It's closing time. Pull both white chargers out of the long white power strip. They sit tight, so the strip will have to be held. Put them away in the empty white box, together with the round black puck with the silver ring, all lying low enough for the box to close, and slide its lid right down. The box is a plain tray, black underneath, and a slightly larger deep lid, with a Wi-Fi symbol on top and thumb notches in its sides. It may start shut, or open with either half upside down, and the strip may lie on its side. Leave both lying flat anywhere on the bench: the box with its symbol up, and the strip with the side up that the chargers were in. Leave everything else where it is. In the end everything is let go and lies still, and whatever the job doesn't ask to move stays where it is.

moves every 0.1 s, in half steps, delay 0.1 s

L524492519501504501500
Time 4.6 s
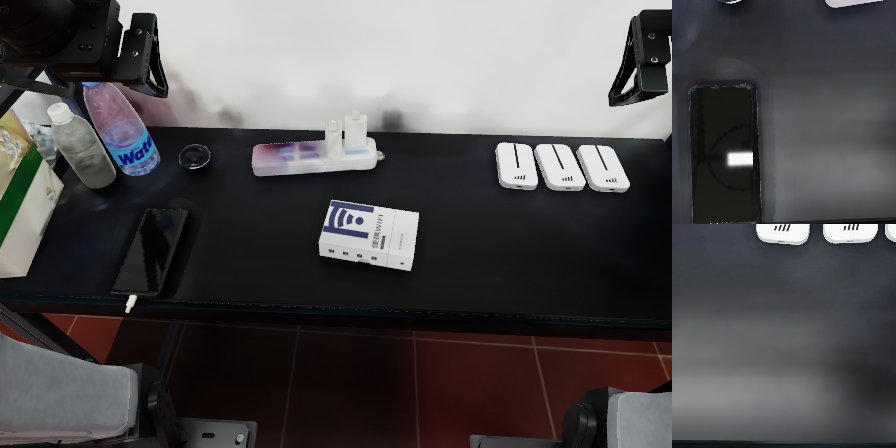C551 R578559336502588547600501494098 L443560346506589545600498492098

L544486537504506501500
L558478550506508503500
L562472554510504501500
L565468551513502501500
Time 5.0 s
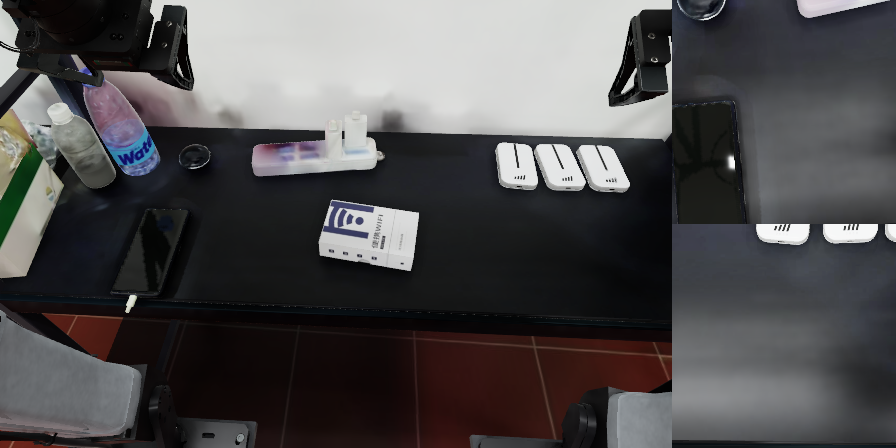C551 R578559336502588547600501494098 L450560350508589544599498486098

L562470545513500501500
L566470543513498501500
L566472541511498499500
L566474538513498498500
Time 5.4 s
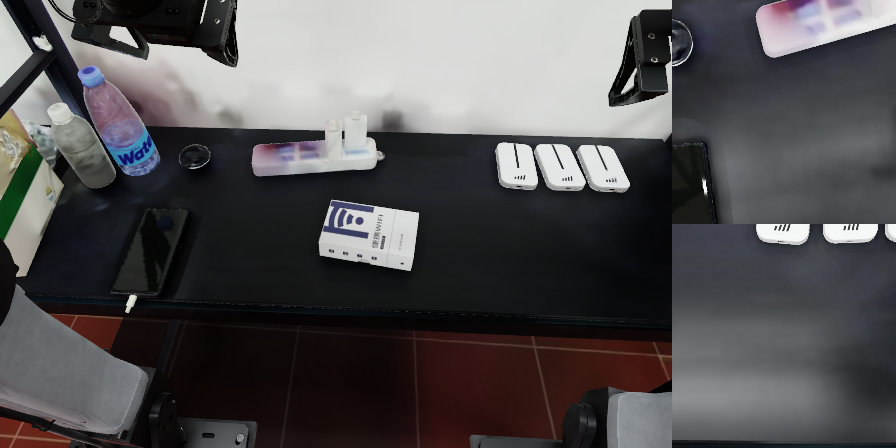C551 R578559336502588547600501494098 L462557357509588547598500481098

L542480528510496498500
L534482522510494498500
L531480520510494498500
L535480518510496498500
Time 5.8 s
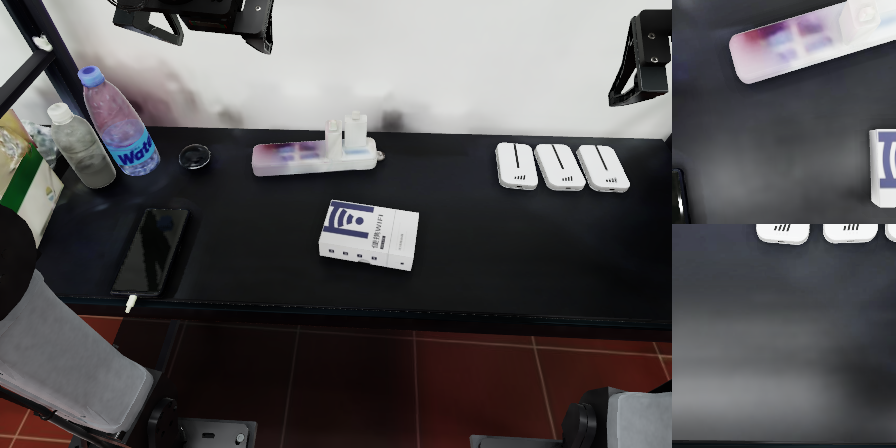C551 R578559336502588547600501494098 L470555360510586550598501479098

L533482517508498497500
L526484516508498497500
L522484514508496497500
L522484514507496498500
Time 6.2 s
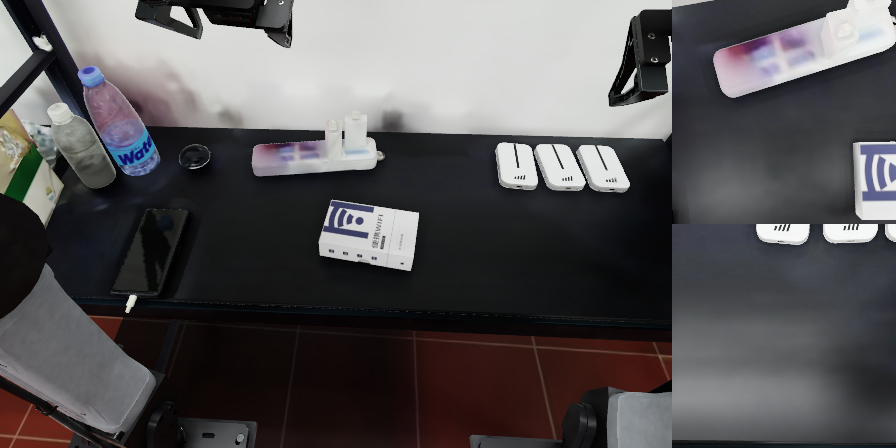C551 R578559336502588547600501494098 L475554361511585551598500478098

L522484514507498498500
L521484516507498498500
L516488512507498498500
L510486509507498498500
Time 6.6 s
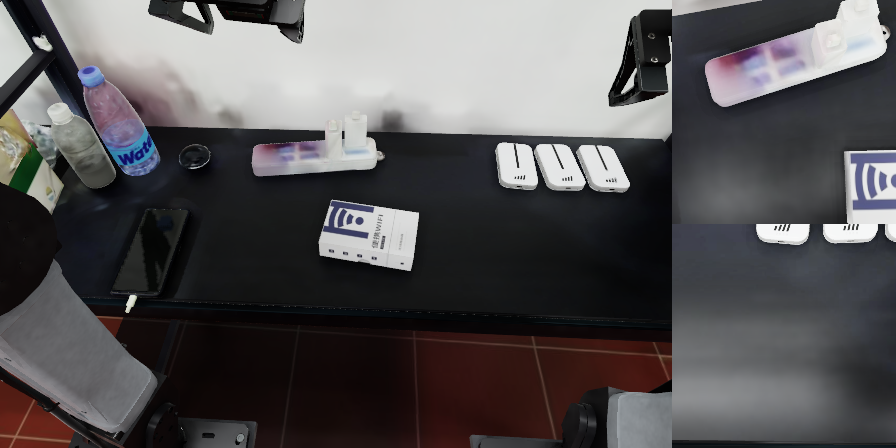C551 R578559336502588547600501494098 L478554362511585552598500478098

L506488508506496497500
L505488507504496498500
L505488507504496498500
L505488507
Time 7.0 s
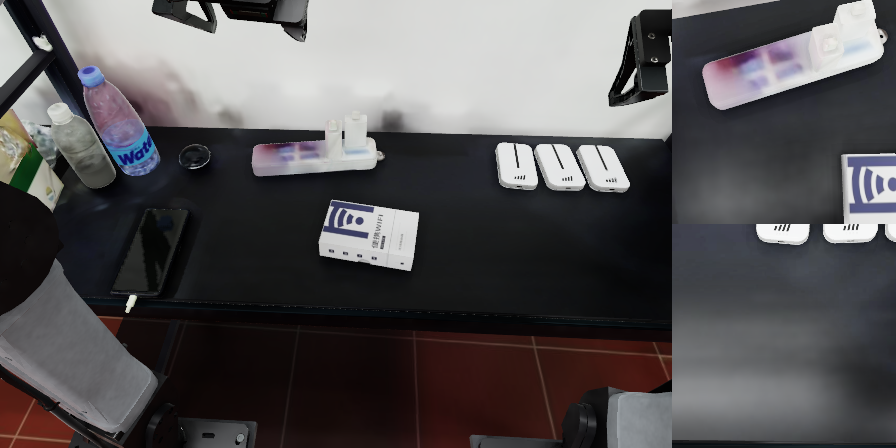C551 R578559336502588547600501494098 L478554362512584552598500478098

L505490507
L505492507
L505492507
L503492506
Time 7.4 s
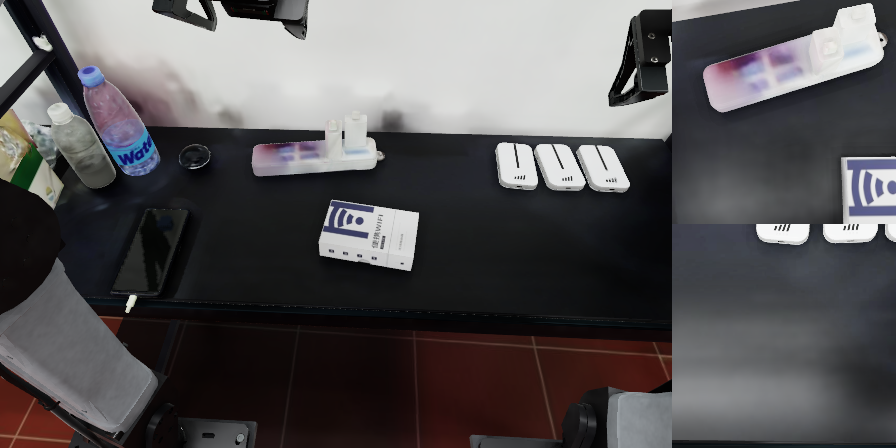C551 R578559336502588547600501494098 L479553363511584553598500479098

L504492504
L504492504
L504492504
L503492506
L503492506
L503492506
L503494506
L502494504
L503494503
L503494503
L503494503
L502494504
L502494504
L502494504
L503496503
L503496503
R483514519496486499500 L503496503
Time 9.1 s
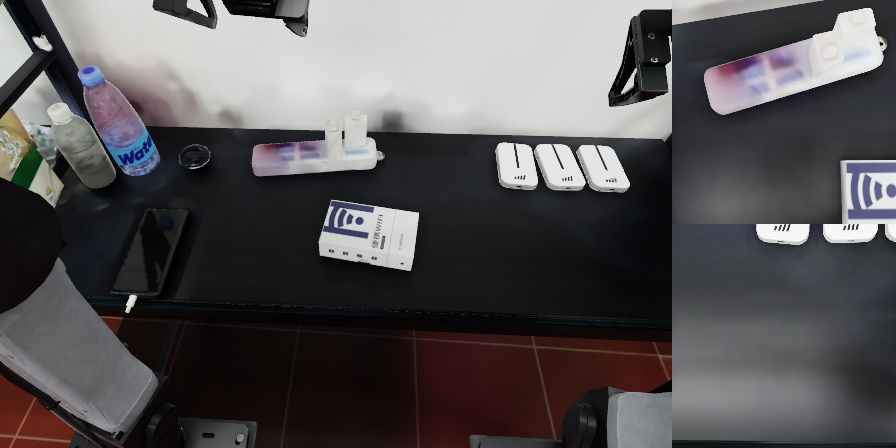C551 R578559336502588547600501494098 L479553363511584554598500479098

R464530537493470496500 L502496504
R464530540493470496500 L502496504
R458536543493466493500 L500496503
R453536546494462495500
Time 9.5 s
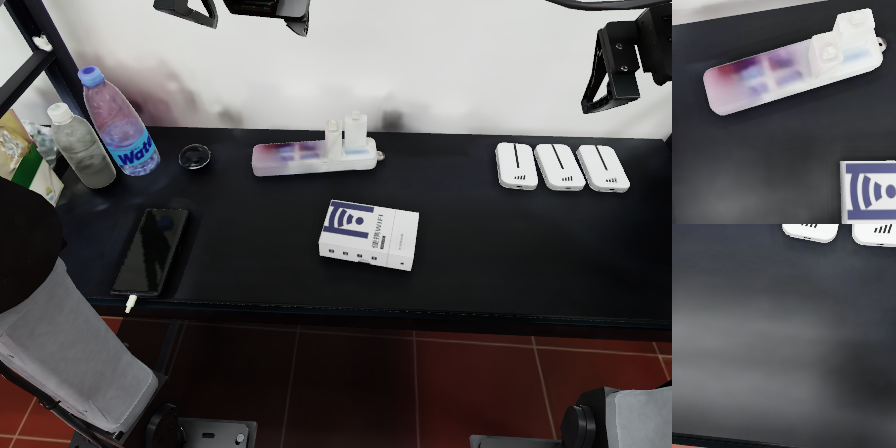C551 R574562340498590543600500504098 L479553363511584554598500479098

R457528539497466494500
R454536539494464495500
R448538539494462495500
R451534534496466496500
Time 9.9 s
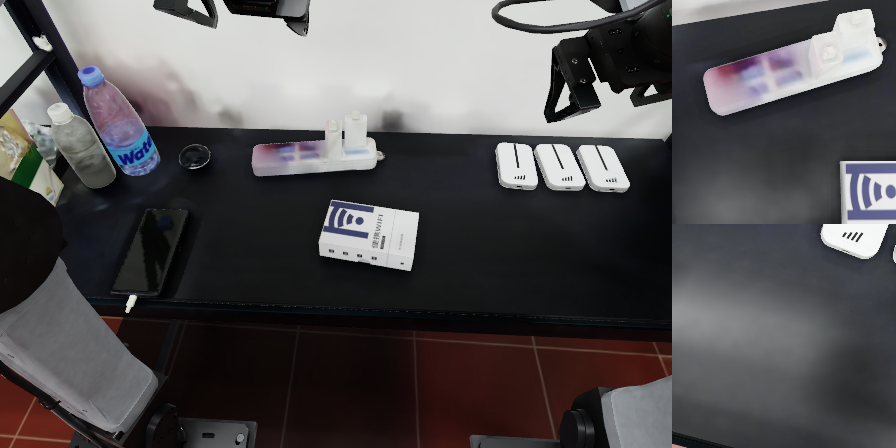C551 R566568346493592538597498523098 L479552363511584554598500479098

R445540534496464496500
R439542531494460495500
R445536528496464496500
R442542526496462496500
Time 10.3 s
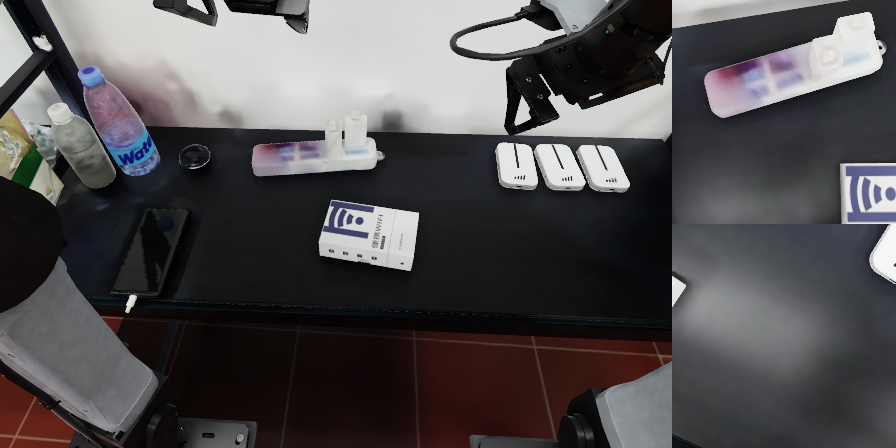C551 R558575351489594533591497541098 L479552363511583554598500479098

R437544522496462496500
R440538519496464496500
R434542516494462497500
R434546513493462496500
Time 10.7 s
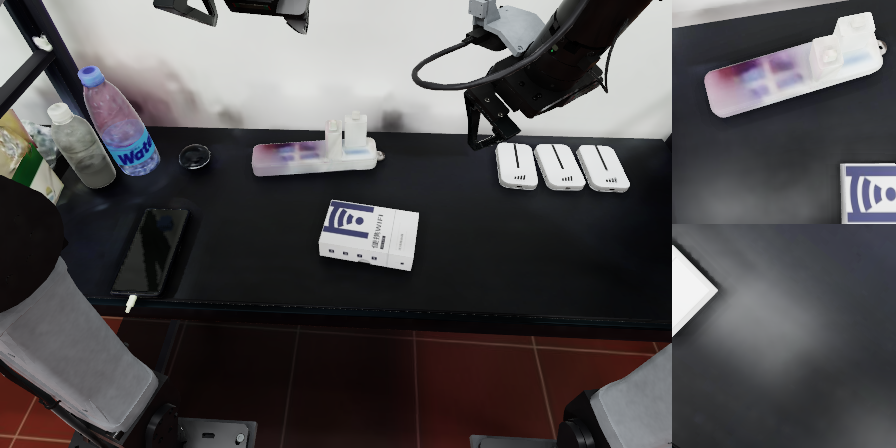C551 R549581354486595528582496557098 L479552363511583554598500480098

R438544509494464497500
R434548505494462497500
R432550503493460496500
R435546503494464497500
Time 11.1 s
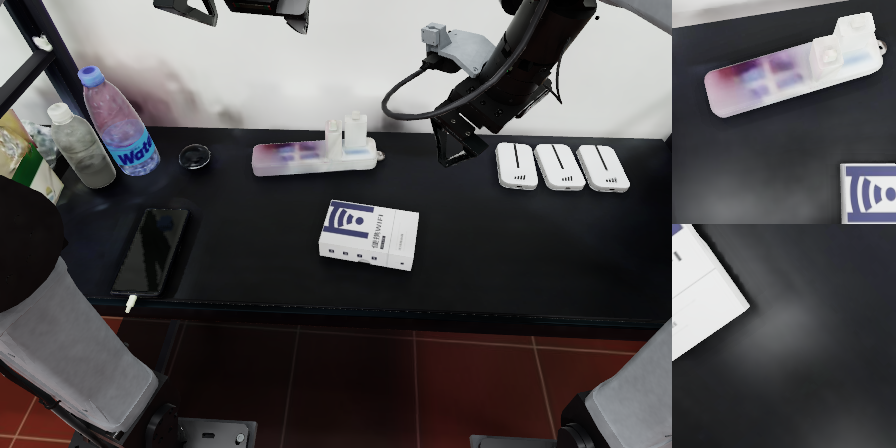C551 R541587355484596523572496569098 L479552363511583554598500480098

R432550498494462497500
R430550494494462497500
R436546490493464499500
R433552488491462498500
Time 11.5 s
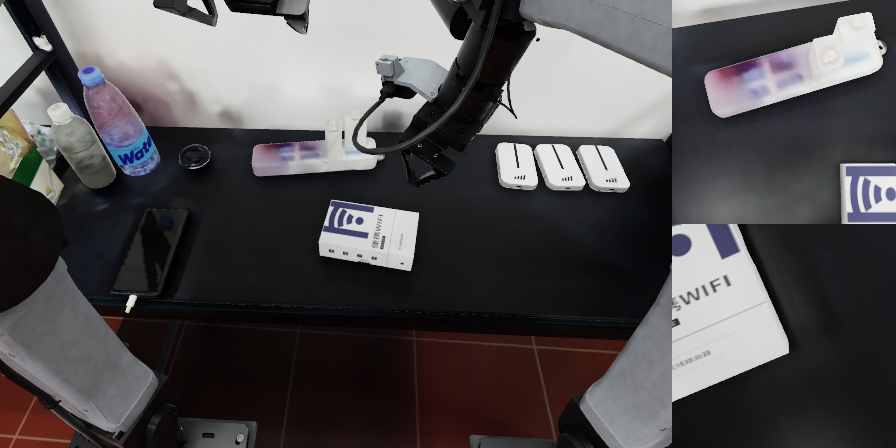C551 R529595355483597516556496583098 L479552363511583554598500480098

R431556484491462498500
R435552479491464498500
R438552476491464498500
R447546479491468498500
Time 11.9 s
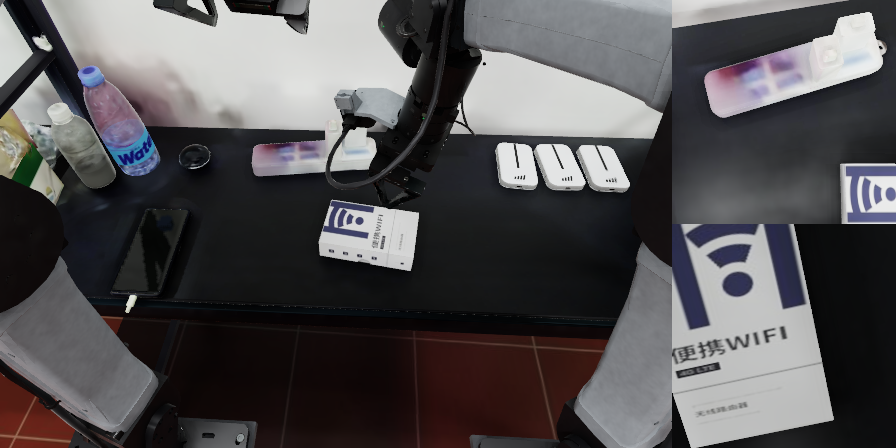C551 R520602353483598511541497591098 L479552363511583554598500480098

R452544478493472499500
R459540479493476499500
R471528482493482499500
R481528488494488500500
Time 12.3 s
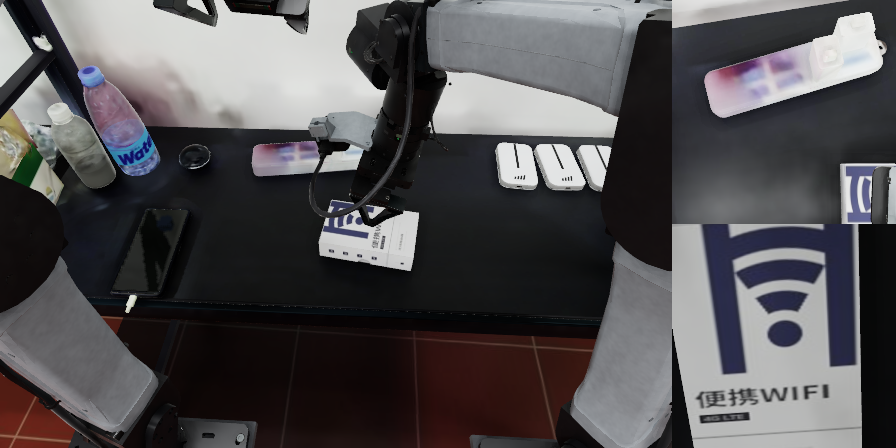C551 R513608351483598506527498596098 L479552363511583554598500480098

R485528489493492502500
R488530489493494502500
R488530489493494502500
R487530488493494502500
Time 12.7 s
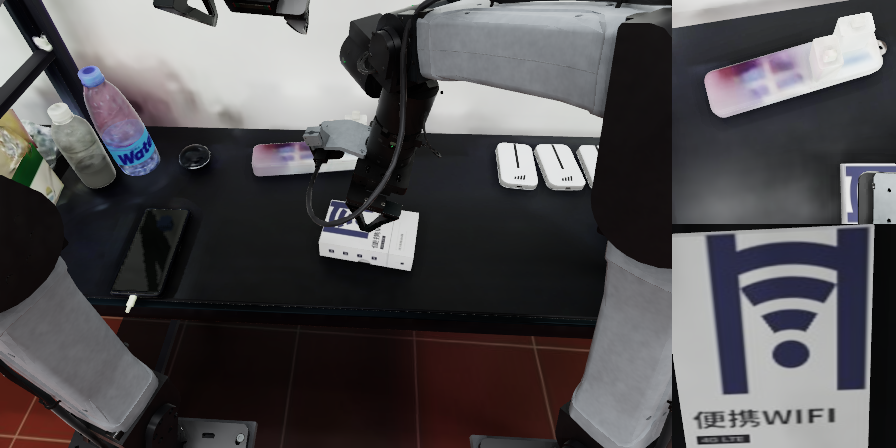C551 R512611351483598506525498597098 L479552363511583554598500480098

R487530488493494502500
R487530488493494502500
R488524486493496502500
R489518488493496502500
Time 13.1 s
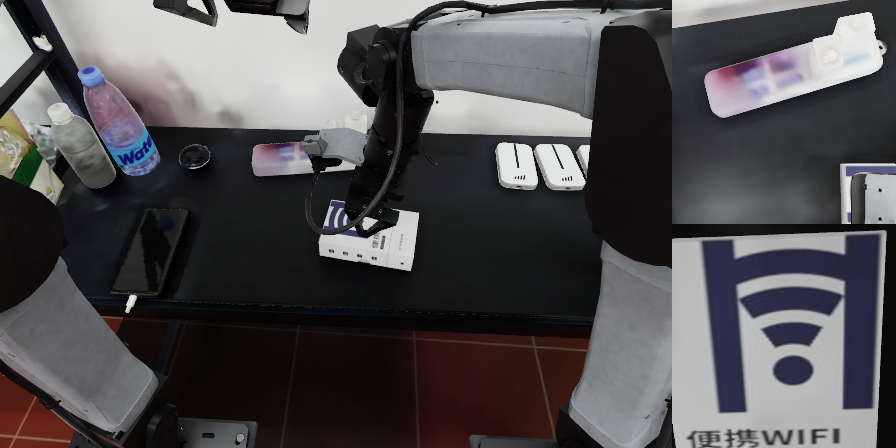C551 R511613351483598506524498597098 L479552363511583554598500480098

R489512488493496502500
R491512486493496502500
R492512485492496500500
R492512485492496500500
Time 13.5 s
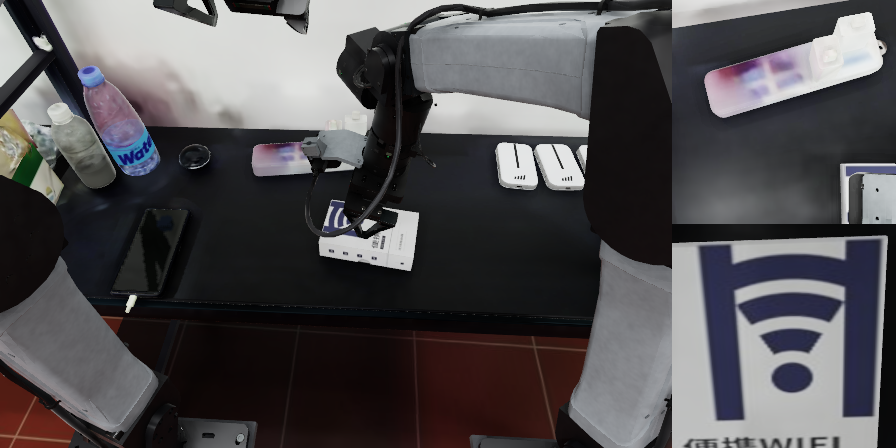C551 R511614351483598506524498597098 L479552363511583554598500480098

R492512485492496500500
R492510485492496500500
R494510486492496500500
R495508487494498500500
R497504489
R497504489
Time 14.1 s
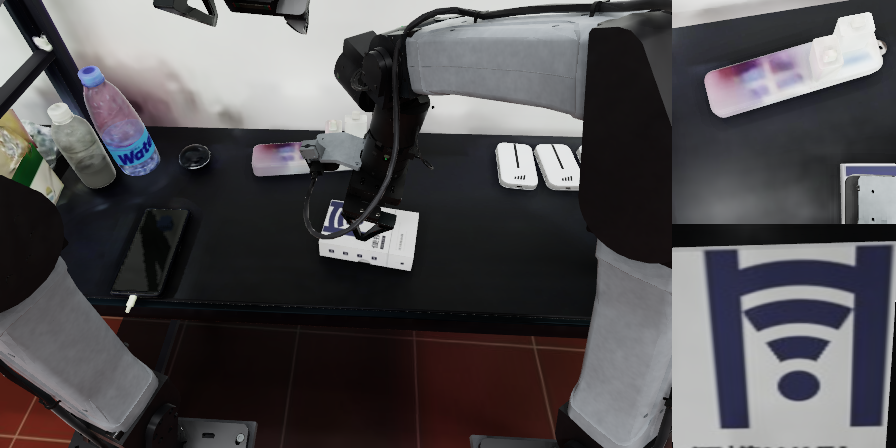C551 R510615351483598505523499597098 L479552363511583554598500480098

R497504489
R498504490
R498504490
R498504490
R498502490
R498502490
R498502490
R500502492
R498502493
R498502493
R498502493
R498502493
R498502493
R498502493
R498502493
R500502494
R501502496
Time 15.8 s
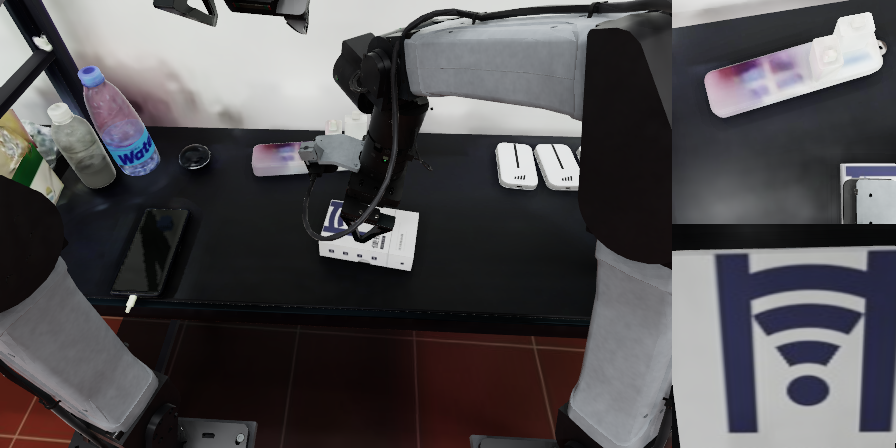C551 R510615350483598504523500597098 L479552363511583554598500480098

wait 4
R499510499
R497520500
R493528502
R489532506
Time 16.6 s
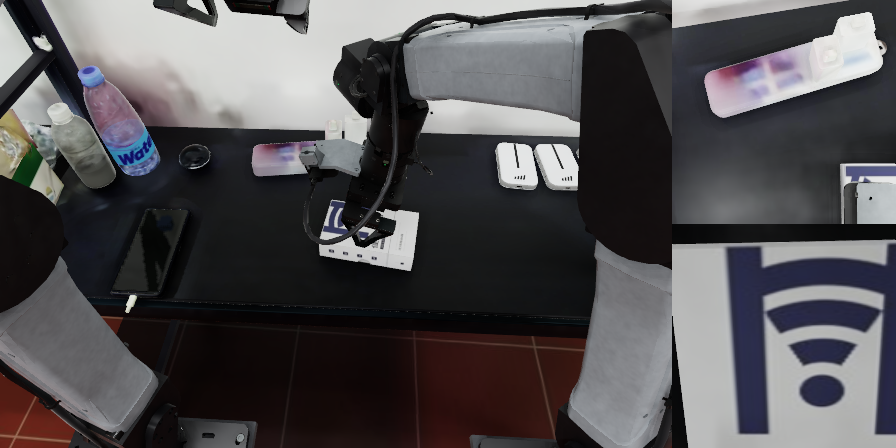C551 R510617349483599502522502597098 L479552363511583554598500480098

R488530511
R489528512
R488530513
R486532512
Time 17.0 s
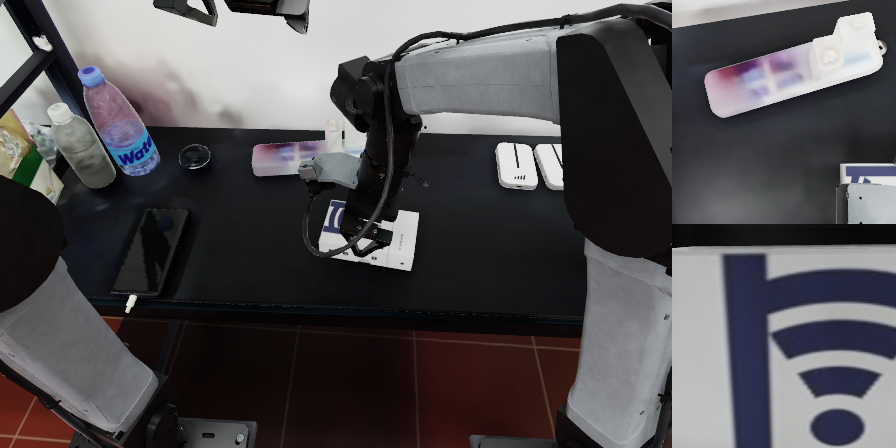C551 R509622348484599501522503598098 L479552363511583554598500480098

R486526512
R489522512
R491516513
R491516513
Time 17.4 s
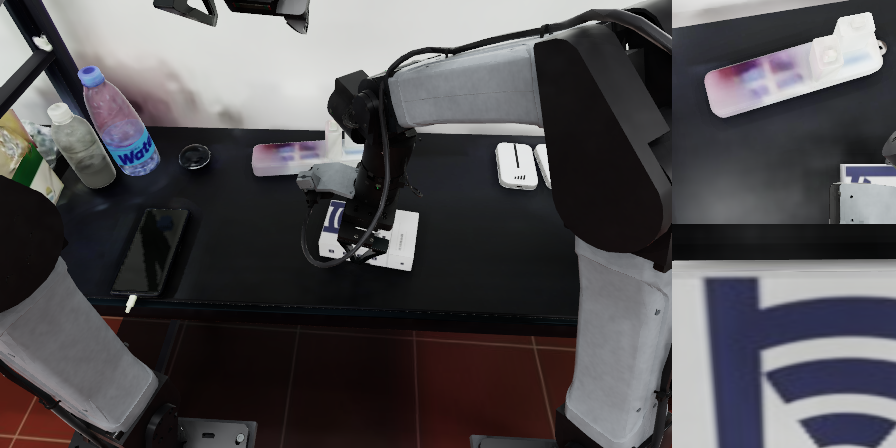C551 R508627349484599501521502598098 L479552363511583554598500480098

R491518510
R491520510
R492518509
R492512509
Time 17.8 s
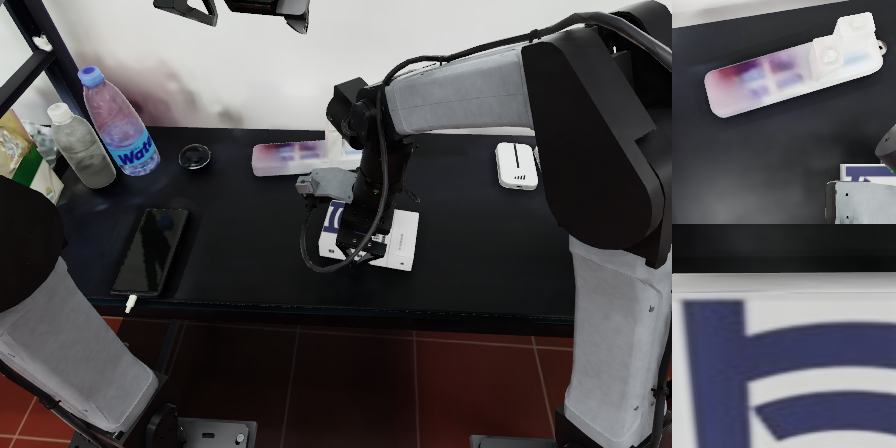C551 R508630349484599501522502598098 L479552363511583554598500480098

R495506509
R495502509
R496502507
R496502507
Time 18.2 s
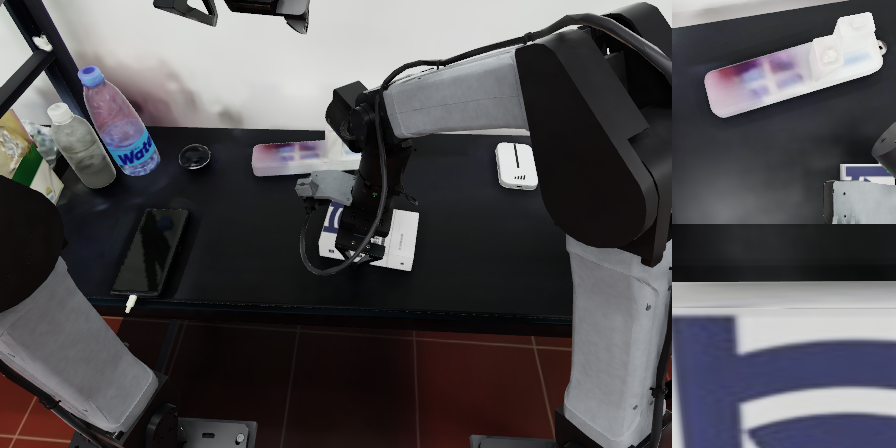C551 R508631349483599502522502598098 L479552363511583554598500480098

R496502507
R496502507
R496502507
R496502507
R496500507
R497500506
R496498504
R499498504
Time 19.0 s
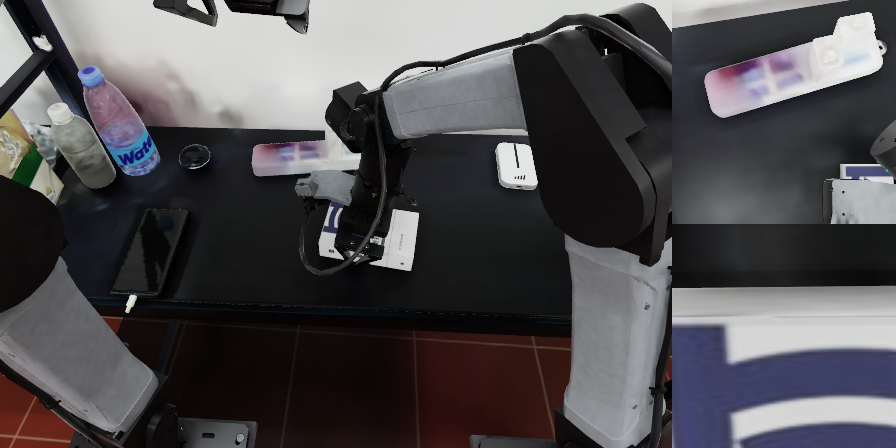C551 R507631350483599502522502597098 L479552363511583554598500480098

R497498503
hold
R499498504
hold
hold
hold
R499498504
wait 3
R500494503
R500488503
R500484503
R500478503
R499474504
R500470503
R501468501500498500495
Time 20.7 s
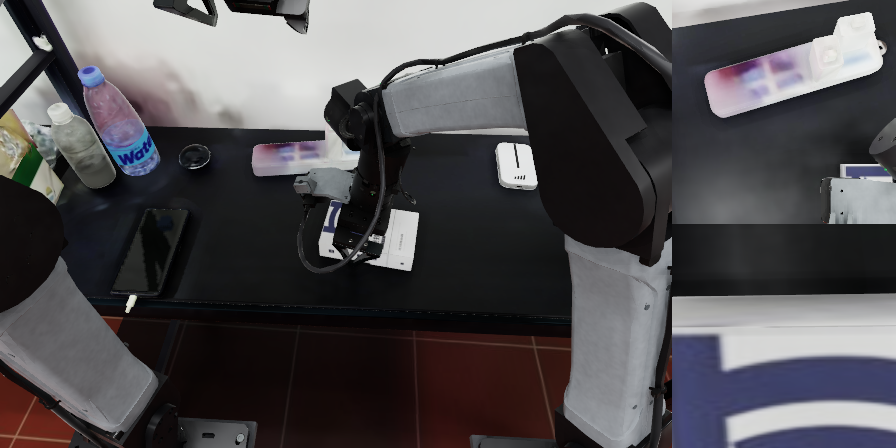C551 R507630350483598503522501597098 L479552363511583554598500480098

R500466500500498500495
R500464500501498501490
R501464499501498501490
R503462497501498501490
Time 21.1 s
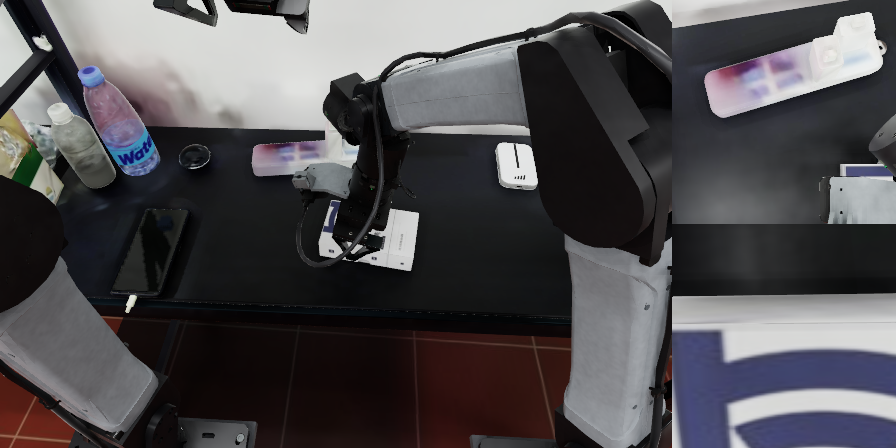C551 R507628351483599502522502597091 L479552363511583554598500480098

R501458501501498501490
R501454501503498503495
R500452503504498501495
R500454500504498501495
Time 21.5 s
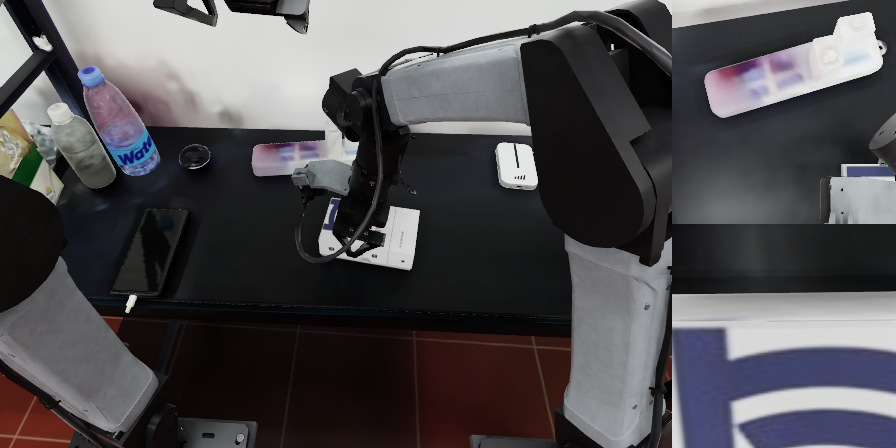C551 R507627350484599501522503597086 L479552363511583554598500480098

R501450501506498503505
R501450501
R500448500506498503500
R500442503506498503500
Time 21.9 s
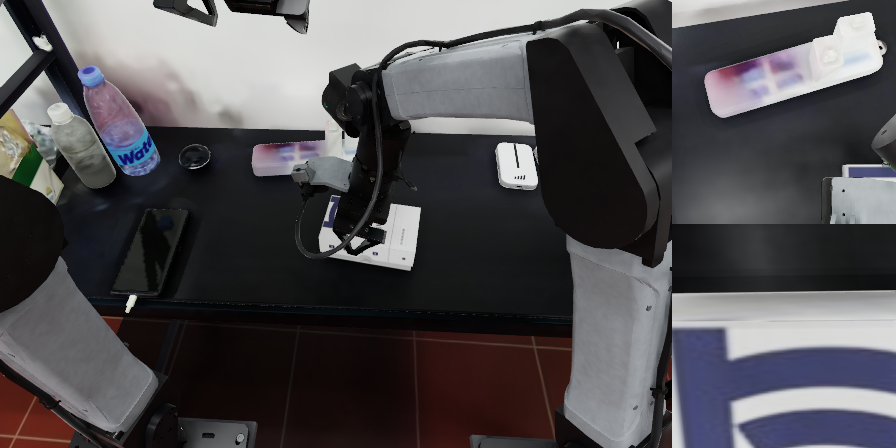C551 R507625350484599501522503597086 L479552363511583554598500480098

R500438503506498503500
R503430500506498503500
R504422498506498503500
R519418493
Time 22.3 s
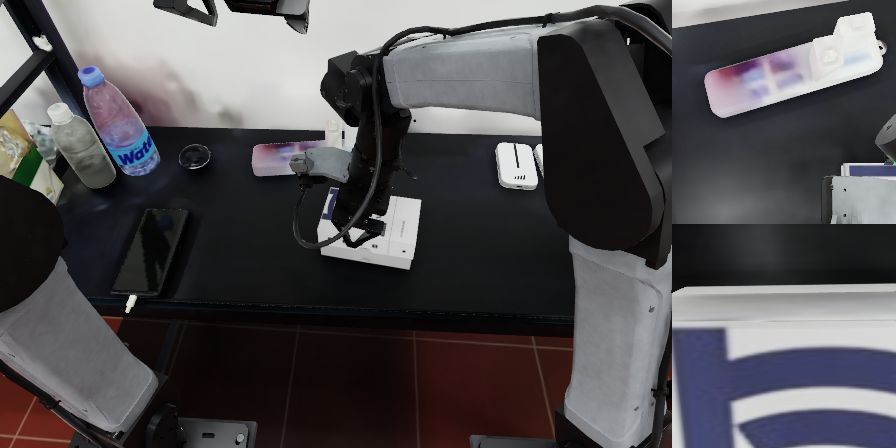C551 R507621351484599501522503597086 L479552363511583554598500480098

R536418490
R535434488
R525452493
R515466498
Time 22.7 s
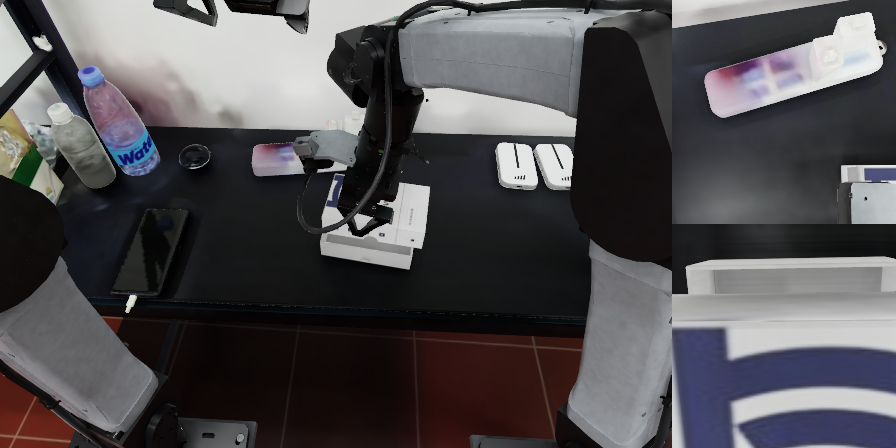C551 R509613349484599502522502597086 L479552363511583554598500480098

R510472498
R510472501
R509472502
R509472502
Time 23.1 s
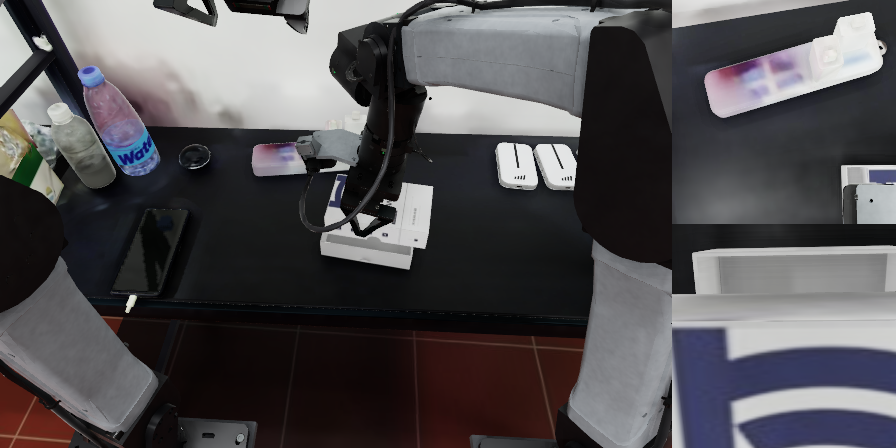C551 R509613349484599501522503597086 L479552363511583554598500480098

R509472502
R509472502
R509472502
R506472503
R503476503
R500488503
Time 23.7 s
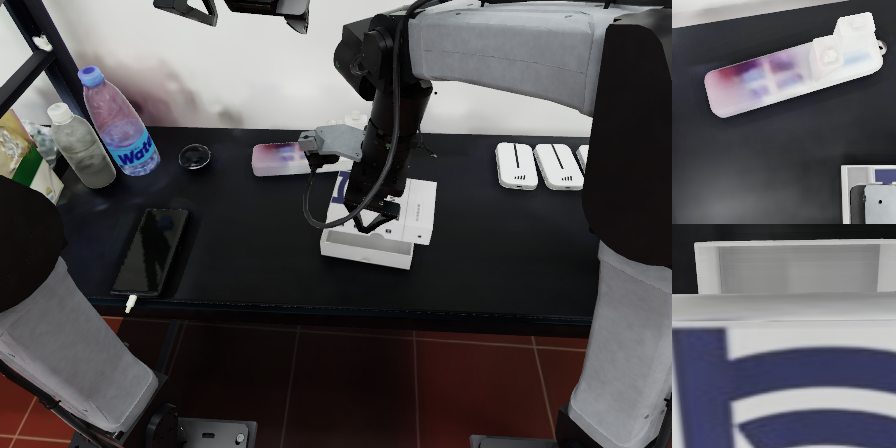C551 R510610349483599502522501598086 L479552363511583554598500480098

hold
hold
hold
R530504506
R559510510
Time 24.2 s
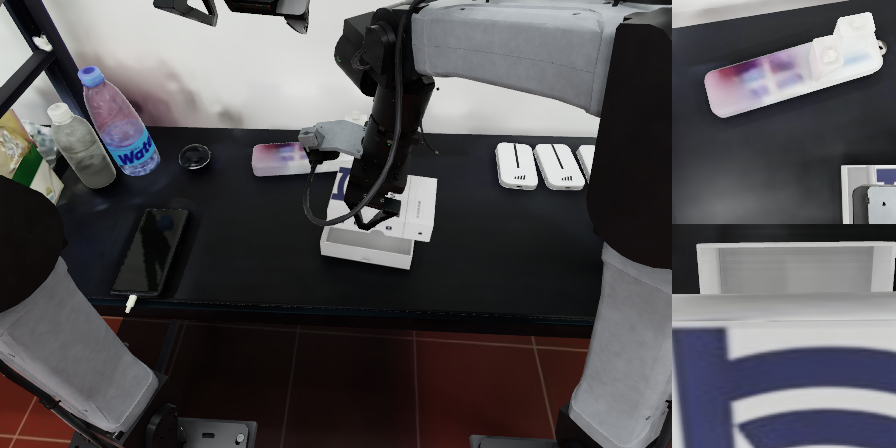C551 R511609349483599503521501598086 L479552363511583554598500480098

R583514510
R561514504
R555518499
R558520496499494501500
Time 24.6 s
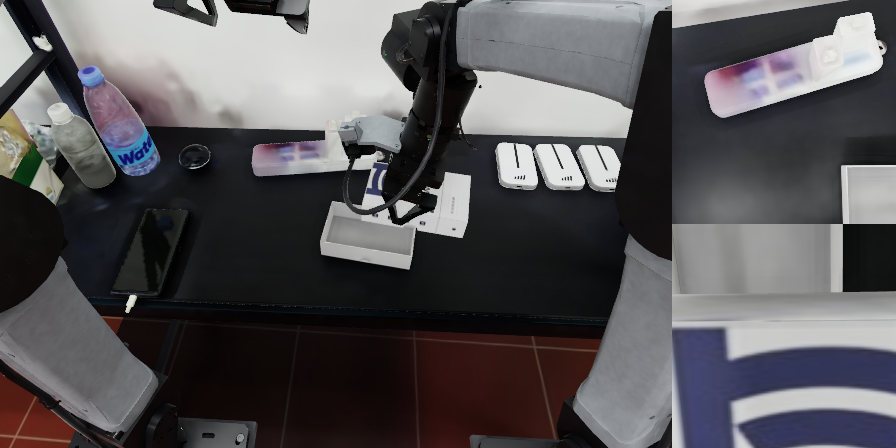C551 R522610352484599503525501597086 L479552363511583554598500480098

R572524492499494501500
R555518496
R553518492501494501500
R556520489501492501500
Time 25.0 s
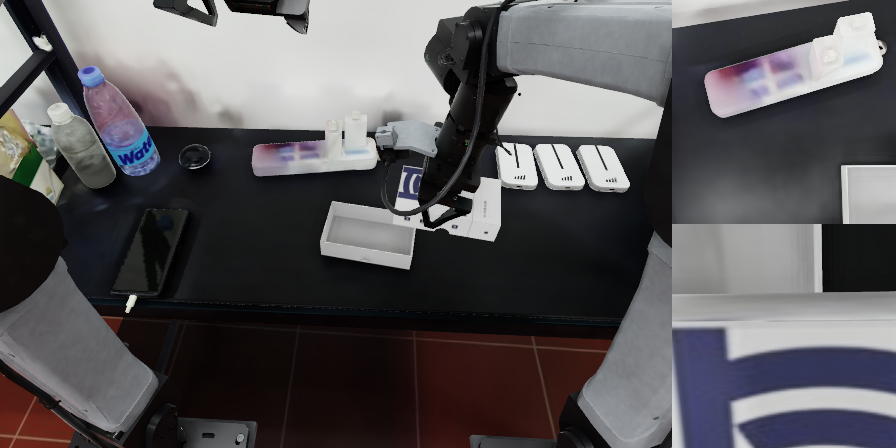C551 R534612352484599503525501597086 L479552363511583554598500480098

R570524485500494503500
R556520489
R552522485500494503500
R550526481500492503500
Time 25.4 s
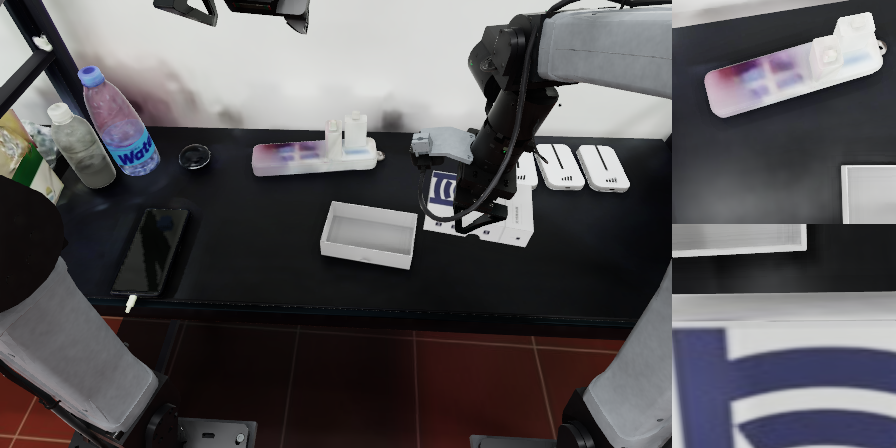C551 R545614351484599503525501597086 L479552363511583554598500480098

R555528475500492503500
R543538482
R521544489503494503500
R500538494503494503500
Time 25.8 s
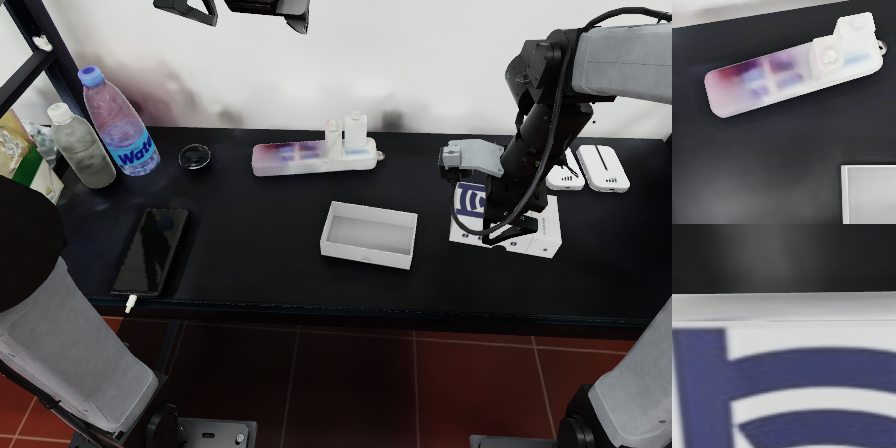C551 R554617348484599503524501597086 L479552363511583554598500480098

R494536497
R492534500
R493538499
R493538496
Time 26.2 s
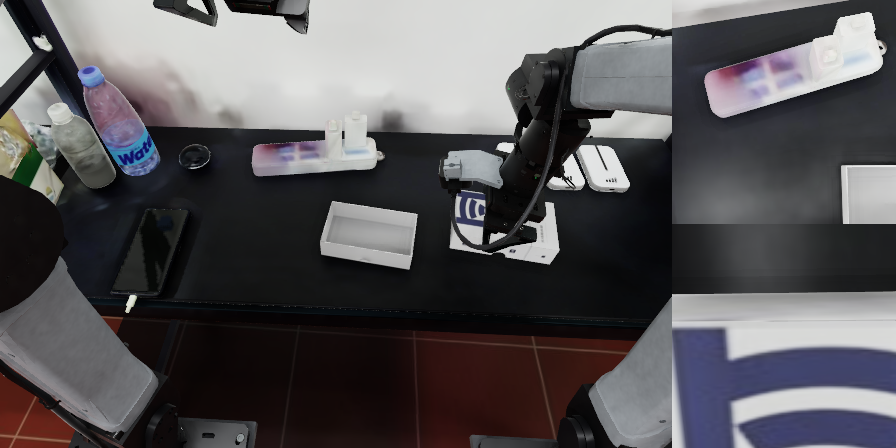C551 R554621348484599505522499597086 L479552363511583554598500480098

R493538496
R493540493494498503500
R492540490493498502500
R492538488492498503500
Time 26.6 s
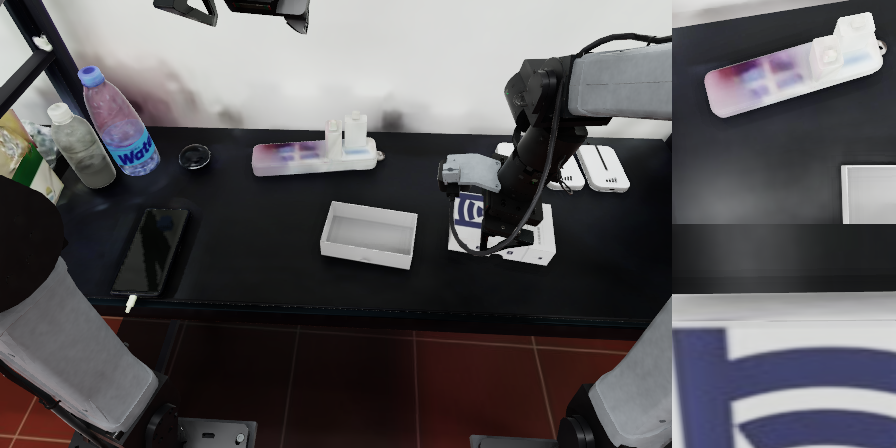C551 R554623349483598507522497598086 L479552363511583554598500480098

R492536488492498503500
R494534486492500503500
R494534486492500503500
R492532485492500503500
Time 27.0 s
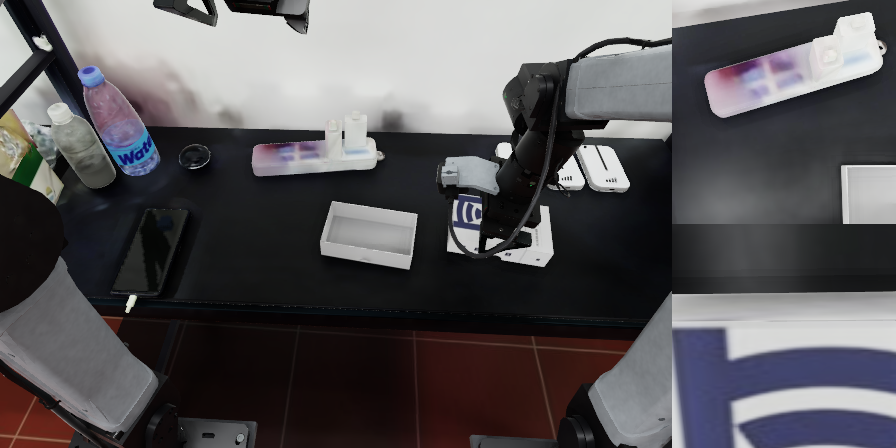C551 R554624349483598507522497598086 L479552363511583554598500480098

R494530486493500502500
R494530486490500502500
R494528486490500502500
R494528486490500502500
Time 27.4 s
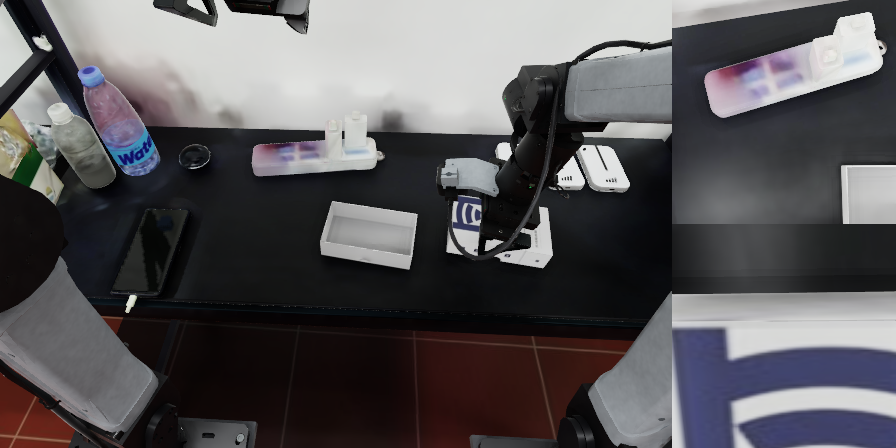C551 R554625349483598507522497598086 L479552363511583554598500480098

R494526486493500502514
R494524486493500502513
R494524486493500502509
R495524485493500502500
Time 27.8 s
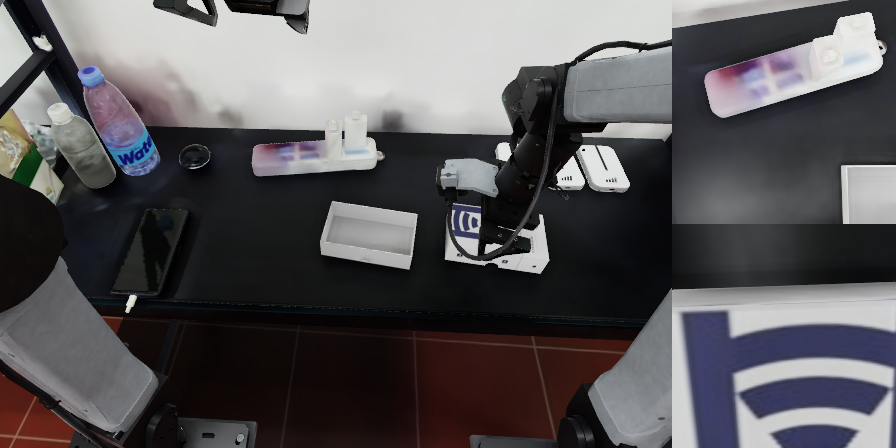C551 R554625349483598507522497598098 L479552363511583554598500480098

R495524485493500502500
R495524485492500500500
R494524486493500502500
R494524486493500502500
R495524485493500502500
R495524485490500502500
R495524485490500502500
R492522485490500502500
R492522485490500502500
R495524485490500502500
R495522485490500502500
R495522485490500502500
R492522485490500502500
R494522483490500502500
R495522485490500502500
R495522485490500502500
R495522485490500502500
R492524485490500502500
R494522483490500502500
R495524485490500502500
R495522485490500502500
R494524483490500502500
R492522485490500502500
R492522485490500502500
R495524485490500502500
R495524485490500502500
R495524485490500502500
R498500485490500502500 L504524517496516504500
R502476486490500502500 L507546534489530509500
R506454487493500502500 L509568546484544512500
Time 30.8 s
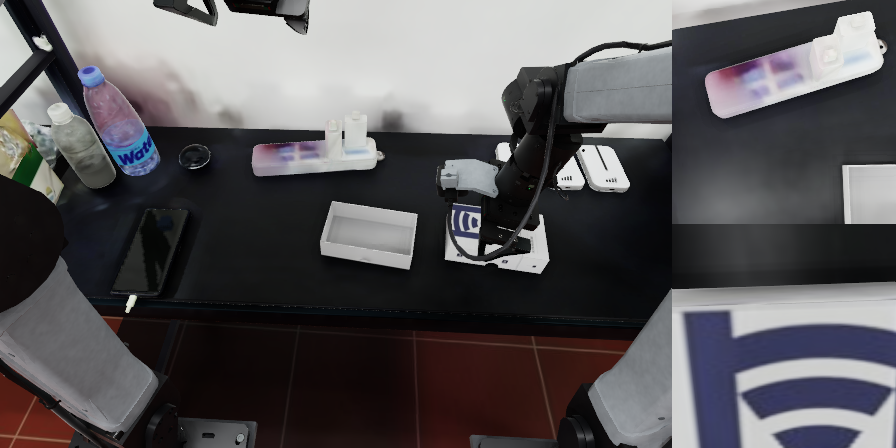C551 R554625349483598506522497598098 L479552363511583554598501479098

R509440487494500503500 L510582555479550511500
R509434478493498502500 L511578553483556506495
R506434473493498502500 L512568549487560502495
R501460472490498502500 L509562546491562498500
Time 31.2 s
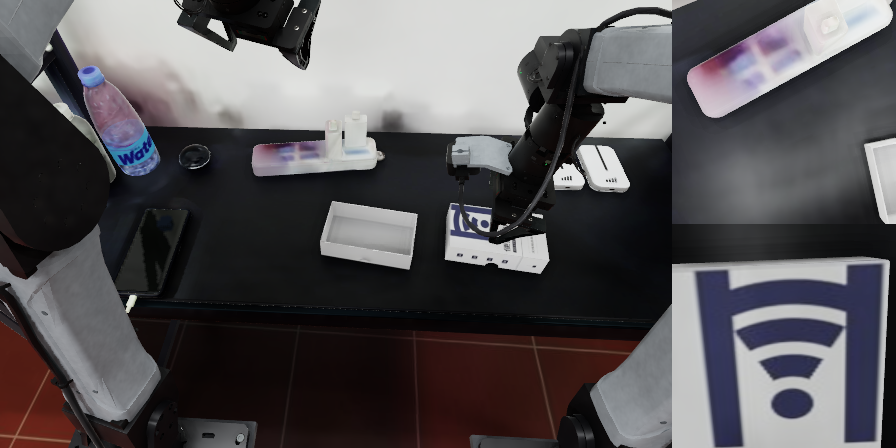C551 R556616350483598507522497597098 L479565371514590541592504460096

R500484473490498502500 L509564546494564495500
R499502477489500503500 L505568545495564490500
R496508483490500502500 L504570544496566486500
R497506489493500502500 L507544531499550486500
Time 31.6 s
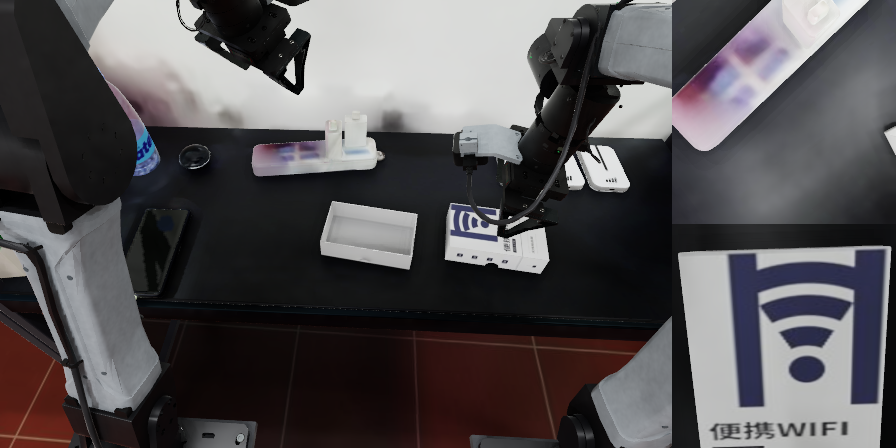C551 R557610348483598506521498598098 L478579379524593527576499435094

R495506490494500503500 L507544528502548483495
R495506493 L504546528505552480495
R495506493 L505536524503542481500
R495506493 L497550527502542480500
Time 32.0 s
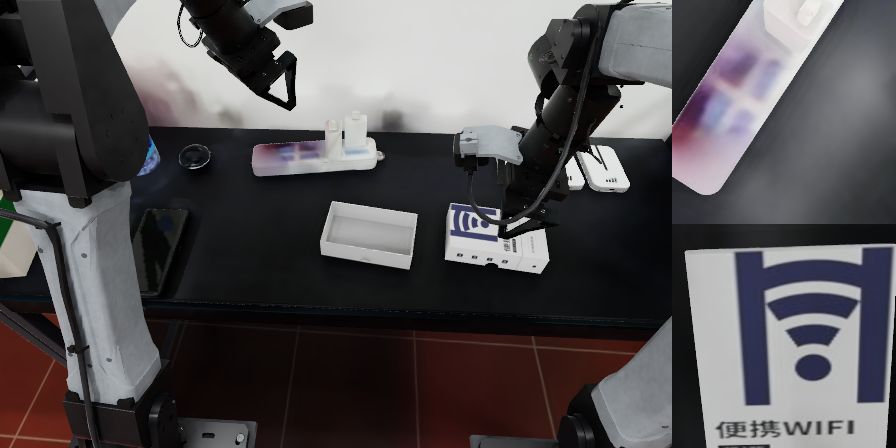C551 R557610347483598505521499598098 L476588384534592519559495420089

R495506493 L496556526505546477500
R495506493 L501538520506538478500
R495506493 L494548519507540474500
R497506494 L493552520511544470500
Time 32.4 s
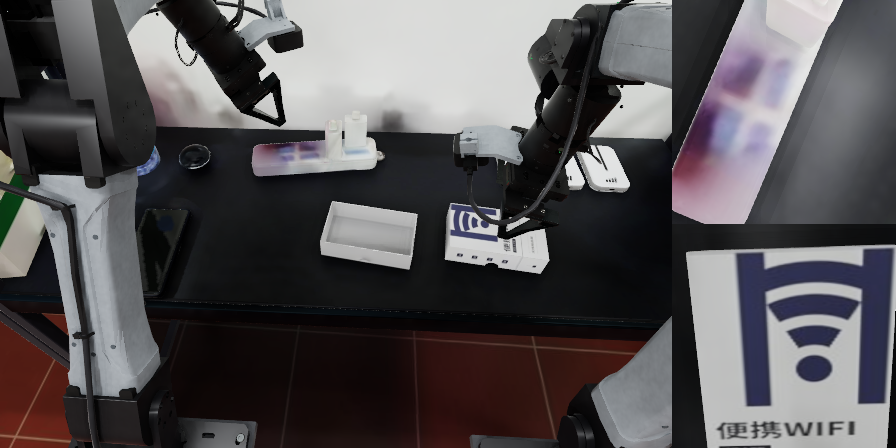C551 R557610347483598505521499598098 L473597388542590513544492411089

R497506494 L498540517509536473500
R498506496 L490550518511536470495
R500506497 L491548516514538467495
R500506497 L496532513514532470500
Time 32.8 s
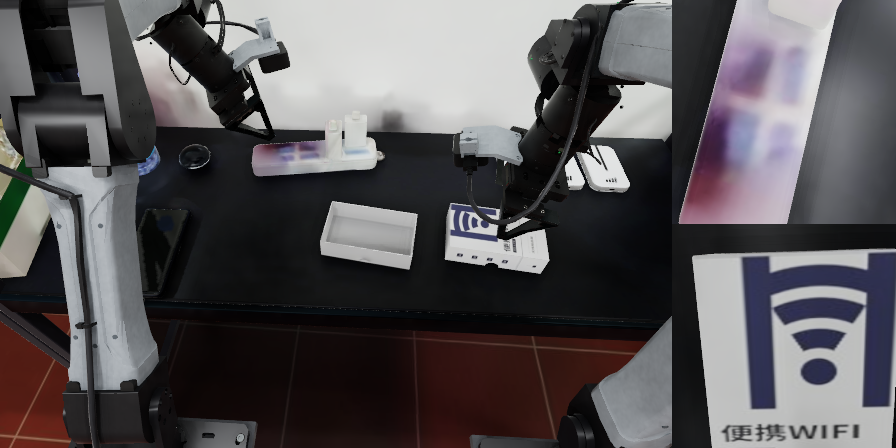C551 R556610347482598504521500598098 L470606391552585508529492405086

R500506497 L495536512514528470500
R500506497 L498532509514526470500
R500506497 L499528507514524470500
R500506497 L499526504511520473500
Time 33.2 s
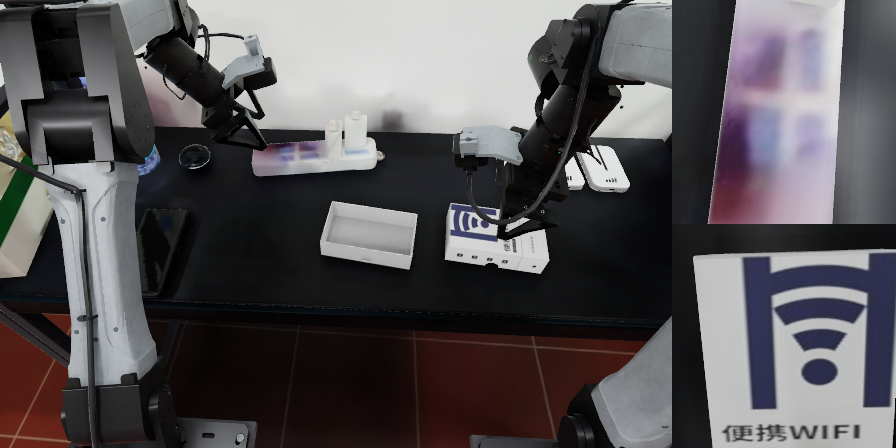C551 R556610347482598504521500598098 L468612394560580507517496401085

R500506497 L510518501509514478500
R500506497 L520510499506508481500
R500506497 L524510497502506483500
R500506497 L524514492496504486500
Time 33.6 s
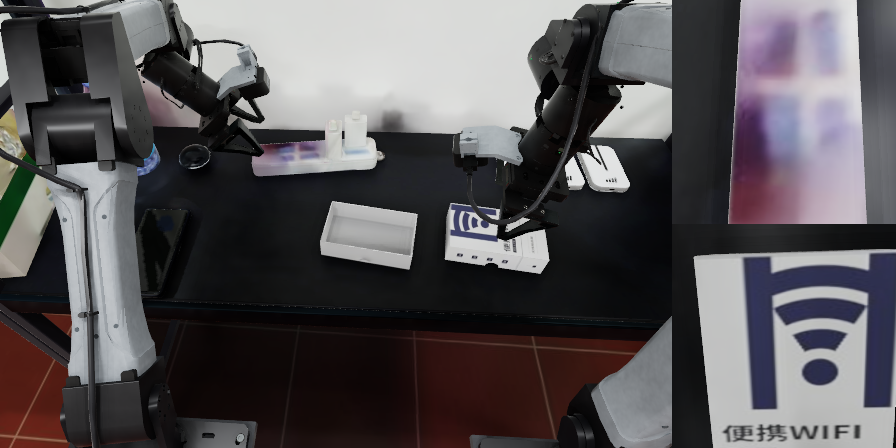C551 R556610347482598504521500598098 L466617396565575508510502400085

R500506497 L525514490496504486500
R500506497 L528520487494504486500
R500506497 L529522486491504486500
R500504497 L525516485491502486500
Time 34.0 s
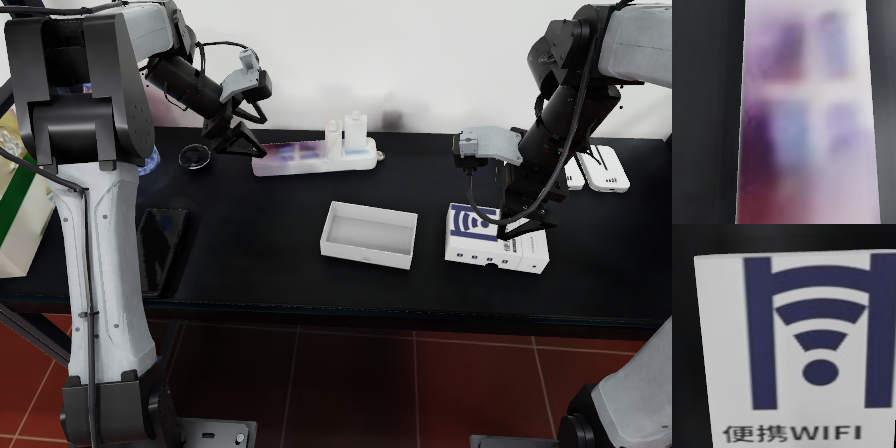C551 R556610347482598504521500598098 L467618397566575509509504400085

R501504499 L522514485491502486500
L518512484491500486500
L518508484491500486500
L518508484489500488500
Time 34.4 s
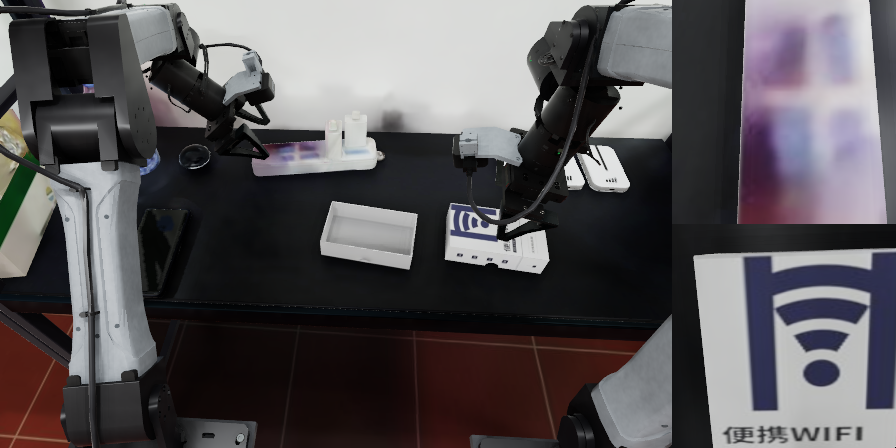C551 R556611347482598504521500598098 L468619397566575509508505400085

L518504484489500488500
L518502484489500488500
L518502484489500488500
L518502484489502488500
L518502484489500488500
L518502484489500488500
L518502484489500488500
L518502484489500488500
L518502484489500488500
L515504484491500489500
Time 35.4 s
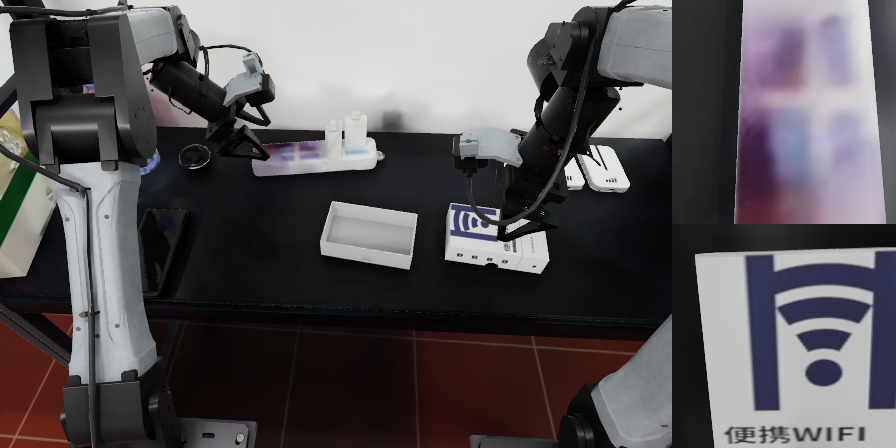C551 R556611347482598503521501598098 L469619397567574509508504400085

L511506485491500492500
L505506488493500496500
L503504494
L503504494
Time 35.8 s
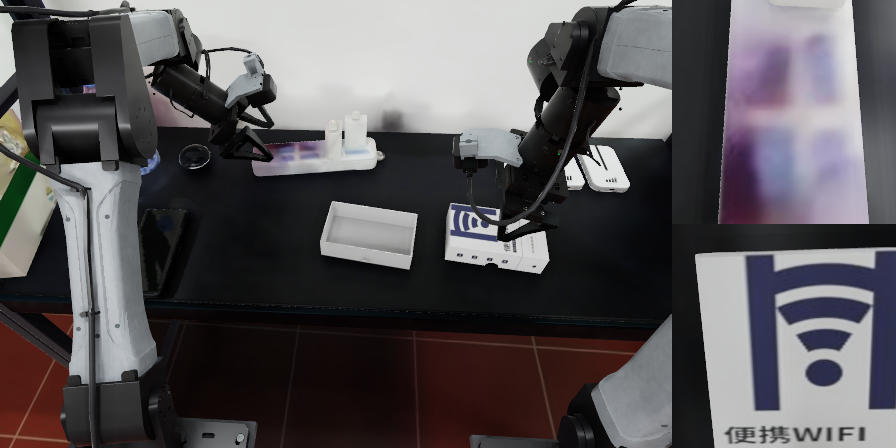C551 R556611347482598503521501598098 L470619396569572507508502400085

L501504496
L501504496
L501504496
L501504496
L501504496
L501504496
L515518498
L527532500497502497500
L527532500
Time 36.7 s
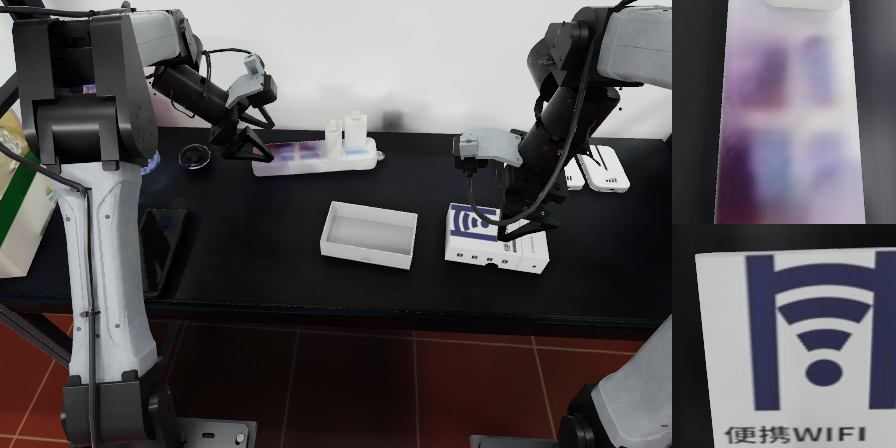C551 R556611347482598503521501598098 L471620395569572506508501400085

L527532503
L522530506
L519528506
L513522506
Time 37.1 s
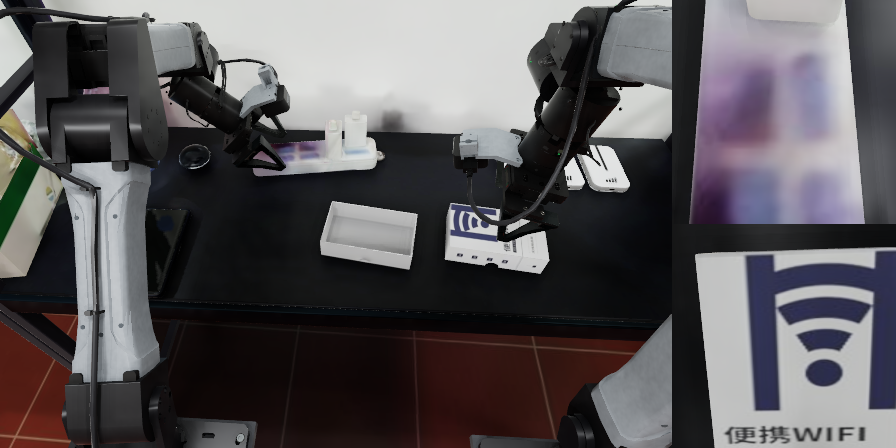C551 R556611347482598503521501598098 L475624395570571505506500400085

L512520505
L510518507
L512520505
L513520504
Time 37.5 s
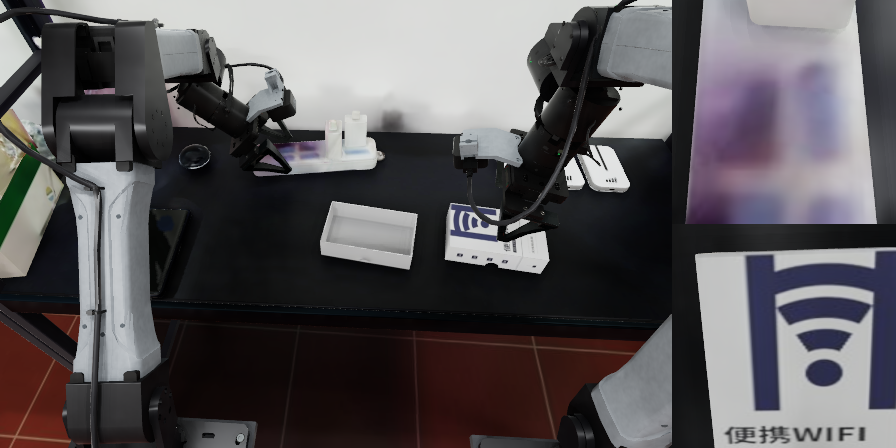C551 R556611347482598503521501598098 L477626395570571505507501400085

L514522502
L513520501
L507516501
L503512503
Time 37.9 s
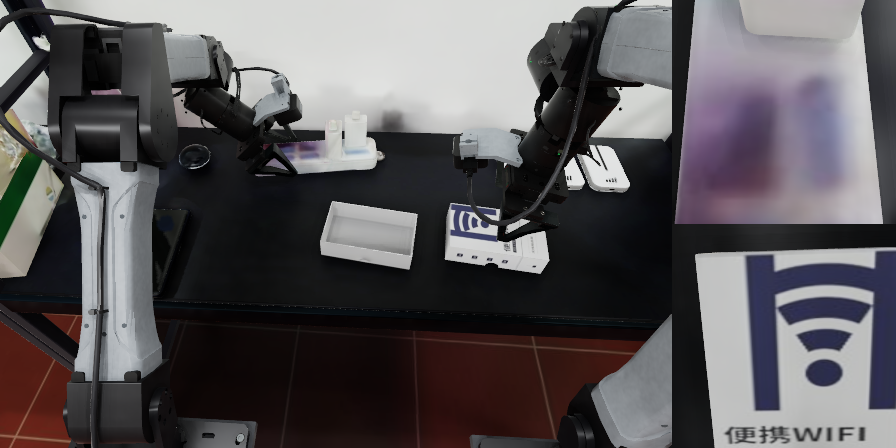C551 R556611347482598503521501598098 L479628395570571505507500400085

L500508503
L499508501
L499508501
L499508501
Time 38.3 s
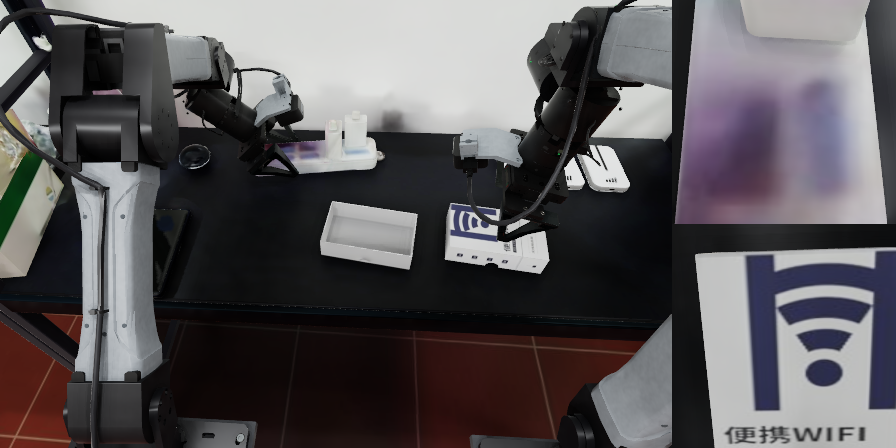C551 R556611347482598503521501598098 L480629395570571505507501400085

L499508501
L499508501
L499506501
L499506501
L499504501
L499504501
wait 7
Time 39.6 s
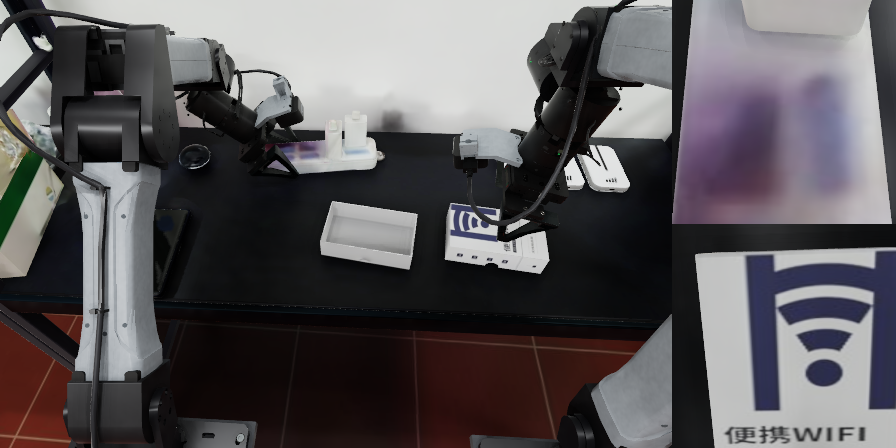C551 R556611347482598503521501598098 L480630396570571505507500400085

hold
hold
L500500500500500500460
L500500500500500500460
L500500500500500500460
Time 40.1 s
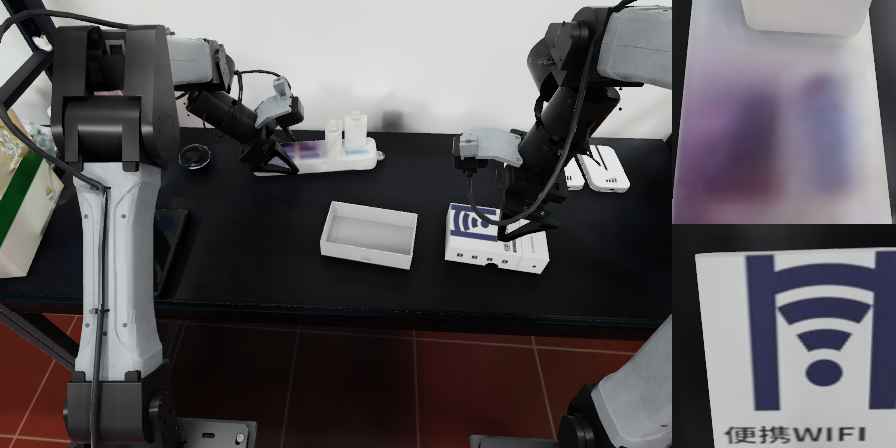C551 R556611347482598503521501598098 L480630395570571505507500400061

L499500501500500500460
L499500501500500500460
L500500503500500500460
hold
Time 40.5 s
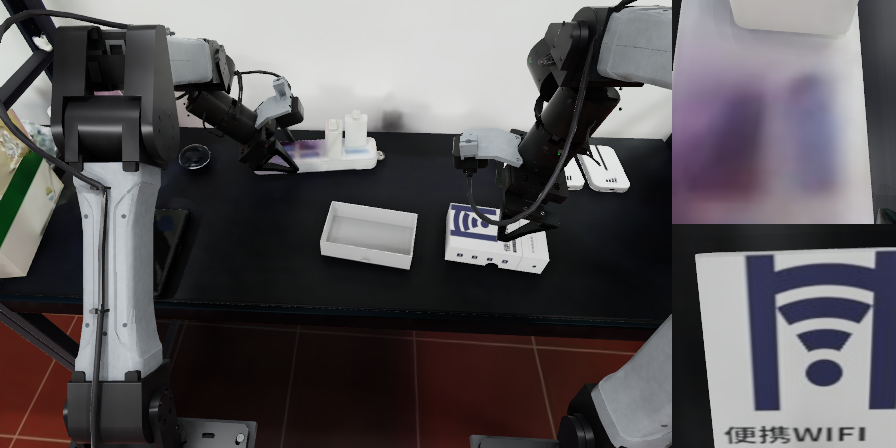C551 R556611347482598503521501598098 L480630395570571505507500400056

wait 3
R495494512497516500500 L500478503
R491490522494532500500 L500456503
R487484532494544500500 L499436501
R486476536494552500500 L499416501
R482474535494556500495 L528416490
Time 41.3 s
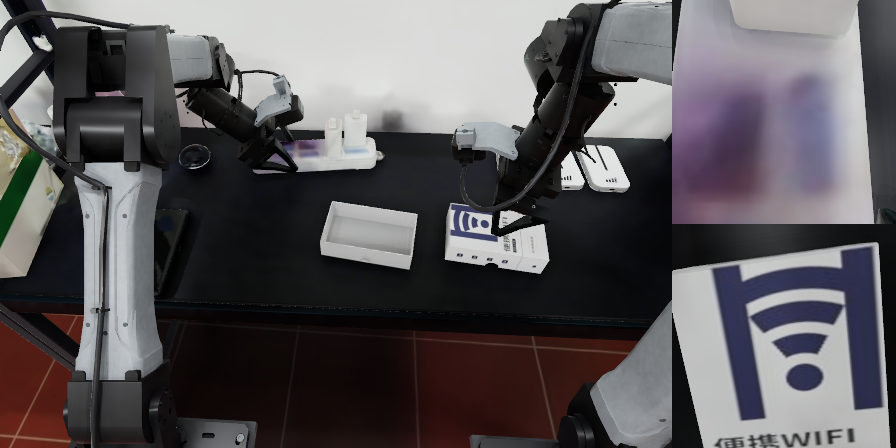C551 R556611350482598503534503594098 L479629395569572503507497400056

R480476531492558500495 L557418482510500495490
R483478528490554499495 L583424470511500494490
R486480525490552499500 L599420468514502494490
R488482519493544499500 L591420480517500494490
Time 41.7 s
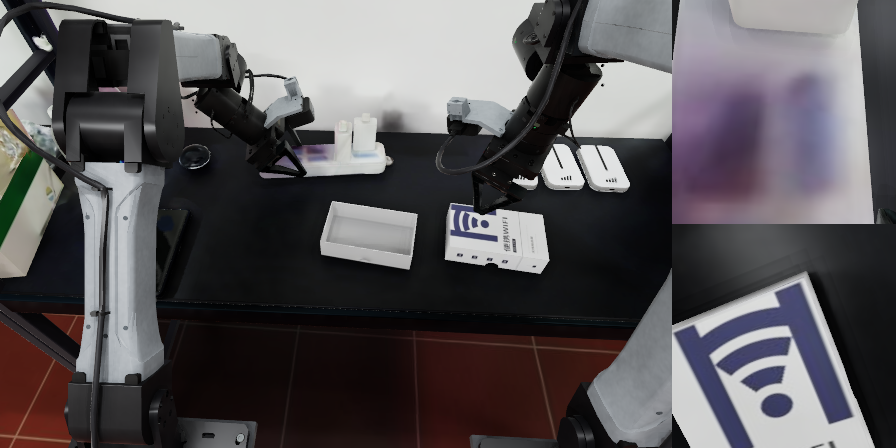C551 R554609355482598504557507582092 L486628389568574499508491401056

R488482519493546499500 L584426487521498492490
R486480522493548499500 L577430492522496490490
R487482520494538497500 L557428503522496490490
R486482522494542497495 L540448515522498490490
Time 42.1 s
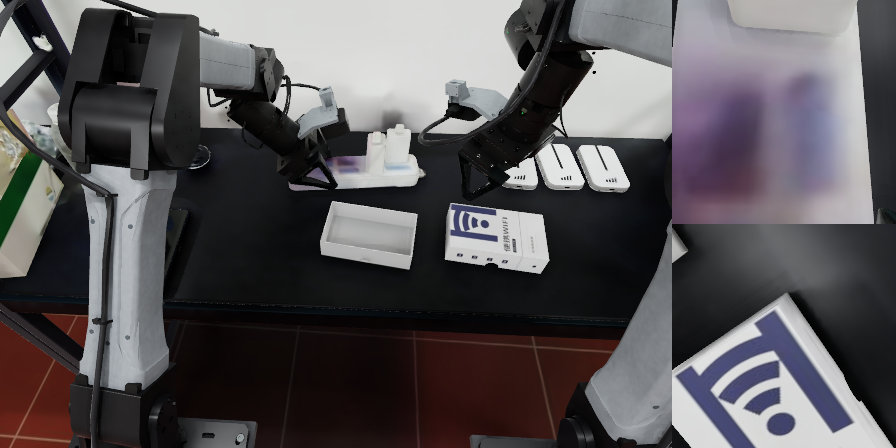C551 R552607357482598504571510570092 L497628383567574497507490401056

R486482522494546497495 L524466521524498492490
R483482528494552497500 L511478524521498492490
R483482531494556497500 L508486521519498493490
R482482529493558499500 L507494519517498496490
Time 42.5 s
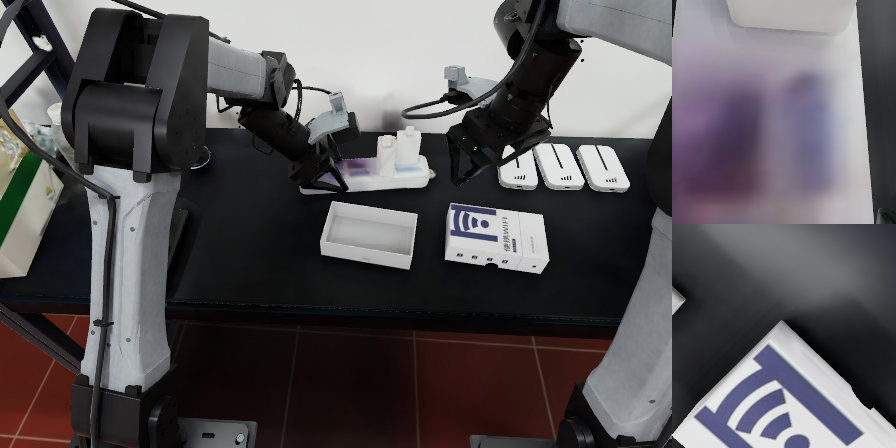C551 R549606362482598505585513551087 L502629382569572499507492401056

R482482529493560499500 L505504518517498496490
R480482528493560499495 L504502514513498498490
R480482528493560499495 L501502511510498501490
R479482527494560497494 L498502509509498502490
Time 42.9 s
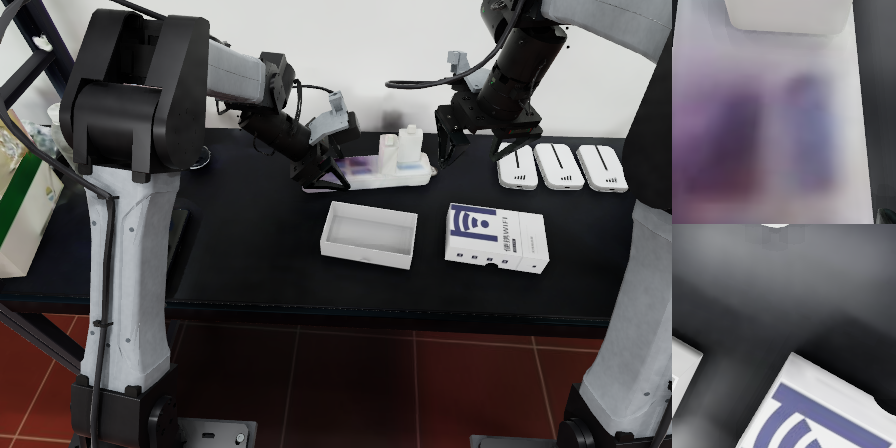C551 R546604366482598505595516526084 L503630384571570502507496400056

R481484526494560497500 L498502509507498504490
R480484525494560497500 L498502509507498504490
R480486525493560499500 L499502507507498504490
R480486525493560499500 L499502507507498504490
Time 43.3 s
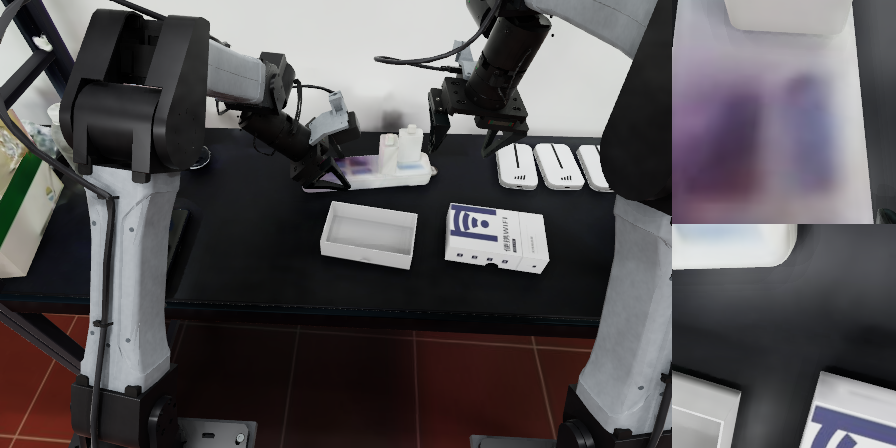C551 R543603370483598506598517498079 L503630384571570503507496400056

R479486524494560497500 L498502509506498503490
R479486524494558497495 L499502507506498503490
R478486521494558497495 L499502507507498504490
R480488522494560497494 L499502507507498504490
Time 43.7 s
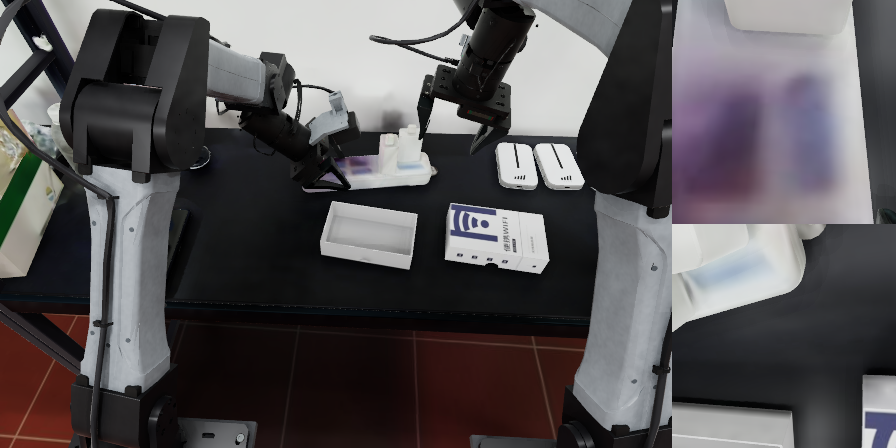C551 R540602373483598506595518474077 L503630384571570503507496400056

R481488521494560497500 L499502507506498503490
R480490519494560497500 L496502507506498503490
R480490519494560497500 L497502506507498504490
R478490518494560497500 L499502507507498504490
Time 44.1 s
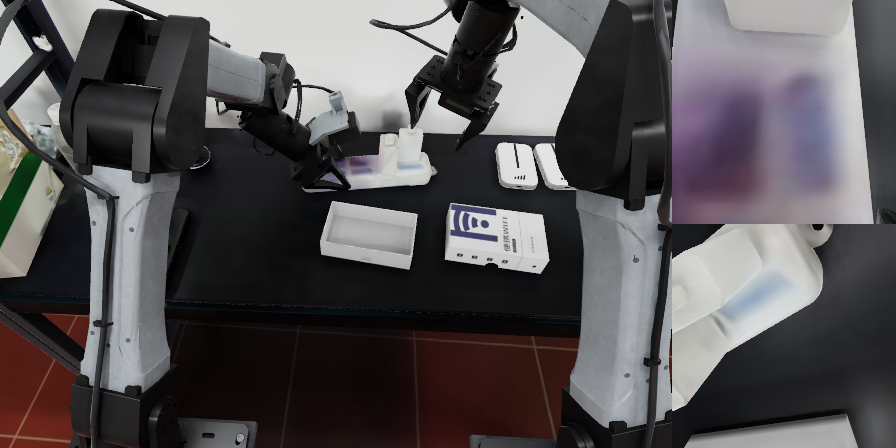C551 R536602377484598507582517446072 L503630384571570503507497400056

R478490518494560497500 L497502506506498503490
R480492517494560497495 L497502506506498503490
R479492514494560497495 L497502506506498503490
R479494514494560497495 L497502506506498503490
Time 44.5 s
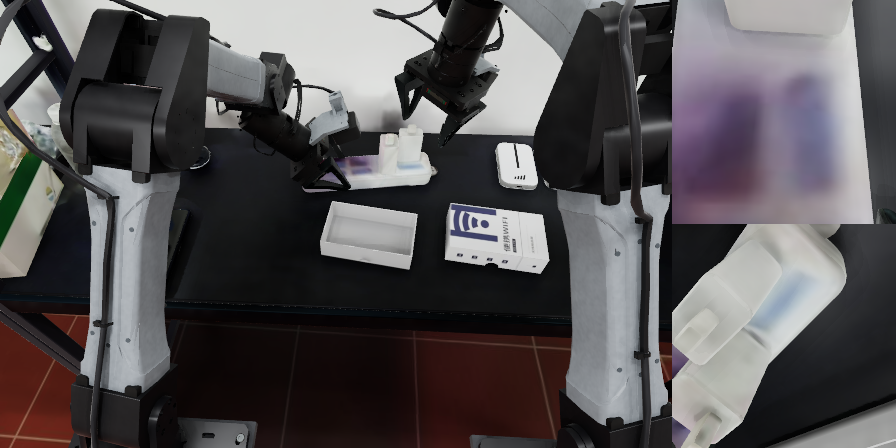C551 R532601380484598507564516425068 L503630384571570503507497400056

R479494514494560497500 L497502506506498503490
R479494514497560497500 L499502507506498503490
R481496512496560496500 L497502506506498503490
R488496508497544494500 L497502506506498503490
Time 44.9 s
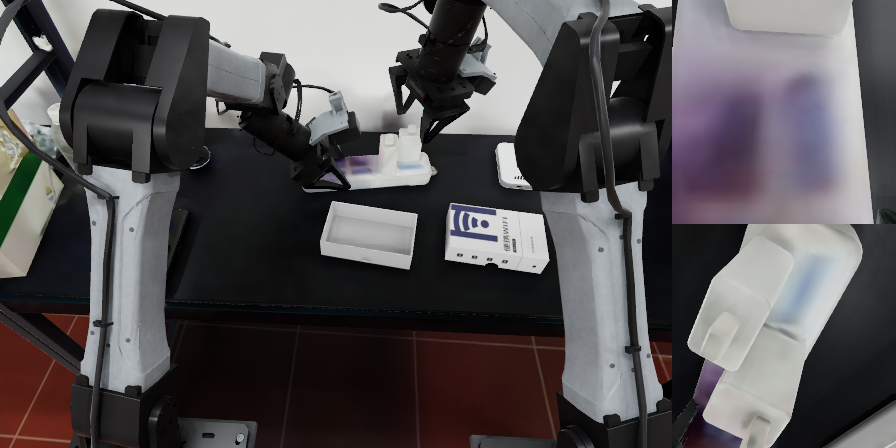C551 R529601382484598508544514411065 L503630384571570503507497400056

R489496509498542496495 L497502506506498503490
R490496505498540496495 L497502506506498503490
R489496506498538496500 L497502506506498503490
R486496509498540496500 L497502506506498503490
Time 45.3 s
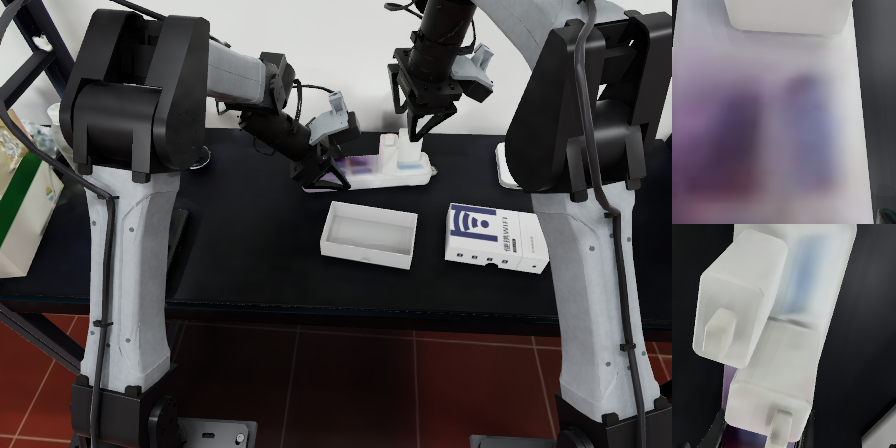C551 R526601383485599508525511404060 L503630384571570503507497400056

R485498511498542496500 L497502506506498503490
R487498505497540494500 L497502506506498503490
R493498502497528494500 L497502506506498503490
R497496500500518494500 L497502506506498503490
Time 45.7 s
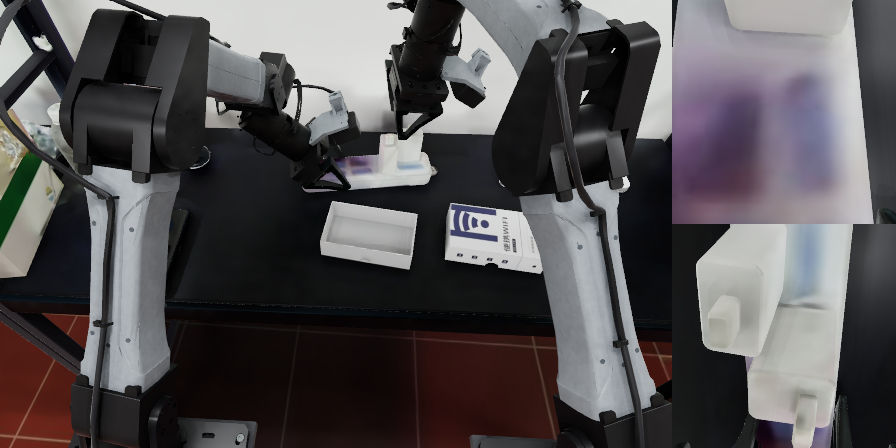C551 R523601384485598509505510401060 L503630384571570503507497400056

R503496500501510493500 L497502506506498503490
R503498500501506493500 L497502506506498503490
R503498500502504491500 L497502506506498503490
R503496500502504491500 L497502506506498503490
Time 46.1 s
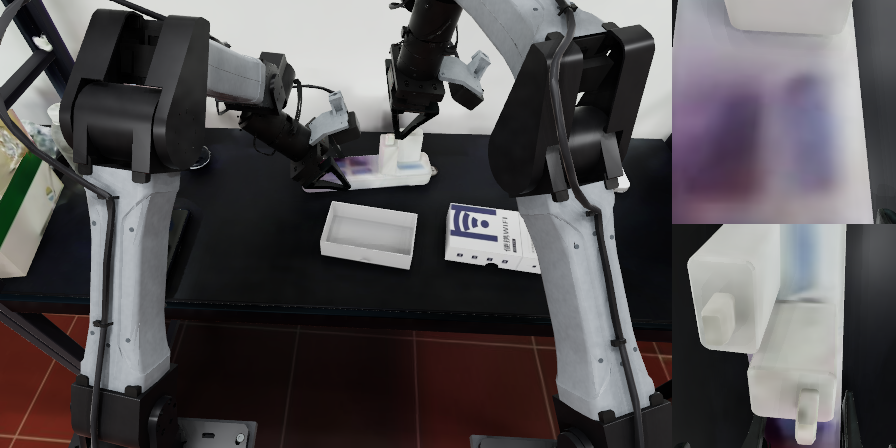C551 R523601384485598508501509400060 L503630384571570503507497400056

R503498500502504491500 L497502506506498503490
R503498500502502491500 L497502506506498503490
R503498500502502491500 L497502506506498503490
R503498500502502491500 L497502506506498503490
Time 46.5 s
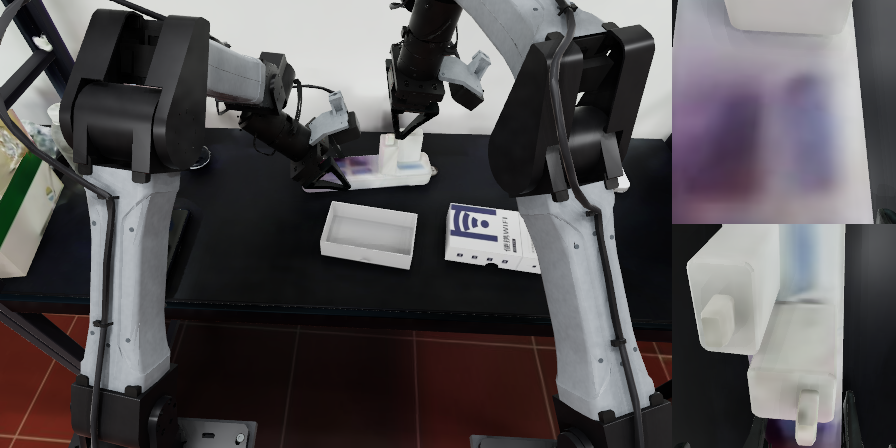C551 R523601384485599508500508400060 L503630384571570503507497400056

R503496500502502491500 L497502506506498503490
R503496500502502491500 L497502506506498503490
R503496500502502491500 L497502506506498503490
R501496501504502493500 L497502506506498503490
R501496501504502493500 L497502506506498503490
R500496500503502494500 L497502506506498503490
L497502506506498503490
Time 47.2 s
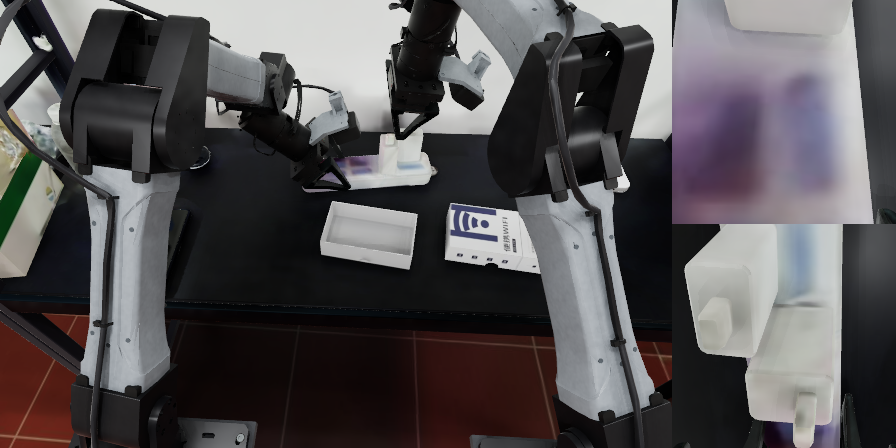C551 R523601384486599508500508400060 L503630384571570503507497400056

L497502506507498504490
L497502506506498503490
L497502506506498503490
L497502506506498503490
R501496501 L497502506506498503490
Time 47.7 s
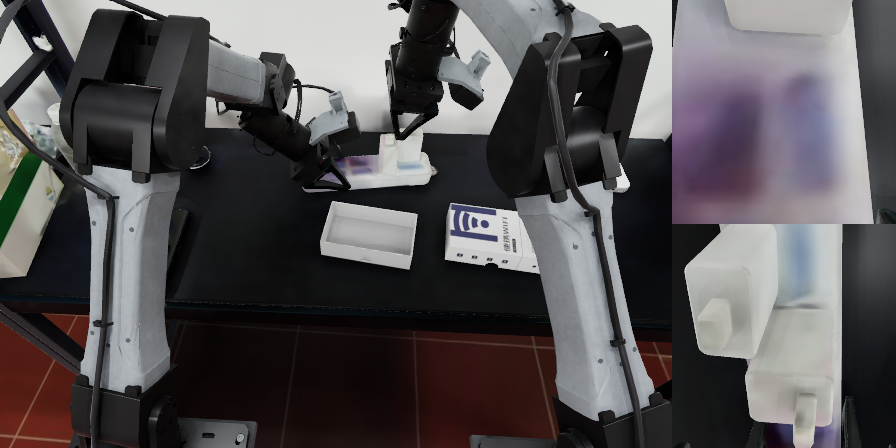C551 R523601384488599509499509400060 L503630384571570503507497400056

R501496501 L497502506506498503490
R501496501 L497502506506498503490
L497502506506498503490
L497502506506498503490
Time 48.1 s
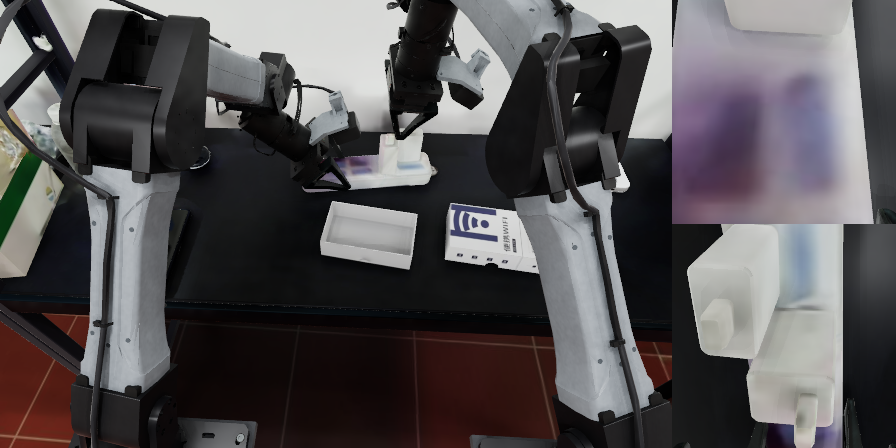C551 R523601384489599509499509400060 L503630384571570503507497400056

R501500496 L499502501506498503490
R501500490497500500500 L500500494506498503490
R502500486 L501500490506498503490
R501492487 L502500486504498504490
R502492483500500500500 L502500480
R499482489503500500500 L503498476
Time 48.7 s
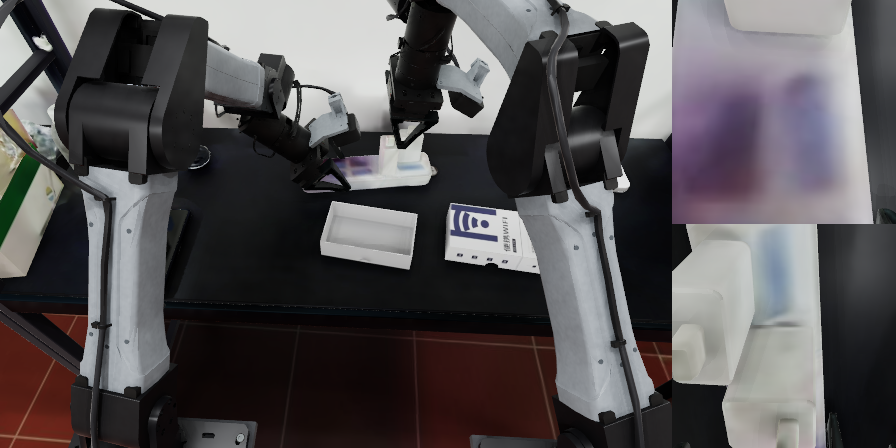C551 R524605382490599504499504400060 L503630384572570505507500400056

R498474496506500503500 L502498477
R499474499507500504500 L503498479
R500474500507500504500 L503498481
R500474500506500503500 L503498481
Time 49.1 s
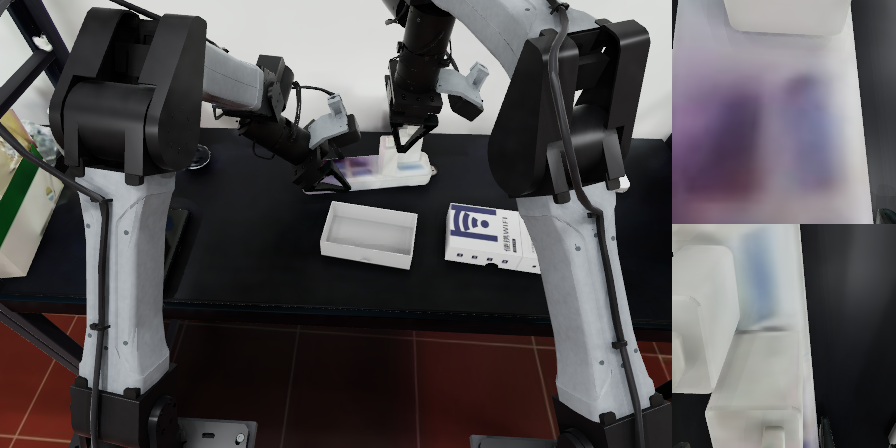C551 R524605381491600503499503400060 L503630383572569506509500400056

R500474500506500503500 L503498481
R500474500506500503500 L503498481
R500478497506500503500 L503498481500502506490
R500478497506500503500 L502498483500502506490
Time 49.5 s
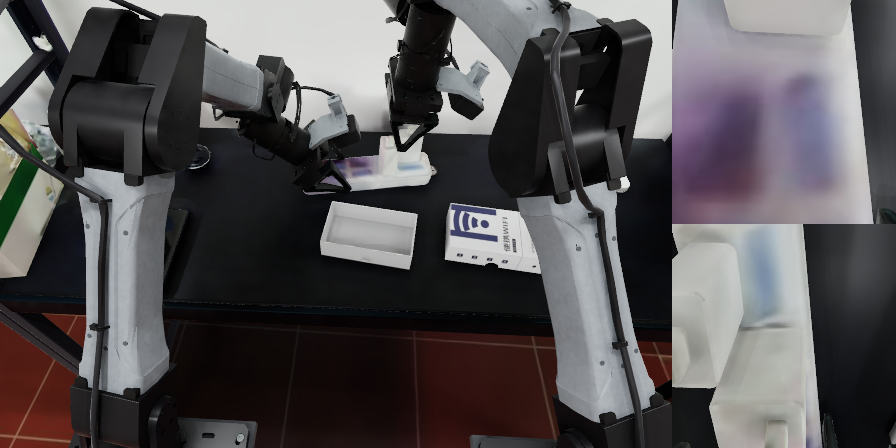C551 R524605381491599504499504400060 L503630383572569507509500400056

R501478499 L501498487500502506490
R500478500506500503500 L498498490
R500476500506500503500 L500498492
R500476500506500503500 L500498492
R500476500506500503500 L500498492
R500476500506500503500 L500498492
R500476500506500503500 L498498490
R500478500506500503500 L500498492
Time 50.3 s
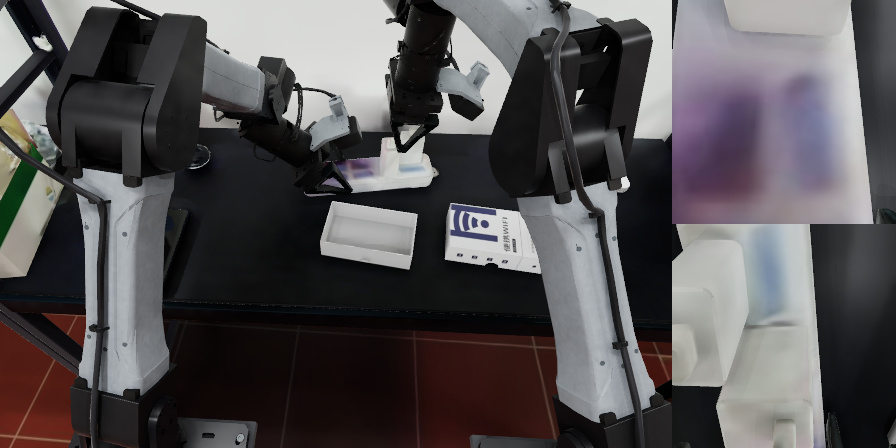C551 R524605381491600504499504400060 L503630382572569506509500400056

R500480500506500503500 L497498492
R500488500 L500498492
L498498493
R500506500 L498498493
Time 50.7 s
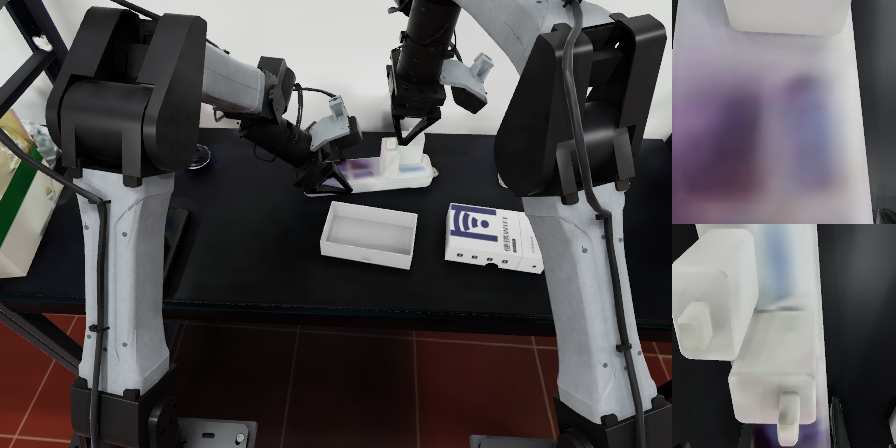C551 R524601381490599507499507400060 L503630382572569506509500400056

R500508500 L498498493
R499506501 L498498493
L498498493
L498498493
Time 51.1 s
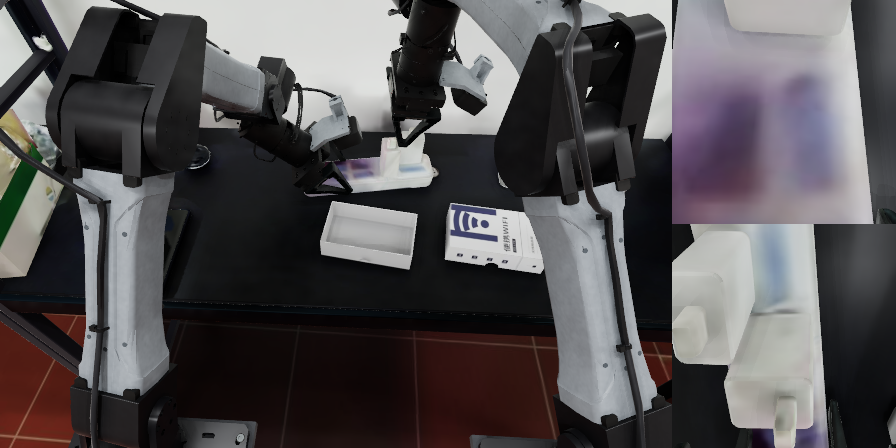C551 R524602380490599506499506400060 L503630382572569506509500400056

L498498493
L497498494
L494500497
L494500500
L494500500
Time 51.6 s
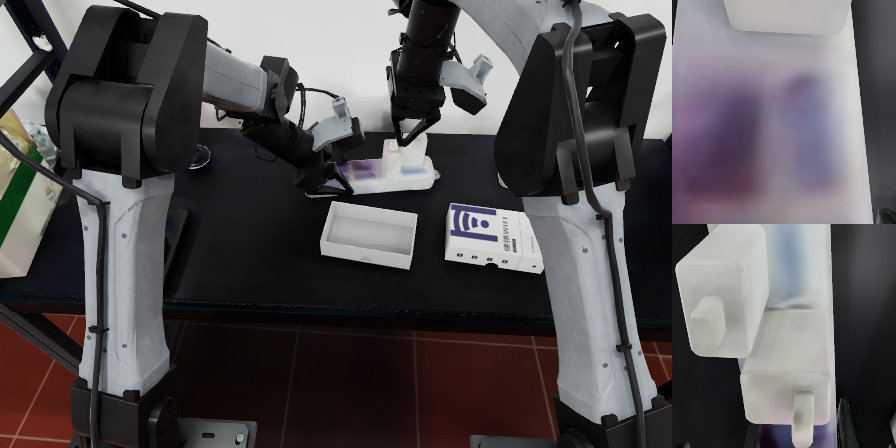C551 R524602381490599507499506400060 L504629381571570506508500400056

L494500500
L494500500
L494500503
L494500503
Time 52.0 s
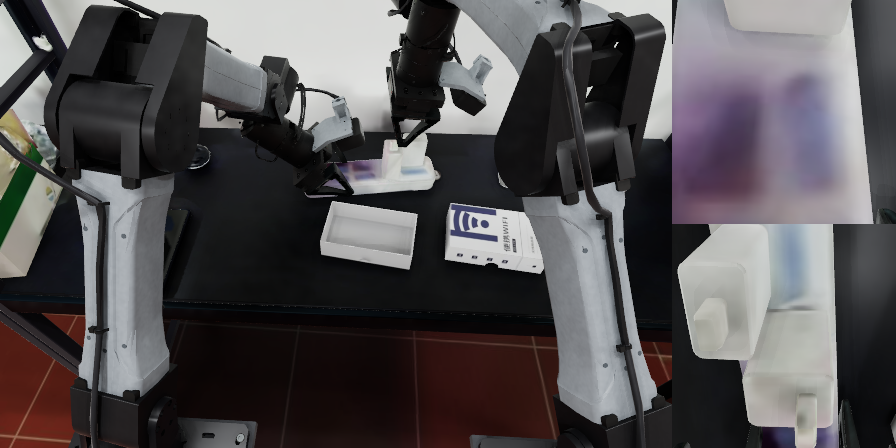C551 R524602381490599506499506400060 L504629381571570505508500400056

L494502503
R500498503 L494502503
R502498507500498500500 L494502503
R500512506499496499500 L494500503
R500528506494496497500 L494500503
R501550501490498496500 L494500503
R499562501488498495500 L494500503
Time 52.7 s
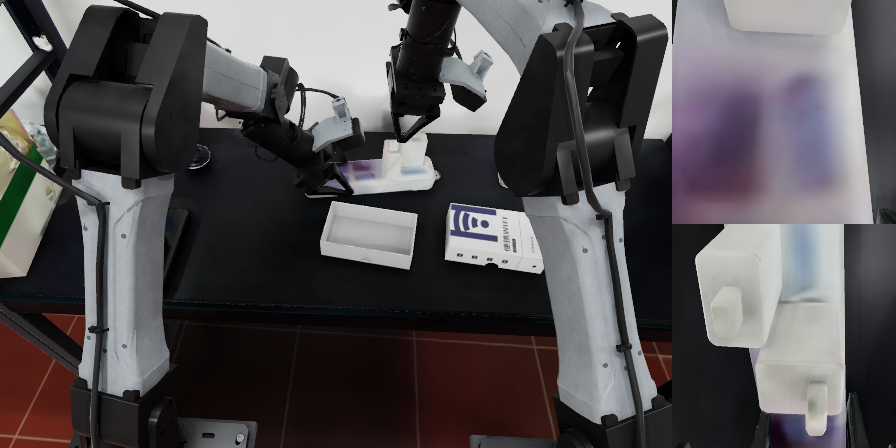C551 R524600382489599508499508400060 L504629381571570505508500400056

R499568501486498495500 L494502503
R499558504488498495500 L494500503
R497554503490498496500 L494500503
R497548503493498496500 L494500503
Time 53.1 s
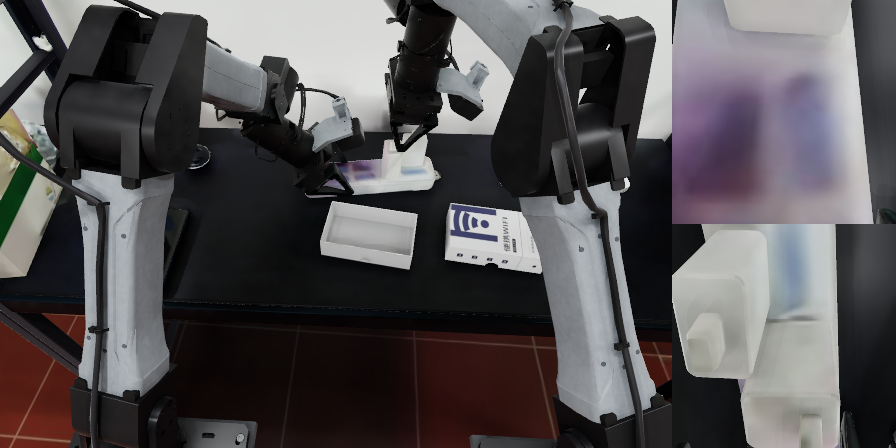C551 R524605381490599505499505400060 L504629381571570505508500400056

R497550503493498496500 L496500504
R497550503491496495500 L496502504
R497548503493496496500 L496502504
R496548502490498496500 L496502504
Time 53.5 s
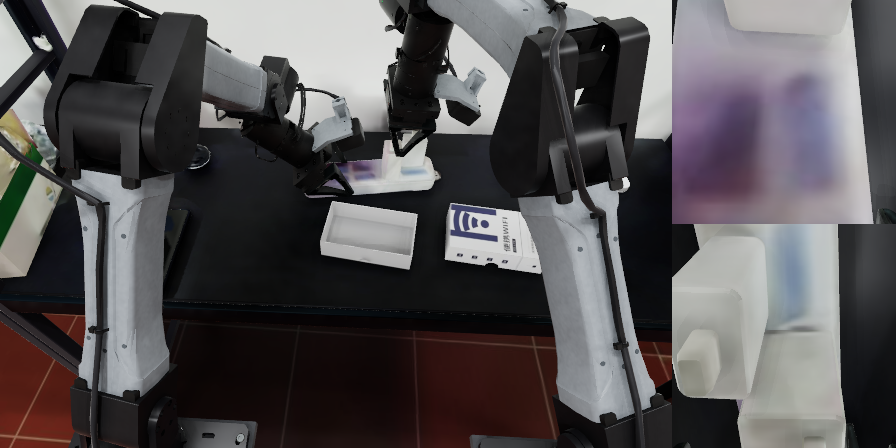C551 R524608381491599504499504400060 L504629380571570505508500400056

R499544501493498496500 L496500504
R497540500493498496500 L496500504
R497536500493498496500 L496500504
R499532499493498496500 L496502504
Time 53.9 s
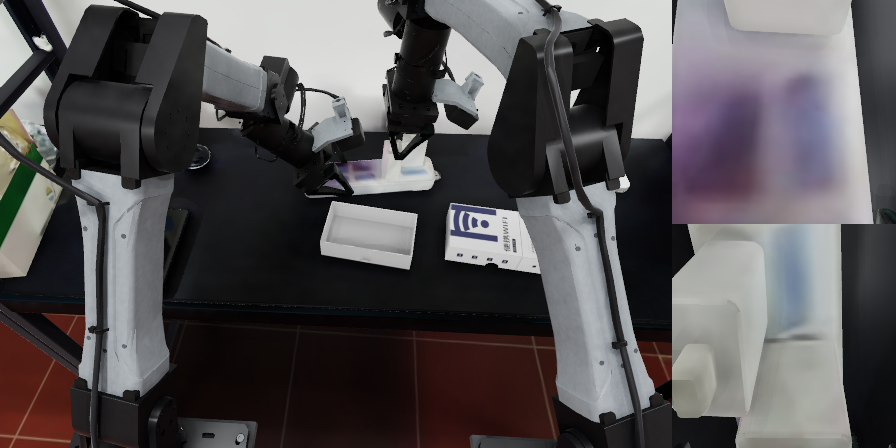C551 R523610382491600503500503400060 L504629380571570505508500400056

R500532500493498496500 L496500504
R500532500493498496500 L496500504
R500532500493498496500 L497500503
R500532500493498496500 L497500503
R500532500493498496500 L496500504
R500528500494498497500 L496500504
R501514499 L496500504
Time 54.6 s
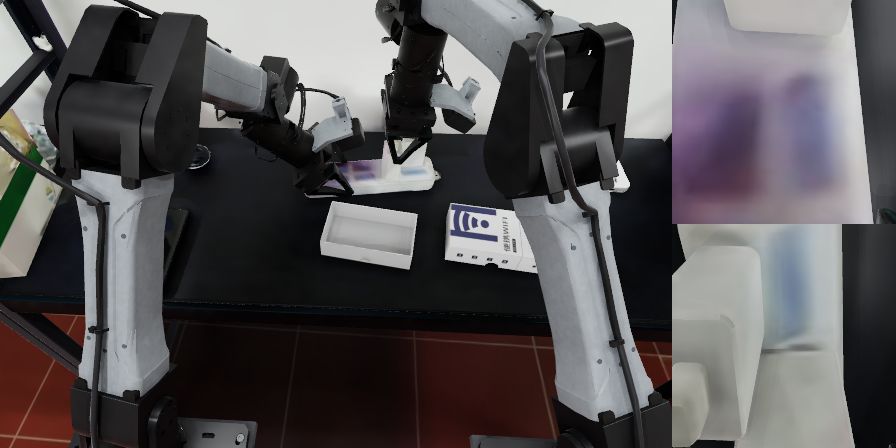C551 R523612382491600501500501400060 L504629380571570505508500400056

L496500504
L496500504
L497500503
L497500503
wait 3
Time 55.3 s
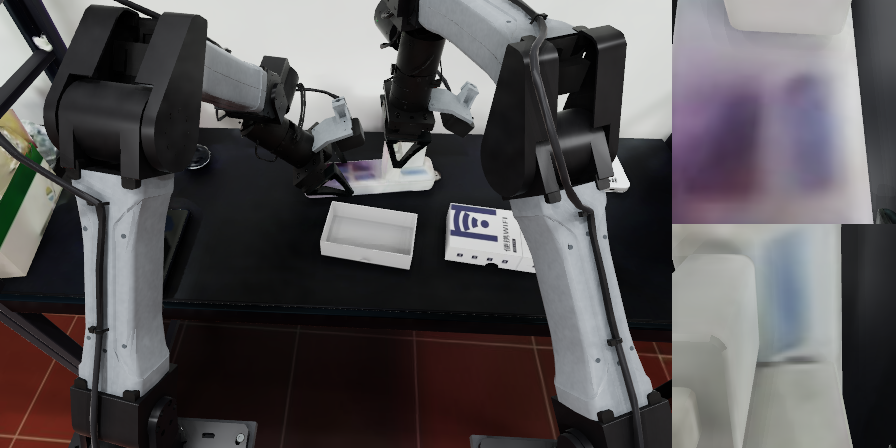C551 R523614382492600500500500400060 L504629380571570505508500400056

hold
hold
R500496500
R500494500
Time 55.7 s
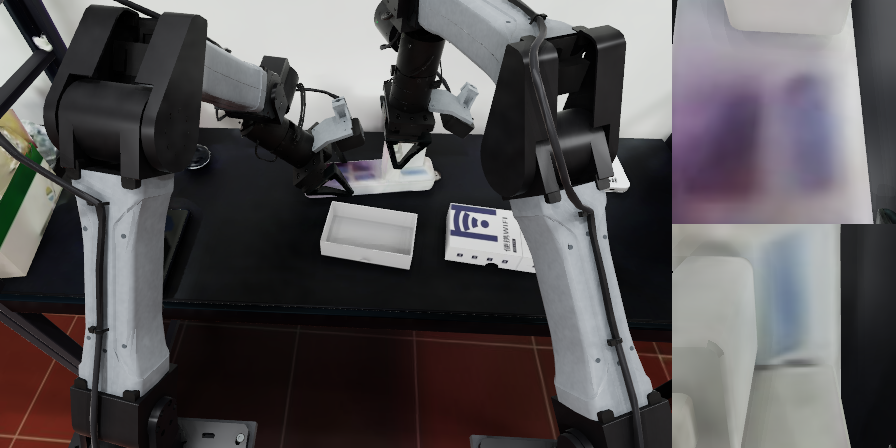C551 R523614381492600499500499400060 L504629380571571505508500400056

R500494500
R499494501
R499494501
R499494501500500500460
R499494501500500500460
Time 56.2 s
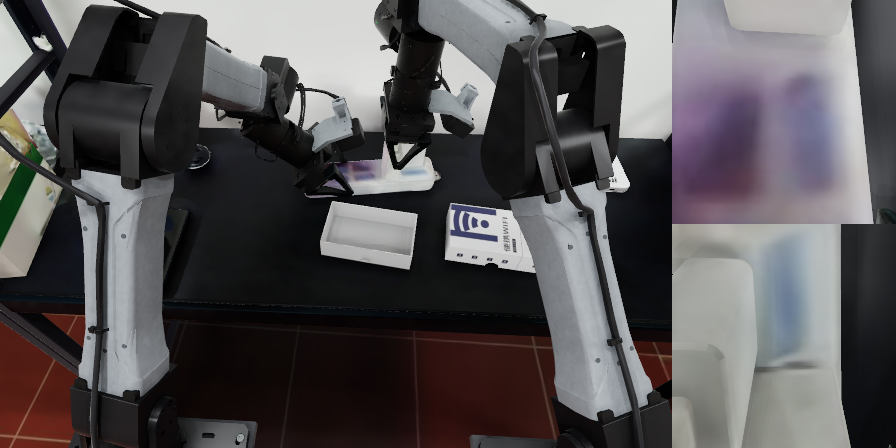C551 R523615381492600499500499400051 L504629380571571505508500400056

R499494501500500500460
R500494508504500501469
R500494508504500501469
R500494508504500501469
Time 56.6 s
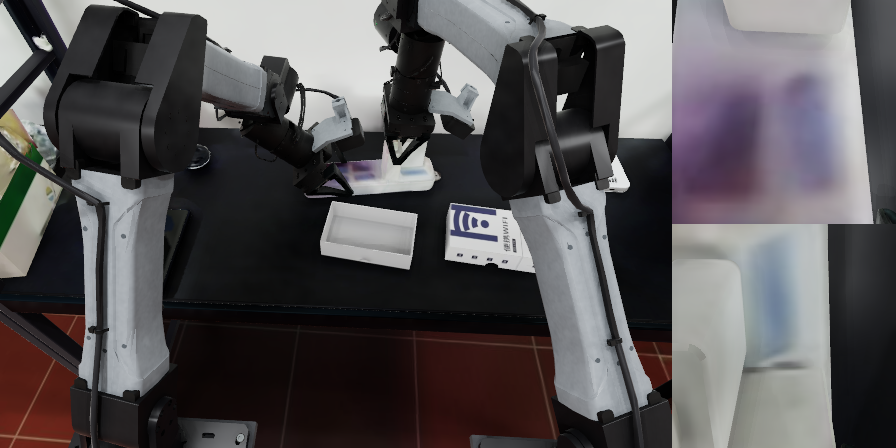C551 R523614380492600498500498400032 L504629380571571505508499400056

R499494507
R500494508
R499494507
R499494507
R499494507
R499494507
R499494507
R500494508
R499494507
R499494507
R499494507
R499494507
R499494507
R499494507
R499494507
R499494507
R499494507
R499494507
R499494507
R499494507
R499494507
R499494507
R499494507
R499494507
R499494507
R499480507507500501490 L493518493495500506490
R499466507509500502490 L485534484491498510490
R500454506511500502490 L479550478487498515490
R499444507513500504490 L476562473483496519490
R499442507514500505490 L473566470481496521490
R499430507517500505490 L473566470481496521490
R499422507519500506490 L473566470481496521490
R499416507519500506490 L473566470481496521490
R499416507520500505490 L473564470481496521490
R499410507522500506490 L473564473483496519490
R499408507522500506490 L473564473483496519490
R500422503517500505490 L475560472483496519490
R501454496507500504490 L475560472483496519490
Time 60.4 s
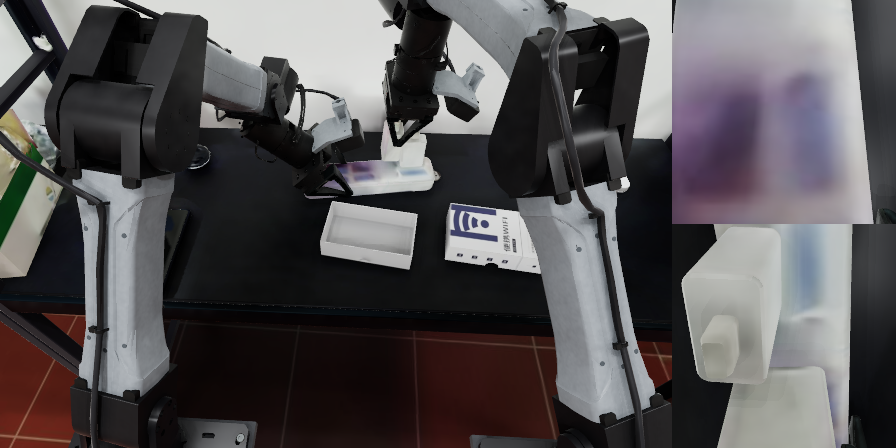C551 R523604383490599508501508400032 L504630380570571505507500400056

R504480487 L475560472483496519490
R505486486 L475560472483496519490
R505486486 L475560472483496519490
R504486487 L475560472483496519490
R504486487 L475560472483496519490
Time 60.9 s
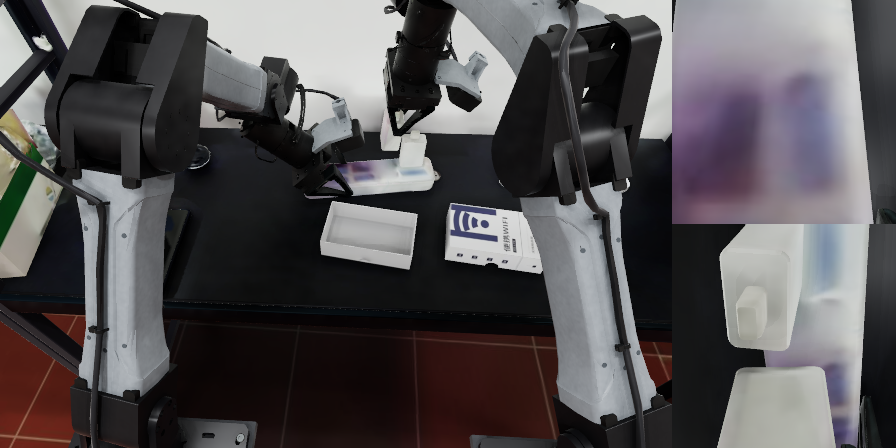C551 R523602383489599510501511401032 L504630380570571505507500400056

R504488487 L475560472483496519490
R505492486 L475560472483496519490
R505492486 L473560473483496519490
R505492486 L475560472483496519490
R505492486 L475560472483496519490
R505492486 L475560472483496519490
R505492486 L473560473483496519490
R505492486 L473560473483496519490
R504492487 L475560472483496519490
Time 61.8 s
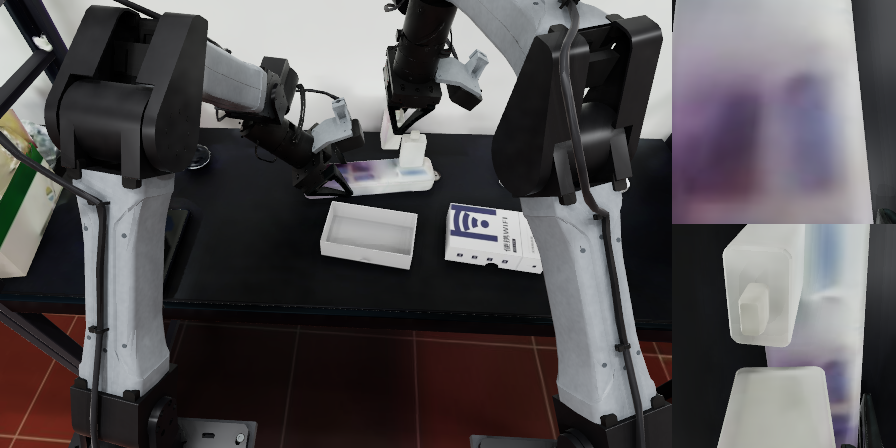C551 R523601383489599510501511401032 L504630380570571505507500400056

R501492490 L475560472483496519490
R500492492 L475560472483496519490
R498492496 L475560472483496519490
R498492496 L475560472483496519490
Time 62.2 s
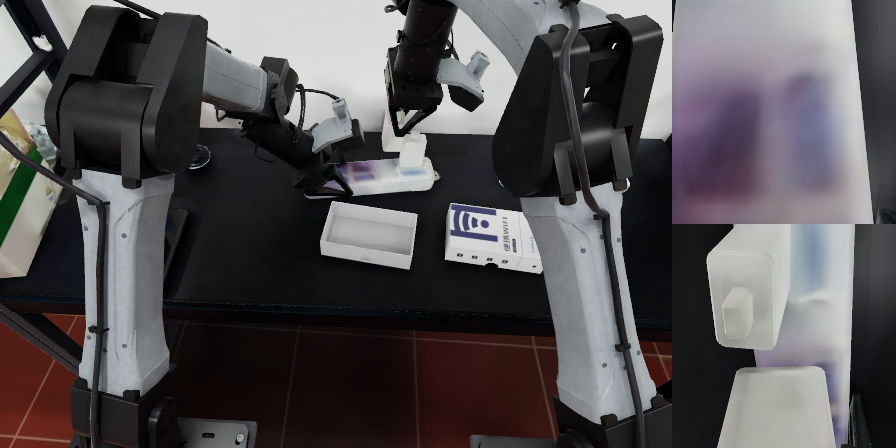C551 R523601382490599509501509400032 L504630380570571505507500400056

R498494496 L475560472483496519490
R500494497 L475560472483496519490
R500494497 L473560473483496519490
R500494497 L473560473483496519490
R498496496 L473560473483496519490
R497494497 L475560472483496519490
R497494497 L475560472483496519490
R500496497 L475560472483496519490
R499496499 L475560472483496519490
R499496499 L475560472483496519490
R494490495504486504490 L475560472483496519490
R492484490509470508490 L475560472483496519490
R489480488512456511490 L475560472483496519490
R487476494515450513490 L475560472483496519490
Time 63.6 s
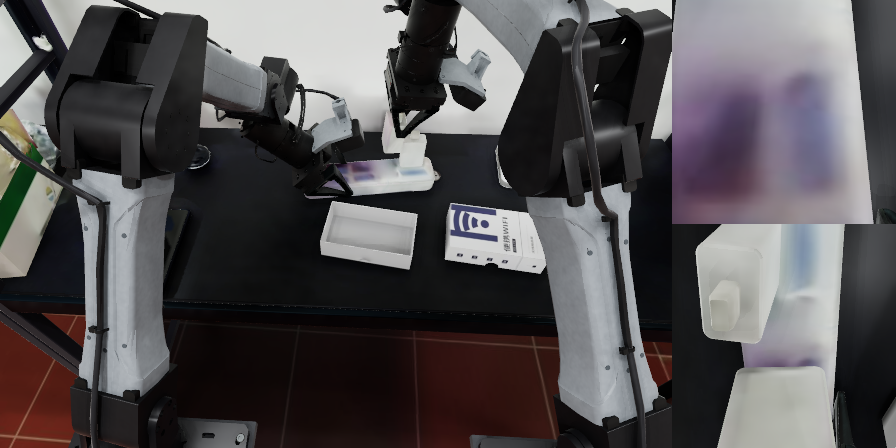C551 R523600380488599508509509401032 L504630380570571505507500400056

R483478498518446513490 L475560472483496519490
R486486498518446513490 L473560473483496519490
R487488496519446515490 L473560473483496519490
R487486496522444514490 L473560473483496519490
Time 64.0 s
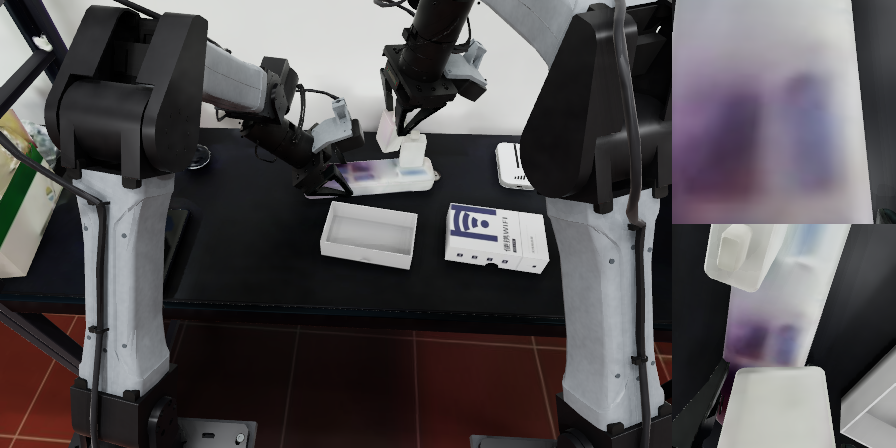C551 R522597377481598510533516407032 L504630380570571505507500400056

R486482498525444514490 L475560472483496519490
R484480499526444513490 L475560472483496519490
R483482498528446514490 L475560472483496519490
R484484497528446514490 L475560472483496519490
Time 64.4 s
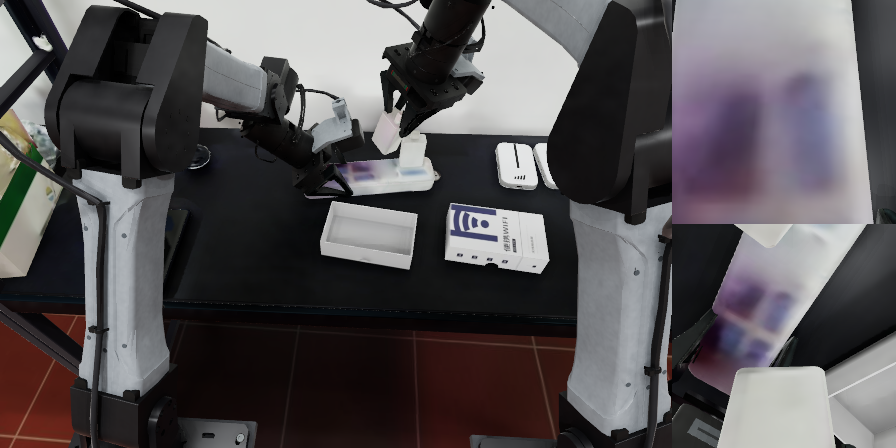C551 R521594374473596512555525420032 L504630380570571505507500400056

R484486497528446514490 L475560472483496519490
R484486499530446514490 L475560472483496519490
R483488501532446513490 L475560472483496519490
R482492500532448513490 L475560472483496519490
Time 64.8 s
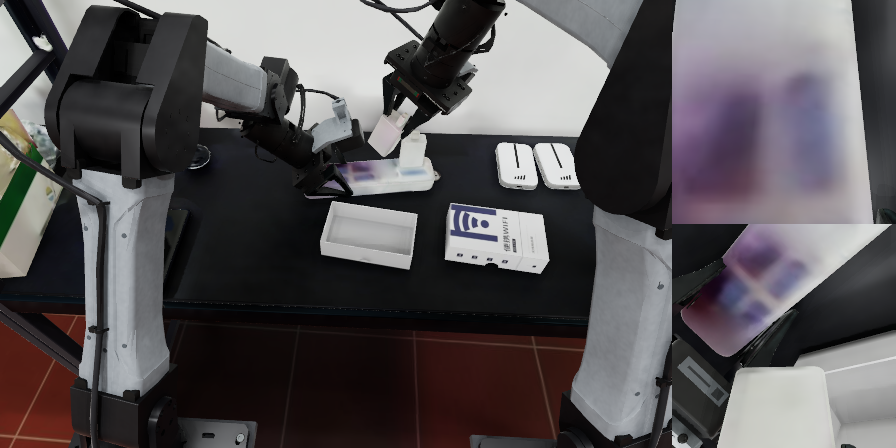C551 R520593371466593513569534437032 L504630380570571505507500400056

R482490502533448514490 L475560472483496519490
R480492501535448515490 L473560473483496519490
R482494502536448514490 L473560473483496519490
R479494502539448514490 L475560472483496519490
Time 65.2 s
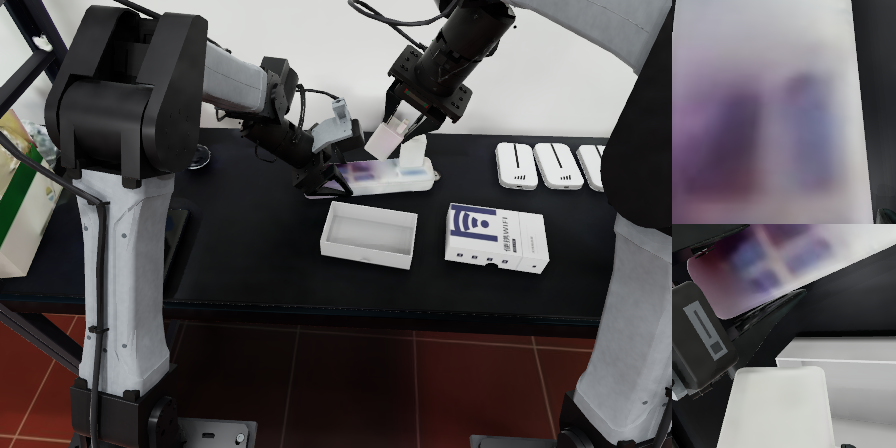C551 R519593367458590514582544463032 L504630380570571505507500400056

R478494504539448514490 L475560472483496519490
R476494505540448515490 L475560472483496519490
R478496507540448515490 L475560472483496519490
R479498505542450513490 L475560472483496519490
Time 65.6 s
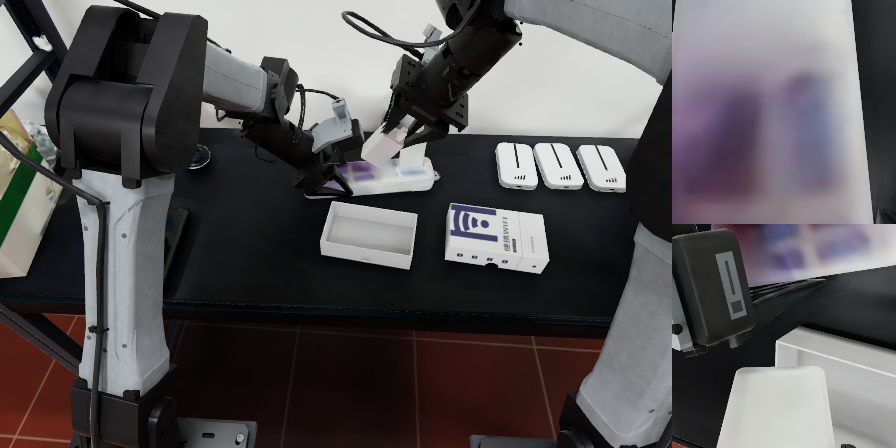C551 R518593365452586515586550487032 L504630380570571505507500400056

R479498505543450515490 L475560472483496519490
R478498504545450513490 L473560473483496519490
R476498505546450515490 L473560473483496519490
R476498505546450515490 L475560472483496519490
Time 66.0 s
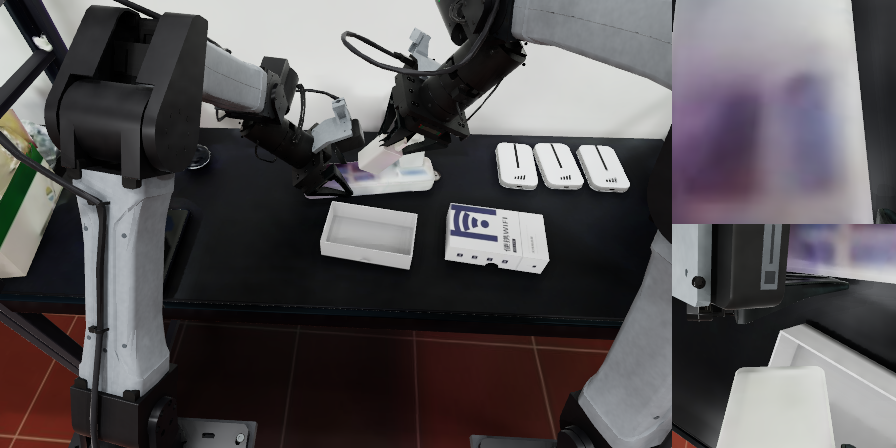C551 R517596363445582516583553518032 L504630380570571505507500400056

R476500505548452516490 L475560472483496519490
R476500505548452516490 L475560472483496519490
R476502503549452515490 L475560472483496519490
R475500504550452516490 L475560472483496519490
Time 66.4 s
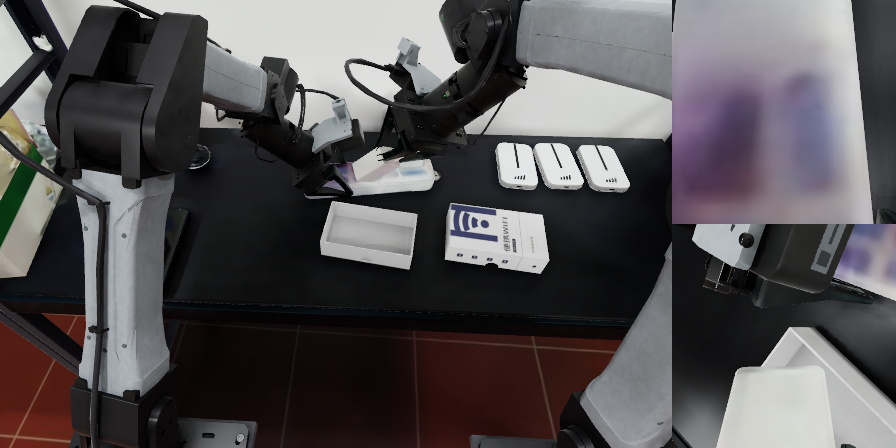C551 R515598361439578516576550541032 L504630380570571505507500400056

R477500501550454516490 L475560472483496519490
R477500501550454516490 L473560473483496519490
R479498500553454516490 L473560473483496519490
R479498497553454516490 L475560472483496519490
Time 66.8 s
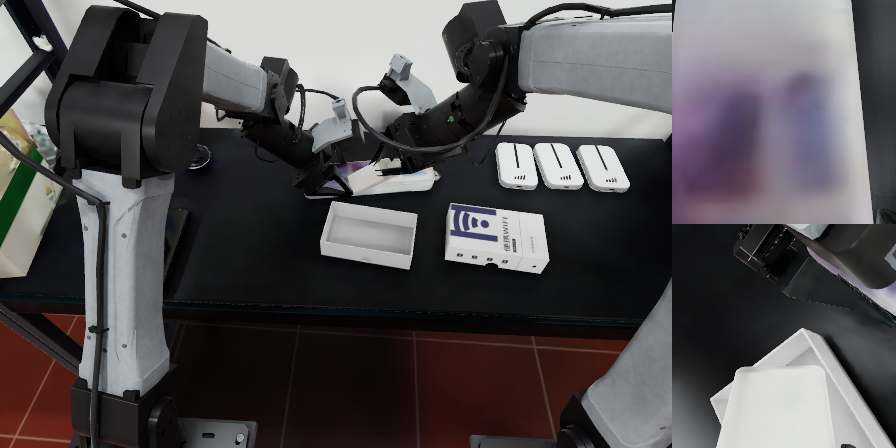C551 R514602358433572517561541567032 L504630380570571505507500400056

R478496494553456516490 L475560472483496519490
R478496494553456516490 L475560472483496519490
R480494493553456516490 L475560472483496519490
R481496491555456517490 L475560472483496519490
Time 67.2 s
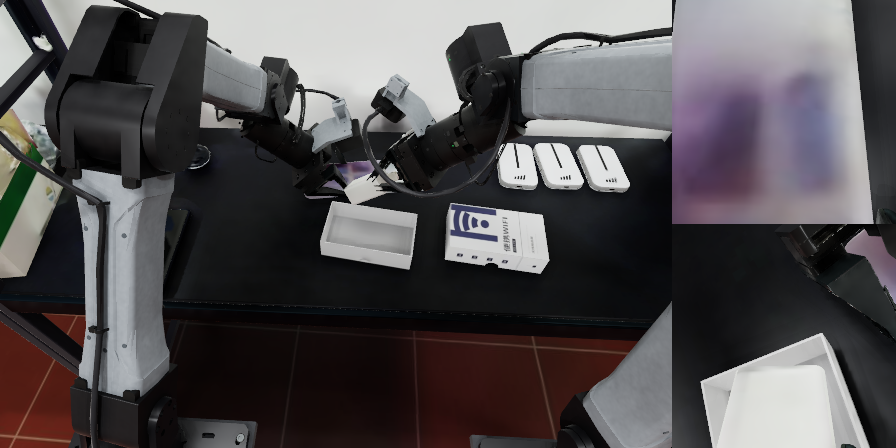C551 R513605355428567517545527585032 L504630380570571505507500400056

R482500490553460516490 L473560473483496519490
R482502490550462516490 L475560472483496519490
R483494498538472515490 L475560472483496519490
R483494506528482514490 L475560472483496519490
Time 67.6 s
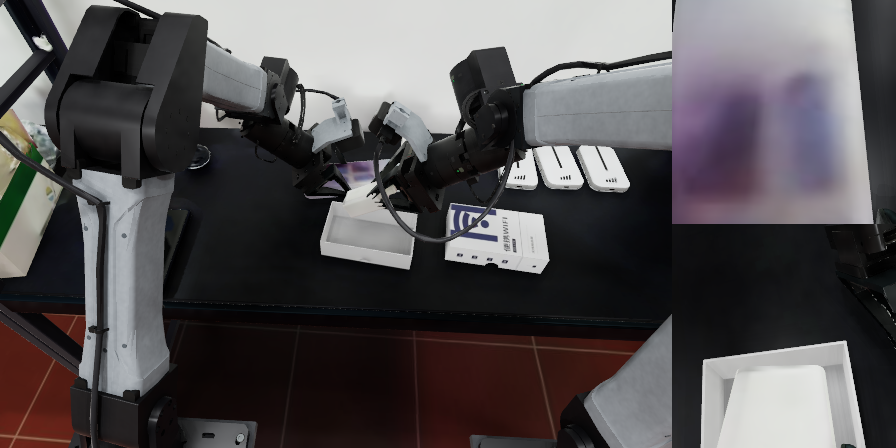C551 R512608352423562516528510595032 L504630380570571505507500400056

R485496511518488513490 L473560473483496519490
R488506508512492511490 L475560472483496519490
R487512505506492511490 L475560472483496519490
R489518503503494511490 L475560472483496519490
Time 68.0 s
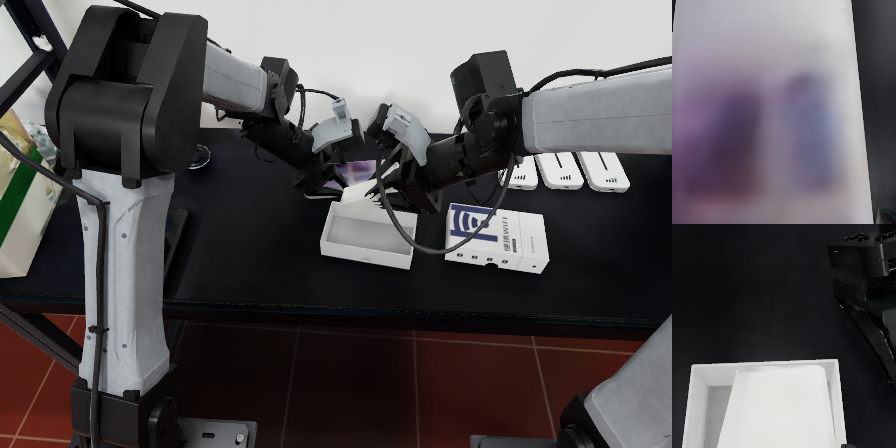C551 R511608353422559519524502597032 L504630380570571505507500400056

R487522502502494510490 L473560473483496519490
R487524502499494510490 L475560472483496519490
R487518502499494510490 L475560472483496519490
R489514501499494510490 L475560472483496519490
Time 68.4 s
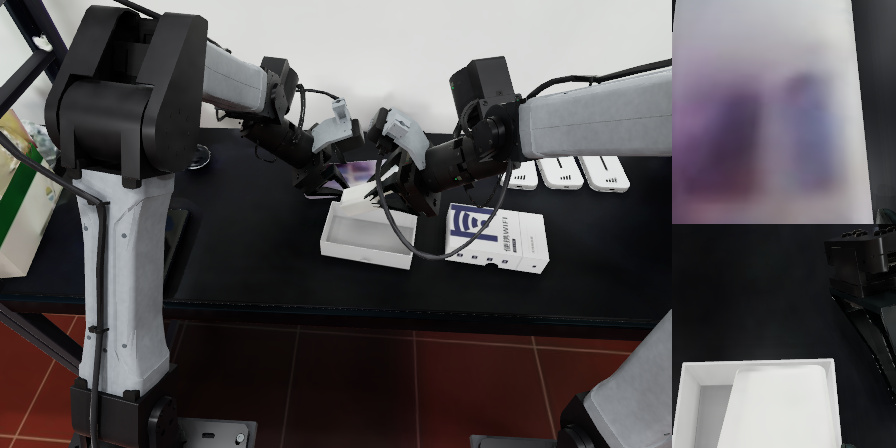C551 R511609354421559519524500597032 L504630380570571505507500400056

R489510498499494510490 L473560473483496519490
R489510498499494510490 L475560472483496519490
R490510496499494510490 L475560472483496519490
R490510496498494509490 L475560472483496519490
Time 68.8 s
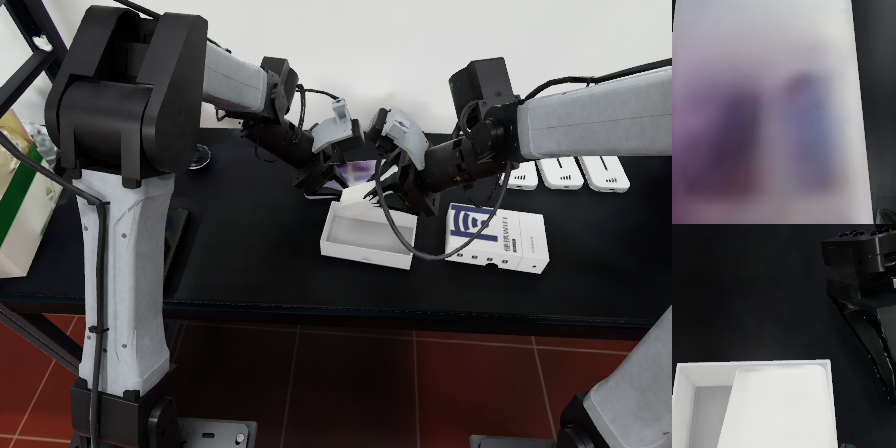C551 R511609354421558519524500597032 L504630380570571505507500400056

R490510496498494509490 L473560473483496519490
R490510496498494509490 L475560472483496519490
R490510496498494509490 L475560472483496519490
R490510496498494509490 L475560472483496519490
R490510496496494510490 L473560473483496519490
R490510496496494510490 L475560472483496519490
R490510496496494510490 L475560472483496519490
R490510496498496509490 L475560472483496519490
R490510496498496509490 L475560472483496519490
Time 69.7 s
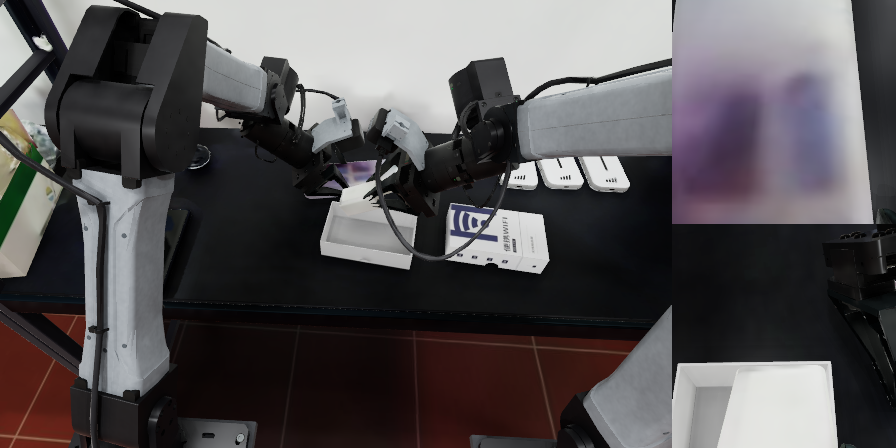C551 R511609354421558519523499597032 L504630380570571505507500400056

R493510496496496507490 L475560472483496519490
R491506498497496506490 L475560472483496519490
R493506499497496506490 L473560473483496519490
R493504499497496506490 L475560472483496519490
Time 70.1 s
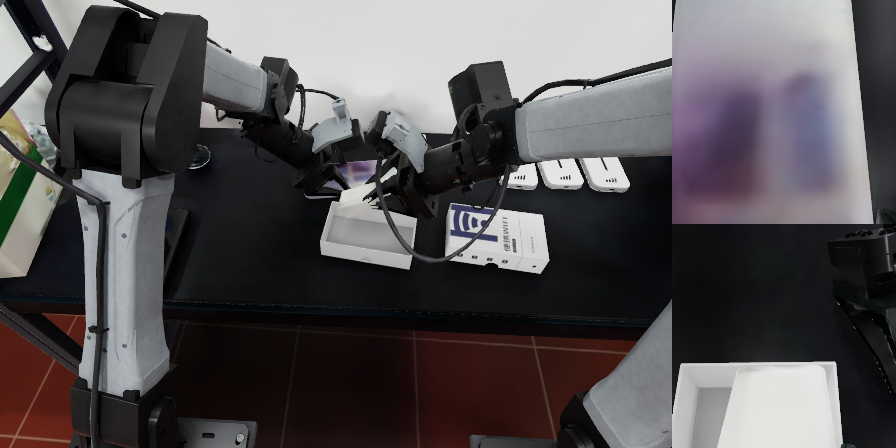C551 R510610354420557518522500597032 L504630380570571505507500400056

R493504499497496506490 L473560473483496519490
R493504499499498507490 L475560472483496519490
R493502499499498507490 L475560472483496519490
R493502499499498507490 L475560472483496519490
R493504499497496506490 L473560473483496519490
R494504497497496506490 L475560472483496519490
R487504499494498495490 L475560472483496519490
R483506501489498482490 L475560472483496519490
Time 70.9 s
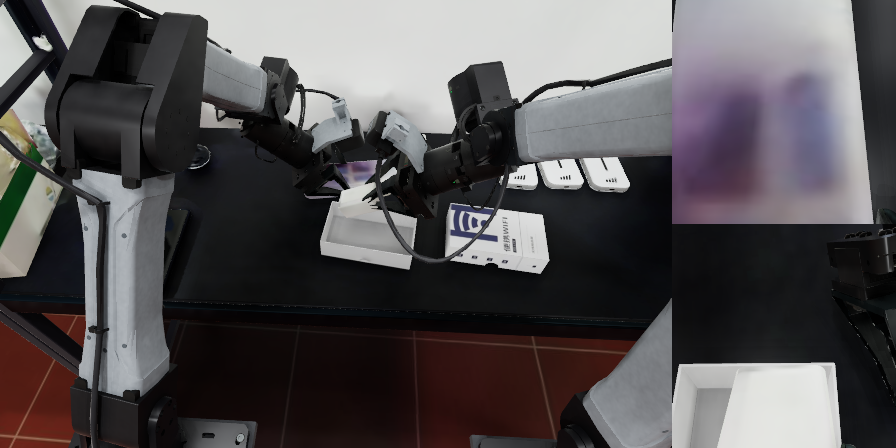C551 R510610354420557518522500597032 L504630380570571505507500400056

R482508505489498471490 L473560473483496519490
R482510505488498465490 L475560472483496519490
R492528500489500474490 L475560472483496519490
R500544497488502481490 L475560472483496519490
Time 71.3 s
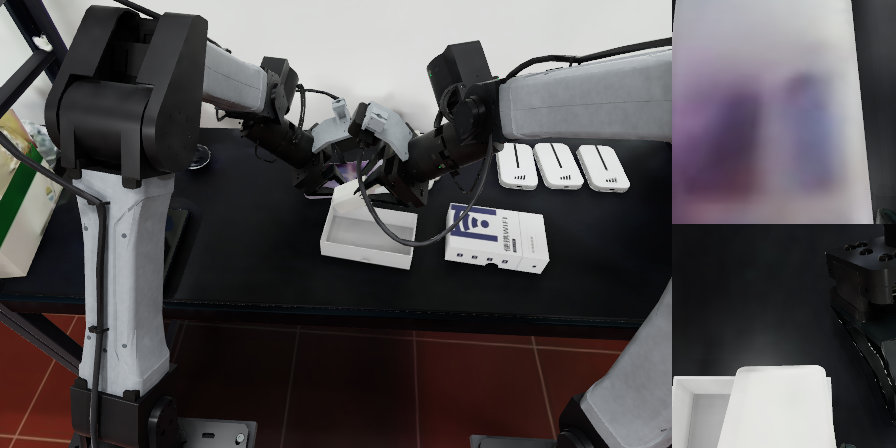C551 R507609356427566516521499598032 L504630380570571505507500400056

R503552497491502489490 L473560473483496519490
R499550499495500493490 L473560473483496519490
R496544502 L475560472483496519490
R492542503 L475560472483496519490
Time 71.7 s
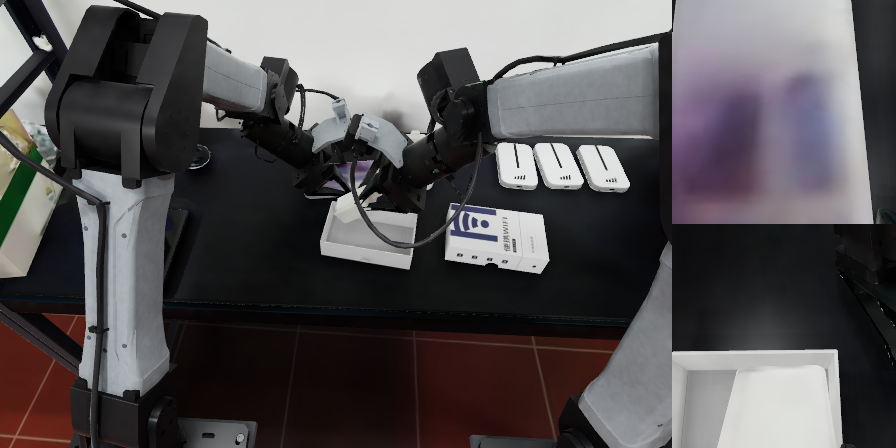C551 R508613355431571514522502598032 L504630380570571505507500400056

R489538509 L475560472483496519490
R488534511 L475560472483496519490
R488526508 L475560472483496519490
R488522508 L475560472483496519490
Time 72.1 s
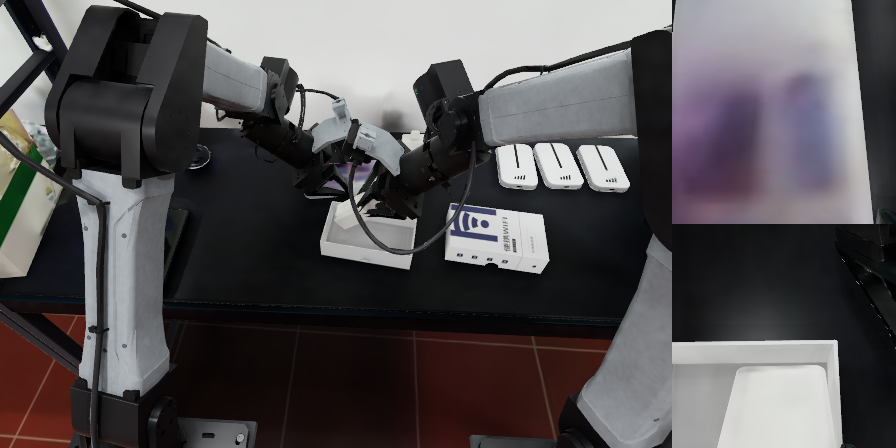C551 R508618356432572514522502598032 L504630380570571505507500400056

R485522508 L473560473483496519490
R485524508 L475560472483496519490
R483524509 L475560472483496519490
R486518509 L475560472483496519490
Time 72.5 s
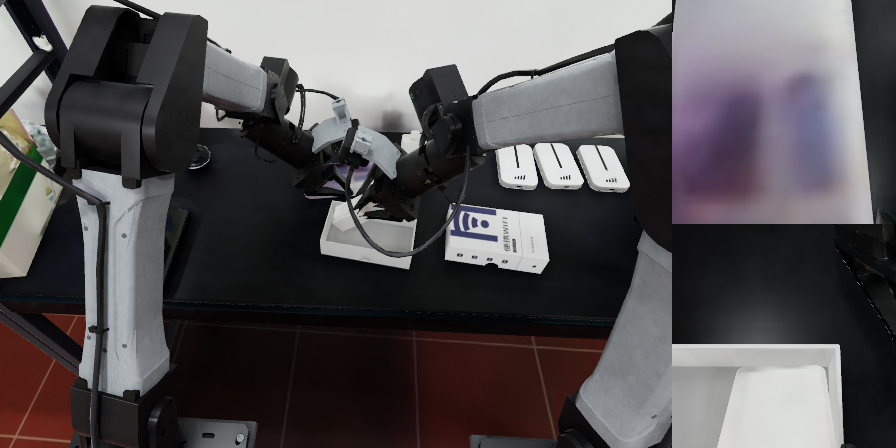C551 R507620357432572513521502598032 L504630380570571505507500400056

R488512508 L473560473483496519490
R490508508 L475560472483496519490
R489508506 L475560472483496519490
R489508506 L475560472483496519490
R489508506 L473560473483496519490
R492508506 L475560472483496519490
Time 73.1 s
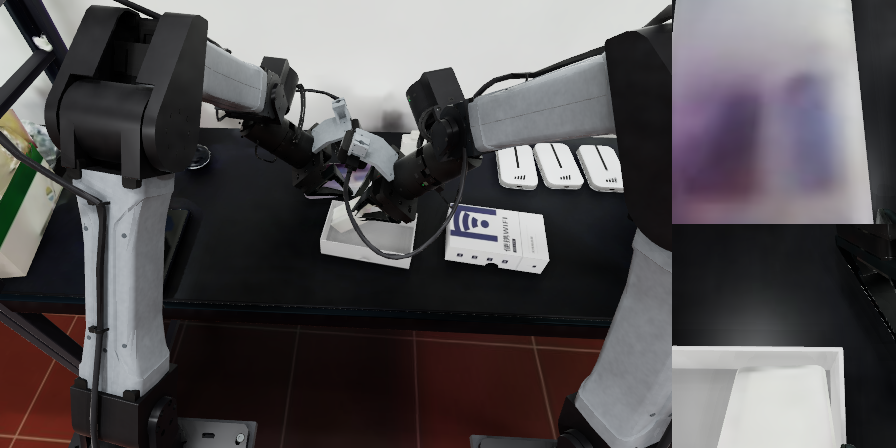C551 R506621357432572513521501598032 L504630380570571505507500400056

R492508506 L475560472483496519490
R493506505 L475560472483496519490
R493504505 L473560473483496519490
R493504505 L475560472483496519490
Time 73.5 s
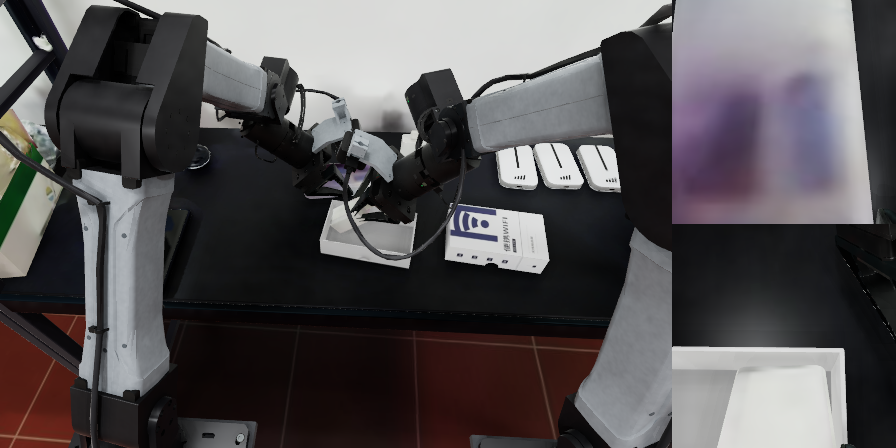C551 R506622357432572513521501598032 L504630380570571505507500400056

R493504505 L475560472483496519490
R493504505 L475560472483496519490
R493504505 L473560473483496519490
R494502503 L473560473483496519490
R497502503 L475560472483496519490
L475560472483496519490
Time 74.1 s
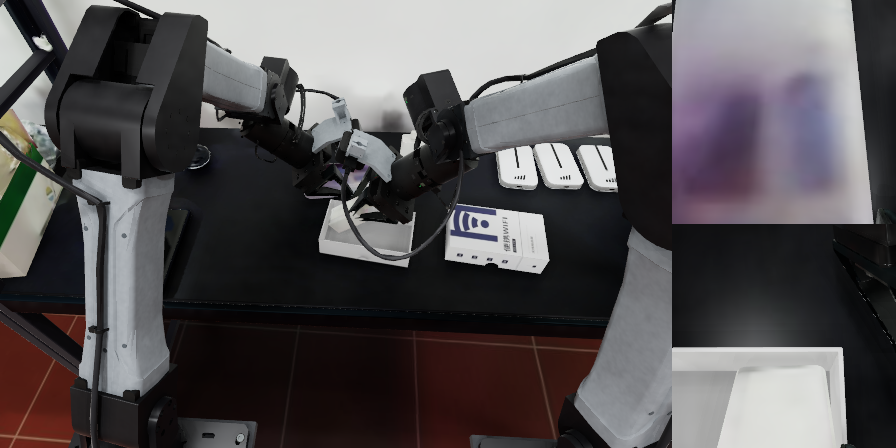C551 R505622357432572514521501598032 L504630380570571505507500400056

L475560472483496519490
L475560472483496519490
R500502500497500500514 L475560472483496519490
R500502500497500500510 L475560472483496519490
R500502500497500500509 L475560472483496519490
L473560473483496519490
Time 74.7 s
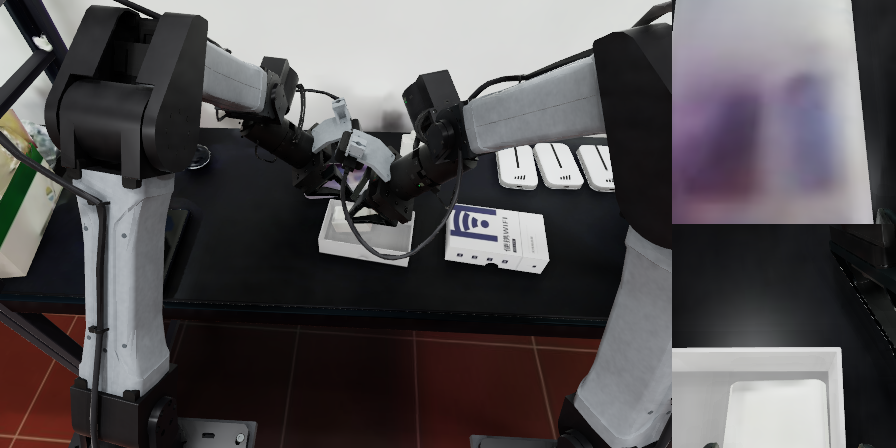C551 R505622358432572514521501598042 L504630380570571505507500400056

L473560473483496519490
L475560472483496519490
L475560472483496519490
L475560472483496519490
L475560472483496519490
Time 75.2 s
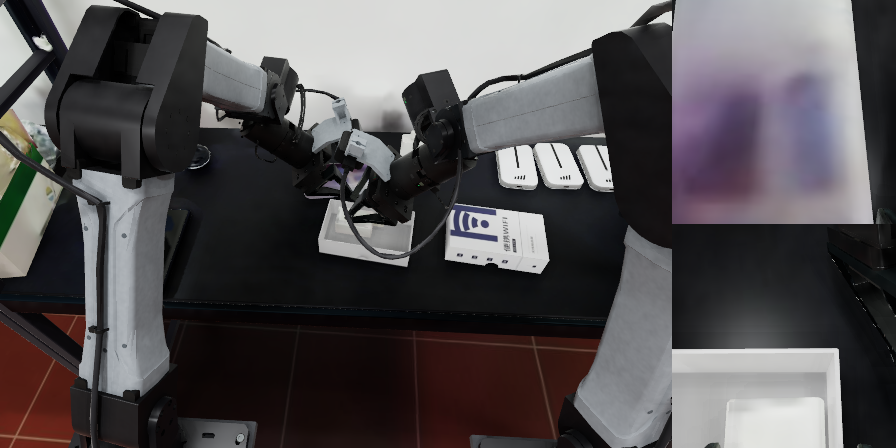C551 R505622358432572514521501598042 L504630380570571505507500400056

R501500496 L475560472483496519490
R501500496 L475560472483496519490
L473560473483496519490
L473560473483496519490
L475560472483496519490
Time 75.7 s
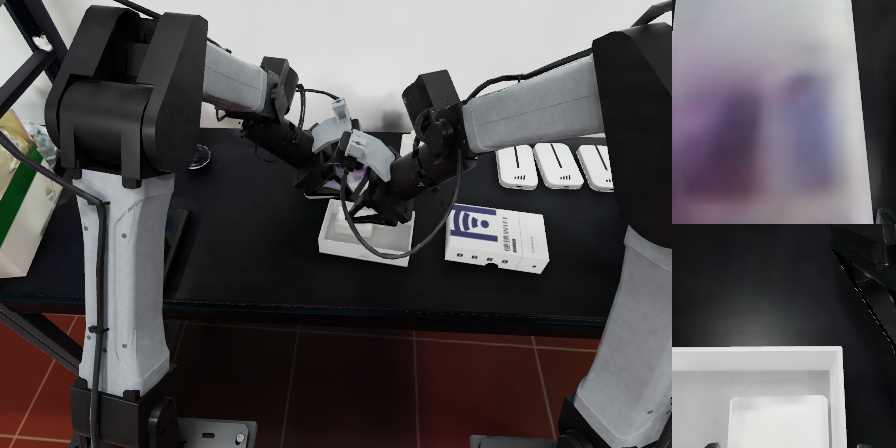C551 R505622358432572513521502598042 L504630380570571505507500400056

L475560472483496519490
L475560472483496519490
R500472500 L475560472483496519490
R500448500 L475560472483496519490
R500422500 L475560472483496519490
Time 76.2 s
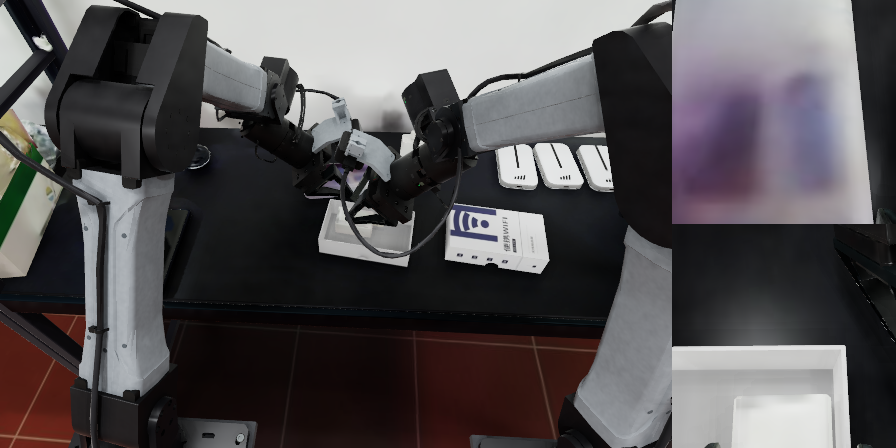C551 R505622358432572512521503598042 L504630380570571505507500400056

R501404499504500501500 L473560473483496519490
R504398501503506500500 L473560473483496519490
R509402505497512497500 L475560472483496519490
R516434518485524492500 L475560472483496519490
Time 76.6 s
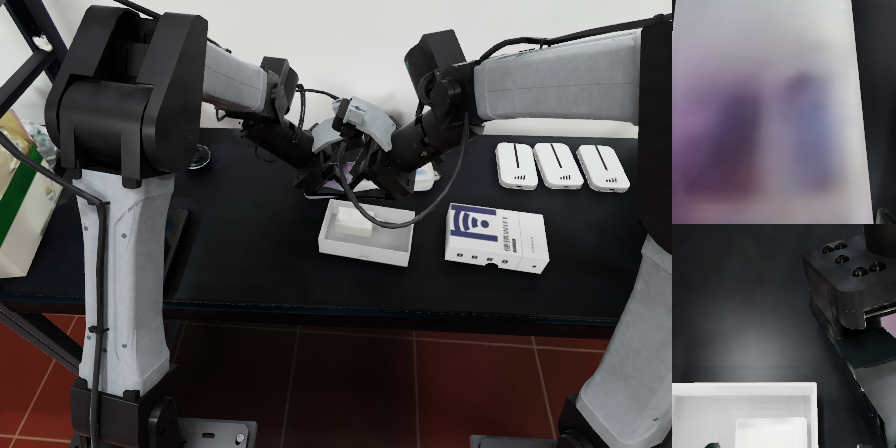C551 R504608360431571514522501598042 L504630380570571505507500400056

R523464529478534486500 L475560472483496519490
R530488535472540483500 L475560472483496519490
R535508539468546479500 L475560472483496519490
R539520538466548478506 L475560472483496519490
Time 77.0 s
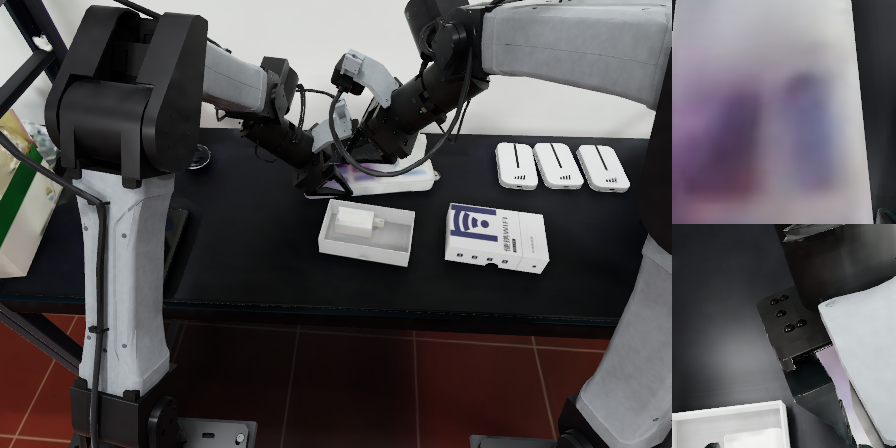C551 R505598365434573518532505595042 L504630380570571505507500400056

R542518540468550476506 L473560473483496519490
R548516551473552473505 L475560472483496519490
R551516563480554471500 L475560472483496519490
R554518560481556470500 L475560472483496519490
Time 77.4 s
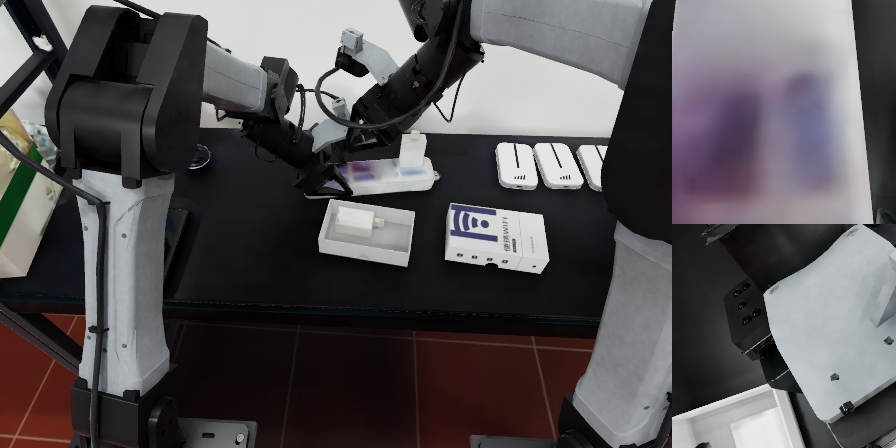C551 R507597370444581517553519583048 L504630380570571505508500400056

R554516541476554473500 L475560472483496519490
R554510533477554474500 L475560472483496519490
R557508530479554476500 L475560472483496519490
R559510524479556476506 L473560473483496519490
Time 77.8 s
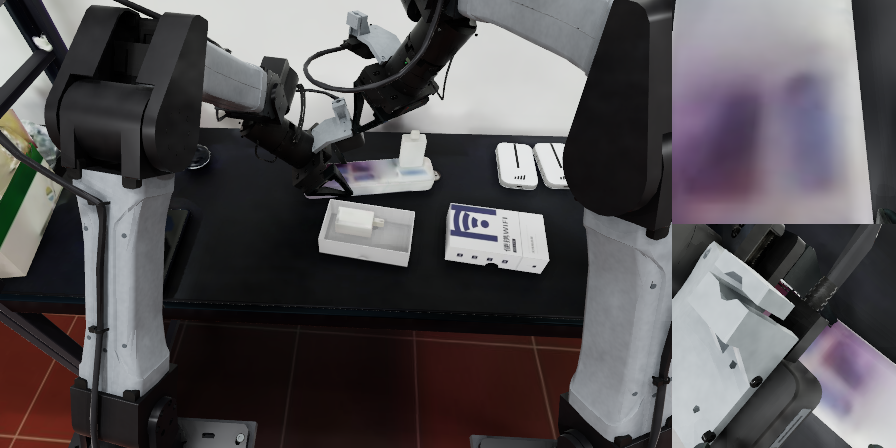C551 R511597377456587521571520568048 L504630380570571505508500400056

R561508522479556476506 L473560473483496519490
R562508521479556476505 L473560473483496519490
R565508518482556475500 L475560472483496519490
R566510514482556475500 L475560472483496519490
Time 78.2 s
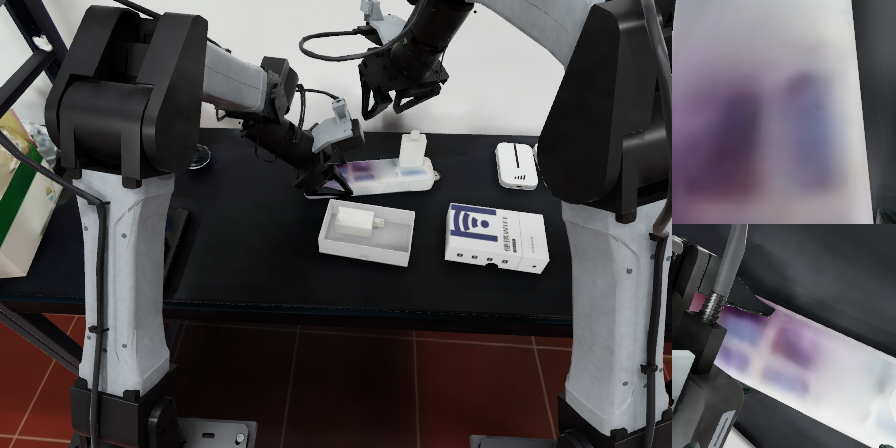C551 R516595383470593523588518544055 L504630380570571505508500400056

R567510509483556474500 L475560472483496519490
R568508508486558474500 L475560472483496519490
R568508505486556474500 L475560472483496519490
R557510500489542476500 L475560472483496519490
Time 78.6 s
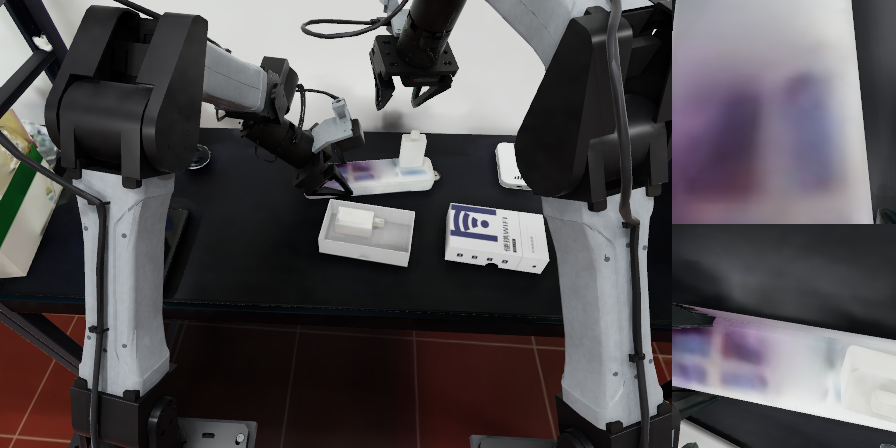C551 R522594385483596523597513519055 L504630380570571505508500400056

R547520499489530479505 L475560472483496519490
R541532494488520481505 L475560472483496519490
R534534498488516484500 L473560473483496519490
R531532501489512485500 L475560472483496519490
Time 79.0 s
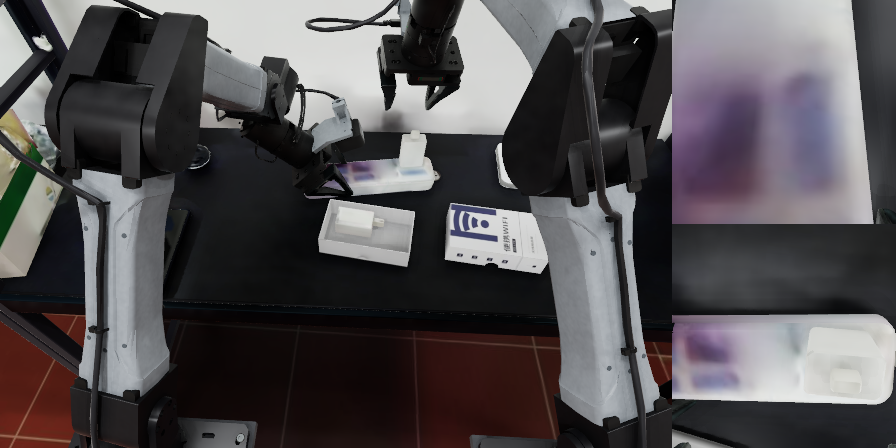C551 R526595385491598520600508505060 L504630380570571505508500400056

R530528503492510485500 L475560472483496519490
R530526500494510486500 L475560472483496519490
R528526501494510486500 L473560473483496519490
R527522503495508487500 L473560473483496519490
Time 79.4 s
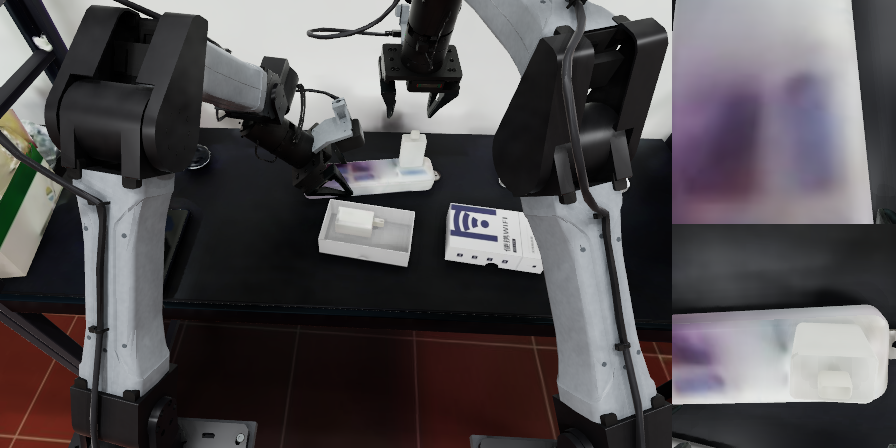C551 R527598385494599516600505502060 L504630380570571505508500400056

R526520502495506487500 L475560472483496519490
R524514503497504489500 L475560472483496519490
R524508503498504490500 L475560472483496519490
R523508505499504489500 L475560472483496519490
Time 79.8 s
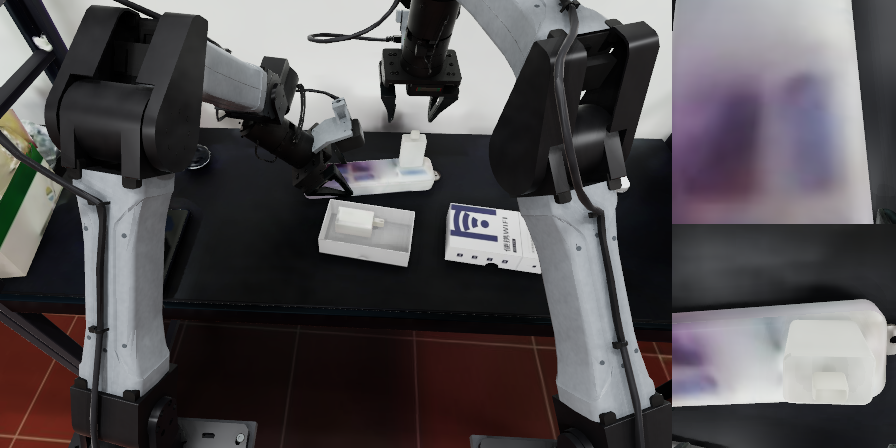C551 R527600385496599514600505500060 L504630380570571505508500400056

R523510502498504490500 L475560472483496519490
R521512503499504489500 L475560472483496519490
R521510503499502489500 L475560472483496519490
R521512503498502490500 L473560473483496519490
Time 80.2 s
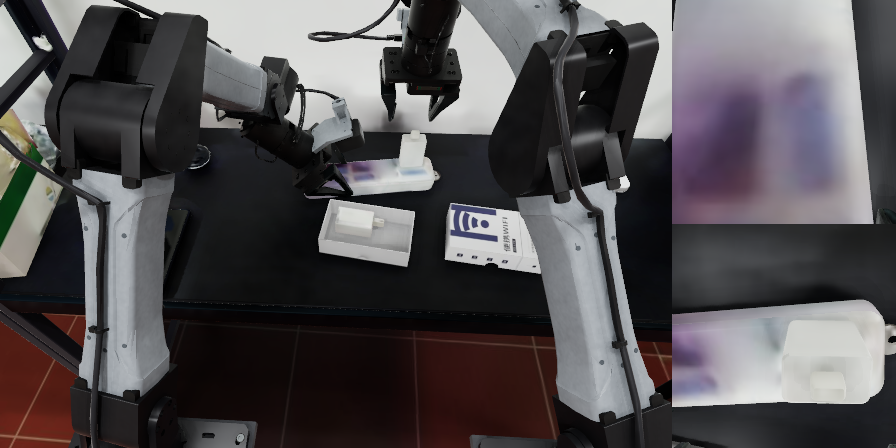C551 R527600385496599514600504499060 L504630380570571505508500400056

R521512503498502490500 L473560473483496519490
R521510503498502490500 L475560472483496519490
R520510505500502492500 L475560472483496519490
R520510505501502490500 L475560472483496519490
R521510503500502492500 L475560472483496519490
R521510503498502490500 L475560472483496519490
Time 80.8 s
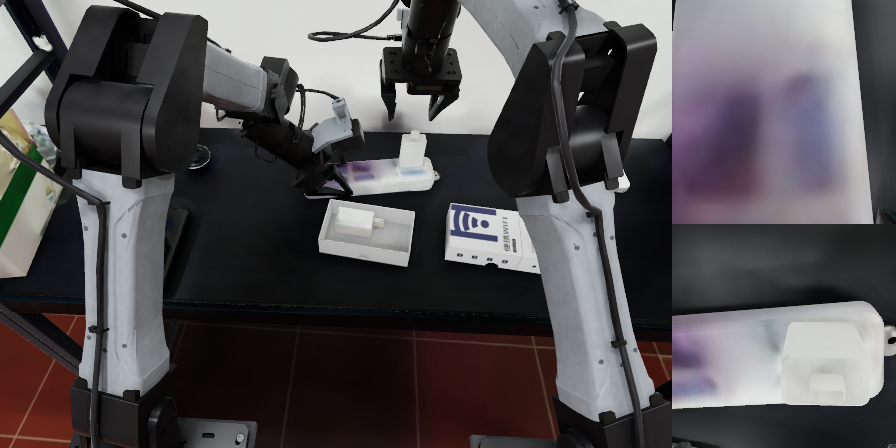C551 R527600385496599514600504499060 L504630380570571505508500400056

R521510503500502492500 L475560472483496519490
R521508503501502490500 L475560472483496519490
R520510502498502490500 L473560473483496519490
R520508505501502490500 L473560473483496519490
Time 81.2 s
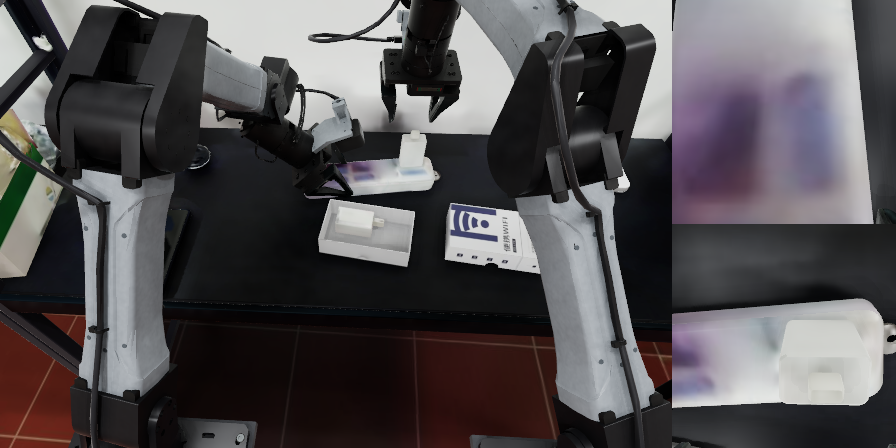C551 R527600385496599514600504499060 L504630380570571505508500400056

R520504505501502490500 L475560472483496519490
R520508505501502490500 L475560472483496519490
R520508505501502490500 L475560472483496519490
R520508505501502490500 L473560473483496519490
R520508505501502490500 L475560472483496519490
R520508505501502490500 L475560472483496519490
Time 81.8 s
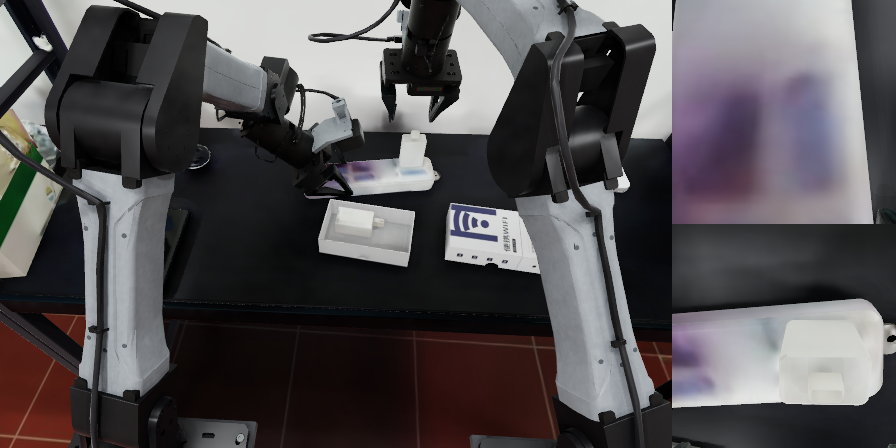C551 R528600385496599514600504499060 L504630380570571505508500400056

R519508503500502492500 L475560472483496519490
R514506502 L475560472483496519490
R509504502 L473560473483496519490
R504504501 L475560472483496519490
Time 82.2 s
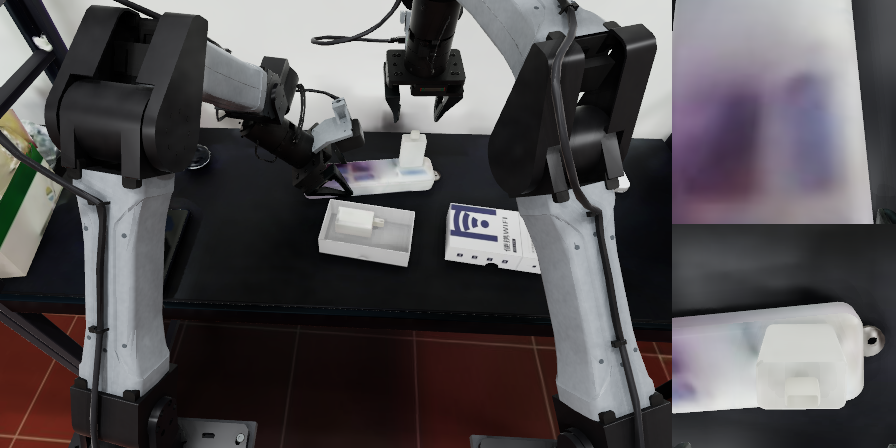C551 R529600386500599514600501498060 L504630380570571505508500400056

R503504500 L475560472483496519490
R500504500 L475560472483496519490
R504510498 L473560473483496519490
R507514498500500500500 L473560473483496519490
R507528501 L475560472483496519490
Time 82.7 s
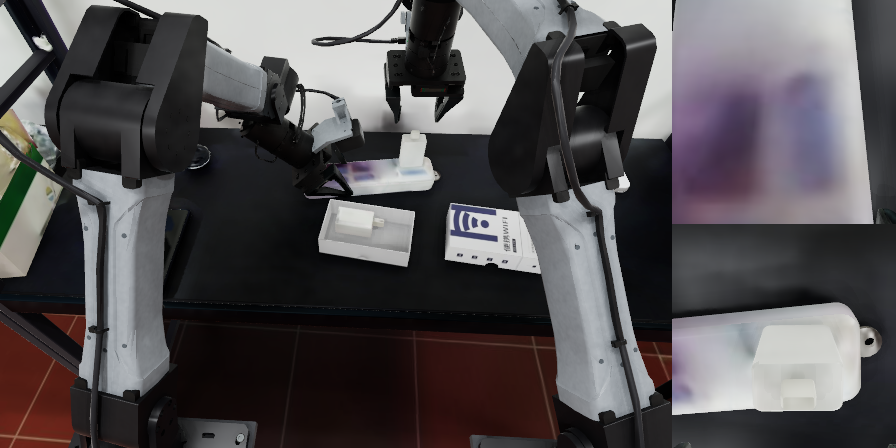C551 R530602385501599513600500498060 L504630380570571505508500400056

R506520508507500501500 L475560472483496519490
R501506517513500504500 L475560472483496519490
R498496523517500505500 L475560472483496519490
R497492521516500503500 L475560472483496519490
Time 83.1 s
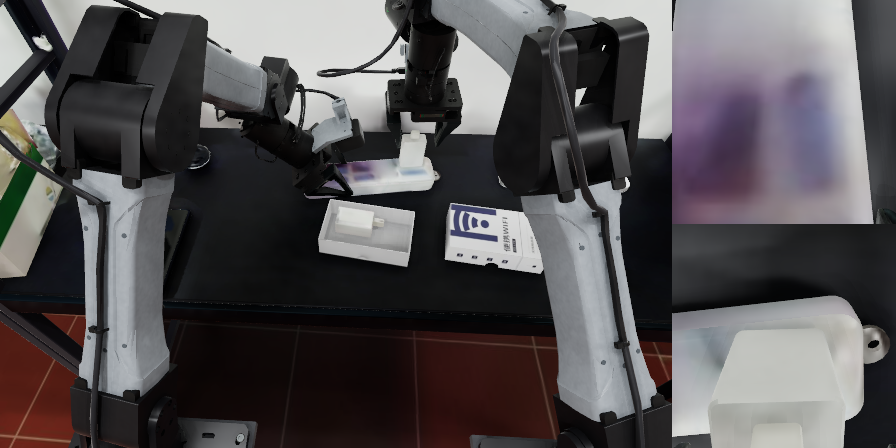C551 R531612384502600508600498497060 L504630380570571505508500400056

R498486517513500504500 L475560472483496519490
R499484516513500504500 L473560473483496519490
R499484513511500502500 L473560473483496519490
R500488508509500502500 L475560472483496519490
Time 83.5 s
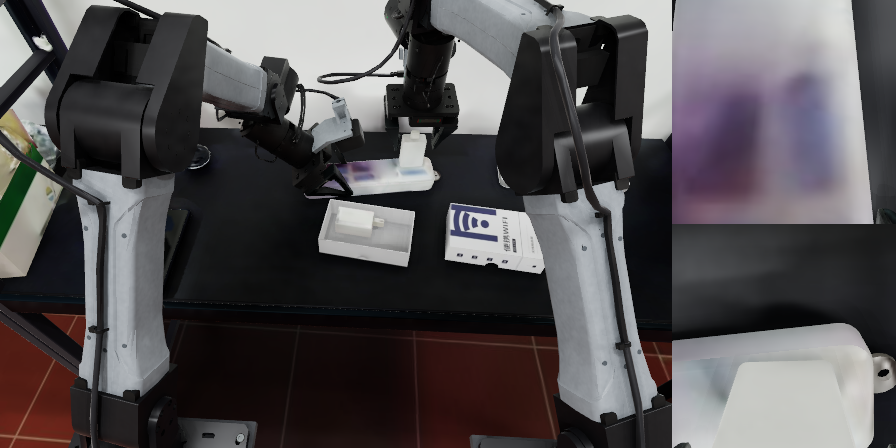C551 R531615386501599510600499497060 L504630380570571505508500400056

R499486510509498502500 L475560472483496519490
R500490508509498502500 L475560472483496519490
R500490508509498502500 L475560472483496519490
R500486506509500502500 L475560472483496519490
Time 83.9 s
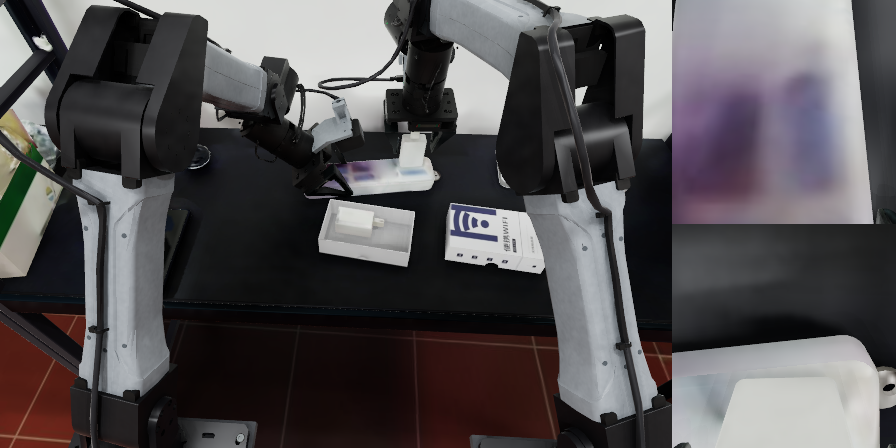C551 R531617386501599511600499497060 L504630380570571505508500400056

R500476508509500502500 L473560473483496519490
R499470507509498502500 L473560473483496519490
R499468507509498502500 L475560472483496519490
R499468507509498502500 L475560472483496519490
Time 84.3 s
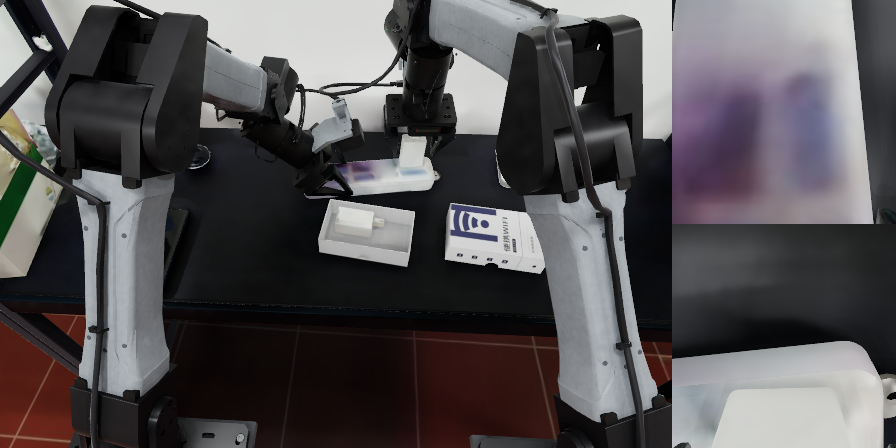C551 R531619386501599511600499497060 L504630380570571505508500400056

R499468507509498502500 L475560472483496519490
R499468507509498502500 L475560472483496519490
R499468507509500502500 L475560472483496519490
R499470507509498502500 L475560472483496519490
R500476506506498503500 L473560473483496519490
R499484504 L473560473483496519490
R500490503 L475560472483496519490
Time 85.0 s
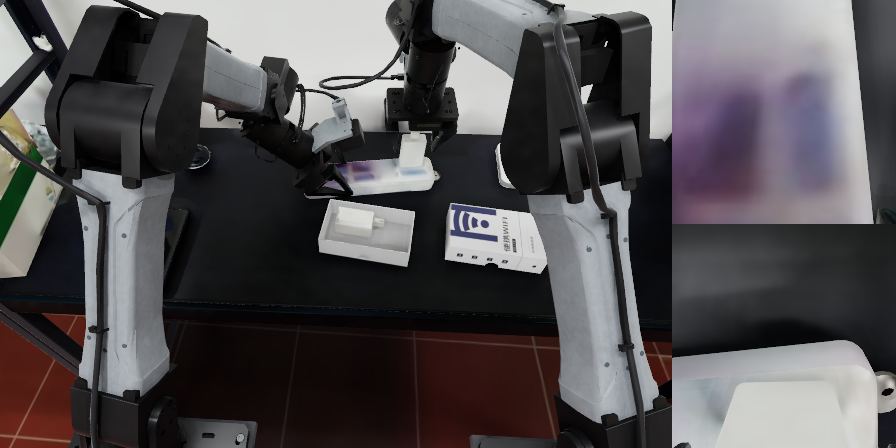C551 R531616387501599513600500497060 L504630380570571505508500400056

R499488501 L475560472483496519490
R497490503 L475560472483496519490
R497490503 L473560473483496519490
R497490503 L475560472483496519490
R497490503 L475560472483496519490
R497488503 L475560472483496519490
R497490503 L475560472483496519490
R499492501 L475560472483496519490
R499494499 L473560473483496519490
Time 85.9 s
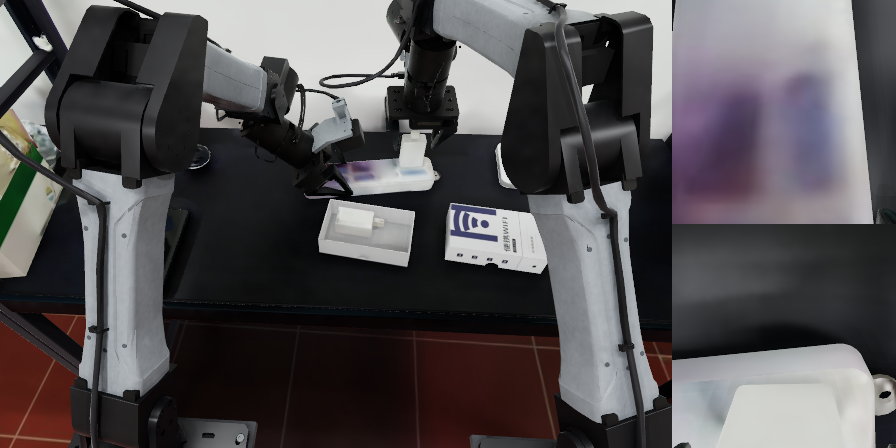C551 R531616387500599514600500497060 L504630380570571505508500400056

R499494499 L473560473483496519490
R499494499 L475560472483496519490
R499494499 L475560472483496519490
R499494499 L475560472483496519490
R499494499501500501460 L473560473483496519490
R499494499501500501460 L475560472483496519490
R499494499501500501460 L475560472483496519490
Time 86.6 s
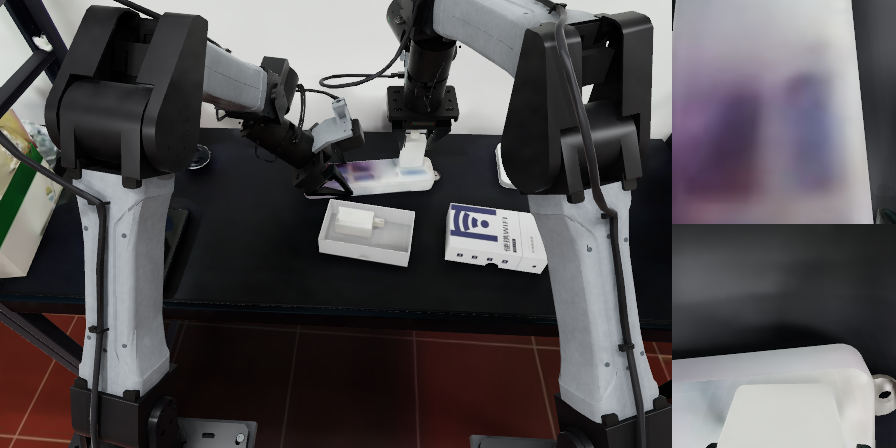C551 R531616387500599514600500498038 L504630380570571505507500400056

R500494500500500500465 L475560472483496519490
R500494500500500500465 L475560472483496519490
R500494500500500500465 L475560472483496519490
R500494500 L475560472483496519490
R500494500 L473560473483496519490
R500494500 L473560473483496519490
R499494501 L475560472483496519490
R499494501 L475560472483496519490
R499494501 L475560472483496519490
R499494501 L473560473483496519490
R500494503 L475560472483496519490
R499494501 L475560472483496519490
R499480501503500500490 L475560472483496519490
R500468503 L473560473483496519490
R499456501504500501490 L475560472483496519490
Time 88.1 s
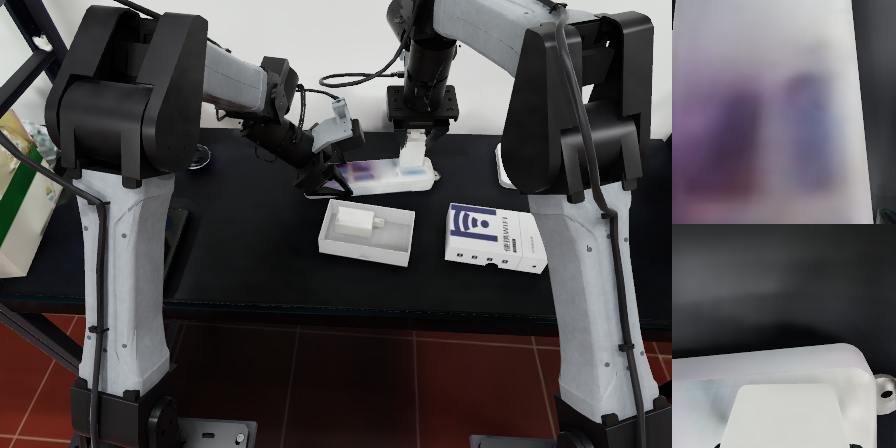C551 R531616387500599514600500498036 L504630380570571505507500400056

R499444501507500501490 L475560472483496519490
R500454497 L475560472483496519490
R504464490 L473560473483496519490
R504466490499500499490 L473560473483496519490
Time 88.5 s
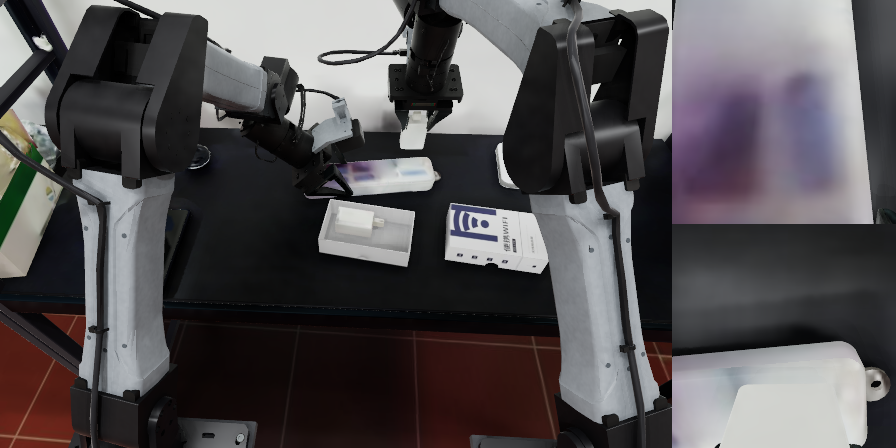C551 R531607389499598518600502497036 L504630380570571505507500400056

R502472489 L475560472483496519490
R504494487494500497490 L475560472483496519490
R502506489493500496490 L475560472483496519490
R502518491491500498490 L475560472483496519490
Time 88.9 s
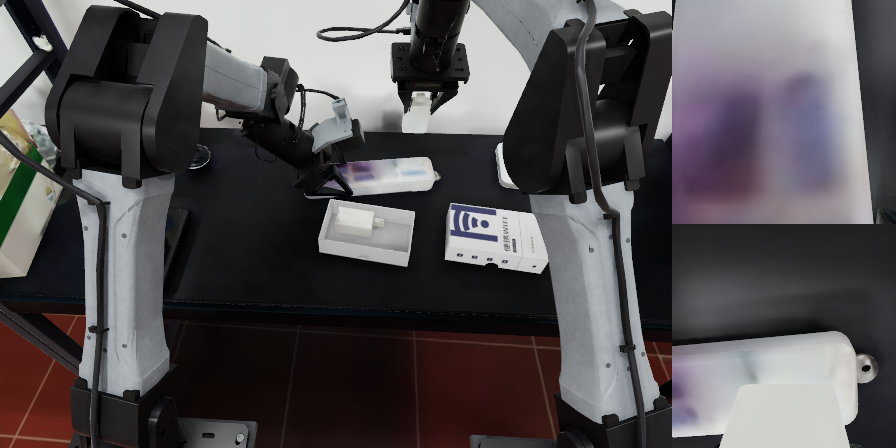C551 R531599388498598521600503497036 L504630380570571505507500400056

R503520494493500496490 L475560472483496519490
R500522497494500497490 L475560472483496519490
R500526497494500497490 L473560473483496519490
R501526499494500497490 L473560473483496519490
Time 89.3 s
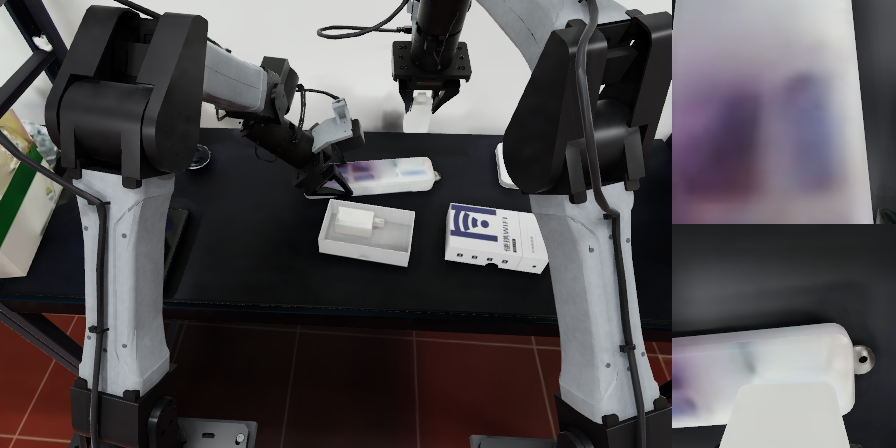C551 R531598387498598520600502497036 L504630380570571505507500400056

R501526499494500497490 L473560473483496519490
R501526499494500497490 L475560472483496519490
R501526499494500497490 L475560472483496519490
R501526499494500497490 L475560472483496519490
R501526499494500497490 L475560472483496519490
R500522500 L475560472483496519490
R499518501 L475560472483496519490
R500514503 L475560472483496519490
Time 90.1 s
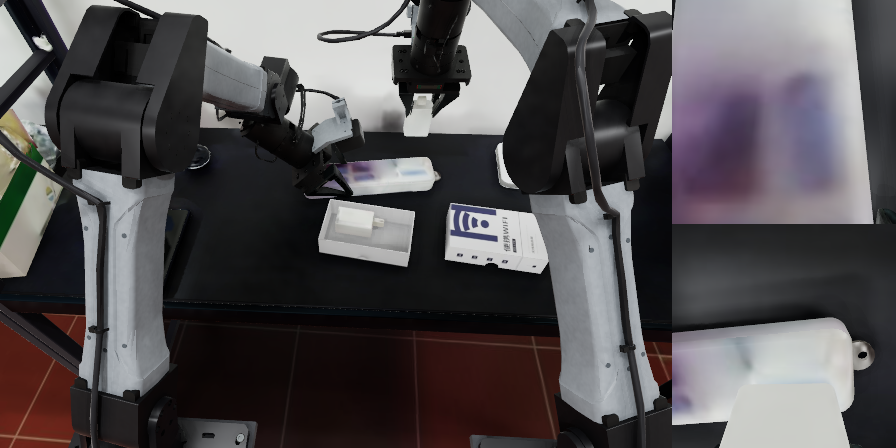C551 R531599387499598519600502497036 L504630380570571505507500400056

R499514504 L475560472483496519490
R499514504 L475560472483496519490
R499514504 L473560473483496519490
R499514504 L473560473483496519490
R499514504 L475560472483496519490
R499514504 L475560472483496519490
R499514504 L475560472483496519490
R499512504 L473560473483496519490
R499508501 L475560472483496519490
L475560472483496519490
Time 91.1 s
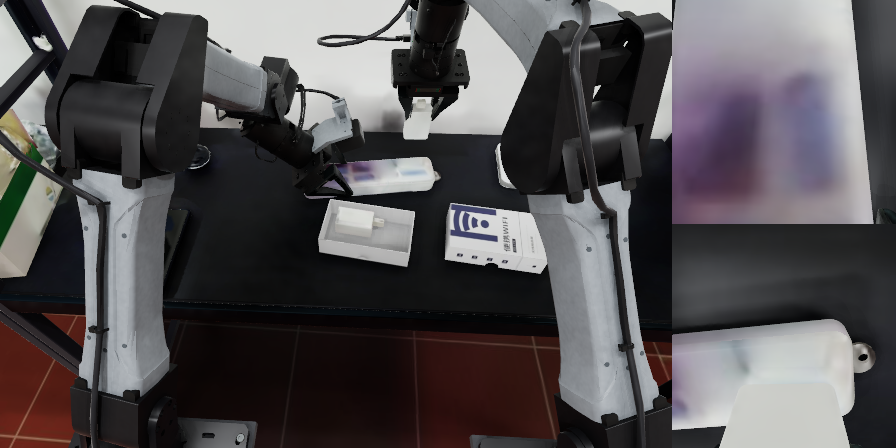C551 R531601387499598518600501497036 L504630380570571505507500400056

L475560472483496519490
L475560472483496519490
L473560473483496519490
L473560473483496519490
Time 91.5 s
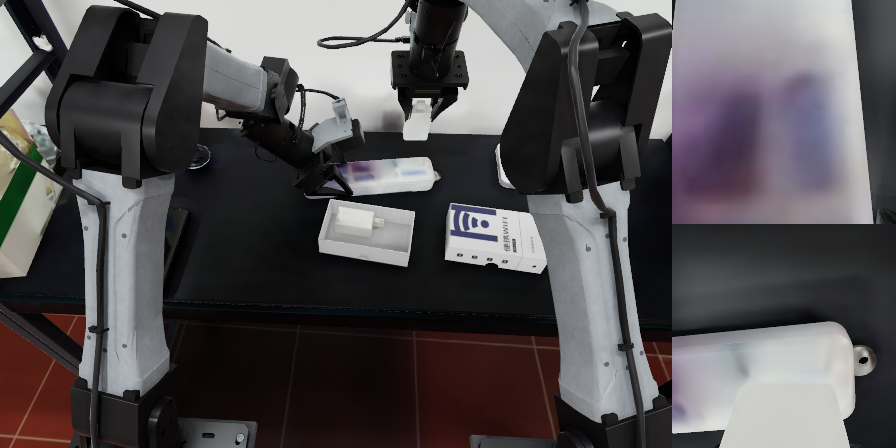C551 R531602387499598518600501497036 L504630380570571505507500400056

R500496500 L475560472483496519490
R500496500 L475560472483496519490
R500496500 L475560472483496519490
R500496500 L482540481488496513490
R500494500 L492518490493498505490
R500496500 L497506497496498502490
R500494500 L501492501500500497490
R486498498503486508490 L503494503
R470500497505474515490 L501494501
R457498494510462522490 L503494500500500497514
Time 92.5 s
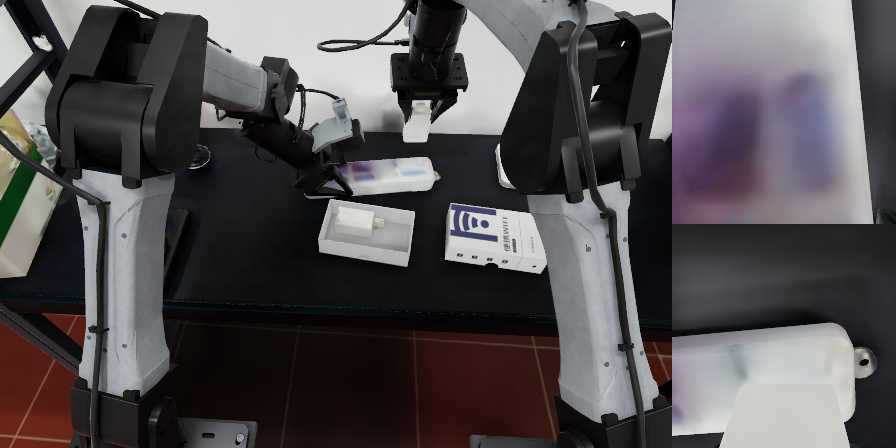C551 R531602387499599517600501498036 L504630380570571505507500400056

R449476497519456530490 L503494500500500497511
R445460499526454534490 L501492501500500497533
R441454500530452535490 L506484503501502493523
R442458499531452534490 L493464505502502489512
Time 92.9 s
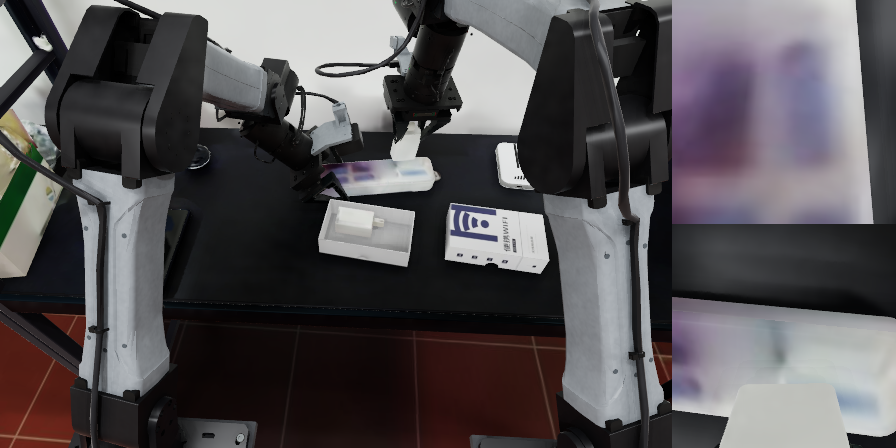C551 R526608383486598515598511518036 L502631380567574505508499400083

R443464494531450534490 L476446505502502489500
R444464490531450534490 L463430505502500489500
R444462487533450535490 L458414505504500487500
R445458486536450535490 L463400502508502485500
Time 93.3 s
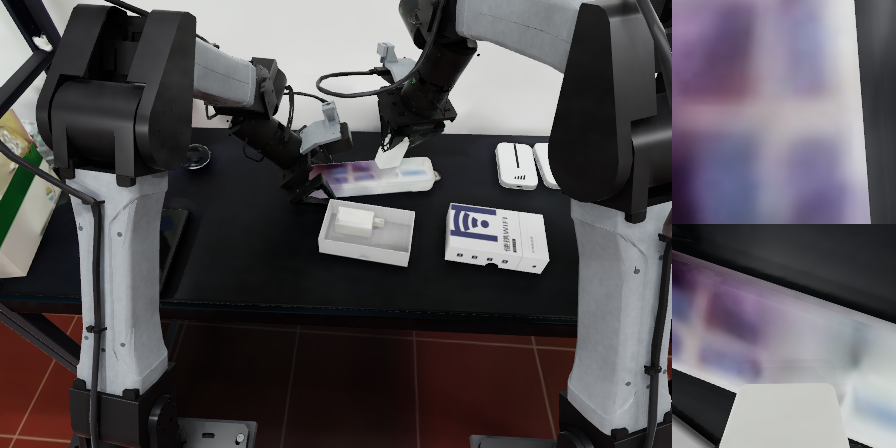C551 R521610379471594517590521539036 L496631379565576503508496400089

R448456483537450534490 L466390502509504484500
R451456480540452533490 L485408502510504482500
R451456477540452533490 L501428501508504483500
R453456471540452533490 L517446499508504483500
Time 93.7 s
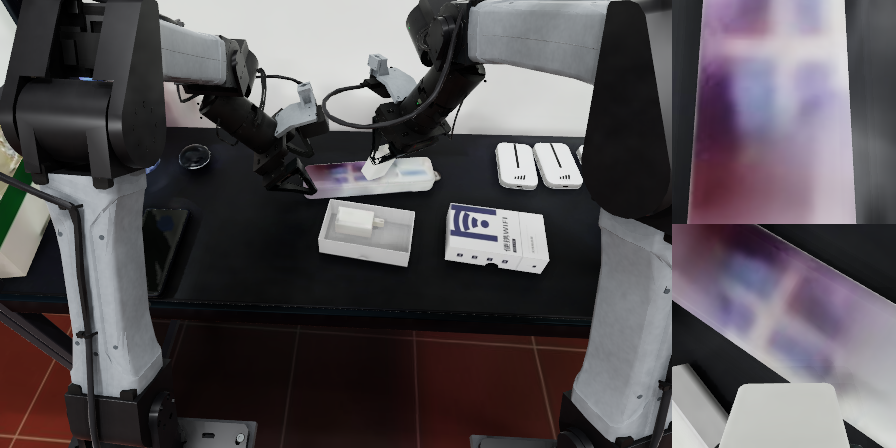C551 R517610374457589519578525557036 L488623380565576504509497400089

R453454471543452533490 L521450503508502483500
R456454465543452533490 L522450509509502481500
R458454462544452535490 L522450509509502481500
R460452461546454533490 L522450509509502481500
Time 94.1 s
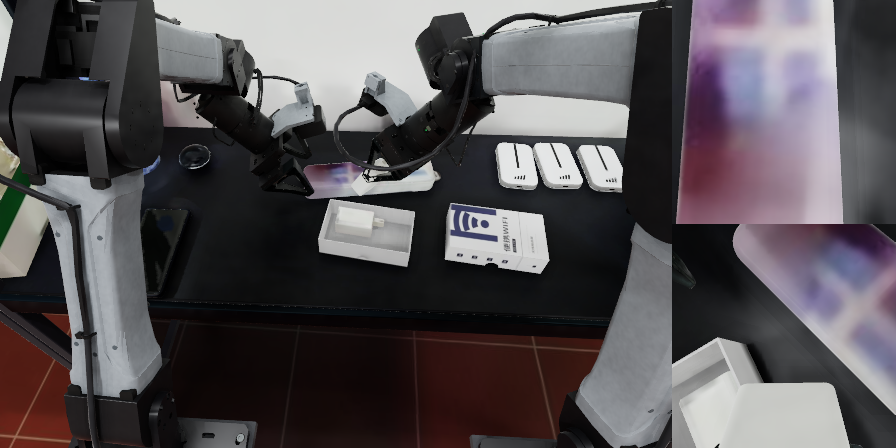C551 R513611365443580519559524577036 L487623379564576502508496400089

R463452458547454534490 L523450510510502482500
R465452452547454534490 L522448512512500481500
R468452452547456534490 L522448512512500481500
R472452469540466528490 L522450512512500481500
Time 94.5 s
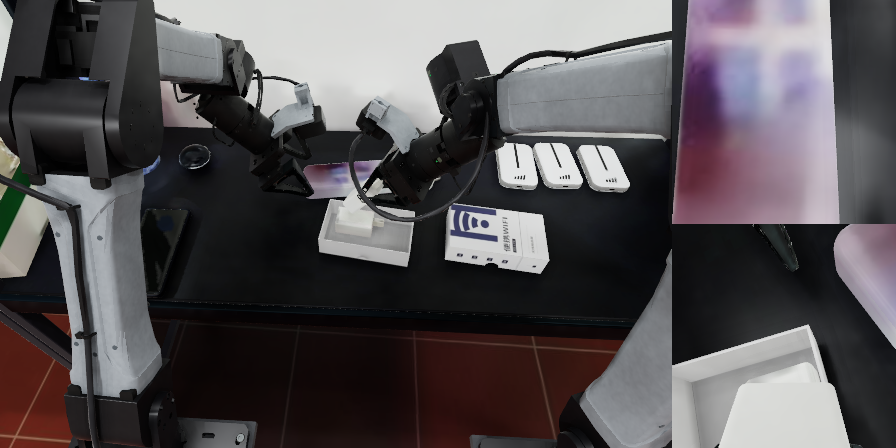C551 R510612356431570518541517590036 L487623378564577502508496400089

R475458474537470525490 L522450512510500482500
R476462479532474524490 L522450512510500482500
R479470473528474523490 L522450512509500481500
R482466481522480520490 L522450512512500481500
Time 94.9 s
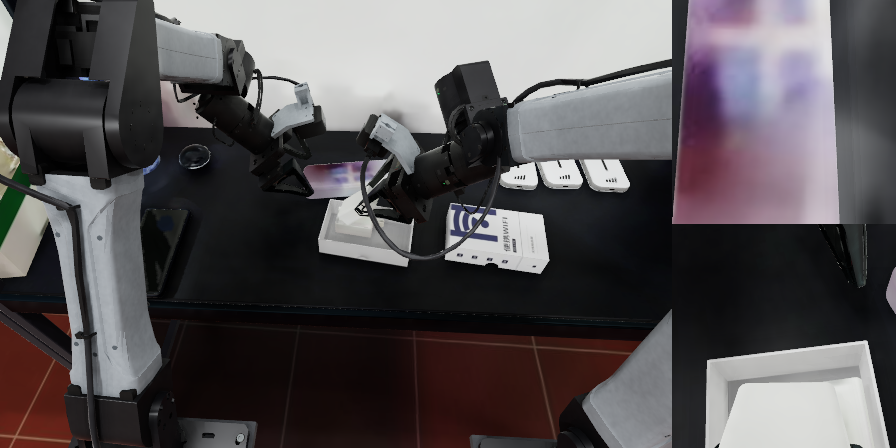C551 R509612351424562517529509595036 L487623378564577502508496400089

R481468491519486517490 L522450512512500481500
R481472497516490515490 L522450512512500481500
R483480495512490514490 L522450512509500481500
R483482495511490512490 L523450510509500481500
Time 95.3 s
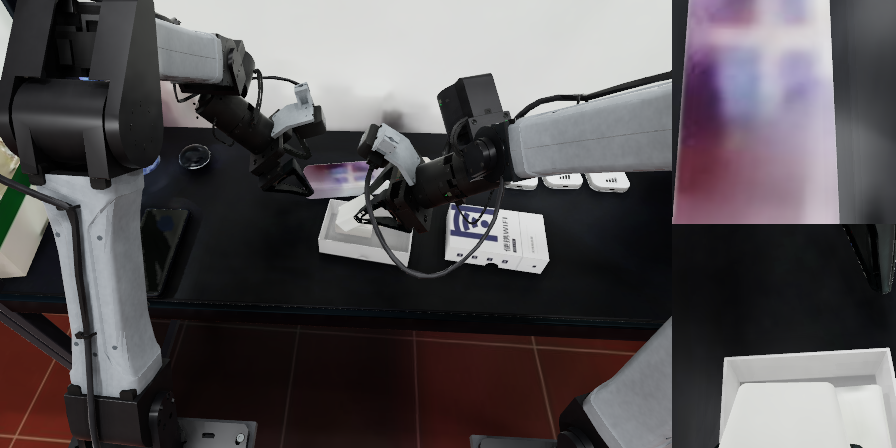C551 R508613349421559518525504597036 L487622378564577502508496400089

R484486497508492512490 L522454509509502481500
R484492494508492512490 L522458509508502483500
R483490492505492513490 L522460509506502481500
R484488494503492511490 L522458509506500481500
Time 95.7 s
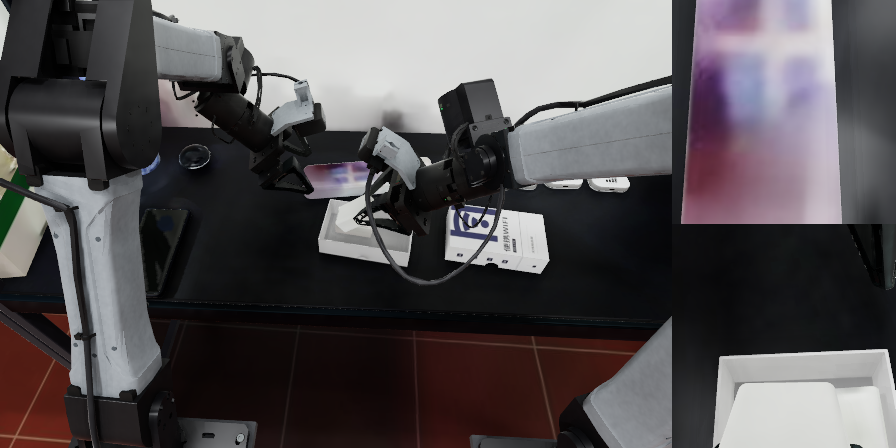C551 R508614349421558519525502597036 L487621379564576503508497400089

R483484495503492511490 L522458509508502483500
R483484495502492510490 L522458509508502483500
R483484492502492510490 L522458509508502483500
R483486492502492510490 L522458509508500483500
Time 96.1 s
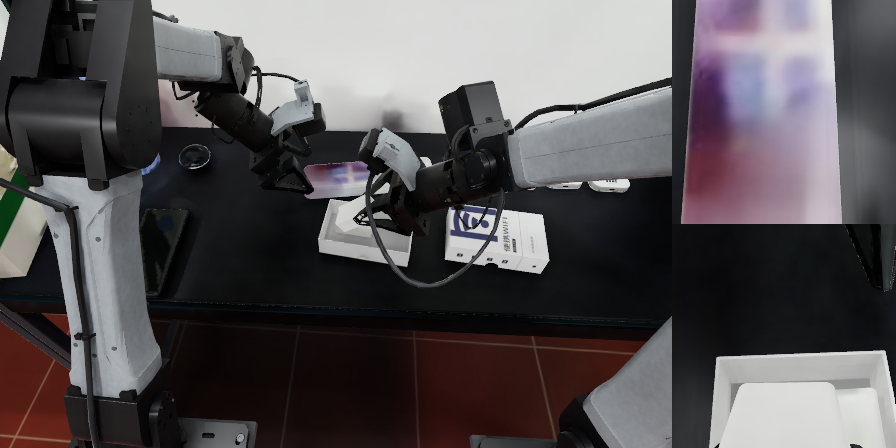C551 R508614350421558520525501597036 L487621379564576503508497400089

R483486492502492510490 L522458509508500483500
R485486492499492510490 L520462507508500483500
R484486491499492510490 L519468506503502484500
R484486491499492510490 L519474503503502484500
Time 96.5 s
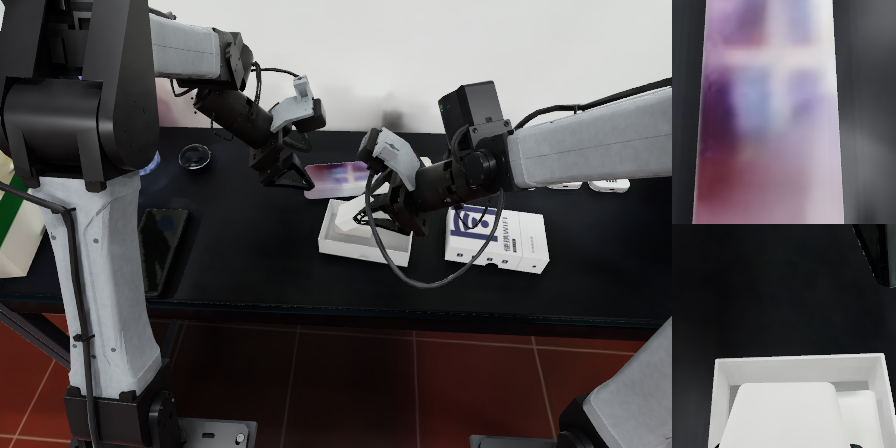C551 R508613350421557520524500597036 L488620379566575504508499400089

R484486491499492510490 L517476505502500486500
R484486491499492510490 L517476505502500486500
R484486491499492510490 L516476503502500486500
R487488494500492508490 L516476503502500486500
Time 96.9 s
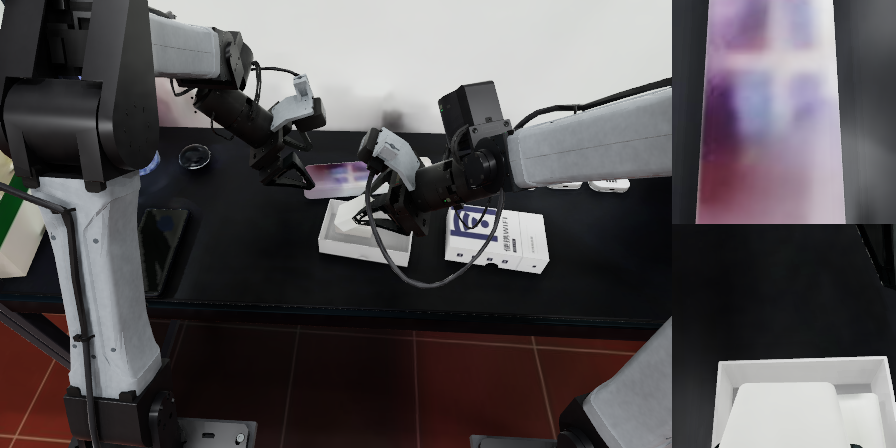C551 R507613349420557519524501597036 L488619379566575505508499400089

R490492496500496506490 L516476503502500486500
R494494500 L516476503502500486500
R496494502 L516476503502500486500
R499496501 L516476503502500486500
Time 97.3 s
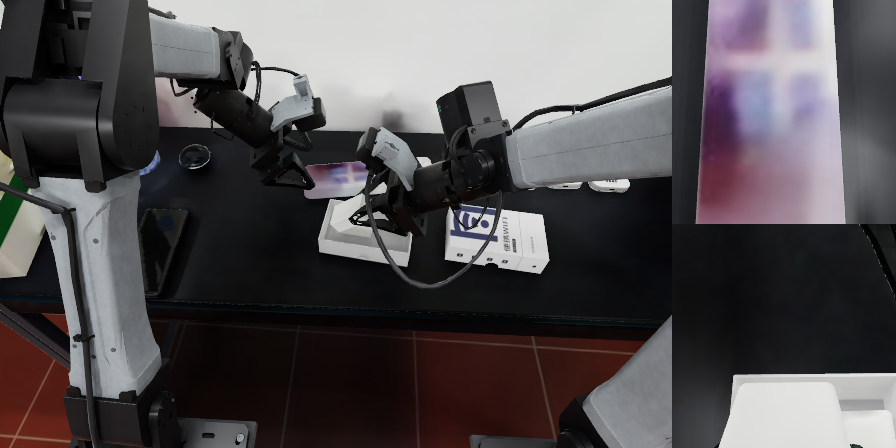C551 R506612349418555517521501598036 L488619379566575505508499400089

R499496501 L514478502502500489500
R499496501 L511482502502500491500
R499496501 L507488501
R499496501 L504494501
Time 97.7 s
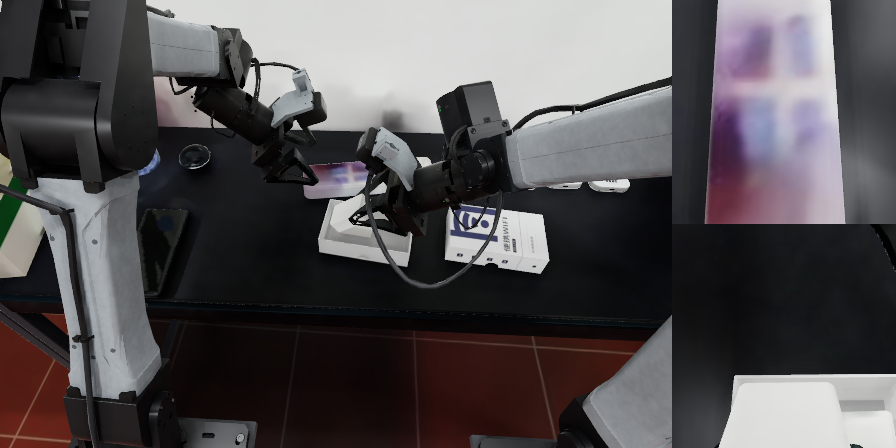C551 R506612348418555517521501598036 L490617380569572505508500400089

R499496501
hold
hold
R500506500
R499514499
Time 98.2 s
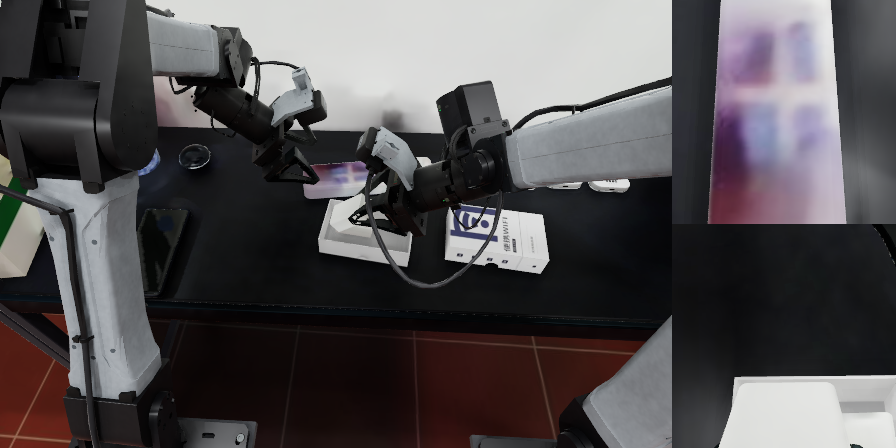C551 R506612349418554517521501598036 L490617380570571505508500400089

R498518496
R498524490
R498524490
R498522490
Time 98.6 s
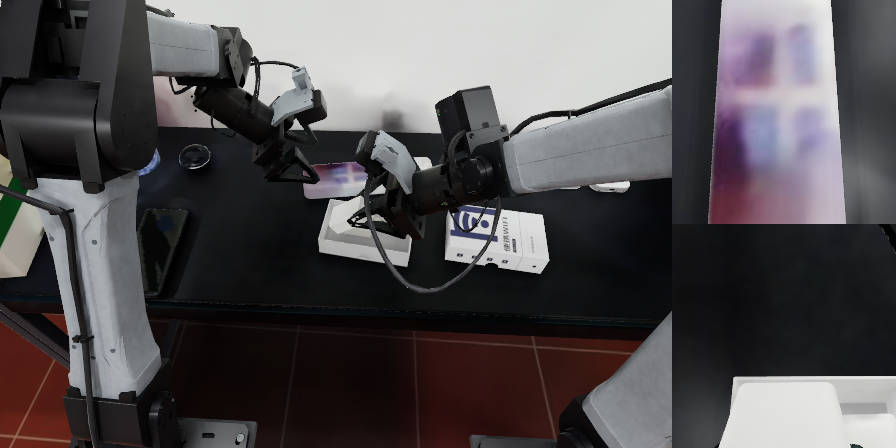C551 R506613348417554518521501598036 L490616380570571505508500400089

R498526493
R497528494
R497532494
R497530494
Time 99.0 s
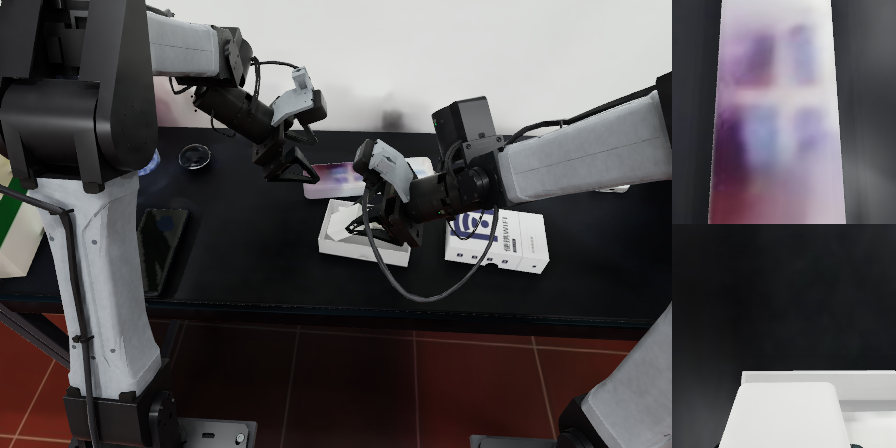C551 R505616347417553517521501598036 L490616380570571505508500400089

R500522497
R497520500
R496522502
R493524502
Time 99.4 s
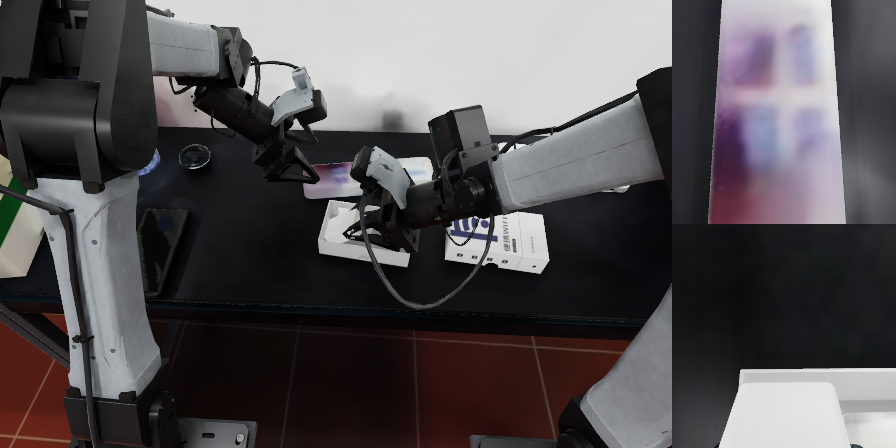C551 R504618347417553517520501598036 L490616380570571505508500400089

R493526502500504494490
R499520501500504494490
R503518503500504494490
R506516503500504494490
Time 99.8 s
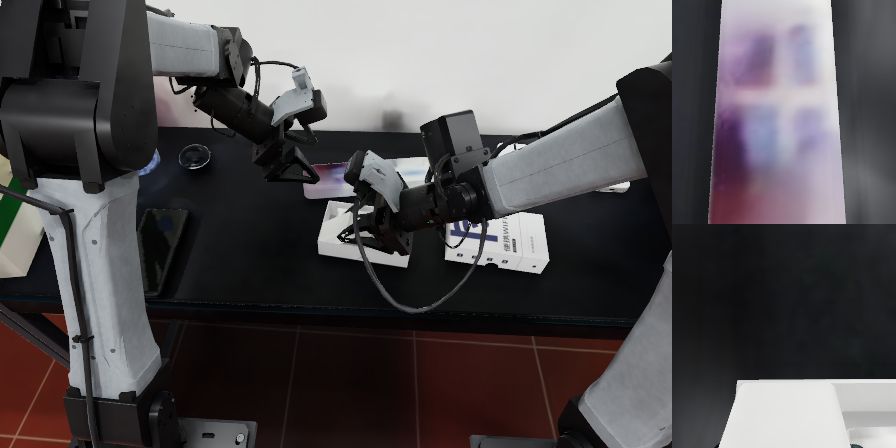C551 R502620347416553516520501598036 L490616380570571505508500400089

R507516501500504494490
R507514501500504494490
R507514501500504494490
R507514501500504494490
R507514501500504494490
R507514501500504494490
R506512503498504496490
R504508501
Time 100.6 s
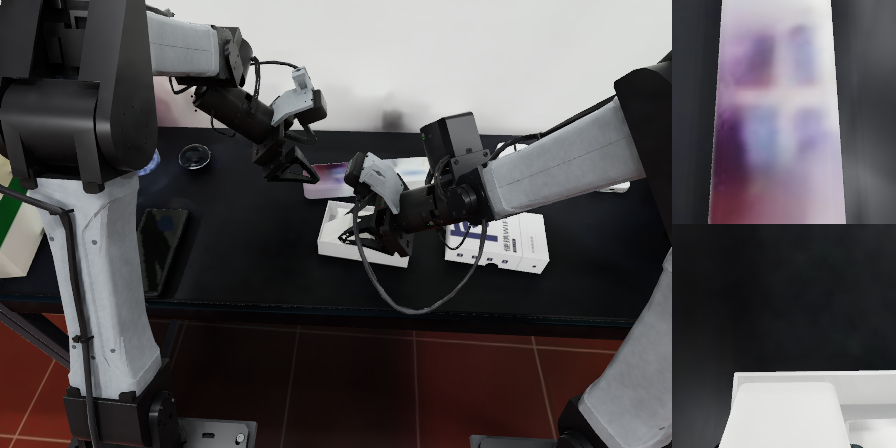C551 R502621347417554517521501598036 L490616380570571506508500400089

R501506501
hold
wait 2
R501502499500500500514
R501502499500500500509
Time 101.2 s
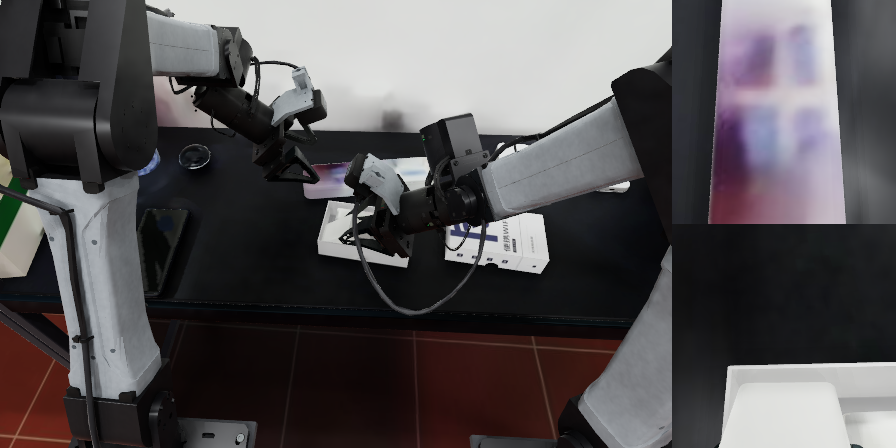C551 R503622347418554518521501598036 L490616380570571506508500400089

R500502500500500500508
hold
hold
R501502499
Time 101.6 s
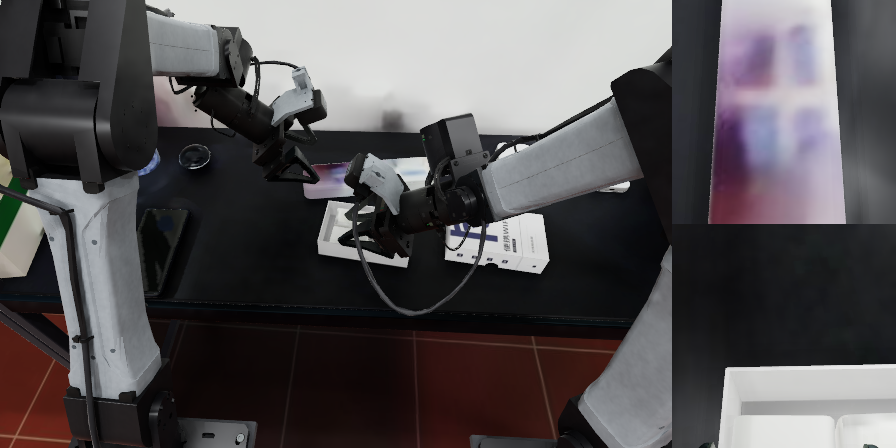C551 R502621347418554518521500598045 L490616380570571506508500400089

R503504497
R501504496
R501504496
R503502497
R501502499
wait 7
R504492498498500496500 L475502518499496510500
R506482500 L452504538500494521500
R507472501500500494500 L433506556502492531500
R516466509502500486488 L415524555498490538500
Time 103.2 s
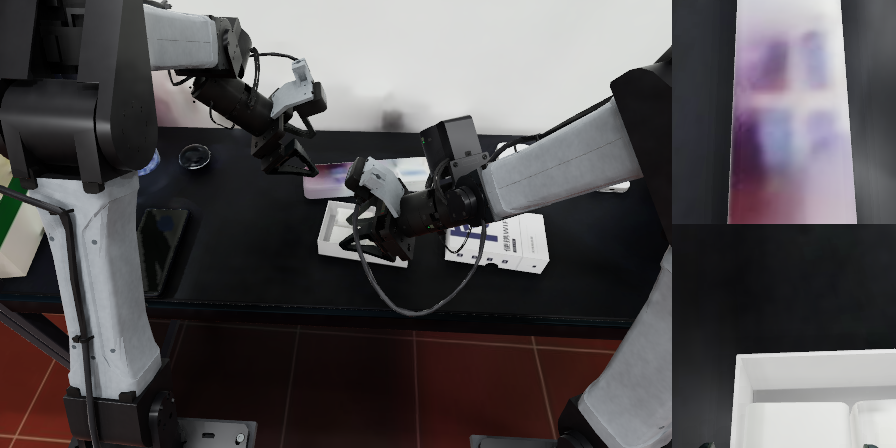C551 R503623346419556516522504598045 L489612383568572508508503400089

R525464514503500479488 L400548545489488544500
R532468513502498474493 L398558532484488545500
R537478507500498470489 L395552526485490546496
R545486501497498468490 L391544522485490546500
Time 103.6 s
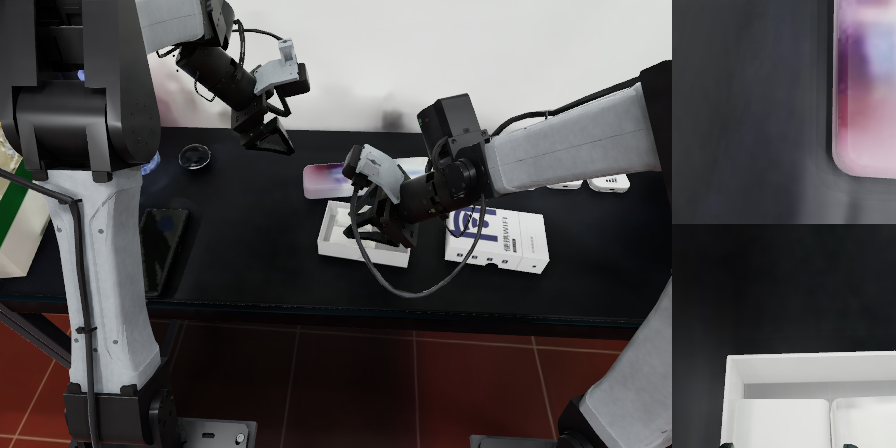C551 R505619348424563514521503598031 L478612393555582514514507401088

R548486500497498468495 L392540518485492546500
R548484500498498466489 L387538514482492546500
R550482502497498465489 L384540506481492548500
R548484500497498465494 L384542500480492546500
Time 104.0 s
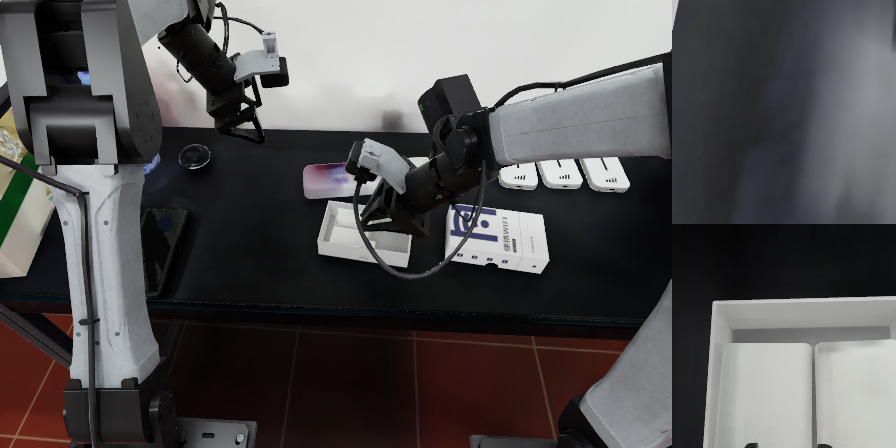C551 R510618348434574511520503598016 L465611399539591516517510402086

R545488501497498468495 L382540490478494545500
R540496498497498473495 L387536487478494542500
R535500497496500478500 L397534482478496539500
R531502498498500482500 L410534480479496535500
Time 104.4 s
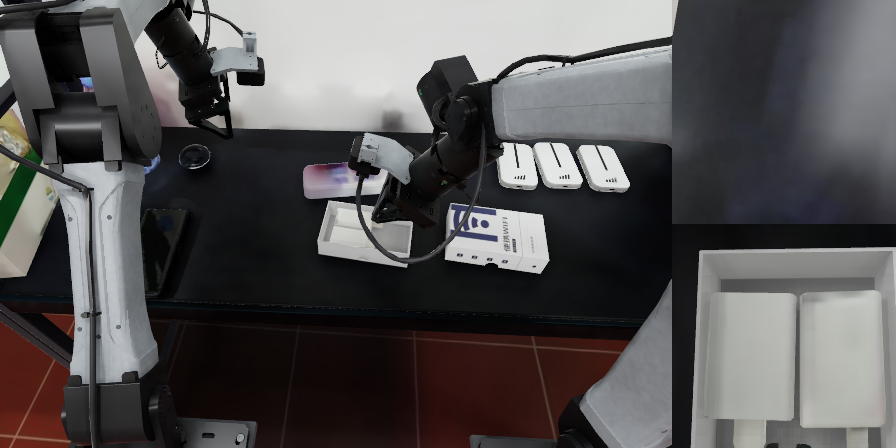C551 R514617349444583510519501598006 L451610401522597515519510402086

R523500502498500487500 L434536481481498526500
R516502503500500492500 L442540480481498524494
R512504505 L445542483483498519494
R510504507 L447542487485498519500
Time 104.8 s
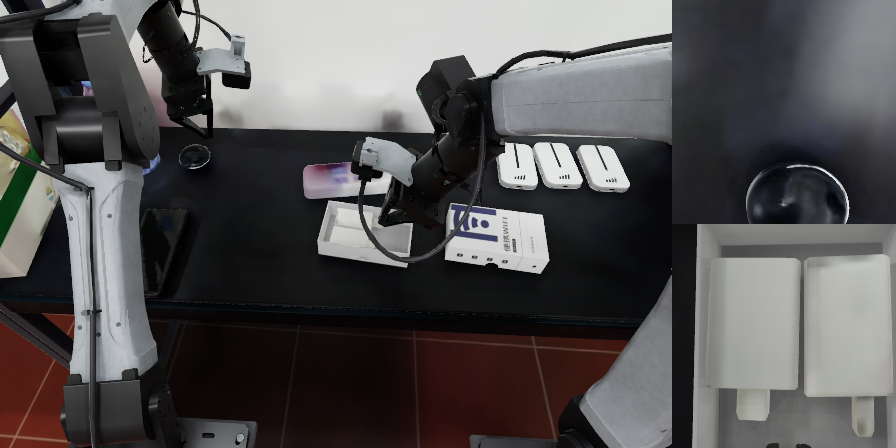C551 R516618348449586508520502598006 L444610400512599511520509402082

R507504507 L447542487484498518500
R507506507 L450540490487498518500
R506506505 L453540490485500516500
R506506505 L454538488485500516500
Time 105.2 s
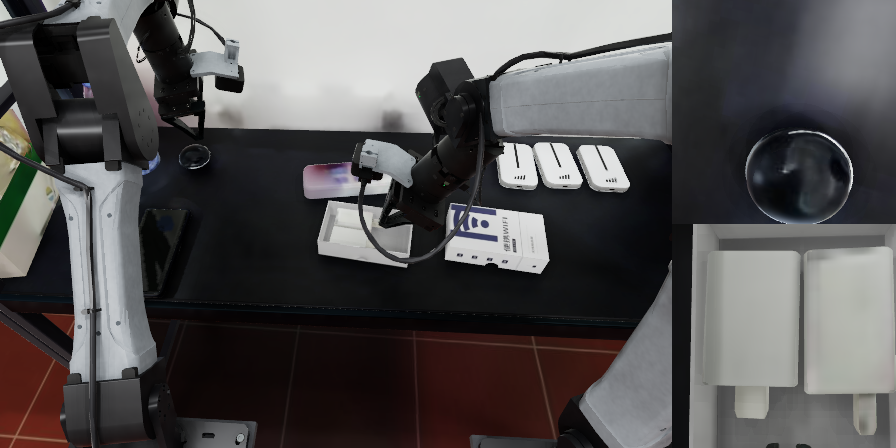C551 R516619348450586508520502598006 L440611399507599510520509402080

R506508505 L454538488485498516500
R507508504 L460538488486498512500
R506508503 L467536489488500511500
R507506501 L471536490489500509500
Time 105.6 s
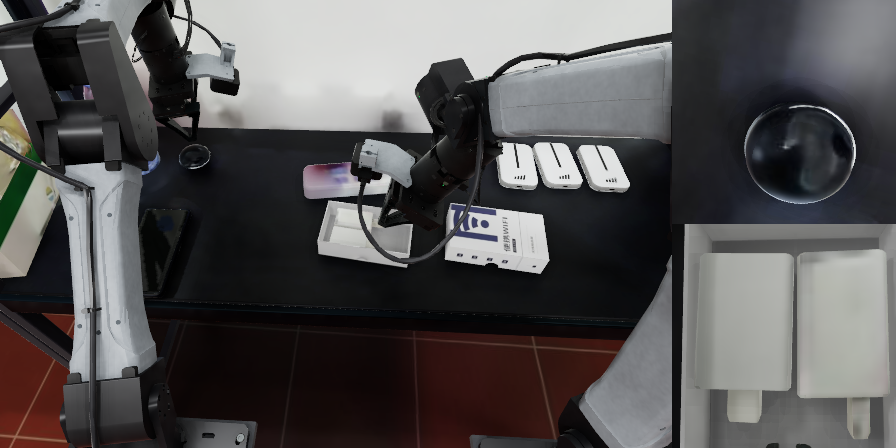C551 R516619349449586509520502598006 L438611399503600509520508402080

R507504501 L474536490489500509500
R507504501 L474536490488500508500
R507504501 L475536491488500508500
R507504501 L475536491488500508500
R507504501 L475536491489498509500
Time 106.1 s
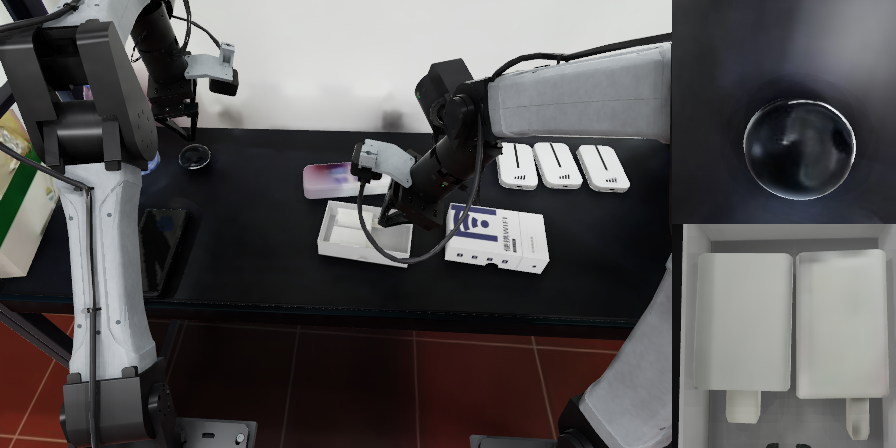C551 R516619349450586509520502598006 L437611399503600509520508402080

R507504501 L477536490489498509500
R506504500 L477536490488498508500
R504502501 L477536490489500506500
L477534493490500508500
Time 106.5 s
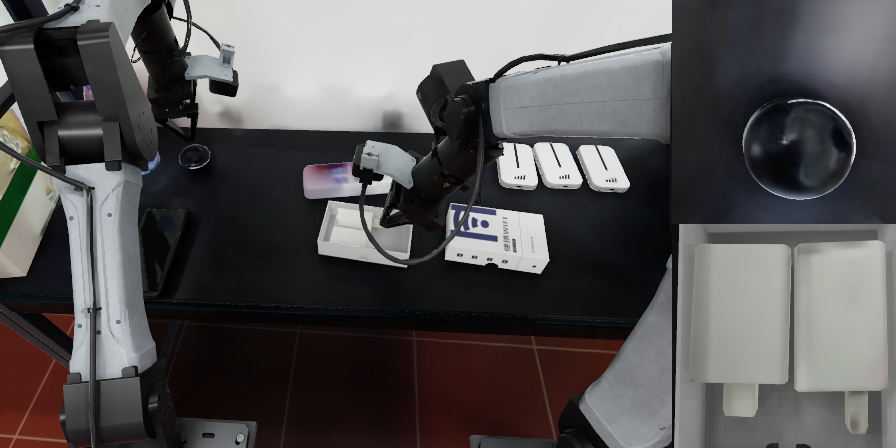C551 R517619349450586509520501598006 L437611399502600508520508402080

L477534493490498508500
L475534491490498508500
L477534490489498506500
L477532490489498506500
L477530490490498508500
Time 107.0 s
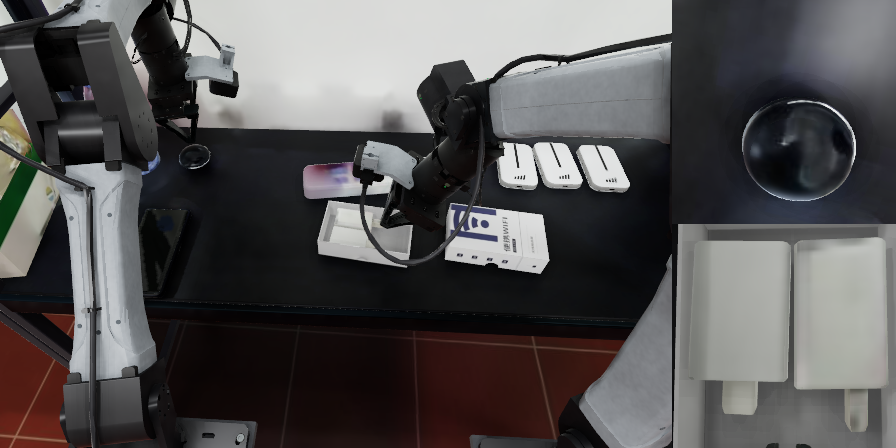C551 R517620349450586509519501598006 L437612399503600508520508402080

L478530491490498508500
L477530490490498508500
L477530493490498508500
L477530493490500508500
L477528493490500508500
L477528493490498508500
L477528493490498508500
L477528493490498508500
R499512501 L477552493490500508500
R499524501 L477576495488500508500
R497534500 L478590494486500506500
R497540500 L482586500490500505500
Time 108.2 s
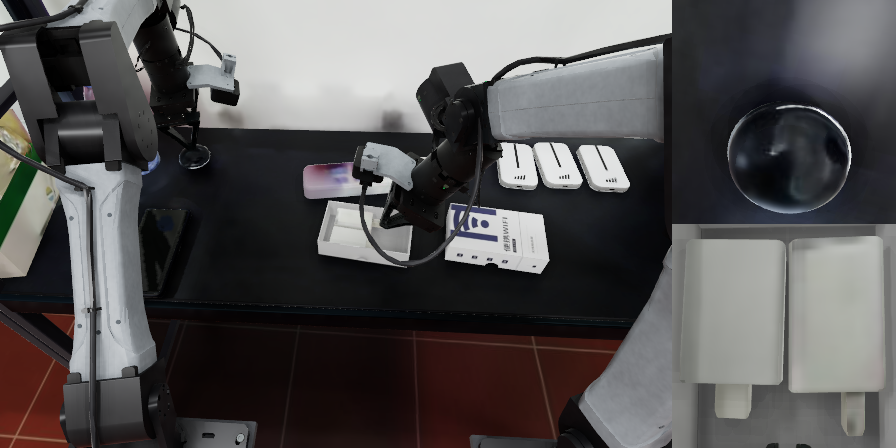C551 R517621349450586509519501598006 L436616398502600505520505402080

R496536502 L482586500490500505500
R493530505 L482588500490500505500
R485518505 L482570500493500505500
R479510505 L483554495493500505500
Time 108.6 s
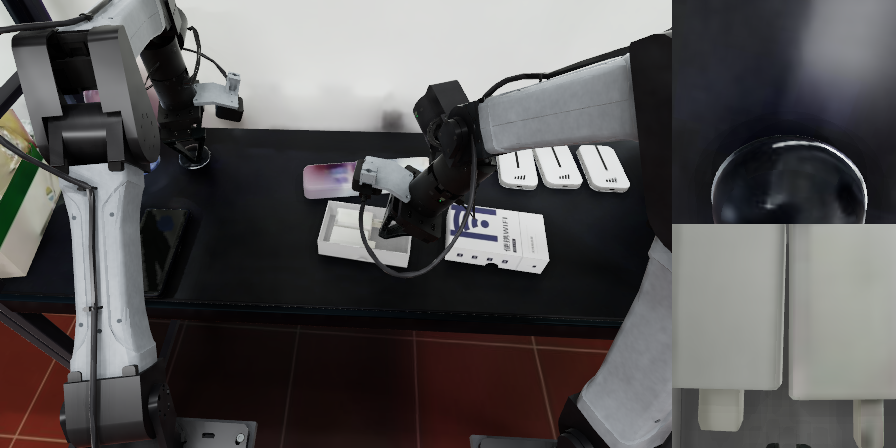C551 R517627349450586508519502598006 L436625399502600503520503402080

R475504504 L483536495493500505500
R470500503 L483530495493500505500
R469498504 L483530492493500505500
R468494509 L484528494493500505500
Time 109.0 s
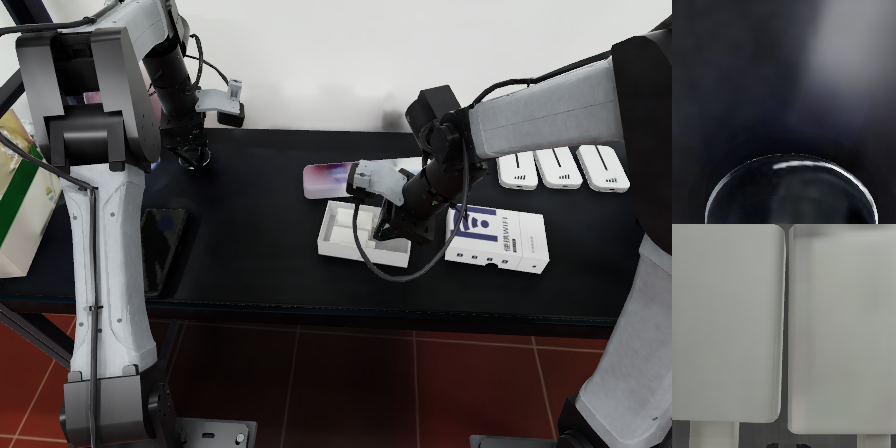C551 R515629349451587508519501598006 L436627399502600503520503402080

R471490511 L484528494493500505500
R474490511 L484528491493500505500
R488486508 L483528492493500505500
R497482506 L484528491493500505500
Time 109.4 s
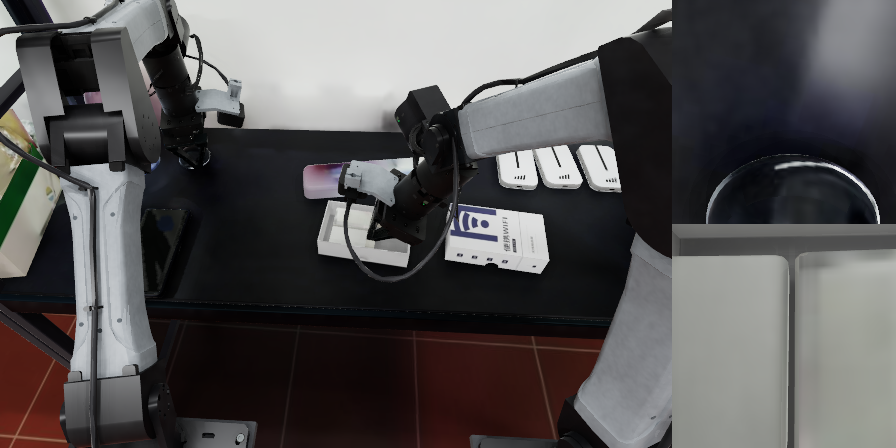C551 R512629350451587508519502598006 L436627399502600503520503402080

R504468504 L484528491493500505500
R510454504 L484528491493500505500
R510434501 L485528489493500505500
R507420501 L484528488492500503500
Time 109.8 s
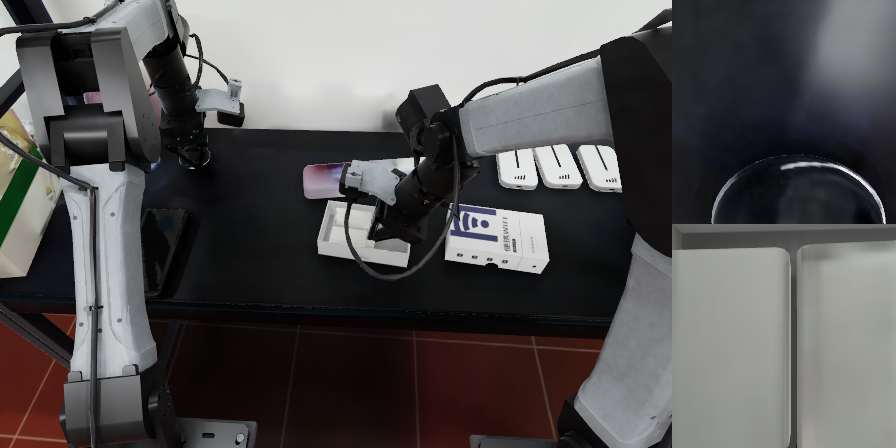C551 R513628349452587507520503598006 L436627399502600504520504402080

R504420498 L484526488490500505500
R501440493 L485524489493500505500
R504452490 L485524489493500505500
R504458490 L485526489493500505500
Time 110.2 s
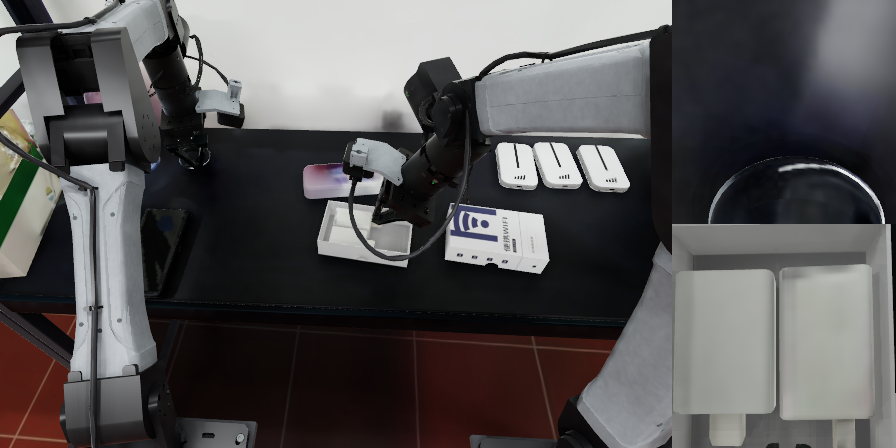C551 R514620350451587509520501598006 L436627399502600504520503402080

R500452494 L485524489492500503500
R500450497 L485524489492500503500
R500450497 L485524489493500505500
R498452496 L485524489493500505500
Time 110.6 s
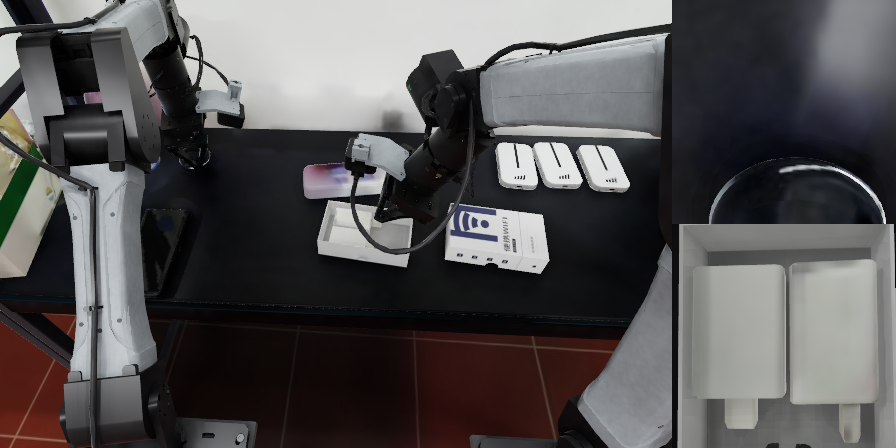C551 R515618350452587508520502598006 L436628399502600504520503402080

R498454496 L485524489492500503500
R497456497 L485524489492500503500
R497462497 L485524489492500503500
R497466497 L485524489492500503500
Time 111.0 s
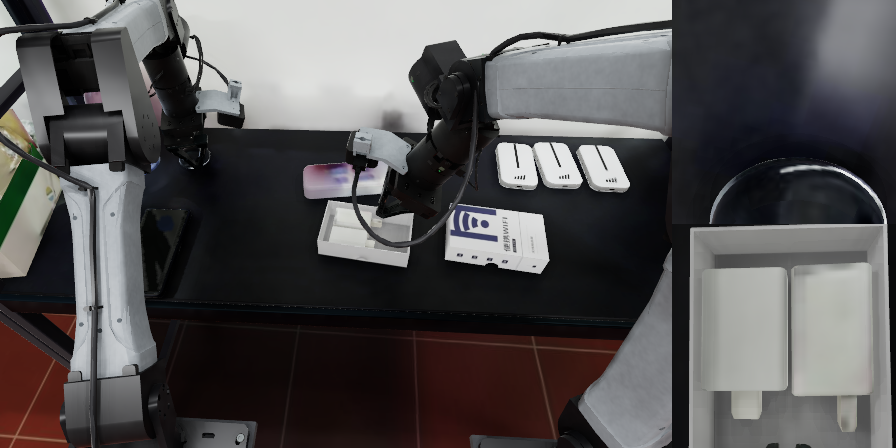C551 R515615350452587508520502598006 L436628399502600504520504402080

R497470497 L485524489492500503500
R496470499504498504500 L487520491493500505500
R496468499504498504500 L490514493496500504500
R497468500504498504500 L496504496
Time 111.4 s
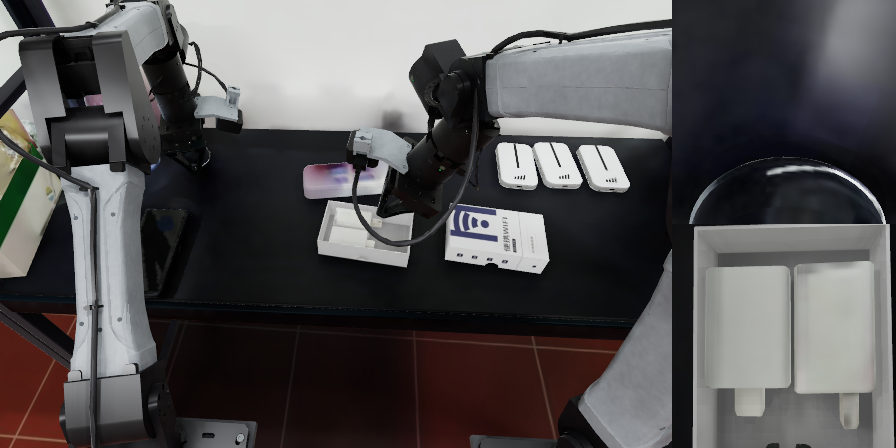C551 R515614349452588507520503598006 L434630398501600501520501402080

R496470502504498504500
R496470502506498505500
R496472499504498504500
R496472499504500504500
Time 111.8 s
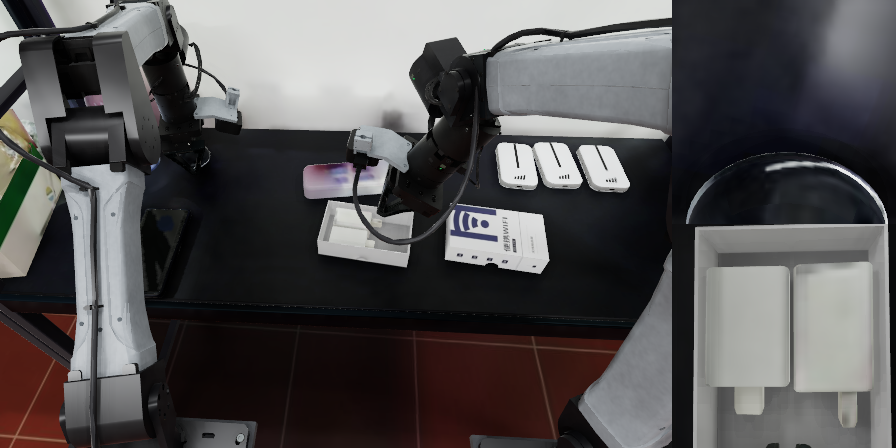C551 R515614349452588507519503598006 L434630398500600501520501402080

R496472499504500504500
R496472499504500504500
R494472500504500504500 L500496503
R496472499504500504500 L502494504
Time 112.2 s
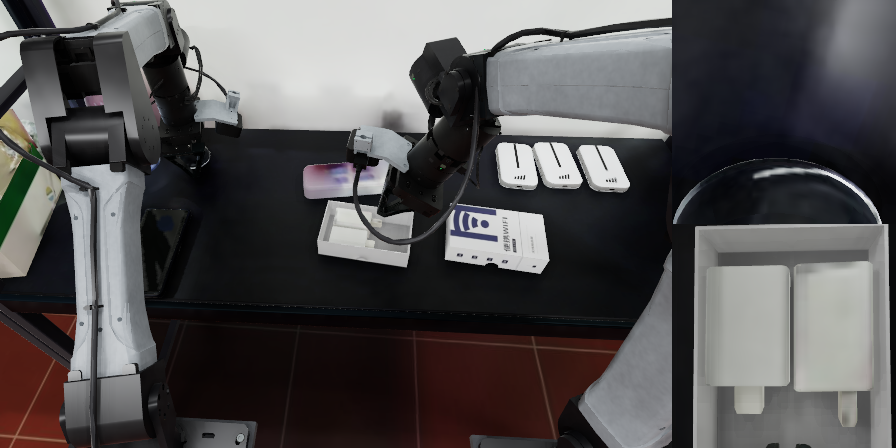C551 R516614349452588507519503598006 L434631397500600500520500402080

R494472500504500504500 L500494503
R494472500504500504500 L500494503
R496472499504500504500 L501494501
R496472499504500504500 L503494503
R494472500504500504500 L501494501
R494472500504500504500 L501494501
R496472499504500504500 L501494501
R496472499504500504500 L501494501
R494472500504500504500 L501492501
R494472500504500504500 L501492501
R496472499504500504500 L501492501
R497492500504500504500 L501492501500500500495
R500512500504500504500 L501492501500500500495
R503532500504500504500 L501492501500500500492
R506546500 L501492501500500500492
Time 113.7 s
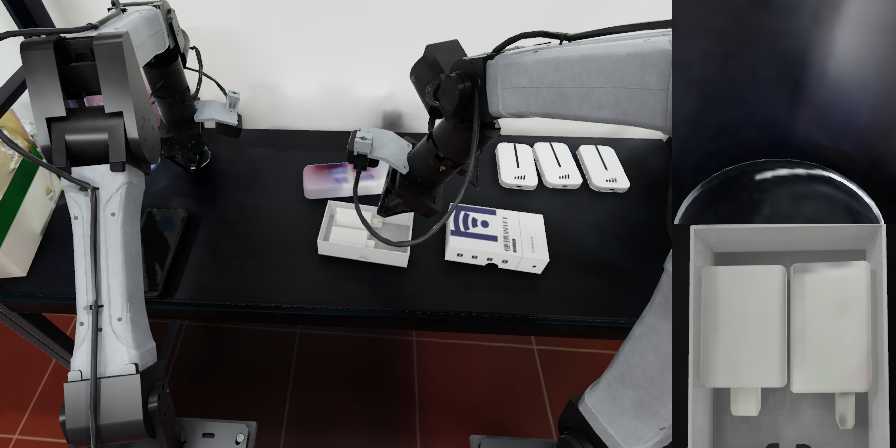C551 R516614350452587508519502598006 L434632398499600500520500402075

R502546504504498504500 L503492503501500499492
R496542507504498504500 L502494504501500499492
R492536506503498506500 L501498501500500500492
R492532506503498506500 L501498501500500500492
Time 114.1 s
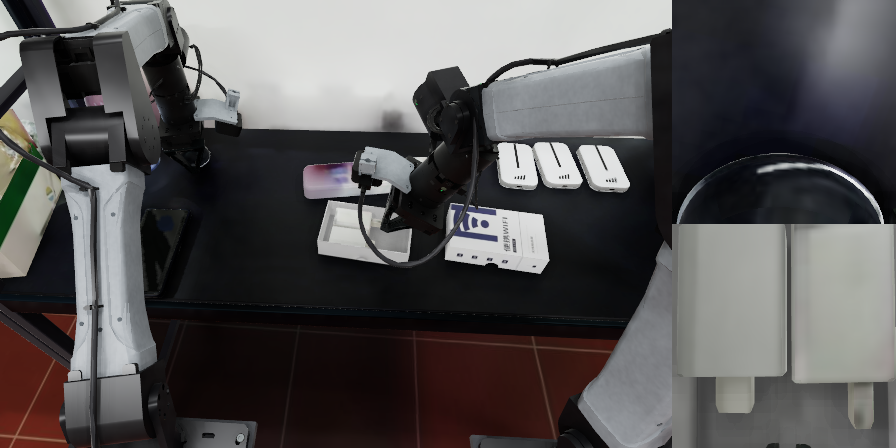C551 R517623349452588508520502598006 L434631398499600500520500402062

R489526503503498506500 L501498501500500500492
R487522502 L501498501500500500492
R480512501 L501498501500500500492
R473504503 L500498503501500499495
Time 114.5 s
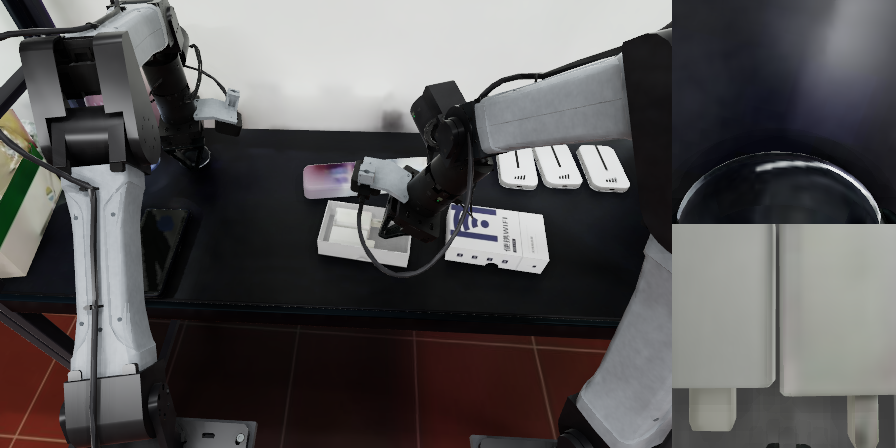C551 R517628350452587509520501598006 L434631398499600500520500402055

R472500501 L500500503501500499495
R466498499 L500500503501500499506
R470496500
R472492504
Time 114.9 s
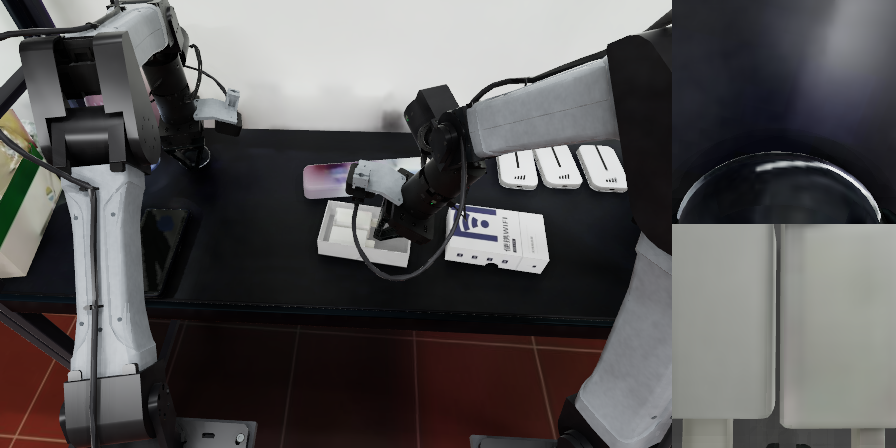C551 R515629350452587508519501598006 L434631397499600500520500402055

R472490510
R472490510
R471490509
R471490509
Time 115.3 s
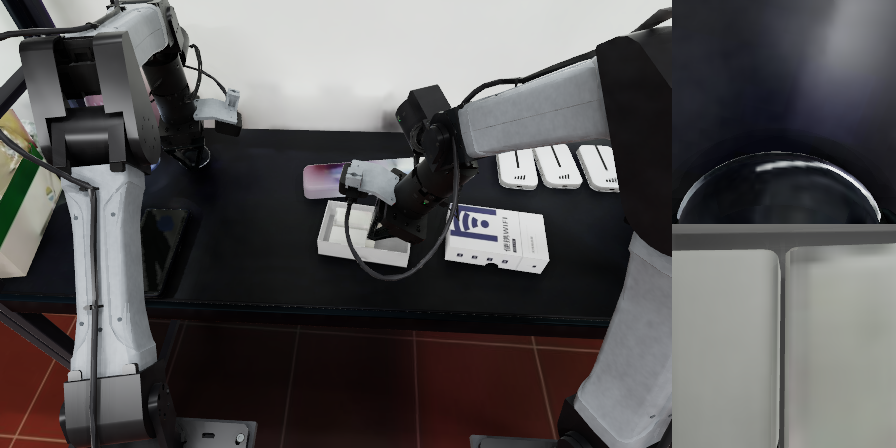C551 R512629350451587508519501598006 L434631397499600500520500402055

R474490508
R476490508
R481490507
R483490506
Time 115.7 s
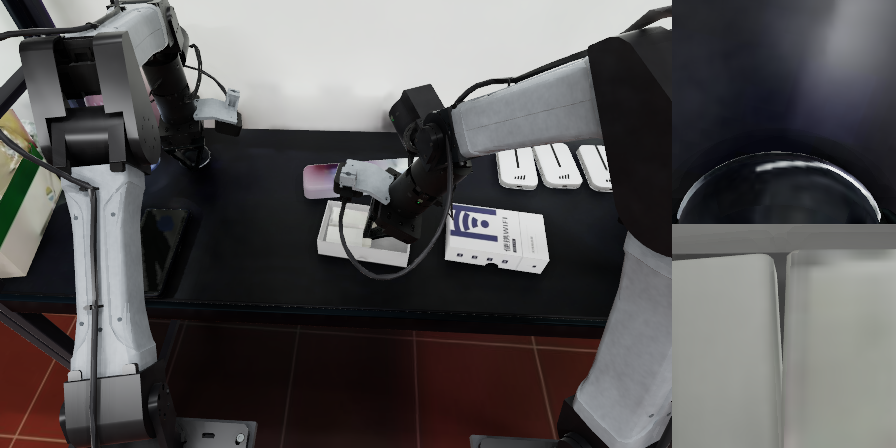C551 R511629351451587508519502598006 L434631398499600500520500402055

R483490506
R483490506
R483490506
R483490506
R487492505
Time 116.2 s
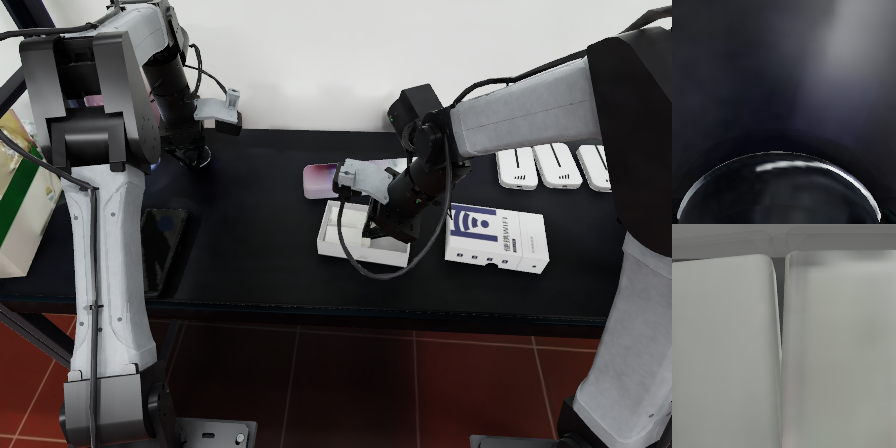C551 R510629351451587508519502598006 L434631398500600500520500402055

R493496505
R497498503
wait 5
R511496497 L500470500
R525492493 L500440500
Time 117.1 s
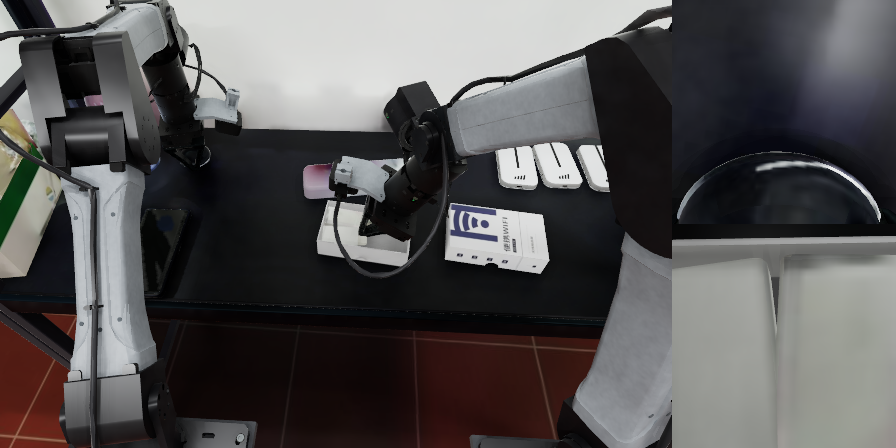C551 R509628351451587509519501598006 L434630398500600501520501402055

R532474491 L525430496499504501500
R535456486 L549440482493506499500
R530442481 L575472465486508501500
R522434482 L596488465486510501500
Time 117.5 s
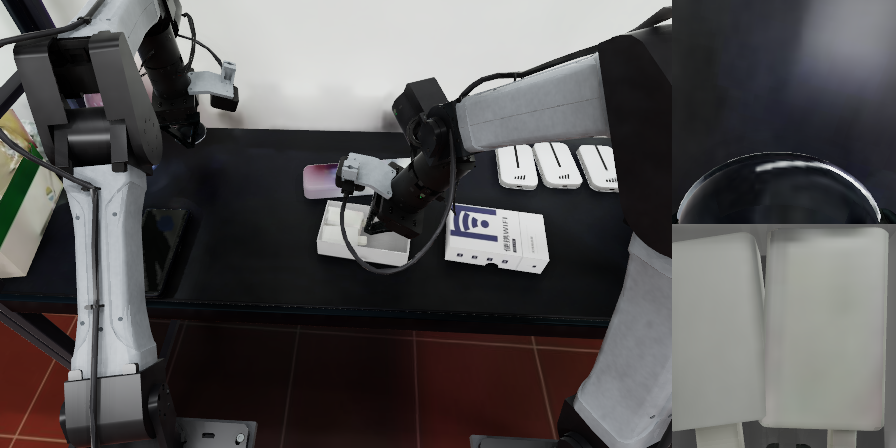C551 R512626352451587510521501598006 L436619401499600506519506402055

R518434484 L605494468489508501500
R516450482 L576490472493504502500
R520448475 L568480473497502500500
R524440468 L569468474501502501500
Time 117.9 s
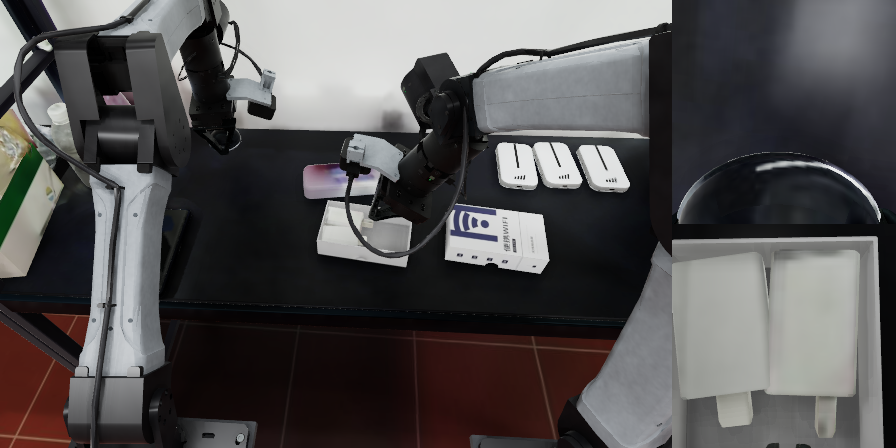C551 R513618351451586510520500598006 L451621397500600499511499401055

R528428466 L579462475504502501500
R524436470 L569462484507502501500
R528436458501498501500 L574466478506502500500
R533436443501498499500 L574472472504502501500
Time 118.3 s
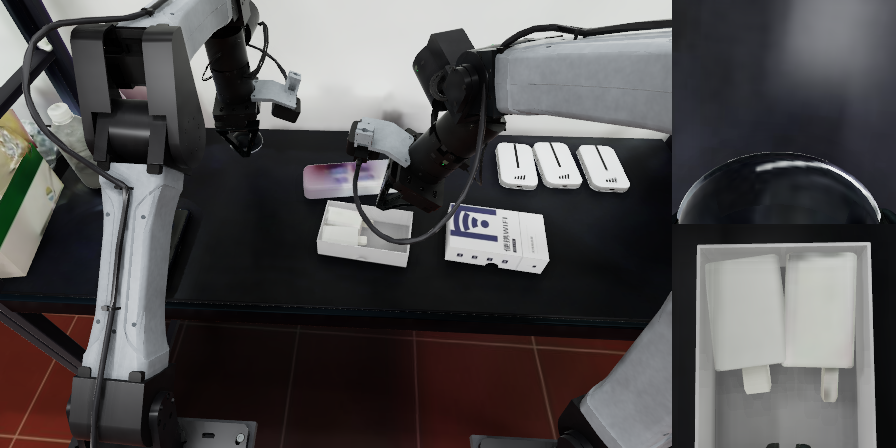C551 R515611350450586511520499598006 L460620394500600498507498400055

R538428432 L580472465503502500500
R534448439 L565470473
R540466429500498492500 L568470470506502500500
R544476419502500486500 L568470464506502500500
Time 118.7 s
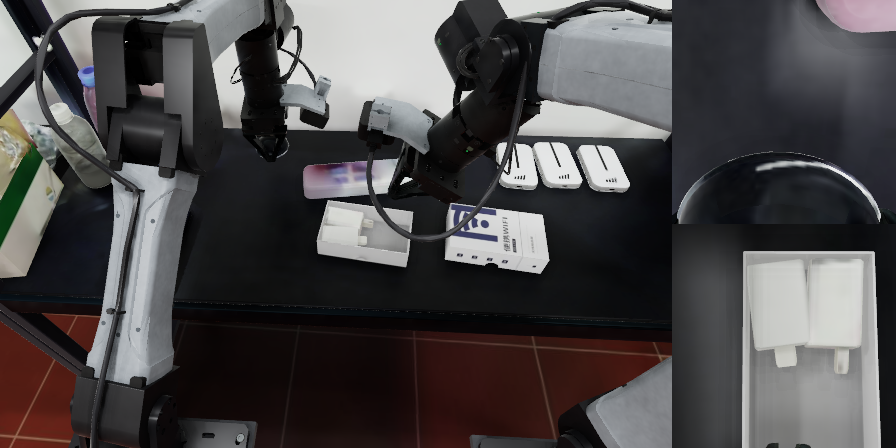C551 R518599344449585515520495598006 L473619390500600498503498400055

R552474407509500481500 L577470457506504500500
R544478424508500483500 L563470466506504500500
R547490424507500480500 L563472463506504500500
R553504421507502477500 L562474459506502500500
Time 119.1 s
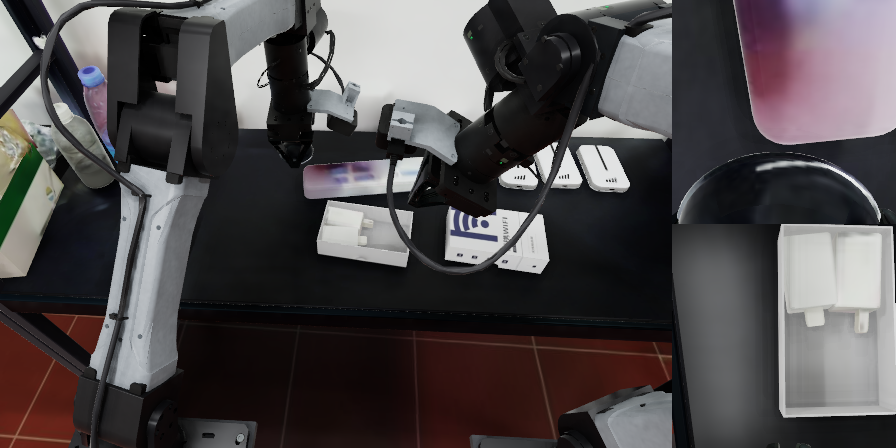C551 R523592335453586521520488597006 L483618385500600498498498400055

R562510408510502474500 L570476447503504500500
R553504424510502477500 L557474457
R557510431513504477500 L559474453506504500500
R563520430512506475500 L555476448506502500500
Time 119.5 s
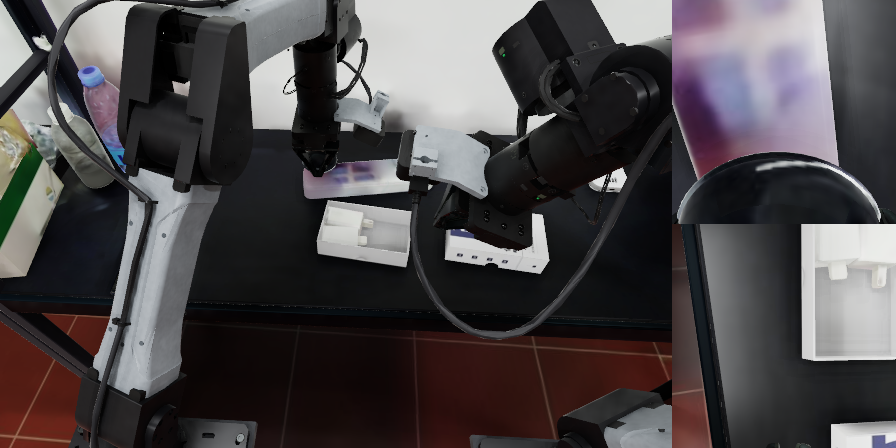C551 R529589323460587529519477595006 L494617379499600498493498400055

R574528418513506474500 L561476439504504498500
R561520436512506478500 L551474452507502498500
R552532455510506480500 L553476448507502498500
R544546469507506480500 L550478442504502498500
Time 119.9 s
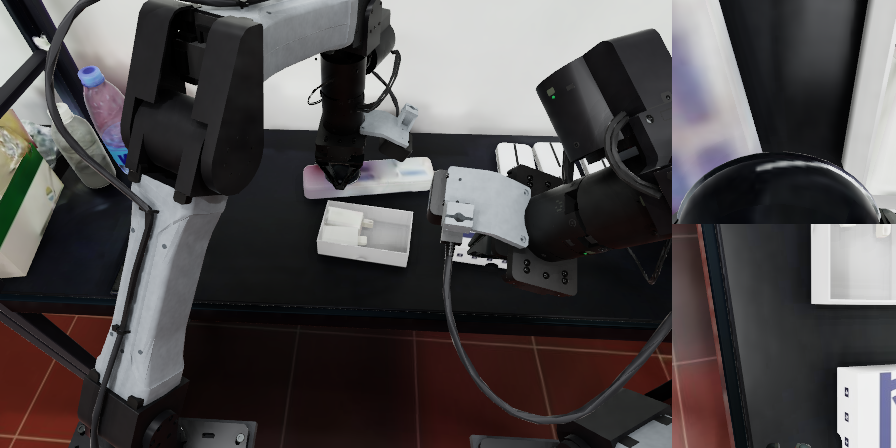C551 R536589314466585540518465592006 L503616371499600498488498401055

R545558474507508480500 L555480434504504498500
R537542483508506483500 L545480444
R519546506508506488500 L541480443504502498500
R504550525507504493500 L534480447504500498500
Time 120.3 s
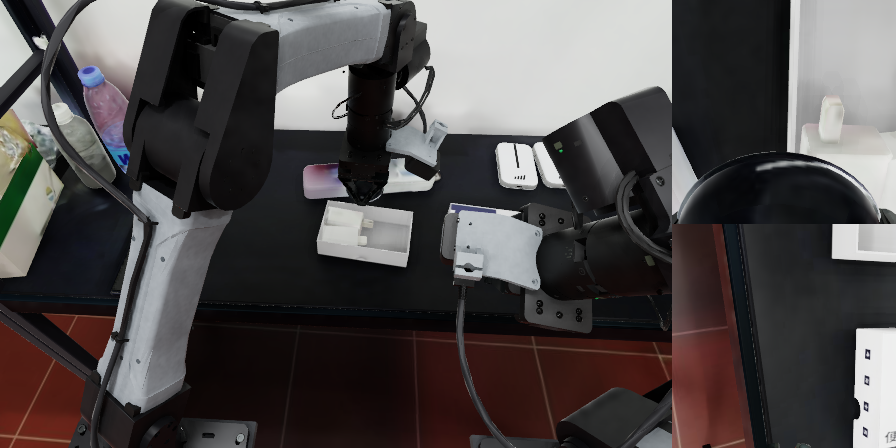C551 R540596309473587542517462591006 L510616363499600498484498401055

R499560531503504494500 L531482445504500498500
R495548533504504496500 L530482449504502498500
R495534533507504498500 L525482455
R498522526508504500500 L517484469
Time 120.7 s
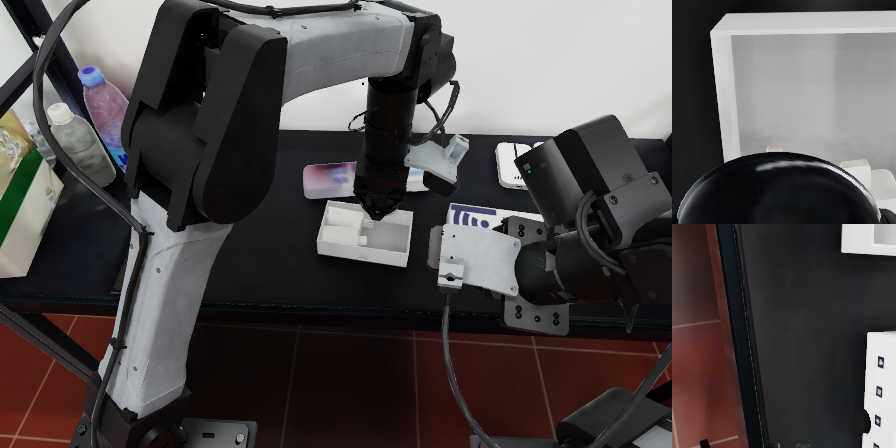C551 R540604313476588542516461591006 L516615354499600499481498402055

R502516515508504500500 L509492478
R506510508506504500500 L503498484
R507508504 L502502486
R507510501 L502502486504498498500
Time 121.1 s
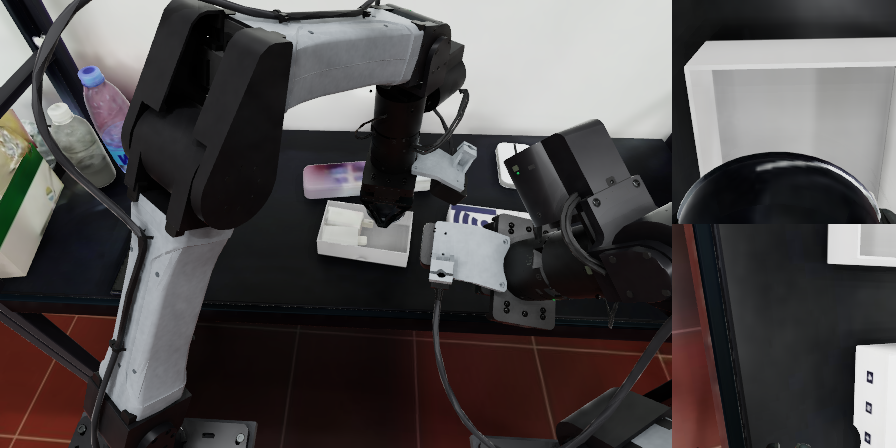C551 R539605315475586544517459590006 L517616352499600499481498402055

R508510500 L505502486
R508508500 L506500487506500497500
R510510498 L505496488506500497500
R510510498 L504490490506500497500
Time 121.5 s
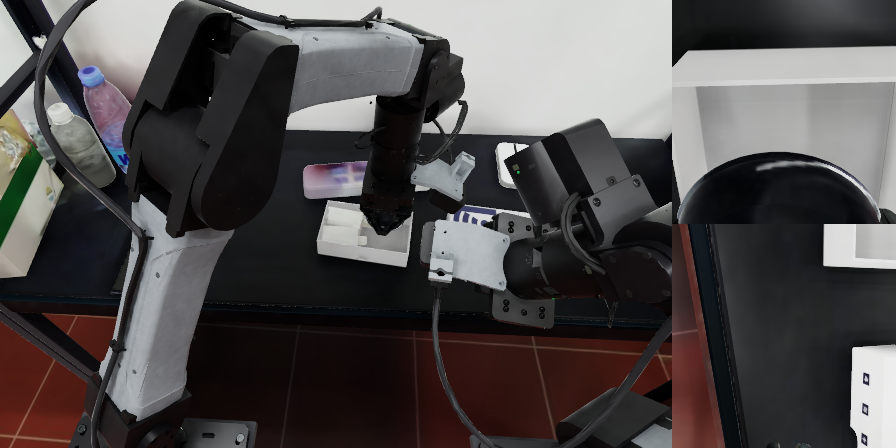C551 R538605316475586544517459590006 L517620351498600498480498402055

R510510498 L504484490506498497500
R510510498 L504482490
R510510498 L502482489
R510510498 L502482489
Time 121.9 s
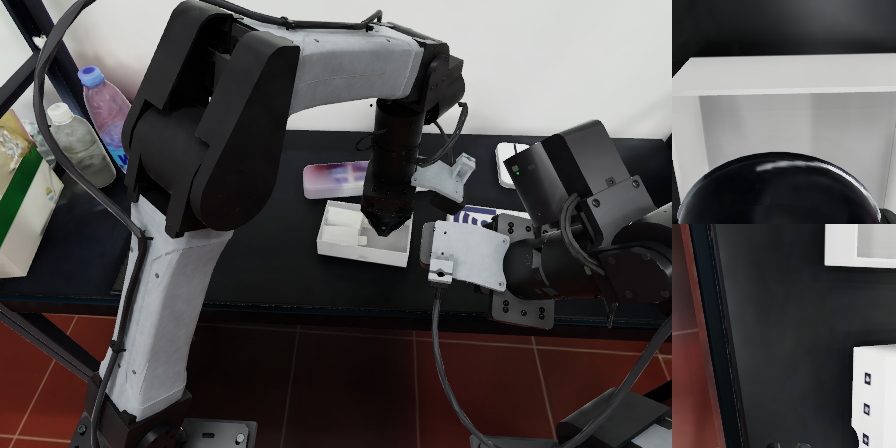C551 R539605315475586544517459590006 L518620352499600499480499402055

R506506500 L499484489
L499484489
L501484487
L499484489
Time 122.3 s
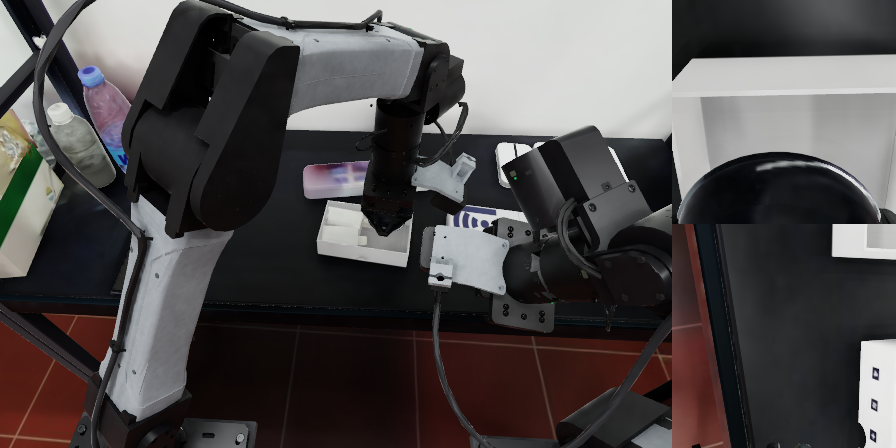C551 R539606315477587544517459590006 L518620352499600499480499402055

L499484489
L499482489
L501484487
L499484489
L499484489
L499484489
L501484487
L499484489
L501484490
L500488492
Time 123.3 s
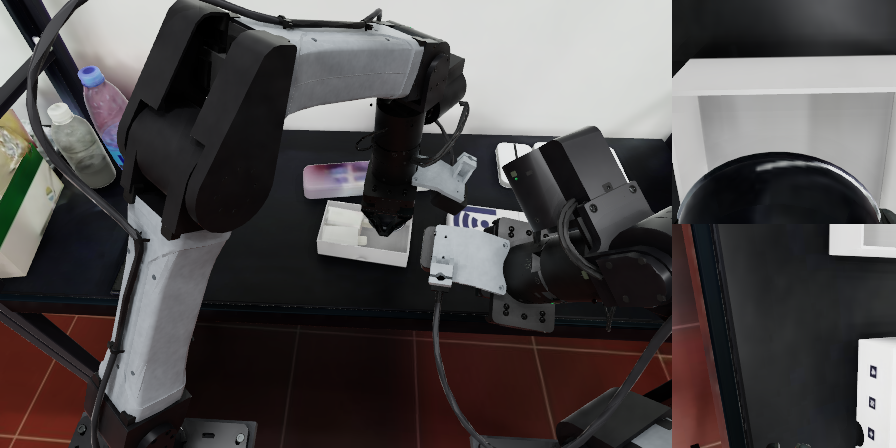C551 R539606315477587544517459590006 L518619351500600500481500402055

L498492493
L498492493
L498492493
L498492493
L498492493
L500492494
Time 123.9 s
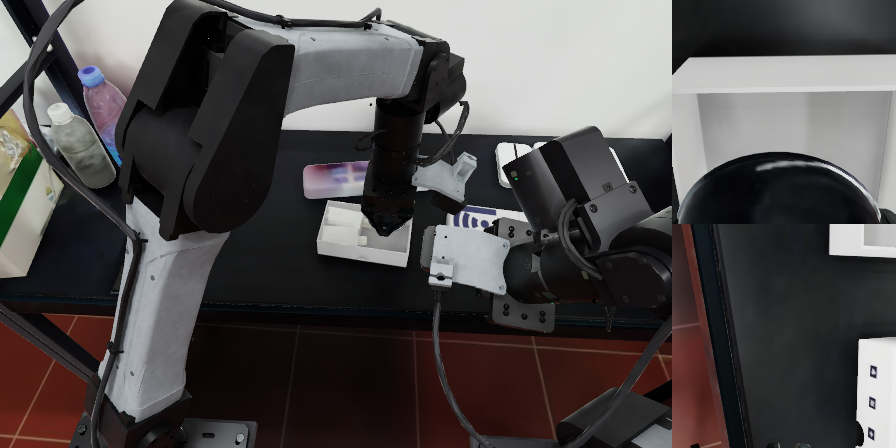C551 R539606315477587544517459590006 L518619351500600500481500402055

L500494497
L500496500
hold
hold
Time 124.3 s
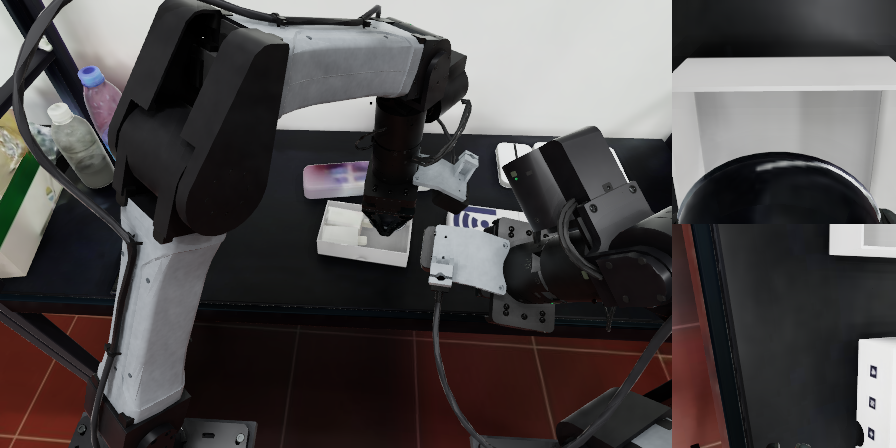C551 R539606315477587544517459590006 L518618350501600500481501402055

hold
L500508497
L503514494
L503524494
L503528497
L503528503
L503528506
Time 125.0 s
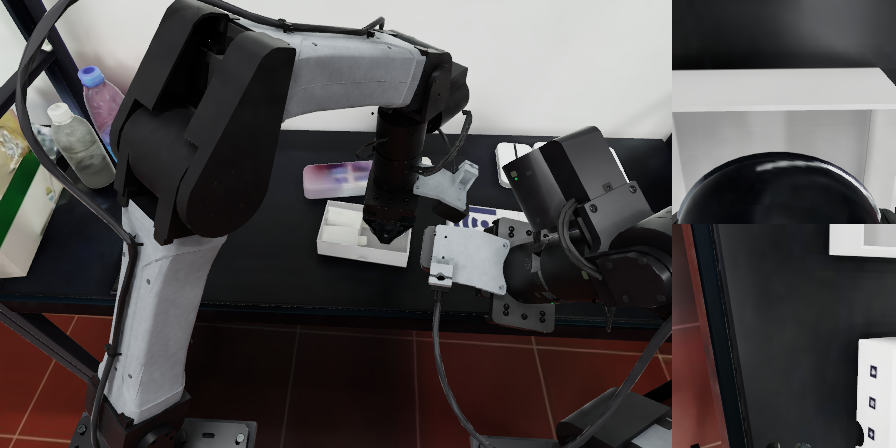C551 R539606315477587544517459590006 L518621349500600500481500402055

L503526506
L502528504
L500528503
L500530503
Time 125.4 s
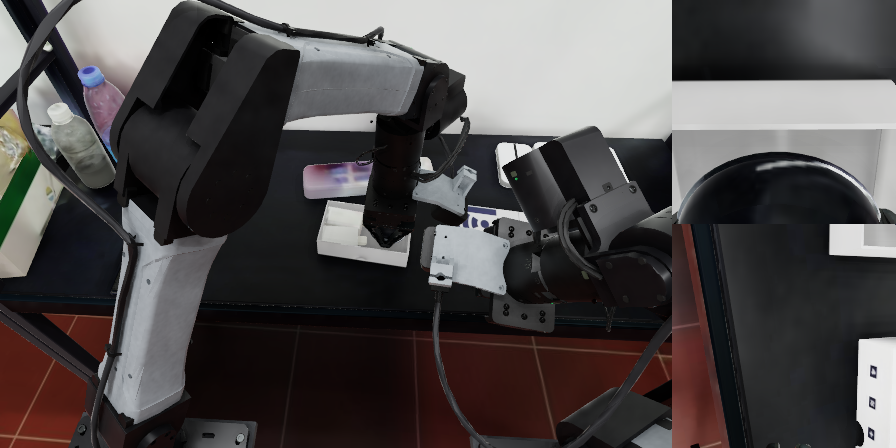C551 R539606315477587544517459590006 L519623349501600501481501402055

L500528503
L500524503
L500520503
L499520501
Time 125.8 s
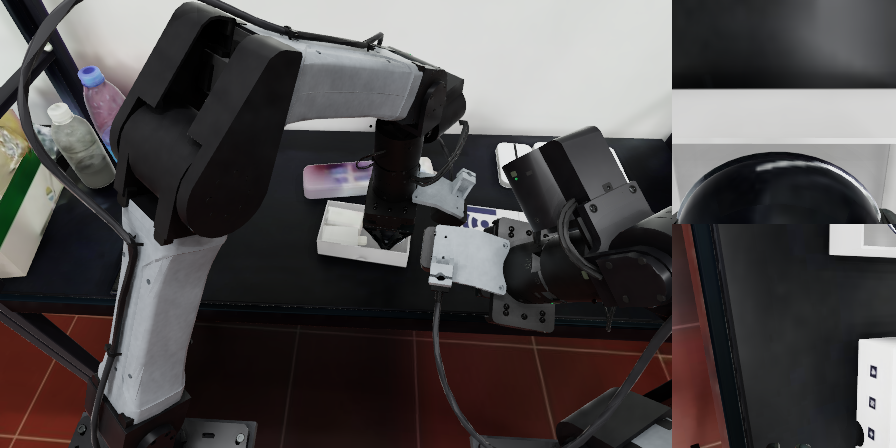C551 R539606315477587544517459590006 L519625349502600502481502402055

L497520500
L497520500
L496520499
L496520499
L496520499
L496520499
L496520499
L497518500
L497518500
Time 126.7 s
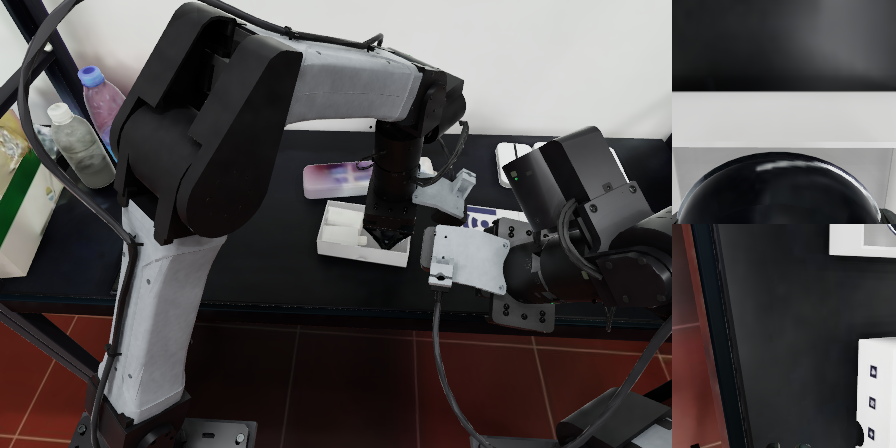C551 R539606315477587544517459590006 L519625349502600502481502402055

L497514500
L497510500
L497508500
L497508500
L497508500
L497508500
L499508499
L499508499
L499508499
L497508500
L497508500
L497508500
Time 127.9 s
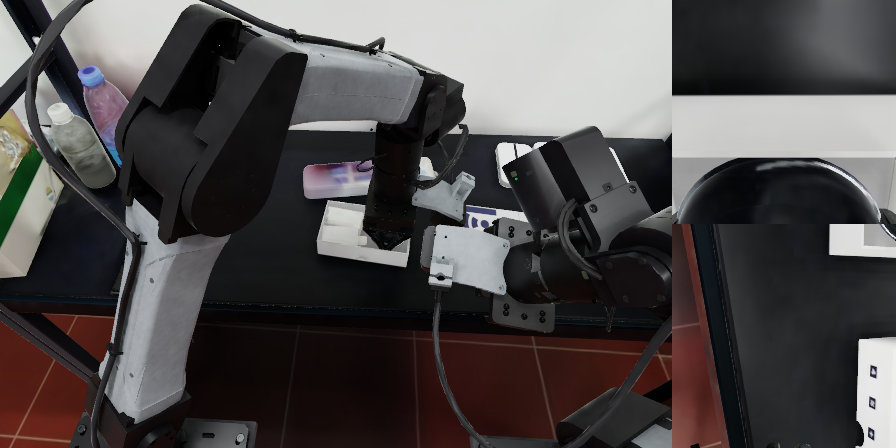C551 R539606315477587544517459590006 L519626349501600501481501402055

L500506500
L500504500
L499504499499502501514
L500504500499502501507
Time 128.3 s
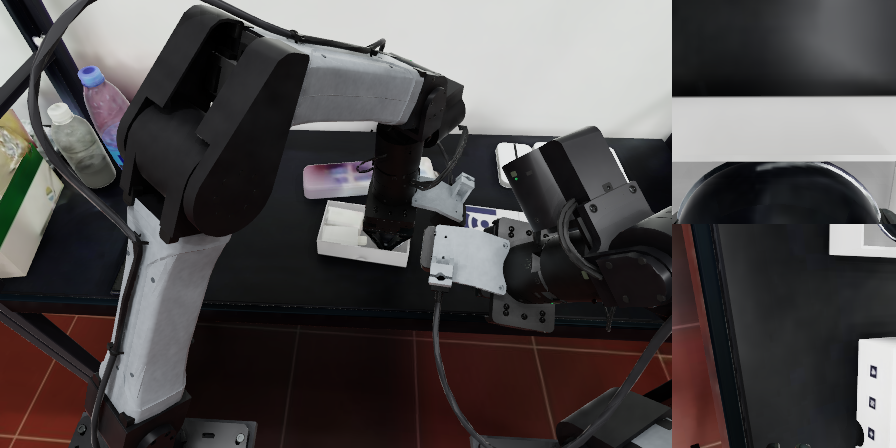C551 R539606315477587544517459590006 L519627349501600501481501402057

hold
hold
hold
hold
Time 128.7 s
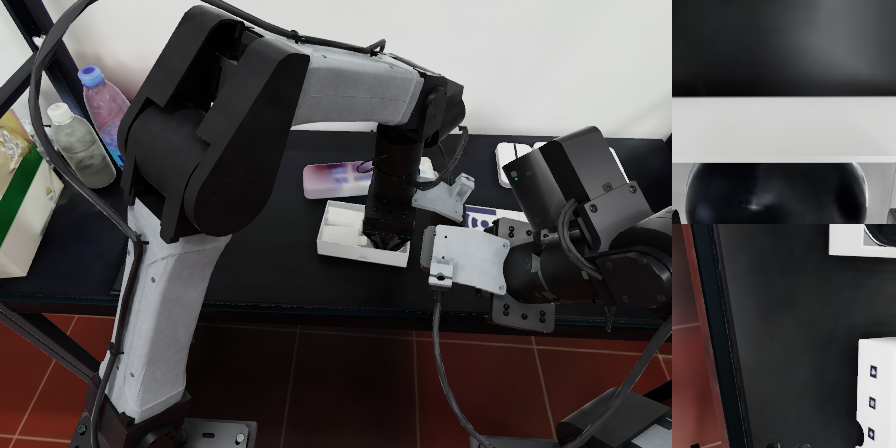C551 R539606315477587544517459590006 L519627349501600501481501402062

hold
hold
hold
hold
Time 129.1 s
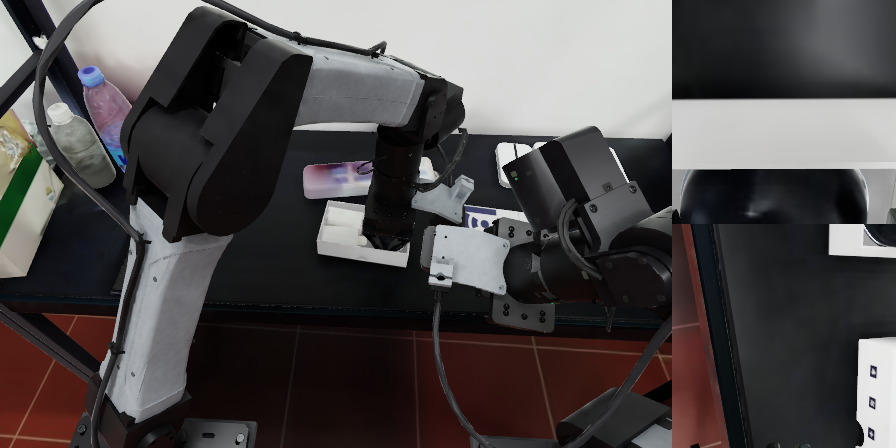C551 R539606315477587544517459590006 L519628349500600501481500402062

hold
hold
hold
hold
hold
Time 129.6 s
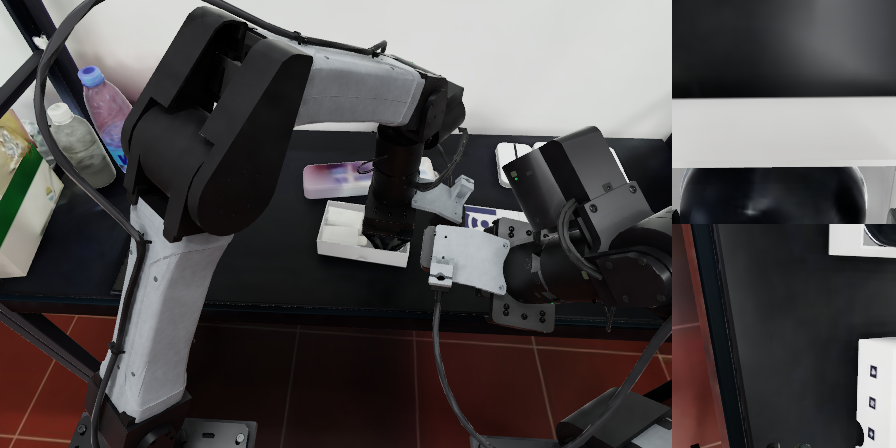C551 R539606315477587544517459590006 L519627349500600500481500402062

hold
L500494500
L500488500
L500476500
L500468500
L500450500
L497434497
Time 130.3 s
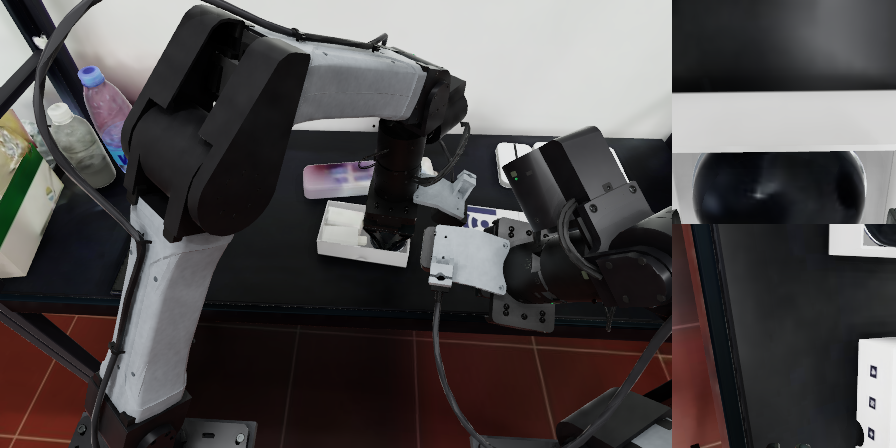C551 R539606315477587544517459590006 L519625349500600500481500402062

L496404496
L493382493
L490404491
L485440487
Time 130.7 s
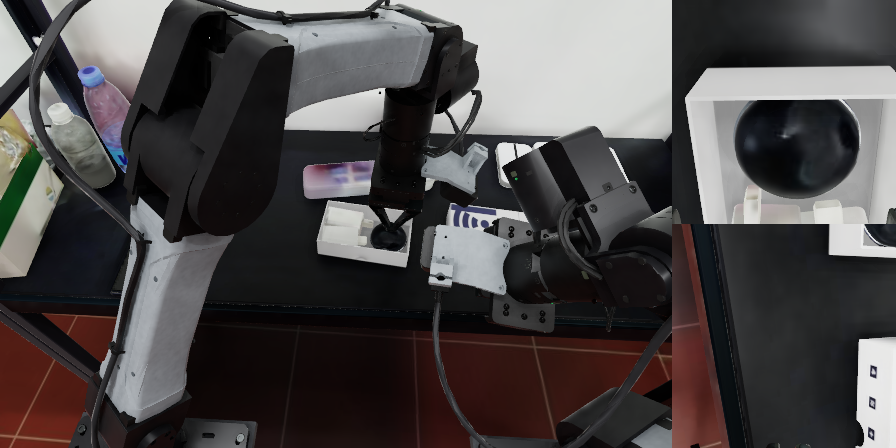C551 R539606315477587544517459590006 L521613351501600501481501402062

L482472481
L485482487
L491482492
L496482496
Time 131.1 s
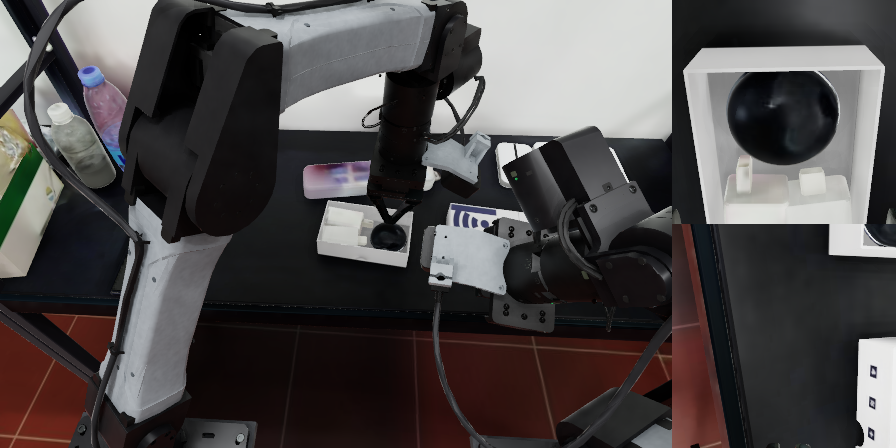C551 R539606315477587544517459590006 L519610350499600499480499402062

L496482496
L496482496
L496482496
L496482496
L497482497
L497482497
L496482496
L497482497
L497482497
L497482497
L497482497
L497482497
L497482497
L497484497
L497490497
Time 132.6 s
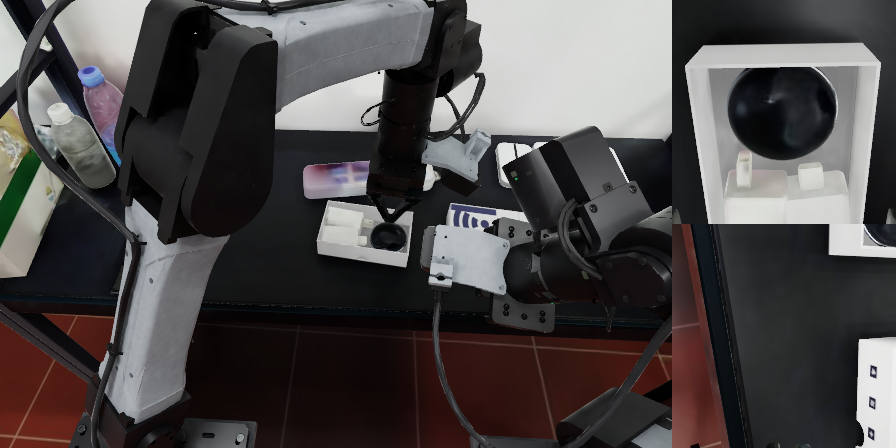C551 R539606315477587544517459590006 L519608350500600500480500402062

L497500497
L497506497
L497506497
L497506497
L517520499498498493536
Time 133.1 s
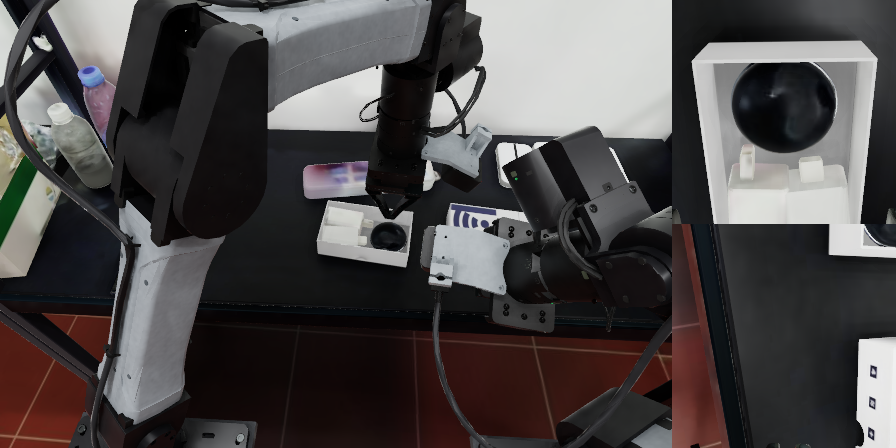C551 R539606315477587544517459590006 L519607349500600501480501402062

L534532501496498486536
L565534502496498475518
L592528505494496465500
L587526503493496466500
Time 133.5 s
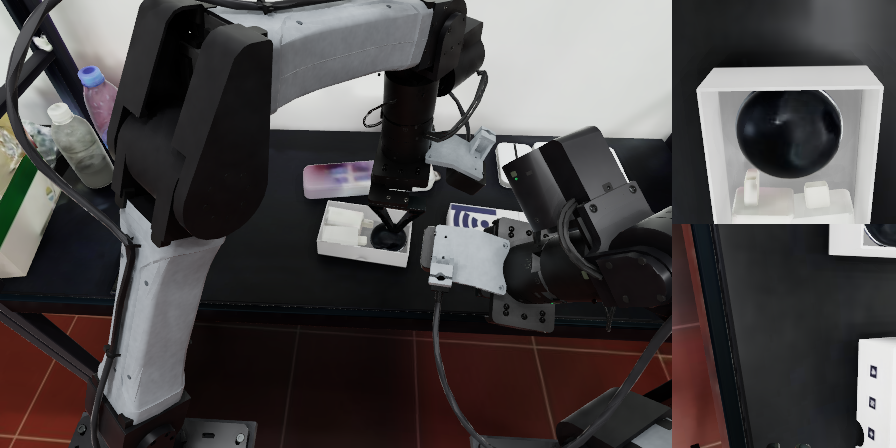C551 R539606315477587544517459590006 L521608349504600501480502402097

L594528504488494465500
L602528506488496462500
L591526507490496467500
L598522505487498464500
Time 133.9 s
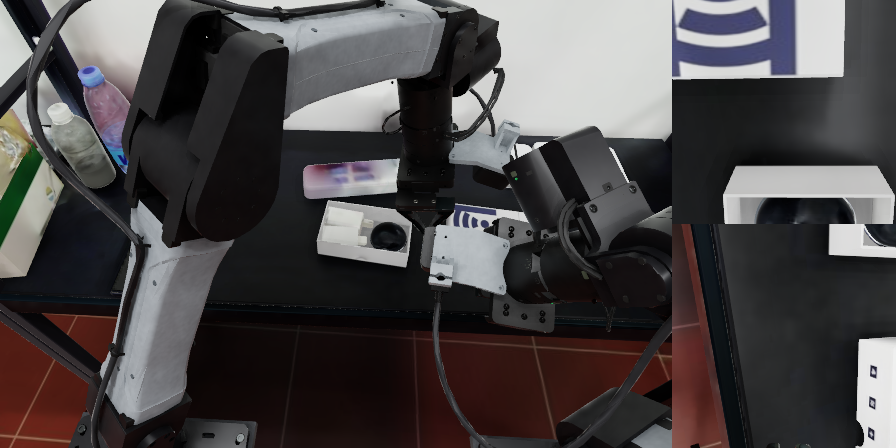C551 R539606315477587544517459590006 L532609349519598499480503402097

L601516502487498461500
L591516504487498464500
L586518500487498467500
L581518500487500469500
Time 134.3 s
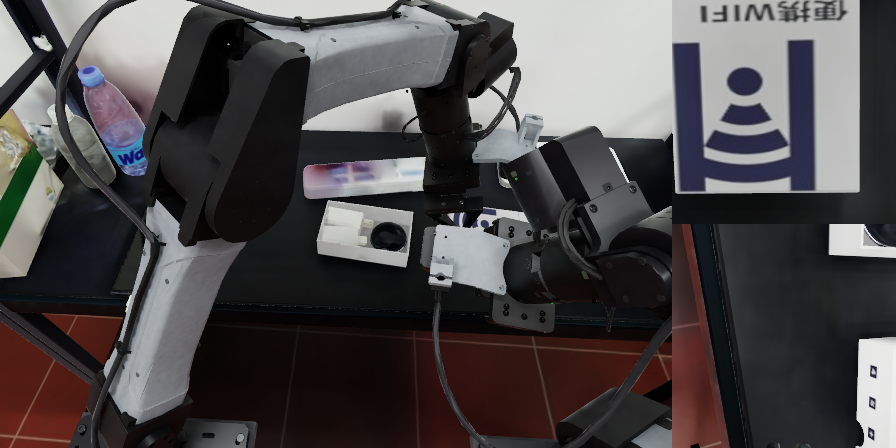C551 R539606315477587544517459590006 L543610349534594496480503402097

L575518500489500474500
L567518501489500476500
L554524503491498483500
L543528504492498488500
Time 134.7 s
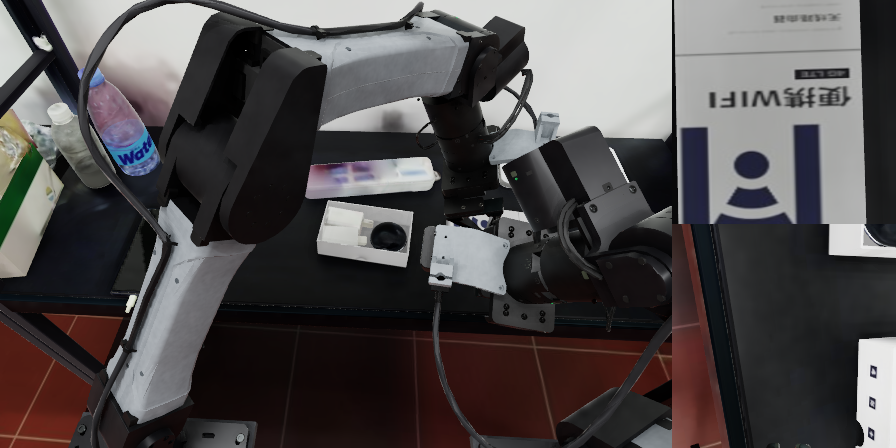C551 R539606315477587544517459590006 L551610348543590493480502402097

L537532504492498490500
L534536504494498492500
L533538503494498492500
L531540501493498493500
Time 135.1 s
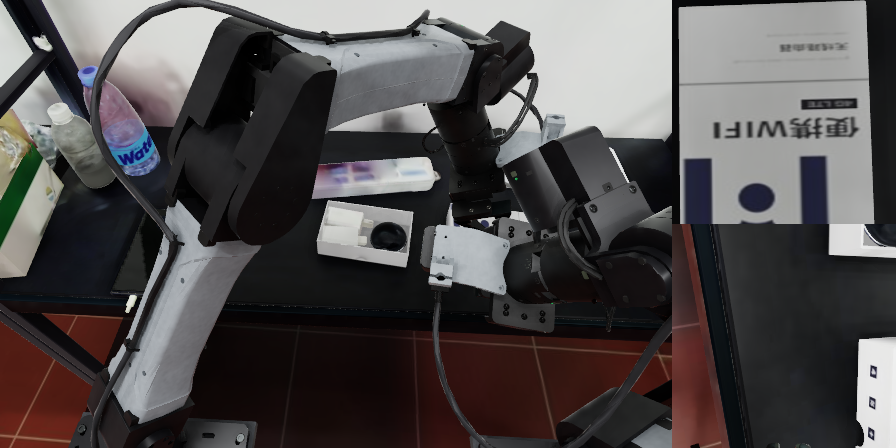C551 R539606315477587544517459590006 L555611348546588493480502402097

L527540500493498496500
L520540499491498498500
L517534499493498496500
L517530502493498496500
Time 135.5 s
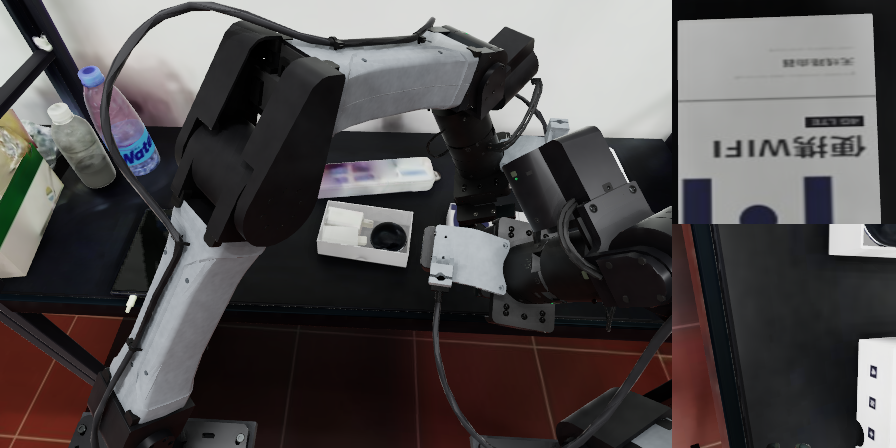C551 R539606315477587544517459590006 L556613348547588493480502402097

L514528502493498496500
L514530499491500498500
L514530499491500498500
L514530499491498498500
L513528501493498496500
L513528501493498496500
L513528501493500496500
L511528499491500498500
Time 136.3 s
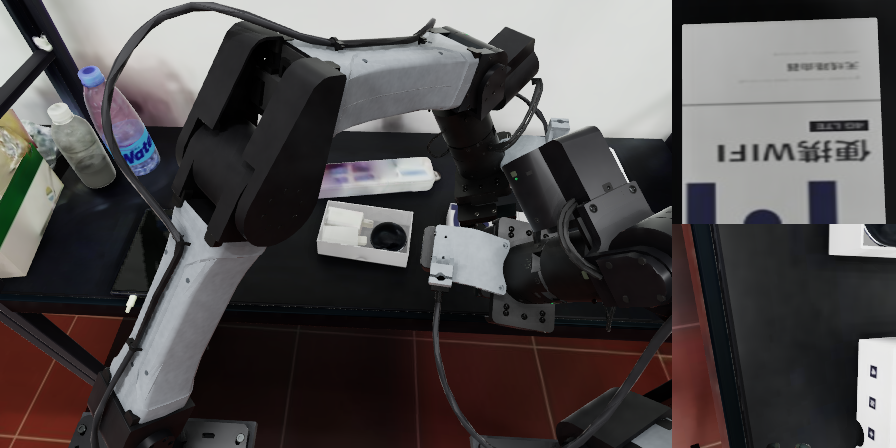C551 R539606315477587544517459590006 L557613348547588493480503402097

L511528499491500498500
L511528499491498498500
L511528499491498498500
L511528499491498498500
L511528499491498498500
L511530499491500498500
L510526501494500497500
L509518502
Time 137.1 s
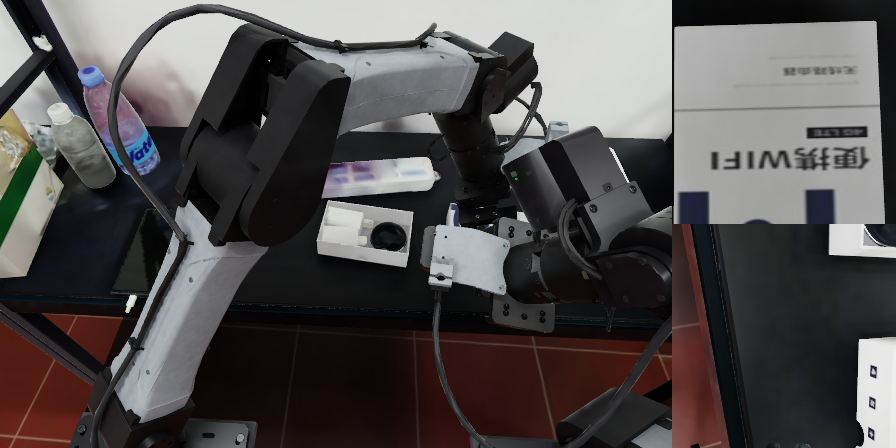C551 R539606315477587544517459590006 L557614348548587491480501402097

L507506504
L506506503
L504506501
L504506501
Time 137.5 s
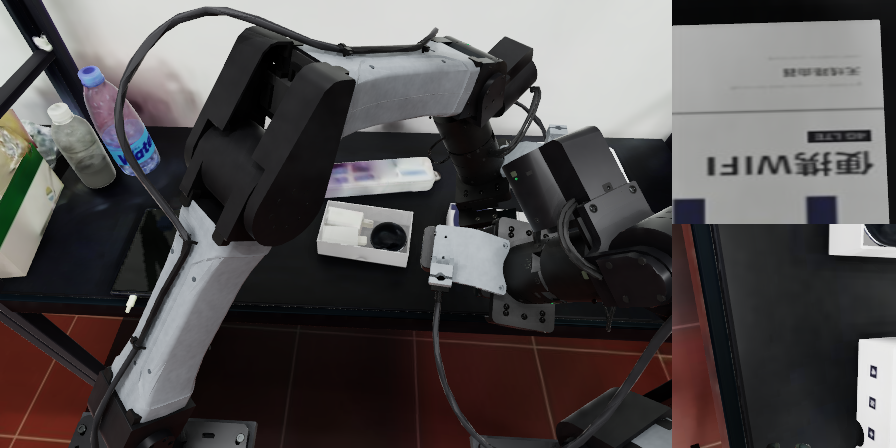C551 R539606315477587544517459590006 L558616348548587491480501402097

L504506501
L504508501
L508514500
L513522501
L517530499
L518538498
L520540496
L520538496
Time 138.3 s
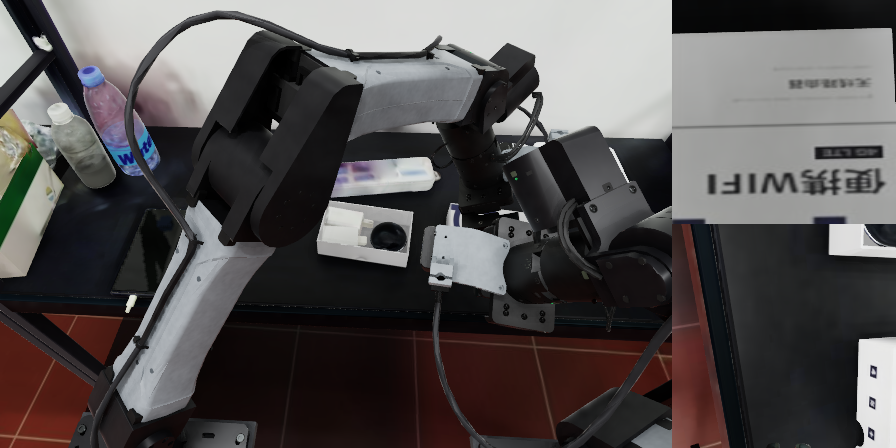C551 R539606315477587544517459590006 L560618348548587491480501402097

L521538498
L518538498
L515534498
L514530499
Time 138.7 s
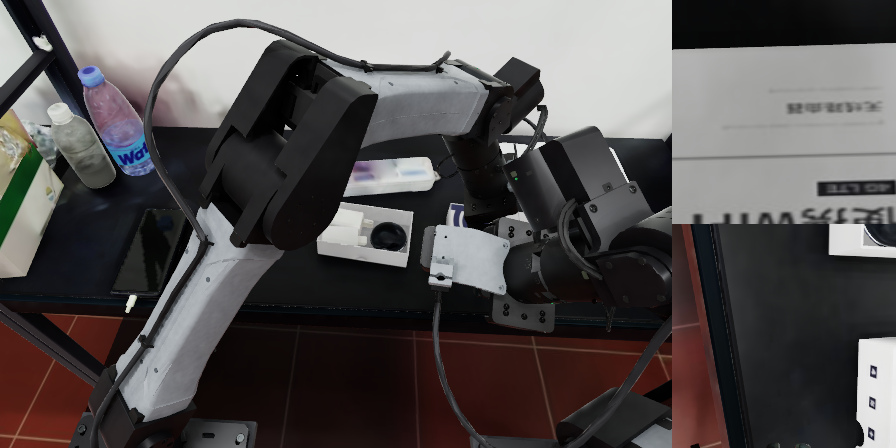C551 R539606315477587544517459590006 L562622348549587490480500402097

L513528501
L513528501
L513530501
L514530499
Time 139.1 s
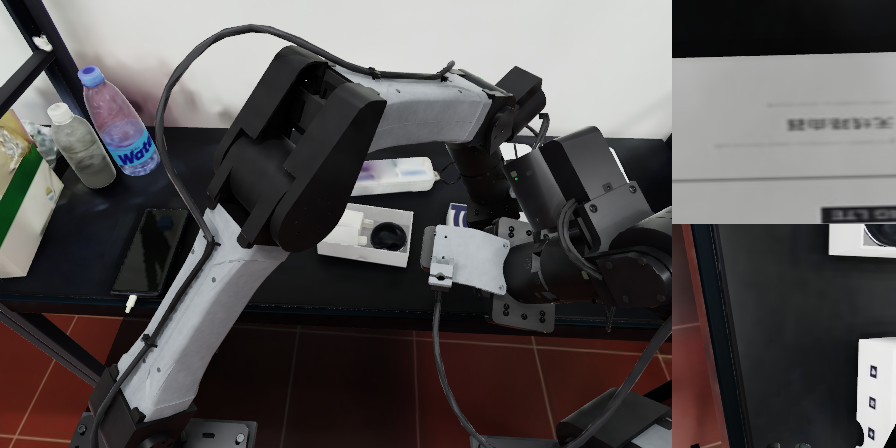C551 R539606315477587544517459590006 L563625347549587490480500402097

L513526501
L510520501
L506514503
L504512504
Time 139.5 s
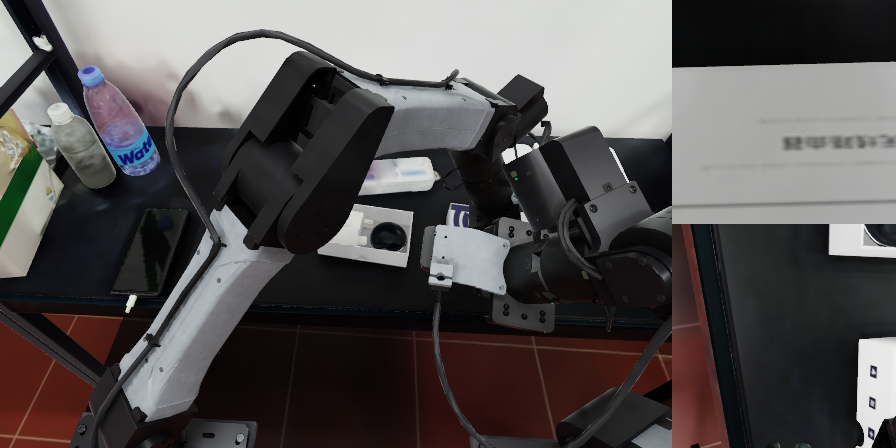C551 R539606315477587544517459590006 L564627347549587490480500402097

L503512503
L503512503
L503512503
L503512503
L503512503
L503512503
L503512503
L501508501
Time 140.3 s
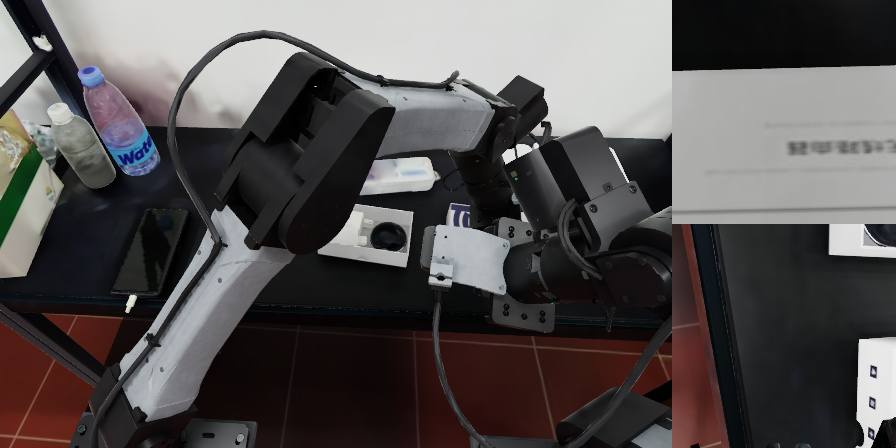C551 R539606315477587544517459590006 L565628347549587490480500402097

L501504501
hold
hold
L500500500500498500492
L500500500500498500492
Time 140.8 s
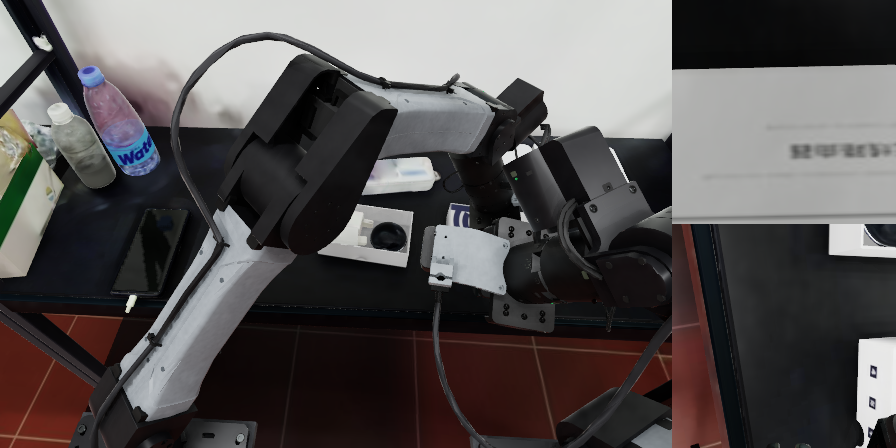C551 R539606315477587544517459590006 L565628347549587490480500402097

L500500500500498500484
L500500500501500501484
L497502500501500501484
L497502500501500501492
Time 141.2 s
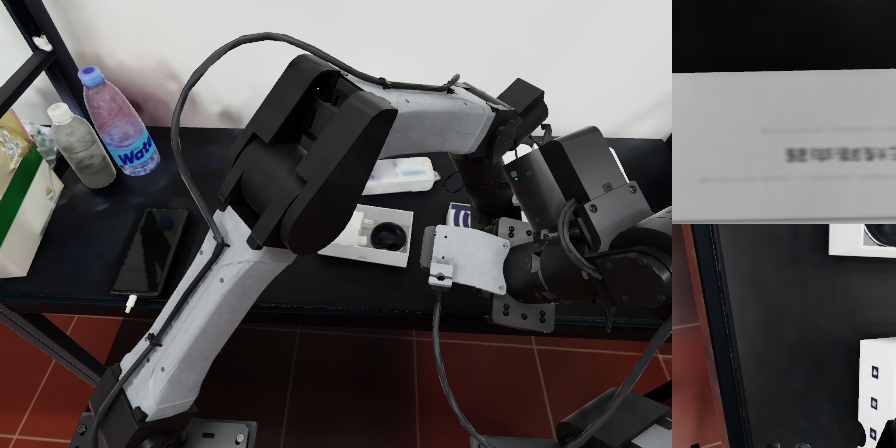C551 R539606315477587544517459590006 L565628347549587490481500402086

L497502500501500501492
L497502500501500501492
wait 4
L497470500
L496442502
L478418510501500499490
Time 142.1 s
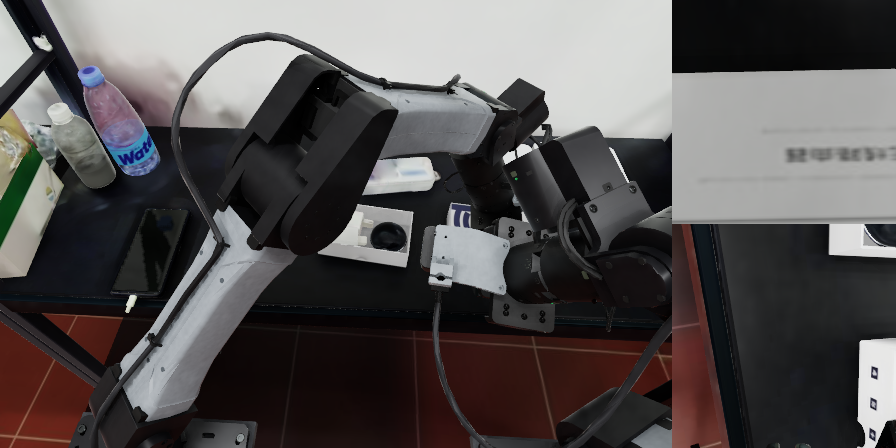C551 R539606315477587544517459590006 L565628347549587490481499402086

L458398519503500494490
L436398526505500488490
L421400531509500484490
L412412531508502483490
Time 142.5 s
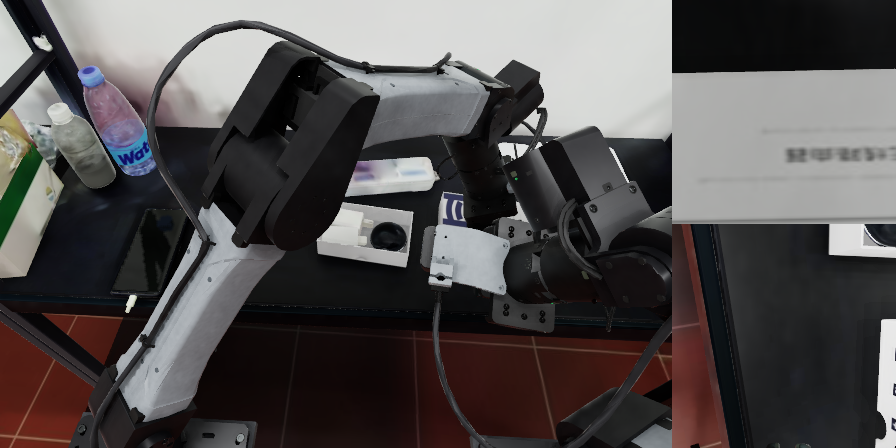C551 R539606315477587544517459590006 L559621348547588490482499402086

L444432523508504483490
L450440514507508480490
L442442507509508478490
L429436504510508477490
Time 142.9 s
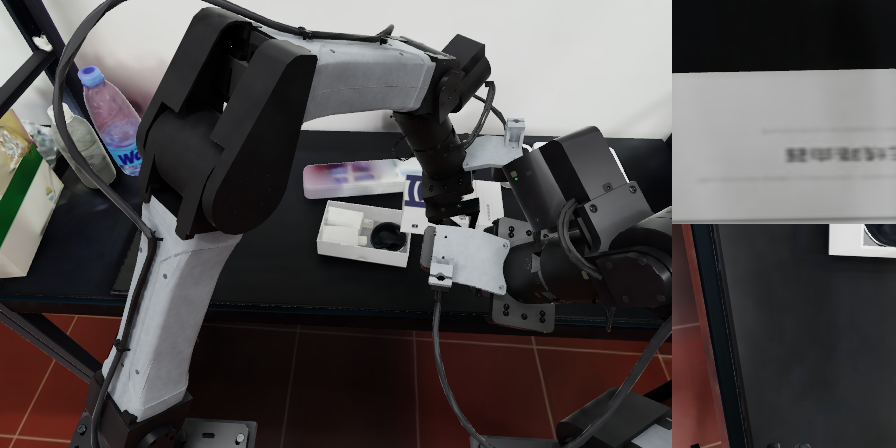C551 R539606315477587544517459590006 L547617352549587494485501401086

L450432511510506477490
L451432512514506475490
L446440503514508475490
L429448489513508477490
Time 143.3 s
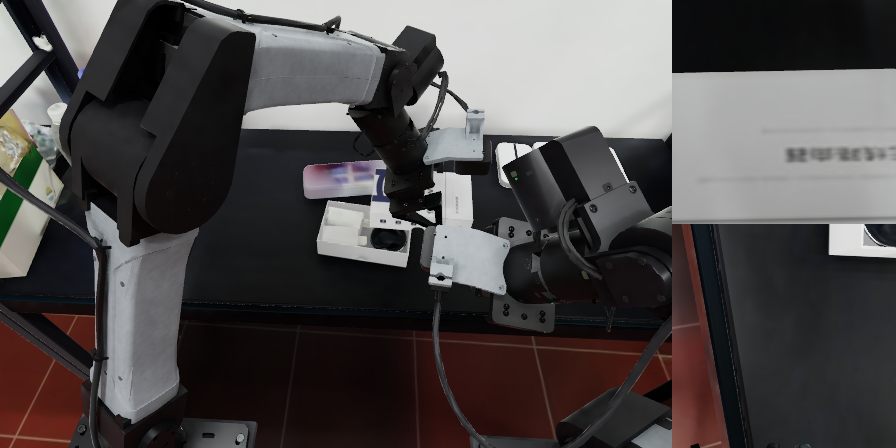C551 R539606315477587544517459590006 L534613352554584496484505401086

L447446496512506478490
L449448497516506477490
L447454490517508475490
L432462476516508477490
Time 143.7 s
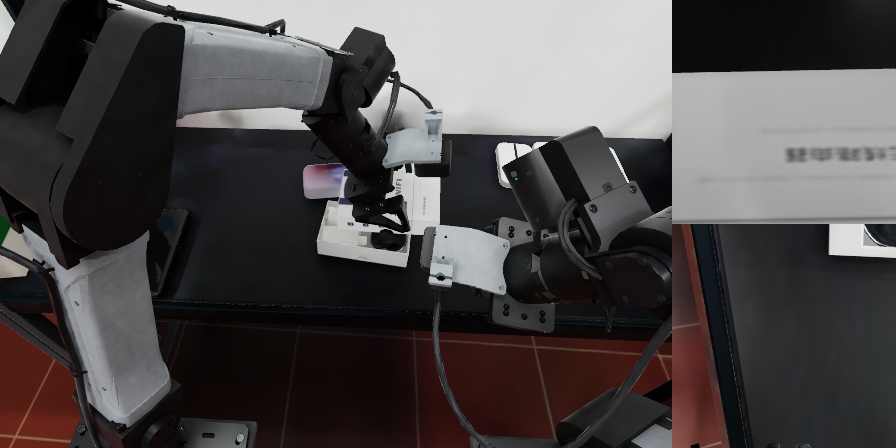C551 R539606315477587544517459590006 L523611350558582499485509402086

L450458487516506479490
L455462487517506478490
L454470480520506478490
L458478475516506479490
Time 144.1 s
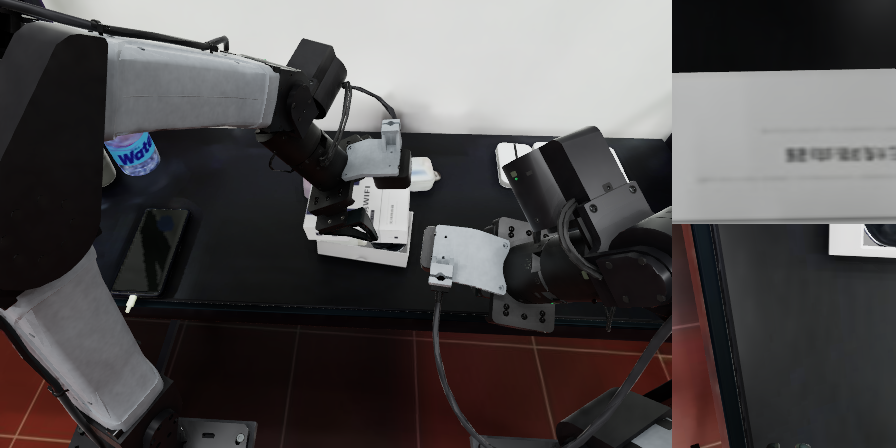C551 R539606315477587544517459590006 L512611346561579503486514402086

L477484490513506482490
L503490506513508482490
L512504508511508485490
L509512508506506487490
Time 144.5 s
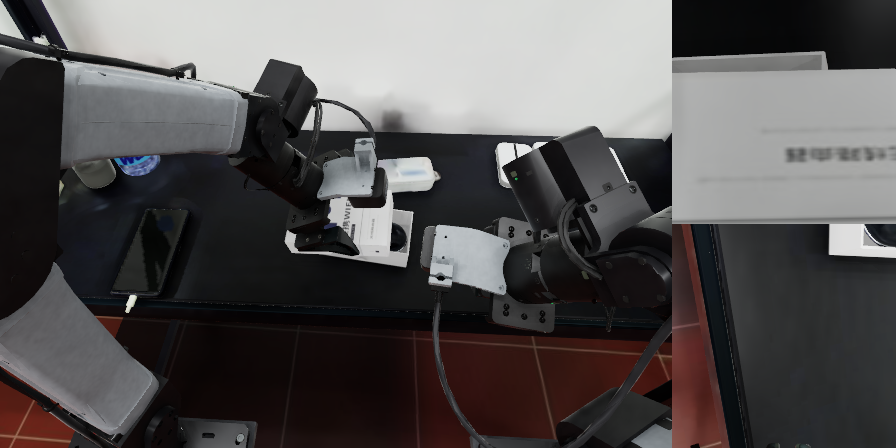C551 R539606315477587544517459590006 L507613343564577505486519403086

L509506508505506488490
L512502511504504490490
L516498512502504491490
L520496513501504493490
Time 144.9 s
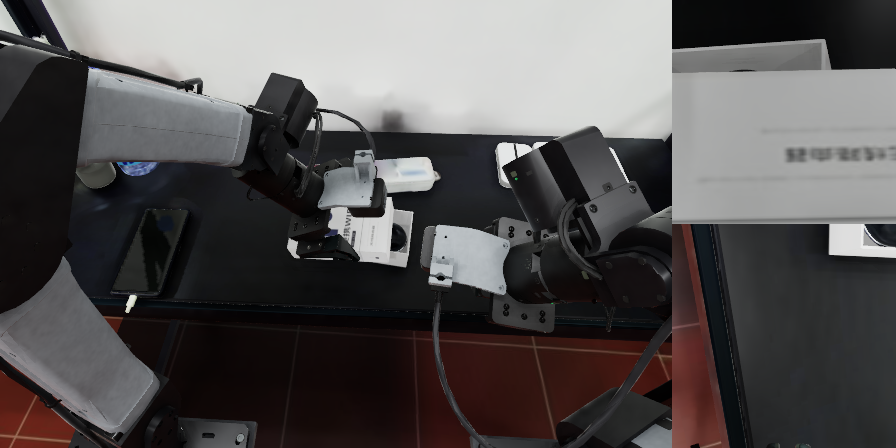C551 R539606315477587544517459590006 L507617344565576506485520403086

L522494512500504494490
L523486513501504493490
L528478517501502493490
L529480518501502493490
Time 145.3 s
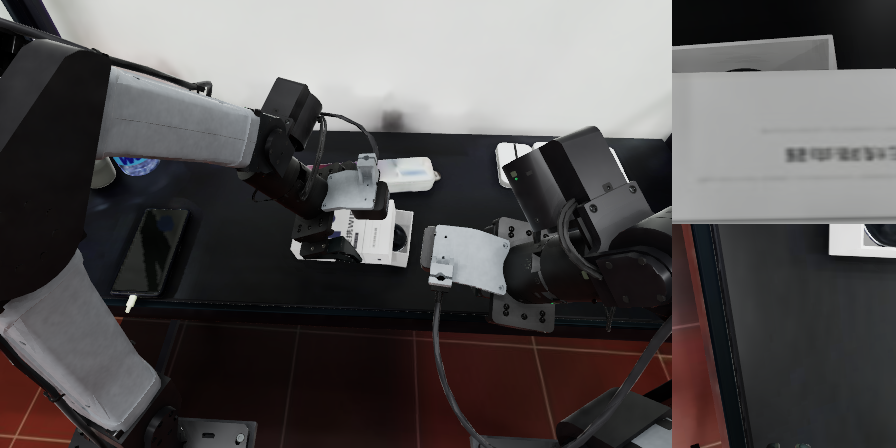C551 R539606315477587544517459590006 L508619345565576505485519403086

L528482517
L522482514
L516482512
L513482509
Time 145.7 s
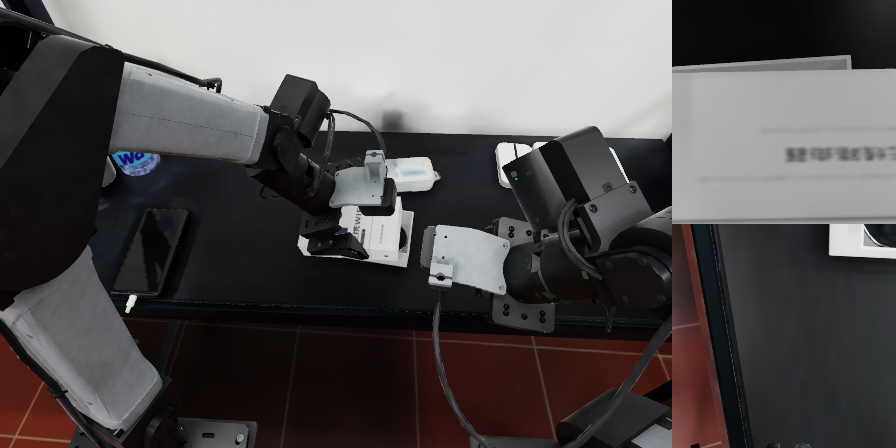C551 R539606315477587544517459590006 L510619346565576505484520403086

L512482508
L512484508
L512482508
L512482508
L512484508
L512484508
L512482508
L512482508
L512484508
L512482508
L512482508
L512482508
L512482508
L512482508
L510484507
L507486504
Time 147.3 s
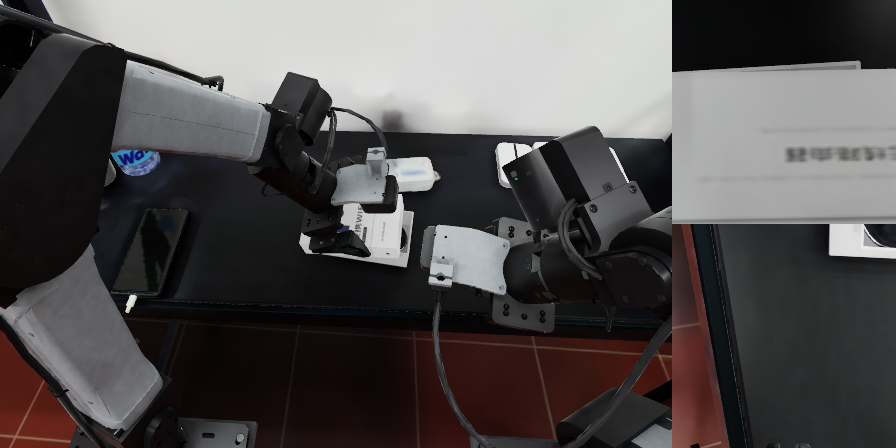C551 R539606315477587544517459590006 L511619347565576505484520403086

L506492500
L504494498
L504494498
L503494497
L504494496
L504494496
L504494496
L503494497
L503494497
L503494497
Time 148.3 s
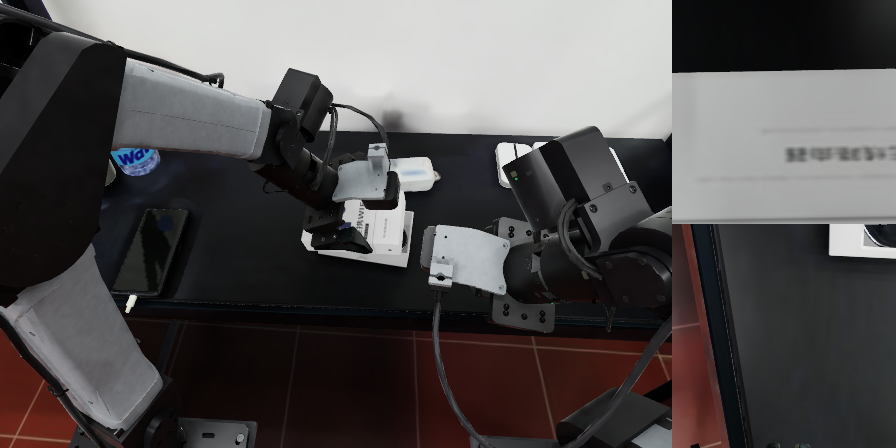C551 R539606315477587544517459590006 L512618347566575506485521403086

L503494497
L507498498499500501490
L514500499499500504490
L517502499499498507490
L517504502501496511490
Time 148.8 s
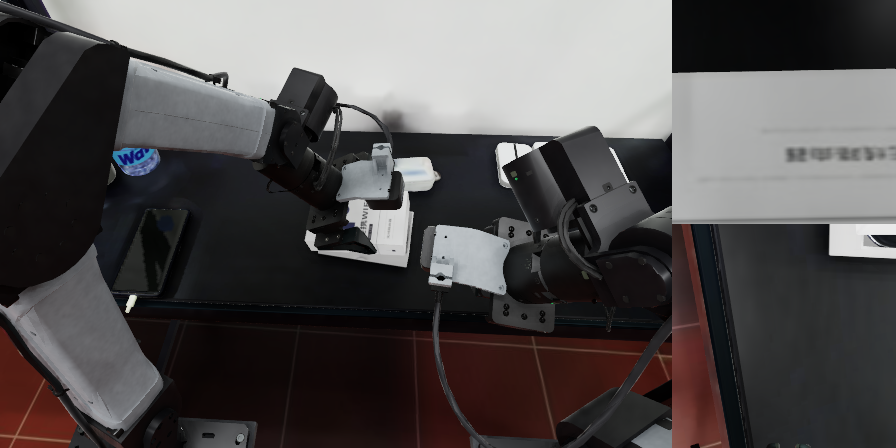C551 R539606315477587544517459590006 L514617347566575504484520403086

L510508504501494514490
L510508507501494514490
L510510507502494513490
L512510508502494513490
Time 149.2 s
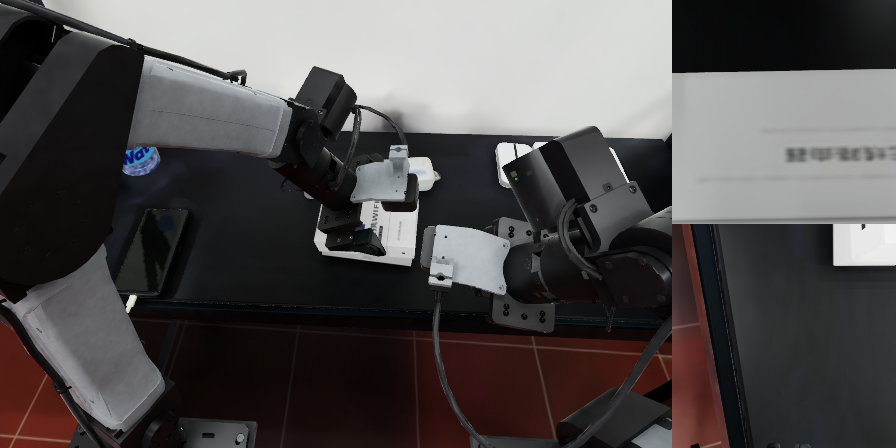C551 R539606315477587544517459590006 L517618346562578505483519403086

L513508506502496513490
L513508506502496513490
L513506509502496513490
L512508511502496513490
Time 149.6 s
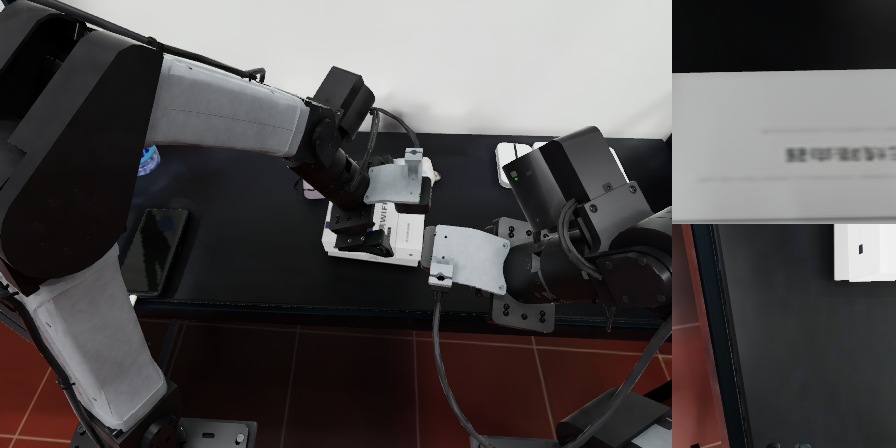C551 R539606315477587544517459590006 L519619346558581505483518403086

L513508512501496511490
L512508514499496513490
L509506517499496513490
L508504518498498511490
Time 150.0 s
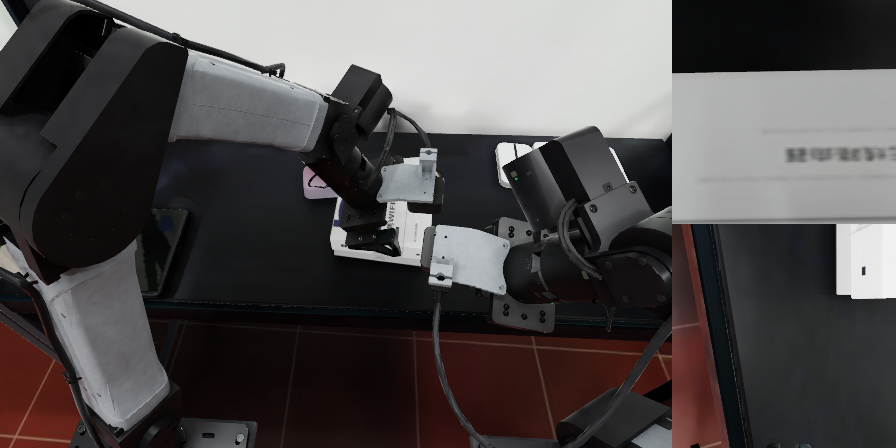C551 R539606315477587544517459590006 L522620348554584505483516403086

L502504518498498509490
L501504520496498507490
L500504518495498506490
L501502523496498504490
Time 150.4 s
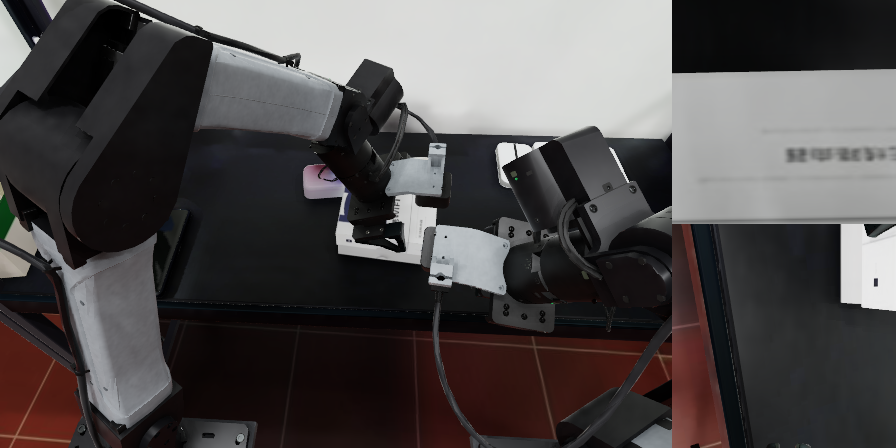C551 R539606315477587544517459590006 L524621350551586502483513402086

L500502524496498504490
L500500524496500502490
L500502524494500503490
L497502521493500502490
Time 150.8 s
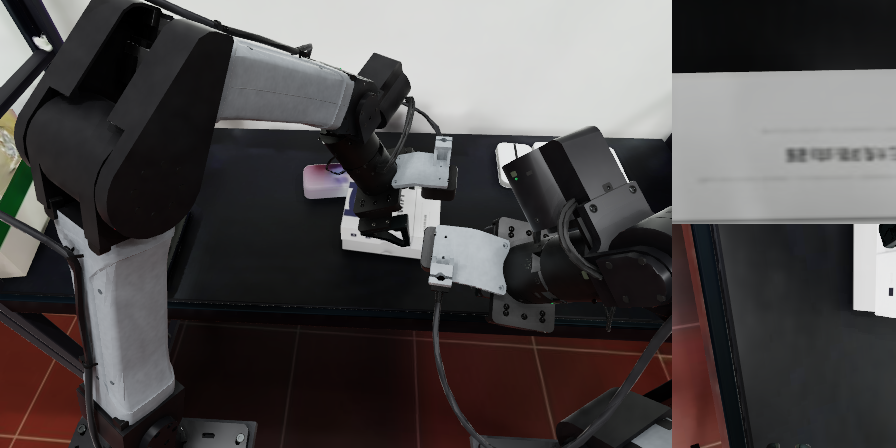C551 R539606315477587544517459590006 L526621352550587500483510402086

L495504520493500502490
L495504520493500502490
L494506519493500502490
L492510517493500502490
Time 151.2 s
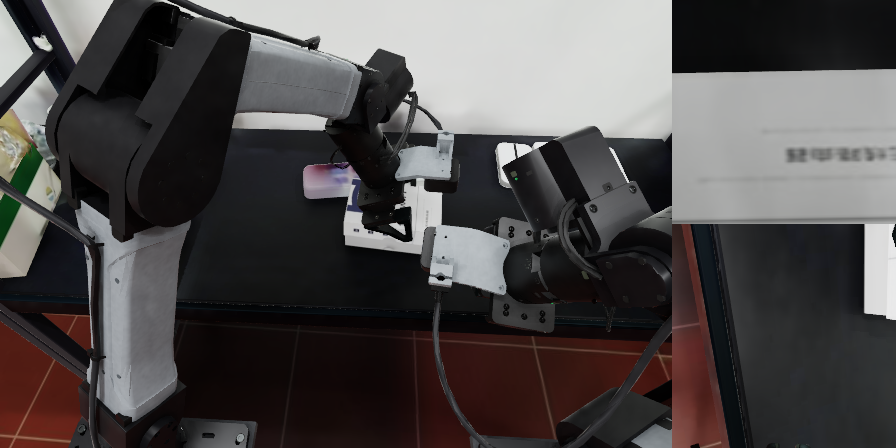C551 R539606315477587544517459590006 L527621354549587496483505402086

L491512513493502502490
L491514513493502502490
L492510512
L491506510
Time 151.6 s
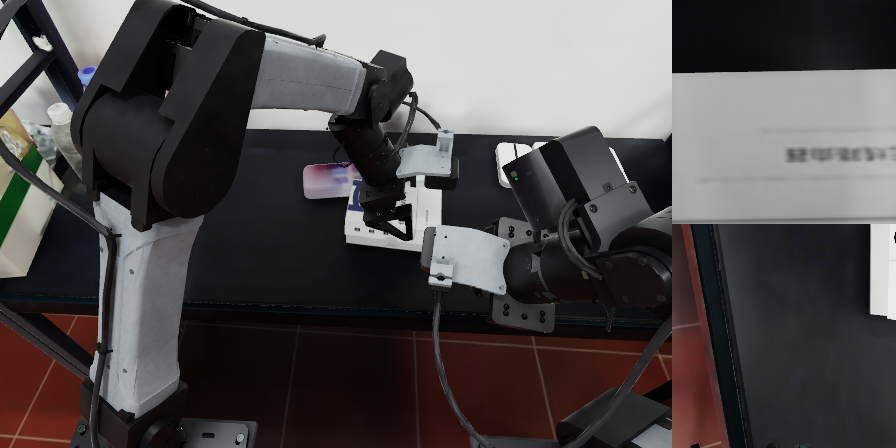C551 R539606315477587544517459590006 L527623356548587492484500401086

L490500508
L490500508
L490500508
L490500508
L490500508
L490500508
L490500508
L490500508
L490500508
L495500506
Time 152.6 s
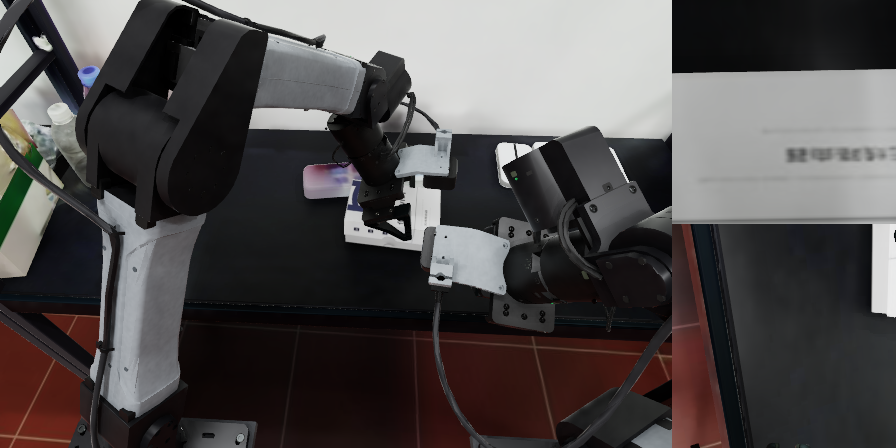C551 R539606315477587544517459590006 L527624356548587491483500401086

L496500504
hold
hold
hold
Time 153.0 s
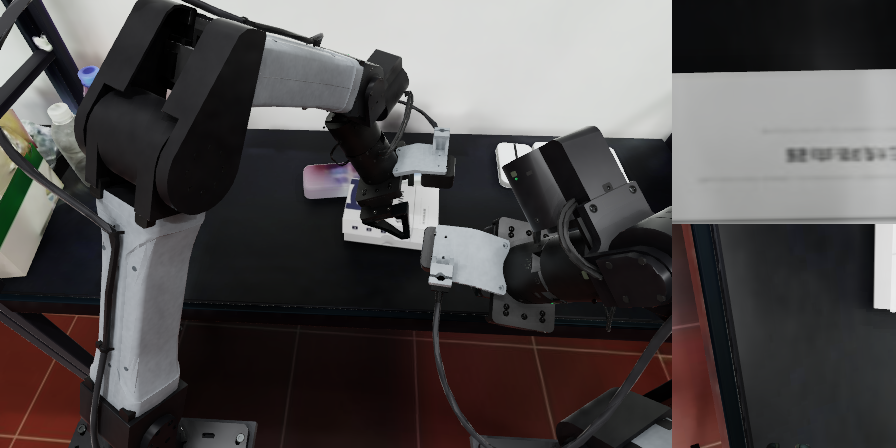C551 R539606315477587544517459590006 L526623357548587491483500402086

hold
L497502494
L498502487
L496502483
L496502478
L494500473
L496496469
L494490473
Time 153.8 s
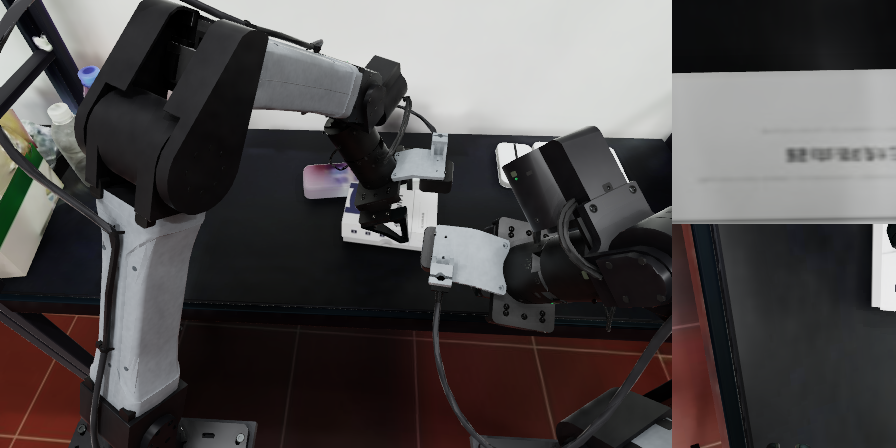C551 R539606315477587544517459590006 L526625356549587491483500402086

L496486478
L499486480
L499486480
L499486480
L499486480
L498486482
L499486480
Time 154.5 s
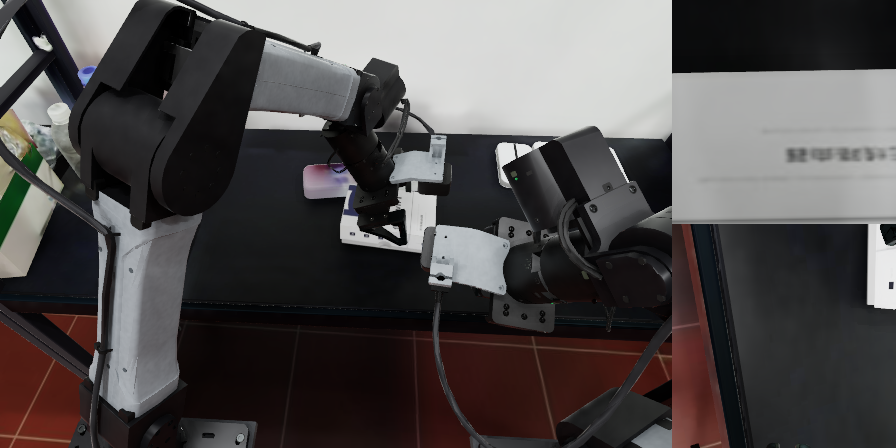C551 R539606315477587544517459590006 L525625355549587492483500402086

L499488483
L499492486
L499494486
L499492486
L499494486
L499494486
L499492486
L499494486
L499494486
L499494486
L499492486
L499492486
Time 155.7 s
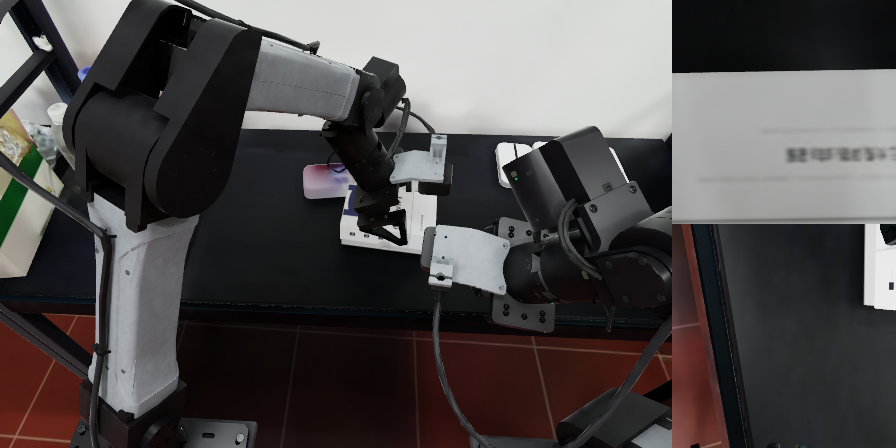C551 R539606315477587544517459590006 L525625354549587492483501402086

L499494489
L498496490
L498496490
L498496490
L498496490
L500496492
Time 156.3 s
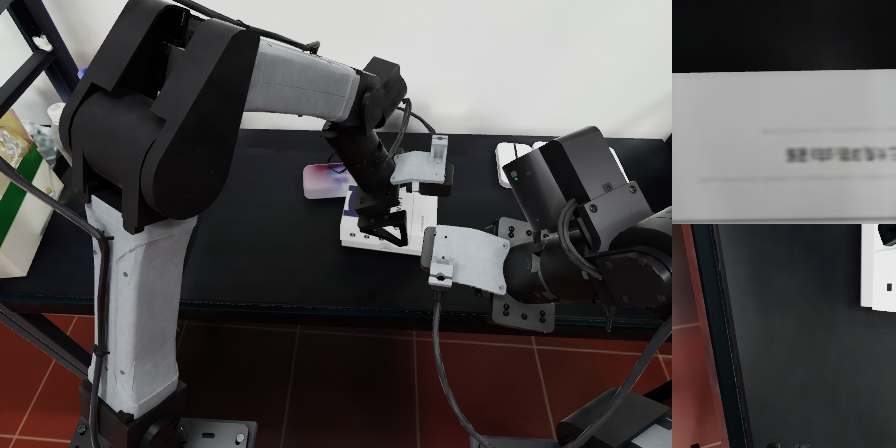C551 R539606315477587544517459590006 L525624354549587492483501401086

L498496493
L498498496
hold
L500498497499498501514
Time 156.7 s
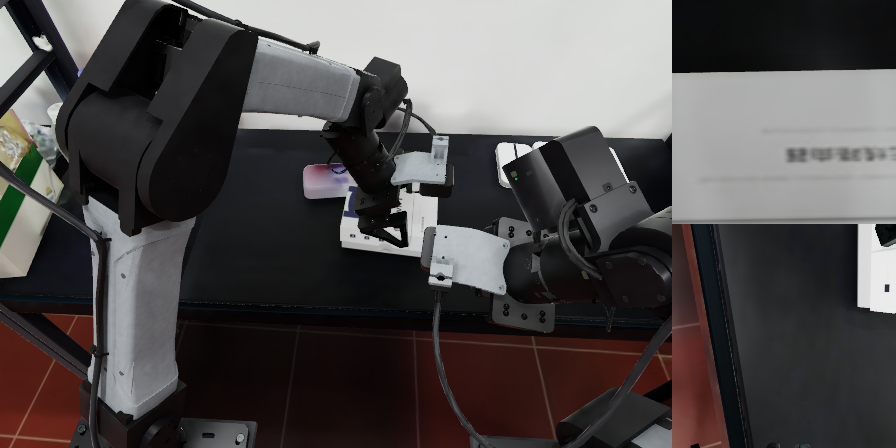C551 R539606315477587544517459590006 L525624353548587492483500401086

L500498497499498501511
L499498499499500501508
hold
hold
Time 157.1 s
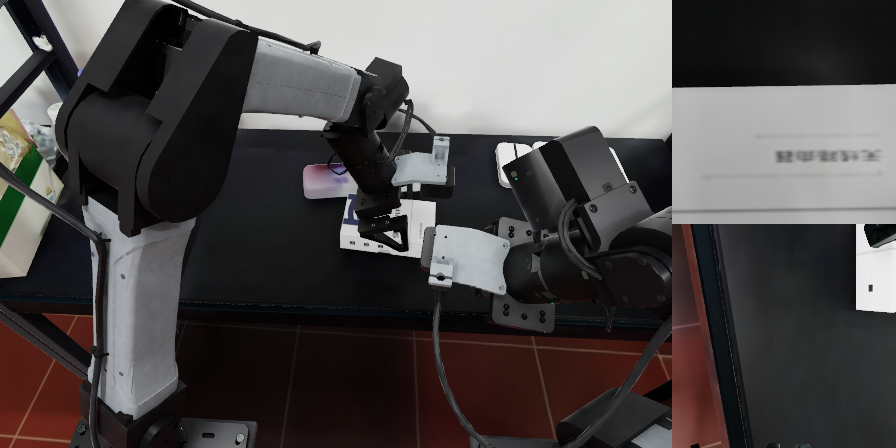C551 R539606315477587544517459590006 L525624352548587491483499401096

L500498506
L500498506
L500498506
L500498506
L500498506
L500498506
L502470507
L500442508
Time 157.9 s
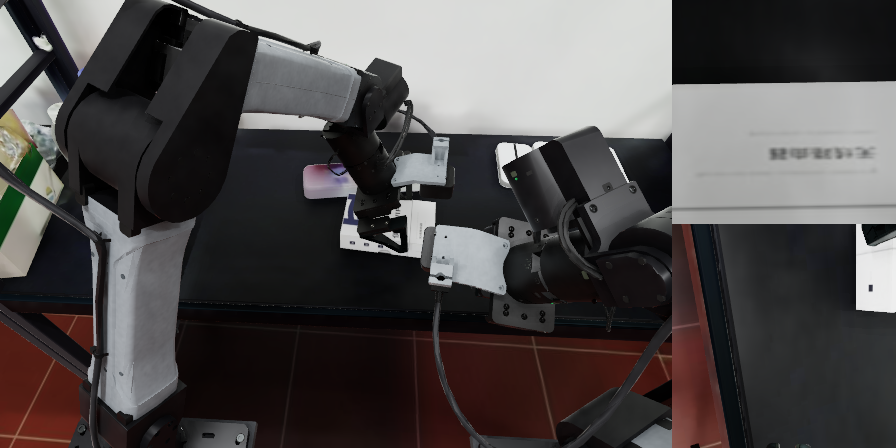C551 R539606315477587544517459590006 L525624352547588491483498401096

L501416511
L500402508
L496432502
L491468495
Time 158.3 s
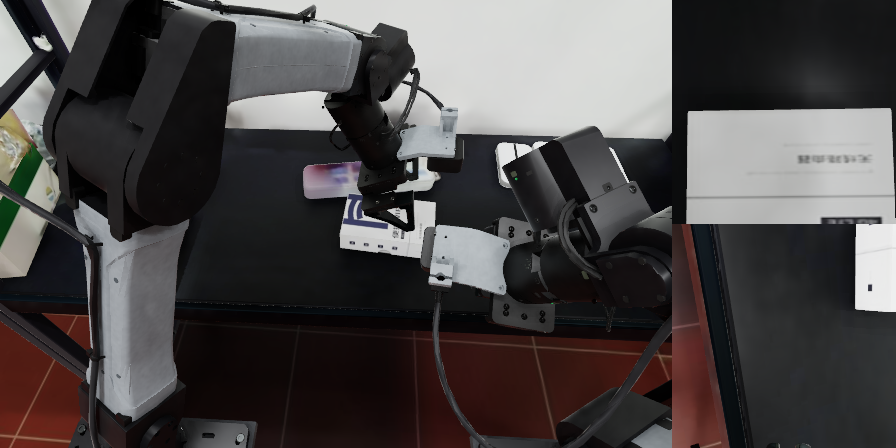C551 R539606315477587544517459590006 L527612354549587493483501401096

L490498491494500503500
L491504495
L496504499
hold
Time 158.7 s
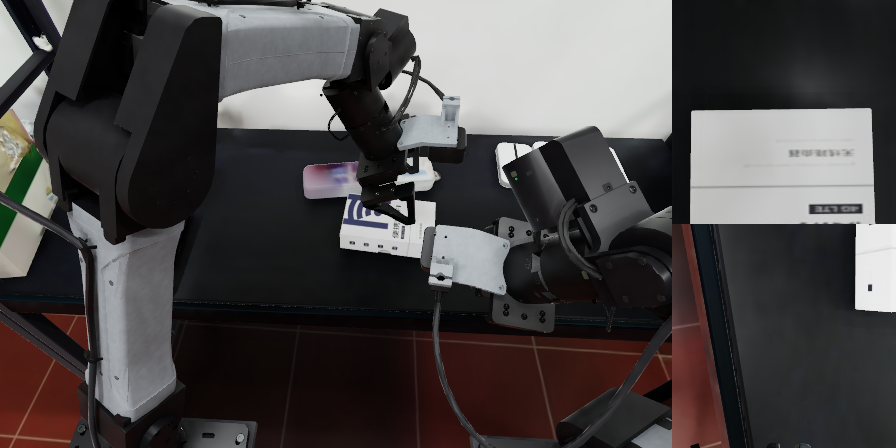C551 R539606315477587544517459590006 L526609353548587492483500401096

hold
hold
R500500500500500500540
R500500500500500500540
R500500500500500500540
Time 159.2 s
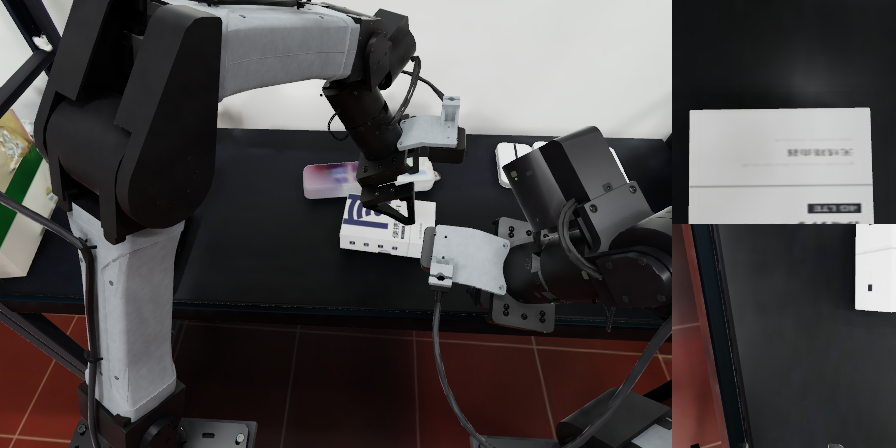C551 R539606315477587544517459590025 L526609353548587492483500401096

R500500500500500500540
R500500500500500500540
R500500500500500500524
R500500500500500500509
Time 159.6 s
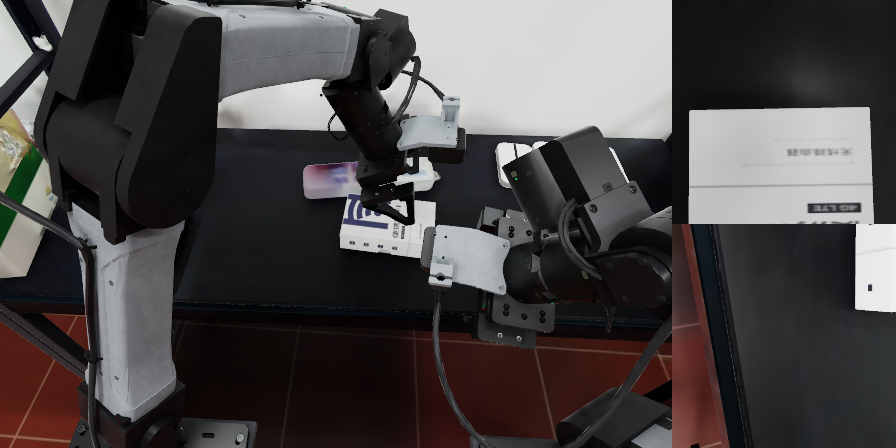C551 R539606315477587544517459590089 L526609353548587492483500401096

hold
hold
hold
hold
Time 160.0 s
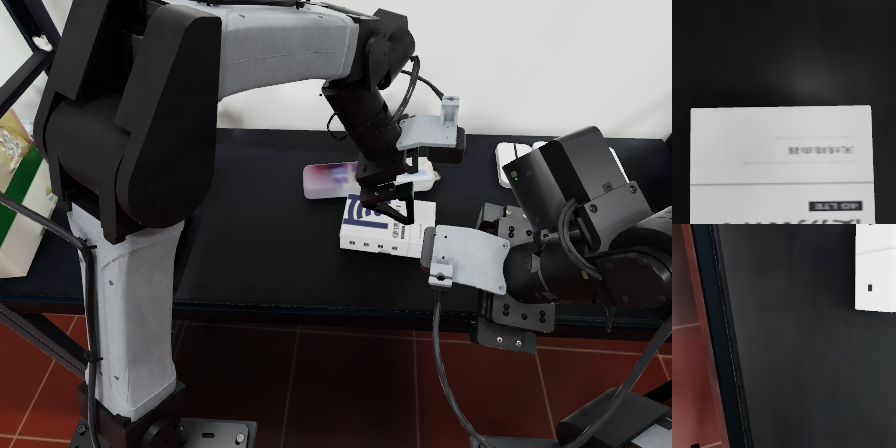C551 R539606315477587544517459590098 L526609353548587492483500401096

hold
hold
hold
hold
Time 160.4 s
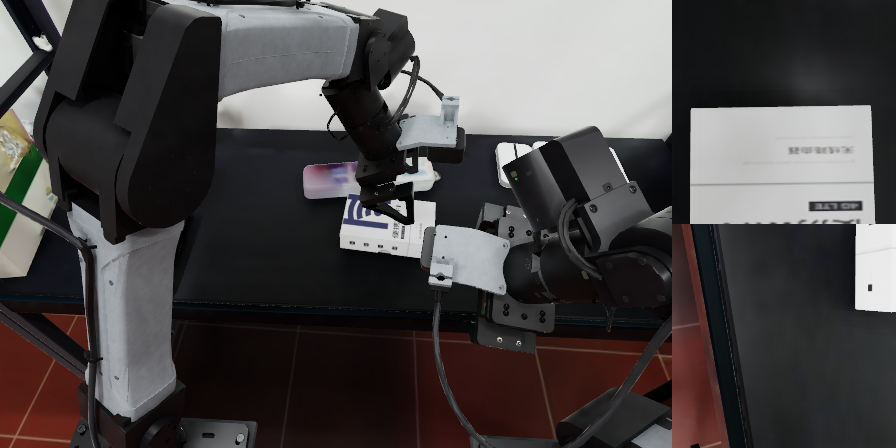C551 R539606315477587544517459590098 L526609353548587492483500401096

hold
hold
hold
hold
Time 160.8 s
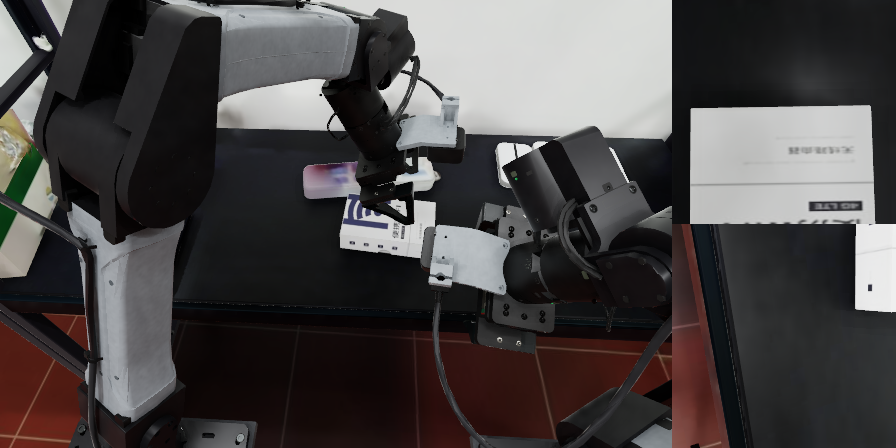C551 R539606315477587544517459590098 L526609353548587492483500401096

hold
hold
hold
hold
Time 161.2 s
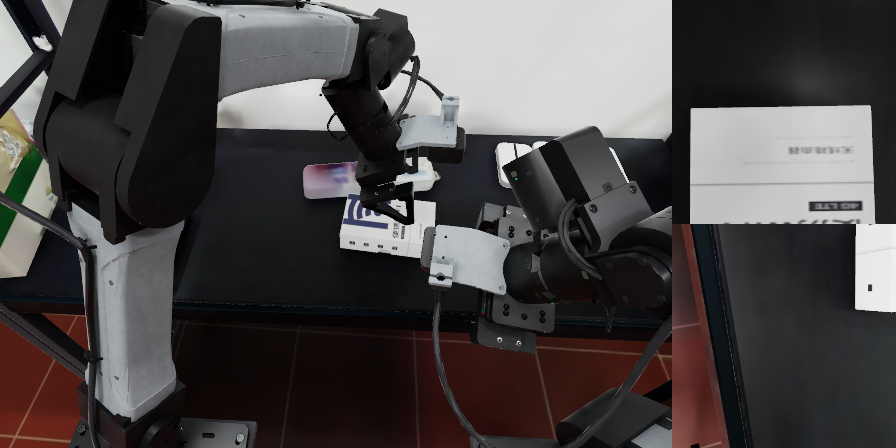C551 R539606315477587544517459590098 L526609353548587492483500401096

done
